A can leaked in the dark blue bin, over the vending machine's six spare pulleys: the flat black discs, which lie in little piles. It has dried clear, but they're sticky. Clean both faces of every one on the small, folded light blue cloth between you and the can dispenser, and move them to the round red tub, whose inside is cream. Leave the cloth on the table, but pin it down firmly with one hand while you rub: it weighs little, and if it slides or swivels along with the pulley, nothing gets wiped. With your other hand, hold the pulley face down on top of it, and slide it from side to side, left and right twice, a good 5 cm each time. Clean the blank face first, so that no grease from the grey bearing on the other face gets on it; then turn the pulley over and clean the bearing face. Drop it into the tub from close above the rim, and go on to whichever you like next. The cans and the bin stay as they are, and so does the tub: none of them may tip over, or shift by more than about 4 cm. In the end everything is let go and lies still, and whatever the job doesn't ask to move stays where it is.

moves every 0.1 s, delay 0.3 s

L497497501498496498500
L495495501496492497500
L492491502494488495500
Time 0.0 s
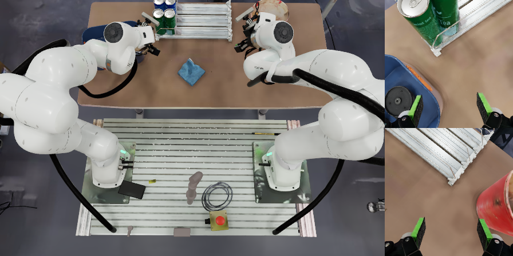C572 R553765438481583552580483557084e602659311 L446773435518587545584510447084e397660315

L491489502493485494500
L489490502493485494500
L489491502493485495500
L490492502493484495500
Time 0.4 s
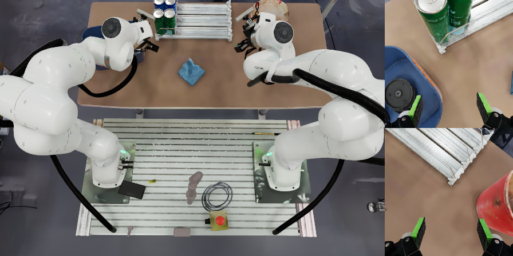C572 R553765438481583552580483557084e602659311 L443771436517589542591502459084e396661314

L491493503493484495500
L490493503493484495500
L489494502493484495500
L489494502494484496500
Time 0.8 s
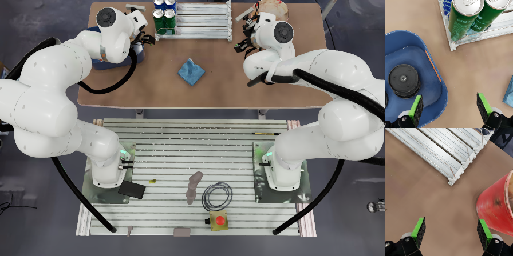C572 R553765438481583552580483557084e602659311 L439767437515592537598491482084e396661312

L490494503494484496500
L490495503494483496500
L489495503493483497500
L489496503494484497500
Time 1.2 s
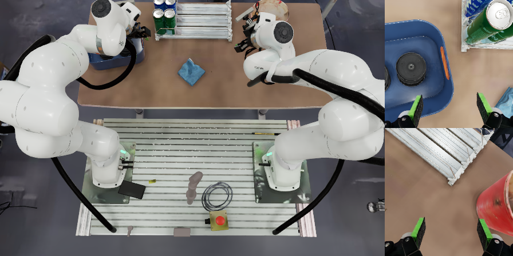C572 R553765438481583552580483557084e602659311 L434765438514594531598483507084e397661312

L489496504494484497500
L488497504494483497500
L489497503494483498500
L490497504495483498500
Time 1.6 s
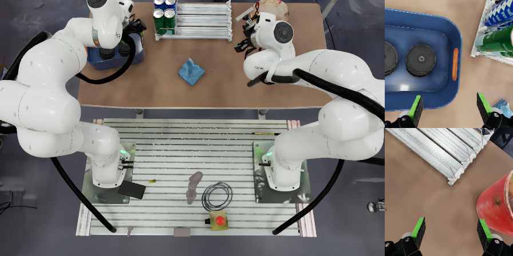C572 R553765438481583552580483557084e602659311 L429763439512596526592479533084e398661313

L489497503495483498500
L488498504495483498500
L488498504494483499500
L488498503495483499500
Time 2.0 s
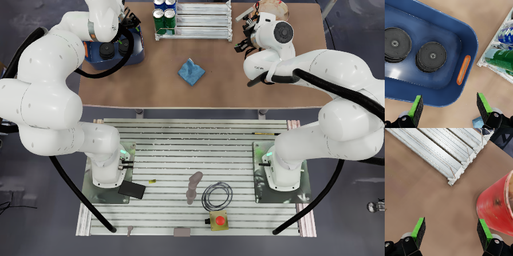C572 R553765438481583552580483557084e602659311 L424762440510597521579479558084e398660315

L488498503495483499500
L488498503495483500500
L488499504495483500500
L489499505495482500500
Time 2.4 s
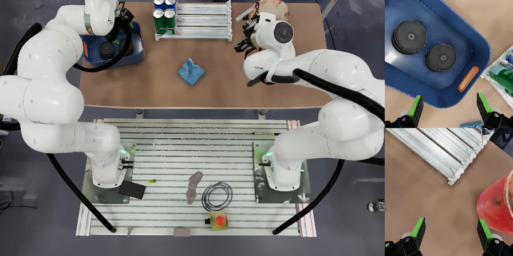C572 R553765438481583552580483557084e602659311 L419761442508598516561482577084e399660318

L487500503495482500500
L488499503496483501500
L489499504496483501500
L488500504496483501500
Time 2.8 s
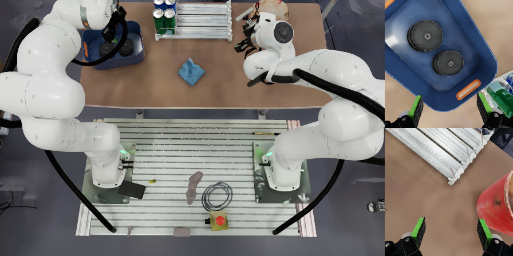C572 R553765438481583552580483557084e602659311 L415761443506599511541487590084e399661321

L487499504496482501500
L488499504496484501500
L491500502497487501500
L493500503498489501500
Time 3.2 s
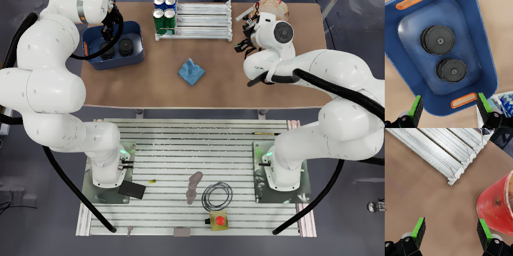C572 R553765438481583552580483557084e602659311 L409761444503600506512494599084e399661325

L493500502498490501500
L493499502498490501500
L492500503498490501500
L494501502498492501500
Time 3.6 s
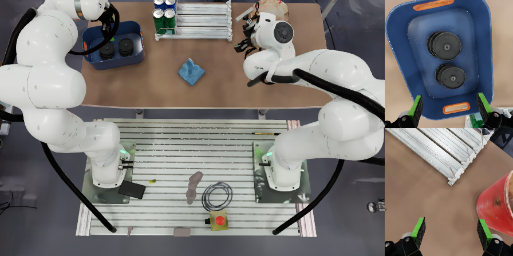C572 R553765438481583552580483557084e602659311 L406761445502600503495497600084e398661328

L497500501499496501500
hold
hold
hold
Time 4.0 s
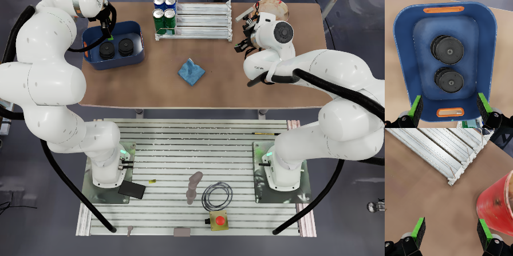C572 R553765438481583552580483557084e602659311 L403762446501600500480500598084e398661330

hold
L489503498500504500500
L478507497500507500500
L472517498500507500500
L476524499500506500500
L484523500500504500500
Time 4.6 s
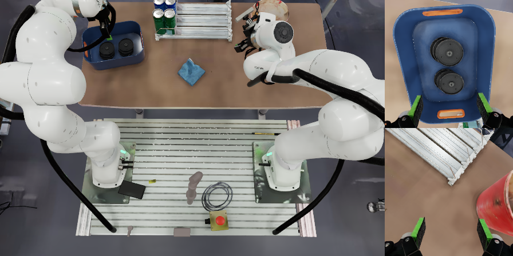C572 R553765438481583552580483557084e602659311 L400762445500600500484500599084e398662330

L490524501501502499500
L495524500501502500500
L499526500
L499520501
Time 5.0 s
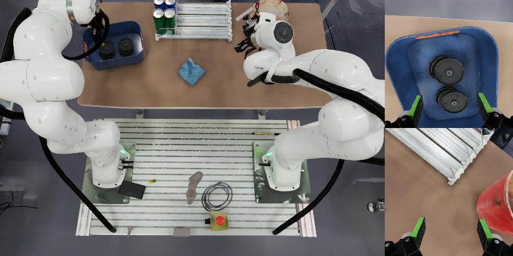C572 R553765438481583552580483557084e602659311 L391771444500600499491501600084e396662333

L499514502
L499512501
L500511501
L500509501
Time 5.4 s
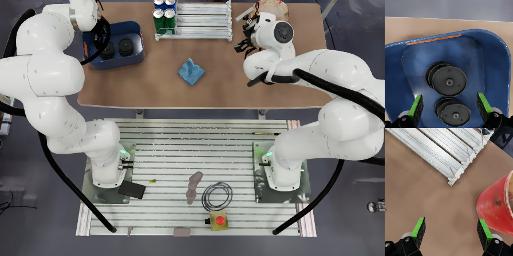C572 R553765438481583552580483557084e602659311 L390779444500600500492500600084e396663336

L499507501
L499508501
L500509501
L500508501
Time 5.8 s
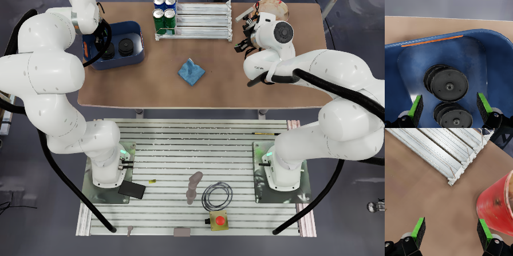C572 R553765438481583552580483557084e602659311 L390784444500600500492500600084e395663338

L500504501
hold
hold
hold
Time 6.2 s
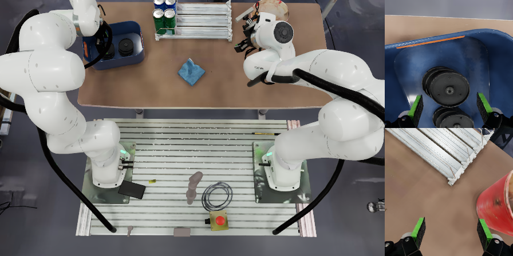C572 R553765438481583552580483557084e602659311 L390787444500600500492500600084e395664339

L500504500
L500508501
L500510501
L500506501
L500504500
L500506500
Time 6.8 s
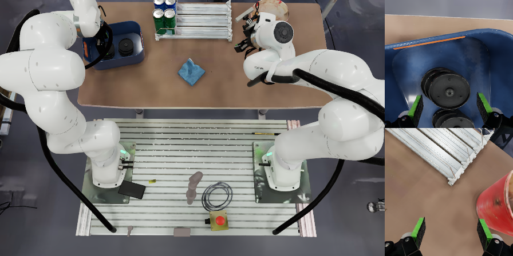C572 R553765438481583552580483557084e602659311 L390789444500600500492500600084e395664340

L500507500
L500506501
L500503500
hold
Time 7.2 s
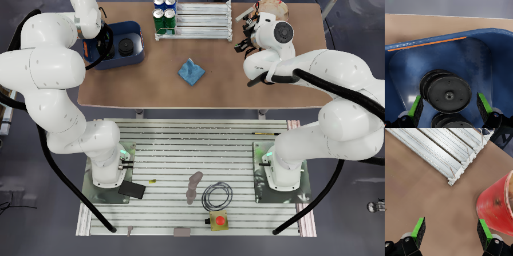C572 R553765438481583552580483557084e602659311 L390791444500600500492500600084e395664342

hold
L500501501500501500460
L500501501500501500460
L500500501500500499460
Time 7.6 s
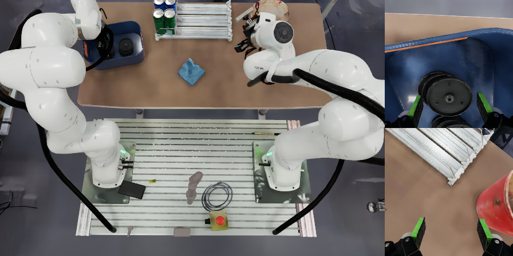C572 R553765438481583552580483557084e602659311 L390792444500600500492500600084e395665343

L500500500500500499460
L500500500500500500460
L500500500500500500460
hold
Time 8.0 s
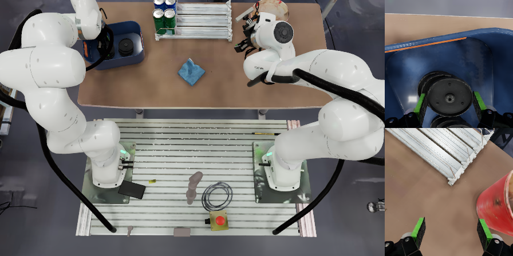C572 R553765438481583552580483557084e602659311 L390792445500600500493500600073e395665343

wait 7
R497500499498503503500 L500489500
R494500497496506506500 L500478500
R491500496494508509500 L500466499
R491500496493509510500 L500463498
R492500497494507508500 L501471498
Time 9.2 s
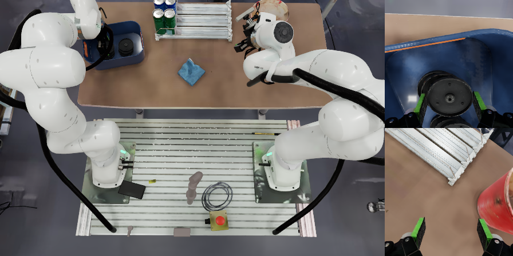C572 R553765438480583551583486555084e602659311 L390790445501600500492500600073e395664342

R490500497493508508500 L509474496499500500490
R489501496492511511500 L517475493498500500490
R487502495491512512460 L526478489
R488502495490511511460 L529483486499500500490
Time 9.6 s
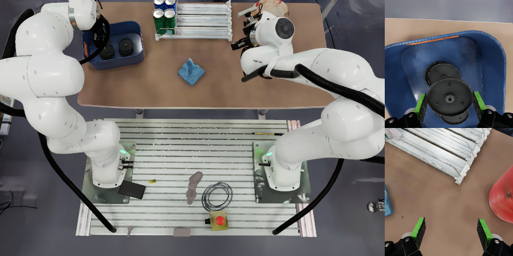C572 R549765436475585546590502544084e603659312 L390777445500600500492500600073e396662334

R487502495490511511460 L532492485499500499490
R487501496490512511460 L532493485
R487503495490512510460 L532494486
R487503495490512510460 L532495485499500500490
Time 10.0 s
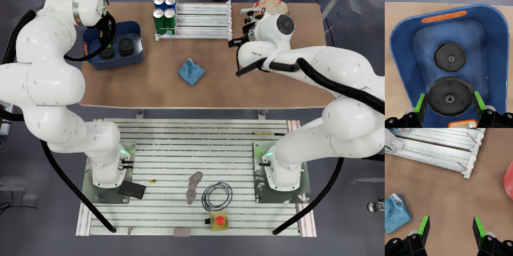C572 R545765434469587539594522526067e604659313 L401769440501600498493502600073e398661329

R487502496489512510460 L532496485
R487503495489511510466 L531496486
R487503496489511510476 L531497485499500500490
R487503495489512510485 L532498484
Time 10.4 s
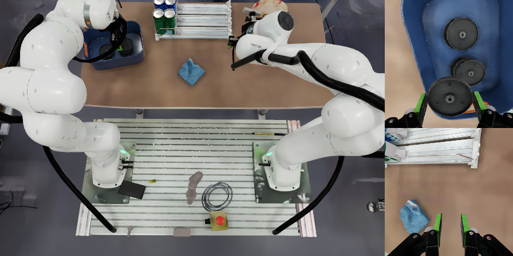C572 R540766431462587532592538504029e603659315 L415768435502600497493503600073e400661324

R487504495488512509495 L532498486
R487503495488511509500 L532499486
R487504496488511509500 L532500485
R487504496488512508500 L532500485499500500490
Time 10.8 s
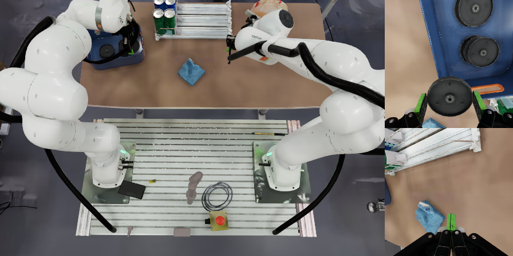C572 R535768429456586526586549484000e602659317 L427767430502600496493504600073e401661322

R486505495488512508500 L532501486
R486505495487511508500 L532501486
R487505495487511508500 L532503487
R487505496487511507500 L532503488499500500490
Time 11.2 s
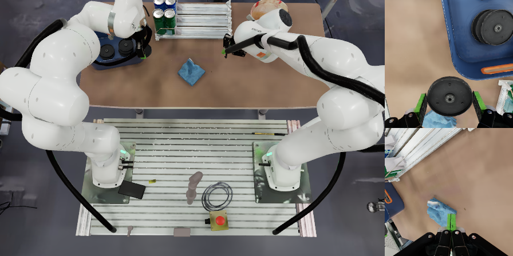C572 R531770427450584519574553460000e601659320 L441767424502600495493505600073e403661320

R486506495487511507500 L532505488
R486506495486511506500 L532505488
R487506496486511506500 L532507487
R486506495486510506500 L532508487499500499490
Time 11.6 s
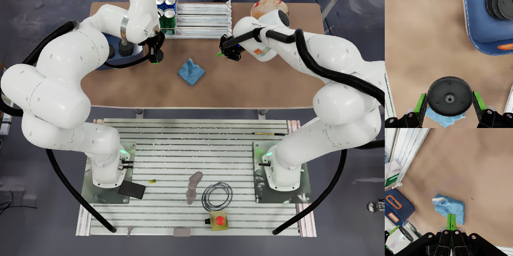C572 R525772424442581511558550435000e599659324 L456769418502600494494506600073e404661321

R486507495486510506500 L531510488
R486507496486510506500 L531510489
R486507496485510506500 L530512488
R487508495485510505500 L530513488
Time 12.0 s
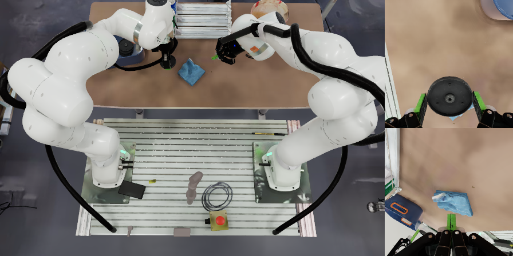C572 R519775421437578504542538417000e596660328 L469772413503600493494508600073e407661324

R488507496486509504500 L525514491500500501490
R489506497489508504500 L521512493
R491505497491506503500 L516510495
R495503499495503502500 L509505498
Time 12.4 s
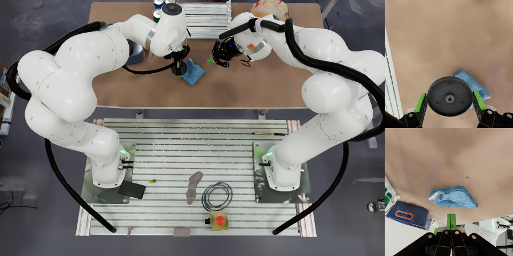C572 R514779418432573497526520406000e593661332 L482778407503600492494508599073e409662329

R495502499496502501500 L507504498500500500490
R495502499495503501500 L507504498
R495504498495503501500 L509506497
R495502500496503501500 L507505498
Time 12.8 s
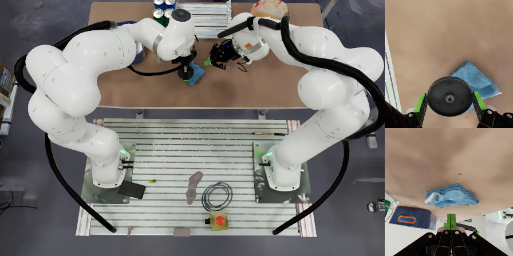C572 R511781417429570494518510402000e591662335 L488782405503600491494509599073e412663333

R496501500497502501500 L505504499
R496502499497502501500 L505503499
R497502499496502501500 L506504498
R497502499496502501500 L506504499
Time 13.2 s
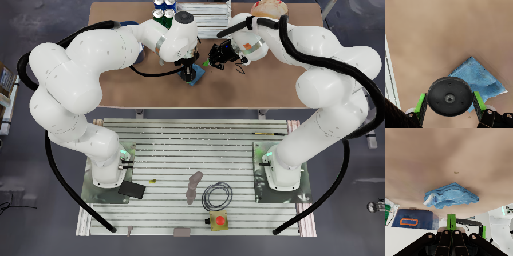C572 R510782416428569492514504401000e591662336 L491784404503600491494509599073e413664335

R498501501 L504502500
R499501501
hold
hold
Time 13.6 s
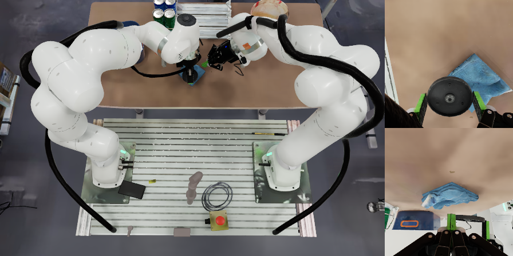C572 R508782416427568491512499401000e590663337 L493786403503600491494509599073e413665337

hold
hold
hold
hold
hold
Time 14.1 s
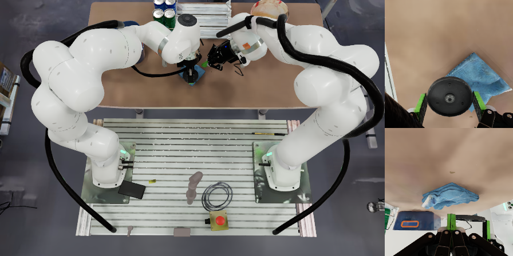C572 R508782416427567491511499401000e589663338 L493786404503600491494509599073e414665338

hold
R497510501 L499507500498500500490
R494519502 L499512501
R494520502 L500513502
R496514502 L501511503
R499509501 L500509500
R500509500 L500509500
R501509500 L501508501
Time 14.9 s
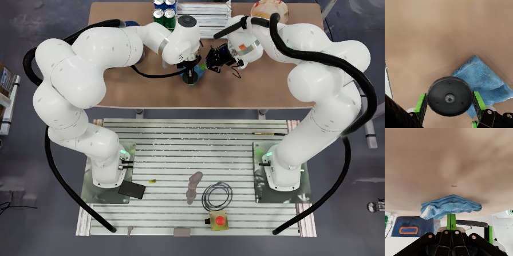C572 R506789416427567490512499401000e586665342 L493790404503599489494511599073e414666340

R501506501 L501505501
R502507500 L501505501
R501507500 L500505501
R502509500 L500505501
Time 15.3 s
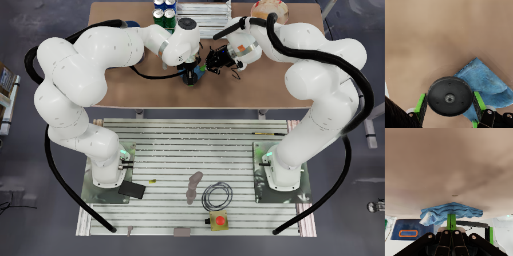C572 R507792416427567491512499401000e585666344 L493793404503599490494511599073e415666341

R503512500 L500505500
R503511499 L501504500
R503511499 L501504500
R503511499 L501504500
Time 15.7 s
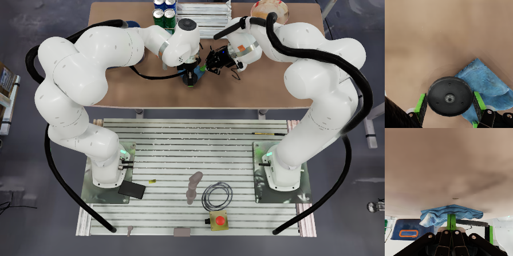C572 R507793417426566491512499401000e585666345 L493794404503599490494511599073e415667342

R503511499 L501503500
R503511499 L501503500
R503511499 L501503500
R503511499 L501503500
R503511499 L501503500
R503511499 L500503500
R503511499 L500503500
R503511499 L500503500
R503511499 L500503500
R503511499 L500503500
R504511500 L496502501
R505511500 L491501502
R505511500 L483502502
R505512499 L475502501
R506512499 L475504500
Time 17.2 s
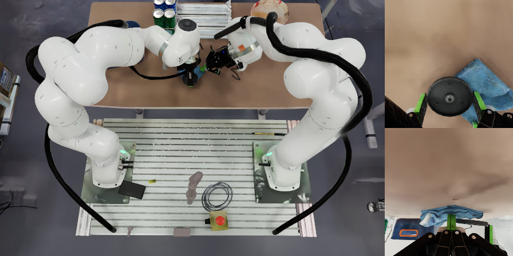C572 R507793417425566491512499401000e585667345 L493794404503599490494510599073e415667342

R506511499 L482504500
R506511499 L498503500
R506511499 L505502499
R506511499 L514502499
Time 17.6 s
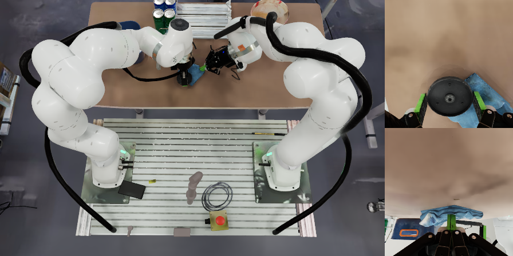C572 R506793417425566491512499401000e585667345 L486794404503599490494510599073e413665339

R506511499 L521501499
R505511498 L526502498
R505511498 L523502499
R505511498 L522502499
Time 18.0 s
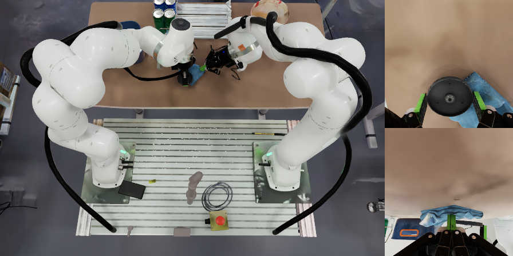C572 R507793417425566491511499401000e585667345 L488794404502599490494510599073e414666340

R505511498 L521502498
R505511498 L519502497
R505511498 L516502498
R505511498 L504502499
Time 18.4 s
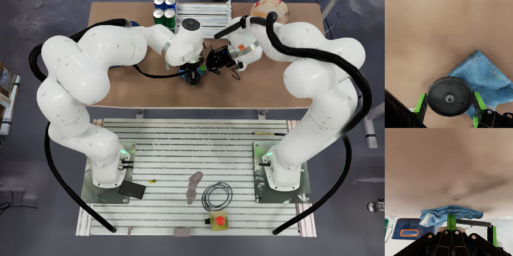C572 R507793417425566491511499401000e585667345 L497794404503599490494510599073e417668344

R505511498 L493503500
R505511498 L483502500
R505511498 L476502500
R505511498 L473503500
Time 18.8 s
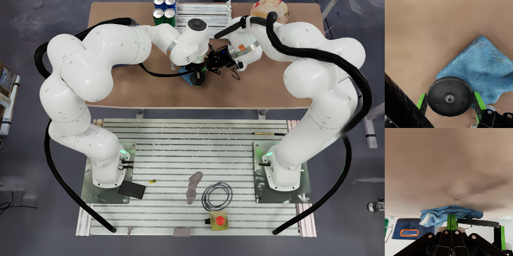C572 R507793417425566491511499401000e585667345 L502794404503599490494510599073e418669346

R505511498 L475503500
R505511498 L475503500
R505511498 L475503499
R505511498 L478504500
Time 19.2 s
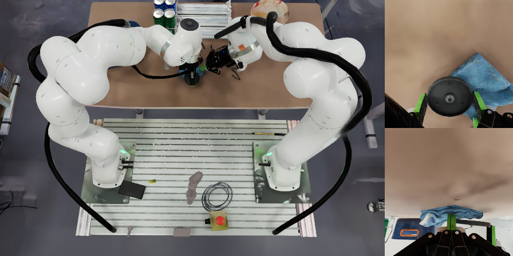C572 R507793417425566491511499401000e585667345 L494794404503599490494510599073e416667343

R505511498 L482504500
R505511498 L495503500
R505511498 L504503499
R505511498 L514501499
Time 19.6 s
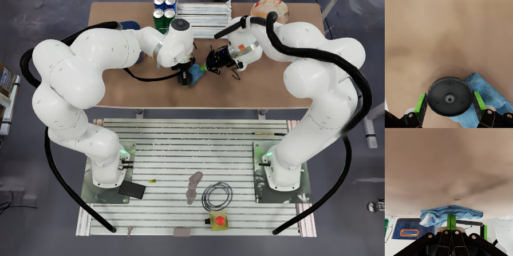C572 R507793417425566491511499401000e585667345 L486794404503599490494510599073e413665339

R505511498 L522501498
R505511498 L526502498
R505511498 L523502499
R505511498 L522502499
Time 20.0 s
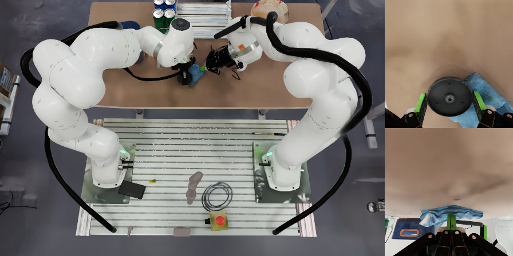C572 R507793417425566491511499401000e585667345 L488794404502599490494510599073e414666340

R505511498 L521501498
R505511498 L519502498
R505511498 L516502498
R505511498 L503502499
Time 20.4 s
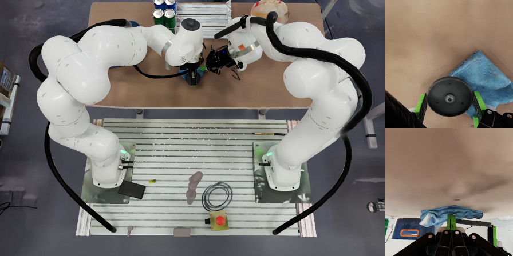C572 R507793417425566491511499401000e585667345 L497794404503599490494510599073e417668344

R505511498 L494503499
R505511498 L483502500
R504511498 L476502500
R505511498 L472503500
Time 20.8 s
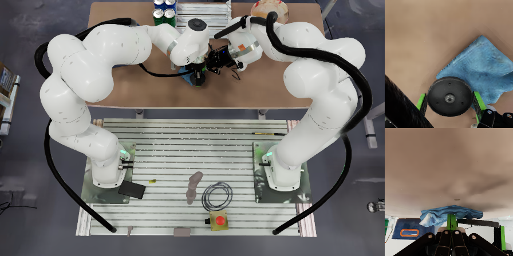C572 R507793417425566491511499401000e585667345 L502794404503599490494510599073e418669346

R505511498 L475503500
R505511498 L476503500
R505511498 L476503499
R505511498 L478504500
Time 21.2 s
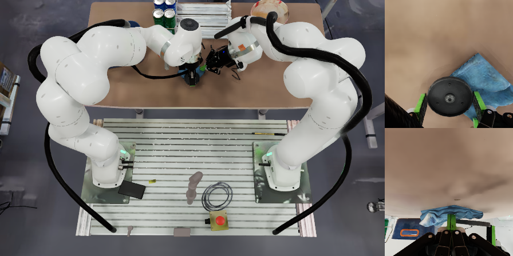C572 R507793417425566491511499401000e585667345 L494794404503599490494510599073e416667342

R505511498 L481504500
R505511498 L495503500
R505511498 L504502499
R505511498 L512501499
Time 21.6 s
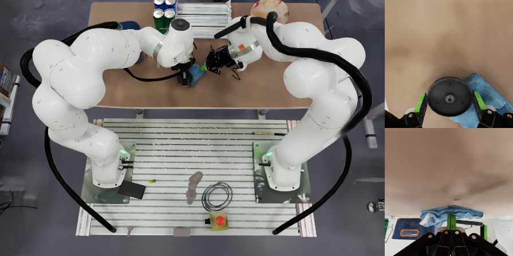C572 R507793417425566491511499401000e585667345 L486794404503599490494510599073e413665339

R505511498 L515501499
R505511498 L513502499
R504511498 L509502500
R504511498 L508503500
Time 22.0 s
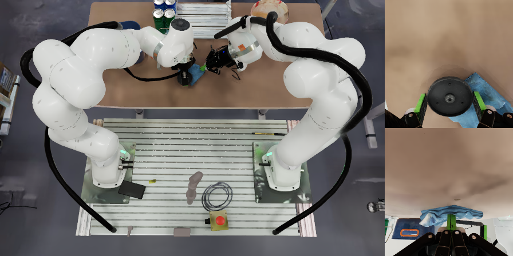C572 R507793417425566491511499401000e585667345 L487794404502599490494510599073e414665339

R504511498 L508502500
R504511498 L510502499
R504511498 L508502499
R504511498 L504502500
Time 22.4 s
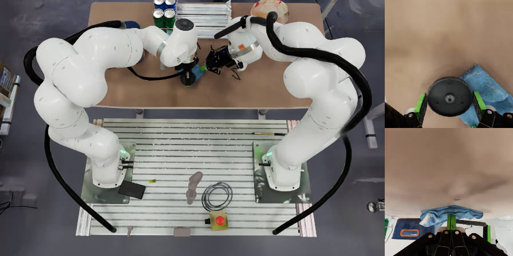C572 R507793417425566491511499401000e585667345 L491794404503599490494510599073e415666341

R504511498 L502502499
R504511498
R504511498
R504511498
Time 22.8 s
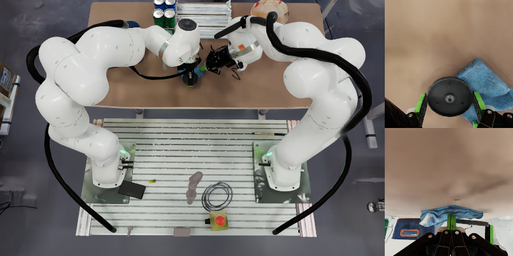C572 R507793417425566491511499401000e585667345 L493794404503599490494510599073e416667342

R504511498
R504511498
R504511498
R504511498
R504511498
R504511498
R504511498
R504511498
R504505498 L500493499
R504499498 L500485499
R504488497 L502475500497498492490
R504476497 L502470500495496484490
R508471498502498504500 L500473500495495480490
R513476497504496509500 L501476499497495481490
R517482498504496511500 L506476499497496481490
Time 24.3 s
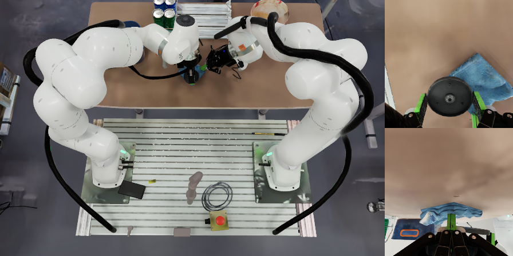C572 R507790417426567491511499401000e586666343 L494788404510599488492513599073e414665338

R513480498505497511500 L504476502497496481490
R507478497505497510540 L502478503497496481490
R507480496505497510540 L503478502497496481490
R507482498505497510540 L504478502497495481490
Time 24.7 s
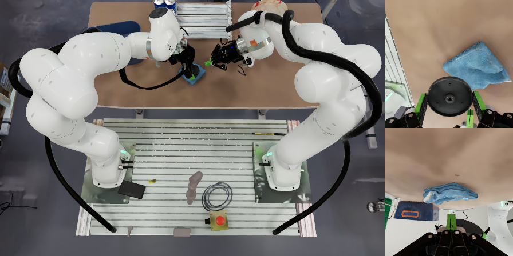C572 R512780417419558491516506401000e591663339 L496778405537591485490520597073e409662330

R506481498506498511540 L504478504497495480490
R503481498506498510540 L505480504497496480490
R502482497506499510540 L505480504497496480490
R499482498506499510540 L505481505497495481490
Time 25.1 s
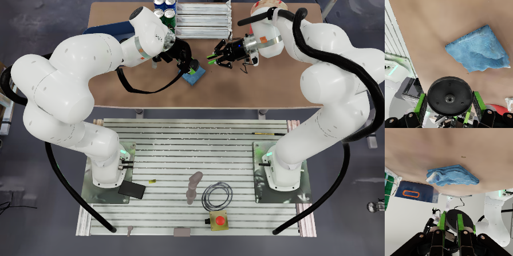C572 R514772417411546491518517403025e595662336 L497770407561577485489528595073e407662326

R499484498506500511537 L504481505497495481490
R497484499506500510528 L504482506498495481490
R496485499506500510519 L504482507497495480490
R493485498506501510510 L505483507497495480490
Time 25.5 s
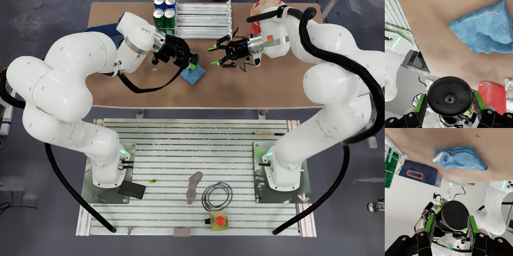C572 R514764416406532493517528406061e596662335 L499763409581557487490535593073e405661326

R493486499506502510500 L505483507497495481490
R491488499506502510500 L505484508497495481490
R488487499506502510500 L505484508496495481490
R489492499504501507500 L502488508497496485490
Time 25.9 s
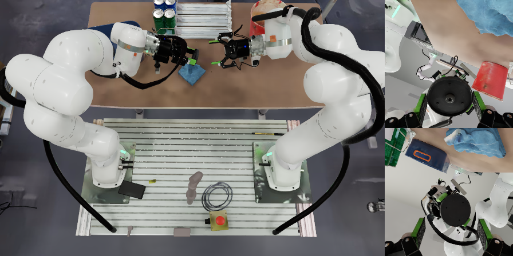C572 R512757416402518496511539409084e597662336 L501757412594533491494542590073e404662330

R493495499502501504500 L501490505499497490490
R495496500502501503500 L502490503500498492490
R494496499502501504500 L502491503499498492490
R493497498502501504500 L501493505499498492490
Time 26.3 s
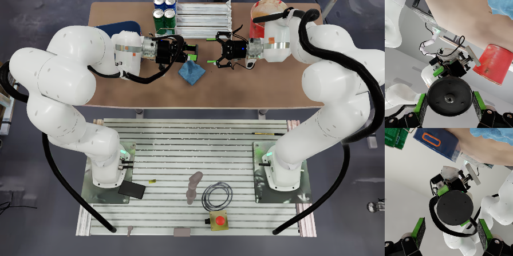C572 R508753416400506499503546411084e596662337 L502754414599511496498548587073e405663336

R496498499502501502500 L500492504500499494490
R499499499 L500493502501499497490
L500494502
R499499498 L500495502
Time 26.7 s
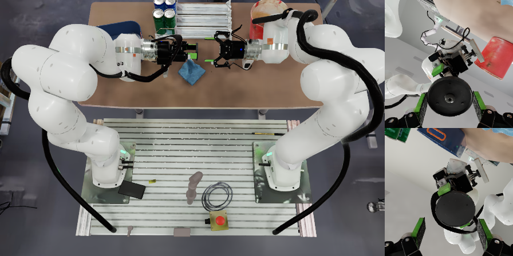C572 R506751417400500501499549413084e595662338 L503752415600501498501551586073e405664339

L500495501
L500495501
L500496500
hold
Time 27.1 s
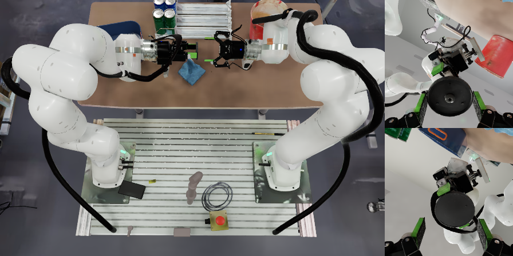C572 R505751417400500501499550413084e595662338 L503751416600500499501550586073e405664339

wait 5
R495501500
R490502500
R488503501500499501500
R491503502
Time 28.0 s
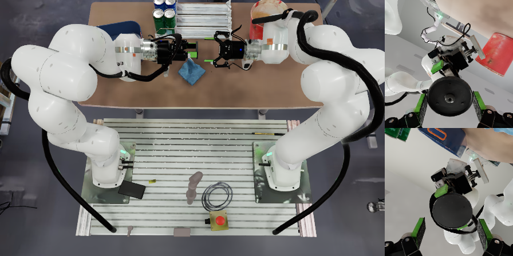C572 R505751416400501501499550413084e595662337 L503750416600499499501550587073e405664339

R496502503
R495500501
R493500501
R492501501
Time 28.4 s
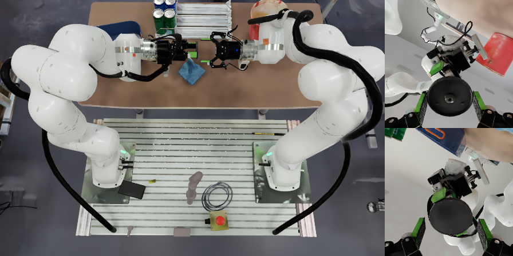C572 R502751416400500500500549413084e594663339 L503750416600499499501550587073e405664339

R495501502
R497501502
R498501502
R498501501
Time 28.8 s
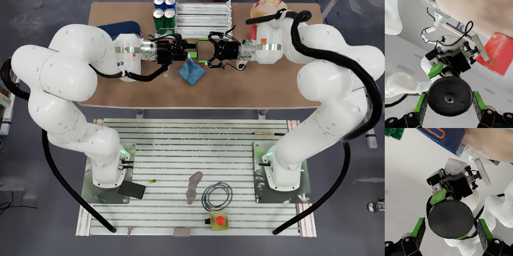C572 R499751416400500500500549413084e593663339 L503750416600499499501550587073e405664339

R498501501
R499501501500500500460
R500501501500500500460
R500501501500500500460
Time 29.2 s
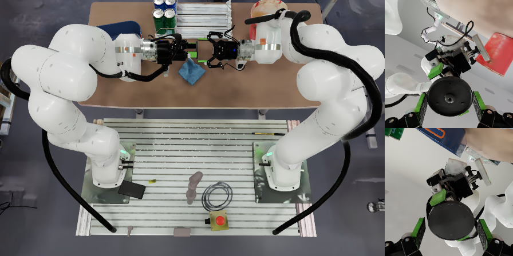C572 R499751416400500500500549413084e593663339 L503750416600499499501550587073e405664339

R499501501500500500460
R500501501500500500460
R500501501500500500460
hold
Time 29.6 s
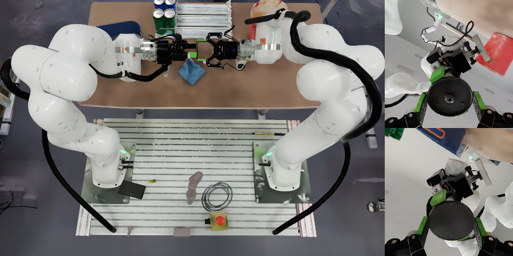C572 R499751416400500500500549413074e593663339 L503750416600499499501550587073e405664339

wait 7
L501500500500501500514
L501500500499501500511
L501500500499501500511
L499501500500500500505
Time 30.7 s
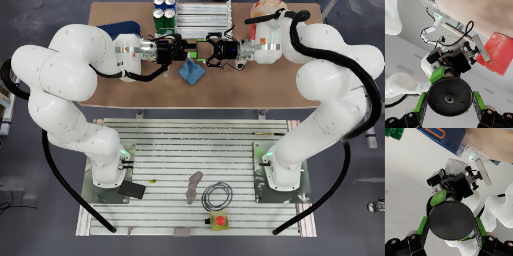C572 R498751416400500500500550413074e592663340 L502750416600500499501550587073e405664339

R499497498 L497502501
R499497498 L497502501
R500497499 L498501501
hold
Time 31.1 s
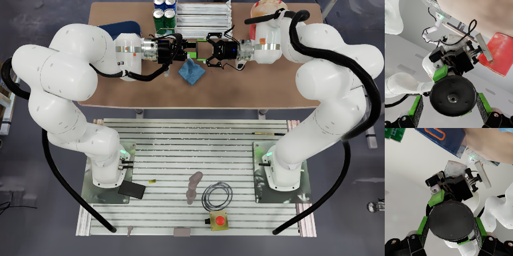C572 R499752417400500501500549413074e592663340 L503750416600499498502550587084e405664339

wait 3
R503500500 L490501500
R506500499 L480501501
R505502497498499496490 L479501500503501504500
R502504495496498491490 L487503499506502508500
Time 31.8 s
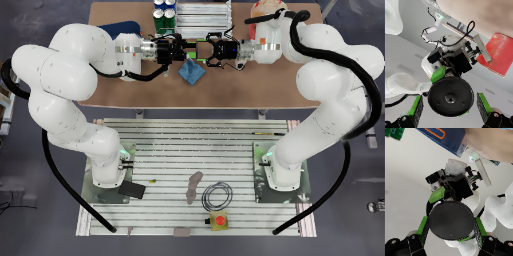C572 R498751416400500500500549413074e592663340 L503750416600499498502550587084e405664339

R498506494495497486490 L493504499507502509460
R498508493493497483490 L492505500507503509460
R498510493492498482490 L490506500507503509460
R499509493493498482490 L490505501507503509460
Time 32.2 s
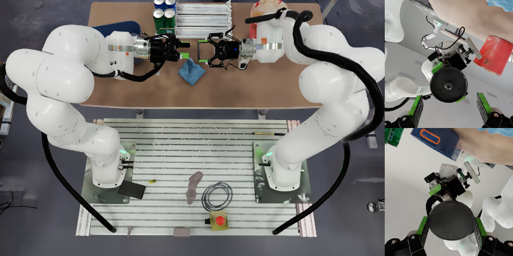C572 R500753415400508499505546411074e594662336 L495751416600507497500545589083e403663336

R498509493493499483490 L491506499506503509460
R499510494493499483490 L491507500506504509460
R499511494493500482490 L491506501507504509460
R499511494492501482490 L491506501507504509468
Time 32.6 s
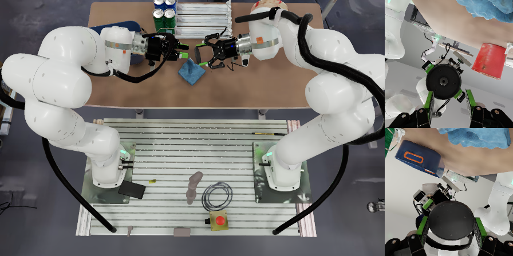C572 R500757412406533494517533407074e596660330 L491754415598520494499535593047e402662332

R498510495493502482490 L491507500506504509478
R498511495494502482490 L492508499506504508488
R498511496494502482490 L492508500506504509500
R498512495494503482490 L492509500506505509500
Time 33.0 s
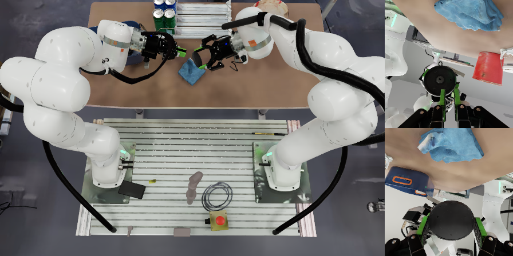C572 R500761409417555490523517404074e596660326 L487757415594534490500526597008e402661329

R499513497494504482490 L493508500506505509500
R498514497495504482490 L494510501505505508500
R497514498496504482490 L494511501506505509500
R498514498496505482490 L494511500506505509500
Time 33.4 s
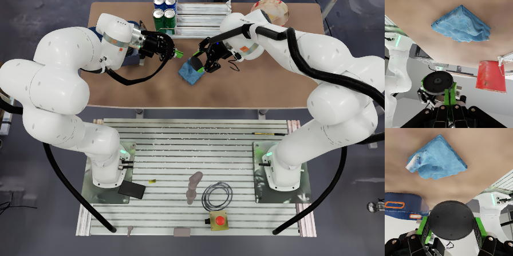C572 R500766407433573487521503402074e594660325 L484760415588546488505518598000e402661327

R497515498497506482490 L495512500505505509500
R497515499497506482490 L496513499505505509500
R497516500498506482490 L497515501505505509500
R497516500499506482490 L498516501505505509500
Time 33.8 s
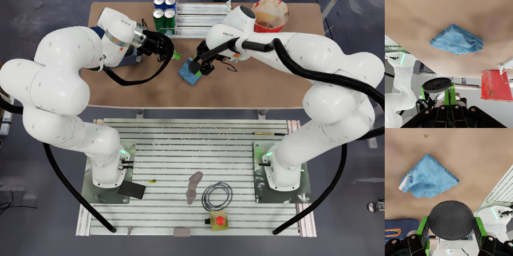C572 R499772405453587486513492401074e591661328 L481765415580558485510510599000e402661327

R497516501500506482490 L500519501505506509500
R496515500501506483490 L501518502505505508500
R497510502501504489490 L502513501503503505500
R498507502501502493490 L502510501502502503500
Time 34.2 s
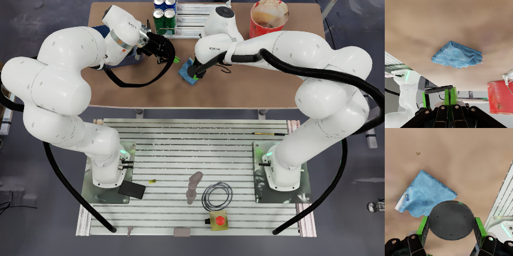C572 R499778404476596487501487401074e586662332 L479771415570569484518505598000e403661328

R499505502500502494490 L503509501502502503500
R498506501501502494490 L504510501502501503500
R497505501501501495490 L504509501501501502500
R499505501501501496490 L502507501501501502500
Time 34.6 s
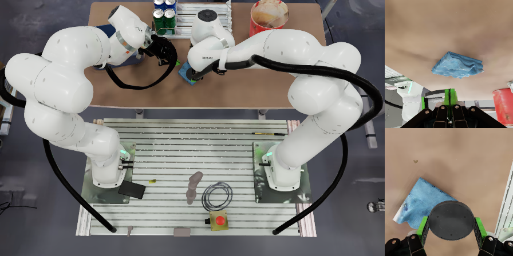C572 R498782403490599489493489401074e582664336 L479776415564575484522502597000e404662331

R498504502500502496490 L502508501502501502500
R498505502500502495490 L503508501502501502500
R498504501501501496490 L503506500
R498502501 L501503501
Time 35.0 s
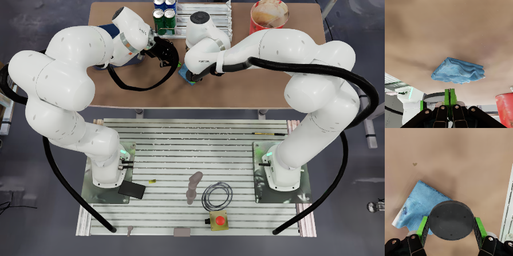C572 R498784403496599490490490401074e580665338 L480780415561577484524501597000e405662333

hold
hold
hold
hold
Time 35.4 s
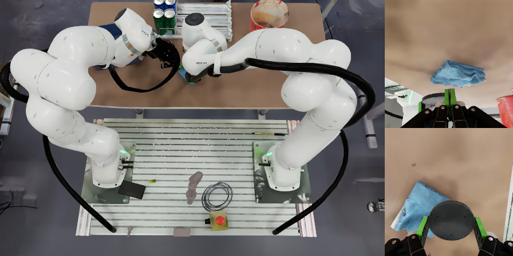C572 R497785403500600491488491401074e579666339 L481782415560578484525501597000e406663334

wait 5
R500507501 L503510501
R499512502 L505519502
R499513502 L506520502
R500510501 L503514502
R500508499 L500509500
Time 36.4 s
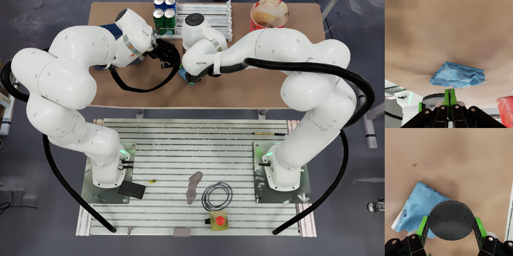C572 R497787404500600491488491401074e578667340 L481784415560578484525501597000e406663335

R500508499 L500510499
R500507500 L500509500
R501504500 L500507500
R501504500 L499506500
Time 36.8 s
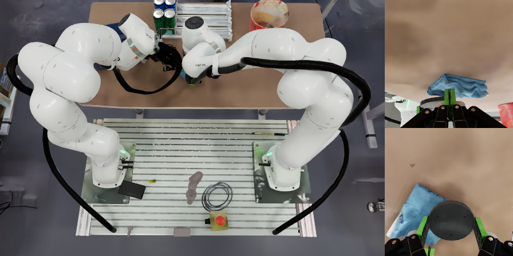C572 R497792404500600491488491401074e577668342 L482790415560578484525501597000e408665340

R500504500 L498508500
R500505500 L497510500
R500506500 L496512500
R500505500 L496512500
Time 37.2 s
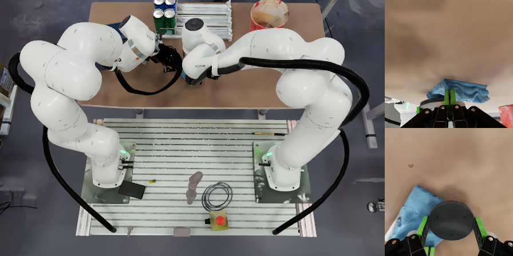C572 R497793404500600491488491401074e576668342 L483792415561578484525500597000e408665342

R500505500 L496511500
R500505500 L496511499
R500505500 L496511499
R500505500 L496511499
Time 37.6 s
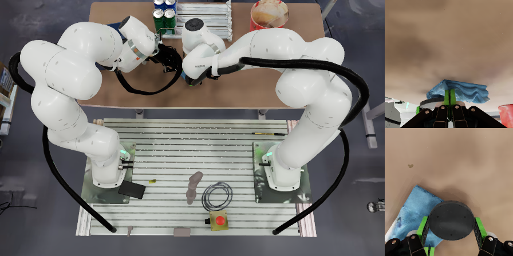C572 R497793404500600491488491401074e576668342 L483792416561577484525500597000e408665342

R500505500 L496511499
R500505500 L496511499
R500505500 L496511499
R500505500 L496511499
R500505500 L496511499
R500505500 L496511499
R500505500 L496511499
R500505500 L496511499
R506503500 L497511499
R512501500 L498511498
R520501499 L498511498
R525502498 L498511498
R520503498 L498511498
R515503498 L497511498
R503503498 L497511498
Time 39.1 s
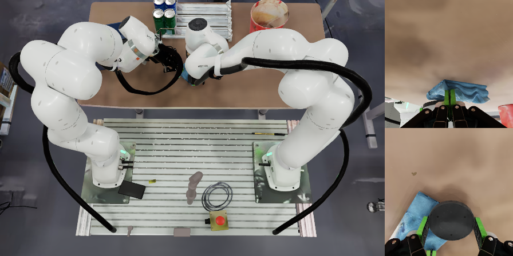C572 R501793405500600492488492401074e578667341 L483792416561577485524500597000e408665342

R495503498 L497511498
R485503499 L497511498
R479503500 L497511498
R477503500 L497511498
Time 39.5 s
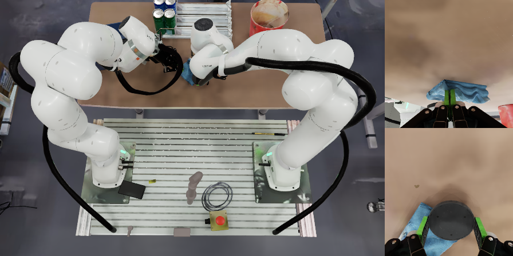C572 R505793405500600492488492401074e579666340 L483792416561577485524500597000e408665342

R478504500 L497511498
R479504500 L497511498
R480503501 L497511498
R483503500 L497511498
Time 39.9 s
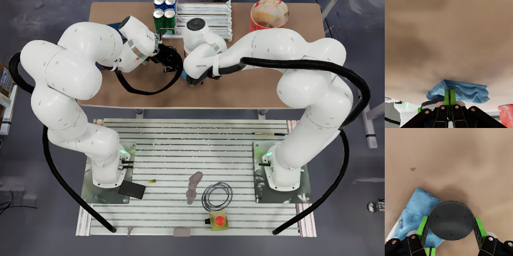C572 R497793405500600492488492401074e576668342 L483792416561577485524500597000e408665342

R484503499 L497511498
R497503499 L497511498
R508503499 L497511498
R518502499 L497511498
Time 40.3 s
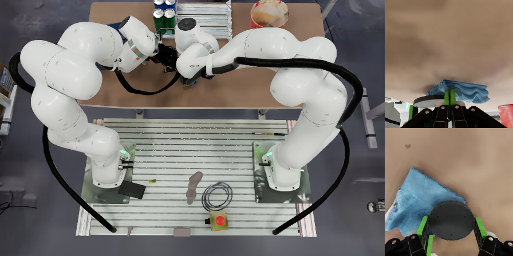C572 R490793405500600492488492401074e573670345 L483792416561577485524500597000e408665342

R524502498 L497511498
R526503498 L497511498
R524502497 L497511498
R525503497 L497511498
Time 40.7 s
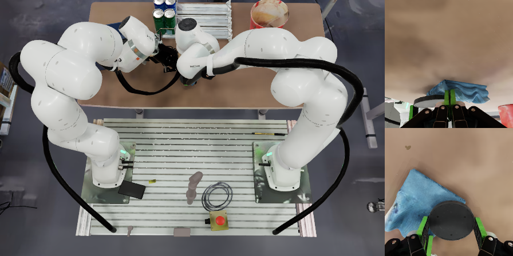C572 R492793405500600492488492401074e573670344 L483792416561577485524500597000e408665342

R525503497 L497511498
R521503497 L497511498
R518504497 L497511498
R505503498 L497511498
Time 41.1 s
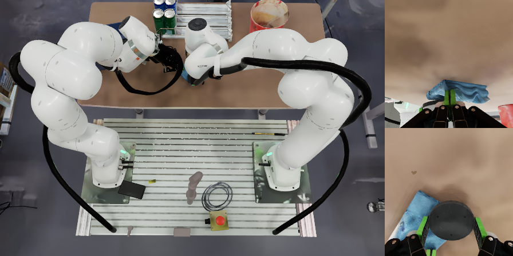C572 R501793405500600492488492401074e578667341 L483792416561577485524500597000e408665342

R495503499 L497511498
R486503499 L497511498
R479503500 L497511498
R477504500 L497511498
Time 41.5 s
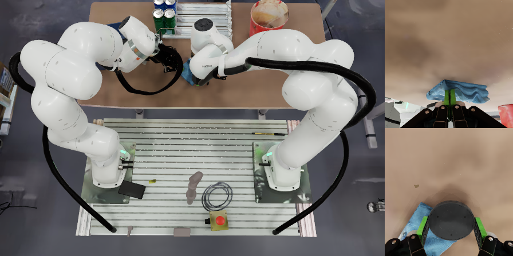C572 R505793404500600492488492401074e579666340 L483792416561577485524500597000e408665342

R477504501 L497511498
R478504500 L497511498
R480504500 L497511498
R483503500 L497511498
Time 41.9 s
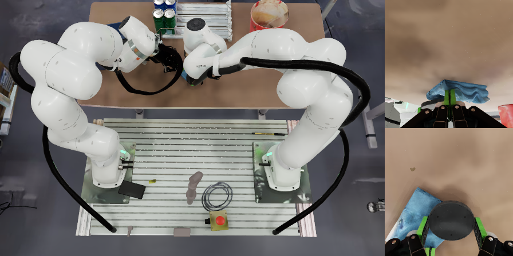C572 R497793405500600492488492401074e576668342 L483792416561577485524500597000e408665342

R485503500 L497511498
R497503499 L497511498
R508503499 L497511498
R518503498 L497511498
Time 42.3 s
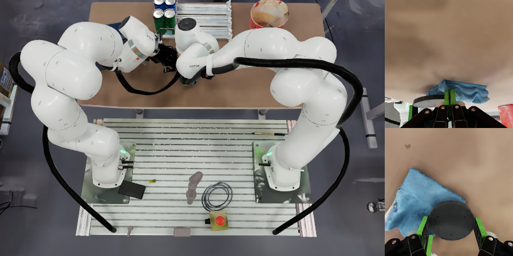C572 R490793405500600492488492401074e573670345 L483793416561577485524500597000e408665342

R524503498 L497511498
R526503498 L497511498
R525503497 L497511498
R526503496 L497511498
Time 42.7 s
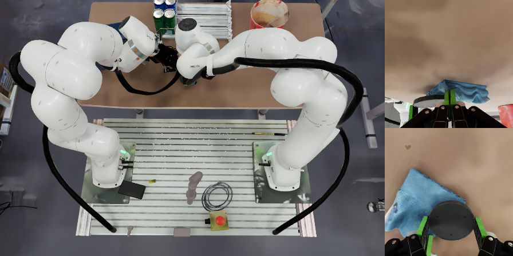C572 R492793405500600492488492401074e573670344 L483793416561577485524500597000e408665342

R525503497 L497511498
R521504497 L497511498
R518504498 L497511498
R506504498 L497511498
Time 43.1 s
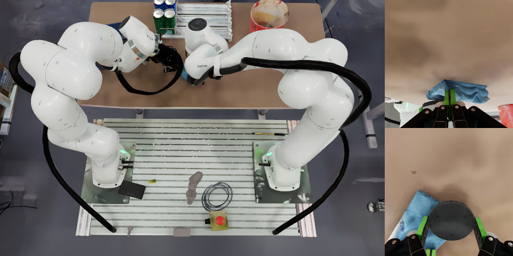C572 R501793405500600492488492401074e577667341 L483792416561577485524500597000e408665342

R496503499 L497511498
R489503499 L497511498
R486503499 L497511498
R489504499 L497511498
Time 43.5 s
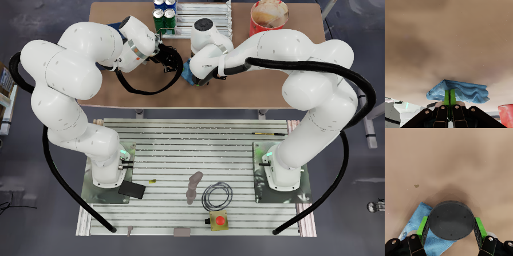C572 R505793405500600492488492401074e579666340 L483792416561577485524500597000e408665342

R492504499 L497511498
R492504499 L497511498
R491503499 L497511498
R491503500 L497511498
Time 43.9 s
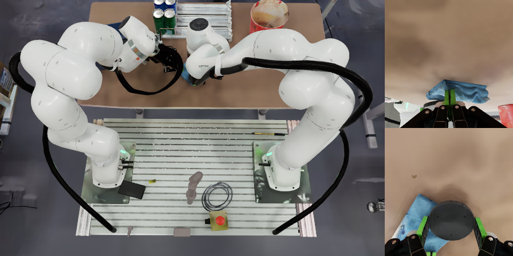C572 R501793405500600492488492401074e578667341 L483792416561577485524500597000e408665342

R493504500 L497511498
R497503499 L497511498
R498503499 L497511498
R499503499 L497511498
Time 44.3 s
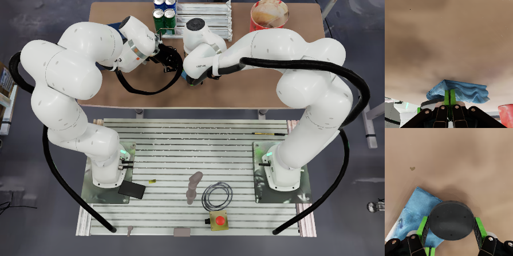C572 R498793405500600492488492401074e576668342 L483792416561577485524500597000e408665342

R499503499 L497511498
R499502499 L497511498
R499502499 L497511498
R499502499 L497511498
R499502499 L497511498
R499502499 L497511498
R499502499 L497511498
R500502499 L497511498
R500502499 L497511498
R500502499 L497511498
R500494499 L497505498
R500486499 L497499498
R513470509501497500490 L497488498
R527458518502495500490 L497476498
R538457525502494500490 L491468501499499504540
R537463523501494500490 L482470505498498507540
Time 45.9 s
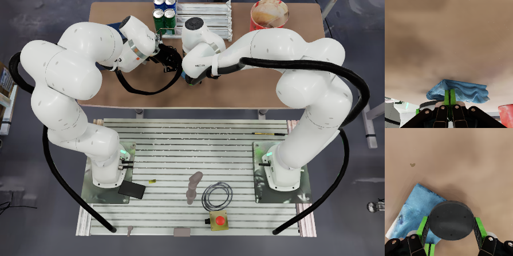C572 R497790405500600492489492401074e577667341 L483792416561578485524500597000e408665341

R531473520500496500490 L480478508497498508540
R527477518500497500490 L483482507497498506540
R525480516501497500490 L485486506498498506540
R516486509 L490490503499499504540
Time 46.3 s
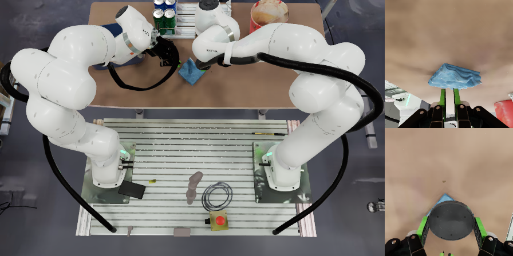C572 R511775415500600495497495400074e585664336 L478780417556582485522503597017e406663334

R518487510500498500490 L488491504499499504540
R521486513500497500490 L485491506499498505535
R530482520500497500490 L480487508499497506526
R519486511 L487490504499498504517
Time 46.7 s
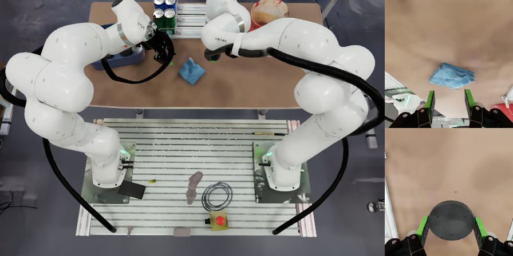C572 R519768422500600496500496400074e588662334 L473775420551585485519506598054e404662331

R516490510500498500490 L487494504499499504508
R521489514501497500490 L484495507499498505500
R532485521 L479491510499497506500
R520489511 L486493505499498504500
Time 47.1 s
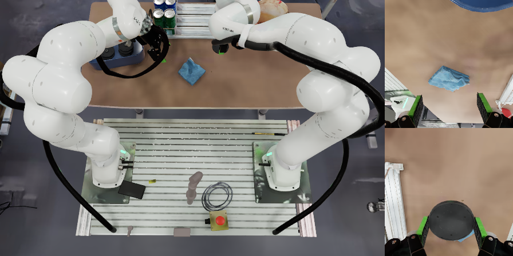C572 R527763428501600496504496400074e590662334 L467771423546588486516508598085e403662329

R516492509500498500490 L487496504499499504500
R521492514 L483496507500498505500
R532488522501498501490 L478494510500497506500
R520491513 L486496505499498503500
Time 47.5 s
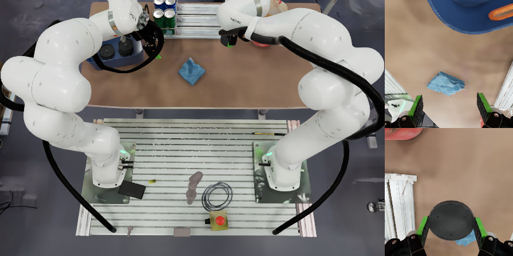C572 R536760435501600497506497400074e592662335 L461769426540590486512510599085e402662329

R515494510500498500490 L487497504499498503500
R521494514 L483497508500498504500
R532492522500498500490 L477497511500497506500
R520494513 L486498506500498504500
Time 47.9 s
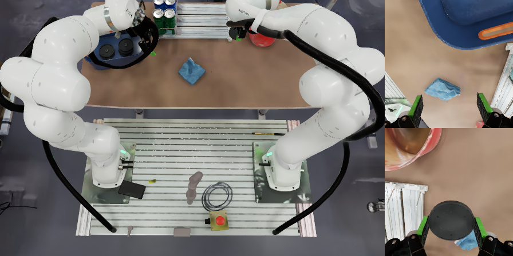C572 R545757442500600498509498400074e593662336 L455768429536593487508511599085e402662330

R515495511 L487500505500499504500
R521495514500499500490 L483500507500498504500
R533493522 L477499511500497505500
R520495513500499500490 L486499507500498503500
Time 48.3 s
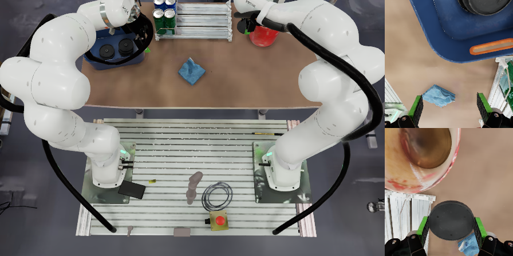C572 R555755448501600499511499401074e594663339 L448767432530595489505510599085e401662330

R515496511500498501490 L488500506500498504500
R520497514 L484501507500498504500
R532496522500499501490 L477501511501497505500
R519497514 L485500507500498503500
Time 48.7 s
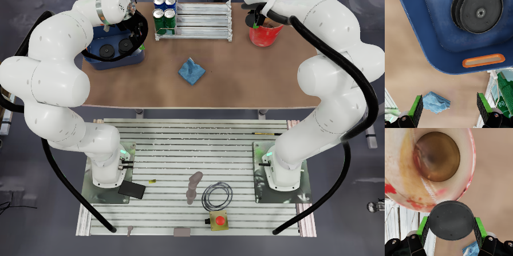C572 R564754455501600499512499401074e594664342 L441767436526596490501510599085e401662332

R514496511 L487500506501498504500
R521497514500499500490 L484502508501498505500
R533498521 L477503511501497505500
R520498514 L486502507500498503500
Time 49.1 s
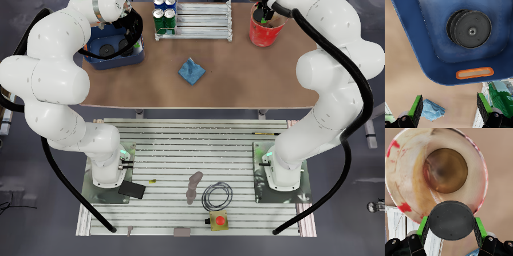C572 R573754462500600500514500401074e595666347 L434767439521597492497509600085e400662333

R512497510500498501490 L483504509501498505500
R515496511 L475507512502496507500
R515498509 L468513516502495508500
R505499503 L470517514502495508500
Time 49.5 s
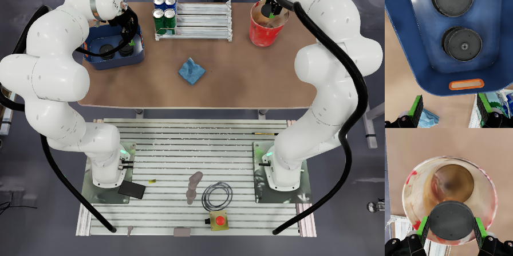C572 R582754469501600500515500401074e595668352 L427768443516599494494508600085e400663335

R495497497 L485510508502498505500
R499496497 L492513504502498504500
R503497498 L492517502502498504500
R501497498 L491522503502498505500
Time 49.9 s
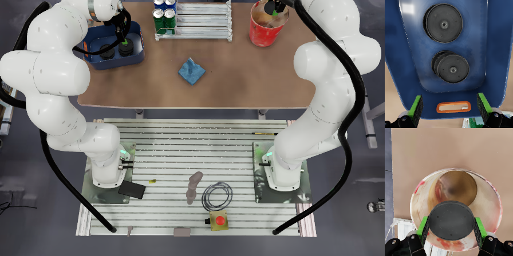C572 R586754473501600500516500401074e596669354 L416773448506600497487504599085e399663339

R500498498 L496512502
R500499499500500500514 L498506500
R500499500500500500511 L499507499
R500499500500500500511 L498512499
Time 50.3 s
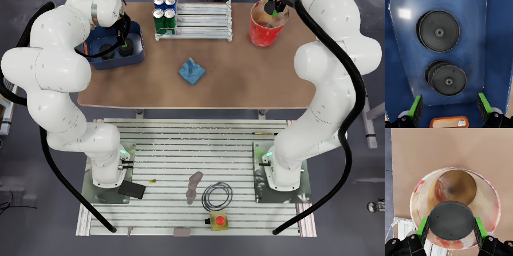C572 R586754472500600500516500401074e596669353 L414780450501600499485501599085e399664342

R500499500500500500506 L499510500
L499507500
L499506500
L498508500
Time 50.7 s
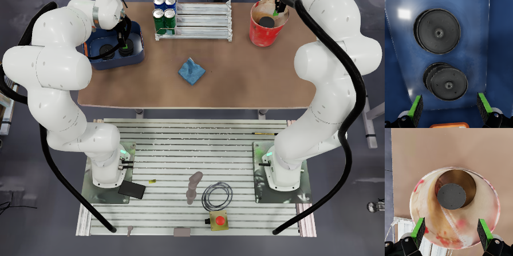C572 R586753472500600500516500401084e596669353 L414784450500600499485501599085e399665343

L498508500
L499504499
hold
hold
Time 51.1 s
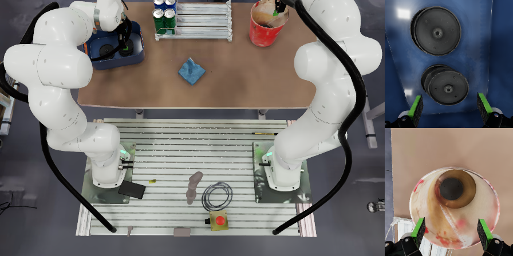C572 R586753472500600500516500401084e596669353 L414787450500600499484501599085e399665345

L498499500
L498499500
hold
hold
hold
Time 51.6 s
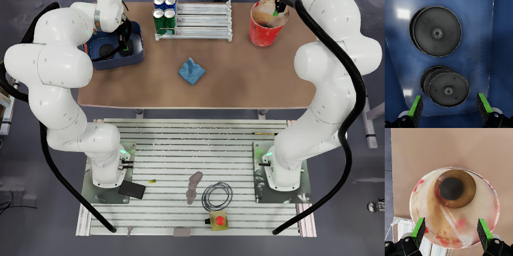C572 R586753472500600500516500401084e596669353 L414787450500600500484500599085e399666345

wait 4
L500504499
L499507499
L499509501
L500509502
L501508502
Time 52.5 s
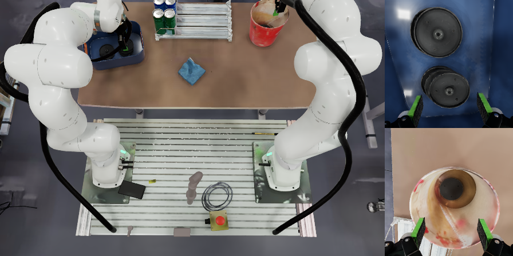C572 R586753472500600500516500401084e596669353 L413788449500600499484501599085e399666345

L501507501
L500505502
L500504502
L500502502
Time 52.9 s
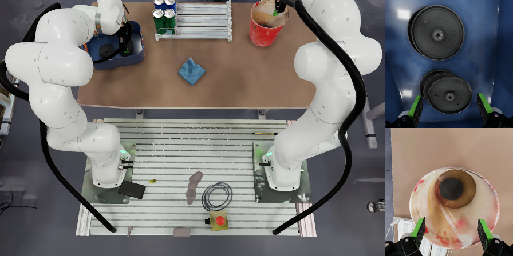C572 R586753472500600500516500401084e596669353 L413791449500600499484501599085e400666347

hold
L500500501500500499460
L500500501500500499460
L500501501500500499460
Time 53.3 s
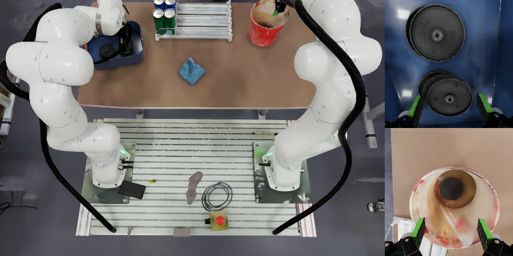C572 R586753472500600500516500401084e596669353 L413792449500600499484501599085e400666347

L500501500500500500460
L501501500500500500460
L501501500500500500460
hold
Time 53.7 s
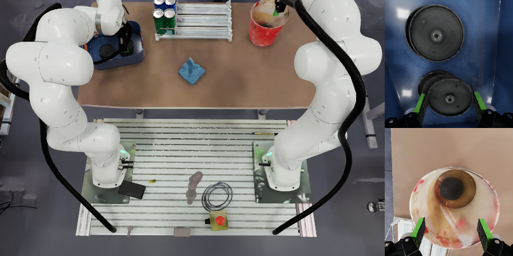C572 R586753472500600500516500401084e596669353 L413792449500600499484501599074e400666347

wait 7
R492500491499500502500 L500490500
R484499483499500503500 L500479500
R476498475499501504500 L499465499
R475499474499501505500 L498459498
R479501478499500505500 L498467498
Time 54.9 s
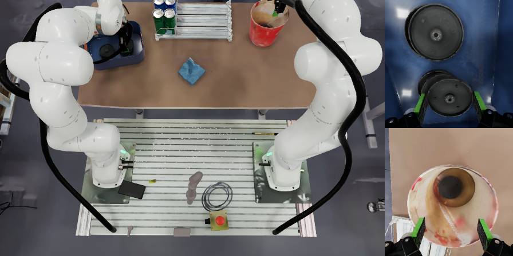C572 R584753470499600499516499401084e596668352 L414791450500600500484500599074e400666347

R480501480499501505500 L508473493
R477501478499501505500 L517474488499501499490
R476501478499500505500 L520472485498501499490
R478502479500500505460 L521479483
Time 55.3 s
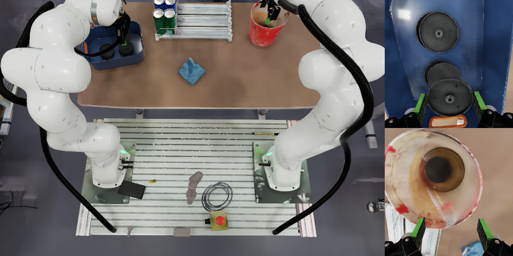C572 R575753460493600497515498401084e596665344 L414778450500600500484500599074e399664340

R478503480499501505460 L524489483498501500490
R476504479499501505460 L530492480
R476504480499501506460 L528491480499501500490
R477505480500501506460 L526491480
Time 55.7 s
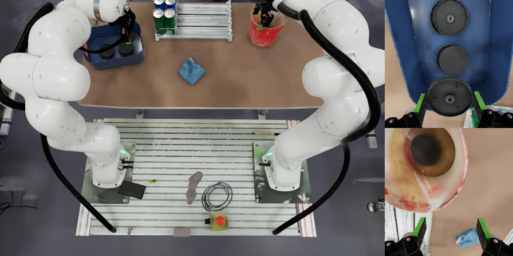C572 R566753451485599495515497401077e597662338 L423770444501600498486502599074e400662335

R477505480500500506460 L527494480499501500490
R475506480500500507460 L529496480
R475507481499501507466 L527496480499500499490
R477508482499501507475 L527496480499501499490
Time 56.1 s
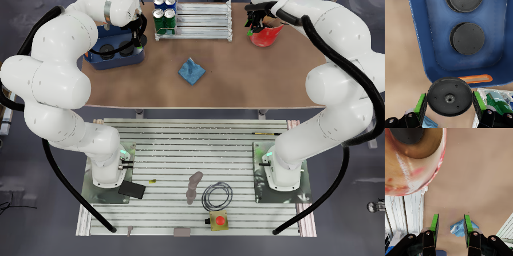C572 R556755442478597493514496401039e598661333 L437768437501600497488503599074e402662331

R475508483500500507485 L527498480
R475509483500500508494 L528499481499500500490
R475511483500501508500 L527500481499500500490
R475512485500501508500 L527501482499501500490
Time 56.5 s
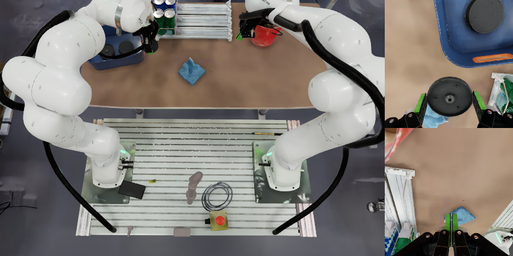C572 R547757435469595492514496401005e598660329 L448767430502600496489505599074e403661328

R475513486500501509500 L528503482
R475513486500501509500 L528504482499501500490
R476515488500501509500 L527506483
R475516489500501509500 L526507483499500499490
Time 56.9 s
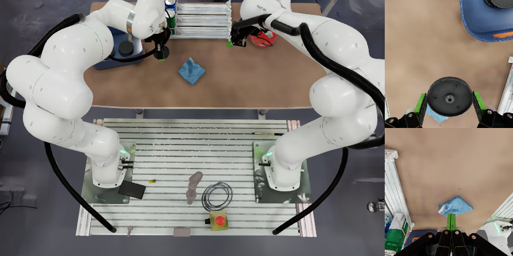C572 R536761428459591491514496401000e598660327 L460768423502600494490506599074e405661327

R475517490500501509500 L527509484
R476519492500501510500 L525511484499501500490
R476519493500501510500 L525513485
R479519495500501509500 L522512487
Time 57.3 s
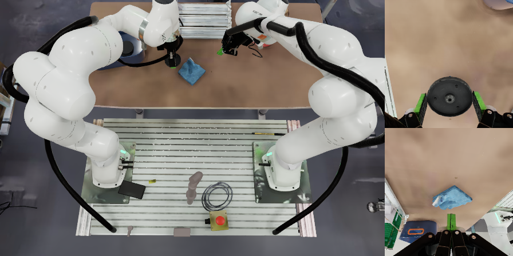C572 R525768421446583490513497401000e597660327 L475773415502600493492507599074e408662329

R486512497501501506500 L513506494500500500490
R489510499501501505500 L508505495
R490509499500501505500 L507507496
R489512499500500505500 L510509494500501500490
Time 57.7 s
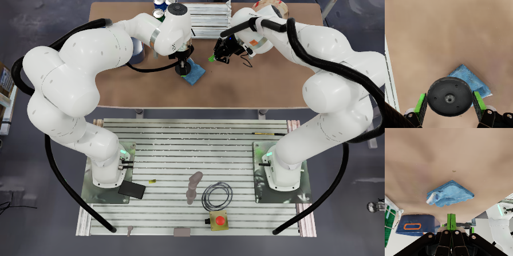C572 R516775418436576490513498401000e594661331 L485778409503600492493508599074e411663332

R491510499500500504500 L507507496
R493506500 L504503498
R495505500500500502500 L503502498
R495505500500500502500 L503502498
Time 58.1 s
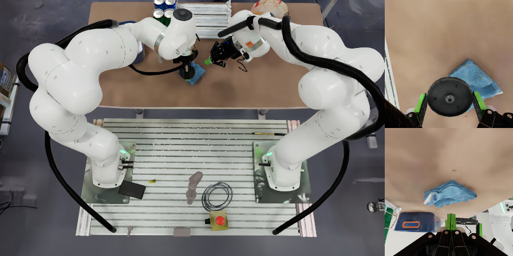C572 R511779417430571490512499401000e592662335 L490783406503600491493509599074e412664335

R495506500500501503500 L502502499
R495506500 L502502499
R495505500501500502500 L503502499
R497503500
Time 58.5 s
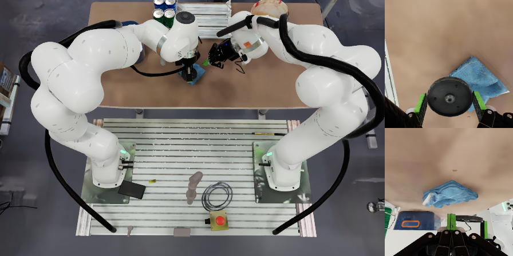C572 R509781417428569490512499401000e591663337 L492785405503600491494509599074e413664336

R499502501 L499497501
L498496501
L497497501
L497497501
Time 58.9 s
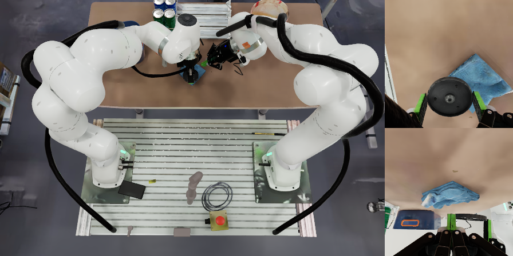C572 R508782417426567491512500401000e590663338 L493786404503600491494509599074e414665337

L497497501
L498497501
L499499500
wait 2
R498511501 L500507502498501500490
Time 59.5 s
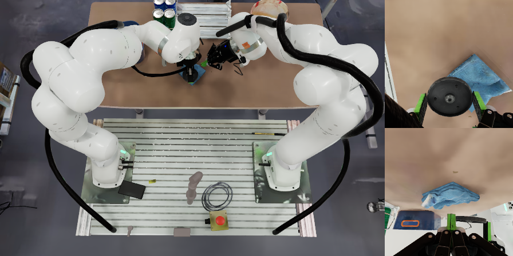C572 R508783417426567491512500401000e589663339 L493785404503600491494509599074e414665337

R497523502 L501515503496501500490
R497526502 L502518503497500499490
R498519502 L503515502
R501511501 L502509499
R503513499 L501508498
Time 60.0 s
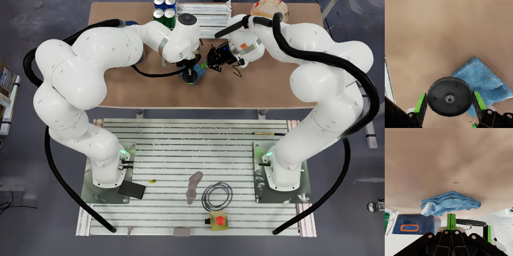C572 R507789417427567491512499401000e588665342 L493789405502599488494512599074e415666339

R503512499 L501507500
R503513499 L501506501
R503512497 L496503502
R504512496 L490503502
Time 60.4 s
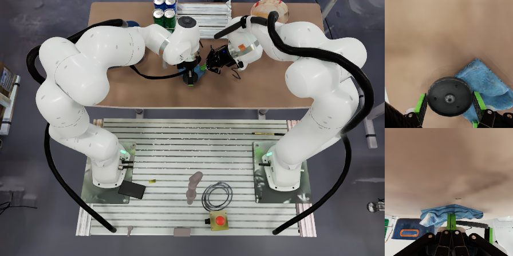C572 R507793417426566491512500401000e586666345 L493793404503599488494512599074e416667342

R504512496 L482503502
R504512496 L477504501
R504512496 L480505501
R504511496 L487505500
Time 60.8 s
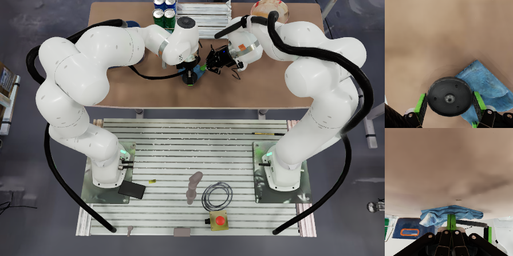C572 R507793418425566491512500401000e586667346 L491794405503599488494512599074e415667342

R504511496 L498504500
R504511496 L506503499
R504511496 L516502499
R504511496 L523501499
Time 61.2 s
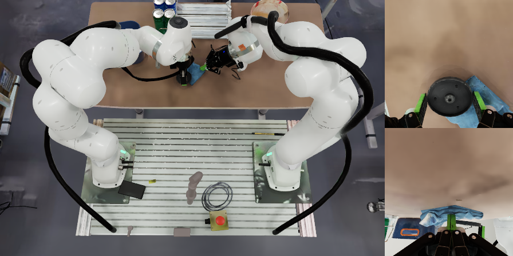C572 R507793418425566491512500401000e586667346 L485794405503599489494512599074e414665339

R504511496 L526503499
R504511496 L525504499
R504511496 L521503500
R504511496 L522502499
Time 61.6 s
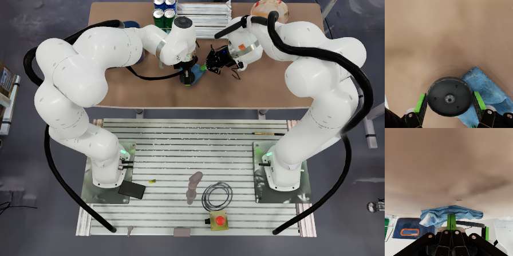C572 R507793418425566491512500401000e586667346 L491793405503599488494512599074e415666341

R504511496 L520503498
R504511496 L517503498
R504511496 L504503499
R504511496 L495503500
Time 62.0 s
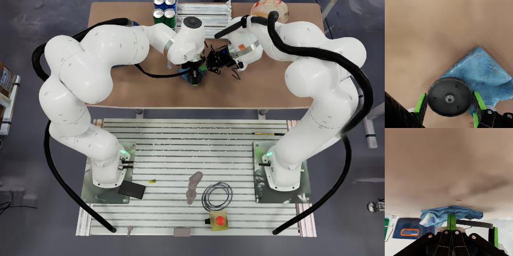C572 R507793418425566492512500401000e586667346 L499793405503599489494512599074e418668345

R504511496 L484503500
R504511496 L478503500
R504511496 L476504500
R504511496 L477504500
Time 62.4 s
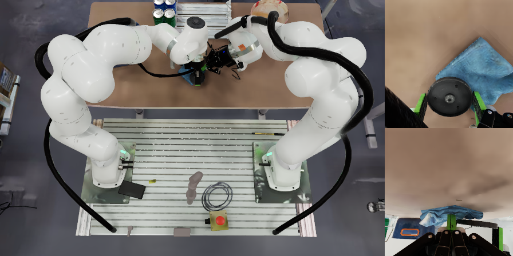C572 R507793418425566492512500401000e586667346 L500793405503599489494512599074e419669345

R504511496 L477504500
R504511496 L477504500
R504511496 L480505500
R504511496 L484505500
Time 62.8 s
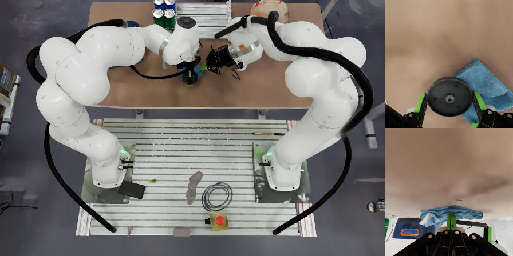C572 R507793418425566492512500401000e586667346 L493794405503599489494512599074e416667342

R504511496 L497504500
R504511496 L506503500
R504511496 L517502499
R504511496 L524502499
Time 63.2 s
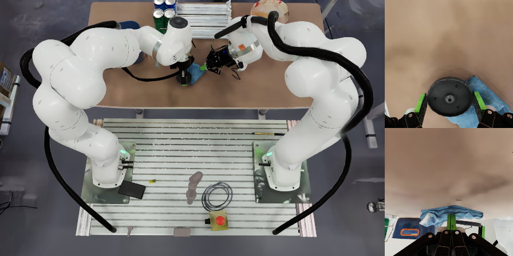C572 R507793418425566492512500401000e586667346 L485794405503599488494512599074e414665339

R504511496 L526503498
R504511496 L525504499
R504511496 L521503500
R504511496 L522502500
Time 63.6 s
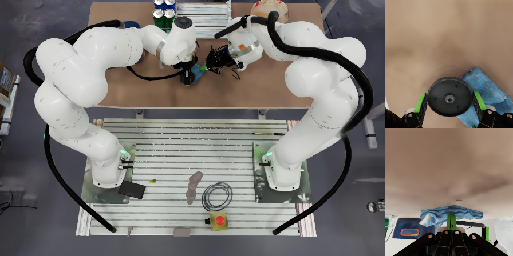C572 R507793418425566492512500401000e586667346 L491794405503599488494512599074e415666341

R504511496 L520503498
R504511496 L516503498
R504511496 L504503499
R504511496 L495504500
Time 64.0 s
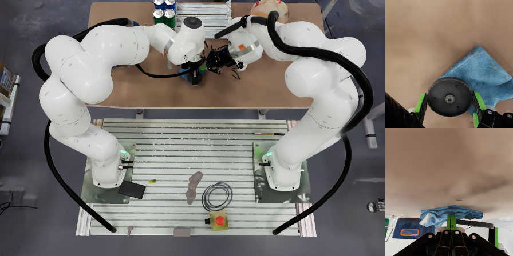C572 R507793418425566492512500401000e586667346 L499793405503599489494512599074e418668344

R504511496 L484503500
R504511496 L477503500
R504511496 L475504500
R504511496 L478504500
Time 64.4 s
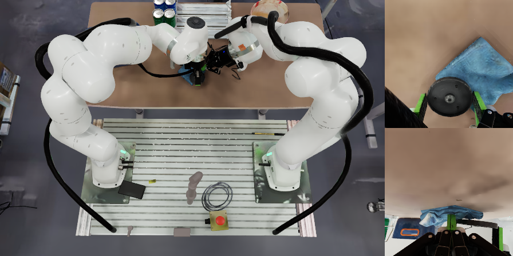C572 R507793418425566492512500401000e586667346 L500793405503599489494512599074e419669345

R504511496 L478504500
R504511496 L476504500
R504511496 L479505500
R504511496 L484505500
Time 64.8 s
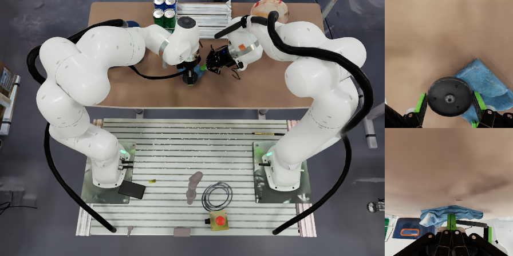C572 R507793418425566492512500401000e586667346 L492794405503599489494512599074e416667342

R504512496 L498504500
R505512496 L506503499
R504511496 L514502499
R504511496 L516502499
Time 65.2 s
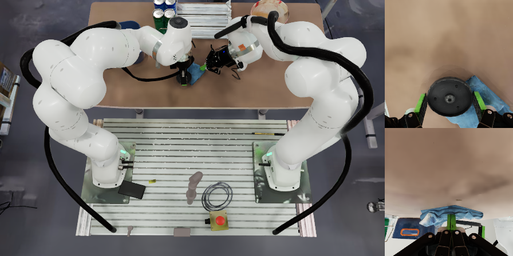C572 R507793418425566492512500401000e586667346 L485794405503599489494512599074e414665339

R504511496 L514503499
R504511496 L510504500
R504511496 L510504500
R504511496 L508504500
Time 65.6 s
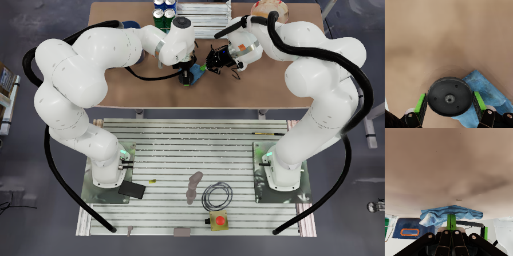C572 R507793418425566492512500401000e586667346 L488794405503599488494512599074e415666340

R504511496 L510503500
R504511496 L509503500
R504511496 L504504500
R504511496 L502503500
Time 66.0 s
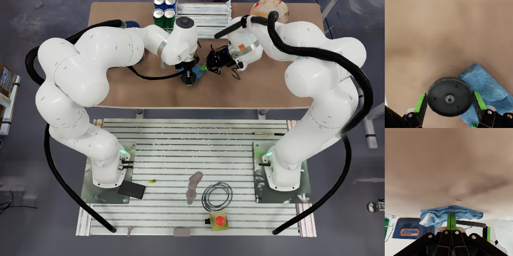C572 R507793418425566492512500401000e586667346 L491794405503599488494512599074e416666341

R504511496 L502503500
R504511496 L502503500
R504511496 L502503500
R504511496 L502502500
R504511496 L502502500
R504511496 L502502500
R504511496 L502502500
R504511496 L501502500
R504511496 L501502500
R504511496 L501502500
R504511496 L501502500
R504505496 L501494500
R504499496 L501486500
R504488496 L502476500498498493490
R504477496 L502471499496496485490
R507471497501499504500 L500473499495495480490
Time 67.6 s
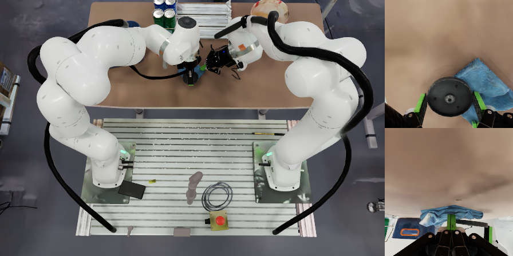C572 R507793418425566491512500401000e586666345 L493793405503599488494512599074e416667341

R513475496503497508500 L501477499496495481490
R517481497504496511500 L505477499497496481490
R513480498504496511500 L505476500497496481490
R508479497505496510540 L503478501497495481490
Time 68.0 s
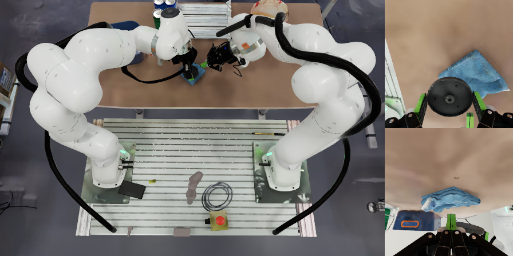C572 R508784417424564491513502401000e589664340 L494783406524596485491518598074e411664335

R507480497505497510540 L504478501497496481490
R506480498505498511540 L505479502497496481490
R506481498505498511540 L504479503497495480490
R504481498506498511540 L504480503497495480490
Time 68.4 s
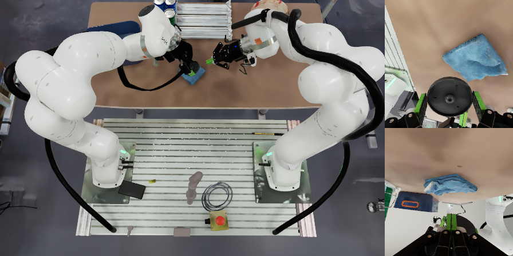C572 R513777417416554491517510402002e593663337 L496775407547587484489524597074e408662329

R502481497506498510540 L504481502497495480490
R500482498506499510540 L504481504497496481490
R498483498506499510537 L504481505497495481490
R497483498506500511528 L505482505497495481490
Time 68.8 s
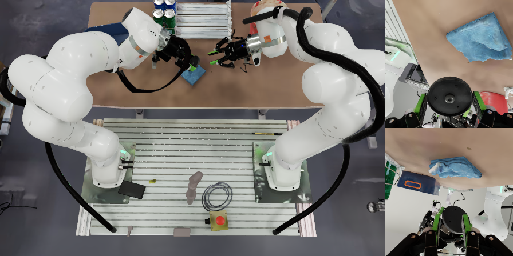C572 R515769417409541492518521404038e596662336 L498767408570570485490531595074e406661326

R496484498506500511519 L505484505497495481490
R494485499506501510510 L505485506497495481490
R492486499506501510500 L504484507497495480490
R490486499506502510500 L505484507496495480490
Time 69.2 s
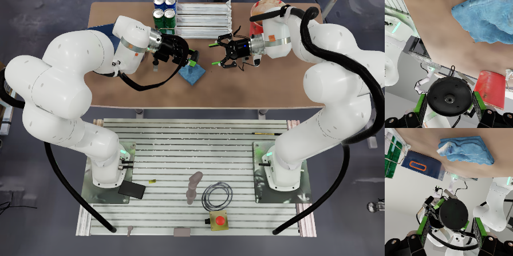C572 R513761416403525494514533407078e597662336 L500760411588545489492539592074e404662328

R488487499506502510500 L505485507496495481490
R490491499505502508500 L503488506497496486490
R492494499503501505500 L502491503498497490490
R495496499502501504500 L501491503499498492490
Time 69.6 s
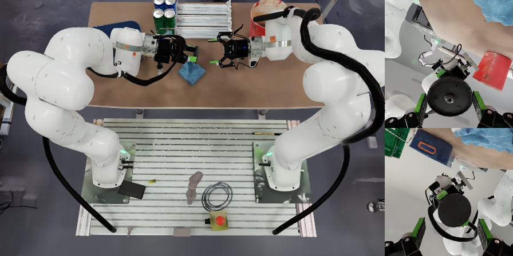C572 R510755417401511498507543410084e596662336 L502754413598519494497546589074e404662333

R494494498502501504500 L501492504499498492490
R494495498502501504500 L501493504499498493490
R496497499 L501493503500498494490
R498499499 L501494501500499497490
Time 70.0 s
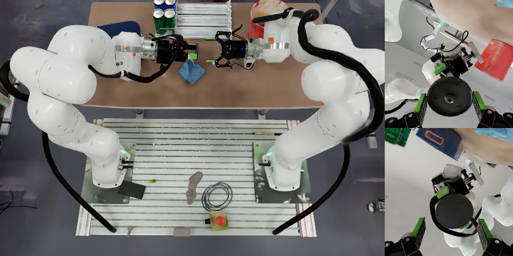C572 R507752417400503501501548412084e596662337 L503752415600506497500549587074e405663337

L500496500
L500496500
L500496500
L500496500
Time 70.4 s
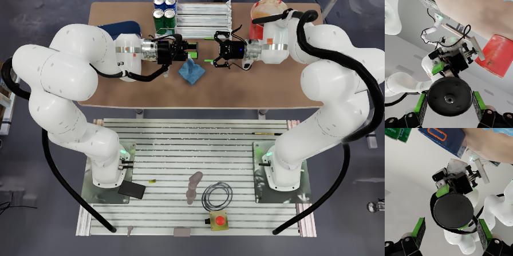C572 R506751417400501502499549413084e595662338 L503751416600500499501551586074e405664339

L500497500
hold
hold
hold
R495500500
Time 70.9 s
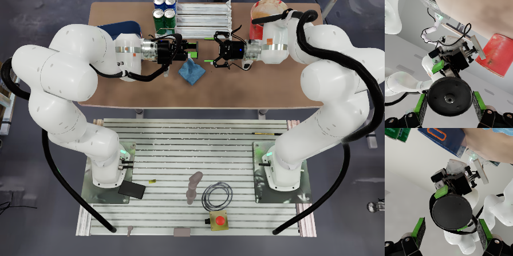C572 R505751416400501501499549413084e595662338 L503750416600500499501550586074e405664339

R491500500500500501500
R489501501
R491502501500500501500
R493501501
R493500501
R492500501
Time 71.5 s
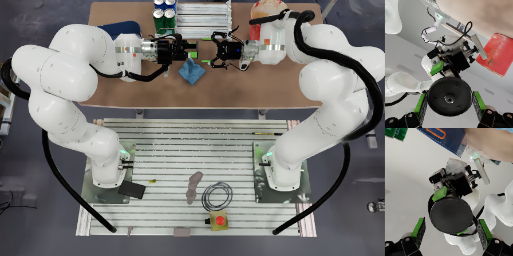C572 R502751416400499501499549413084e594663339 L503750416600500499501550586074e405664339

R495500501
R497500501
R498500501
R498500501
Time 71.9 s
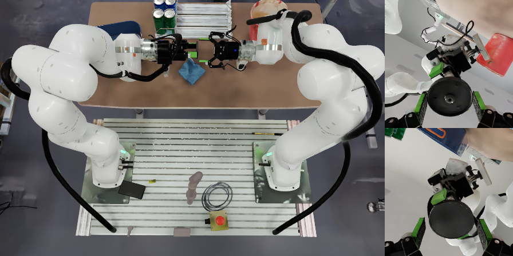C572 R500751416400499501499549413084e593663340 L503750416600500499501550586074e405664339

hold
R499501501501500500460
R499501501501500500460
R500500501500500500460
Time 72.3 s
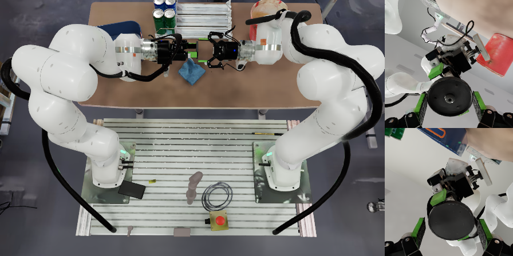C572 R499751416400499501499549413084e593663340 L503750416600500499501550586074e405664339

R500499500500500500460
R500499500500500500460
R500499500500500500460
hold
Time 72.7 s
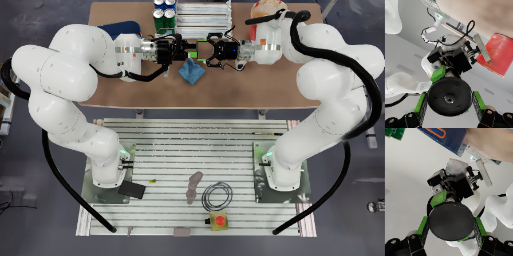C572 R499751416400499501499549413074e593663340 L503750416600500499501550586074e405664339

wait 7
L500500500500500500514
L500500500500500500511
L500500500500500500511
L500500501500500500505
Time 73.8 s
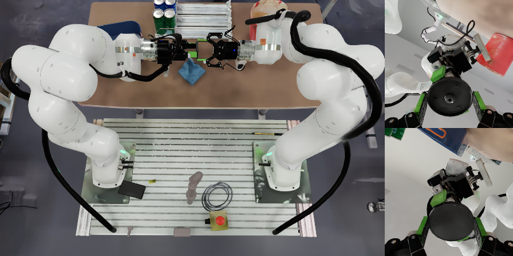C572 R499751416400499501499549413074e593663340 L503750416600499499501550586074e405664339

hold
hold
hold
hold
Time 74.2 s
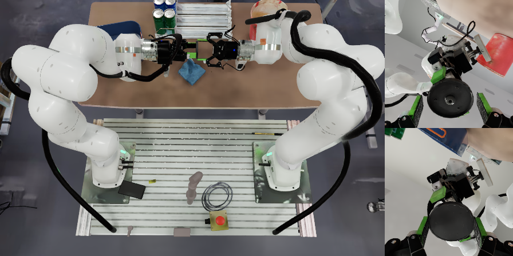C572 R499751416400499501499549413074e593663340 L503750416600499499501550586084e405664339

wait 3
R503501500 L490500500
R506500500 L480500500
R505502498498499496490 L478502499503502504500
R502503495496498492490 L486503498506503507500
R499505493494497486490 L493503499508503509460
R499506492493497483490 L492504499507503509460
R499508493493498482490 L490505498507503509460
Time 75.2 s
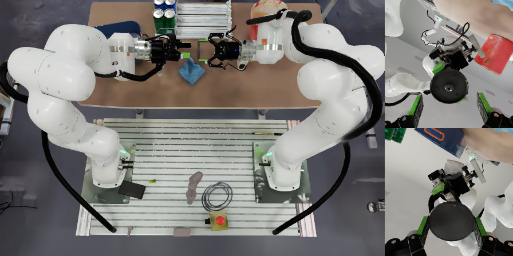C572 R500752416400502500501548412074e594663339 L496751416600503498501548588084e403663337

R499507493492498483490 L489505499507503509460
R499509493492499482490 L490506499507503509460
R499509495492499482490 L490506499506504509460
R499508494493501482490 L491506499506504509460
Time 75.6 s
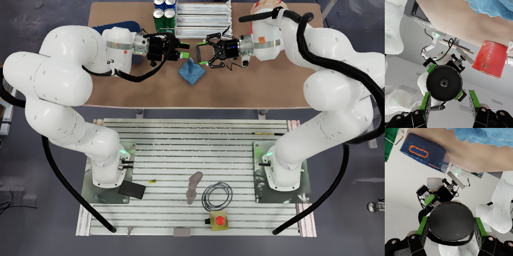C572 R500756413403526495514537408074e595661331 L493753416598517494499538593057e402662333

R499509494493501483490 L491506500506504509468
R499509494493502482490 L491506499506504509478
R499510495492502482490 L492507499506505509488
R499510496493503482490 L492508499506505509500
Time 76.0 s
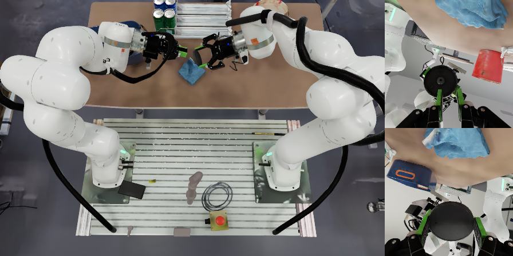C572 R500760410413549491522522405074e596660327 L489756416595530491500528596018e402662330

R499511496494503482490 L492508499506505509500
R499512497495504482490 L492509499506505509500
R498512497495504482490 L493509499505505509500
R499512497495505482490 L494511499505505509500
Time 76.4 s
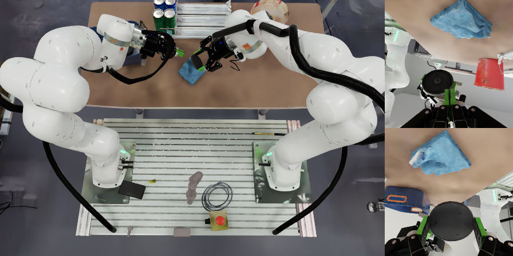C572 R500765408428569488522506403074e594660325 L485759416589543488503519598000e401661329

R498512498496506482490 L494511499505505509500
R497513499497506482490 L495513500505506509500
R497514499497506482490 L495513500505506509500
R498515500498506482490 L496515500505506509500
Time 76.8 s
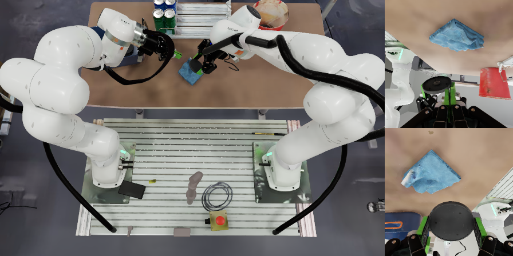C572 R500769406445582486517495402074e592660326 L482763416583554486508513599000e402661328

R498514500499507482490 L497517499505505509500
R497515499500507482490 L499519500505505508500
R497513500500506483490 L501519500505505508500
R498509502500504489490 L501513500503504505500
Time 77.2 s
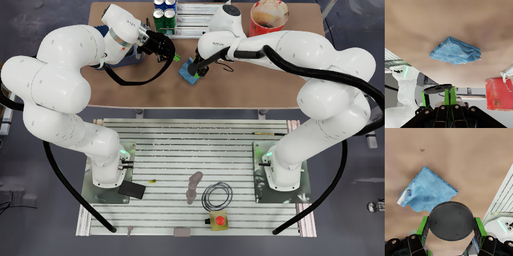C572 R499776405470594487504488401074e588662331 L480769416573567484516506598000e403662329

R498505503501503493490 L502509500502502504500
R500504501501503494490 L501509500502501503500
R498505500501502494490 L503510500502501503500
R498504501501502495490 L503509499501502502500
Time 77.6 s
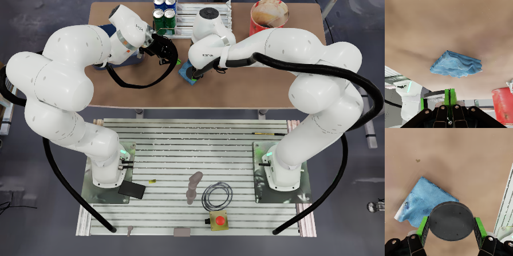C572 R498781404488599488495488401074e583664337 L480776416565574484522502598000e404662332

R499504502501502496490 L501507500501502502500
R499503501501502496490 L501507500501501502500
R498503501501502495490 L502507500502501502500
R499502502501501496490 L502506499
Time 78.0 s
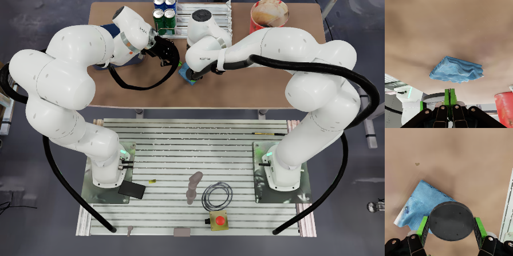C572 R498783404495599490491489401074e581665339 L481779416562577484524501597000e405663333

L500503499
hold
hold
hold
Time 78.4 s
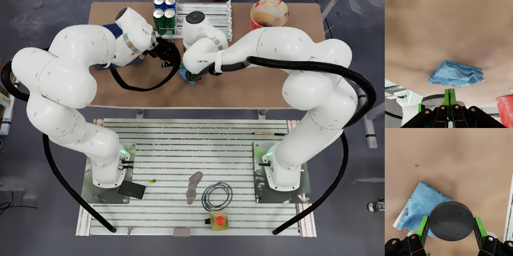C572 R498785404500600491489491401074e579666340 L482782416560578484525500597000e406663335

hold
R500507499 L502511500
R499515499501501500490 L505523500
R499519500 L505527500
R499517501 L503520501
R500511501 L500511501
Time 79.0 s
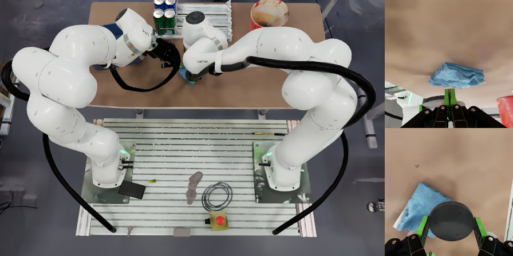C572 R498786404500600491488491401073e579666340 L481784415560578484525500597000e406663336

R499509500 L499512501
R499507500 L499512500
R500505500 L498513500
R506503501 L499513499
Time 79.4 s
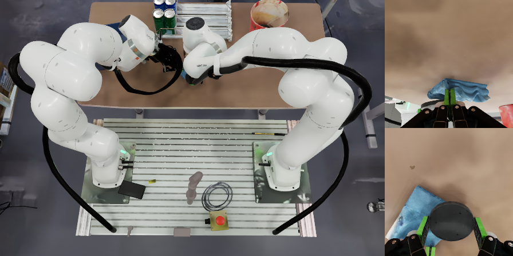C572 R498792404500600492488492401073e577668342 L482792416560578484525500597000e408665341

R512502501 L500512498
R519502500 L499512497
R523503499 L499512497
R519503498 L499512497
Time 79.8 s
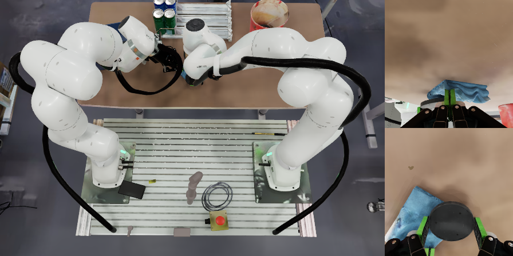C572 R498793404500600492488492401073e577668343 L482792416561577485525500597000e408665342

R515503498 L498512497
R503503498 L498512497
R493503499 L498512497
R484503500 L498512497
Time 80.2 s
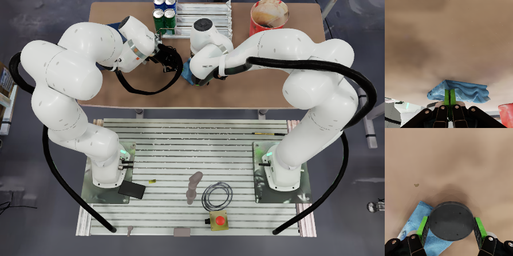C572 R505793405500600492488492401073e580666340 L483792416561577485525499597000e409665342

R478503501 L498512497
R477503501 L498512497
R477504501 L498512497
R478504501 L498512497
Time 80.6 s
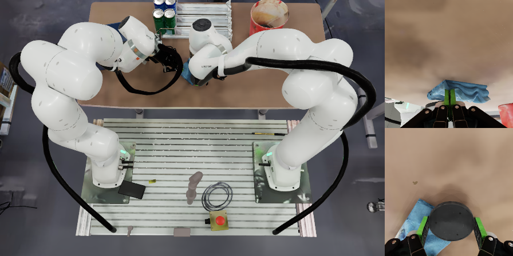C572 R502793404500600492488492401073e579667341 L483792416562577485525499597000e409665342

R478503502 L498512497
R482503501 L498512497
R484503500 L498512497
R497503499 L498512497
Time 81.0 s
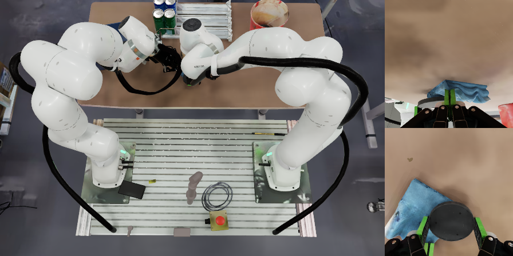C572 R494793405500600492488492401074e575669344 L483792416562577485525499597000e409665342

R507503500 L498512497
R517502499 L498512497
R522502498 L498512497
R525503498 L498512497
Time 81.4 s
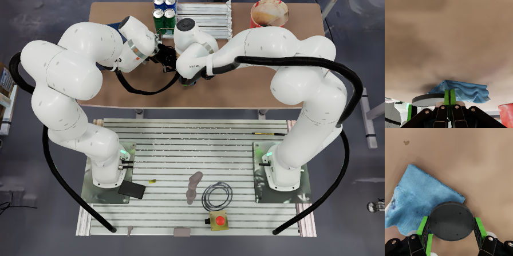C572 R489793405500600492488492401074e573671346 L483792416562577485525499597000e409665342

R523502497 L498512497
R524503497 L498512497
R523503498 L498512497
R519503498 L498512497
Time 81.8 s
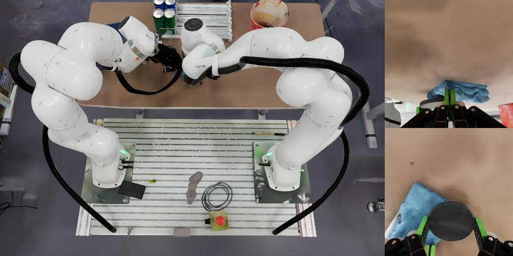C572 R496793405500600492488492401074e576669344 L483792416562577485525499597000e409665342

R517503498 L498512497
R504503498 L498512497
R494503499 L498512497
R484503500 L498512497
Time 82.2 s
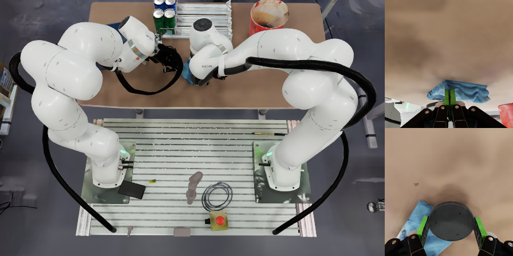C572 R505793405500600492488492401074e580666340 L483792416562577485525499597000e409665342

R479503501 L498512497
R477503502 L498512497
R476504502 L498512497
R477504501 L498512497
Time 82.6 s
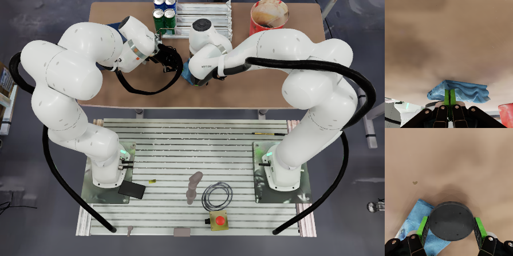C572 R502793404500600492488492401074e579667341 L483792416562577485525499597000e409665342

R479503501 L498512497
R483503501 L498512497
R484503500 L498512497
R496503499 L498512497
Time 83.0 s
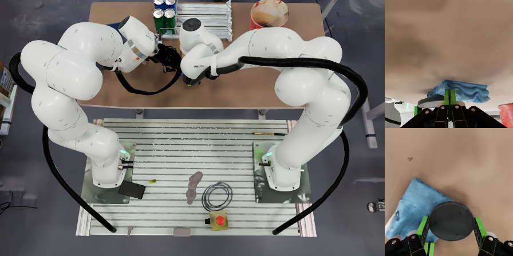C572 R494793405500600492488492401074e575669344 L483792416562577485525499597000e409665342

R507503499 L498512497
R517502499 L498512497
R522502499 L498512497
R524503498 L498512497
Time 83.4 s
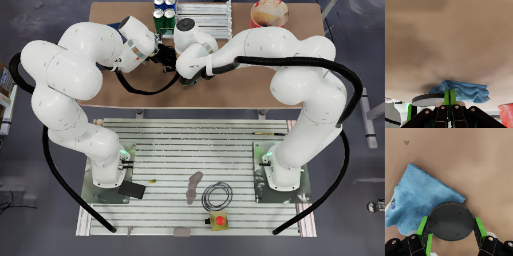C572 R489793405500600492488492401074e573671346 L483792416562577485525499597000e409665342

R523502497 L498512497
R524503497 L498512497
R524503498 L498512497
R520504498 L498512497
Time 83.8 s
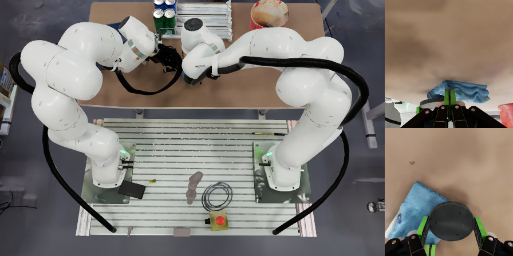C572 R497793405500600492488492401074e577668343 L483792416562577485525499597000e409665342

R517504498 L498512497
R504503498 L498512497
R494503499 L498512497
R488503500 L498512497
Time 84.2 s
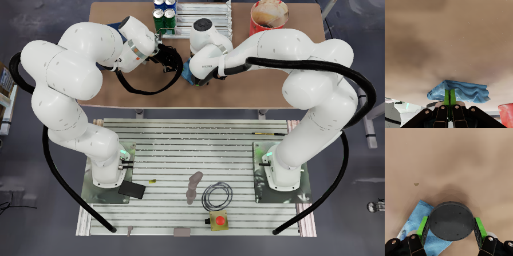C572 R505793405500600492488492401074e580666340 L483792416562577485525499597000e409665342

R486503500 L498512497
R489503500 L498512497
R491503500 L498512497
R492503500 L498512497
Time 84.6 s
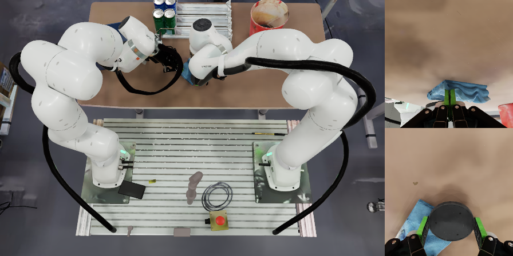C572 R503793404500600492488492401074e579666341 L483792416562577485525499597000e409665342

R491503500 L498512497
R491503500 L498512497
R491503500 L498512497
R495503500 L498512497
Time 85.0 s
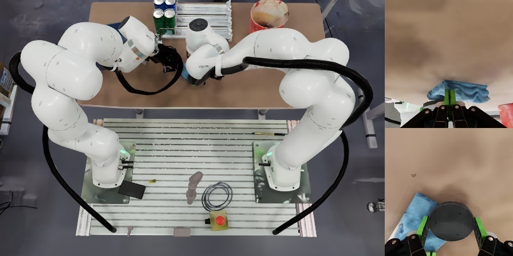C572 R500793404500600492488492401074e578667342 L483792416562577485525499597000e409665342

R497503500 L498512497
R499503500 L498512497
R499502500 L498512497
R499502500 L498512497
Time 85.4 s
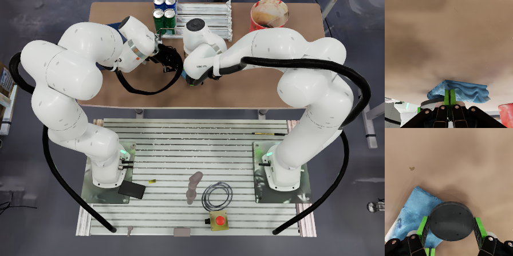C572 R498793405500600492488492401074e577668342 L483792416562577485525499597000e409665342

L498512497
L498512497
L498512497
L498512497
L498512497
L498512497
L498512497
L498512497
R500493500 L498506497
R500485500 L498500497
R513469509501497500490 L498488497
R527458517501495500490 L498477497
R537457524501494500490 L492469502502504503540
R536463523501494500490 L484471506503507506540
R530472519501496500490 L481478509503506507540
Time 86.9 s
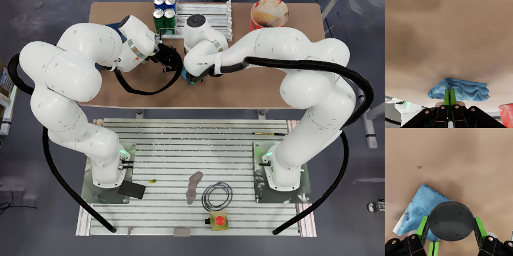C572 R498789406500600493490493401074e578667341 L482791415560578485525500597000e408665341

R527476516500497500490 L484482508502505505540
R525479515500497500490 L485486506503505504540
R515486510 L491491504501503503540
R517487510500498501490 L489491505501503503540
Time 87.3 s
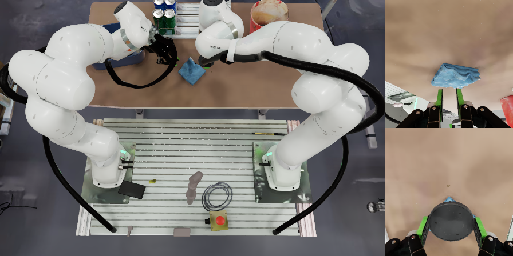C572 R514773417501600495497495400074e586663335 L476778418554583484533497594026e405662333

R520486512501497501490 L486492506502505504535
R529481519501497501490 L481488510503505504526
R518486509 L488491505502503503517
R516490509500498500490 L489494504502503503508
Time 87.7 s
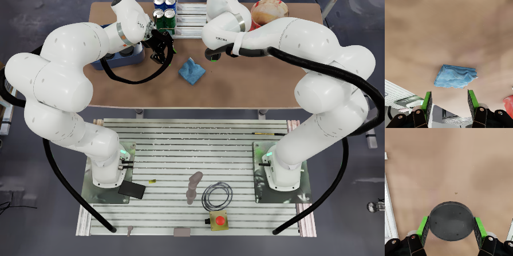C572 R521767423500600496501496400074e589662334 L472774420549586484538495592063e404662331

R521489513 L485495506503504504500
R531484521500498500490 L479491510503505504500
R519488511 L487494506501503503500
R515491509500498500490 L488496506501503503500
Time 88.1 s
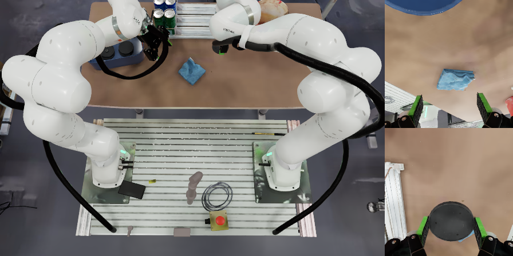C572 R528763428500600497504497400074e591662333 L467771423545588485543494590085e403662330

R521492513501497500490 L485497508503505504500
R532488522 L479495511503505504500
R520491512 L487496506501503503500
R515493510499498500490 L488498505501503503500
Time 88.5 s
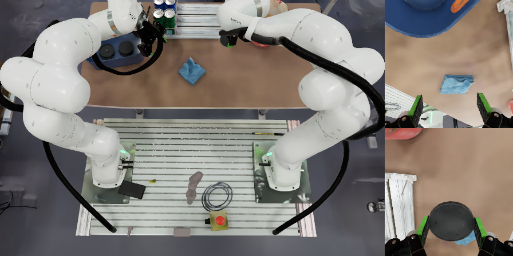C572 R538759436500600498507498400074e592662334 L459769426539591486549492587085e402661329

R521494514 L484499508502504504500
R533491522500498500490 L478498512503505504500
R520493513 L486498507501503502500
R514495510 L488499506501503502500
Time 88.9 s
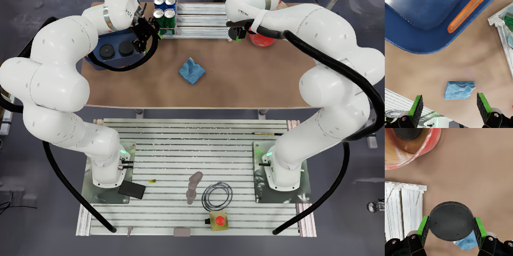C572 R547757442501600498509498400074e593662336 L453767429533593487554492584085e401661329

R521495514500499500490 L484500508502504504500
R533493522501498500490 L478500512503505505500
R520494512 L487500507501503503500
R514496510 L488501506501503502500
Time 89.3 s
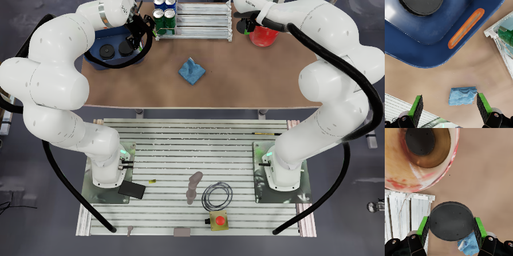C572 R556755449501600499511499401074e594663339 L446766433529595489559492580085e401662330

R521496514500499501490 L484501509502504503500
R533496522500498501490 L477501512503505504500
R520496512 L487501508501503503500
R514496510 L489502507501503503500
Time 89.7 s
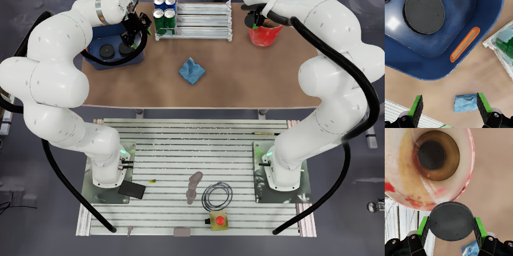C572 R565754456501600500512500401074e595664342 L439766436524597490564492577085e400662331

R520496514 L484503509502504504500
R532497521500499500490 L478503512503505505500
R519498513 L486502507501503503500
R511497509 L485505509502504504500
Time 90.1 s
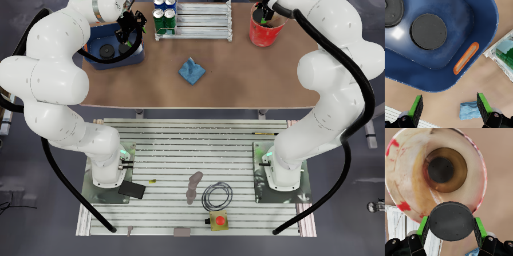C572 R574754463500600500514500401074e595665346 L433767439519598492568493573085e400662333

R515496510 L476507513503507506500
R515497509 L468513517504508507500
R505498503 L471517516503509507500
R496496497 L486512509502505505500
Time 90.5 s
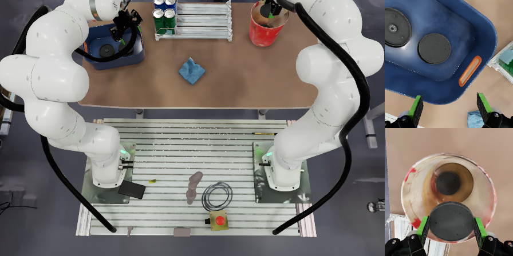C572 R582754468501600500515500401074e596667350 L427768442514599493572494569085e400662334

R499495497 L493515505502503504500
R502496498 L494517504503504504500
R501496498 L492522504503505504500
R500498498 L496513503501503502500
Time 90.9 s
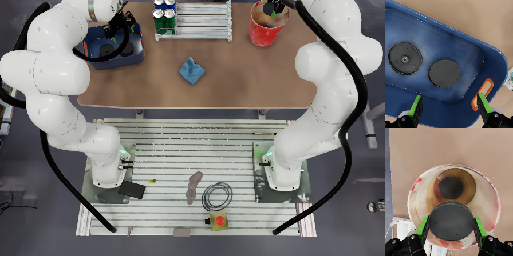C572 R585754471501600500515500401074e596668353 L415774448504600497580499560085e399663339

R500499499500499500514 L498507501
R500500499500499500511 L499508501
R500499500500500500511 L499512500
R500500500500500500506 L500511501
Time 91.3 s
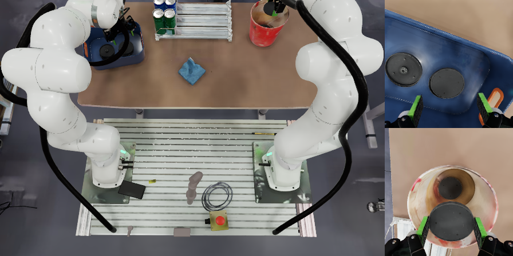C572 R585754471501600500515500401074e596668352 L413780449500600500583500556085e400664341

L500507501
L500507501
L500508501
L500509500
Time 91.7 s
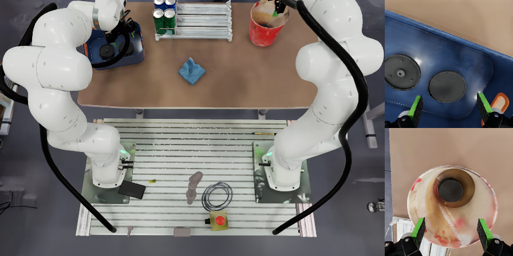C572 R586753471500600500515500401084e596668352 L413784449500600499583500556085e400665343

L500505500
hold
hold
hold
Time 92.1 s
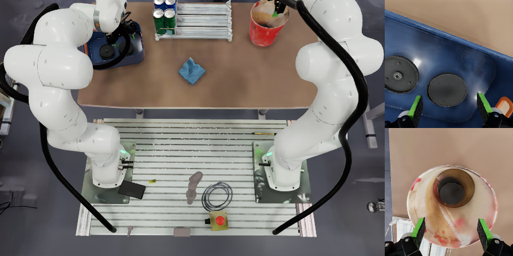C572 R585753471501600500515500401084e596668352 L413787449500600499583500556085e400665344

hold
L500501500500496500500
L500502499500492500500
L500503498500489500500
L500504497500487500500
L500504496500487500500
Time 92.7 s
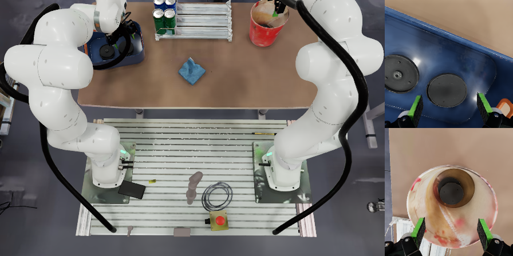C572 R585753471501600500515500401084e596668352 L413787449500600499581501559085e400665344

L500504496500487500500
L500506497500492500500
L500508499
L500508500
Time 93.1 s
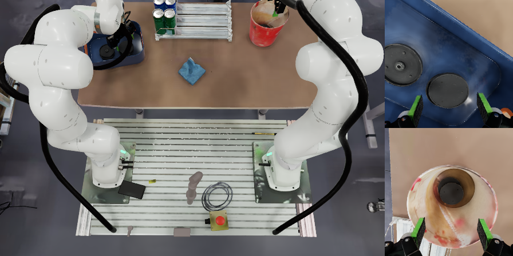C572 R585753471501600500515500401084e596668352 L413789448500600499568501573085e400665344

L500508500
L500507500
L500506500
L500505500
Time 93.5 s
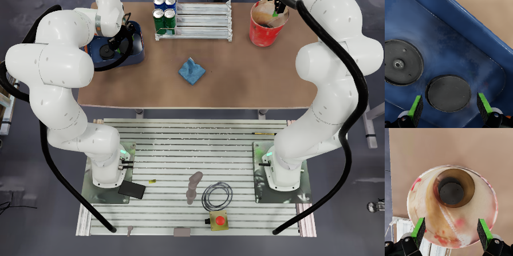C572 R585753471501600500515500401084e596668352 L413792447500600499565501576085e400666345

L500503500
hold
hold
L500500500500500500460
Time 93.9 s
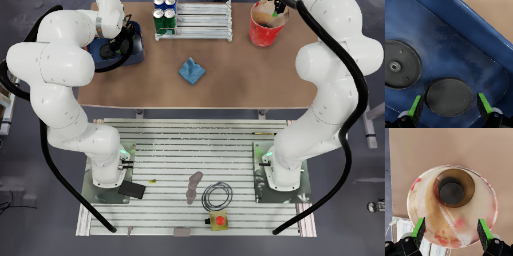C572 R585753471501600500515500401084e596668352 L413794447500600499565501576085e400666347

L500500500500500500460
L500500500500500500460
L500500500500500500460
L500500500500500500460
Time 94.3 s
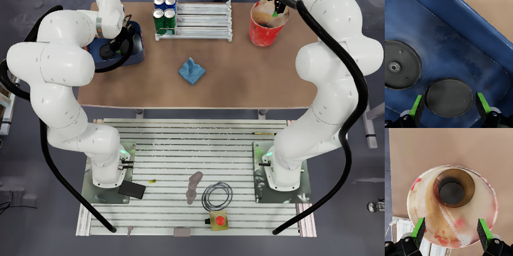C572 R585753471501600500515500401084e596668352 L413794447500600499565501576078e400666347

L500500500500500500460
hold
hold
hold
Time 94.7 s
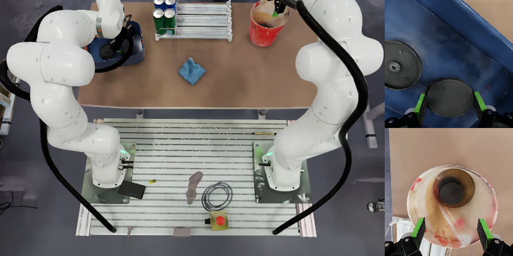C572 R585753471501600500515500401084e596668352 L413794447500600499565501576074e400666346

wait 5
R492499492499499503500 L500489500
R485498484499499505500 L500478500
R479497476499499507500 L500466498
R477497474499498508500 L500463498
R481499480499498507500 L500471499
R481499480499498508500 L504477498498496495490
R476498477499498509500 L508480496496492490490
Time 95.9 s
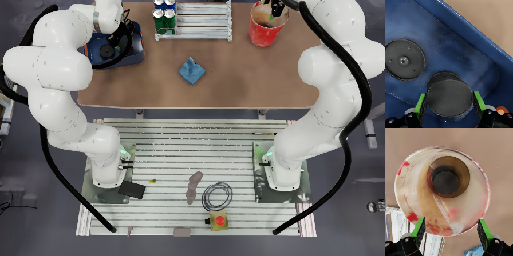C572 R579753464493600498517499402084e597666348 L413785447500600500565500576074e400664342

R480498479500498508500 L507483496496494490490
R480498480500498508500 L510483496497495490490
R477500478500498510500 L517485494496492489490
R480499480500498508500 L515487494497494490490
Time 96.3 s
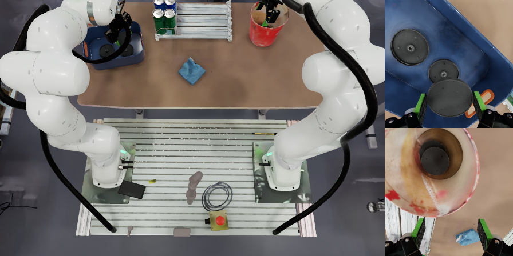C572 R570752456481598495521499402084e598663342 L415775447508600497559498581074e399663338

R480498480501498508500 L515488493496494491490
R476499479500498511500 L521488492496492488490
R480500482500498509500 L518490493496494490490
R481500482501498509500 L519489493496493490490
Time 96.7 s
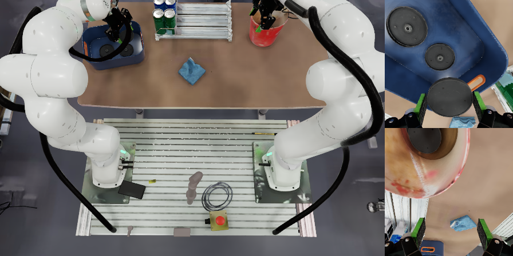C572 R562751448469595494524502403084e599661335 L420769445522597494550494586074e398663336

R475499480501498512500 L525489490495491488490
R482500484501499509500 L520491492497495491490
R484500486502498509500 L520492491496495491490
R477498484502497512500 L528490490494492488490
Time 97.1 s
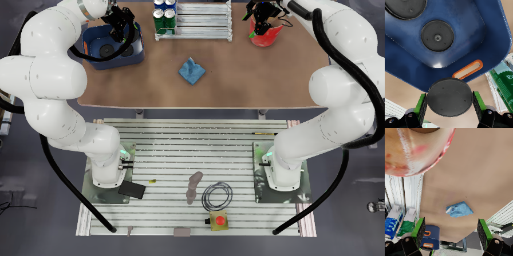C572 R552751440455589493526505404084e600660330 L429766442538592492538493592074e398662334

R473501479502498515500 L535489487493491485490
R477501481503498513500 L534490486493491486490
R486500489502499508500 L521493491496495491490
R486500490501499508500 L521494492496495491490
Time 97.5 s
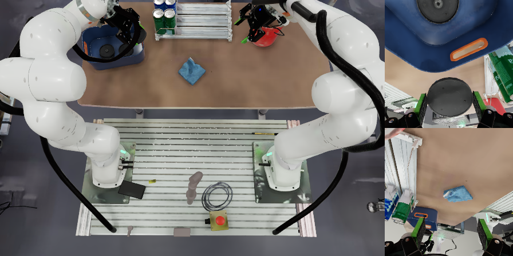C572 R543750433441581492528511405084e601660326 L439762438553584490527494596074e398662333

R482499488502499511500 L528492490493493489490
R486501489502499509500 L524494490495496491490
R488501491503499509500 L523494492495496491490
R482498490503499512500 L528490491493493488490
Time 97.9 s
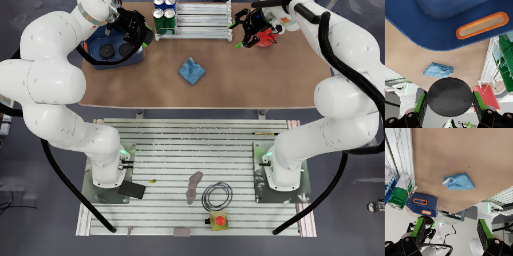C572 R535750428430571493528518406084e601659323 L450759434566574489516499599074e398662331

R486501490501500509500 L523494491495495490490
R488502491502500508500 L523496491495496492490
R483498492503499511500 L528491490493494488490
R488501492502500509500 L524494491495496490490
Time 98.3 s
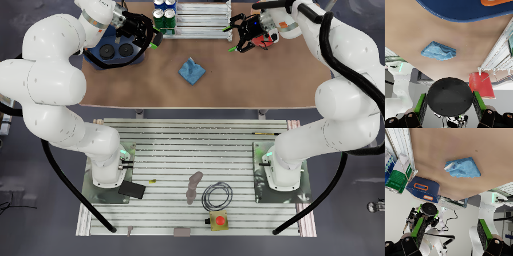C572 R529750424420560494526525407084e602659322 L460757431577563489509507599074e398662331

R489503493502500509500 L523497492495496491490
R484499493504500512500 L527492492492495489490
R488502493502500509500 L523495492494496491490
R489504495502500508500 L522497493494496491490
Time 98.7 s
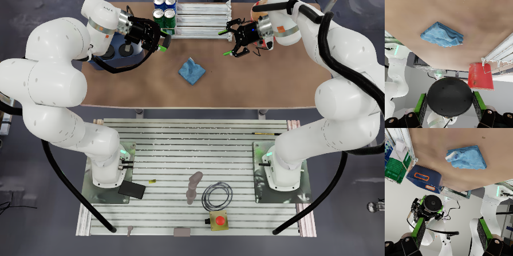C572 R524750422413549495523531408084e602659323 L470755427585551489504514599074e399662331

R485498495503500511500 L526492492492495488490
R481503493504501514500 L535494487490494485490
R483505494504501514500 L534496488490494486490
R490500497502500509500 L519495494495497491490
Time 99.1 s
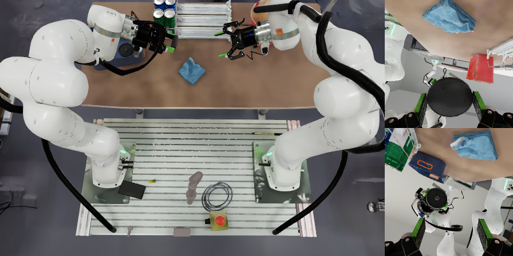C572 R518749420407536496518538409084e601659325 L480753424592537490500525597074e400662332

R492501497502500507500 L515496496496498492490
R491500497502501508500 L517495496494497491490
R490502496502501509500 L521497493493497490490
R494504497501500505500 L512499496497497495490
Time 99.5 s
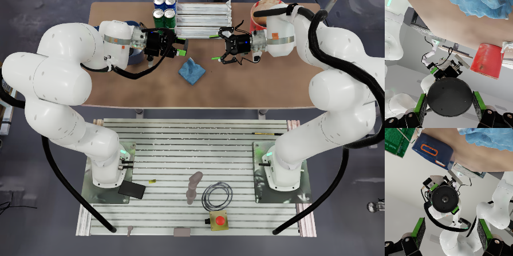C572 R512750418402520498511544411084e599660330 L491752420598521493499536593074e402662334

R495500499501500504500 L508496499498498495490
R495499499501501504500 L508496497497498495490
R495502498501501504500 L511498496496498495490
R496503497501500503500 L509498498498498496490
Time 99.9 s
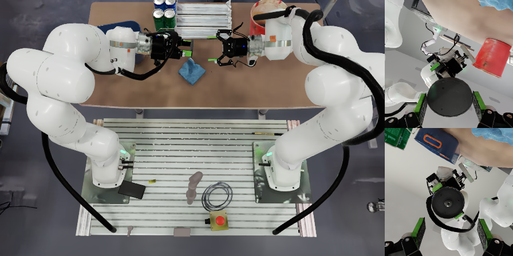C572 R509751417400510500505547412084e597661334 L497751418599510495500543590074e404663337

R496500498500500503500 L507497499498499496490
R496501498500500504500 L507498498498499496490
R495502498501500504500 L507498498498499496490
R496502498 L506497498499499497490
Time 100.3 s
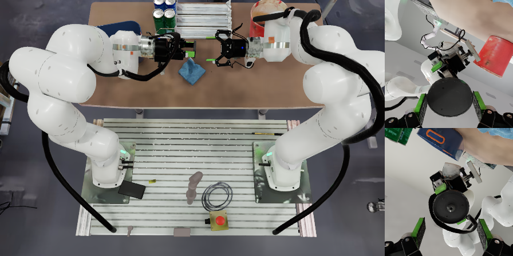C572 R507750417400505501502549413084e596662336 L500751416600504497500548588074e405663337

R498501499 L503498500
hold
R500500498 L501498501
R500501498 L501498501
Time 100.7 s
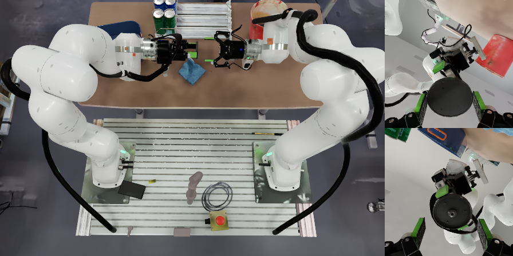C572 R506751417400500501499550413084e595662338 L503751416600501498501550587074e405664339

R500501498 L501498501
R500500498
hold
hold
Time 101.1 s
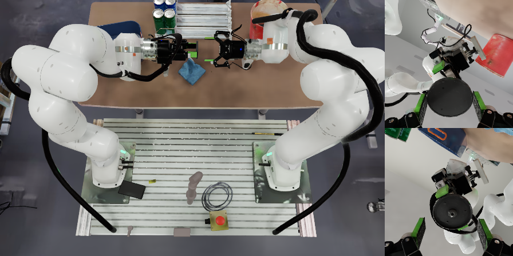C572 R506751417400500501499550413084e595662338 L503750416600500498501550587074e405664339

hold
hold
hold
R494500500500501501500
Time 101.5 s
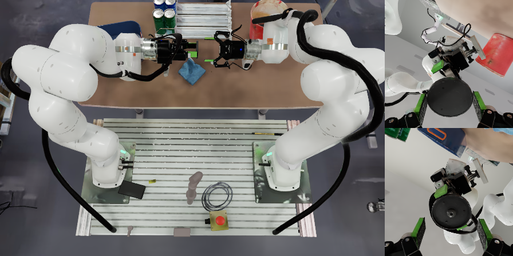C572 R506751416400500501500550413084e595662338 L503750416600500498501550587074e405664339

R490500500
R489501501500502501500
R492501502
R494500503
R492501502
R492501502
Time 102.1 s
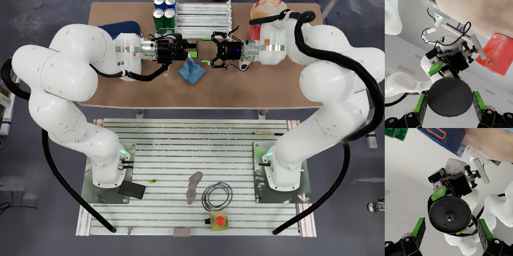C572 R502751416400500502498549413084e594662338 L503750416600500498501550587074e405664339

R495501502
R498500502
R498500502
R498500502
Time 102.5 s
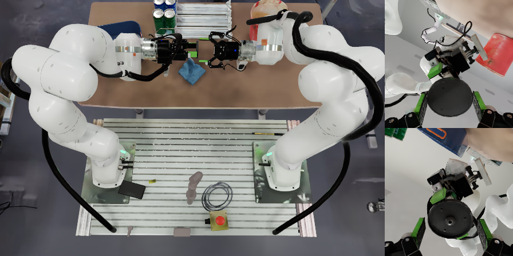C572 R500751416400500502498549413084e594663338 L503750416600500498501550587074e405664339

R498501502
R499501502500501500460
R499501501500501501460
R499500501500500501460
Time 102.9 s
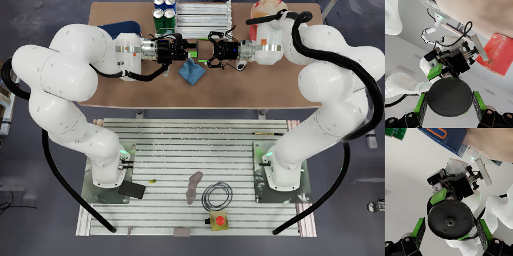C572 R499751416400500502498549413084e593663338 L503750416600500498501550587074e405664339

R500500500500500500460
R500500500500500500460
R500500500500500500460
hold
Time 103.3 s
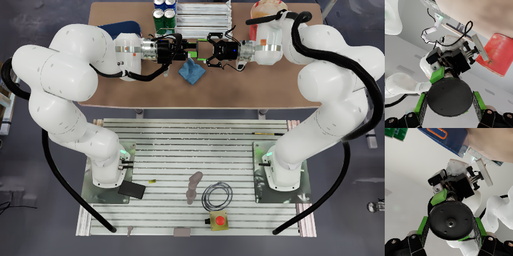C572 R499751416400499503497549413073e593663338 L503750416600500498501550587074e405664339

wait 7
L500500499500500500514
L500500499499500500511
L500500499499500500511
L499500500500499500505
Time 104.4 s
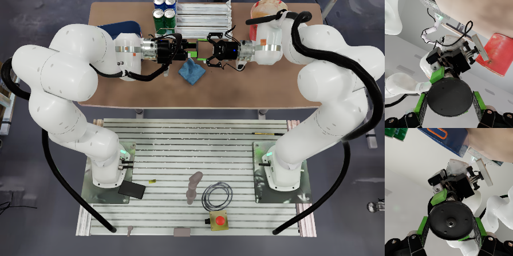C572 R499751417400499503497549413073e593663339 L503750416600500498501550587074e405664339

L498501501
hold
hold
hold
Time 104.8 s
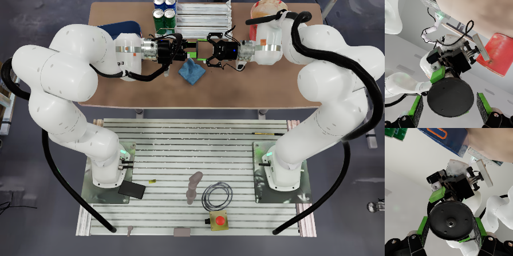C572 R499751416400499503497549413073e593663339 L503750416600500499501550587084e405664339

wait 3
R503500500 L490500500
R506500500 L480500501
R505502497498499496490 L479502499503502503500
R502503494497498492490 L486503498506503507500
R498504493495497486490 L493504499507504510460
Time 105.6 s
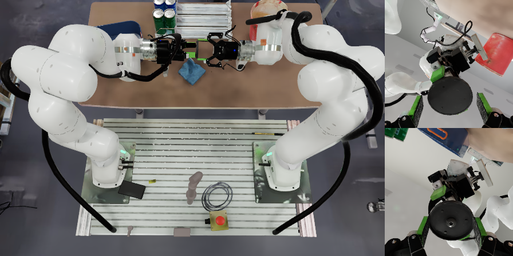C572 R499751417400499503497549413073e593663338 L501750416600500500500550587084e405664338

R498506492493497483490 L491504500507503510460
R498509493492497482490 L490505500506503509460
R498509493492498483490 L490506500506504508460
R498510493492499483490 L491506499507504509460
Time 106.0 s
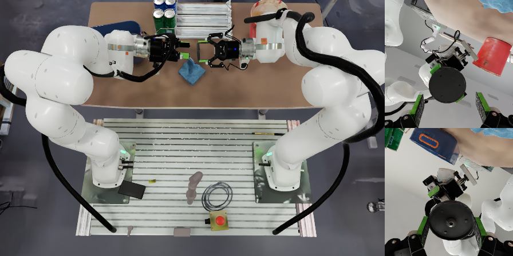C572 R500753415401514500506544410073e595661334 L495752416599510496499542591076e403663334

R499509493492500482490 L490506501507504509460
R499509493492500482490 L491506499507504509460
R499509494493500483490 L491507499506505509468
R498511495493501483490 L491508500506504509478
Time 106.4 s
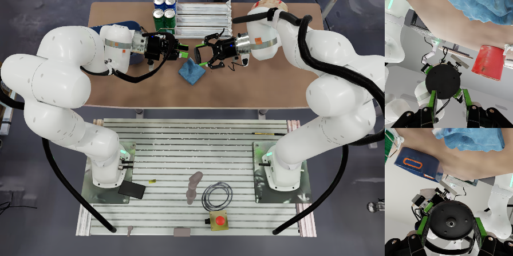C572 R500758412408538495518530406073e596660328 L490754416597524493499533594037e402662332

R499511495493502482490 L492507500506505509488
R498510494493503482490 L492508500506505509500
R499510495494503482490 L492508501505505509500
R499512495494504482490 L492509500505505509500
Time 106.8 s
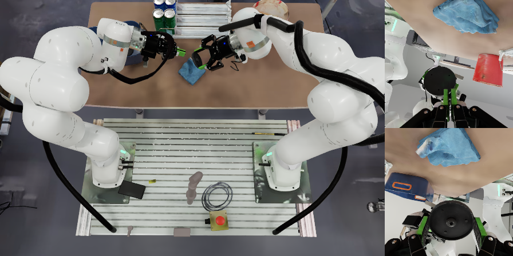C572 R500762409420559490522514404073e595660325 L487757416592537490501524597002e401661329

R498513496494505482490 L493509500506505509500
R497514497495505482490 L493510500506505509500
R498514498496505482490 L494512500505505509500
R498514499497505482490 L495513500505506509500
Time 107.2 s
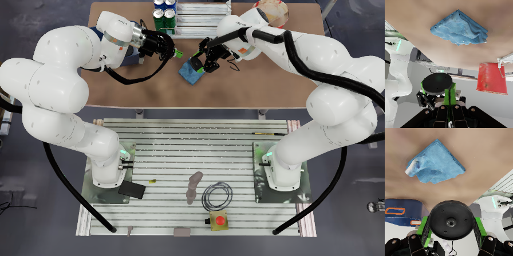C572 R500766407435575488520502402073e594660325 L484761416587548487505517598000e401661328

R497514499497506482490 L496514500505506509500
R497515499498506482490 L497515501505506509500
R497515499498506482490 L497516501505506509500
R497516500499507482490 L499519501505506509500
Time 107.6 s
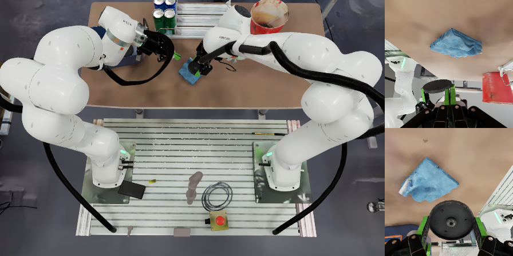C572 R499773405458590487510490401073e590661328 L481766416578561485512509599000e402661328

R497514501500506483490 L500519501504505508500
R497509501501504489490 L501514501502503505500
R498506501501503493490 L502510501502502504500
R500505500501502494490 L502509501502502503500
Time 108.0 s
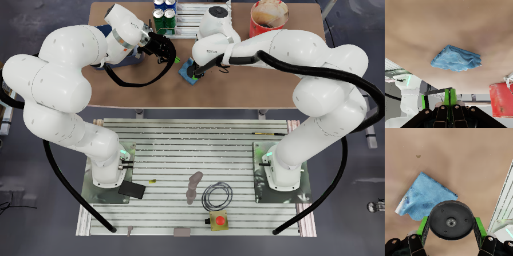C572 R498779404481598488497487401073e585663334 L479773416568571483520503598000e403662330

R499506500501502494490 L503510500502501503500
R497505501501502495490 L502509500501501502500
R499504501500501496490 L502508500501501503500
R499504501500501496490 L502507500501502503500
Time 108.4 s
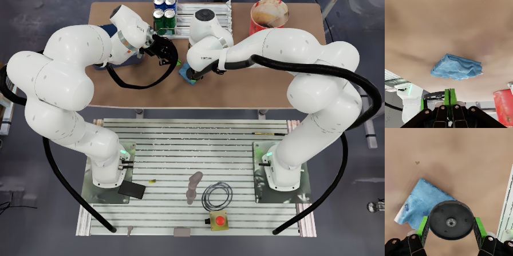C572 R498782404492599490492489401073e582665337 L480778416564575484523502597000e404662332

R499504501501502495490 L503507501502501502500
R499503501501501496490 L502505501
R498501500 L501503501
hold
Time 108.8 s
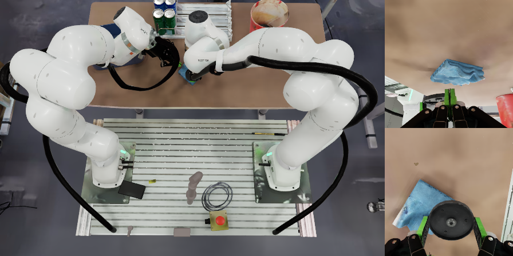C572 R497784404497599490490490401073e580666339 L481780415561578484525501597000e405663334

hold
hold
hold
R500508500 L504512500
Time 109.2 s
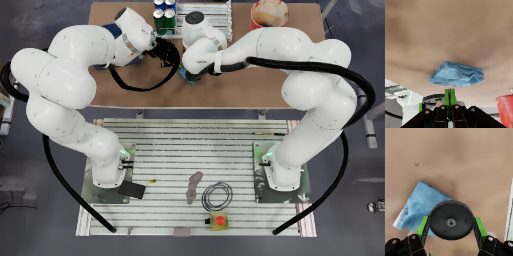C572 R497785404500600491488491401073e579666340 L481782416560578484525500597000e406663335

R501515500 L508524500500500501500
R500519501 L507527500
R500515501 L504519501
R500510501 L498511501
R500509501 L497513500
R500507501 L498512500
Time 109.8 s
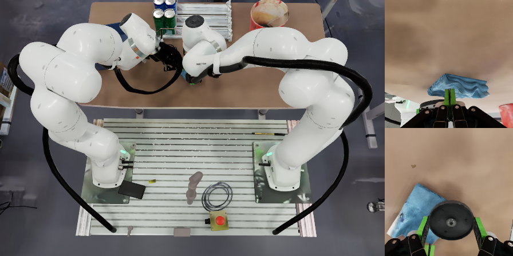C572 R497790404500600491488491401073e577668342 L483790416559579484525501597000e408665340

R500506500 L497513500
R505504500 L497512498
R511503500 L497512496
R519503500 L497512496
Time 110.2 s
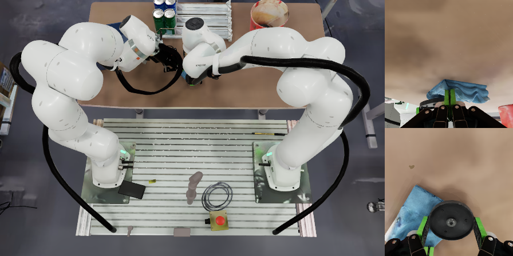C572 R497793404500600491488491401073e577668343 L483792416561578485525500597000e409665342

R525504499 L497512496
R521504499 L497511496
R516504498 L497511496
R504504498 L497511496
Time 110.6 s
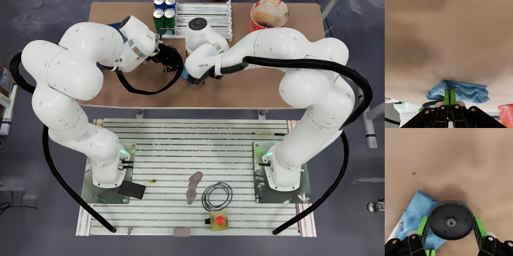C572 R501793405500600491489491401073e578667342 L483792416561578485525500597000e409665342

R495504499 L497511496
R485504500 L497511496
R479504501 L497511496
R476504501 L497511496
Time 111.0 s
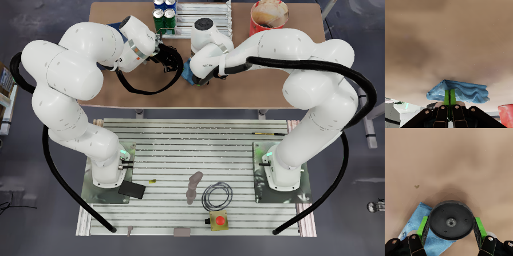C572 R505793405500600491488491401073e580666340 L483792416561578485525500597000e409665342

R477505501 L497511496
R477505501 L497511496
R479504501 L497511496
R482504501 L497511496
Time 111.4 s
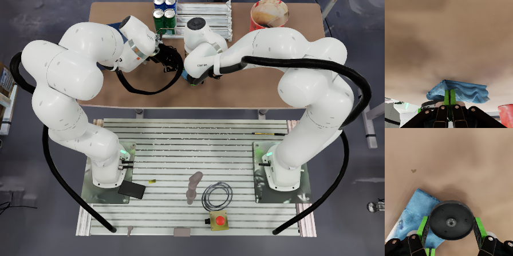C572 R498793405500600491488491401073e577668343 L483792416561578485525500597000e409665342

R483504500 L497511496
R496504499 L497511496
R507504499 L497511496
R517503499 L497511496
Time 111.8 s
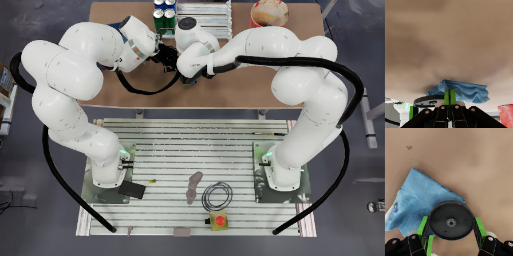C572 R491793405500600491488491401073e573670346 L483792416561578485525500597000e409665342

R524503498 L497511496
R527504498 L497511496
R524503497 L497511496
R525504497 L497511496
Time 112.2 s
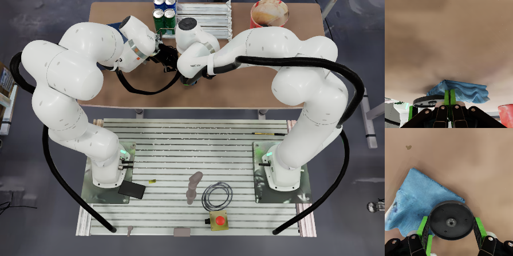C572 R492793405500600491488492401073e574670345 L483792416561578485525500597000e409665342

R525504498 L497511496
R521504498 L497511496
R518505498 L497511496
R505504499 L497511496
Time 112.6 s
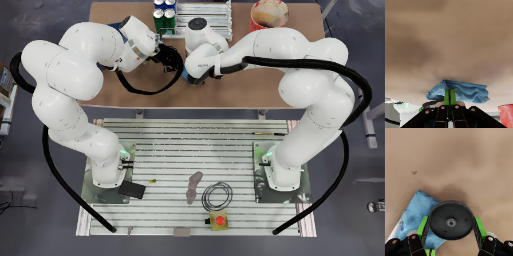C572 R501793405500600491489492401073e578667342 L483792416561578485525500597000e409665342

R496504499 L497511496
R486504500 L497511496
R479504500 L497511496
R476505501 L497511496
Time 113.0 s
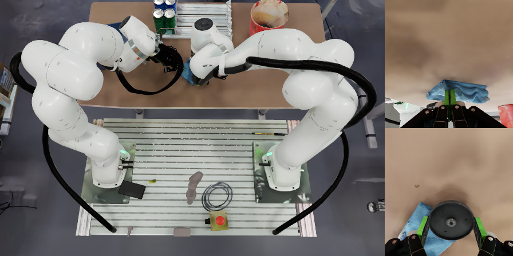C572 R505793405500600491488491401073e580666340 L483792416561578485525500597000e409665342

R476505501 L497511496
R477505501 L497511496
R478504501 L497511496
R482504501 L497511496
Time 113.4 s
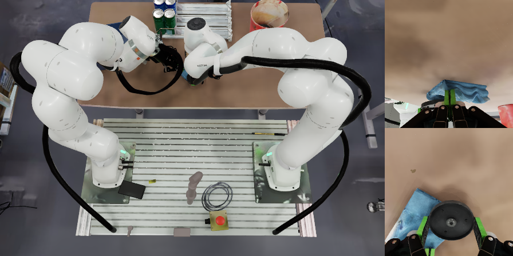C572 R498793405500600491488491401073e577668343 L483792416561578485525500597000e409665342

R484504500 L497511496
R497504500 L497511496
R507504500 L497511496
R516503499 L497511496
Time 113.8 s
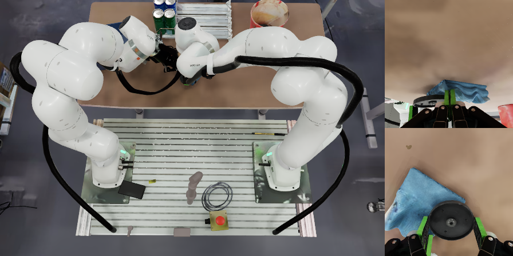C572 R490793405500600491488491401073e573671345 L483792416561578485525500597000e409665342

R524503499 L497511496
R527504498 L497511496
R525503497 L497511496
R525504496 L497511496
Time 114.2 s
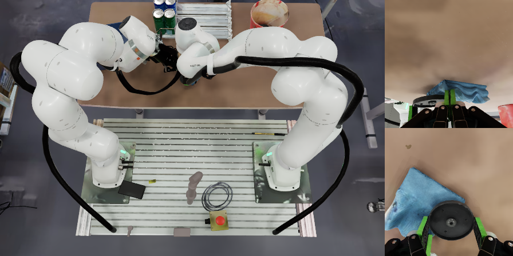C572 R492793405500600491489492401073e574670345 L483792416561578485525500597000e409665342

R525504498 L497511496
R521504498 L497511496
R518504498 L497511496
R506504499 L497511496
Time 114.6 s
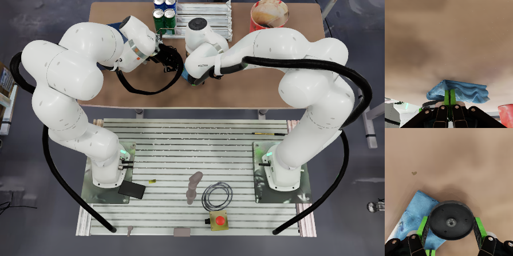C572 R501793405500600491489492401073e578667342 L483792416561578485525500597000e409665342

R495504499 L497511496
R488504500 L497511496
R485504500 L497511496
R488504501 L497511496
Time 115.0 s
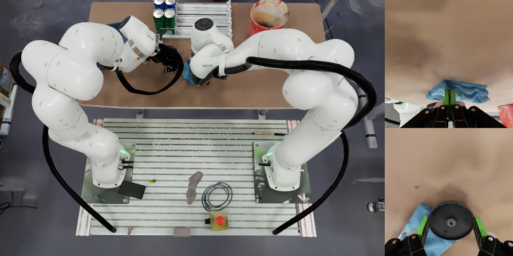C572 R505793404500600491488491401073e580666340 L483792416561578485525500597000e409665342

R491504500 L497511496
R492504500 L497511496
R491504500 L497511496
R490504500 L497511496
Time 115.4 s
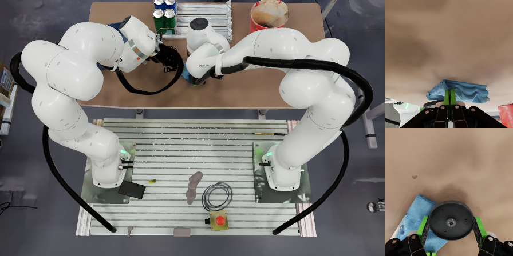C572 R501793405500600491488491401073e578667342 L483792416561578485525500597000e409665342

R491504500 L497511496
R495504500 L497511496
R498504500 L497511496
R499504500 L497511496
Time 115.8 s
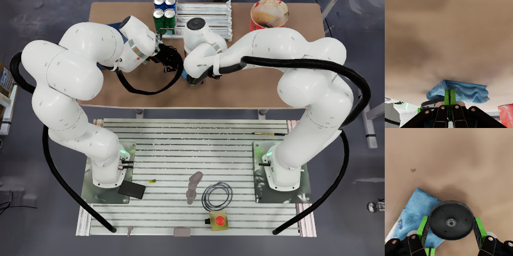C572 R498793405500600491488491401073e577668343 L483792416561578485525500597000e409665342

R499503500 L497511496
R499503500 L497511496
R499503500 L497511496
R499503500 L497511496
R499503500 L497511496
R499503500 L497511496
R499503500 L497511496
R499503500 L497511496
R499502500 L497511496
R499502500 L497511496
R499494500 L497505496
R499487500 L497499496
R503478500499502507490 L497488496
R507473499497504514490 L497476497
R511475499497504519490 L498472499500502495500
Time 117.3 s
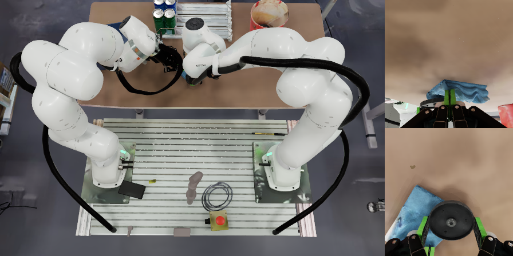C572 R497793405500600491488491401073e577668342 L483792416561578485525500597000e409665341

R508478498498504518490 L496478499501504490500
R504479498498504518490 L496484500502504487500
R504478500497504518490 L498482499502503488500
R504479502498504518490 L501479498502502488540
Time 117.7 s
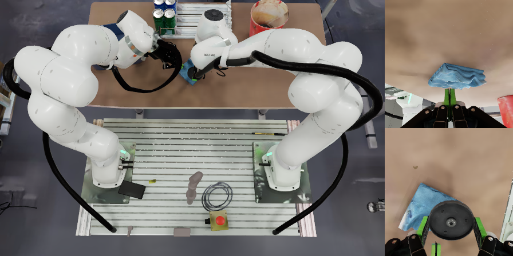C572 R500783406480597488485485402073e584664336 L482783415563576484527498596000e406663336

R504480502498504518490 L500481499503502488540
R502480500498504518490 L501483499503502488540
R502480502498503519490 L503483498503502488540
R501481503499503519490 L504482499504502487540
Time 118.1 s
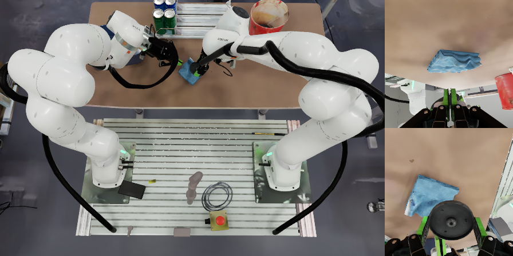C572 R501775406456589487483478404073e590661330 L482776416575564484530489595008e404663335

R501482503499504518490 L503483499504501487540
R501483503498504518490 L504484499503500488540
R500482503498504518490 L505484499504500488535
R500483505498504519490 L507484499504500488526
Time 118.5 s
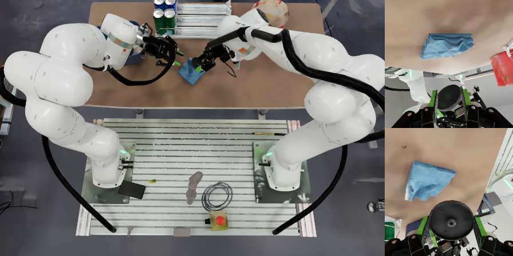C572 R502768408434574488485471406073e594660326 L483769416585550485529479593045e403662334

R499484504499504518490 L507484499504500488517
R498484505499504518490 L508485499504499488508
R498485506498505518490 L509486499504498488500
R497486506497504519490 L510488498504498488500
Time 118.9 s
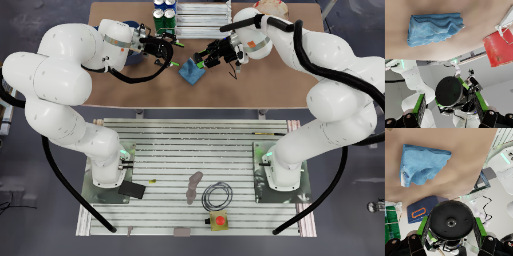C572 R502763409419557490486464408073e595660326 L486763416592538487525469592077e402662334

R498486507498504518490 L511487499504498488500
R498486507498504518490 L512487500504498488500
R497486507498505518490 L512488499504497489500
R498489505498503514490 L510492499503498492500
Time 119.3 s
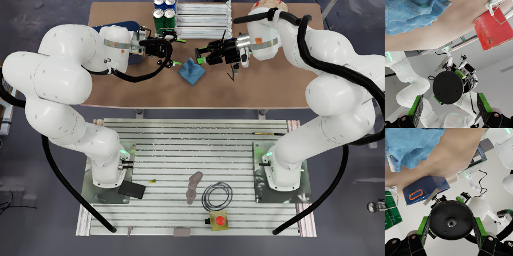C572 R501757412405531494491456410073e596661330 L490756416598520492516459590085e402663335

R499493504499502509490 L507495498502498494500
R498491504499502507490 L506495499501499495500
R498491504499502508490 L506495499501499495500
R499494503499502508490 L507495499502499495500
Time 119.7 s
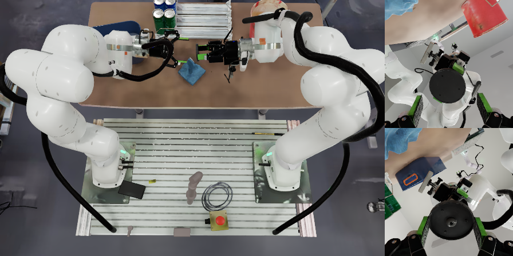C572 R500754414401511498496451413073e594662336 L494752416600507496507452588085e403663337

R500495502500501505490 L504497500501499497500
R500495501
R500495500
R500496500
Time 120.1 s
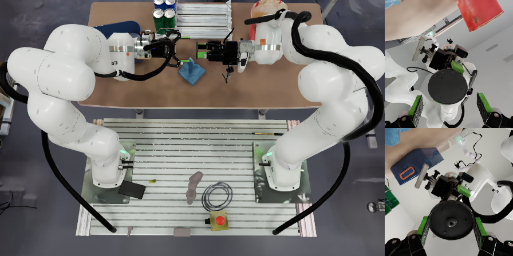C572 R499752416400502501499449414073e593663338 L496750416600500498502450587085e404663338

R500497499
R500497499
R500497499
R501498500
hold
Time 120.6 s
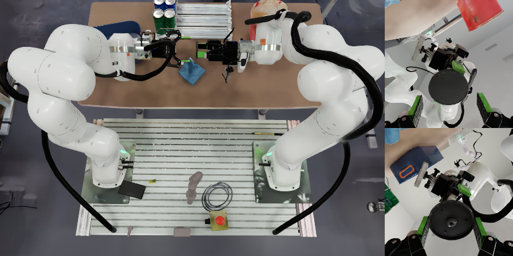C572 R499752416400501501499449414073e593663339 L497750416600500498501450587085e404663338

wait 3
L505500499
L510500499500498500500
L512500500
L510500500
L507499501
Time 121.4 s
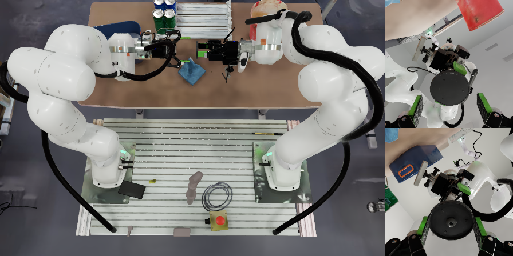C572 R499751416400500501499449414073e593663338 L497750416600500498501450587085e404663338

L507500502
L510501501
L506501501
L504500502
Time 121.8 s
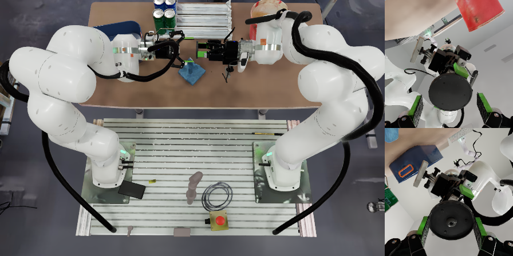C572 R499751416400500501499449414073e593663338 L501750416600500500500450587085e405663337

L502500502
L502500501
L502501501
L502501501500499500460
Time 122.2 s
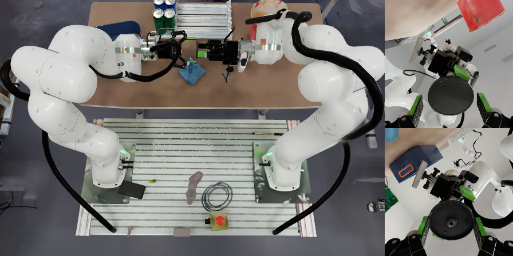C572 R499751416400500501499449414073e593663338 L503750416600500500500450587085e405664338

L502501501500499500460
L502500500500499499460
L501500500500500499460
L501500500500500500460
L501500500500500500460
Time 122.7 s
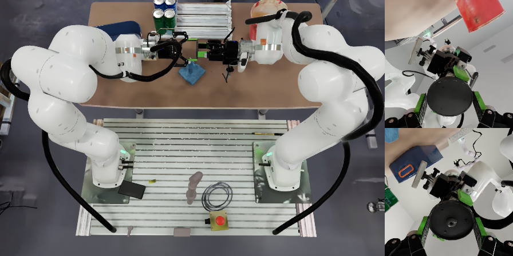C572 R499751416400501501499449414073e593663338 L503750416600500500500450587074e405664338

hold
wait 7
R499500500500500500514
R499500500500500500511
R499500499500500500511
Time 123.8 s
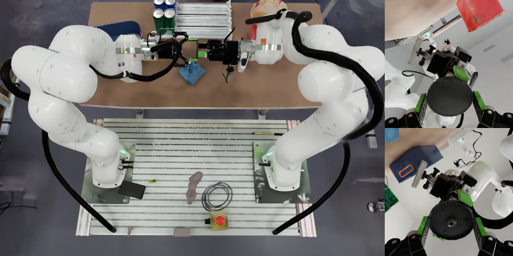C572 R499751416400501501499449414073e593663338 L503750416600500501499450587074e405664338

R500501499500500500506
R503502500 L497499502
R502501500 L498499501
hold
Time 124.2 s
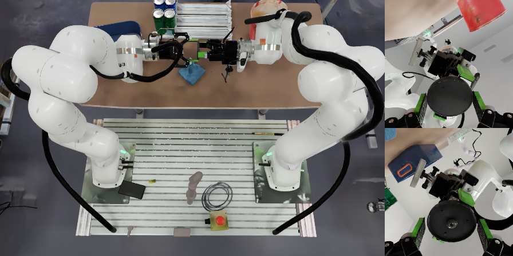C572 R498751416400500501499449414084e593663338 L504750415600500500500450587074e406664338

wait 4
R510500500 L496500500
R520500499 L494500500
R519501499503499497500 L493502498499501504490
R509503499505498493500 L495504495497502509490
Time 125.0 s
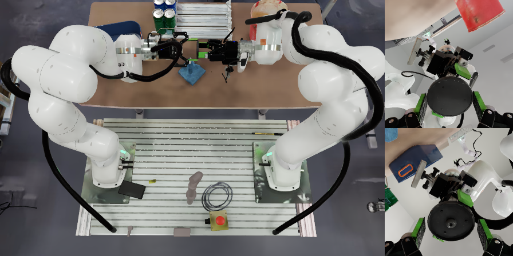C572 R499751416400500501499449414084e594663338 L503750416600500501499450587074e405664338

R501504500505498491460 L495506494495503514490
R502504500505498492460 L495508493494503516490
R505505500506498493460 L494510494494502517490
R505505501506498492460 L495510494493502518490
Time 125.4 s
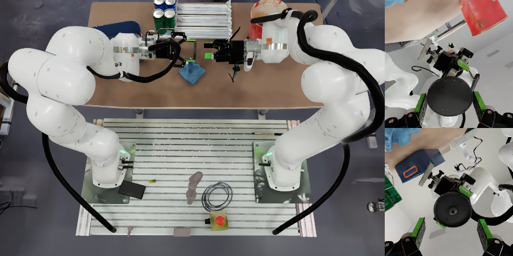C572 R505752416400506499498454411083e595662336 L501751415600508498505453588074e404663335

R504505501505498492460 L495510494493501518490
R503505500505498492460 L496510495494501518490
R503506500505497492460 L495511495494500517490
R503507500506497492466 L496511494494499517490
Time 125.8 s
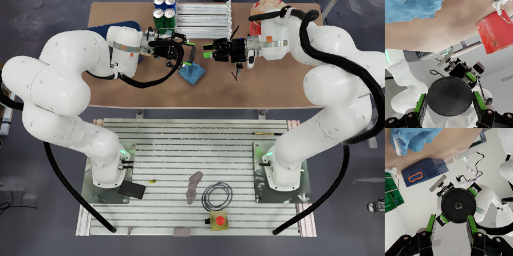C572 R507755416401516498496461408053e596661334 L498755412596529494517464592074e403661328

R503506501506497492475 L496511495494498518490
R502507500505497492485 L497511495494498518490
R502507500505497492494 L497511496495498518490
R502508501505497493500 L496513496495497517490
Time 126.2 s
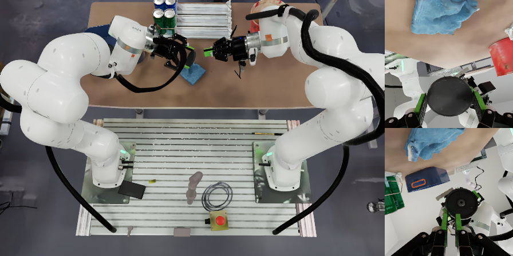C572 R509758416404528495496471404010e597661332 L496760409584554489525480595074e403661323

R502509500505497493500 L497513496495496518490
R502509501505497492500 L498512497496496518490
R501510501505497492500 L499513498497495518490
R500510501505496492500 L499515498497495517490
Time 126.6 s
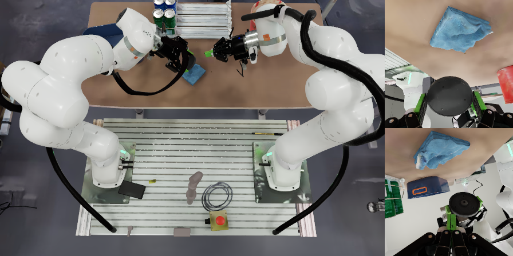C572 R510761416408539493498479402000e597661331 L494765407568572487524495597074e404661322

R500513501505496492500 L500516498497495517490
R500514502505496492500 L500515500498494518490
R498516502505496493500 L501515500499494518490
R498516502505496493500 L501516499500494517490
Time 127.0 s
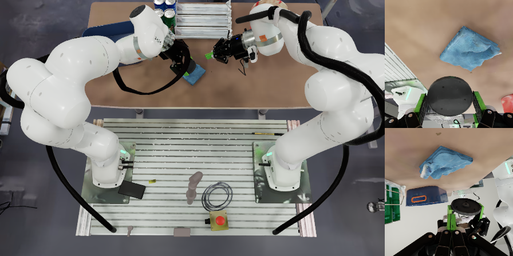C572 R511766416413549491502486401000e596661331 L492771405548586486517506598074e406661323

R496518502505497493500 L502516500500494516490
R495518501504498493500 L502515501500495515490
R496514501503498495500 L503510500500496511490
R497510502502498497500 L503507500501497507490
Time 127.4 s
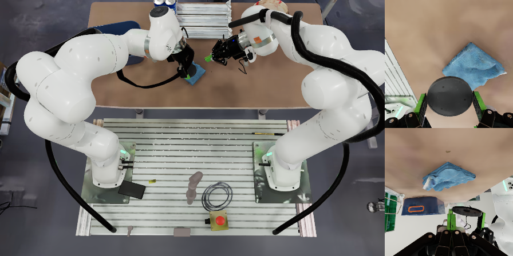C572 R511773417420559490507493401000e594661334 L492778404526596487506511599074e409662328

R498508503502499498500 L502506500502498506490
R497508502 L503506500501498505490
R496507501502500498500 L504506500500498504490
R496506501 L503505501500499504490
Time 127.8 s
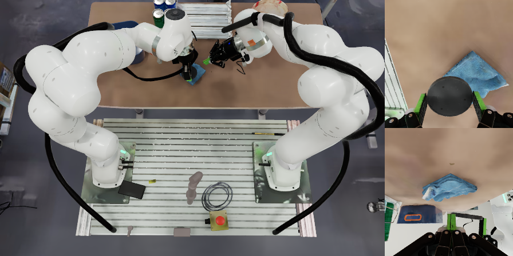C572 R510778417424564490510496401000e592662336 L492782405512599489499511599074e412663333

R496506501502500498500 L503505500501499505490
R496507501 L504504499501498505490
R497503502 L503503500
R498500502
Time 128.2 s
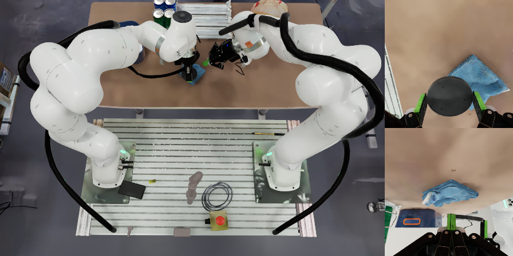C572 R509781417426566491511498401000e591663337 L492785405506599490496510599074e413664336

R499499502
hold
hold
R497511501 L503507500
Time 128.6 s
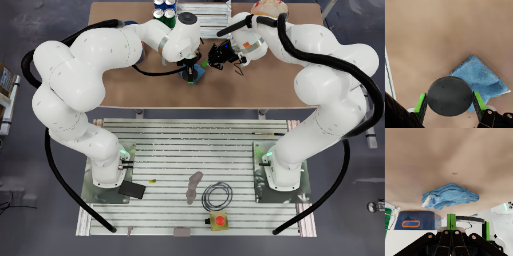C572 R509783417426567491511499401000e590663338 L493785405502600491494509599074e414665337

R495523501 L504515500
R495526502 L503518501
R497519503 L501516501
R500511502 L500510501
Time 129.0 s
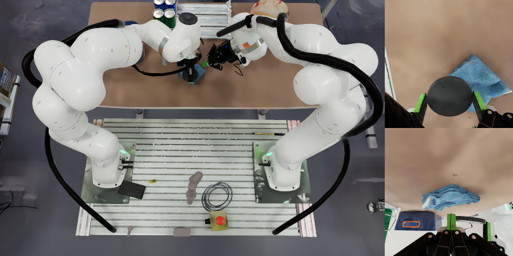C572 R508785417426567491511499401000e589664339 L493787404502600490494510599074e414665338

R502513500 L500508500
R502511500 L500507500
R503513500 L500505500
R503512498 L494503501
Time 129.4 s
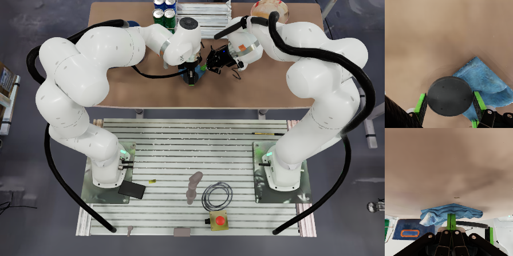C572 R507793417426567491511499401000e586666345 L494793405502600490494510599074e416667342

R502512497 L489503502
R502511497 L481503502
R503511497500499497500 L476504501
R503511496 L479505500
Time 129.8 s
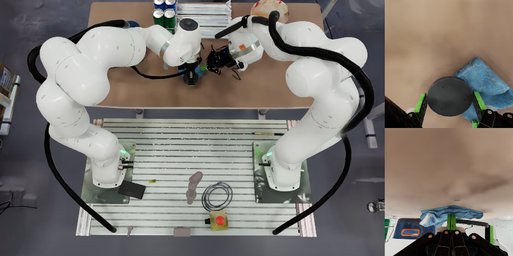C572 R507793417425565492511499401000e586667346 L494794405502600491494509599074e416667342

R503511496 L484505500
R503511497 L496504500
R503511497 L505504499
R503511497 L515503499
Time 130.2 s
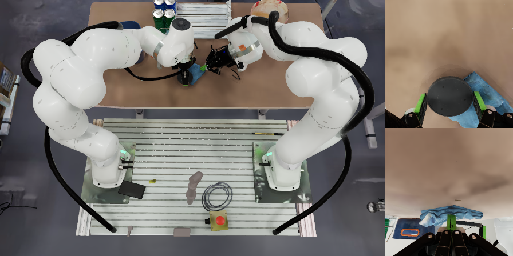C572 R507793417425566492511500401000e586667346 L486794405502600491494509599074e414665339

R503511497 L522502498
R503511496 L529502499
R503511496 L524503499
R503511496 L522503499
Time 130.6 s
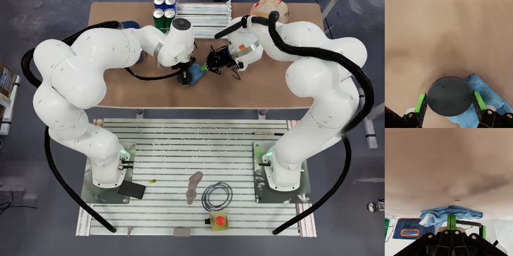C572 R507793417425566492511500401000e586667346 L488794405502600491494509599074e414666340

R503511496 L522502498
R503511496 L520503498
R503511496 L516504498
R503511496 L503504500
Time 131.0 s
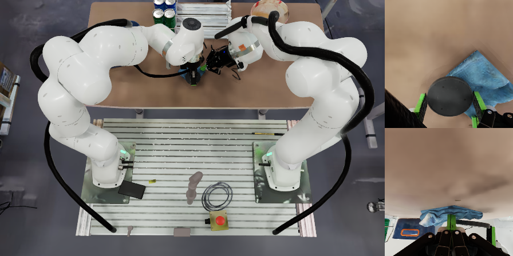C572 R507793417425566492511500401000e586667346 L497793405502600491494509599074e418668344

R503511496 L494503500
R503511496 L484503500
R503511496 L477503500
R503511496 L474504500
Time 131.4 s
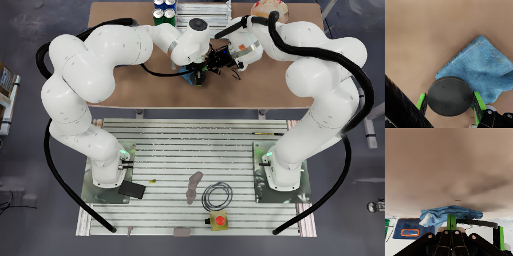C572 R507793417425566492511500401000e586667346 L502794405502600491494509599074e419669345

R503511496 L476504500
R503511496 L476504500
R503511496 L476504500
R503511496 L479505500
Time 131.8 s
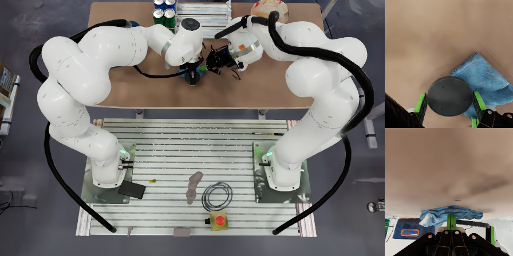C572 R507793417425566492511500401000e586667346 L494794405502600491494509599074e417667342

R503511496 L482505500
R503511496 L495505499
R503511496 L505504499
R503511497 L515503499
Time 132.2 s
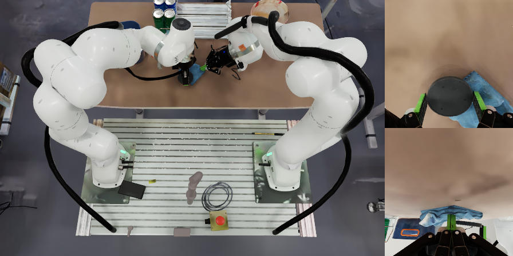C572 R507793417425566492511500401000e586667346 L487794405502600491494509599074e414665339

R503511497 L523502498
R503511496 L528503498
R503511496 L524504499
R503511496 L522503499
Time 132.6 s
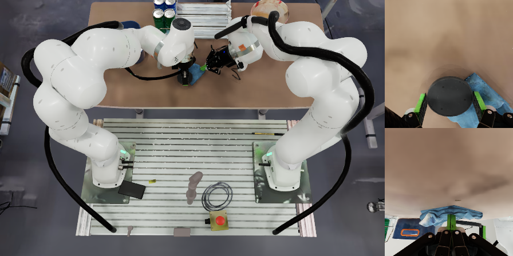C572 R507793417425566492511500401000e586667346 L488794405502600491494509599074e415666340

R503511496 L522502499
R503511496 L521503498
R503511496 L516504498
R503511496 L503504499
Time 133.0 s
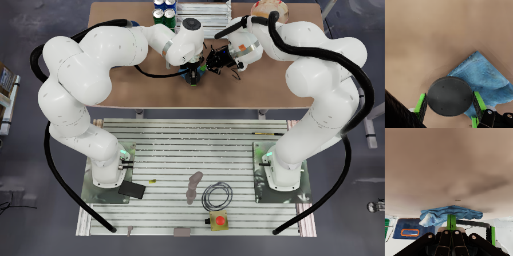C572 R507793417425566492511500401000e586667346 L497793405502600491494509599074e418668343

R503511496 L494503500
R503511496 L484503500
R503511496 L477503500
R503511496 L474505500
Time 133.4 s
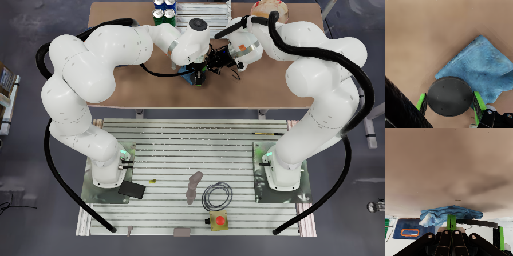C572 R507793417425566492511500401000e586667346 L502794405502600491494509599074e419669345

R503511496 L476504500
R503511497 L476504499
R503511496 L476504499
R503511496 L479505500
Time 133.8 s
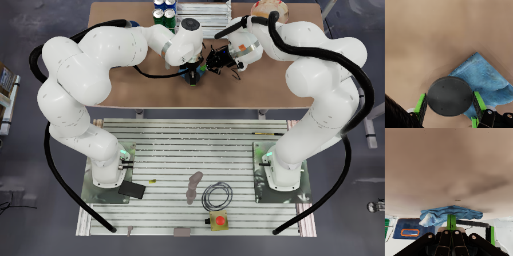C572 R507793417425566492511500401000e586667346 L494794405502600491494509599074e417667342

R503511496 L482505500
R503511497 L495505500
R503511497 L505504499
R503511497 L512503499
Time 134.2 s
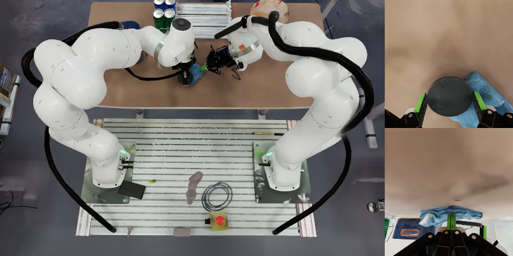C572 R507793417425566492511500401000e586667346 L487794405502600491494509599074e414665339

R503511496 L516502499
R503511496 L515503499
R503511497 L510504499
R503511496 L508504500
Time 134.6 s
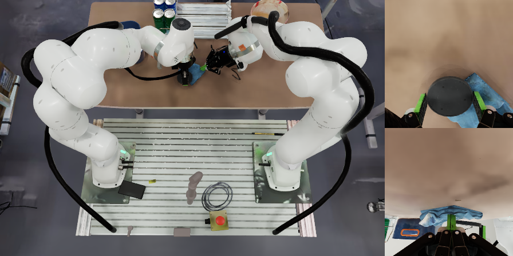C572 R507793417425566492511500401000e586667346 L488794405502600491494509599074e414666339

R503511496 L510504500
R503511496 L510504500
R503511497 L508503499
R503511496 L505503499
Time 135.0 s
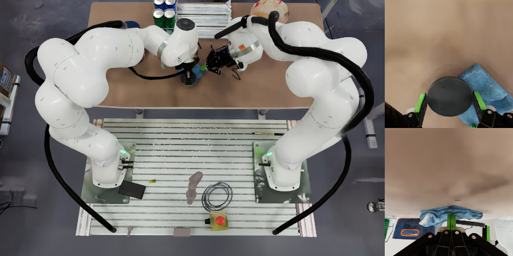C572 R507793417425566492511500401000e586667346 L491794405502600491494509599074e416666341

R503511496 L504503499
R503511496 L503503499
R503511497 L502503500
R503511497 L502503500
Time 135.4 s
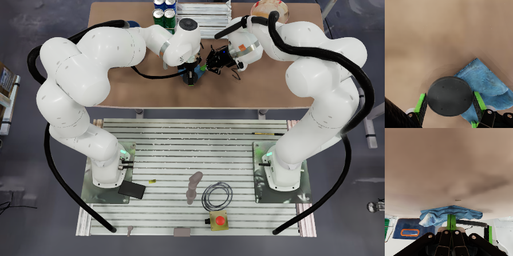C572 R507793417425566492511500401000e586667346 L493794405502600491494509599074e416667342

R503511497 L502503500
R503511496 L501503500
R503511497 L501503499
R503511496 L501503499
R503511496 L501503499
R503511496 L501503499
R503511496 L501503500
R503511497 L501503500
R503505497 L501495499
R503499496 L501487499
R503487496 L502477499498498491490
R503476497 L502471499496496484490
R506471499502498504500 L500473500496495480490
R512476498503496509500 L501477499496496481490
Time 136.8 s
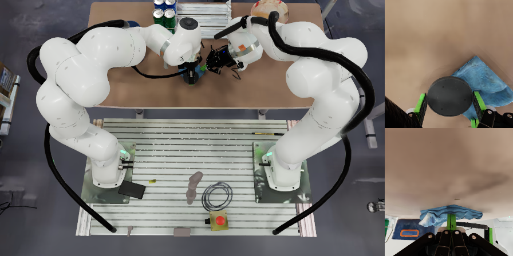C572 R507793417426567491511500401000e587666345 L494791405504599491493510599074e416666340

R516482498504496511500 L506477499496496481490
R513480499505497511500 L503478502496495481490
R507478497505497510540 L503478503497495481490
R507479497505497511540 L503479501497496481490
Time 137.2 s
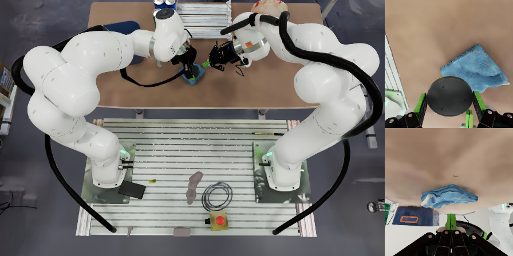C572 R509783416423563491514503401000e590663339 L495781405528595487490516598074e411663332

R507481499505497511540 L504480501497496481490
R505482499505498511540 L504480503497496481490
R502481499506498510540 L504481504497495481490
R501481499506499510540 L504481504497495481490
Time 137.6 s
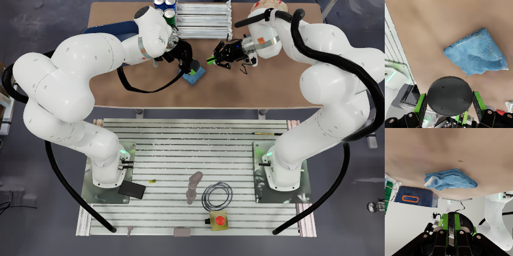C572 R514774416413549491518514403016e594662336 L497772407556582486489525596074e407662327

R500482499506499510540 L504482504497495480490
R498483498506500511537 L504483504497495480490
R496484499506500511528 L503484505497495481490
R495484499506500510519 L504484506496496481490
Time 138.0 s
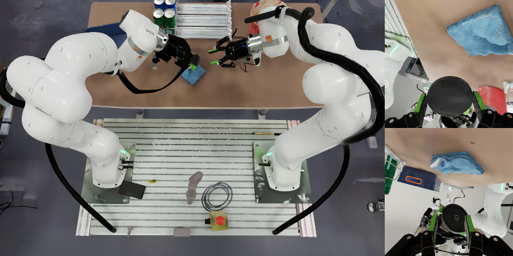C572 R515766416407536492518525405051e596662335 L499764409577563487489532594074e405661326

R494484500506501510510 L504484507496496481490
R492485500507502510500 L504486508496495481490
R490487500507502510500 L504487507496495481490
R488487500506502510500 L505486506496495481490
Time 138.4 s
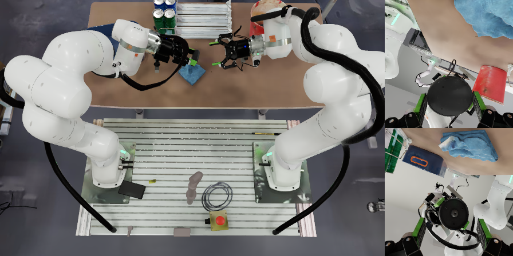C572 R513759416403522495513536408083e597662336 L501758411592539490493540591074e404662328

R486487500506502510500 L503487508496495481490
R485488500506503510500 L503487508496495482490
R491493500503502506500 L502492505497497489490
R496499500 L500496502500499497490
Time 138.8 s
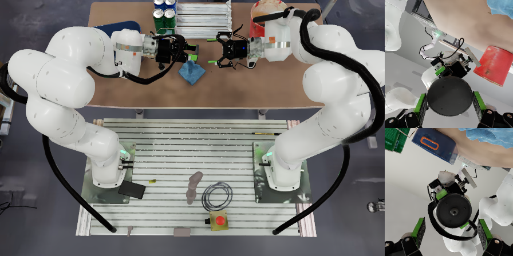C572 R508753416400508499504546411084e596662336 L503753414599512495498547588074e405663335

L500496501
L500497500
hold
hold
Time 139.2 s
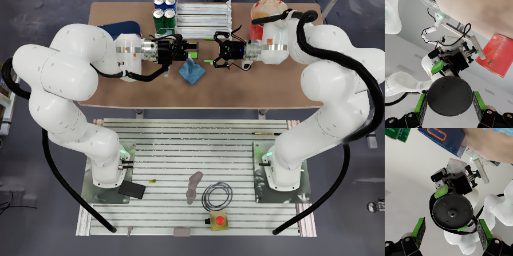C572 R505751416400500502499549413084e595662338 L503750416600500499501550587074e406664339

hold
R496501500
R492501499500501499500
R489502500
R492501500
R494500501
R494500501
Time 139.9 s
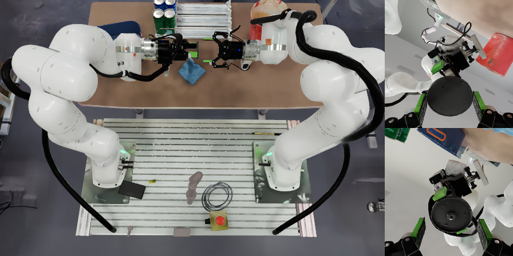C572 R503751416400501502499549413084e595662338 L503750416600500499501550587074e405664339

R491500501
R494501501
R497501501
R498501501
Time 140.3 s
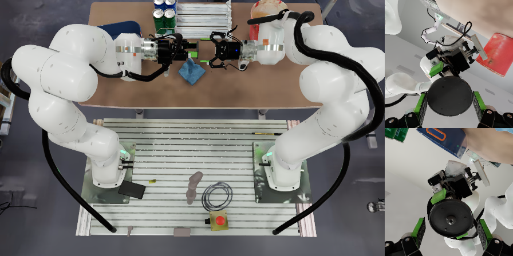C572 R501751416400501502499549413084e594662338 L503750416600500499501550587074e405664339

hold
hold
R499500500500501500460
R499500500500501500460
R500500499500501500460
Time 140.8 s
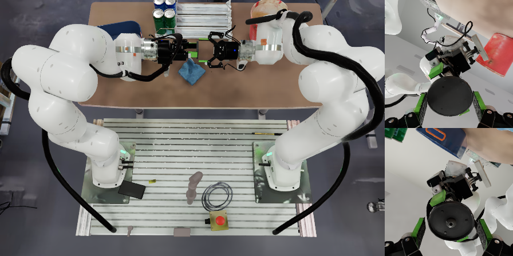C572 R499751416400501502499549413084e594663338 L503750416600500499501550587074e405664339

R500500500500501500460
R500499500500501500460
R500500500500500500460
hold
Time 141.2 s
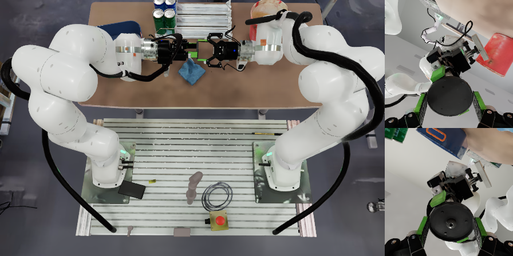C572 R499752416400501503498549413074e594663338 L503750416600500498501550587074e405664339

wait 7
L500500500500500500514
L500500500500500500511
L500500500500500500511
L500500500500500500505
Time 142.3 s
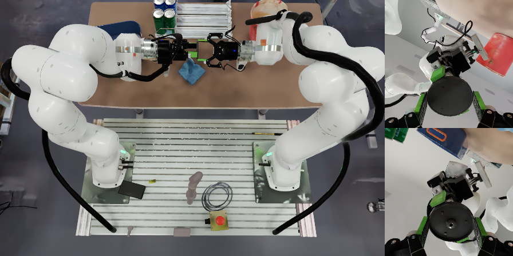C572 R499751416400501503498549413074e594663338 L503750416600500499501550587074e405664339

hold
hold
hold
hold
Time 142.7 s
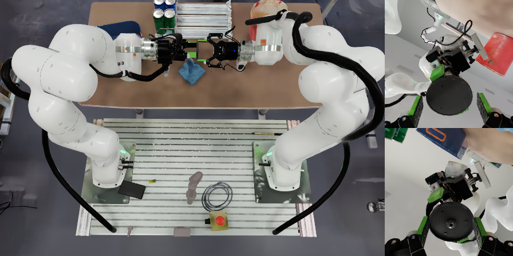C572 R499752416400501503498549413074e594663338 L503750416600500499501550587085e405664338

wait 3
R503500500 L490500500
R506500500 L480500500
R509500502499500496490 L474500501501502505500
R509499503498499491490 L477500502503504510500
R511497506497498485490 L479500505504505513500
R513497508496498483490 L477501506503504513500
R516499510495499482490 L473504506503504513500
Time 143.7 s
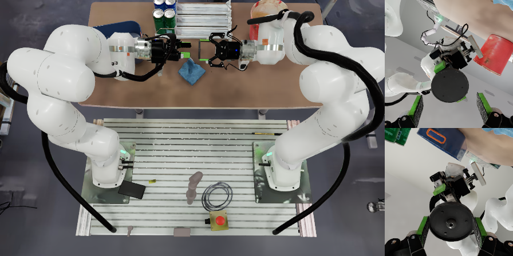C572 R502752417400505503500548413074e595662337 L496751416600504497500548587084e403663336

R517500509495499482490 L473503506503504514500
R518500510495500482490 L472503507503503514500
R518499511495500482490 L471503507503503513500
R520500512495500482490 L469504507503503513500
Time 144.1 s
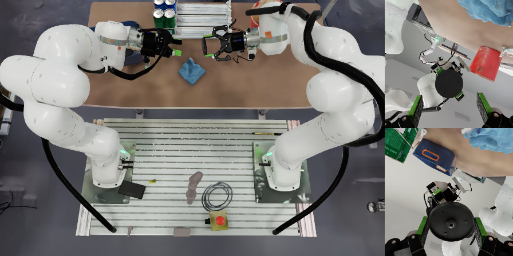C572 R508751421404529500513542410074e597660329 L486751419597524492496544590084e401662331

R521500513495500482490 L467505508503503513500
R522500514496501482490 L466505509503503514500
R523500514496501482490 L465505507503503514500
R513499508498501490490 L480502505501501508500
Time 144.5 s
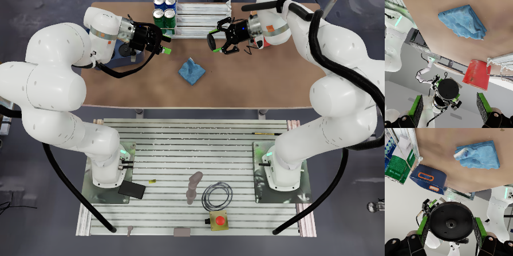C572 R516751426415553497522531407074e599660326 L473753422590542490492538592084e399661327

R515499509498501490490 L479502504501501507500
R521502512497502486490 L473506506502503510500
R517499512498501488490 L475504507502502509500
R515499512498501490490 L476502506502502508500
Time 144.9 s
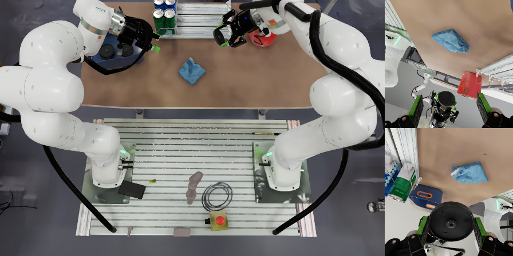C572 R524751431428569496526521406074e599660326 L462755424582556489489534593084e398661326

R523503515497502487490 L473506505502502510500
R520500514498502488490 L474503506502501508500
R518498513498502490490 L476501505502501507500
R525502515499502487490 L474506505502502509500
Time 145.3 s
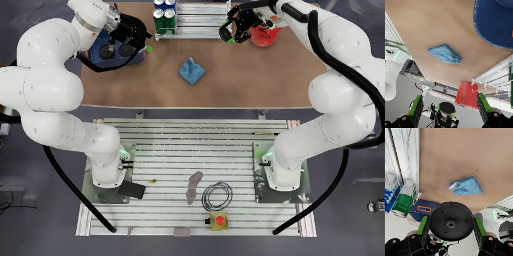C572 R533752436441580495527514405074e598660328 L451757427573567489488529595084e397661326

R524500516499502488490 L474504506502501509500
R522498516499502490490 L476503506501501507500
R526501517499502489490 L476505506502502508500
R529501519499502488490 L473505507502502509500
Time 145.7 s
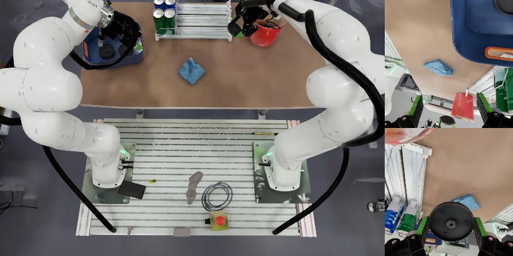C572 R543752442456590495525507403074e598661332 L440758430564576490486525596084e397661325

R526500519499502489490 L474504507502502508500
R527500519500502490490 L474505506502502508500
R529500519500502490490 L474506507502501509500
R529501520501502491490 L474506507502502509500
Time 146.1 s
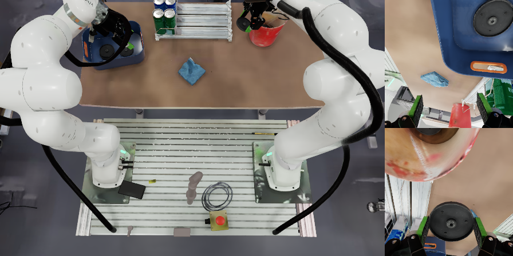C572 R554752450470595495522502403074e597662338 L430760432555583491486520597084e396661326

R527500520501502491490 L474506507502502509500
R527501519501502492490 L473507507501502509500
R528501519501501492490 L474508507502502509500
R528501520501501493490 L475508507502502509500
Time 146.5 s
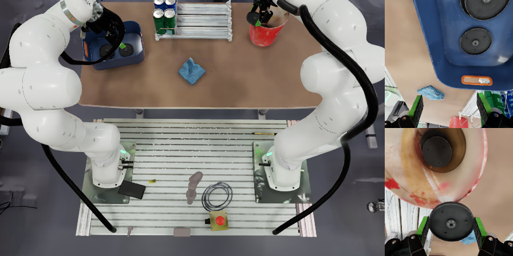C572 R566753458484599497519500402074e597664343 L419762434544589492486516598084e396661327

R527500520501501493490 L475508507502501509500
R524500518501501495490 L471510507502502511500
R520501515501501495490 L468513509503503512500
R511500508 L479509506501502508500
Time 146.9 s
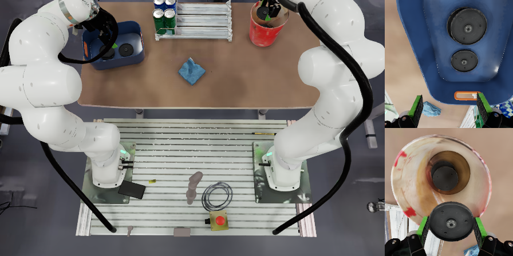C572 R577753465494600498517499401074e597666348 L410765437534594493487512598084e395661328

R502499503 L480512505502502508500
R498499500 L476515506503503511500
R498499500 L476525506504503514500
R498499500 L484528504503502512500
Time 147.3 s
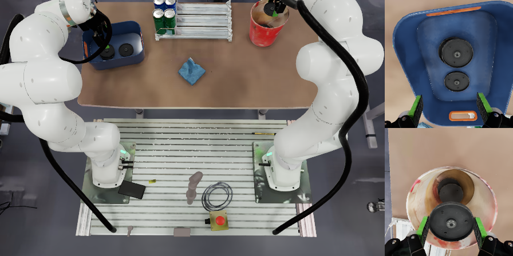C572 R586754471501600499515499401074e597668353 L398770440519598495489507599084e395662331

R498499500 L491520503503501508500
R498499500500500501514 L495515502501501503500
R498499500500500501511 L497513500
R499499500500500500511 L499515501
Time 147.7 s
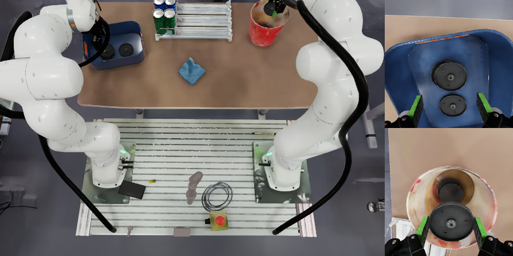C572 R586754471501600499515499401074e597668353 L390779442502600499492501600084e395662334

R500500500500499500506 L499513501
L499508500
L499507500
L499507500
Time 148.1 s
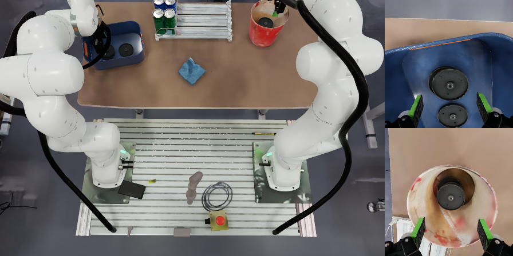C572 R585753471500600499515499401084e597668353 L390785442501600499493501600084e395663337

L499508501
L499508501
L499505501
L499502500
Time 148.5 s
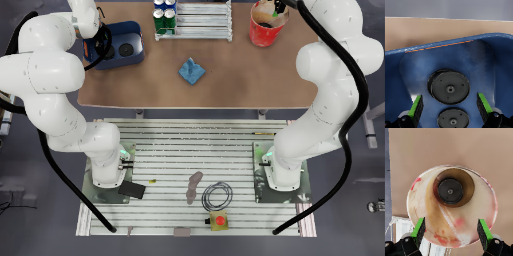C572 R585753471500600499516499401084e597668353 L390788442501600499493501600084e395663338

hold
hold
hold
L500504501
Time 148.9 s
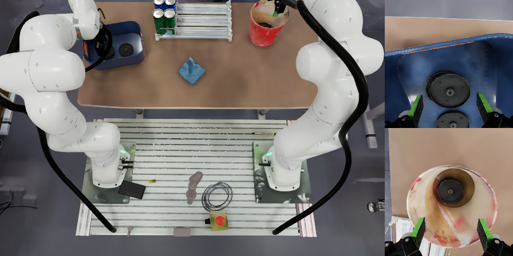C572 R585753471500600499516499401084e597668353 L389790442501600499493501600084e395664340

L501507501
L502510502
L502506502
L501504501
L500505500
L500507500
L500506501
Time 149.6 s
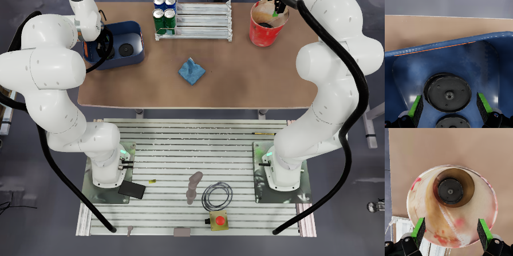C572 R585753471500600499516499401084e597668353 L390792442501600499493501600084e395664341

L500503501
hold
hold
L500501501500500500460
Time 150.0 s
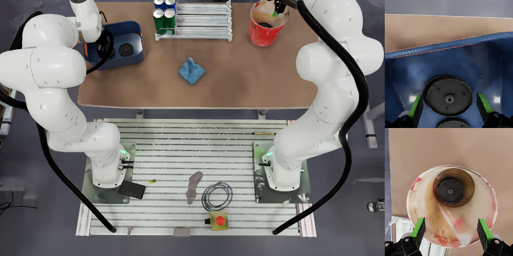C572 R585753471500600499516499401084e597668353 L390794442500600499493501600084e395664342

L500501501500500500460
L500501501500500500460
L500501500500500500460
L501501500500500500460
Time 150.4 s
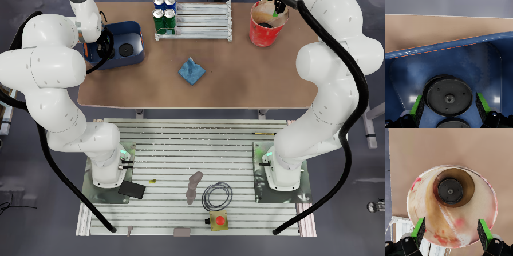C572 R585753471500600499516499401084e597668353 L390794442500600499493501600078e395665342

L501501500500500500460
hold
hold
hold
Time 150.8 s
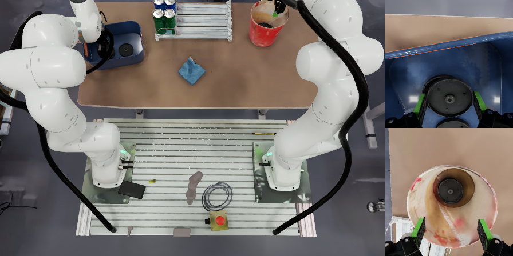C572 R585753471500600499516499401084e597668352 L390794442500600499493501600074e395664342

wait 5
R493499493500501501500 L500489500
R486499486499501502500 L500478500
R481498478499500503500 L499465499
R480498476499500504500 L498459497
R484499480499501504500 L498468498
R484500482499501503500 L507472495
R481500482499501504500 L516473492
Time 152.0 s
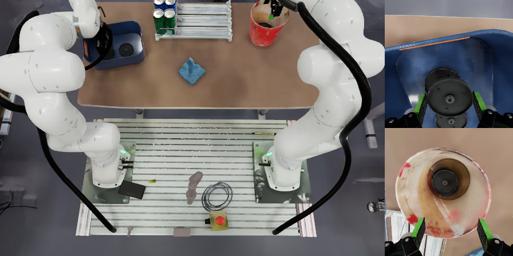C572 R579753465497600498516498401084e597666349 L390786443501600500493500600074e396663338

R481500481500501504500 L519471490499500500490
R483500481500500504460 L521477488
R483501481499500504460 L525486487498500500490
R481501481499501504460 L530489486
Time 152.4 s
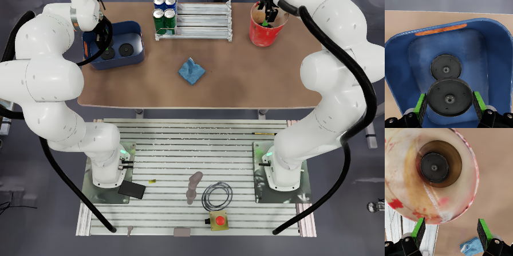C572 R573753458492600496515497401084e597664344 L394776442501600500493500600074e396662332

R481501482499501504460 L530489486
R481502481499500504460 L528491486499499500490
R481503482499500505460 L529494485
R481504482500501505460 L529494486
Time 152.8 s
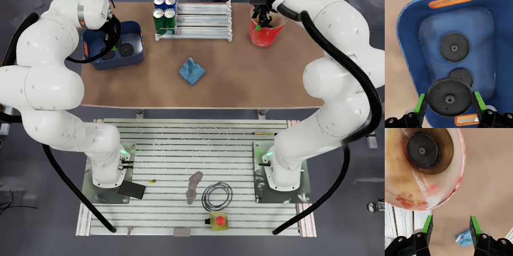C572 R564753450485599495515497401058e597662338 L407769437501600498494502600074e398661326

R480504482500501505466 L529494486499500500490
R480504482499500505475 L529495485
R480505483499501506485 L530496486
R481505484499501506494 L529496486499500500490
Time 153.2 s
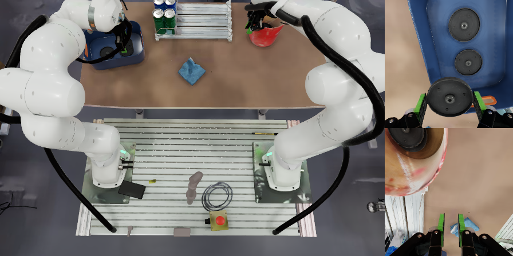C572 R556755443478597494514497401020e598661333 L420768432501600497493503600074e399661323

R481506484500500506500 L528496486
R480506484500500506500 L529497487
R480508485500501506500 L530498487
R480508485499501506500 L530499487499500500490
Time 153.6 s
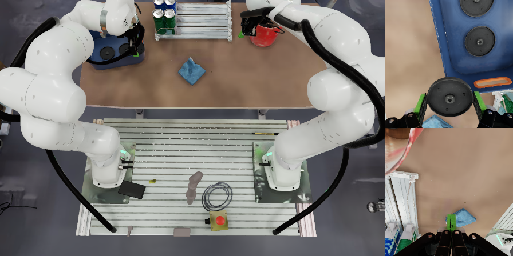C572 R549757437471595492514496401000e598660330 L432767427501600496493504600074e400661321

R479509486499500507500 L529501488
R480509487500500507500 L529502489
R480510487500501507500 L529501488
R479511487500501507500 L529502488499500499490
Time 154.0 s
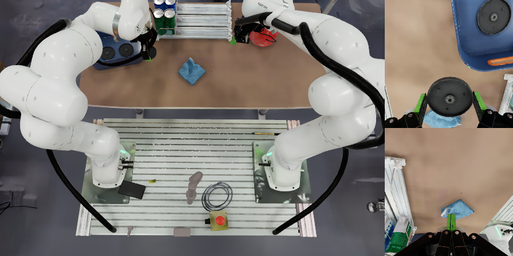C572 R539760430462592491514496401000e598660327 L448768422502600495493506600074e402661321

R479512488500500508500 L529504489
R481513490500500507500 L529505490
R480514491500501508500 L529506489
R479514492500501508500 L528506489
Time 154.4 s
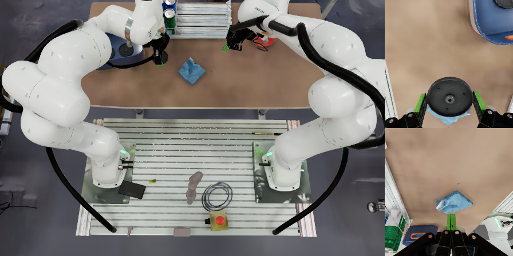C572 R530764425452587491513497401000e597660327 L461770416503600493494507600074e404661323

R480515492500501508500 L527508490499500501490
R480516493500500508500 L527511490
R481516494500500509500 L526511492
R483516495500501508500 L523511492
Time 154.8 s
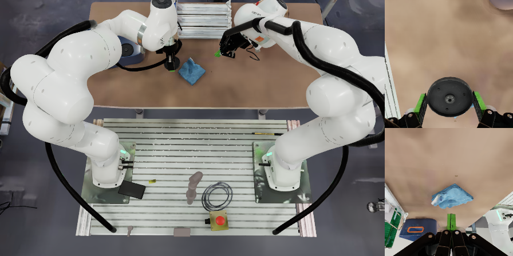C572 R522770421442581491513498401000e596660328 L474774411503600493494508600074e407662327

R489510498500501505500 L513505496
R490508498500500503500 L509505498500500500490
R491507498500500504500 L508505499
R491509498500501504500 L511507496
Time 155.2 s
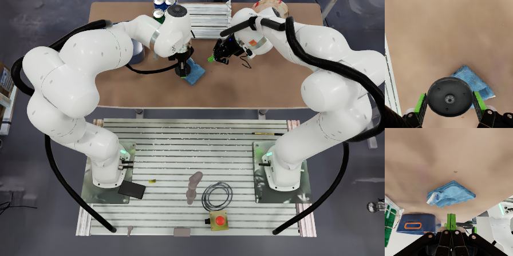C572 R515777418434574491512498401000e593661333 L485780407503600491494509599074e411663332

R493508499500501503500 L509505497
R494505499500500502500 L505502500
R495504499500500502500 L503501500
R496504500500500502500 L503501500
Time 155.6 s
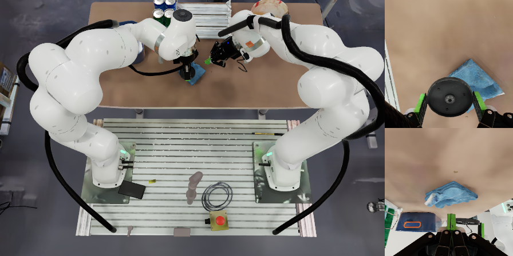C572 R512780418430571491511499401000e592662336 L490783405503600491494509599074e413664335

R496503499500500502500 L503501500
R495503498500500502500 L503501500
R496503499 L503501500
R497503499
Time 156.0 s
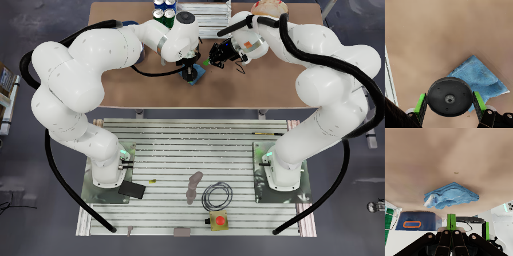C572 R510782418428569491511499401000e591663337 L492785405503600491494509599074e414665337

L499497502
L497497502
L497497502
L497498502
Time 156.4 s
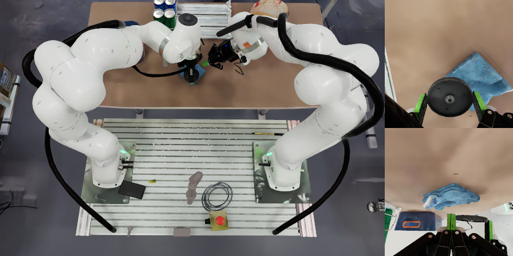C572 R509783417427568491511499401000e590663338 L494786404503600491494509599074e414665338

L497497502
L498497501
L499498500
hold
hold
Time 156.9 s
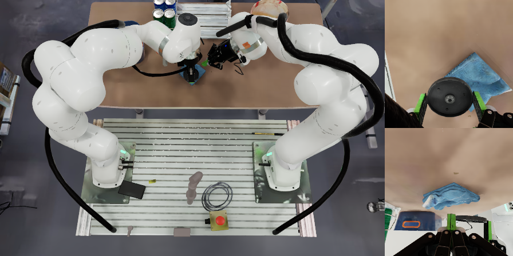C572 R508783417427568491511499401000e590663338 L494786405503600491494509599074e414665338

hold
R498511500500500501500 L499508501498501500490
R495523500 L499516501496501500490
R496526500 L500519502
R497519501 L502515502
R500511501 L501509499
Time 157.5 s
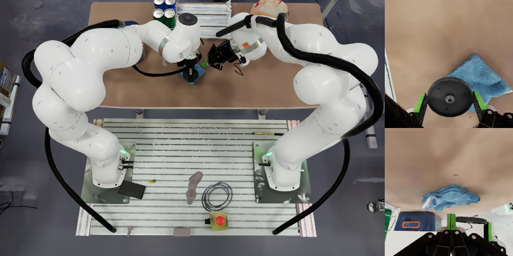C572 R508785417427567491511499401000e589664340 L493787404502599490494510599074e415665338

R501512500 L500508499
R502511500 L501507501
R503513500 L501505501
R503512498 L495504502
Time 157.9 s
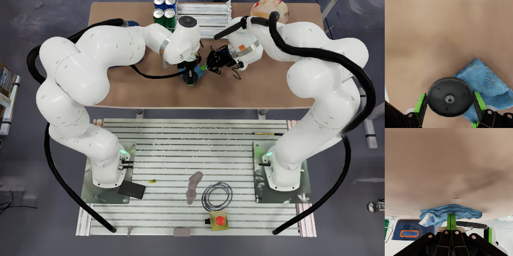C572 R507793417426567491511499401000e587666345 L493793405503599488495512599074e416667342

R503512496 L490503503
R503511496 L482504503
R503511496 L476504502
R505512496 L475505501
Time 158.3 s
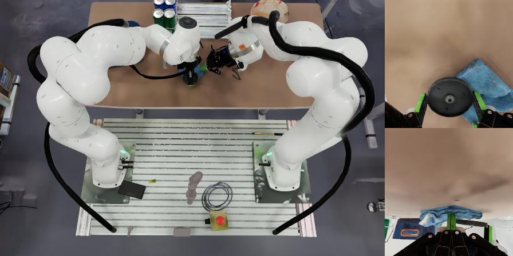C572 R507793417425566491511500401000e586667346 L493794405503599488495512599074e416667342

R505512496 L480506500
R505512496 L499505500
R505511496 L508504498
R505511496 L517503498
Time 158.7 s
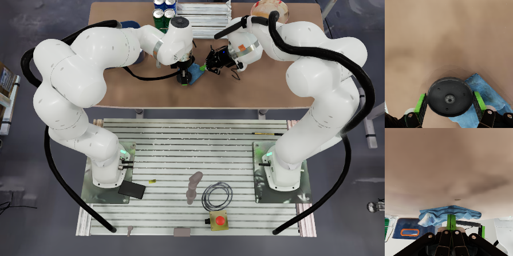C572 R507793417425566492511500401000e586667346 L485794406502599488494512599074e414666340

R505511496 L524503498
R505511496 L526504498
R505511496 L526505499
R505511496 L521503500
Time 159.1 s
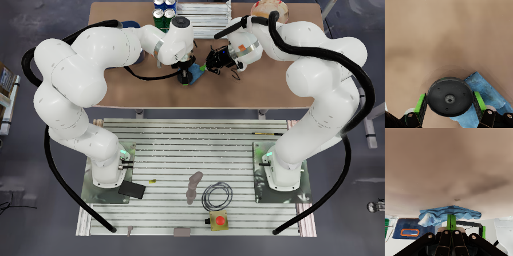C572 R507793417425566492511500401000e586667346 L488794405502599488494512599074e415666341

R505511496 L522503498
R505511496 L519504497
R505511496 L516504498
R505511496 L503504499
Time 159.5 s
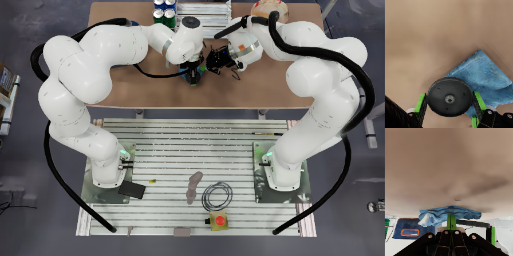C572 R507793417425566492511500401000e586667346 L497794405503599488494512599074e418668344

R505511496 L493504500
R505511496 L483504500
R505511496 L476504501
R505511496 L474505501
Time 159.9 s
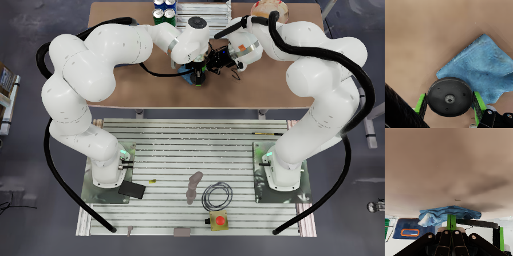C572 R507793417425566492511500401000e586667346 L502794405503599488495512599074e419669346

R505511496 L477505500
R505511496 L477504499
R505511496 L477504499
R505511496 L477506500
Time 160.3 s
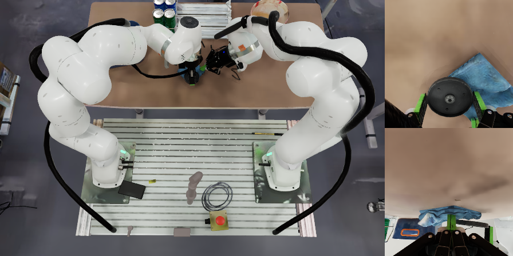C572 R507793417425566492511500401000e586667346 L494794405503599488495512599074e417667343

R505511496 L482506501
R505511496 L497505500
R505511496 L506504499
R505511496 L515503498
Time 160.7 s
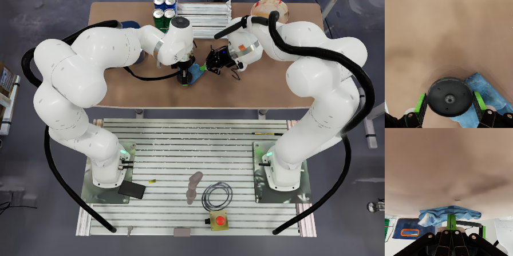C572 R507793417425566492511500401000e586667346 L486794405503599488495512599074e414666340

R505511496 L522502498
R505511496 L527504498
R505511496 L526505499
R505511496 L521504500
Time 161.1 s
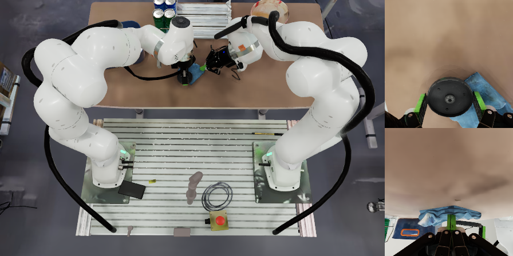C572 R507793417425566492511500401000e586667346 L486794405502599488494512599074e414666340

R505511496 L522503498
R505511496 L519503497
R505511496 L516504498
R505511496 L502504499
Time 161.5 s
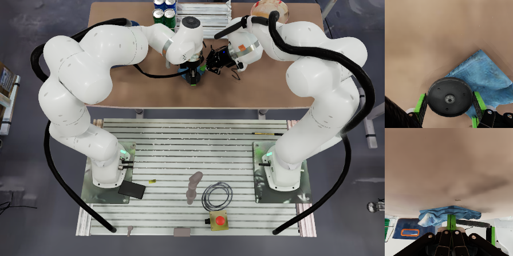C572 R507793417425566492511500401000e586667346 L496794405503599488494512599074e418668344

R505511496 L493504500
R505511496 L484504501
R505511496 L477504501
R505511496 L474505501
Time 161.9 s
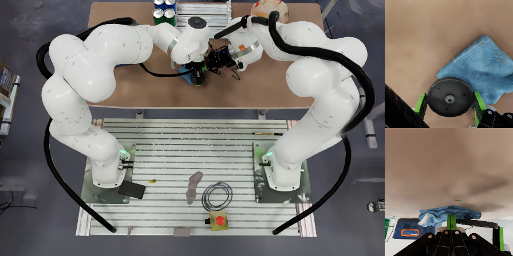C572 R507793417425566492511500401000e586667346 L501794405503599488495512599074e419669346

R505511496 L476505500
R505511496 L476504499
R505511496 L477504499
R505511496 L477506500
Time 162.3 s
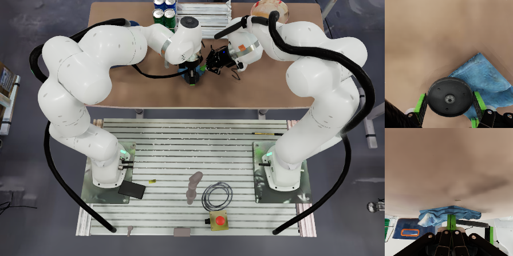C572 R507793417425566492511500401000e586667346 L494794405503599488495512599074e417667343

R505511496 L482506501
R505511496 L497505500
R505511496 L507504499
R505511496 L513503498
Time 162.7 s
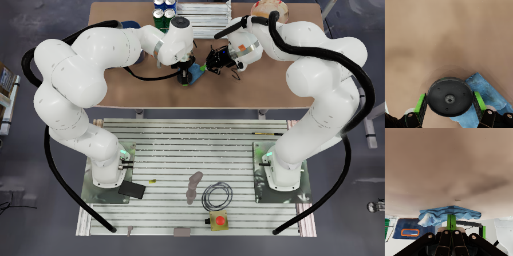C572 R507793417425566492511500401000e586667346 L486794405502599488495512599074e414666340

R505511496 L516503498
R505511496 L514504498
R505511496 L513504499
R504511496 L513504499
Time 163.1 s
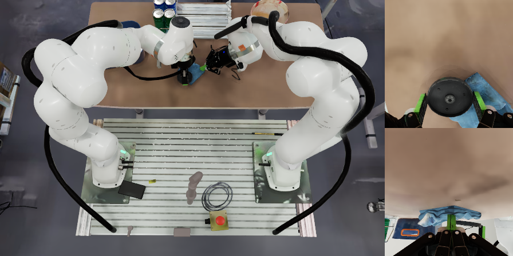C572 R507793417425566492511500401000e586667346 L487794405502599488494512599074e415666340

R504511496 L509505500
R505511496 L507504501
R505511496 L508504501
R504511496 L506504500
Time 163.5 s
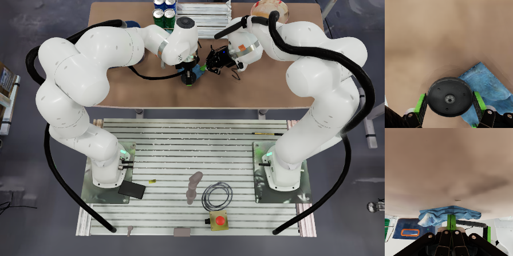C572 R507793417425566492511500401000e586667346 L491794405503599488494512599074e416667342

R504511496 L502504499
R505511496 L501503499
R504511496 L501503499
R504511496 L501503499
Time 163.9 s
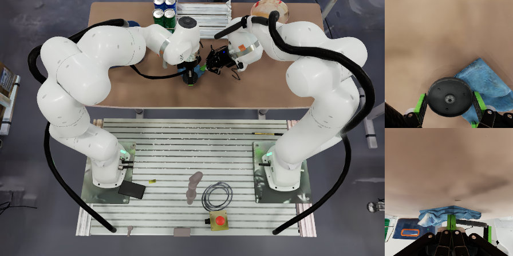C572 R507793417425566492511500401000e587666345 L493794405503599488494512599074e416667342

R504511496 L501503499
R504511496 L501503499
R504511496 L501503499
R505511496 L501503499
R505511496 L501503499
R504511496 L501503499
R504511496 L501503499
R504511496 L501503499
R504505496 L501495499
R504499496 L501487499
R505487496 L503477499498498492490
R504476496 L503471499497496484490
R507471498502498504500 L501473500496495480490
R512476497503496509500 L501476499496495481490
R516482498503496511500 L506476500496496481490
R513479499504496511500 L505477502497496481490
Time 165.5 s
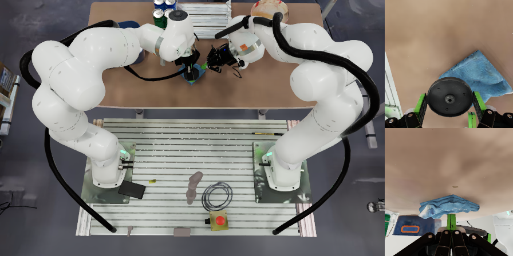C572 R508787417426566492512501401000e589664341 L494785406517598486492516598074e413665337

R507478497505497510540 L504479502497495481490
R507479497505497511540 L505479502497495481490
R507481498506497511540 L504479503498495480490
R506481499506498511540 L504479504498495480490
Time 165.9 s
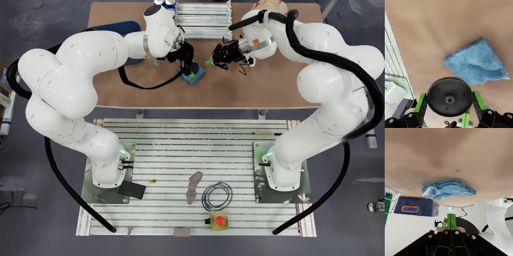C572 R513778417417555491517508402001e593663338 L496776406544588483490523597074e409662330

R503481498506499510540 L504480503497495481490
R501482497506498510540 L505481503497496481490
R499482499506499510540 L504481505497495481490
R499483499506499511537 L504482505497495481490
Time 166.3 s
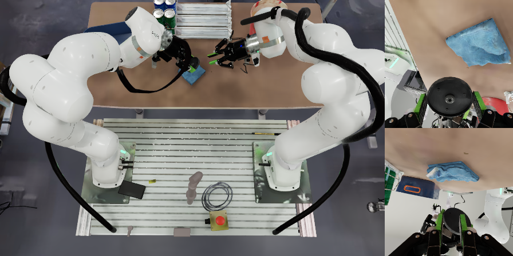C572 R515770416410542492518519403033e595662336 L498768408567573485490529595074e406661326

R497484498506500510528 L505482505497495481490
R496484499506500510519 L505483506497495480490
R493484499506501510510 L504486507497495481490
R492484499506501511500 L504485508496494481490
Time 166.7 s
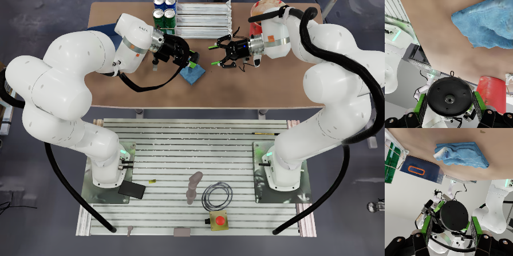C572 R514763416404529494515531406069e597662335 L500761410585551487492537593074e404661327

R491486499506501510500 L504484508496494481490
R489487500506502510500 L504486507496495481490
R490491500505502507500 L503490506497496486490
R492495498503501505500 L502492506499497490490
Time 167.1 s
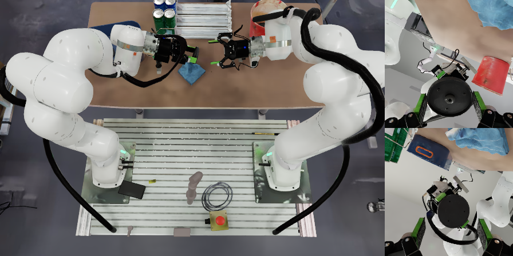C572 R511756416401514497509541409084e597662336 L501755413596526492495544590074e404662331

R494495499502500504500 L502492504499498493490
R495494500502501504500 L501493503499498493490
R494495500502501504500 L501495504499498492490
R495496499501501503500 L501494503499498494490
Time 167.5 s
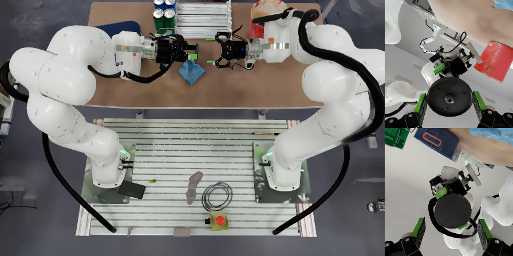C572 R507753416400505500502547412084e596662337 L503752415600508497499549587074e405663336

R498499499 L500496502
L499496502
L499497501
L499498501
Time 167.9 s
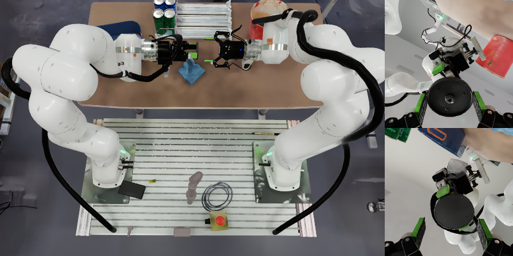C572 R505751417400500502499549413084e595662338 L503751415600500498501551586074e405664339

L500498501
hold
hold
hold
R495500499
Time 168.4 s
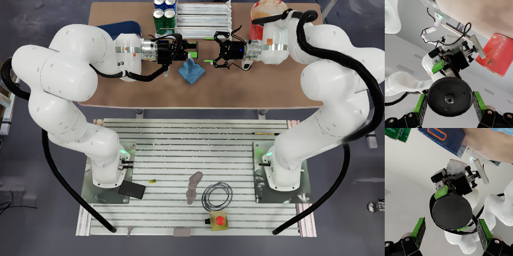C572 R505751416400500502499549413084e595662338 L503750416600500499501550587074e405664339

R490501499
R488501501500499500500
R490501502
R493501503
R493501502
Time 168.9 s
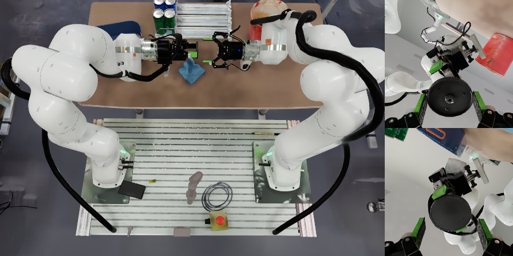C572 R504751416400500501499549413084e595662338 L503750416600500499501550587074e405664339

R491501502
R494501502
R497502502
R498501502
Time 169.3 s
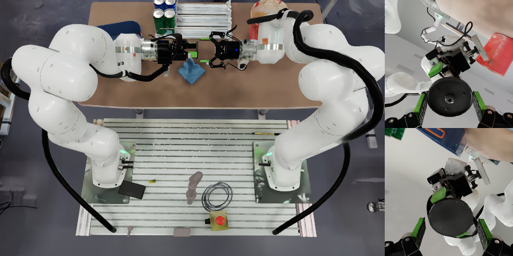C572 R500751416400500500500549413084e594663339 L503750416600500499501550587074e405664339

R498501502
R498501501
R498501501500501501460
R498501501500501501460
R499501500501500500460
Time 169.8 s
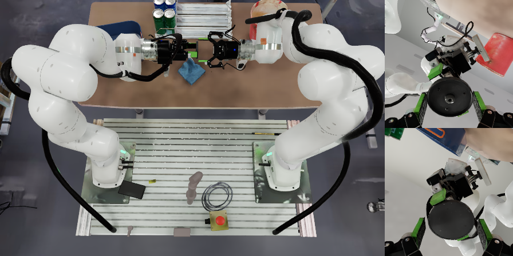C572 R499751416400500500500549413084e593663339 L503750416600500499501550587074e405664339

R500500500500500500460
R500500500500500500460
R500500500500500500460
hold
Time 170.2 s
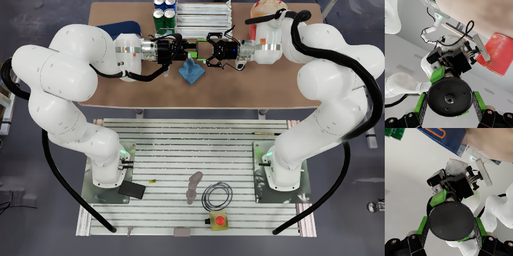C572 R499751416400499501499549413074e593663340 L503750416600500499501550587074e405664339

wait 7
L500500500500500500514
L500500500500500500511
L500500500500500500511
L499500500501500500505
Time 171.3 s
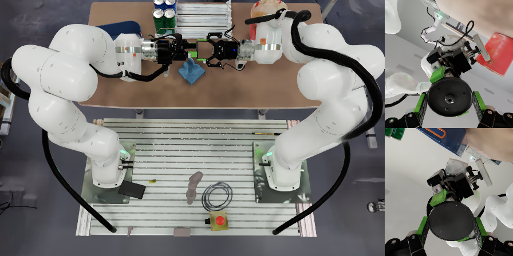C572 R499751416400499501499549413074e593663340 L503750416600500499501550587074e405664339

L499501500
hold
hold
hold
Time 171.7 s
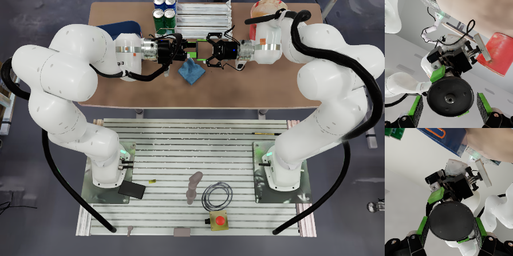C572 R498751416400499501499550413074e593663340 L503750416600499499501550587085e405664339

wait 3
R503500500 L490500500
R506500500 L480500500
R505502497498499496490 L479501499503502504500
R502504495496498491490 L486503498506503507500
R499505493495497486490 L493503500507503509460
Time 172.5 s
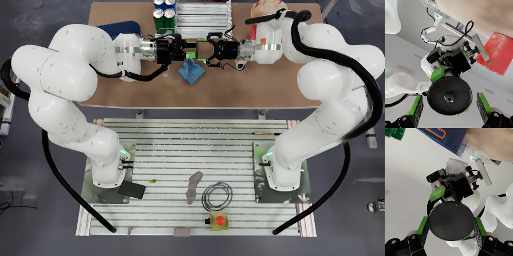C572 R499751417400499501499549413074e593663339 L501750416600500499501550587084e405664338

R498507493493497483490 L492504500506503509460
R499509493492498482490 L490505500507503509460
R498509493493498482490 L490505500507503509460
R499509493493499483490 L491506500506503509460
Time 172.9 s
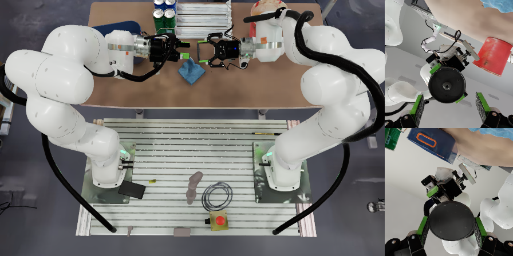C572 R500754415401514498508543410074e595662335 L495752416599510496500542591076e403663335

R499510494493500482490 L491505500506504509460
R499510494493500482490 L491505500506504509460
R498509494493501482490 L491506500506504509468
R499510495493502483490 L492507500506504509478
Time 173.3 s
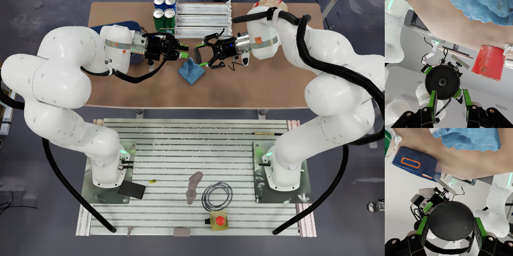C572 R500758412408538493519529406074e595660329 L491755416597524493499533594037e402662331

R500511495493502482490 L492507500506505509488
R499510495493503482490 L492507501506505509500
R498510497494503482490 L492508500506505509500
R498512496495504482490 L493509500506505509500
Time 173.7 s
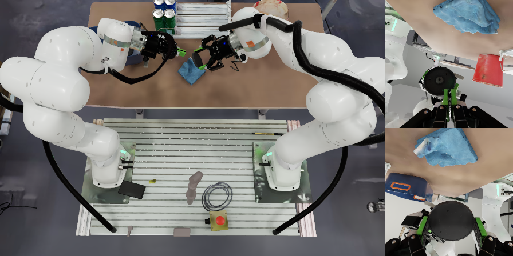C572 R500763409420559489523513404074e595660326 L487758416592537490501524597001e401662329

R499513497495504482490 L494509500506505509500
R498513498496505482490 L494509501505505509500
R498513498496505482490 L494510500505505509500
R497514499497506482490 L495512500505505509500
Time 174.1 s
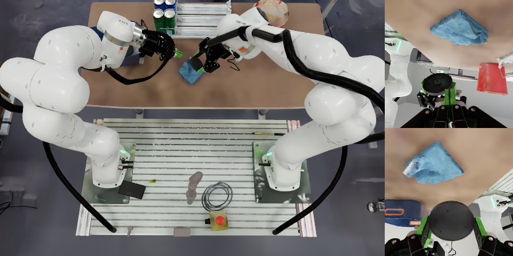C572 R500767407435575487520500402074e593660325 L484761416587548487506516598000e401661328

R497514499498506482490 L496513500505505508500
R497515500499506482490 L497515501505506508500
R497515500499506482490 L497517501505506509500
R496515500500507482490 L500519501505506509500
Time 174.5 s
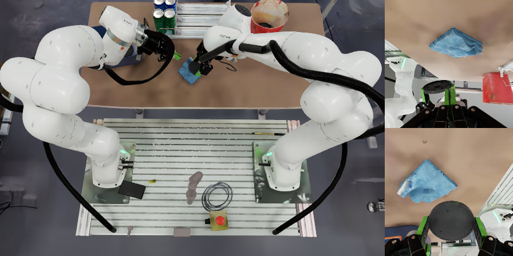C572 R500773405458590486510489401074e590661329 L481766416578561485513509599000e402661329

R496513501501506484490 L502518501505505508500
R496509500501504489490 L502512501503503505500
R498506501500503493490 L501510501502501504500
R499504502501502494490 L502509500502501503500
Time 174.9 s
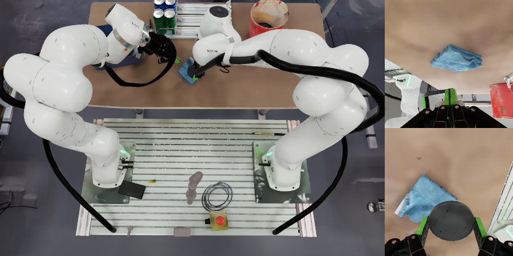C572 R499780404481598488497487401074e585663334 L480773416568571483521504598000e404662331

R498505501501501495490 L503510500502501503500
R497504500501501495490 L503508500501501502500
R498504501501502496490 L502506501501501502500
R497503502501502496490 L503506501501502502500
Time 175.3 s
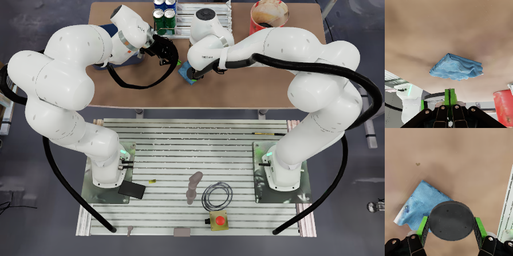C572 R499782404491599489492488401074e583665338 L480777416564575484523502597000e405662333

R497504501501501496490 L503507501502502502500
R499503501501501497490 L502506501
L501502501
hold
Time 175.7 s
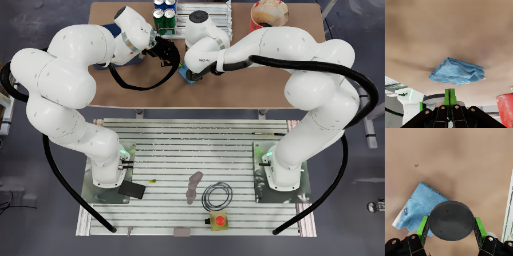C572 R498784404497599490489490401074e581666340 L481780416561577483525501597000e406663334

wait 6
R497507501 L502512501500501501500
R495515501500502499490 L503523502
R495519501 L503527503
R497516501 L502519503
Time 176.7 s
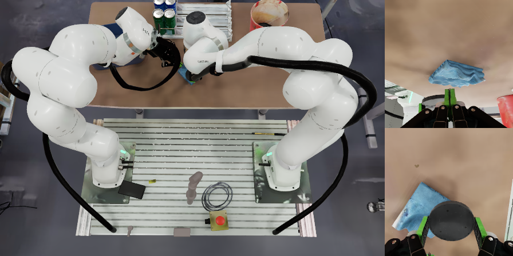C572 R498785404500600491488491401074e580666341 L482782416560578484526500597000e406663336

R499510501 L499512501
R500509501 L498513500
R499508501 L498512500
R499505501 L497513500
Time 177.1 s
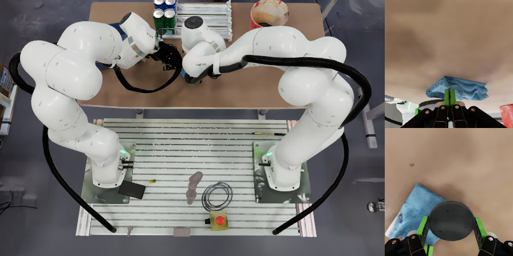C572 R497791405500600491486491401074e577668344 L482791417559579483527500596000e408665342

R505503500 L497512498
R511503500 L498512495
R519502499 L498512495
R523503498 L498512495
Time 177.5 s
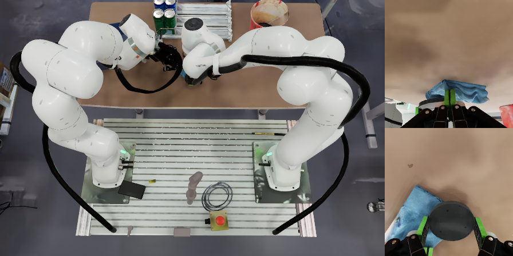C572 R497793405500600491486491401074e577668344 L482792417560578483527500596000e409666343

R519504497 L498512495
R514504497 L498512495
R503503499 L498512495
R493503500 L498512495
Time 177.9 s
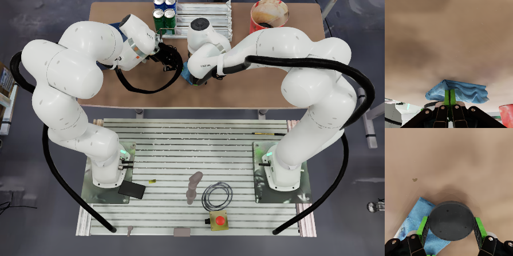C572 R503793405500600492486492401074e580667342 L482792417561578484526499596000e409666343

R484503501 L498512495
R478503502 L498512495
R477504502 L498511495
R477504502 L498511495
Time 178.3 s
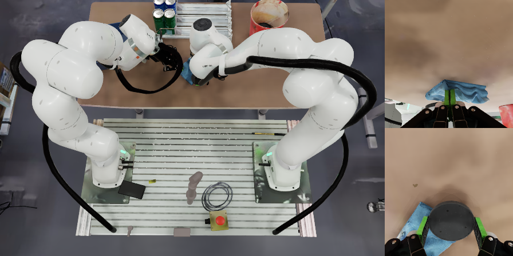C572 R503793404500600492486492401074e580667342 L482792417561578484526499596000e409666343

R478504502 L498512495
R479504502 L498512495
R482503502 L498511495
R484504501 L498511495
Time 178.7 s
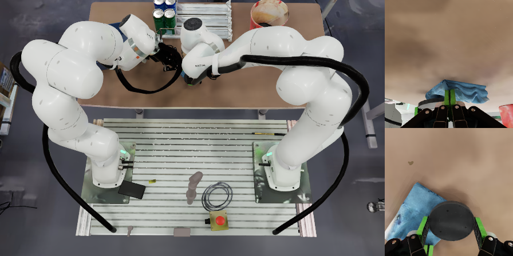C572 R495793405500600492486492401074e576669345 L483792417561578484526499596000e409666343

R496504500 L498511495
R507503499 L498511495
R517503498 L498511495
R523503498 L498511495
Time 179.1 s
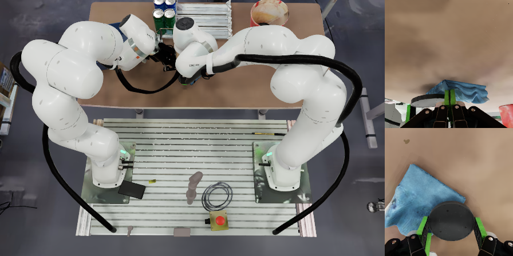C572 R488793406500600492486492401074e573671347 L483792417561578484526499596000e409666343

R524503497 L498511495
R523502496 L498511495
R524503496 L498511495
R523503497 L498511495
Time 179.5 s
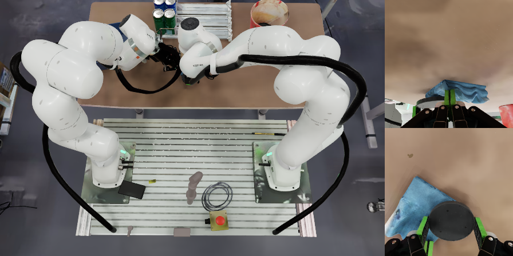C572 R494793405500600492486492401074e576670345 L483792417561578484526499596000e409666343

R518504497 L498512495
R516504497 L498512495
R504504499 L497511495
R494503500 L497511495
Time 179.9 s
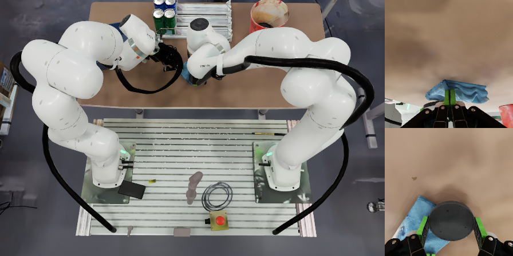C572 R502793405500600492486492401074e579667342 L483792417561578484526499596000e409666343

R484503501 L498512495
R478503502 L497512495
R477504502 L497511495
R477504502 L497511495
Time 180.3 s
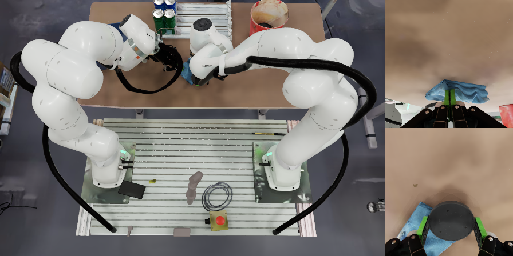C572 R503793404500600492486492401074e580667341 L483792417561578484526499596000e409666343

R478504502 L497512495
R479504502e485508506 L497512495
R482504502e486507504 L497511495
R483504500 L497511495
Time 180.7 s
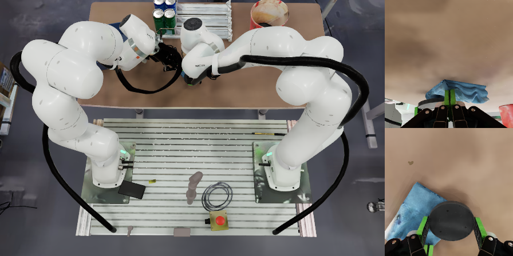C572 R494793405500600492486492401074e576669345 L483792417561578484526499596000e409666343

R497504500 L497511495
R508503500 L497511495
R517503499 L497511495
R523503498 L497511495
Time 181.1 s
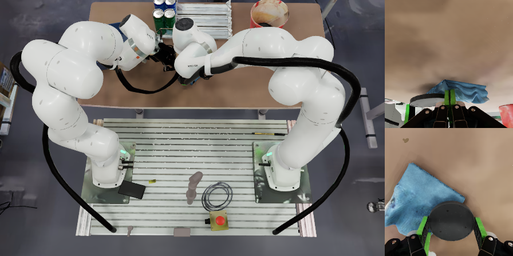C572 R488794405500600492486492401074e572671346 L483792417561578484526499596000e409666343

R524503497 L497511495
R523503496 L497511495
R524503496 L497511495
R523503497 L497511495
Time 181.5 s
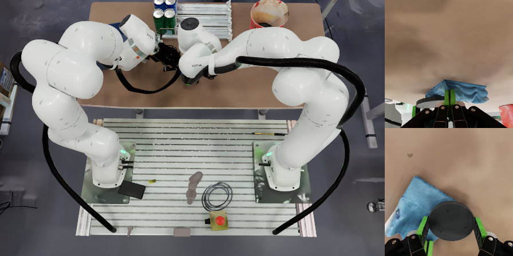C572 R494793405500600492486492401074e574669344 L483792417561578484526499596000e409666343

R520504498 L497512495
R516504498 L497512495
R504504498 L497511495
R494504499 L497511495
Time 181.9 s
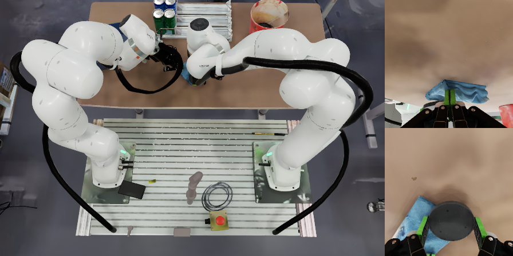C572 R502793405500600492486492401074e578667341 L483792417561578484526499596000e409666343

R487503500 L497512495
R485504501 L497512495
R488504501 L497511495
R491504501 L497511495
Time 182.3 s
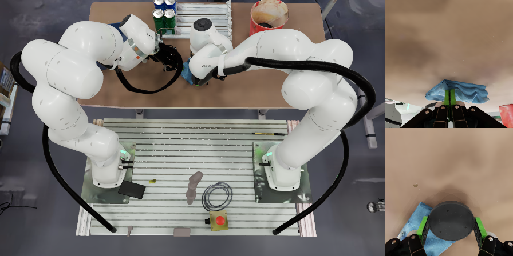C572 R504793404500600492486492401074e579666340 L483792417561578484526499596000e409666343

R491504501 L497512495
R491504501 L497512495
R491504501 L497511495
R492504500 L497511495
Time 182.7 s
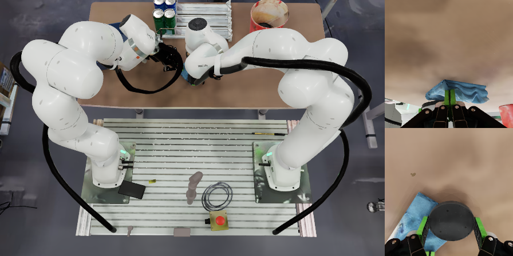C572 R500793405500600492486492401074e577668342 L483792417561578484526499596000e409666343

R496504500 L497512495
R498503500 L497512495
R499503500 L497511495
R499503500 L497511495
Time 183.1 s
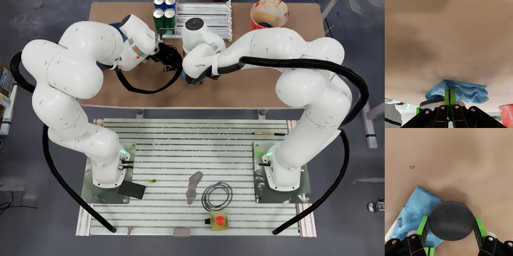C572 R497793405500600492486492401074e576668343 L483792417561578484526499596000e409666343

R499503500 L497512495
R499503499 L497512495
R499502499 L497511495
R499502499 L497511495
R499502499 L497512495
R499502499 L497511495
R499502500 L497511495
R499502500 L497512495
R499502499 L497512495
R499494499 L497505495
R499486499 L497499495
R513470509501497501490 L497488495
R527458518501495501490 L498477497
R537456524501494500490 L491469503500501503540
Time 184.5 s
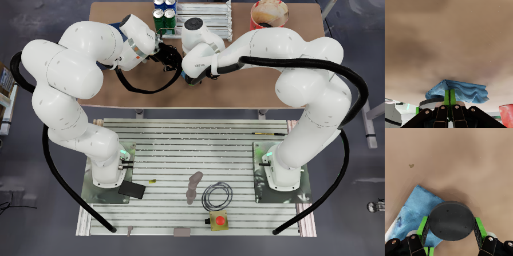C572 R496793405500600491486491401074e576668343 L483792417560578484526499596000e408665342

R535462522501494500490 L482471506500502506540
R528472519501495500490 L479478507500502507540
R528477517501496500490 L483483506500502506540
R525480516501496500490 L485487505500501505540
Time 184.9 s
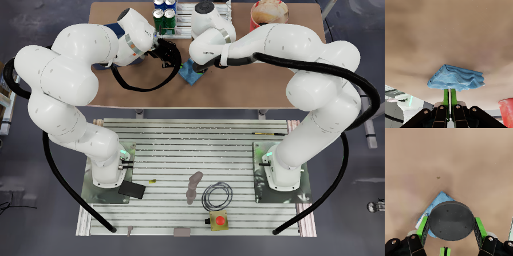C572 R507778413500600493493493400074e583665338 L481783417557580484527500596008e406663336

R515486509 L490491503500501503540
R516486510500498500490 L487491503500501503540
R520486513501497501490 L484492505500501505535
R530481520501497501490 L480488508501501506526
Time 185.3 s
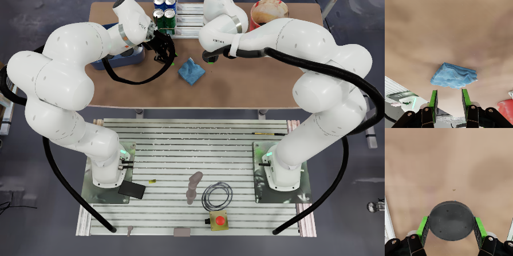C572 R517769421501600495499495400074e587663335 L474776420551584483529501596044e404662332

R519486511 L487491504500500504517
R514489509500498500490 L487494503500500503508
R519489513 L483495506501501504500
R531485520500498500490 L477492509501501506500
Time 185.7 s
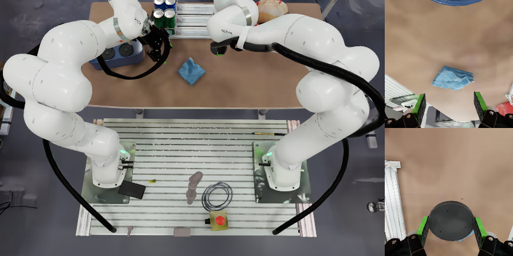C572 R526764427500600496502496400074e590662334 L468772422546587484530502595081e403662330

R520488512 L486494504500501504500
R515490510501498500490 L487496504500501504500
R520491513501497500490 L483497506501500504500
R531488520 L477495509501500505500
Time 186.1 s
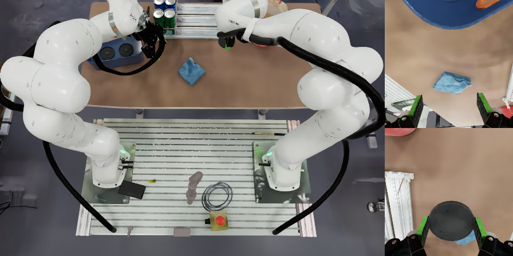C572 R535760434500600496505496400074e591662335 L462769425541590485530502595085e402662329

R520491512 L485496504501501503500
R515493511500498500490 L486498505501501504500
R520494515 L482498507501501504500
R532491522501498501490 L476497510501500505500
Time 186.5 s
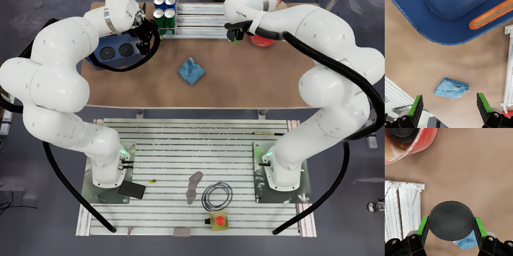C572 R543758440501600498507498400074e593662335 L456768427537592486530502595085e401661329

R519493513 L485498505500500503500
R514494510500498501490 L487500504501501504500
R520495514 L483501506501501504500
R532493522500498500490 L476500510502500505500
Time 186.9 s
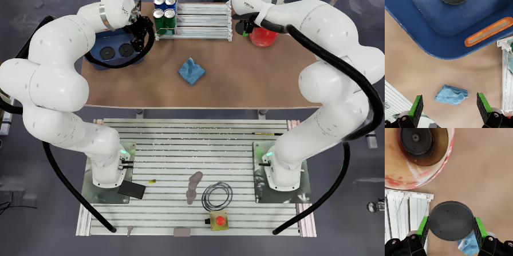C572 R554756447501600498510498400074e594663338 L448767430531594488531502595085e401661329

R520495513 L484500506501500503500
R514495511 L487501505500501503500
R520496514 L483501507501501504500
R532496522500499500490 L476501510501501505500
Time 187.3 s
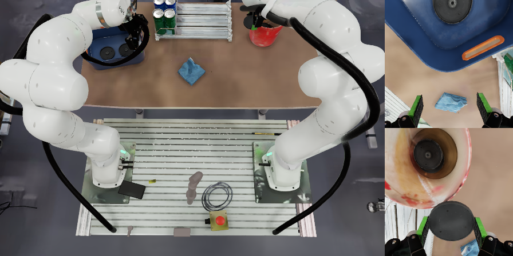C572 R563754454501600499512499401074e594664341 L442766433526596490531502595085e400661329

R519497513 L485501506501501503500
R514496511500498501490 L487502505501501503500
R520496515 L482503507501501505500
R532497522 L476504510501500506500
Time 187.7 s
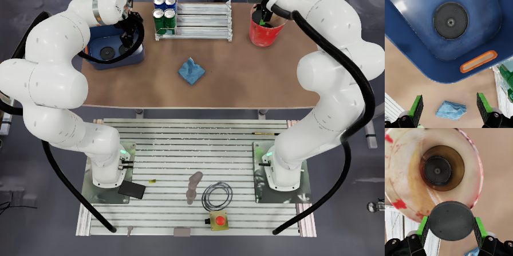C572 R572754461501600499513499401074e595665345 L435767436522597491532501595085e400662330

R518498513 L485502507501500503500
R511496509500499500490 L482505508502501504500
R514496510 L474508511503502507500
R516497509 L467514513503501508500
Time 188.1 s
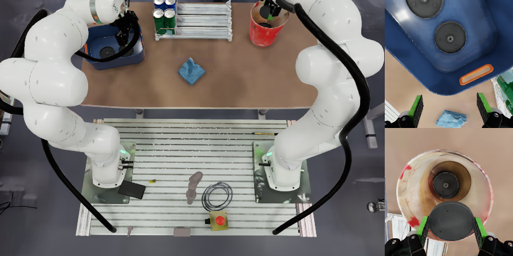C572 R581754468501600499514499401074e596667350 L428768439516598493533502595085e399662331

R505498504 L470518513503501508500
R495496498 L478525509503501507500
R498495498 L485528506503501506500
R502496498 L493520502502501504500
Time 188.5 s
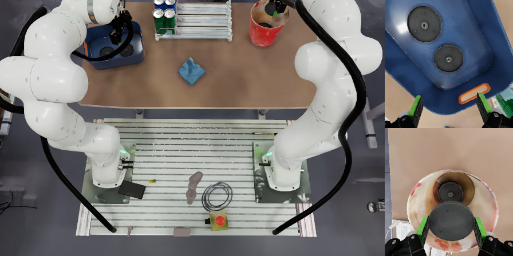C572 R587754471501600499515499401074e596669353 L418771443507600496534501594085e399662334

R500496498501499501514 L497515501
R499498499501499501511 L499514500
R499500500500500500511 L498518500
R500500500500500500506 L498516501
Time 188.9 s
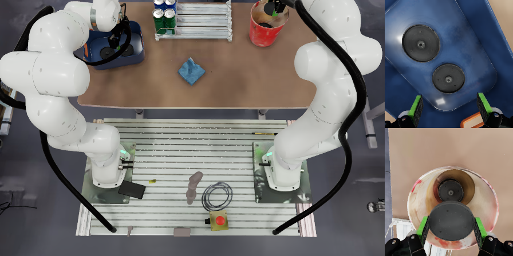C572 R586754471501600499515499401074e596669353 L413781445501600500535500594085e399663338

L498509500
L498507500
L498508500
L498509500
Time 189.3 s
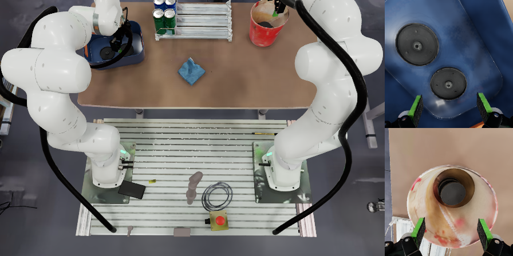C572 R585753471500600499516499401084e596668353 L413787445500600500536500593085e400664341

L498508500
L498507500
L498504500
L498502500
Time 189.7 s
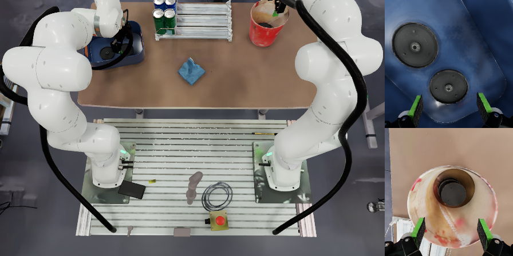C572 R586753471500600500516500401084e596668353 L413790445500600500536500593085e400665342

L498501500
L498501500
hold
hold
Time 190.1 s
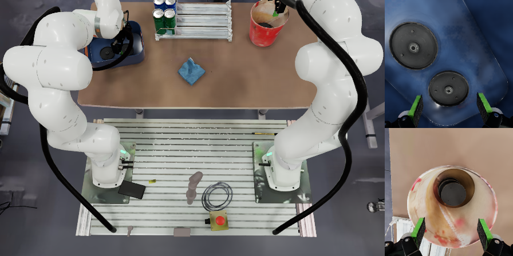C572 R586753471500600500516500401084e596668352 L413791445500600500535500593085e400665343

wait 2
L500505500
L500508499
L500509499
L500506500
L500505500
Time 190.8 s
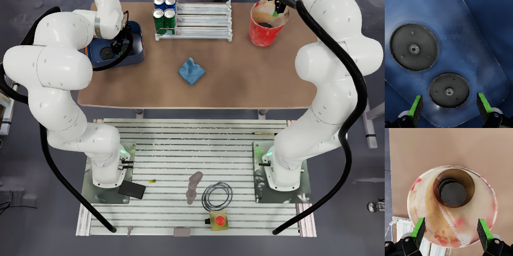C572 R586753471500600500516500401084e596668352 L413792445500600500535500593085e400665344

L500507500
L500507500
L500504500
L500502500
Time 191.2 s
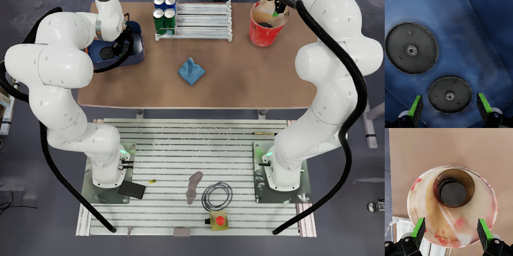C572 R586753471500600500516500401084e596668352 L413795445500600500535500593085e400665345

hold
hold
L500500500500500500460
L500499500500500500460
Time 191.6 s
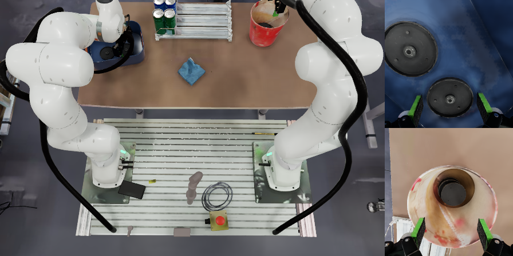C572 R586753471500600500516500401084e596668352 L413797445500600500535500593085e400666346

L500499500500500500460
L500500500500500500460
L500500500500500500460
L500500500500500500460
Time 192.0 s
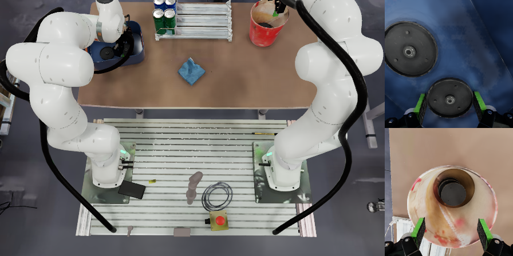C572 R586753471500600500516500401084e596668352 L413797445500600500535500593074e400666346

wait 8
R492500492499500501500 L500489500
R484499483499500503500 L500478500
R476498476499501504500 L500466499
R476498474499501505500 L501464498
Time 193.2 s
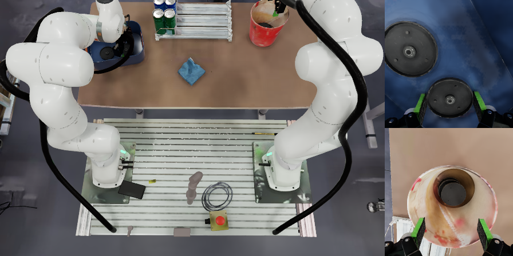C572 R585753470500600499516499401084e596668352 L413797445500600500535500593074e400666346

R479500479499501504500 L501471499
R480501481499501504500 L507474496499498499490
R478501479499500504500 L514473493498496499490
R477501478499500505500 L517470491498496499490
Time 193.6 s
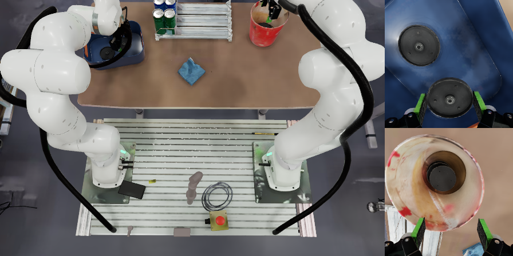C572 R576753461494600497515498401084e597665345 L413784445499600500536500593074e399664339

R478501479499501505460 L522476488499496500490
R478502480499501505460 L526486485499495499490
R477503480499501505460 L531490483498495499490
R476504480499501505460 L531491483498496499490
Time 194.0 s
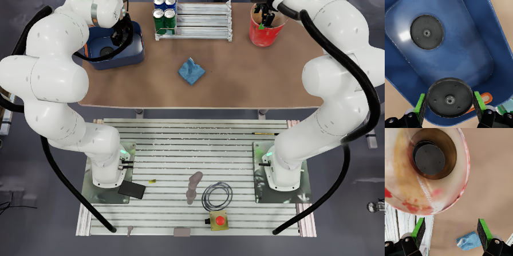C572 R567753452487599496515498401083e597663339 L418772442500600499531501595074e400662333

R477504480499501506460 L530493484499496500490
R477505481499501506460 L532496483499496500490
R476505481499501506460 L532498483499496500490
R476506482500500507466 L531498483499496499490
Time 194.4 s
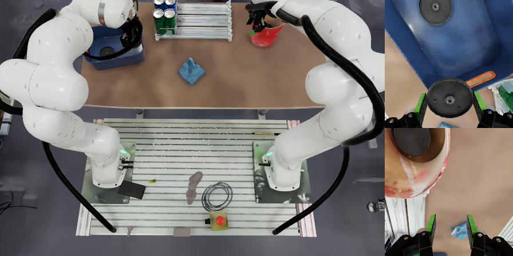C572 R558754443479598494514497401048e598661333 L430768436501600497524503597074e401661328

R475507483500500507476 L531499483499496499490
R476509483499501507485 L531500482498496500490
R475510483499501507494 L532501483498496500490
R475510484500501508500 L532502484499496499490
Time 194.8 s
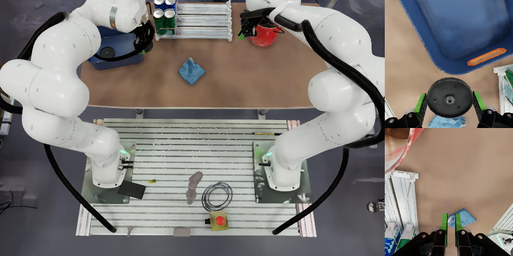C572 R547757435470595493514497401010e598660329 L444767430501600496518504598074e402661326

R476511485500501508500 L532504484499496499490
R475512486500501508500 L531506484499496500490
R475513487500500508500 L532507484499496500490
R475514488500500509500 L532509486499496499490
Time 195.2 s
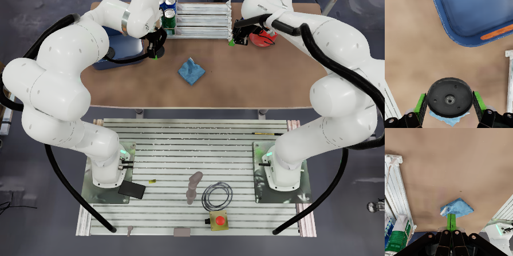C572 R537761428460591492513497401000e599660326 L457767423501600494512505599074e404661326

R475515490499501509500 L530511486499496499490
R475517492500501509500 L530512485499496500490
R474519493500501510500 L530514485499497500490
R475519493500501510500 L529515486499497500490
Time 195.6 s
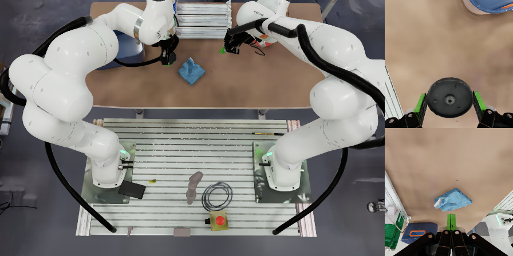C572 R527766422448585492512497401000e598660326 L470771416502600493506507600074e406662327

R478518495500501509500 L525516489499497500490
R485511498500501506500 L516510494
R488509499500500505500 L512508496500498500490
R489509499500500505500 L510509496
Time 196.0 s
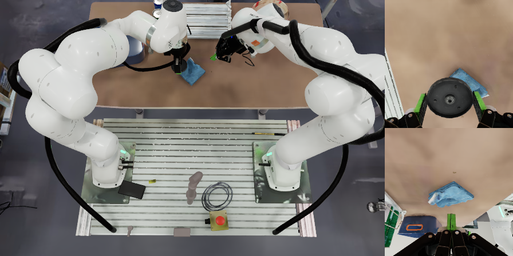C572 R517774419437577492511498401000e595661330 L482777410502600492501508600074e409663331

R488511499500500505500 L513512494500499500490
R490509500500500504500 L511510495
R492505500500501503500 L507506497500499500490
R493504500 L506505498
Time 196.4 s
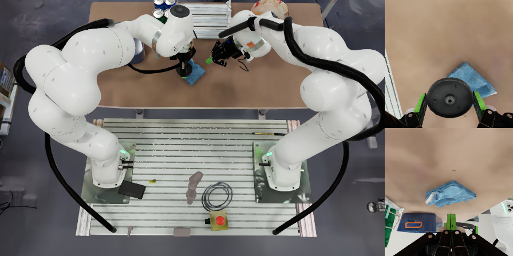C572 R513778417431572492510499401000e593662333 L487781407502600491499509600074e412663334

R493505499500500502500 L506505498499499500490
R493505500500500503500 L506505498
R494505501 L506504498
R494504500500500502500 L506504497
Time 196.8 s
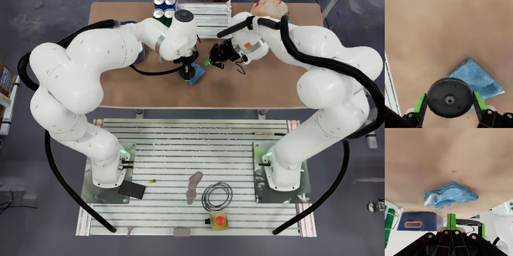C572 R510781417429570493509499400000e591662336 L490784406502600491498509600074e413664335

R495501500 L504503499
R497501500
hold
hold
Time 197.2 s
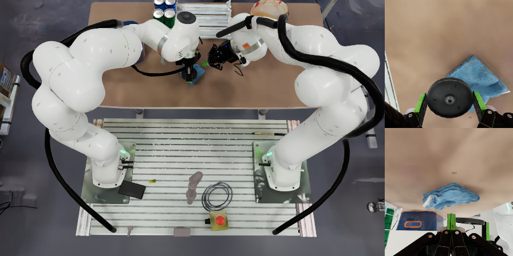C572 R508783417427568493509499400000e590663337 L492785405502600491497509600074e414665337

hold
R497511501 L500508502506499498490
R495519501 L500515502511499496490
R495519501500499500500 L499515499511499496490
R497513501 L498511498504500499490
R498509501 L499507502
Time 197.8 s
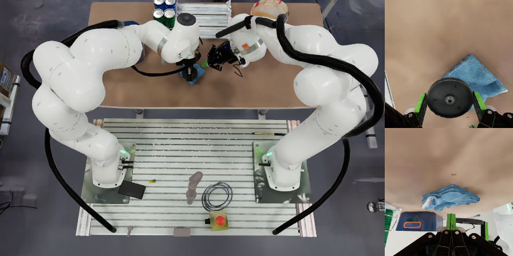C572 R508785417426567493509499400000e589663339 L492787406504600496497504600074e414665337

R499510500 L500508502
R499509501 L500506500
R500506501 L500503500
R500507501 L500503499
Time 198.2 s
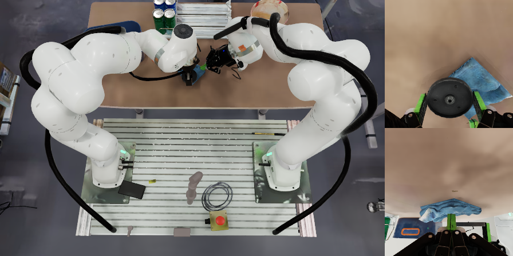C572 R507791417427567492510499400000e587665343 L492792406505600502496498600074e414664336

R501508500 L500504500
R502511500 L500504500
R503513500 L500504500
R502512500 L500502500
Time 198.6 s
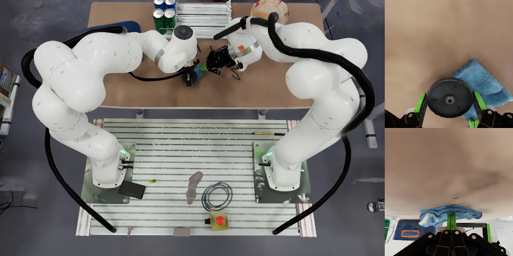C572 R507793417426567492510499400000e586666344 L492794406505600502496498600074e414665337

R502512500
R503512500 L500501500501500500514
R503512499 L500501500501500500511
R503512499 L500501499500500500511
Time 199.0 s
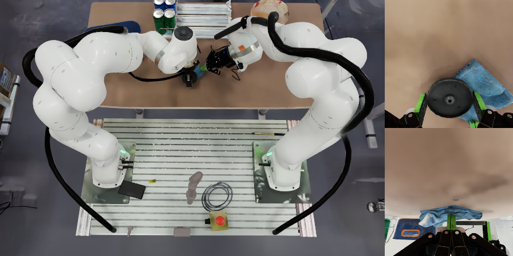C572 R507793417425566492510499400000e586666345 L492795406506600502497498600074e415665338

R503512499 L499500500500500500505
R503512499
R503511499
R503511499
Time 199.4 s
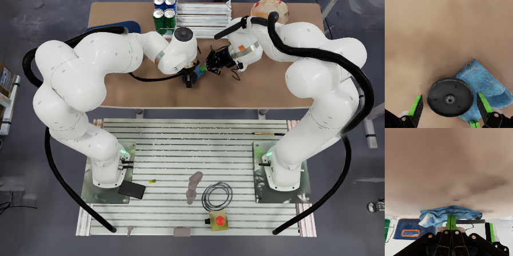C572 R507793417425566492510499400000e586666345 L492795406505600503496498600085e415665338

R503511499
R503512499
R503512499
R503511499
R503511499
R503511499
R503511499
R503511499
R503511499
R503512499
R503511499
R503511499
R503511499
R503512499
R503511499
R503511499
R503512499
R503512499 L501500500501500501500
R503511499 L502500500503499502500
R503511499 L501500501503499502500
R503511499
R503512499 L499500502500500500460
R503512499 L500500501500500500460
R503511499 L501500500500500500460
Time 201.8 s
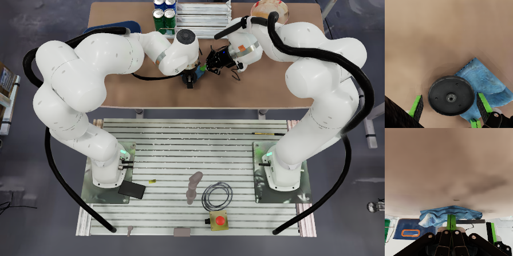C572 R507793417425566492510499400000e586666345 L493795406504600505496495600084e415665337

R503511499 L500500500500500500460
R503511499 L500500500500500500460
R503512499 L500500500500500500460
R503511499
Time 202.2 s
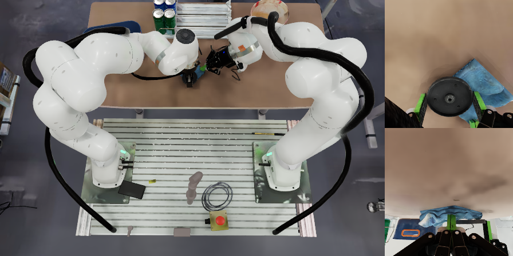C572 R507793417425566492510499400000e586666345 L492795406504600505496495600073e415665337

R503511499
R503512499
R503512499
R503511499
R503511499
R503512499
R503512499
R503511499
R503511499
R503511499
R503511499
R503512499
R503512499
R503511499
R503511499
R503512499
R503512499 L500498499496500500490
R503511499 L501496498491500501490
R503511499 L502495498488500501490
R503511499 L503495499489500501490
R503512499 L502500498493500500490
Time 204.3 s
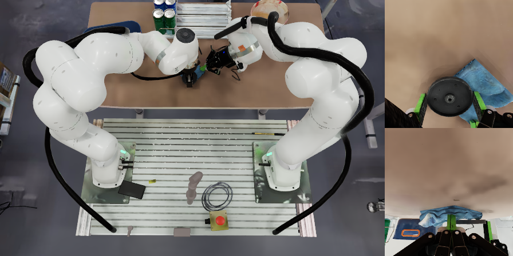C572 R507793417425566492510499400000e586666345 L492795405503600502496498600073e415665338

R503512499 L501503499
R503511499 L501504499
R503511499 L501504498
R504512497 L496503499
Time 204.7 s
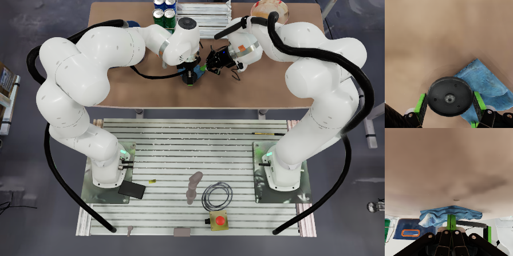C572 R507793417425566492510499400000e586666345 L492794405502599490496510599073e416667342

R504512496 L491503500
R504512496 L483503501
R504512496 L476504502
R505512496 L476505502
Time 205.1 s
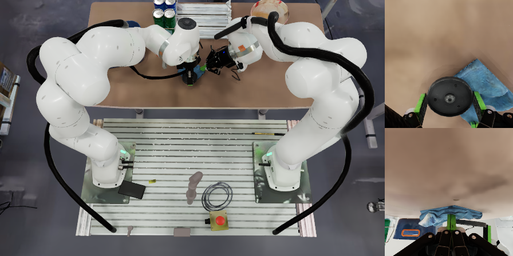C572 R507793417425566492510499400000e586666345 L492794405503599490496510599073e416667342

R505512496 L483506501
R505512496 L498505499
R505512496 L506504498
R505512496 L514503498
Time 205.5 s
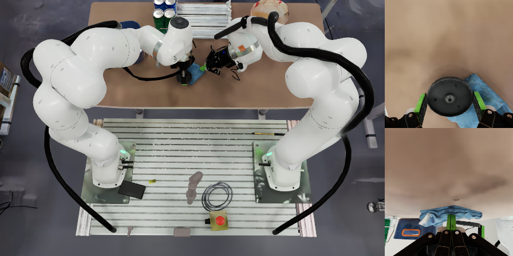C572 R507793417425566493509500400000e586666345 L485794406503599490496510599073e414665339

R505512496 L522502497
R505512496 L529503497
R504512495 L528505497
R504512495 L521504499
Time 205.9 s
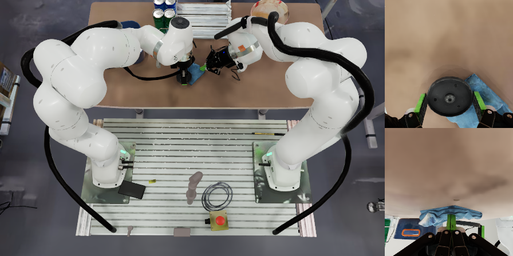C572 R507793417425566493509500400000e586666345 L487794406502599490495510599073e414666340

R504512495 L521503498
R504512495 L522503497
R504512495 L518504497
R504512495 L504504499
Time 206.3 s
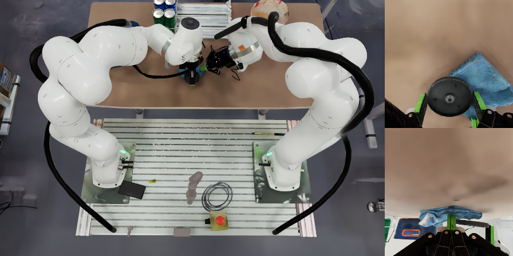C572 R507793417425566493509500400000e586666345 L496794405502599490495510599074e418668343

R504512495 L493504500
R504512495 L483503501
R504512495 L476503501
R504512495 L474504501
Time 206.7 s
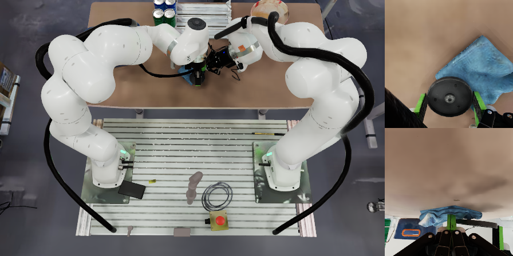C572 R507793417425566493509500400000e586666345 L501794405503599490496510599074e420669345

R504512495 L476504500
R504512495 L477504500
R504512495 L476504501
R504512495 L476505501
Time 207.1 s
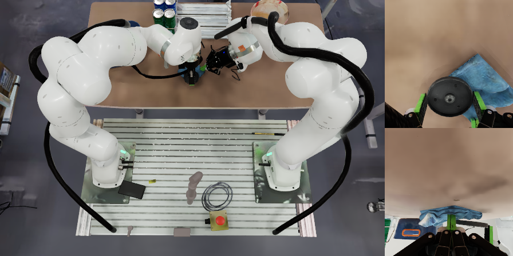C572 R507793417425566493509500400000e586666345 L494794406503599490496510599074e417667342

R504512495 L481506501
R504512495 L496505500
R504512495 L507504498
R504512495 L516502497
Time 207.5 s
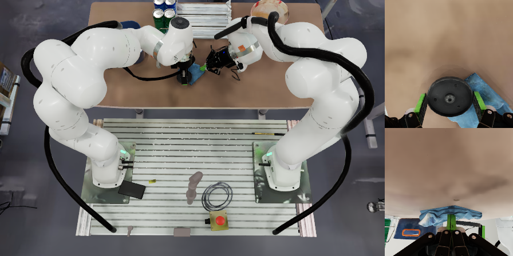C572 R507793417425566493509500400000e586666345 L485794406503599490496510599074e414665339

R504512495 L524502497
R504512495 L530503496
R504512495 L526505498
R504512495 L520503500
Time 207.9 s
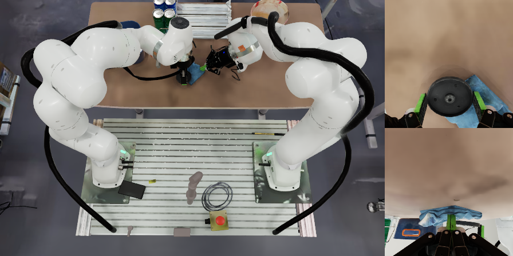C572 R507793417425566493509500400000e586666345 L485794406502599490495510599074e414665340

R504512495 L522502498
R504512495 L521503497
R504512495 L517503497
R504512495 L502504499
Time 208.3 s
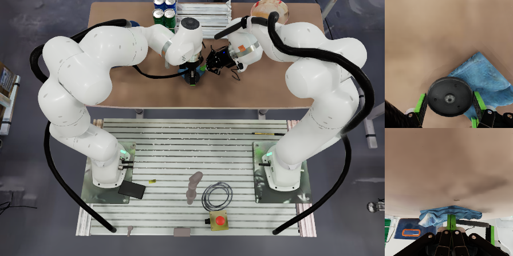C572 R507793417425566493509500400000e586666345 L496794405503599490496510599074e418668343

R504512495 L493504500
R504512495 L484503501
R504512495 L477503501
R504512495 L473504501
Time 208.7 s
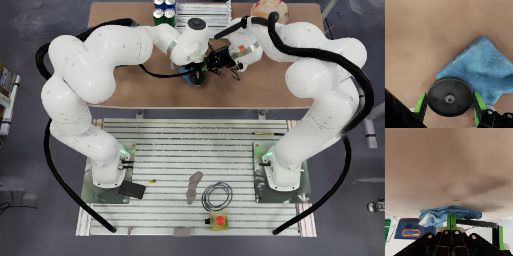C572 R507793417425566493509500400000e586666345 L501794405503599490496510599074e419669345

R504512495 L477504500
R504512495 L476504500
R504512495 L476504501
R505512496 L475505501
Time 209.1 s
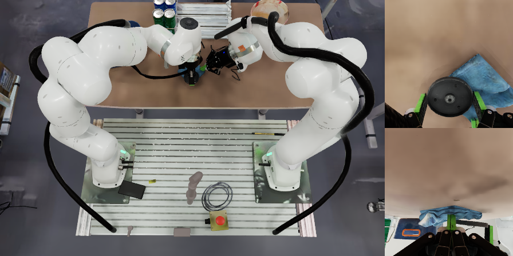C572 R507793417425566493509500400000e586666345 L494794405503599490496510599074e417667342

R505512496 L480506502
R505512496 L497505500
R505512496 L508503498
R505512496 L514502497
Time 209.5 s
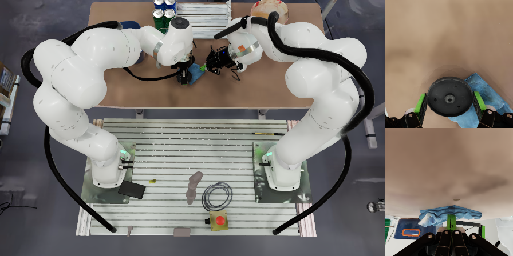C572 R507793417425566493509500400000e586666345 L485794406503599490496510599074e414665339

R505512496 L517502497
R505512496 L517503497
R504512495 L512504499
R504512495 L512504499
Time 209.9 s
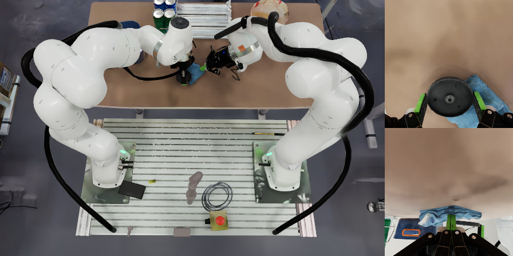C572 R507793417425566493509500400000e586666345 L486794406502599490495510599074e414666340

R504512495 L510505499
R504512495 L508504499
R504512495 L509504499
R504512495 L507504499
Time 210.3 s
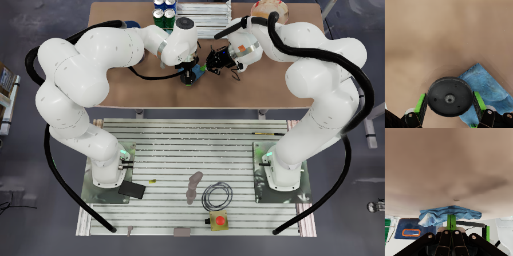C572 R507793417425566493509500400000e586666345 L491794405502599490496510599074e416666341

R504512495 L502503500
R504512495 L501502500
R504512495 L501502500
R504512495 L501502500
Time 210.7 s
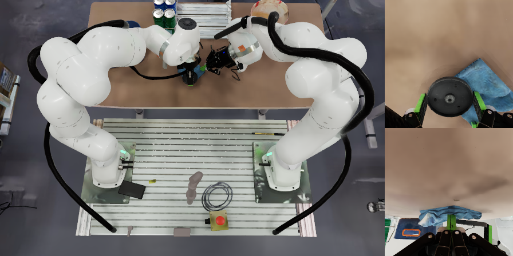C572 R507793417425566493509500400000e586666345 L493794405503599490496511599074e417667342

R504512495 L501502500
R504512495
R504512495
R504512496
R504512495
R504512496
R504512495
R504512495
R504506495 L500494500
R504500495 L500486500
R504488495 L502476500498498492490
R503477497 L503470499496495485490
R506471499502498504500 L501472499496495481490
R512476498503496509500 L502475499497496481490
R516482498504495511500 L506476499496495480490
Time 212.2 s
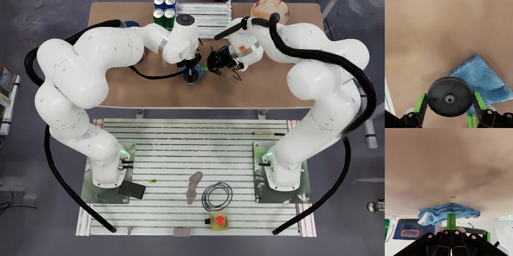C572 R508790416426567493509499400000e587665343 L494788406510599488494512599074e415666339

R512480499505496511500 L504476501496495481490
R506478498505496510540 L504477502497496481490
R506479497505497511540 L506477501497496481490
R506480499505497511540 L505478500496495480490
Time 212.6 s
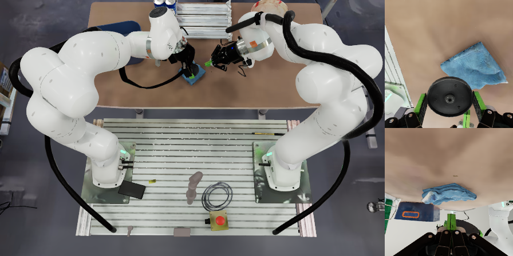C572 R512781417419558492514506401000e592663338 L495778406537592485490520598074e409663331

R505481499506498511540 L504479502497495481490
R502481499506498510540 L505479503497495481490
R501482499506498510540 L506480503497495481490
R499483499506498510540 L505481503497496480490
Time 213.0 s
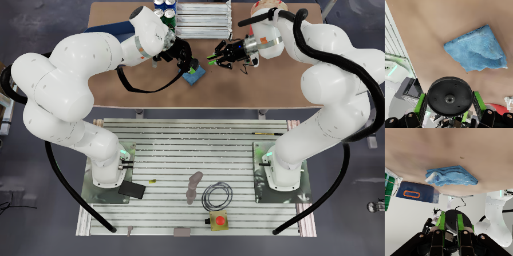C572 R514772416411546492517516403025e595662336 L497770408561577485489527596074e406662327

R498483499506499511537 L505481504497496480490
R496483499506500511528 L505481505496495480490
R495484499506500510519 L505482506496495481490
R493485499506501510510 L505483505497495481490
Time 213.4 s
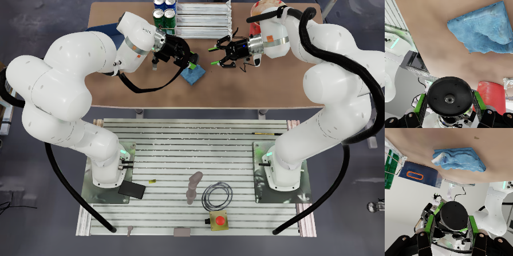C572 R514765416406533493516528405061e596662335 L499763410581558487490534594074e405661327

R492485500506501510500 L506482506497495480490
R490486500507501510500 L506484506496495480490
R488487501507501510500 L505485507495496481490
R485488500506502510500 L504484508495495481490
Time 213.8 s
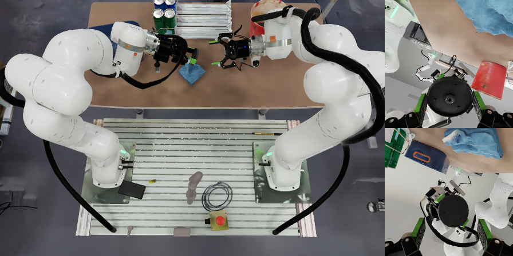C572 R512758416402518496511538408084e597662336 L501757412594533492493542591074e404662330

R484489500506503510500 L504484508496495481490
R491493499503502506500 L503490504498497488490
R497498499 L502494501500499496490
L500493501
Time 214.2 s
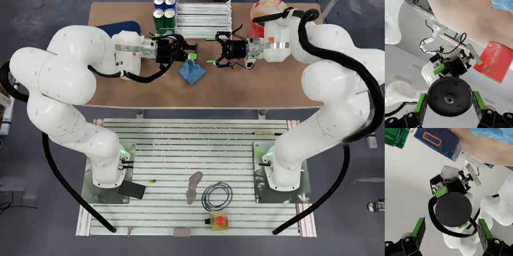C572 R507752417400504500502548412084e596662337 L502752415600506497499550587074e405663337

L500494500
L501496499
L501496500
L501496500
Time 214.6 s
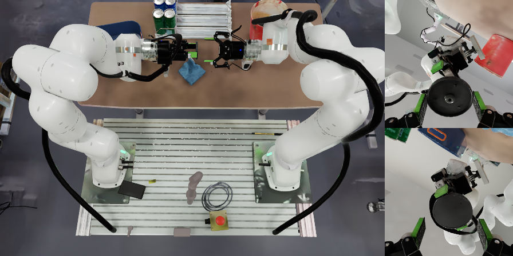C572 R505751417400500501499549413084e595662338 L503751416600500499501551586073e405664339

L500498500
hold
hold
hold
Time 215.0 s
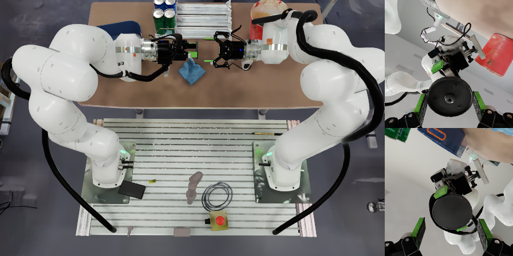C572 R505751416400500501499549413084e595662338 L503750416600500499501550586073e405664339

R495500500
R491501500
R488502501500499501500
R490503502
R492502503
R493500502
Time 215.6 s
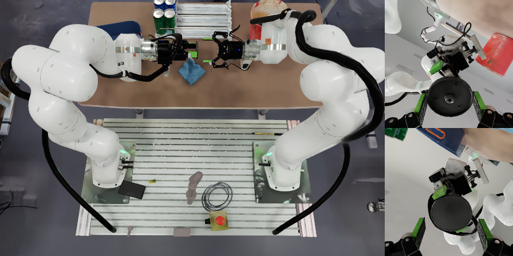C572 R504751416400500500500549413084e595662338 L503750416600500499501550586073e405664339

R492500501
R495501501
R497502501
R498502502
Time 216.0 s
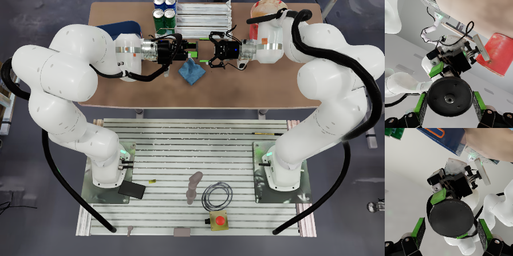C572 R500751416400499499500549413084e593663340 L503750416600500499501550586073e405664339

R498501502
R498501501
R499501501500501500460
R499501501500501500460
R499501501500500500460
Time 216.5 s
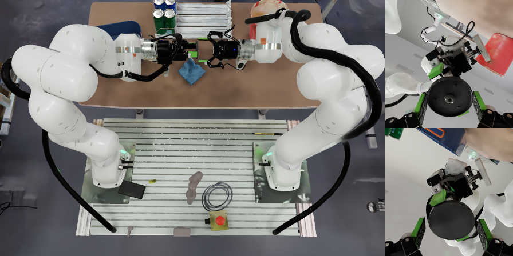C572 R499751416400499499500549413084e593663340 L503750416600500499501550586073e405664339

R499501500501500500460
R499501501501500500460
R499501500500500500460
hold
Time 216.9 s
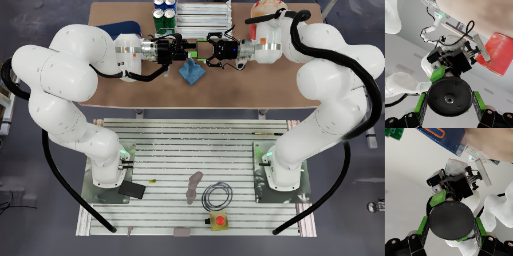C572 R499751416400500500500549413073e593663340 L503750416600499499501550587073e405664339

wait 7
L501499499500501500514
L501499499500501500511
L501500499500501500511
L499502501501500500505
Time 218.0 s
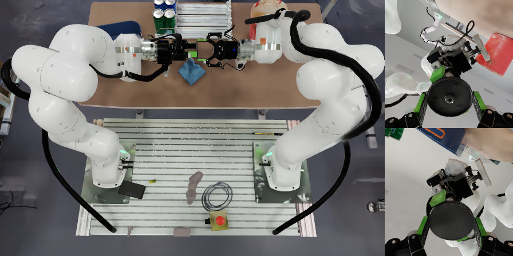C572 R499751416400499500500549413073e593663340 L503750416600500499501550586073e405664339

R503498501 L497503503
R502498500 L498501501
R501498499
hold
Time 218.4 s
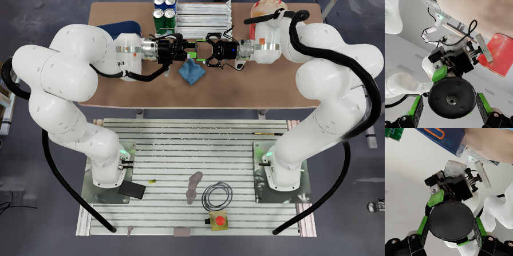C572 R498752416400500500500550413073e592664340 L503750416600500498502550586084e406664339

hold
hold
hold
R503500500 L490500500
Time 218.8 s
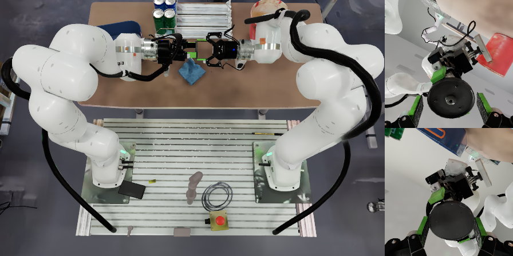C572 R498751416400499500500549413073e593663340 L503750416600500498502550587084e405664339

R506500500 L480500501
R505502498498499496490 L479501500503501504500
R502504496496498491490 L487503499506502507500
R498506494495498486490 L493504500507502509460
R497507494493498484490 L492505501507503509460
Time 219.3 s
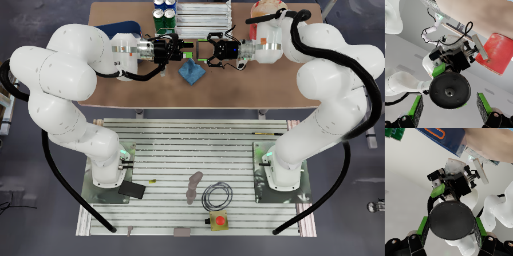C572 R500752416400500500501549413073e593663339 L498751416600500498501549587084e404664338

R498509493492498483490 L490506501507503509460
R499509494492498482490 L491505501507503509460
R498509494492499482490 L491506500507503509460
R497509494493500482490 L491506501507504509460
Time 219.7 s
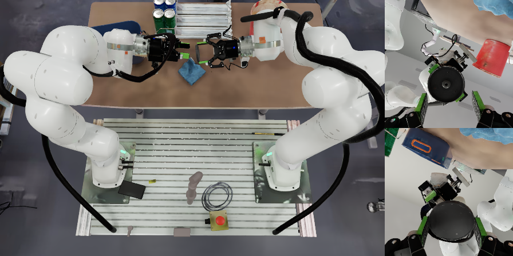C572 R500755414402520496512540409073e595661333 L494752416599513495499540592067e403662334

R498510495493501483490 L491506501506504509460
R499511495492501483490 L491507501506504509468
R499511495492501483490 L492507501506504509478
R498511495493502482490 L492507501506505509488
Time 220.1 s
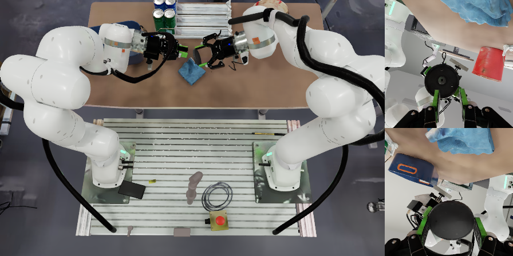C572 R500759411411544492521525406073e596660328 L490755416596527492500530595027e402662331

R497511496494503482490 L493508501506505509500
R497511495494504482490 L493508501506504509500
R498512496494504482490 L493509501506504509500
R498513497495504482490 L493509501506505509500
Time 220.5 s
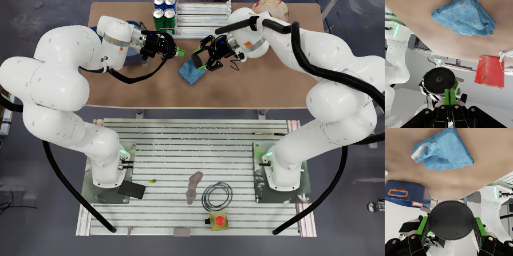C572 R500764409424564488523509403073e595660326 L486758416591540488503522598000e401662329

R497514498495505482490 L494510501505506509500
R497514498496506482490 L495511501505505509500
R497515499497506482490 L496513502505505509500
R497515499497506482490 L496514502506505509500
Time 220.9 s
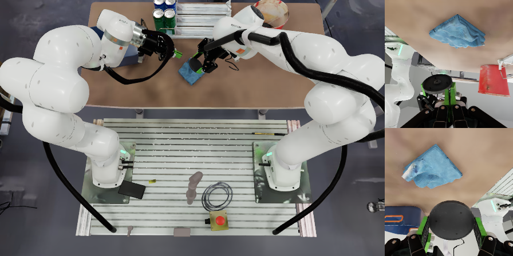C572 R499768406443581486517496402073e592660327 L482762416584552486509514599000e401661329

R496516499498506482490 L497515502505506509500
R496516499498506482490 L498516502505506509500
R496516500499507482490 L500519502505506509500
R497515501500506484490 L502519502505505508500
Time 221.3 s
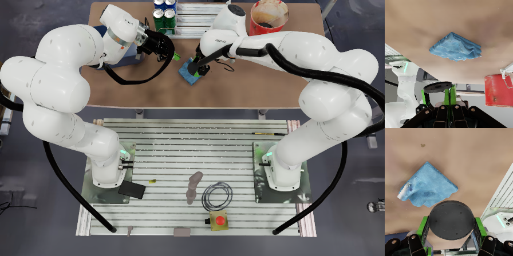C572 R499775405464592487506488401073e589662330 L480768416575564483516507599000e402662329

R497510501501504490490 L502513501503503505500
R497507500501503493490 L503509502502501503500
R499505500500502494490 L502508502502501503500
R497506500500502494490 L504510501502501503500
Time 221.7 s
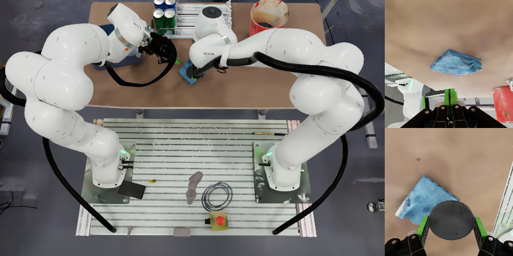C572 R498781405486598489494488401073e584664336 L480775416566573482523503597000e404662332

R497506501500502496490 L504509501502501502500
R498505501501501496490 L503507502502501502500
R498505500500501496490 L502507501502501502500
R497505500500502495490 L503507501501501502500
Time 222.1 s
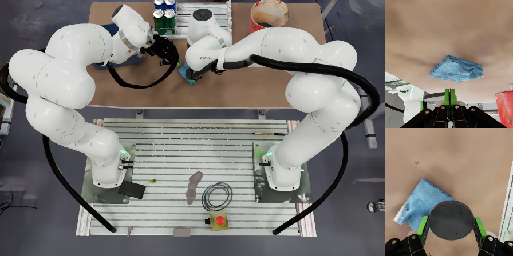C572 R497783404494599490489489401073e581665338 L480779416562576482525502597000e405663334

R498504501500501496490 L503505501
R499502501 L502502502
L502500502
hold
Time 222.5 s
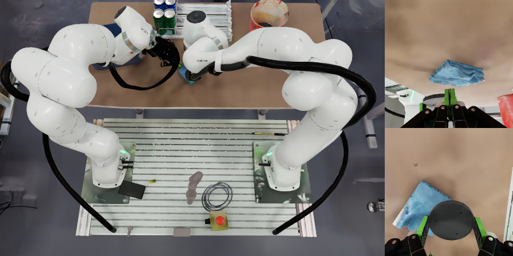C572 R497785404499600491487491401073e579666340 L481782416560578482527501596000e406663335

hold
hold
hold
hold
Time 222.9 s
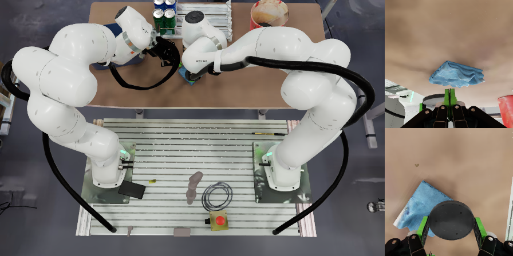C572 R497785405500600491487491401073e579667340 L481782416560578483527501596000e406663336

hold
R498507500500501500490 L503511500501501501500
R498514499 L506523500
R498518499 L506526500
R500515500 L503519502
R500510501 L498512502
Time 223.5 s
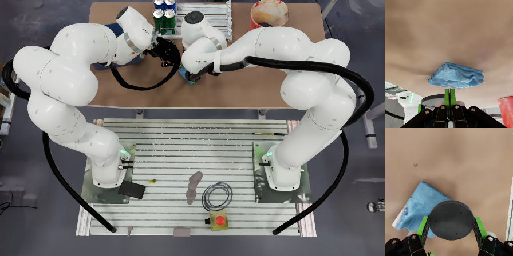C572 R497786404500600490486490401073e578667341 L482785416559579483527501596000e407664337

R500509501 L497512500
R500507500 L497511500
R500505500 L496513500
R506503500 L497512498
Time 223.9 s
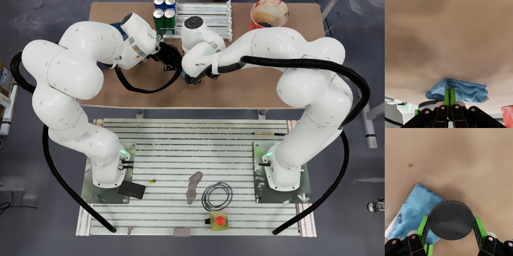C572 R497792404500600490486490401073e576668343 L483792416559579483528500596000e409665343

R512503500 L498512497
R519503499 L498511497
R525503497 L498511497
R521504497 L497512497
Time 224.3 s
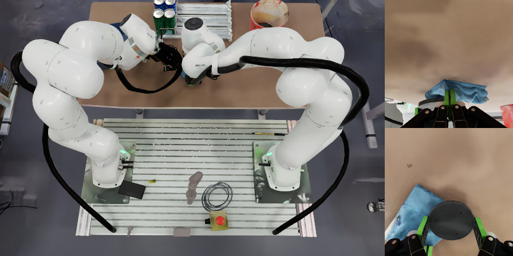C572 R497793404500600491486491401073e577668343 L483792417560578483527500596000e409666343

R517504497 L497511497
R504504499 L497511497
R496504500 L497511497
R486504501 L497511497
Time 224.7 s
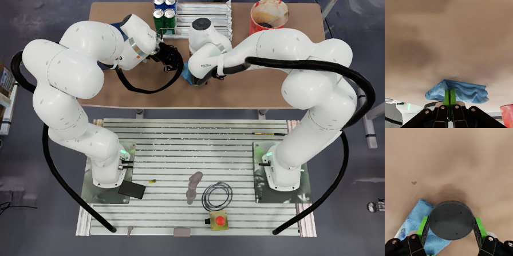C572 R504793404500600491486491401073e579666341 L483792417560578483527500596000e409666343

R479503502 L497511497
R476504502 L497511497
R477504502 L497511497
R478504502 L497511497
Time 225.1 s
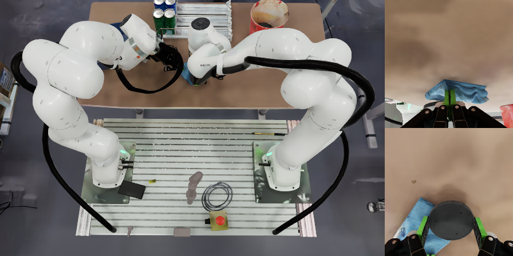C572 R502793404500600491486491401073e578667341 L483792417560578483527500596000e409666343

R479504502 L497511497
R483503502 L497511497
R483504502 L497511497
R496504500 L497511497
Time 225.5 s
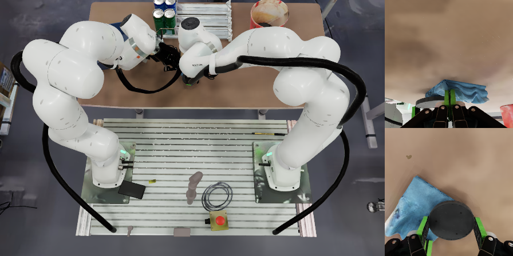C572 R493793405500600491486491401073e574670345 L483792417560578483527500596000e409666343

R507503499 L497511497
R517503498 L497511497
R524503497 L497511497
R526503497e510491488 L497511497
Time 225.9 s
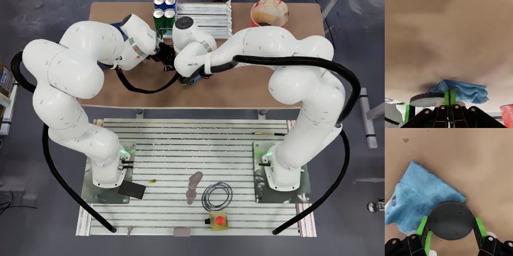C572 R488793405500600491486491401073e572671346 L483792417560578483527500596000e409666343

R525503496e510491487 L497511497
R525503495 L497511497
R524503496 L497511497
R521503497 L497511497
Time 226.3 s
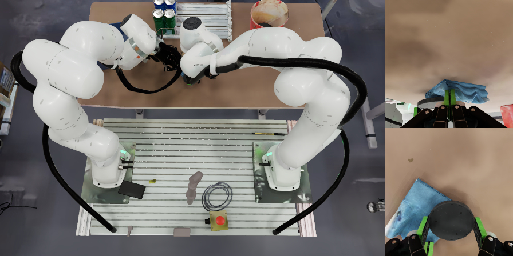C572 R496793405500600491486491401073e575669343 L483792417560578483527500596000e409666343

R518504497 L497511497
R505504499 L496511497
R495504500 L496511497
R486503501 L497511497
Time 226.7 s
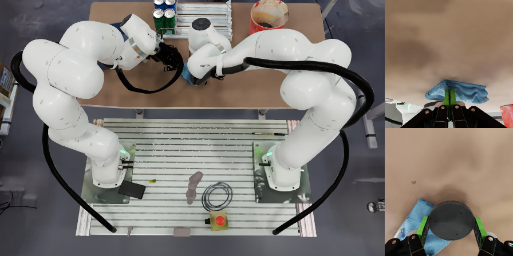C572 R504793404500600491486491401073e579667340 L483792417560578483527500596000e409666343

R479503502 L496511497
R477504502 L496511497
R477504502 L496511496
R477504502 L497511496
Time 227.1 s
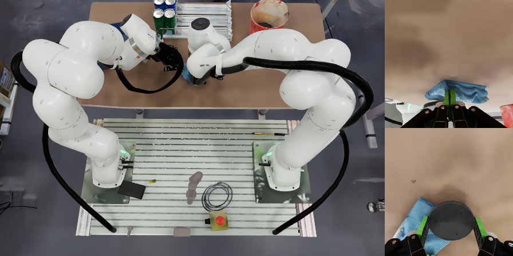C572 R501793404500600491486491401073e578667341 L483792417560578483527500596000e409666343

R479504502 L496511497
R483503502 L496511497
R484503502 L497511496
R496503500 L497511496
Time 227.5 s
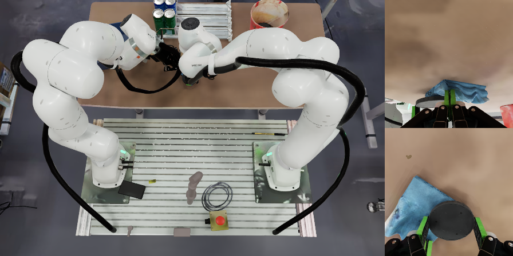C572 R493793405500600491486491401073e573670344 L483792417560578483527500596000e409666343

R507503499 L496511496
R517503498 L496511496
R524503497 L497511496
R526503497 L496511496
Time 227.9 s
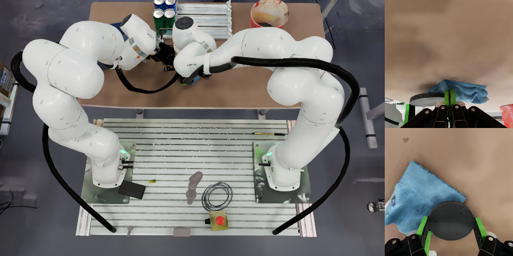C572 R488794405500600491486491401073e571671346 L483793417560578483527500596000e409666343

R526502496 L496511497
R525503496 L496511496
R524503496 L496511496
R519503497 L496511496
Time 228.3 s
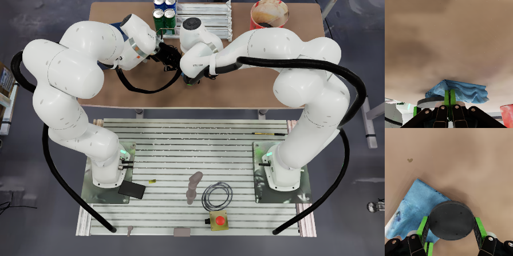C572 R496793405500600491486491401073e575669343 L483792417560578483527500596000e409666343

R518503497 L496511496
R505503499 L496511496
R495503500 L496511496
R488503501 L496511496
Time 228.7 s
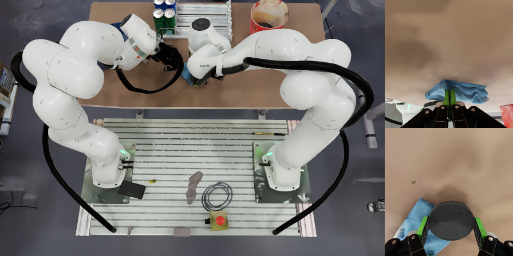C572 R504793404500600491486491401073e578667340 L483792417560578483527500596000e409666343

R486503501 L496511496
R489504501 L496511496
R491504500 L496511496
R491504500 L496511496
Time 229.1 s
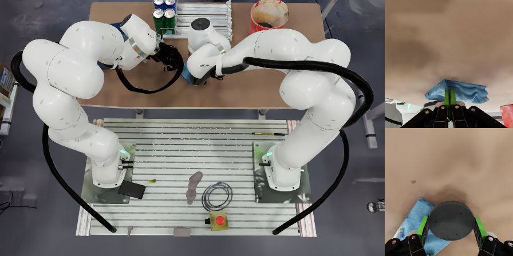C572 R502793404500600491486491401073e578667341 L483792417560578483527500596000e409666343

R491504500 L496511496
R491503501 L496511496
R492503501 L496511496
R495503500 L496511496
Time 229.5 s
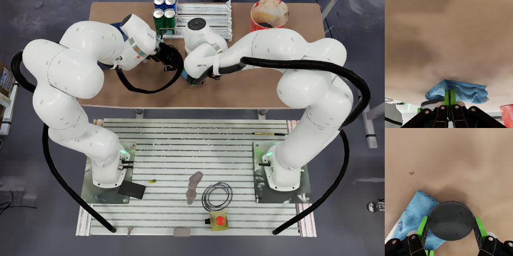C572 R499793404500600491486491401073e576668342 L483792417560578483527500596000e409666343

R498503500 L496511496
R499503500 L496511496
R499503500 L496511496
R499502500 L496511496
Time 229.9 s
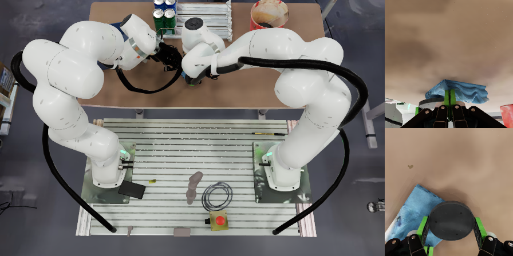C572 R497793405500600491486491401073e575669343 L483792417560578483527500596000e409666343

R499502499 L496511496
R499502499 L496511496
R499502500 L496511496
R500502500 L496511496
L496511496
L496511496
L496511496
L496511496
R500494499 L496505496
R500486499 L496499496
R513470509501498501490 L496488496
R527457518502495501490 L497476497
R538456524502494500490 L487467502500501503540
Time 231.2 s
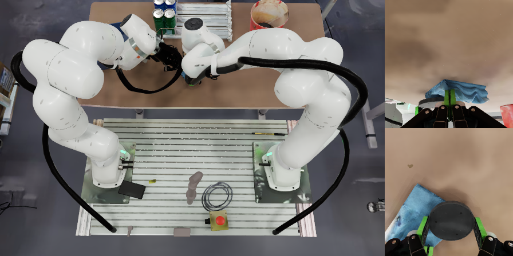C572 R496793405500600491486491401073e576668342 L483792417560578483527500596000e409665342

R536463521501494500490 L475468505500502507540
R530473519501495500490 L471476506500502507540
R528477518501496500490 L476481505500501506540
R526479516500496500490 L479486504501501505540
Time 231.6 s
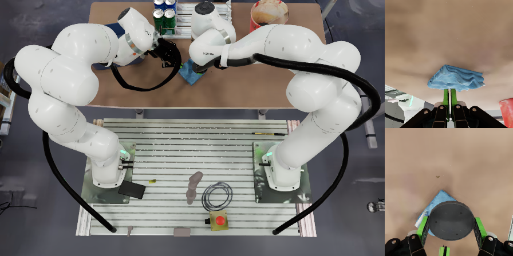C572 R507778413500600494493494400073e583664337 L480783417557581483528500596008e406663336

R516486509 L486491502501501503540
R517486510500498500490 L484491502500501503540
R520486512501497500490 L479492504500501505535
R530481519501497500490 L473487506501500506526
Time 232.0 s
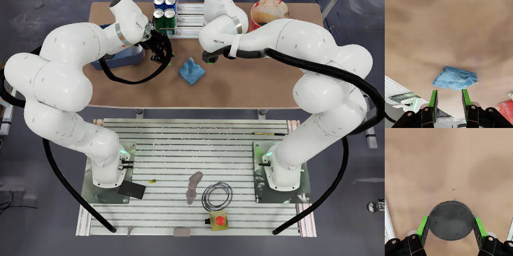C572 R517769421500600495499495400073e587663335 L470775419550585484529501596045e403662331

R520486511 L483490503500500503517
R516489510500498500490 L484495501500501503508
R520489513 L479496504501501504500
R532485520500498500490 L472491507501501505500
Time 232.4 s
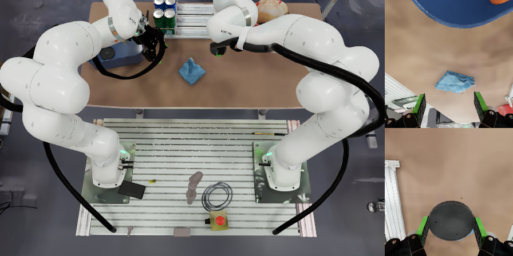C572 R526764427500600496502496400073e590662334 L462771422545588484530502595081e402661328

R521489511 L482493502
R516491509500498500490 L484496503500500503500
R521490513501497500490 L479498505501500504500
R532487521 L471495507502501505500
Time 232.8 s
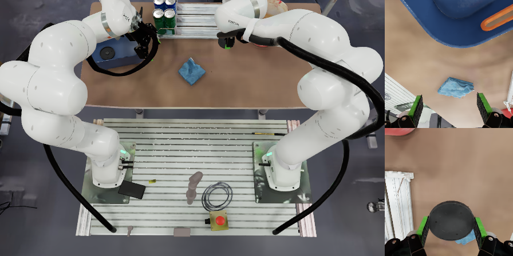C572 R534761433500600497504497400073e591662335 L455769423540590485531502595085e400661326

R520491511 L482495502
R515494510500498500490 L484497502501501503500
R521494514 L478499505501500504500
R533491522500498500490 L470498508501500504500
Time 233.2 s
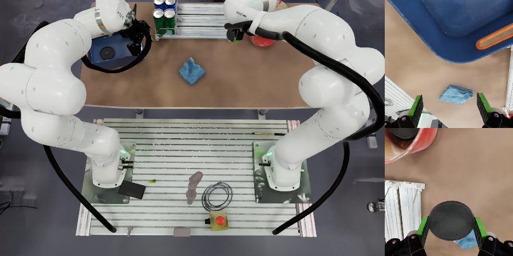C572 R544757440500600498507498400073e593662336 L446767426535593486531502595085e399661326

R520493512 L481497503
R514495511500498500490 L484498502501501503500
R520495514 L479499504502501504500
R533493522501498501490 L471499507502500505500
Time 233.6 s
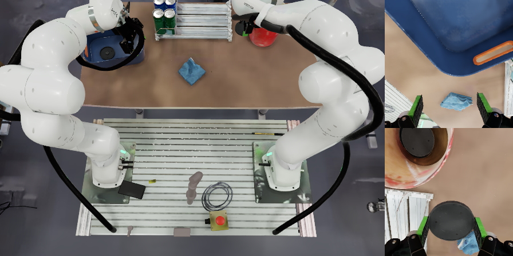C572 R553756447501600498510498400073e594663338 L437767428531594488531502595085e398661325

R521495512 L481500503
R515496510 L484500503500501502500
R520496514 L479500504501501503500
R532495522500499500490 L470500507501501504500
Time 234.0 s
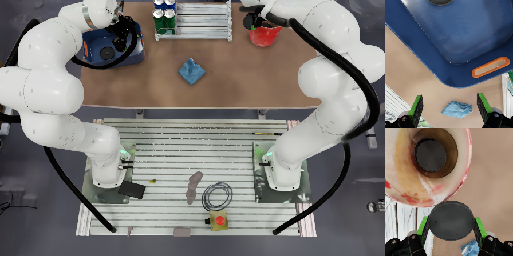C572 R562755454500600499512499401073e594663341 L428767430526596490531502595085e398661325

R520496513 L482500503501501503500
R515496510499498500490 L485501503501501503500
R521497514 L479503505501501504500
R533497522 L470503507501500505500
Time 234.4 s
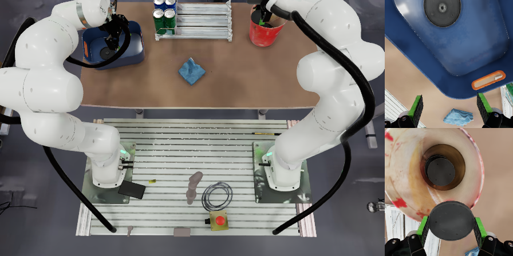C572 R571754461501600500513500401073e595665345 L420767432522597491532501595085e397661325

R519498513 L482502505
R510496507500499501490 L481503505502501503500
R512496508 L473506507502502505500
R516497509 L471506506502501505500
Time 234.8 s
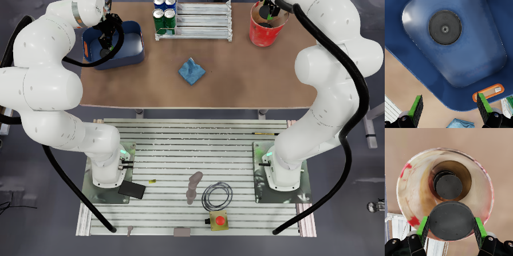C572 R581754468501600499514499401073e595667350 L411767434516598492532502595085e397661326

R507499504 L475509506502501505500
R498497499 L474511508503501506500
R499495498 L474511506502501505500
R501496498 L480518504502501504500
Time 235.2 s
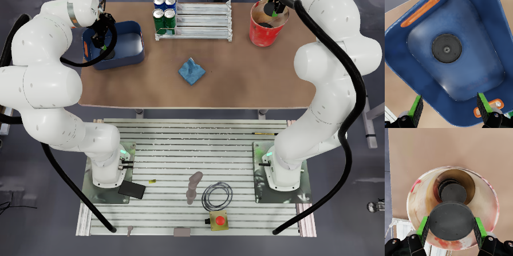C572 R586754471501600500515499401073e596668353 L402769437511599495533502594085e396661327

R501496497 L486523503502501505500
R500496497 L487524502502501504500
R500497498500499500514 L493520501
R500500499500499500511 L498515500
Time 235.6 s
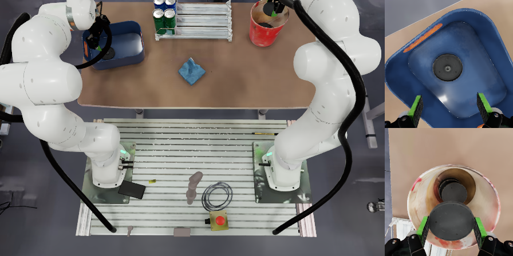C572 R585754471501600499515499401073e595669353 L393775440503600498535501594085e395662330

R500500500500500500511 L500517499
R500500500501500500506 L500515500
L499510499
L499507499
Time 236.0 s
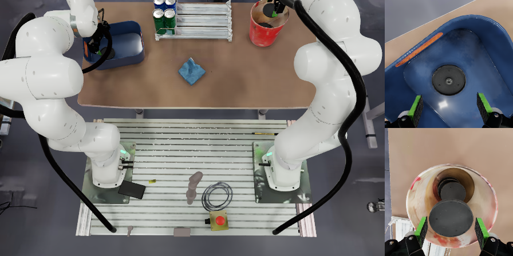C572 R585754471501600499516499401081e595668353 L390784440500600499536500593085e395662334

L499507499
L499508500
L500508499
L500507499
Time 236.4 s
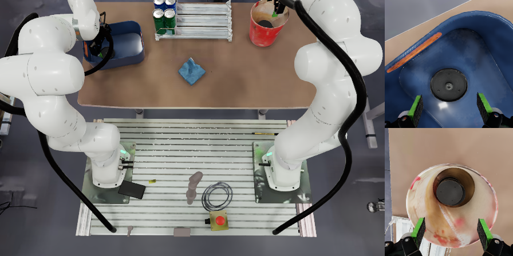C572 R585754471500600500516500401084e596668352 L390788440500600499536500593085e395663337

L500504499
hold
hold
hold
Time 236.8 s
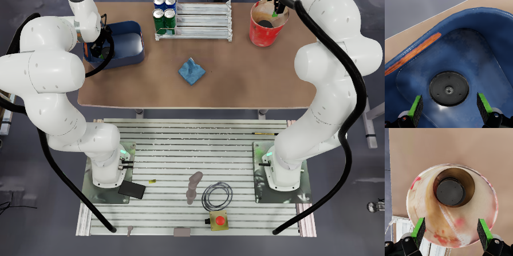C572 R585754471500600500516500401084e596668352 L390791440500600499536500593085e395663338

L499504499
L499507499
L500509499
L500506500
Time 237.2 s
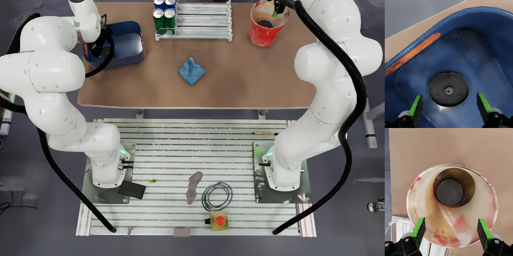C572 R585754471501600500516500401084e596668352 L390791440500600499536500593085e395663339

L500505500
L500506500
L500508500
L500506500
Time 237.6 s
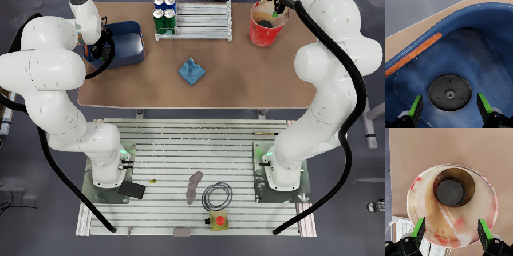C572 R585754471501600500516500401084e596668352 L390794440500600499536500593085e395664340

L500503500
hold
hold
L500500500500500500460
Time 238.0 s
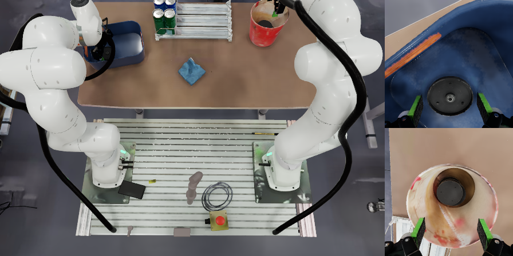C572 R585754471501600500516500401084e596668352 L390796440500600499536500593085e396664341

L500500500500500500460
L500500500500500500460
L500501500500500500460
L500501500500500500460
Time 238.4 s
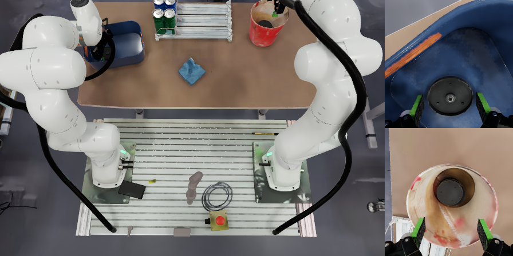C572 R585754471501600500516500401084e596668352 L390796440500600499536500593078e396664341

L500501500500500500460
hold
hold
hold
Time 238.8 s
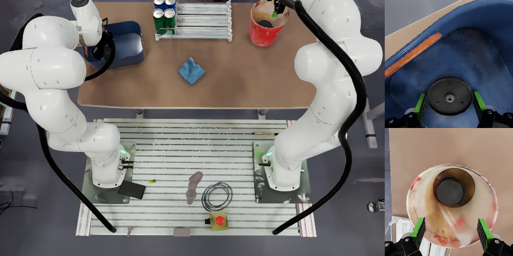C572 R585754471501600500516500401084e596668352 L390796440500600499536500593074e395664341

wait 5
R493499493499500501500 L500489500
R487498486499500503500 L500478500
R480498479499501504500 L500465500
R479498478499501505500 L500459499
R482500482499501504500 L499468499
R482500483499501504500 L507471496499498501490
R481501482499500504500 L514471493499496501490
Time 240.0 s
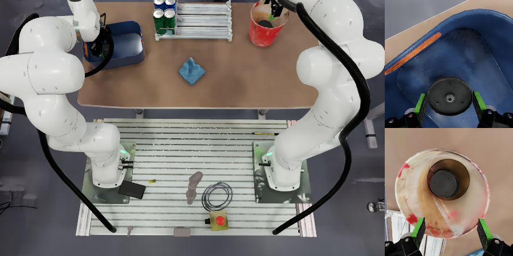C572 R580753464497600499515499401084e596666348 L390787440501600500536500593074e395663337

R480500482499500504500 L517469492499496501490
R481501483499501504460 L520475489499496501490
R481501483499501505460 L525484488498495500490
R480502482499500505460 L531487488499496500490
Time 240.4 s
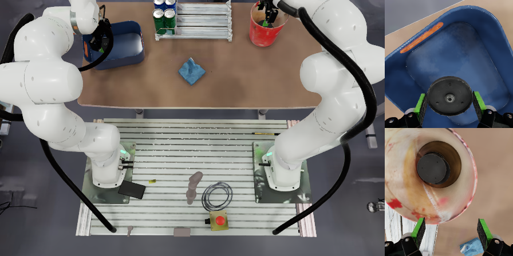C572 R573753458492600497515498401084e597664343 L394777439501600499533500594074e396662330

R480501482499500505460 L531488488499496500490
R480502483499501505460 L529490486499496501490
R480503484500501505460 L530492486499496501490
R479504483500501506460 L531493487499496500490
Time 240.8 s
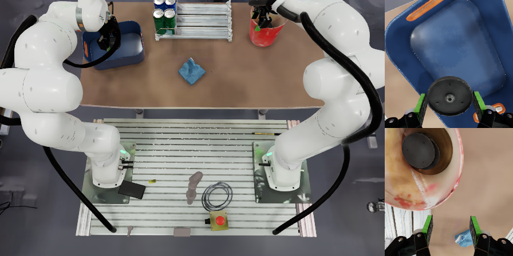C572 R564753449486599495515497401058e597662337 L406770435501600498527502596074e397661324

R479504483499501506466 L531494486499497500490
R480504484499500506475 L530495487499497500490
R479504485499500506485 L531495487499496501490
R478505484499501506494 L530496487499496500490
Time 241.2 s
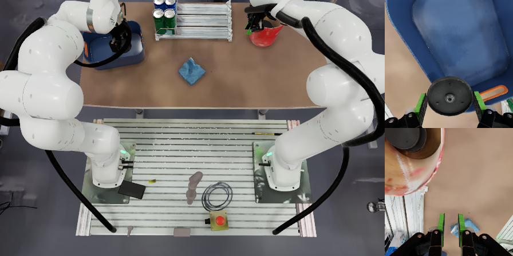C572 R556755442478597494514497401020e598661332 L419768430501600497522503597074e398661321

R479505485500501506500 L530496487499497500490
R479506486500501506500 L530497487499497500490
R478508486500500507500 L530498487499497501490
R479508487499500507500 L531498488499497501490
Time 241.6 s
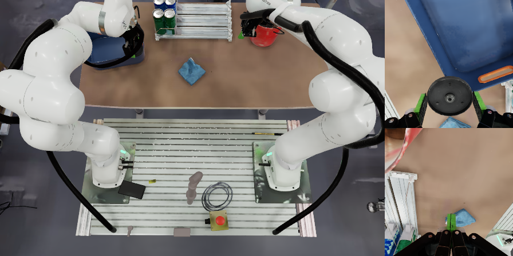C572 R548757435471595493513497401000e599660329 L433768426502600495518504598074e400661320

R479509487500501507500 L531500488499496501490
R478508487500501508500 L531501488499496501490
R478509488500501508500 L530501488500497500490
R479511490500500508500 L531502489500497500490
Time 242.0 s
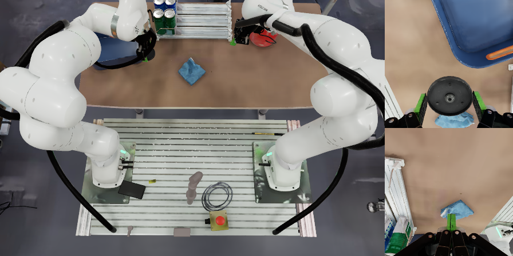C572 R540760430463593492513497401000e599660326 L445768421502600494514505599074e401661320

R478512491500500508500 L530504489499496500490
R477513491499501508500 L530505490499497501490
R478513493500501508500 L530506490500497501490
R479514494500501509500 L529507490500496501490
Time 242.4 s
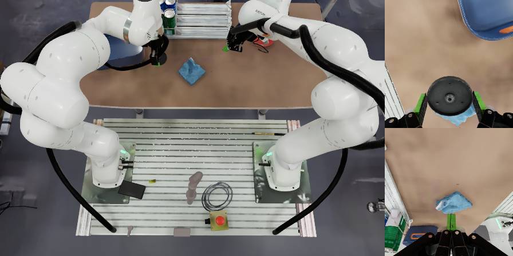C572 R531765424452587492512498401000e599660325 L460770416502600493509506599074e404661322

R479515493500501508500 L528508490500497501490
R479516495500501508500 L528510491500497501490
R478515496500501509500 L527511491500497501490
R481515497500501509500 L525511492500497501490
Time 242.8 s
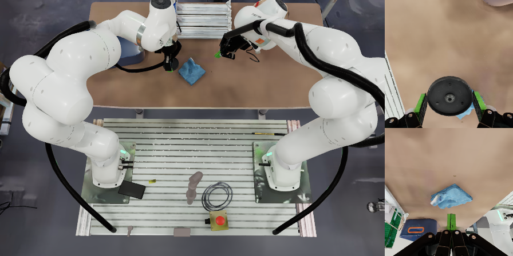C572 R522770419442581492511498401000e597660327 L473774411503600492504508600074e407662326

R488510499500501505500 L515505496
R490507500501501504500 L510504498
R489506500500501505500 L509505497500498501490
R490509500500501505500 L512507496
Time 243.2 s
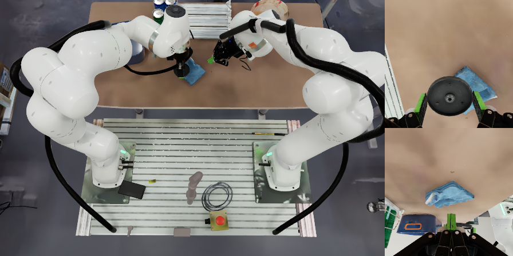C572 R515777417434575492510498401000e594661331 L484780407503600491500509600074e410663331

R492508501500500504500 L510505498
R492503501500500503500 L506501500
R493503501500500503500 L505501499501499500490
R493504502 L505502499
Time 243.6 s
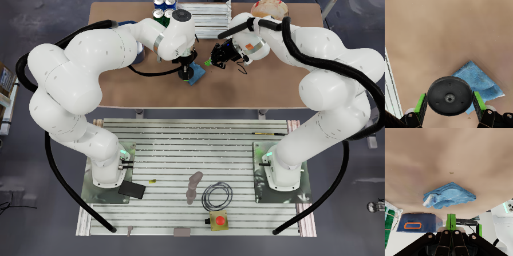C572 R512780416430571493509499400000e592662334 L489783406503600491499509600074e412664335

R494504501500500503500 L504502499
R494503501 L504501498500499501490
R495502501500500502500 L504500499
R496501502 L502499500
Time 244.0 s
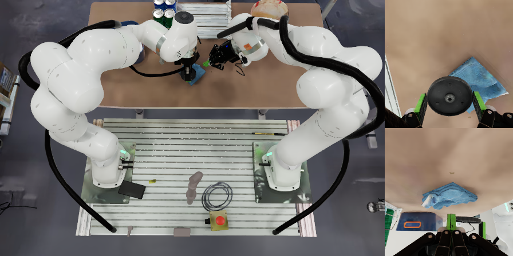C572 R510782416428569493509499400000e591662336 L491785405503600491498509600074e413664336

R497500502 L500498501
R497500502 L499496502
R498500501 L499496502
R498500501 L499497501
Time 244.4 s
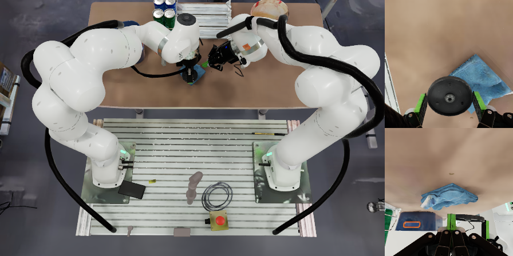C572 R509783416427568493509499400000e590663337 L493786404503599490497510599074e414665337

L498497501
L499497500
L499498500
hold
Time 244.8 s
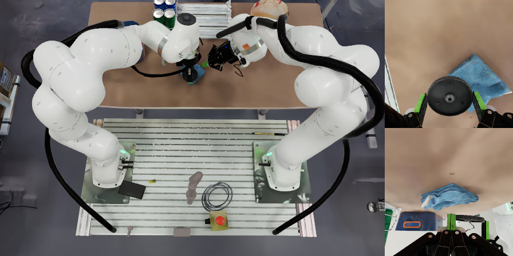C572 R508783416427568493509499400000e590663337 L493786405503600491497509600074e414665337

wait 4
R497511501 L501507500499500500490
R495523501 L502515501498500500490
R496527501 L503518502
R498519501 L502515503
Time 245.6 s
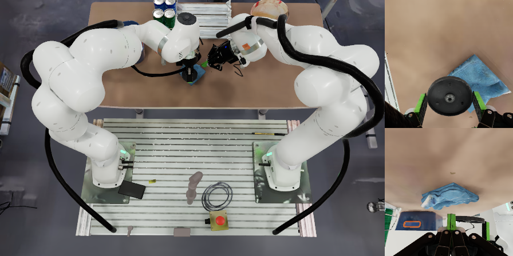C572 R508783416426567493509499400000e589663338 L492786404502600491497509600074e414665337

R501511501 L501509501
R502513501 L500509500
R503512500 L501508500
R504514500 L501506501
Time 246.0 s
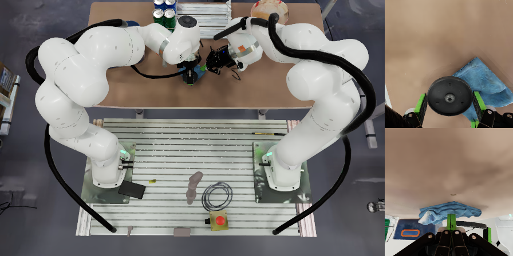C572 R507792416426567492509499400000e586666343 L493792405502599489497511599074e416666341

R504513498 L496504502
R504513496 L490503503
R504512496 L482504503
R505512496 L477505503
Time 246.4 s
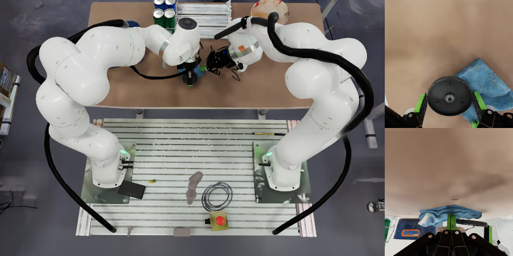C572 R507793417425566493509499400000e585666344 L493794405502599489497511599074e416667342

R505512496 L480505501
R505512496 L484505501
R505512496 L497505500
R505512496 L507504499
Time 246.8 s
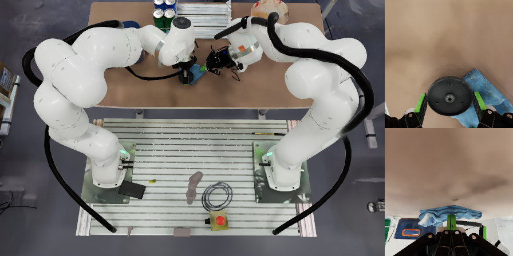C572 R507793417425565493509499400000e585666345 L487794406503599490497510599074e414666340

R505512496 L516503498
R505512496 L523502497
R505512496 L526503497
R505512496 L524504498
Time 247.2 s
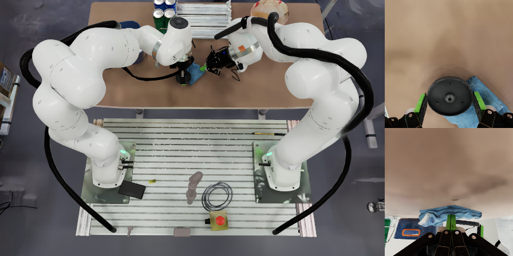C572 R507793417425565493509499400000e585666345 L486794406502599490497510599074e414665340

R505512496 L522503498
R505512496 L521503497
R505512496 L519504497
R505512496 L516504498
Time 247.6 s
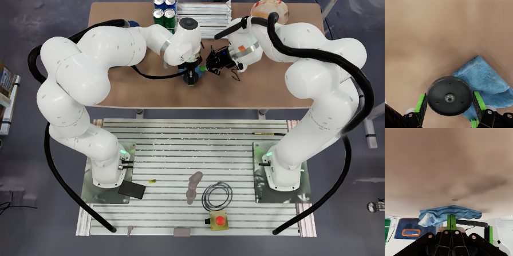C572 R507793417425566493509499400000e585666345 L495794405502599490497510599074e417667343

R505512496 L504504499
R505512496 L494504500
R505512496 L484504501
R505512496 L477504502
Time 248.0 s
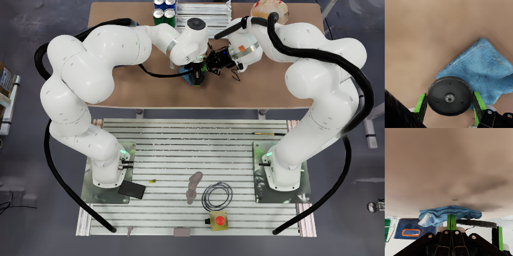C572 R507793417425566493509499400000e585666345 L501793404502599490497510599074e419668345

R505512496 L475505502
R505512496 L476504501
R505512496 L477504501
R505512496 L477504501
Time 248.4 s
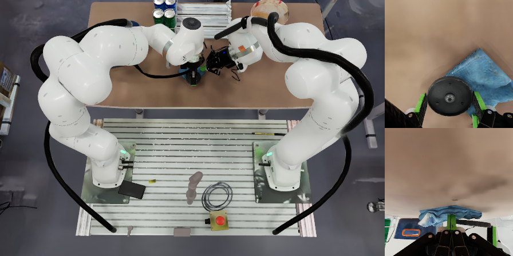C572 R507793417425566493509499400000e585666345 L496794405502599490497510599074e417667343

R505512496 L481505502
R505512496 L484505502
R505512496 L497504500
R505512496 L506504499
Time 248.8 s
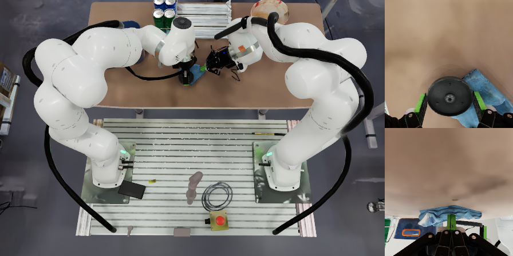C572 R507793417425565493509499400000e585666345 L487794406502599490497510599074e414666340

R505512496 L516503498
R505512496 L523502497
R505512496 L526503497
R505512496 L525504498
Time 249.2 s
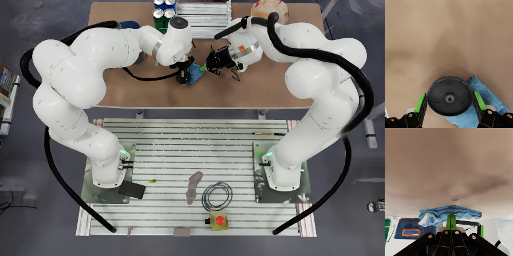C572 R507793417425565493509499400000e585666345 L486794406502599490497510599074e414666340

R505512496 L522503499
R505512496 L521503497
R505512496 L519503497
R505512496 L516504498
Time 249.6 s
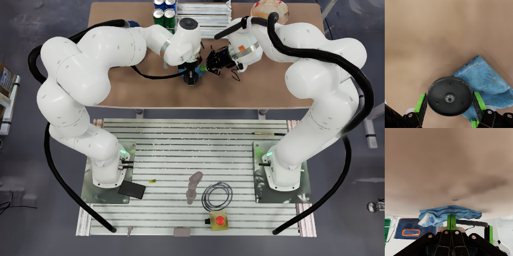C572 R507793417425566493509499400000e585666345 L495794405502599490497510599074e417667343

R505512496 L504504500
R505512496 L494504500
R505512496 L484503501
R505512496 L477504502
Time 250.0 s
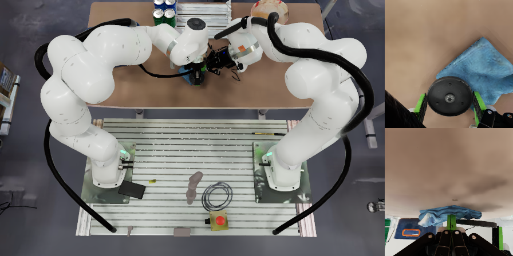C572 R507793417425566493509499400000e585666345 L501794404502599490497510599074e419669345

R505512496 L475504502
R505512496 L477504501
R505512496 L477504501
R505512496 L478504501
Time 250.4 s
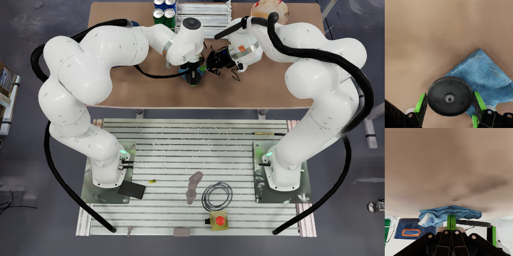C572 R507793417425566493509499400000e585666345 L497794405502599490497510599074e418668343

R505512496 L480505502
R505512496 L484505502
R505512496 L497504500
R505512496 L507504499
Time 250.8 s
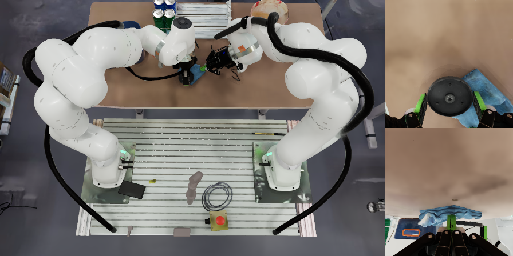C572 R507793417425566493509499400000e585666345 L487794406502599490497510599074e415666340

R505512496 L513503498
R505512496 L516503498
R505512496 L514503498
R505512496 L511503499
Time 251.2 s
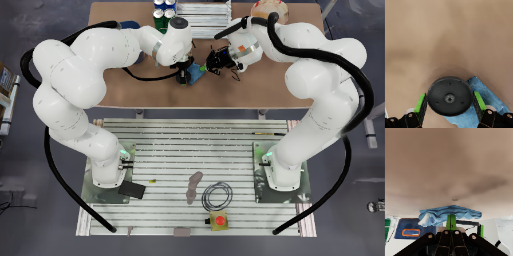C572 R507793417425566493509499400000e585666345 L486794406502599490497510599074e414665339

R505512496 L513503499
R505512496 L510504500
R505512496 L508504501
R505512496 L508503500
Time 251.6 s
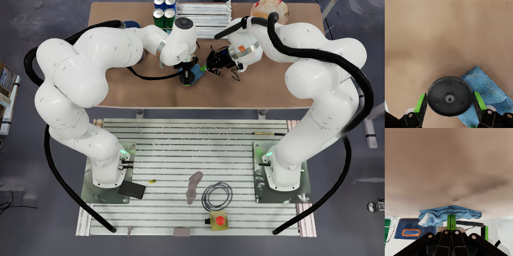C572 R507793417425566493509499400000e585666345 L490794405502599490497510599074e415666341

R505512496 L506503500
R505512496 L502503500
R505512496 L501503500
R505512496 L501503500
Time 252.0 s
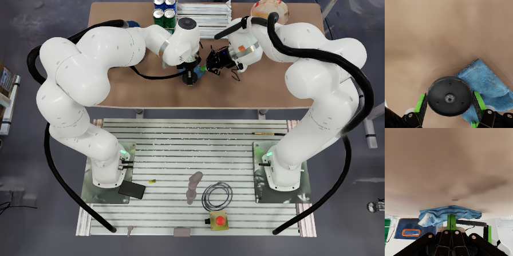C572 R507793417425566493509499400000e585666345 L493794405502599489497511599074e416667342

R505512496 L501503500
R505512496 L501503500
R505512496 L501503500
R505512496 L501502500
R505512496 L501502500
R505512496 L501502500
R505512496 L501502500
R505512496 L501502500
R505512496 L501502500
R505506496 L501494500
R505500496 L501486500
R505488496 L502476500498497492490
R504477496 L503471499496495485490
R507472498502499504500 L501474499495495481490
R512476498504496509500 L502477499496496481490
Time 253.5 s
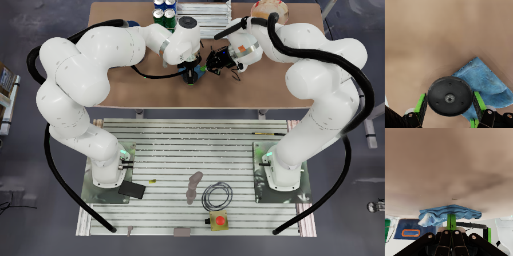C572 R507793416426567493509499400000e586666343 L494791405504599489496511599074e416666341

R516482498504496511500 L506476500497495480490
R513480500504496511500 L504476501497495481490
R508479497505496510540 L504478501497496481490
R507480498506497510540 L506478502496496481490
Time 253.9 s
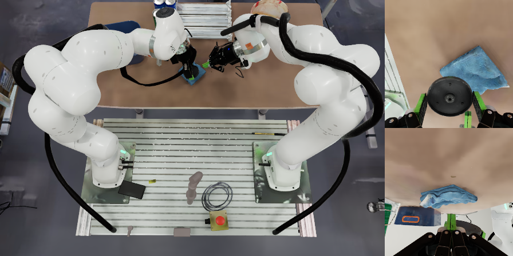C572 R510783416421561493512504401000e591663338 L495781406530594485492518598074e410663333

R507481499506497510540 L505479502496495480490
R505481498505497510540 L504478502497495481490
R503482498505498510540 L505480502497495481490
R502482498506499510540 L506480503497495481490
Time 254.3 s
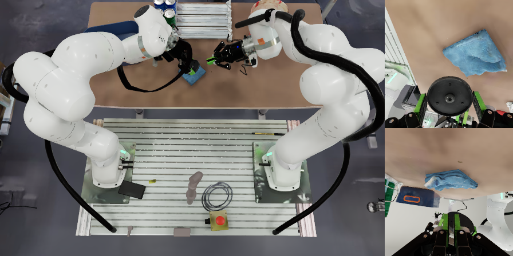C572 R514774416413549493516514402016e594662336 L497772407556582484490525596074e407662328

R500483498507499510540 L505481505497495480490
R499483499506499510537 L504482505497495480490
R497484499506500510528 L505482505497495480490
R495485499506500510519 L506483506496495481490
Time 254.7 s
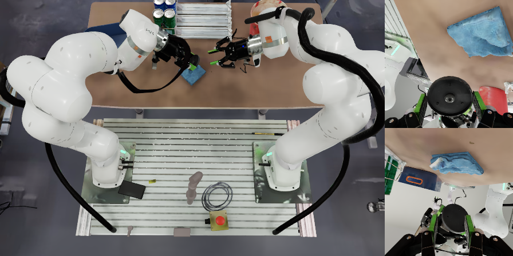C572 R514766416407536493516525404051e596662335 L499765409576563486490532594074e405661326

R493486499506500510510 L506484506496495481490
R493486499506501510500 L505484507496495481490
R491487500507502510500 L504485507496495481490
R489487499507502510500 L505485507496495481490
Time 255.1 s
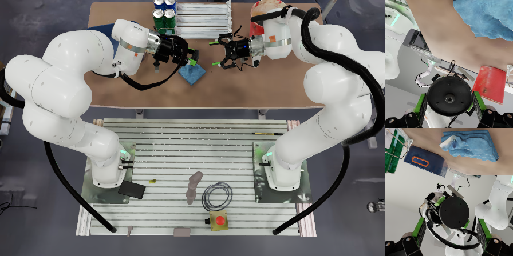C572 R513759416402522496512536407083e597662335 L500758411591539490493540591074e404662329

R490491499504501507500 L504488506497496485490
R492496499502501505500 L502491504498498490490
R494496499502501504500 L502491503499498493490
R494496499502501504500 L502491504499498492490
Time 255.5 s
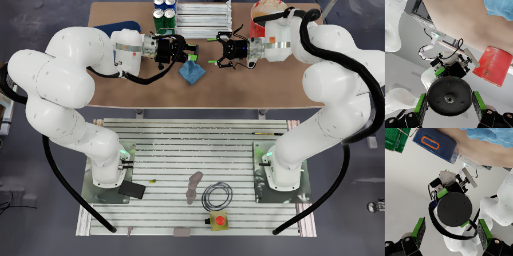C572 R509753417400508499504545411084e596662336 L502753414599514495497547588074e405663334

R494497499502501503500 L502493503499498492490
R496497499 L501494503499499494490
R498499498 L500495502
L501495501
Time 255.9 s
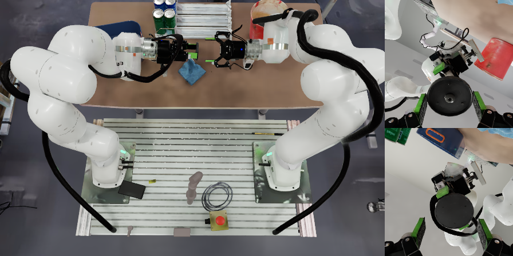C572 R506751417400501501500549413084e595662338 L503751415600504498500550587074e405663337

L501495501
L501496501
L501496500
L500497500
L500498500
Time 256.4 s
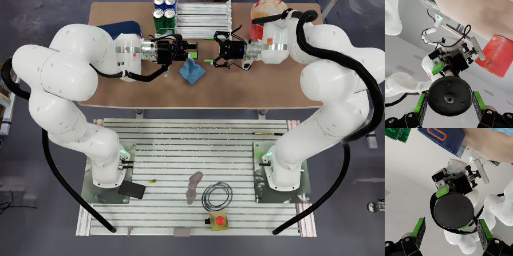C572 R505751417400500501499549413084e595662338 L503751416600500498501551586074e405664339

hold
hold
hold
hold
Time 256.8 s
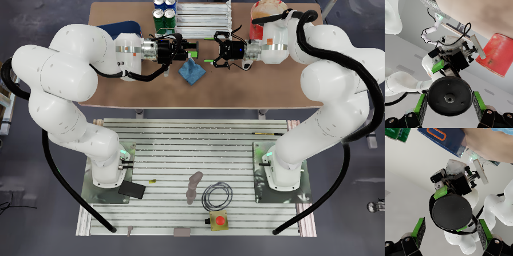C572 R505751416400501501499549413084e595662338 L503750416600500499501550586074e405664339

R495501500501499501500
R490501500
R488502501
R491502502
R493501502
R493500502
R491501502
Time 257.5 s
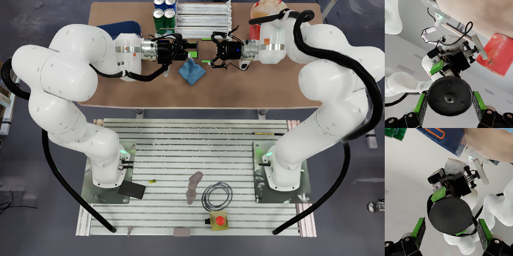C572 R502751416400500500500549413084e594663339 L503750416600500499501550586074e405664339

R494501502
R496501502
R497501502
R498501501
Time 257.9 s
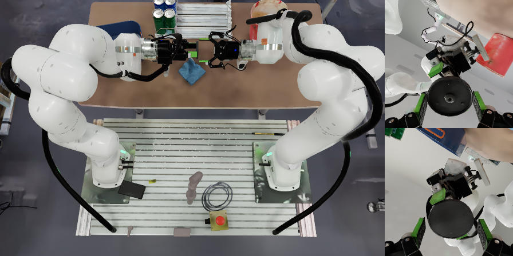C572 R500751416400500500500550413084e593663339 L503750416600500499501550586074e405664339

R498501501
R499501502500500501460
R499501502500500501460
R499500501500500501460
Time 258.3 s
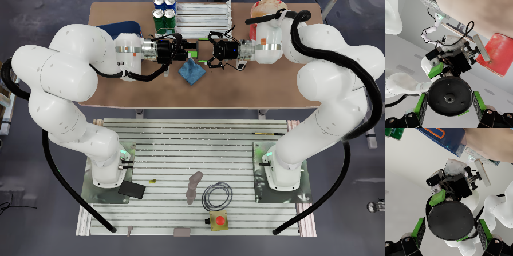C572 R499751416400500500500549413084e593663339 L503750416600500499501550586074e405664339

R500500501500501500460
R500500500500501500460
R500500500500501500460
hold
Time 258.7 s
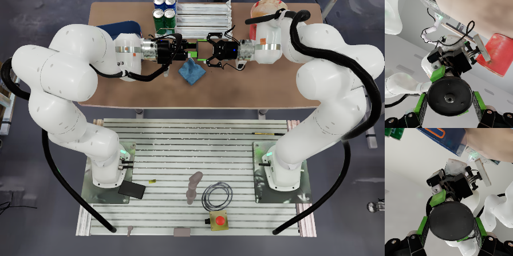C572 R499751416400499500500549413074e593663340 L503750416600500499501550586074e405664339

hold
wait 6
L500500500500500500514
L500500500500500500511
L500500500500500500511
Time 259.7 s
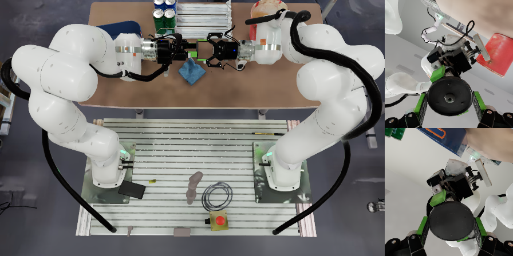C572 R499751416400499501499549413073e593663340 L503750416600500499501550586074e405664339

L500501500500500500505
L499502501
L499501501
hold
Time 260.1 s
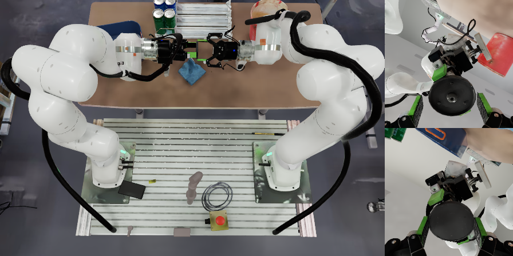C572 R499752416400500501499549413073e593663340 L503750416600500498502550586085e405664339

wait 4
R503500500 L490500500
R506500500 L480500500
R505502498498499496490 L478502499503501504500
R501504496496498491490 L485503498506502508500
R498505494494497486490 L493503499507503510460
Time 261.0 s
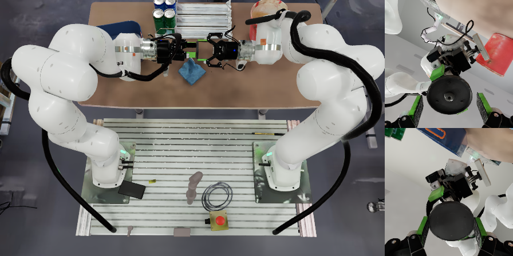C572 R499751416400499501499549413073e593663339 L501750416600500499501550586084e405664338

R497506493493497483490 L492504499507504509460
R498509493492498482490 L490506500507504509460
R498509493492499483490 L489506501507504509460
R498509493492499483490 L490505500507504509460
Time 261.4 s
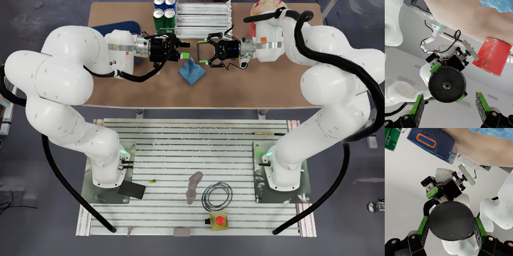C572 R500754415401514497508543410073e595662335 L495752416599510496499543591076e403663334

R499510494492500482490 L491505500507504509460
R498509495492501482490 L490506500506504509460
R497509494492501482490 L490507500506504509468
R498511495493502482490 L491507500506504509478
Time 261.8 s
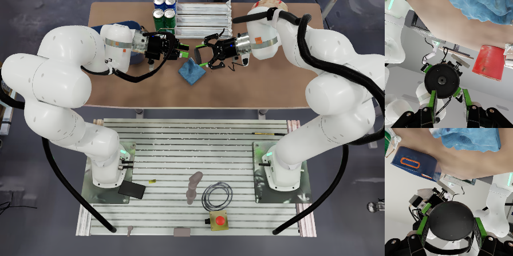C572 R500758411408538492519529406073e596660329 L491754416597524492499533595037e402662332

R499510496493503482490 L491507500507505509488
R498510495494503483490 L492508499506505509500
R498511495494503483490 L491509500506505509500
R498512497494505482490 L492509500506505509500
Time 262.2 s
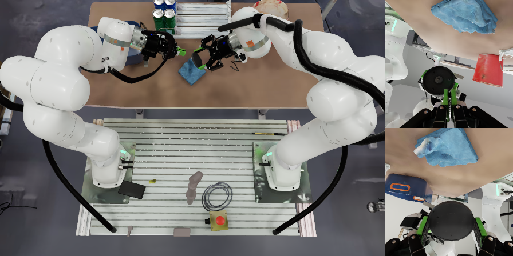C572 R500763409420560489523513403073e595660326 L487757416592537489502523597002e402662330

R498513497495505481490 L493508500506505509500
R497512498496505482490 L493510500505505509500
R497513498496506482490 L493511500505506509500
R497514499496507482490 L494512501505506509500
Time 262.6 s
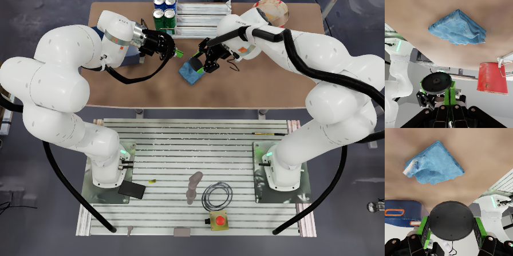C572 R500768407437577487519499402073e593660326 L484761416586549487507515599000e402661329

R496514499497507482490 L495514501505506509500
R496514499498506482490 L497516500505506509500
R497515499499506482490 L497516500505506509500
R496515500500507482490 L499519501506506509500
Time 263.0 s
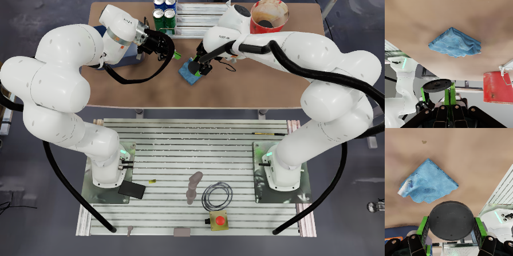C572 R499773405456589486510490401073e590661329 L481765416579560484513509599000e402662329

R495514500501507484490 L500519501505505508500
R496509501500505490490 L501513501503503505500
R497506501500503494490 L501509501502502504500
R499504501501502495490 L501509501502502503500
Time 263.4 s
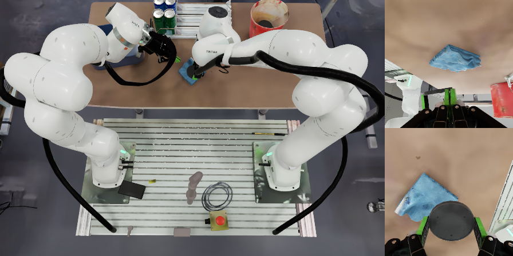C572 R499779404479597488497487401073e585663334 L480772416569570482521504598000e403662331

R497505500502502494490 L503510501502501503500
R496504500501502495490 L502509501501501503500
R497504501500502496490 L501506501501501503500
R498503501500502496490 L502506501501501502500
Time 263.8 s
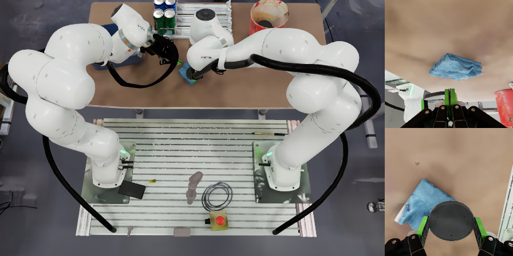C572 R498782405491599489491489401073e582665337 L480777416563575482525502597000e405663333

R497504500501502496490 L502507501502501502500
R497502500501501497490 L501506500
R498501501 L500503500
hold
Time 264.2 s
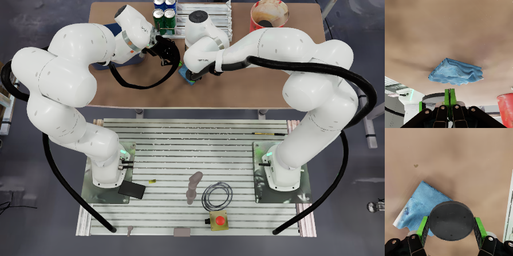C572 R498785404498600490487490401073e580666339 L481781416561578483527501596000e406663335

R498500500
R498500499
R498500500
hold
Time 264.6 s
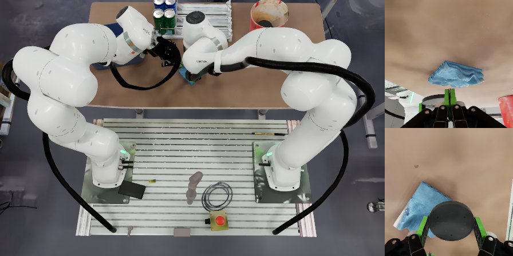C572 R498785405500600491486491401073e579666340 L482782416560578483527500596000e406663336

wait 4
R499508499 L503511500
R498515499 L505523500
R499518499 L505526500
R500515500 L503519501
R501509500 L500511502
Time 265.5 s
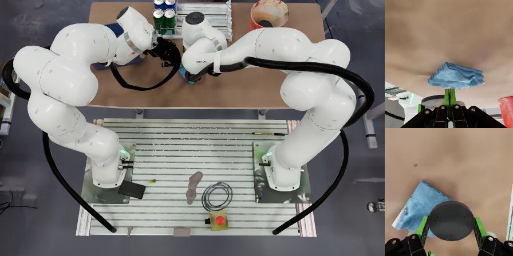C572 R497787404500600491486491401073e578667340 L482785416559579483528500596000e407664337

R500509500 L499512501
R500506500 L499511501
R500505500 L497513500
R506504500 L498513499
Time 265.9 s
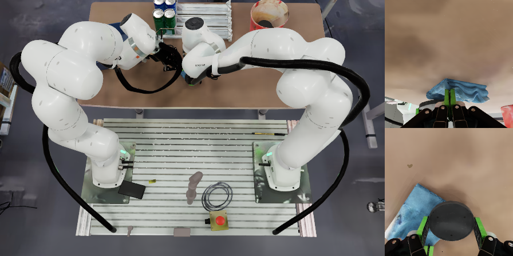C572 R497793404500600491486491401073e576668342 L483792416560578483527500596000e409665342

R512503500 L498512497
R519503499 L498512497
R525503497 L498512497
R522505496 L498512497
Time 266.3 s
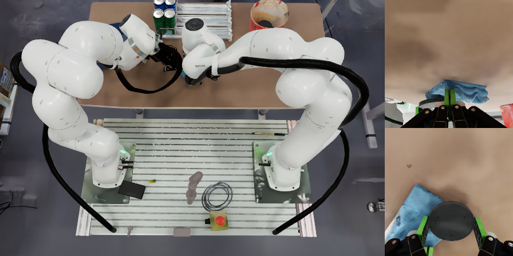C572 R497793404499600491486491401073e576668342 L483792416561578483527500596000e409666343

R517504496 L498512497
R505504498 L498512497
R496504500 L498512497
R487504501 L498512497
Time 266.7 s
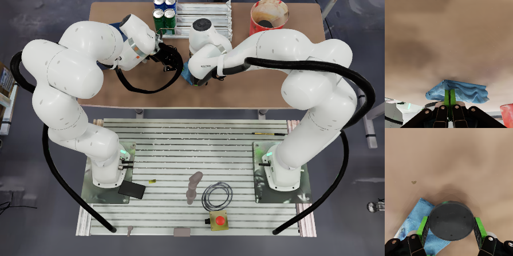C572 R504793404499600492486492401073e579666340 L483792416561578483527500596000e409666343

R480503502 L498512497
R477505502 L498512497
R477505502 L498512497
R478505502 L498512497
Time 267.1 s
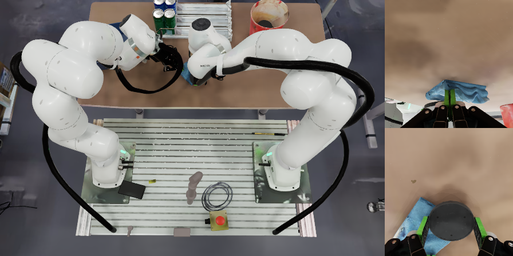C572 R501793404500600491486491401073e578667341 L483792416561578483527500596000e409666343

R479505501 L498512497
R483504501 L498512497
R484504500 L498512497
R497504499 L498512497
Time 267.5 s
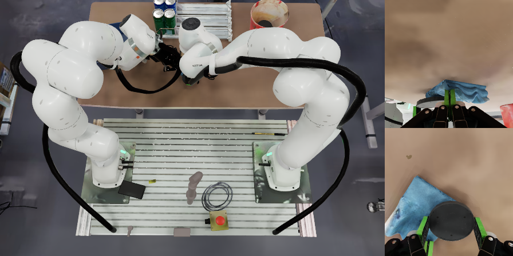C572 R493793405500600491486491401073e574670344 L483792416561578483527500596000e409666343

R507504499 L498512497
R518503498 L498512497
R525503497 L498512497
R528504496 L498512497
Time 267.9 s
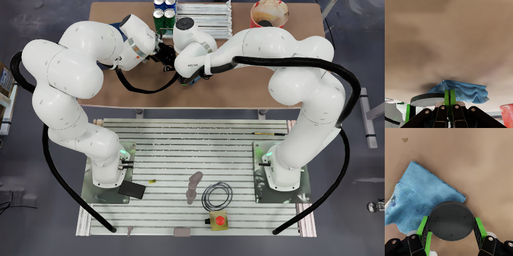C572 R488794405499600491486491401073e572671346 L483792416561578483527500596000e409666343

R525504495 L497512497
R525503495 L497512497
R526504496 L497512497
R522505496 L497512497
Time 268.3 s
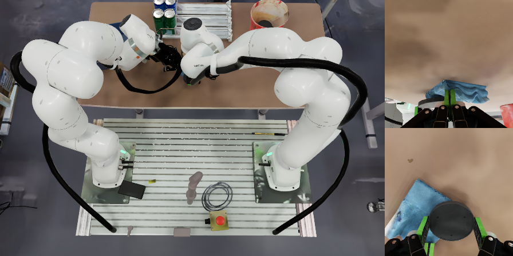C572 R496793405499600492486492401073e576669343 L483792416561578483527500596000e409666343

R519505497 L497512497
R507504498 L497512497
R497504499 L497512497
R487504500 L497512497
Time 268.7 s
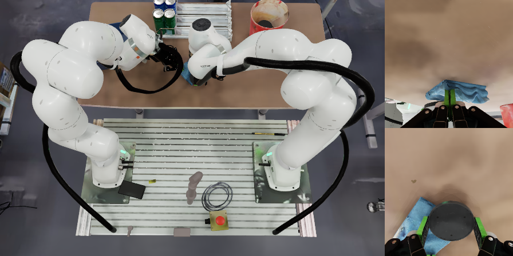C572 R503793404499600492486492401073e579666340 L483792416561578483527500596000e409666343

R479504501 L497512497
R477505502 L497512497
R477505502 L497512497
R478505502 L497512497
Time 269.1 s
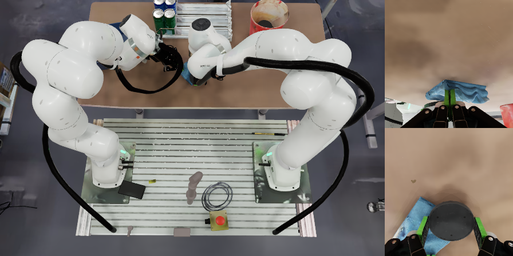C572 R501793404500600491486491401073e578667341 L483792416561578483527499596000e409666343

R479505502 L497512497
R483504501 L497512497
R484505500 L497512497
R497505499e494502498 L497512497
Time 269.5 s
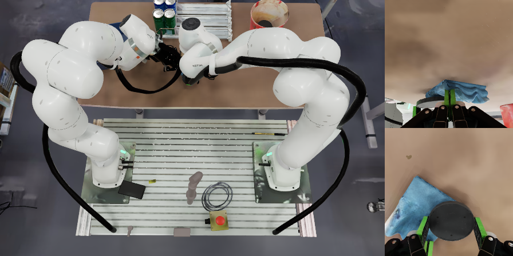C572 R493793405500600491486491401073e574670344 L483792416561578483527499596000e409666343

R507504499e499498495 L497512497
R517503498 L497512497
R525503497 L497512497
R528504497 L497512497
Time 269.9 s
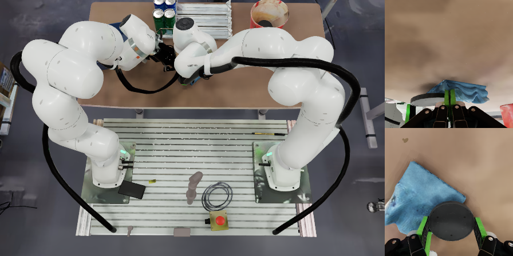C572 R488794405500600491486491401073e572671345 L483792416561578483527499596000e409666343

R526504495 L497512497
R525504495 L497512497
R527504495 L497512497
R523505496 L497512497
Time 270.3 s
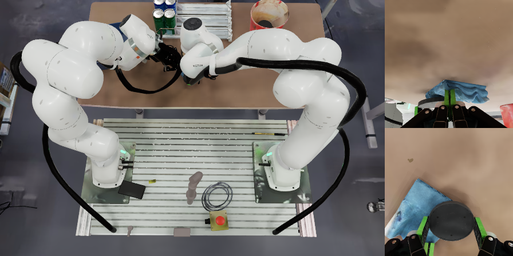C572 R496793405499600492486492401073e575669342 L483792416561578483527499596000e409666343

R519505497 L497512497
R506505498 L497512497
R496504499 L497512497
R490504500 L497512497
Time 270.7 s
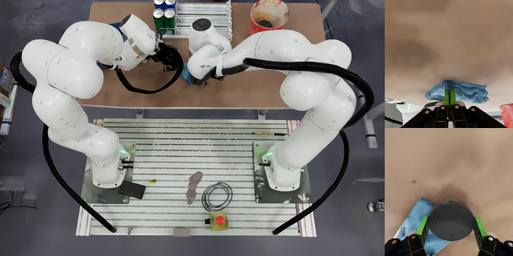C572 R503793404499600492486492401073e578666340 L483792416561578483527499596000e409666343

R487504500 L497512497
R489504500 L497512497
R492504500 L497512497
R492504500 L497512497
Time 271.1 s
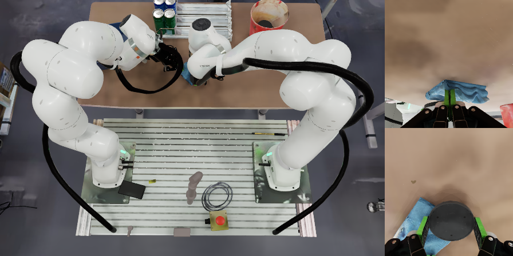C572 R502793404500600491486491401073e578667340 L483792416561578483527499596000e409666343

R492504500 L497512497
R491504501 L497512497
R492504500 L497512497
R496504500 L497512497
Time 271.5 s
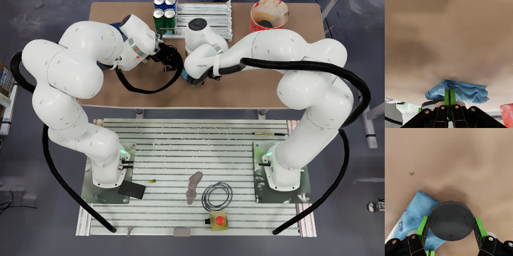C572 R499793404500600491486491401073e576668341 L483792416561578483527499596000e409666343

R498504499 L497512497
R499503499 L497512497
R499503499 L497512497
R499503499 L497512497
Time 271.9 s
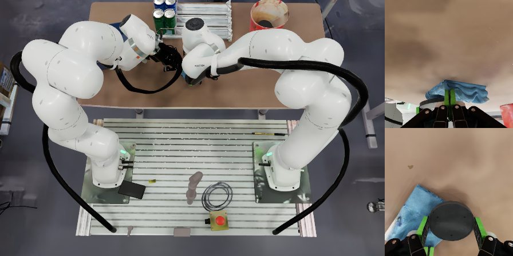C572 R497793405500600491486491401073e575668342 L483792416561578483527499596000e409666343

R499503499 L497512497
R499503499 L497512497
R499503499 L497512497
R499503499 L497512497
R499503499 L497512497
R499503499 L497512497
R499503499 L497512497
R499503499 L497512497
R499495499 L497506497
R499487499 L497500497
R513471509500498500490 L497488497
R527458518501495500490 L498477497
R533462521501495500490 L498477499
R526473515501496500490 L495487499
R520481513501496500490 L494495499
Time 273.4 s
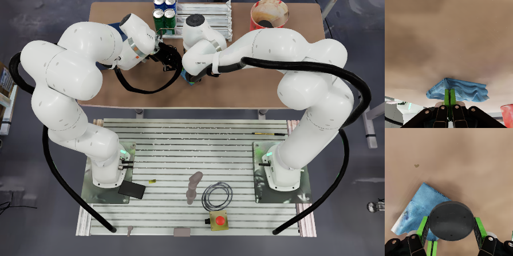C572 R499786407500600492488492401073e578667340 L482790416560579483527500596000e408665341

R515486509501497500490 L497495500
R517484510500497500490 L498493499500501500540
R520484512501497500490 L496493499500501500540
R528479518501497500490 L495491500500500500540
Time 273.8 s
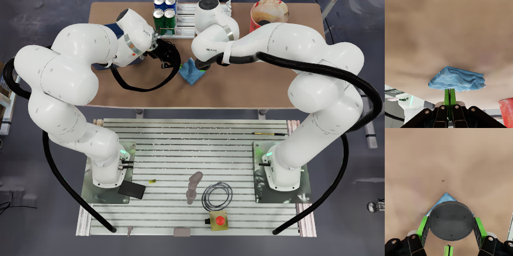C572 R509775415500600494494494400073e584664336 L481784416560579483527500596000e407663337

R518485510 L496493500499500500540
R515488509500497500490 L497495498499500500540
R519488514501497500490 L496493499499500500540
R530482520501497500490 L495490500500500500540
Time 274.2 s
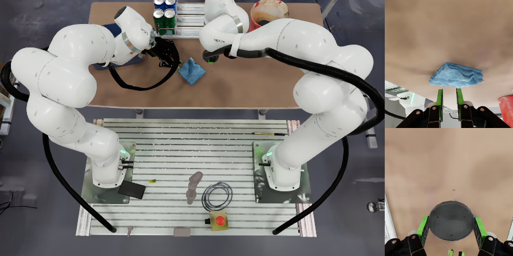C572 R518769421500600495498495400073e588663334 L480782416559579483528499596026e406663335

R519487510 L496493499500500500535
R516490509500498500490 L497495499500500500526
R521491514500497500490 L497494499499500500517
R531486521500497500490 L495490500499500500508
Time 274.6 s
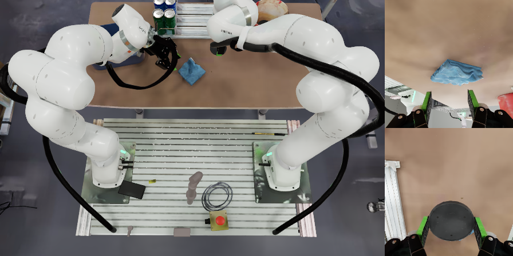C572 R525765427500600496501496400073e590662334 L479779416559579483528500596058e405662333

R519490511 L496493500
R515492509500498500490 L497494500
R521492514501498500490 L497494499
R532489522501498500490 L496491499
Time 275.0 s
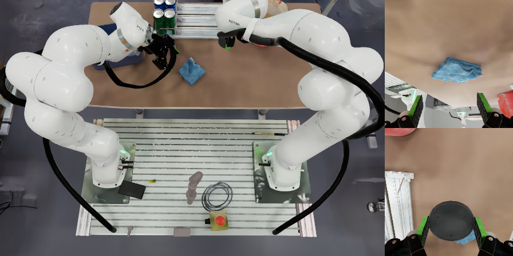C572 R535760434500600497505497400073e592662334 L477776416559579483528500596085e404662331

R519492512 L496493499
R515495510500498500490 L497494499
R521495515 L496493499
R532492522500498500490 L495491500
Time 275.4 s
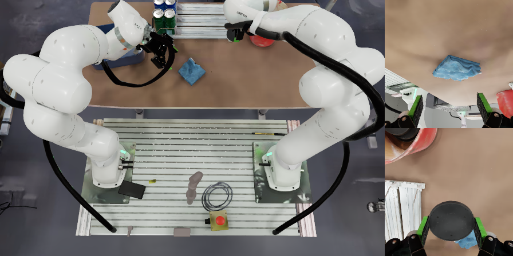C572 R544757440500600498507498400073e593662335 L476774416559579483528500596085e403662329

R519494513 L496493500
R514496511500498501490 L497494499
R521496515 L497493499
R532495522500498501490 L495490499
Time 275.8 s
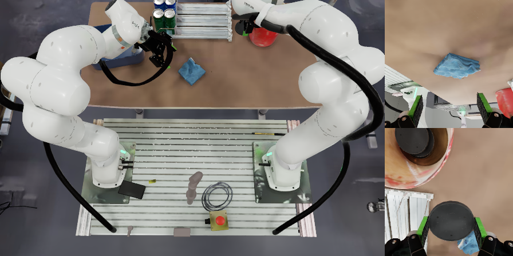C572 R553755447501600498509498400073e594663338 L474771416559579483528500596085e402661328

R518496513 L496494500
R513497511 L497494500
R521497515500499500490 L497493500
R533497521500498500490 L496490500
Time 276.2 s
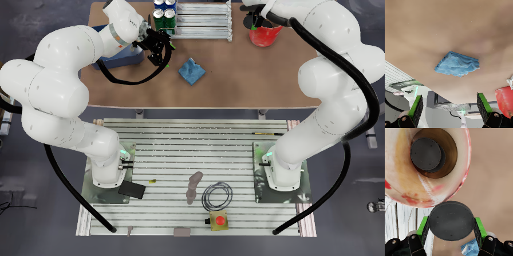C572 R562754454500600499512499401073e594663341 L473769416559579483528500596085e402661326

R519498513 L496493499
R514498511 L497494499
R520497515500499500490 L496493499
R532498522 L495490499
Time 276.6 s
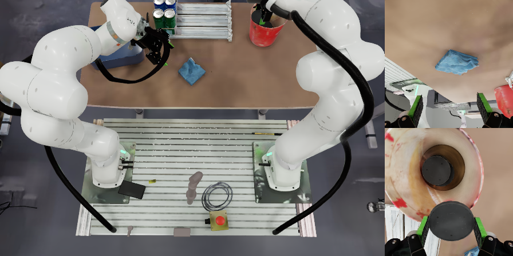C572 R571754460501600499513499401073e594665345 L472767416559579483528500596085e401661325

R518499513 L496493499
R511499509500499501490 L496493500
R513498509 L496491500
R516498510 L496491500
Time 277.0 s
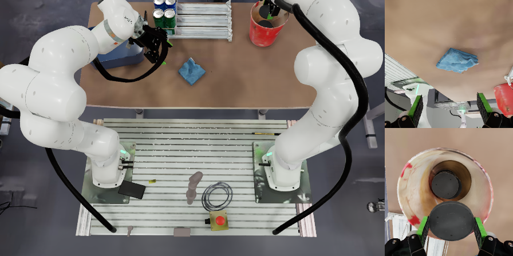C572 R581754468501600499514499401073e595667350 L470764416559579483528500596085e400661323

R506499504 L495490499
R497498499 L494490499
R498497498 L493487499
R501498498 L494488499
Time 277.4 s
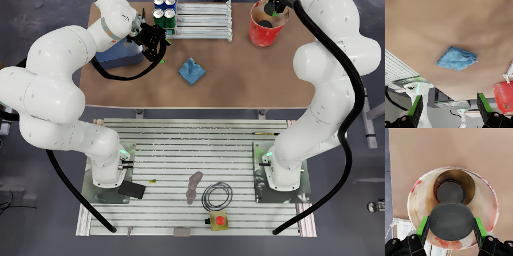C572 R586754471501600500515500401073e595668353 L469761416559579483528500596085e400661321

R500498499 L496492499
L498495500
R499500500500499500514 L497495500
R499500500500499500511 L497494500
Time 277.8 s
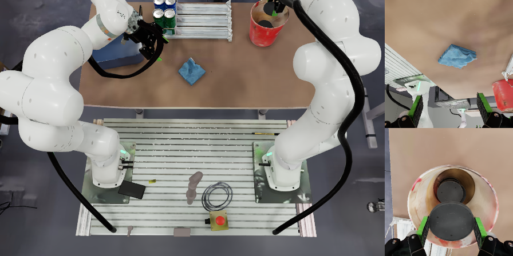C572 R585753471500600499515499401073e595668353 L467757416559579483528500596085e399660319

R500500500500500500511 L496492499
R500500500500500500506 L496492499
L498495499
L499498499
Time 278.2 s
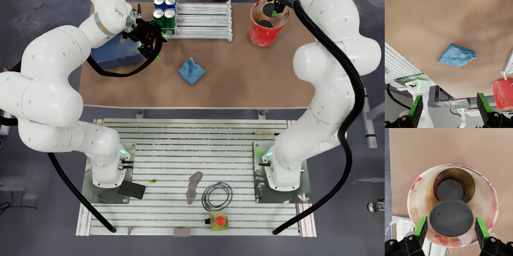C572 R585753471500600499516499401081e595668353 L465755416559579483528500596085e399660318

hold
hold
R500492494
R500484489
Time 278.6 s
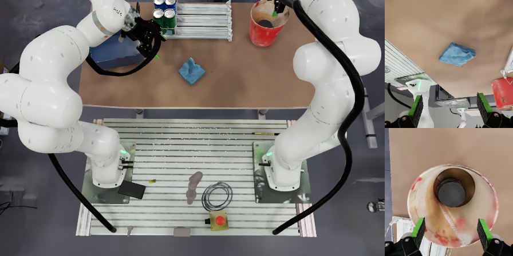C572 R585753471500600499516499401084e595668352 L465753416559579483528500596085e398660317

R500473481
R500469478
R500474481
R500480485
R501492494
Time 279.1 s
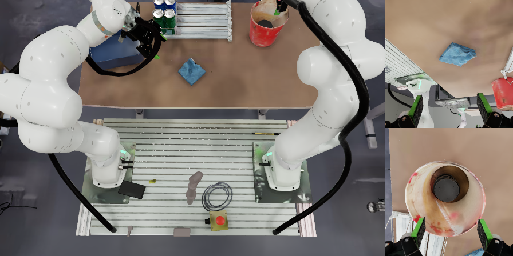C572 R585747467500600499516500401084e596666348 L465753416559579483528500596085e398660317

R501498498
R501502501
hold
hold
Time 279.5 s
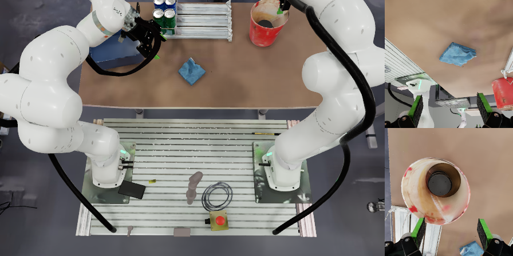C572 R585738461500600499516500401084e598663342 L465753416559579483528500596085e398660317

hold
hold
hold
hold
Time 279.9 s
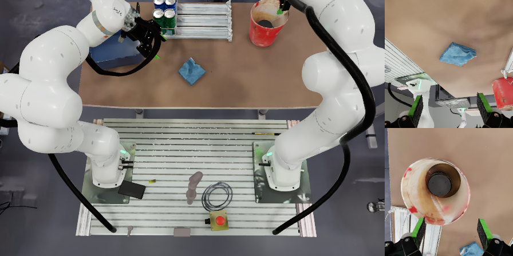C572 R585738461500600499516499401084e598663342 L465753416559579483528500596085e398660317

hold
hold
hold
hold
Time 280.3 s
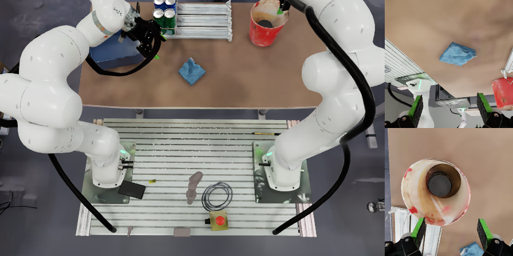C572 R585738461500600499516499401084e598664342 L465753416559579483528500596085e398660317

hold
hold
hold
hold
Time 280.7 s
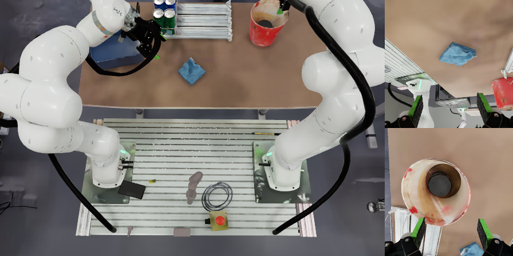C572 R585738461500600499516499401084e598664342 L465753416559579483528500596085e398660317

hold
hold
hold
hold
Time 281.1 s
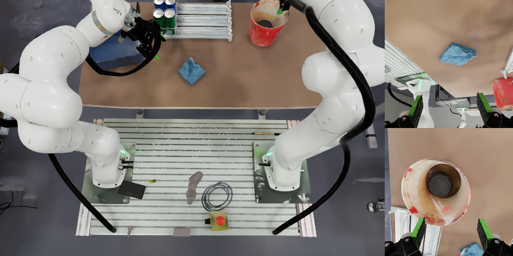C572 R585738461500600499516499401084e598664342 L465753416559579483528500596085e398660317

done
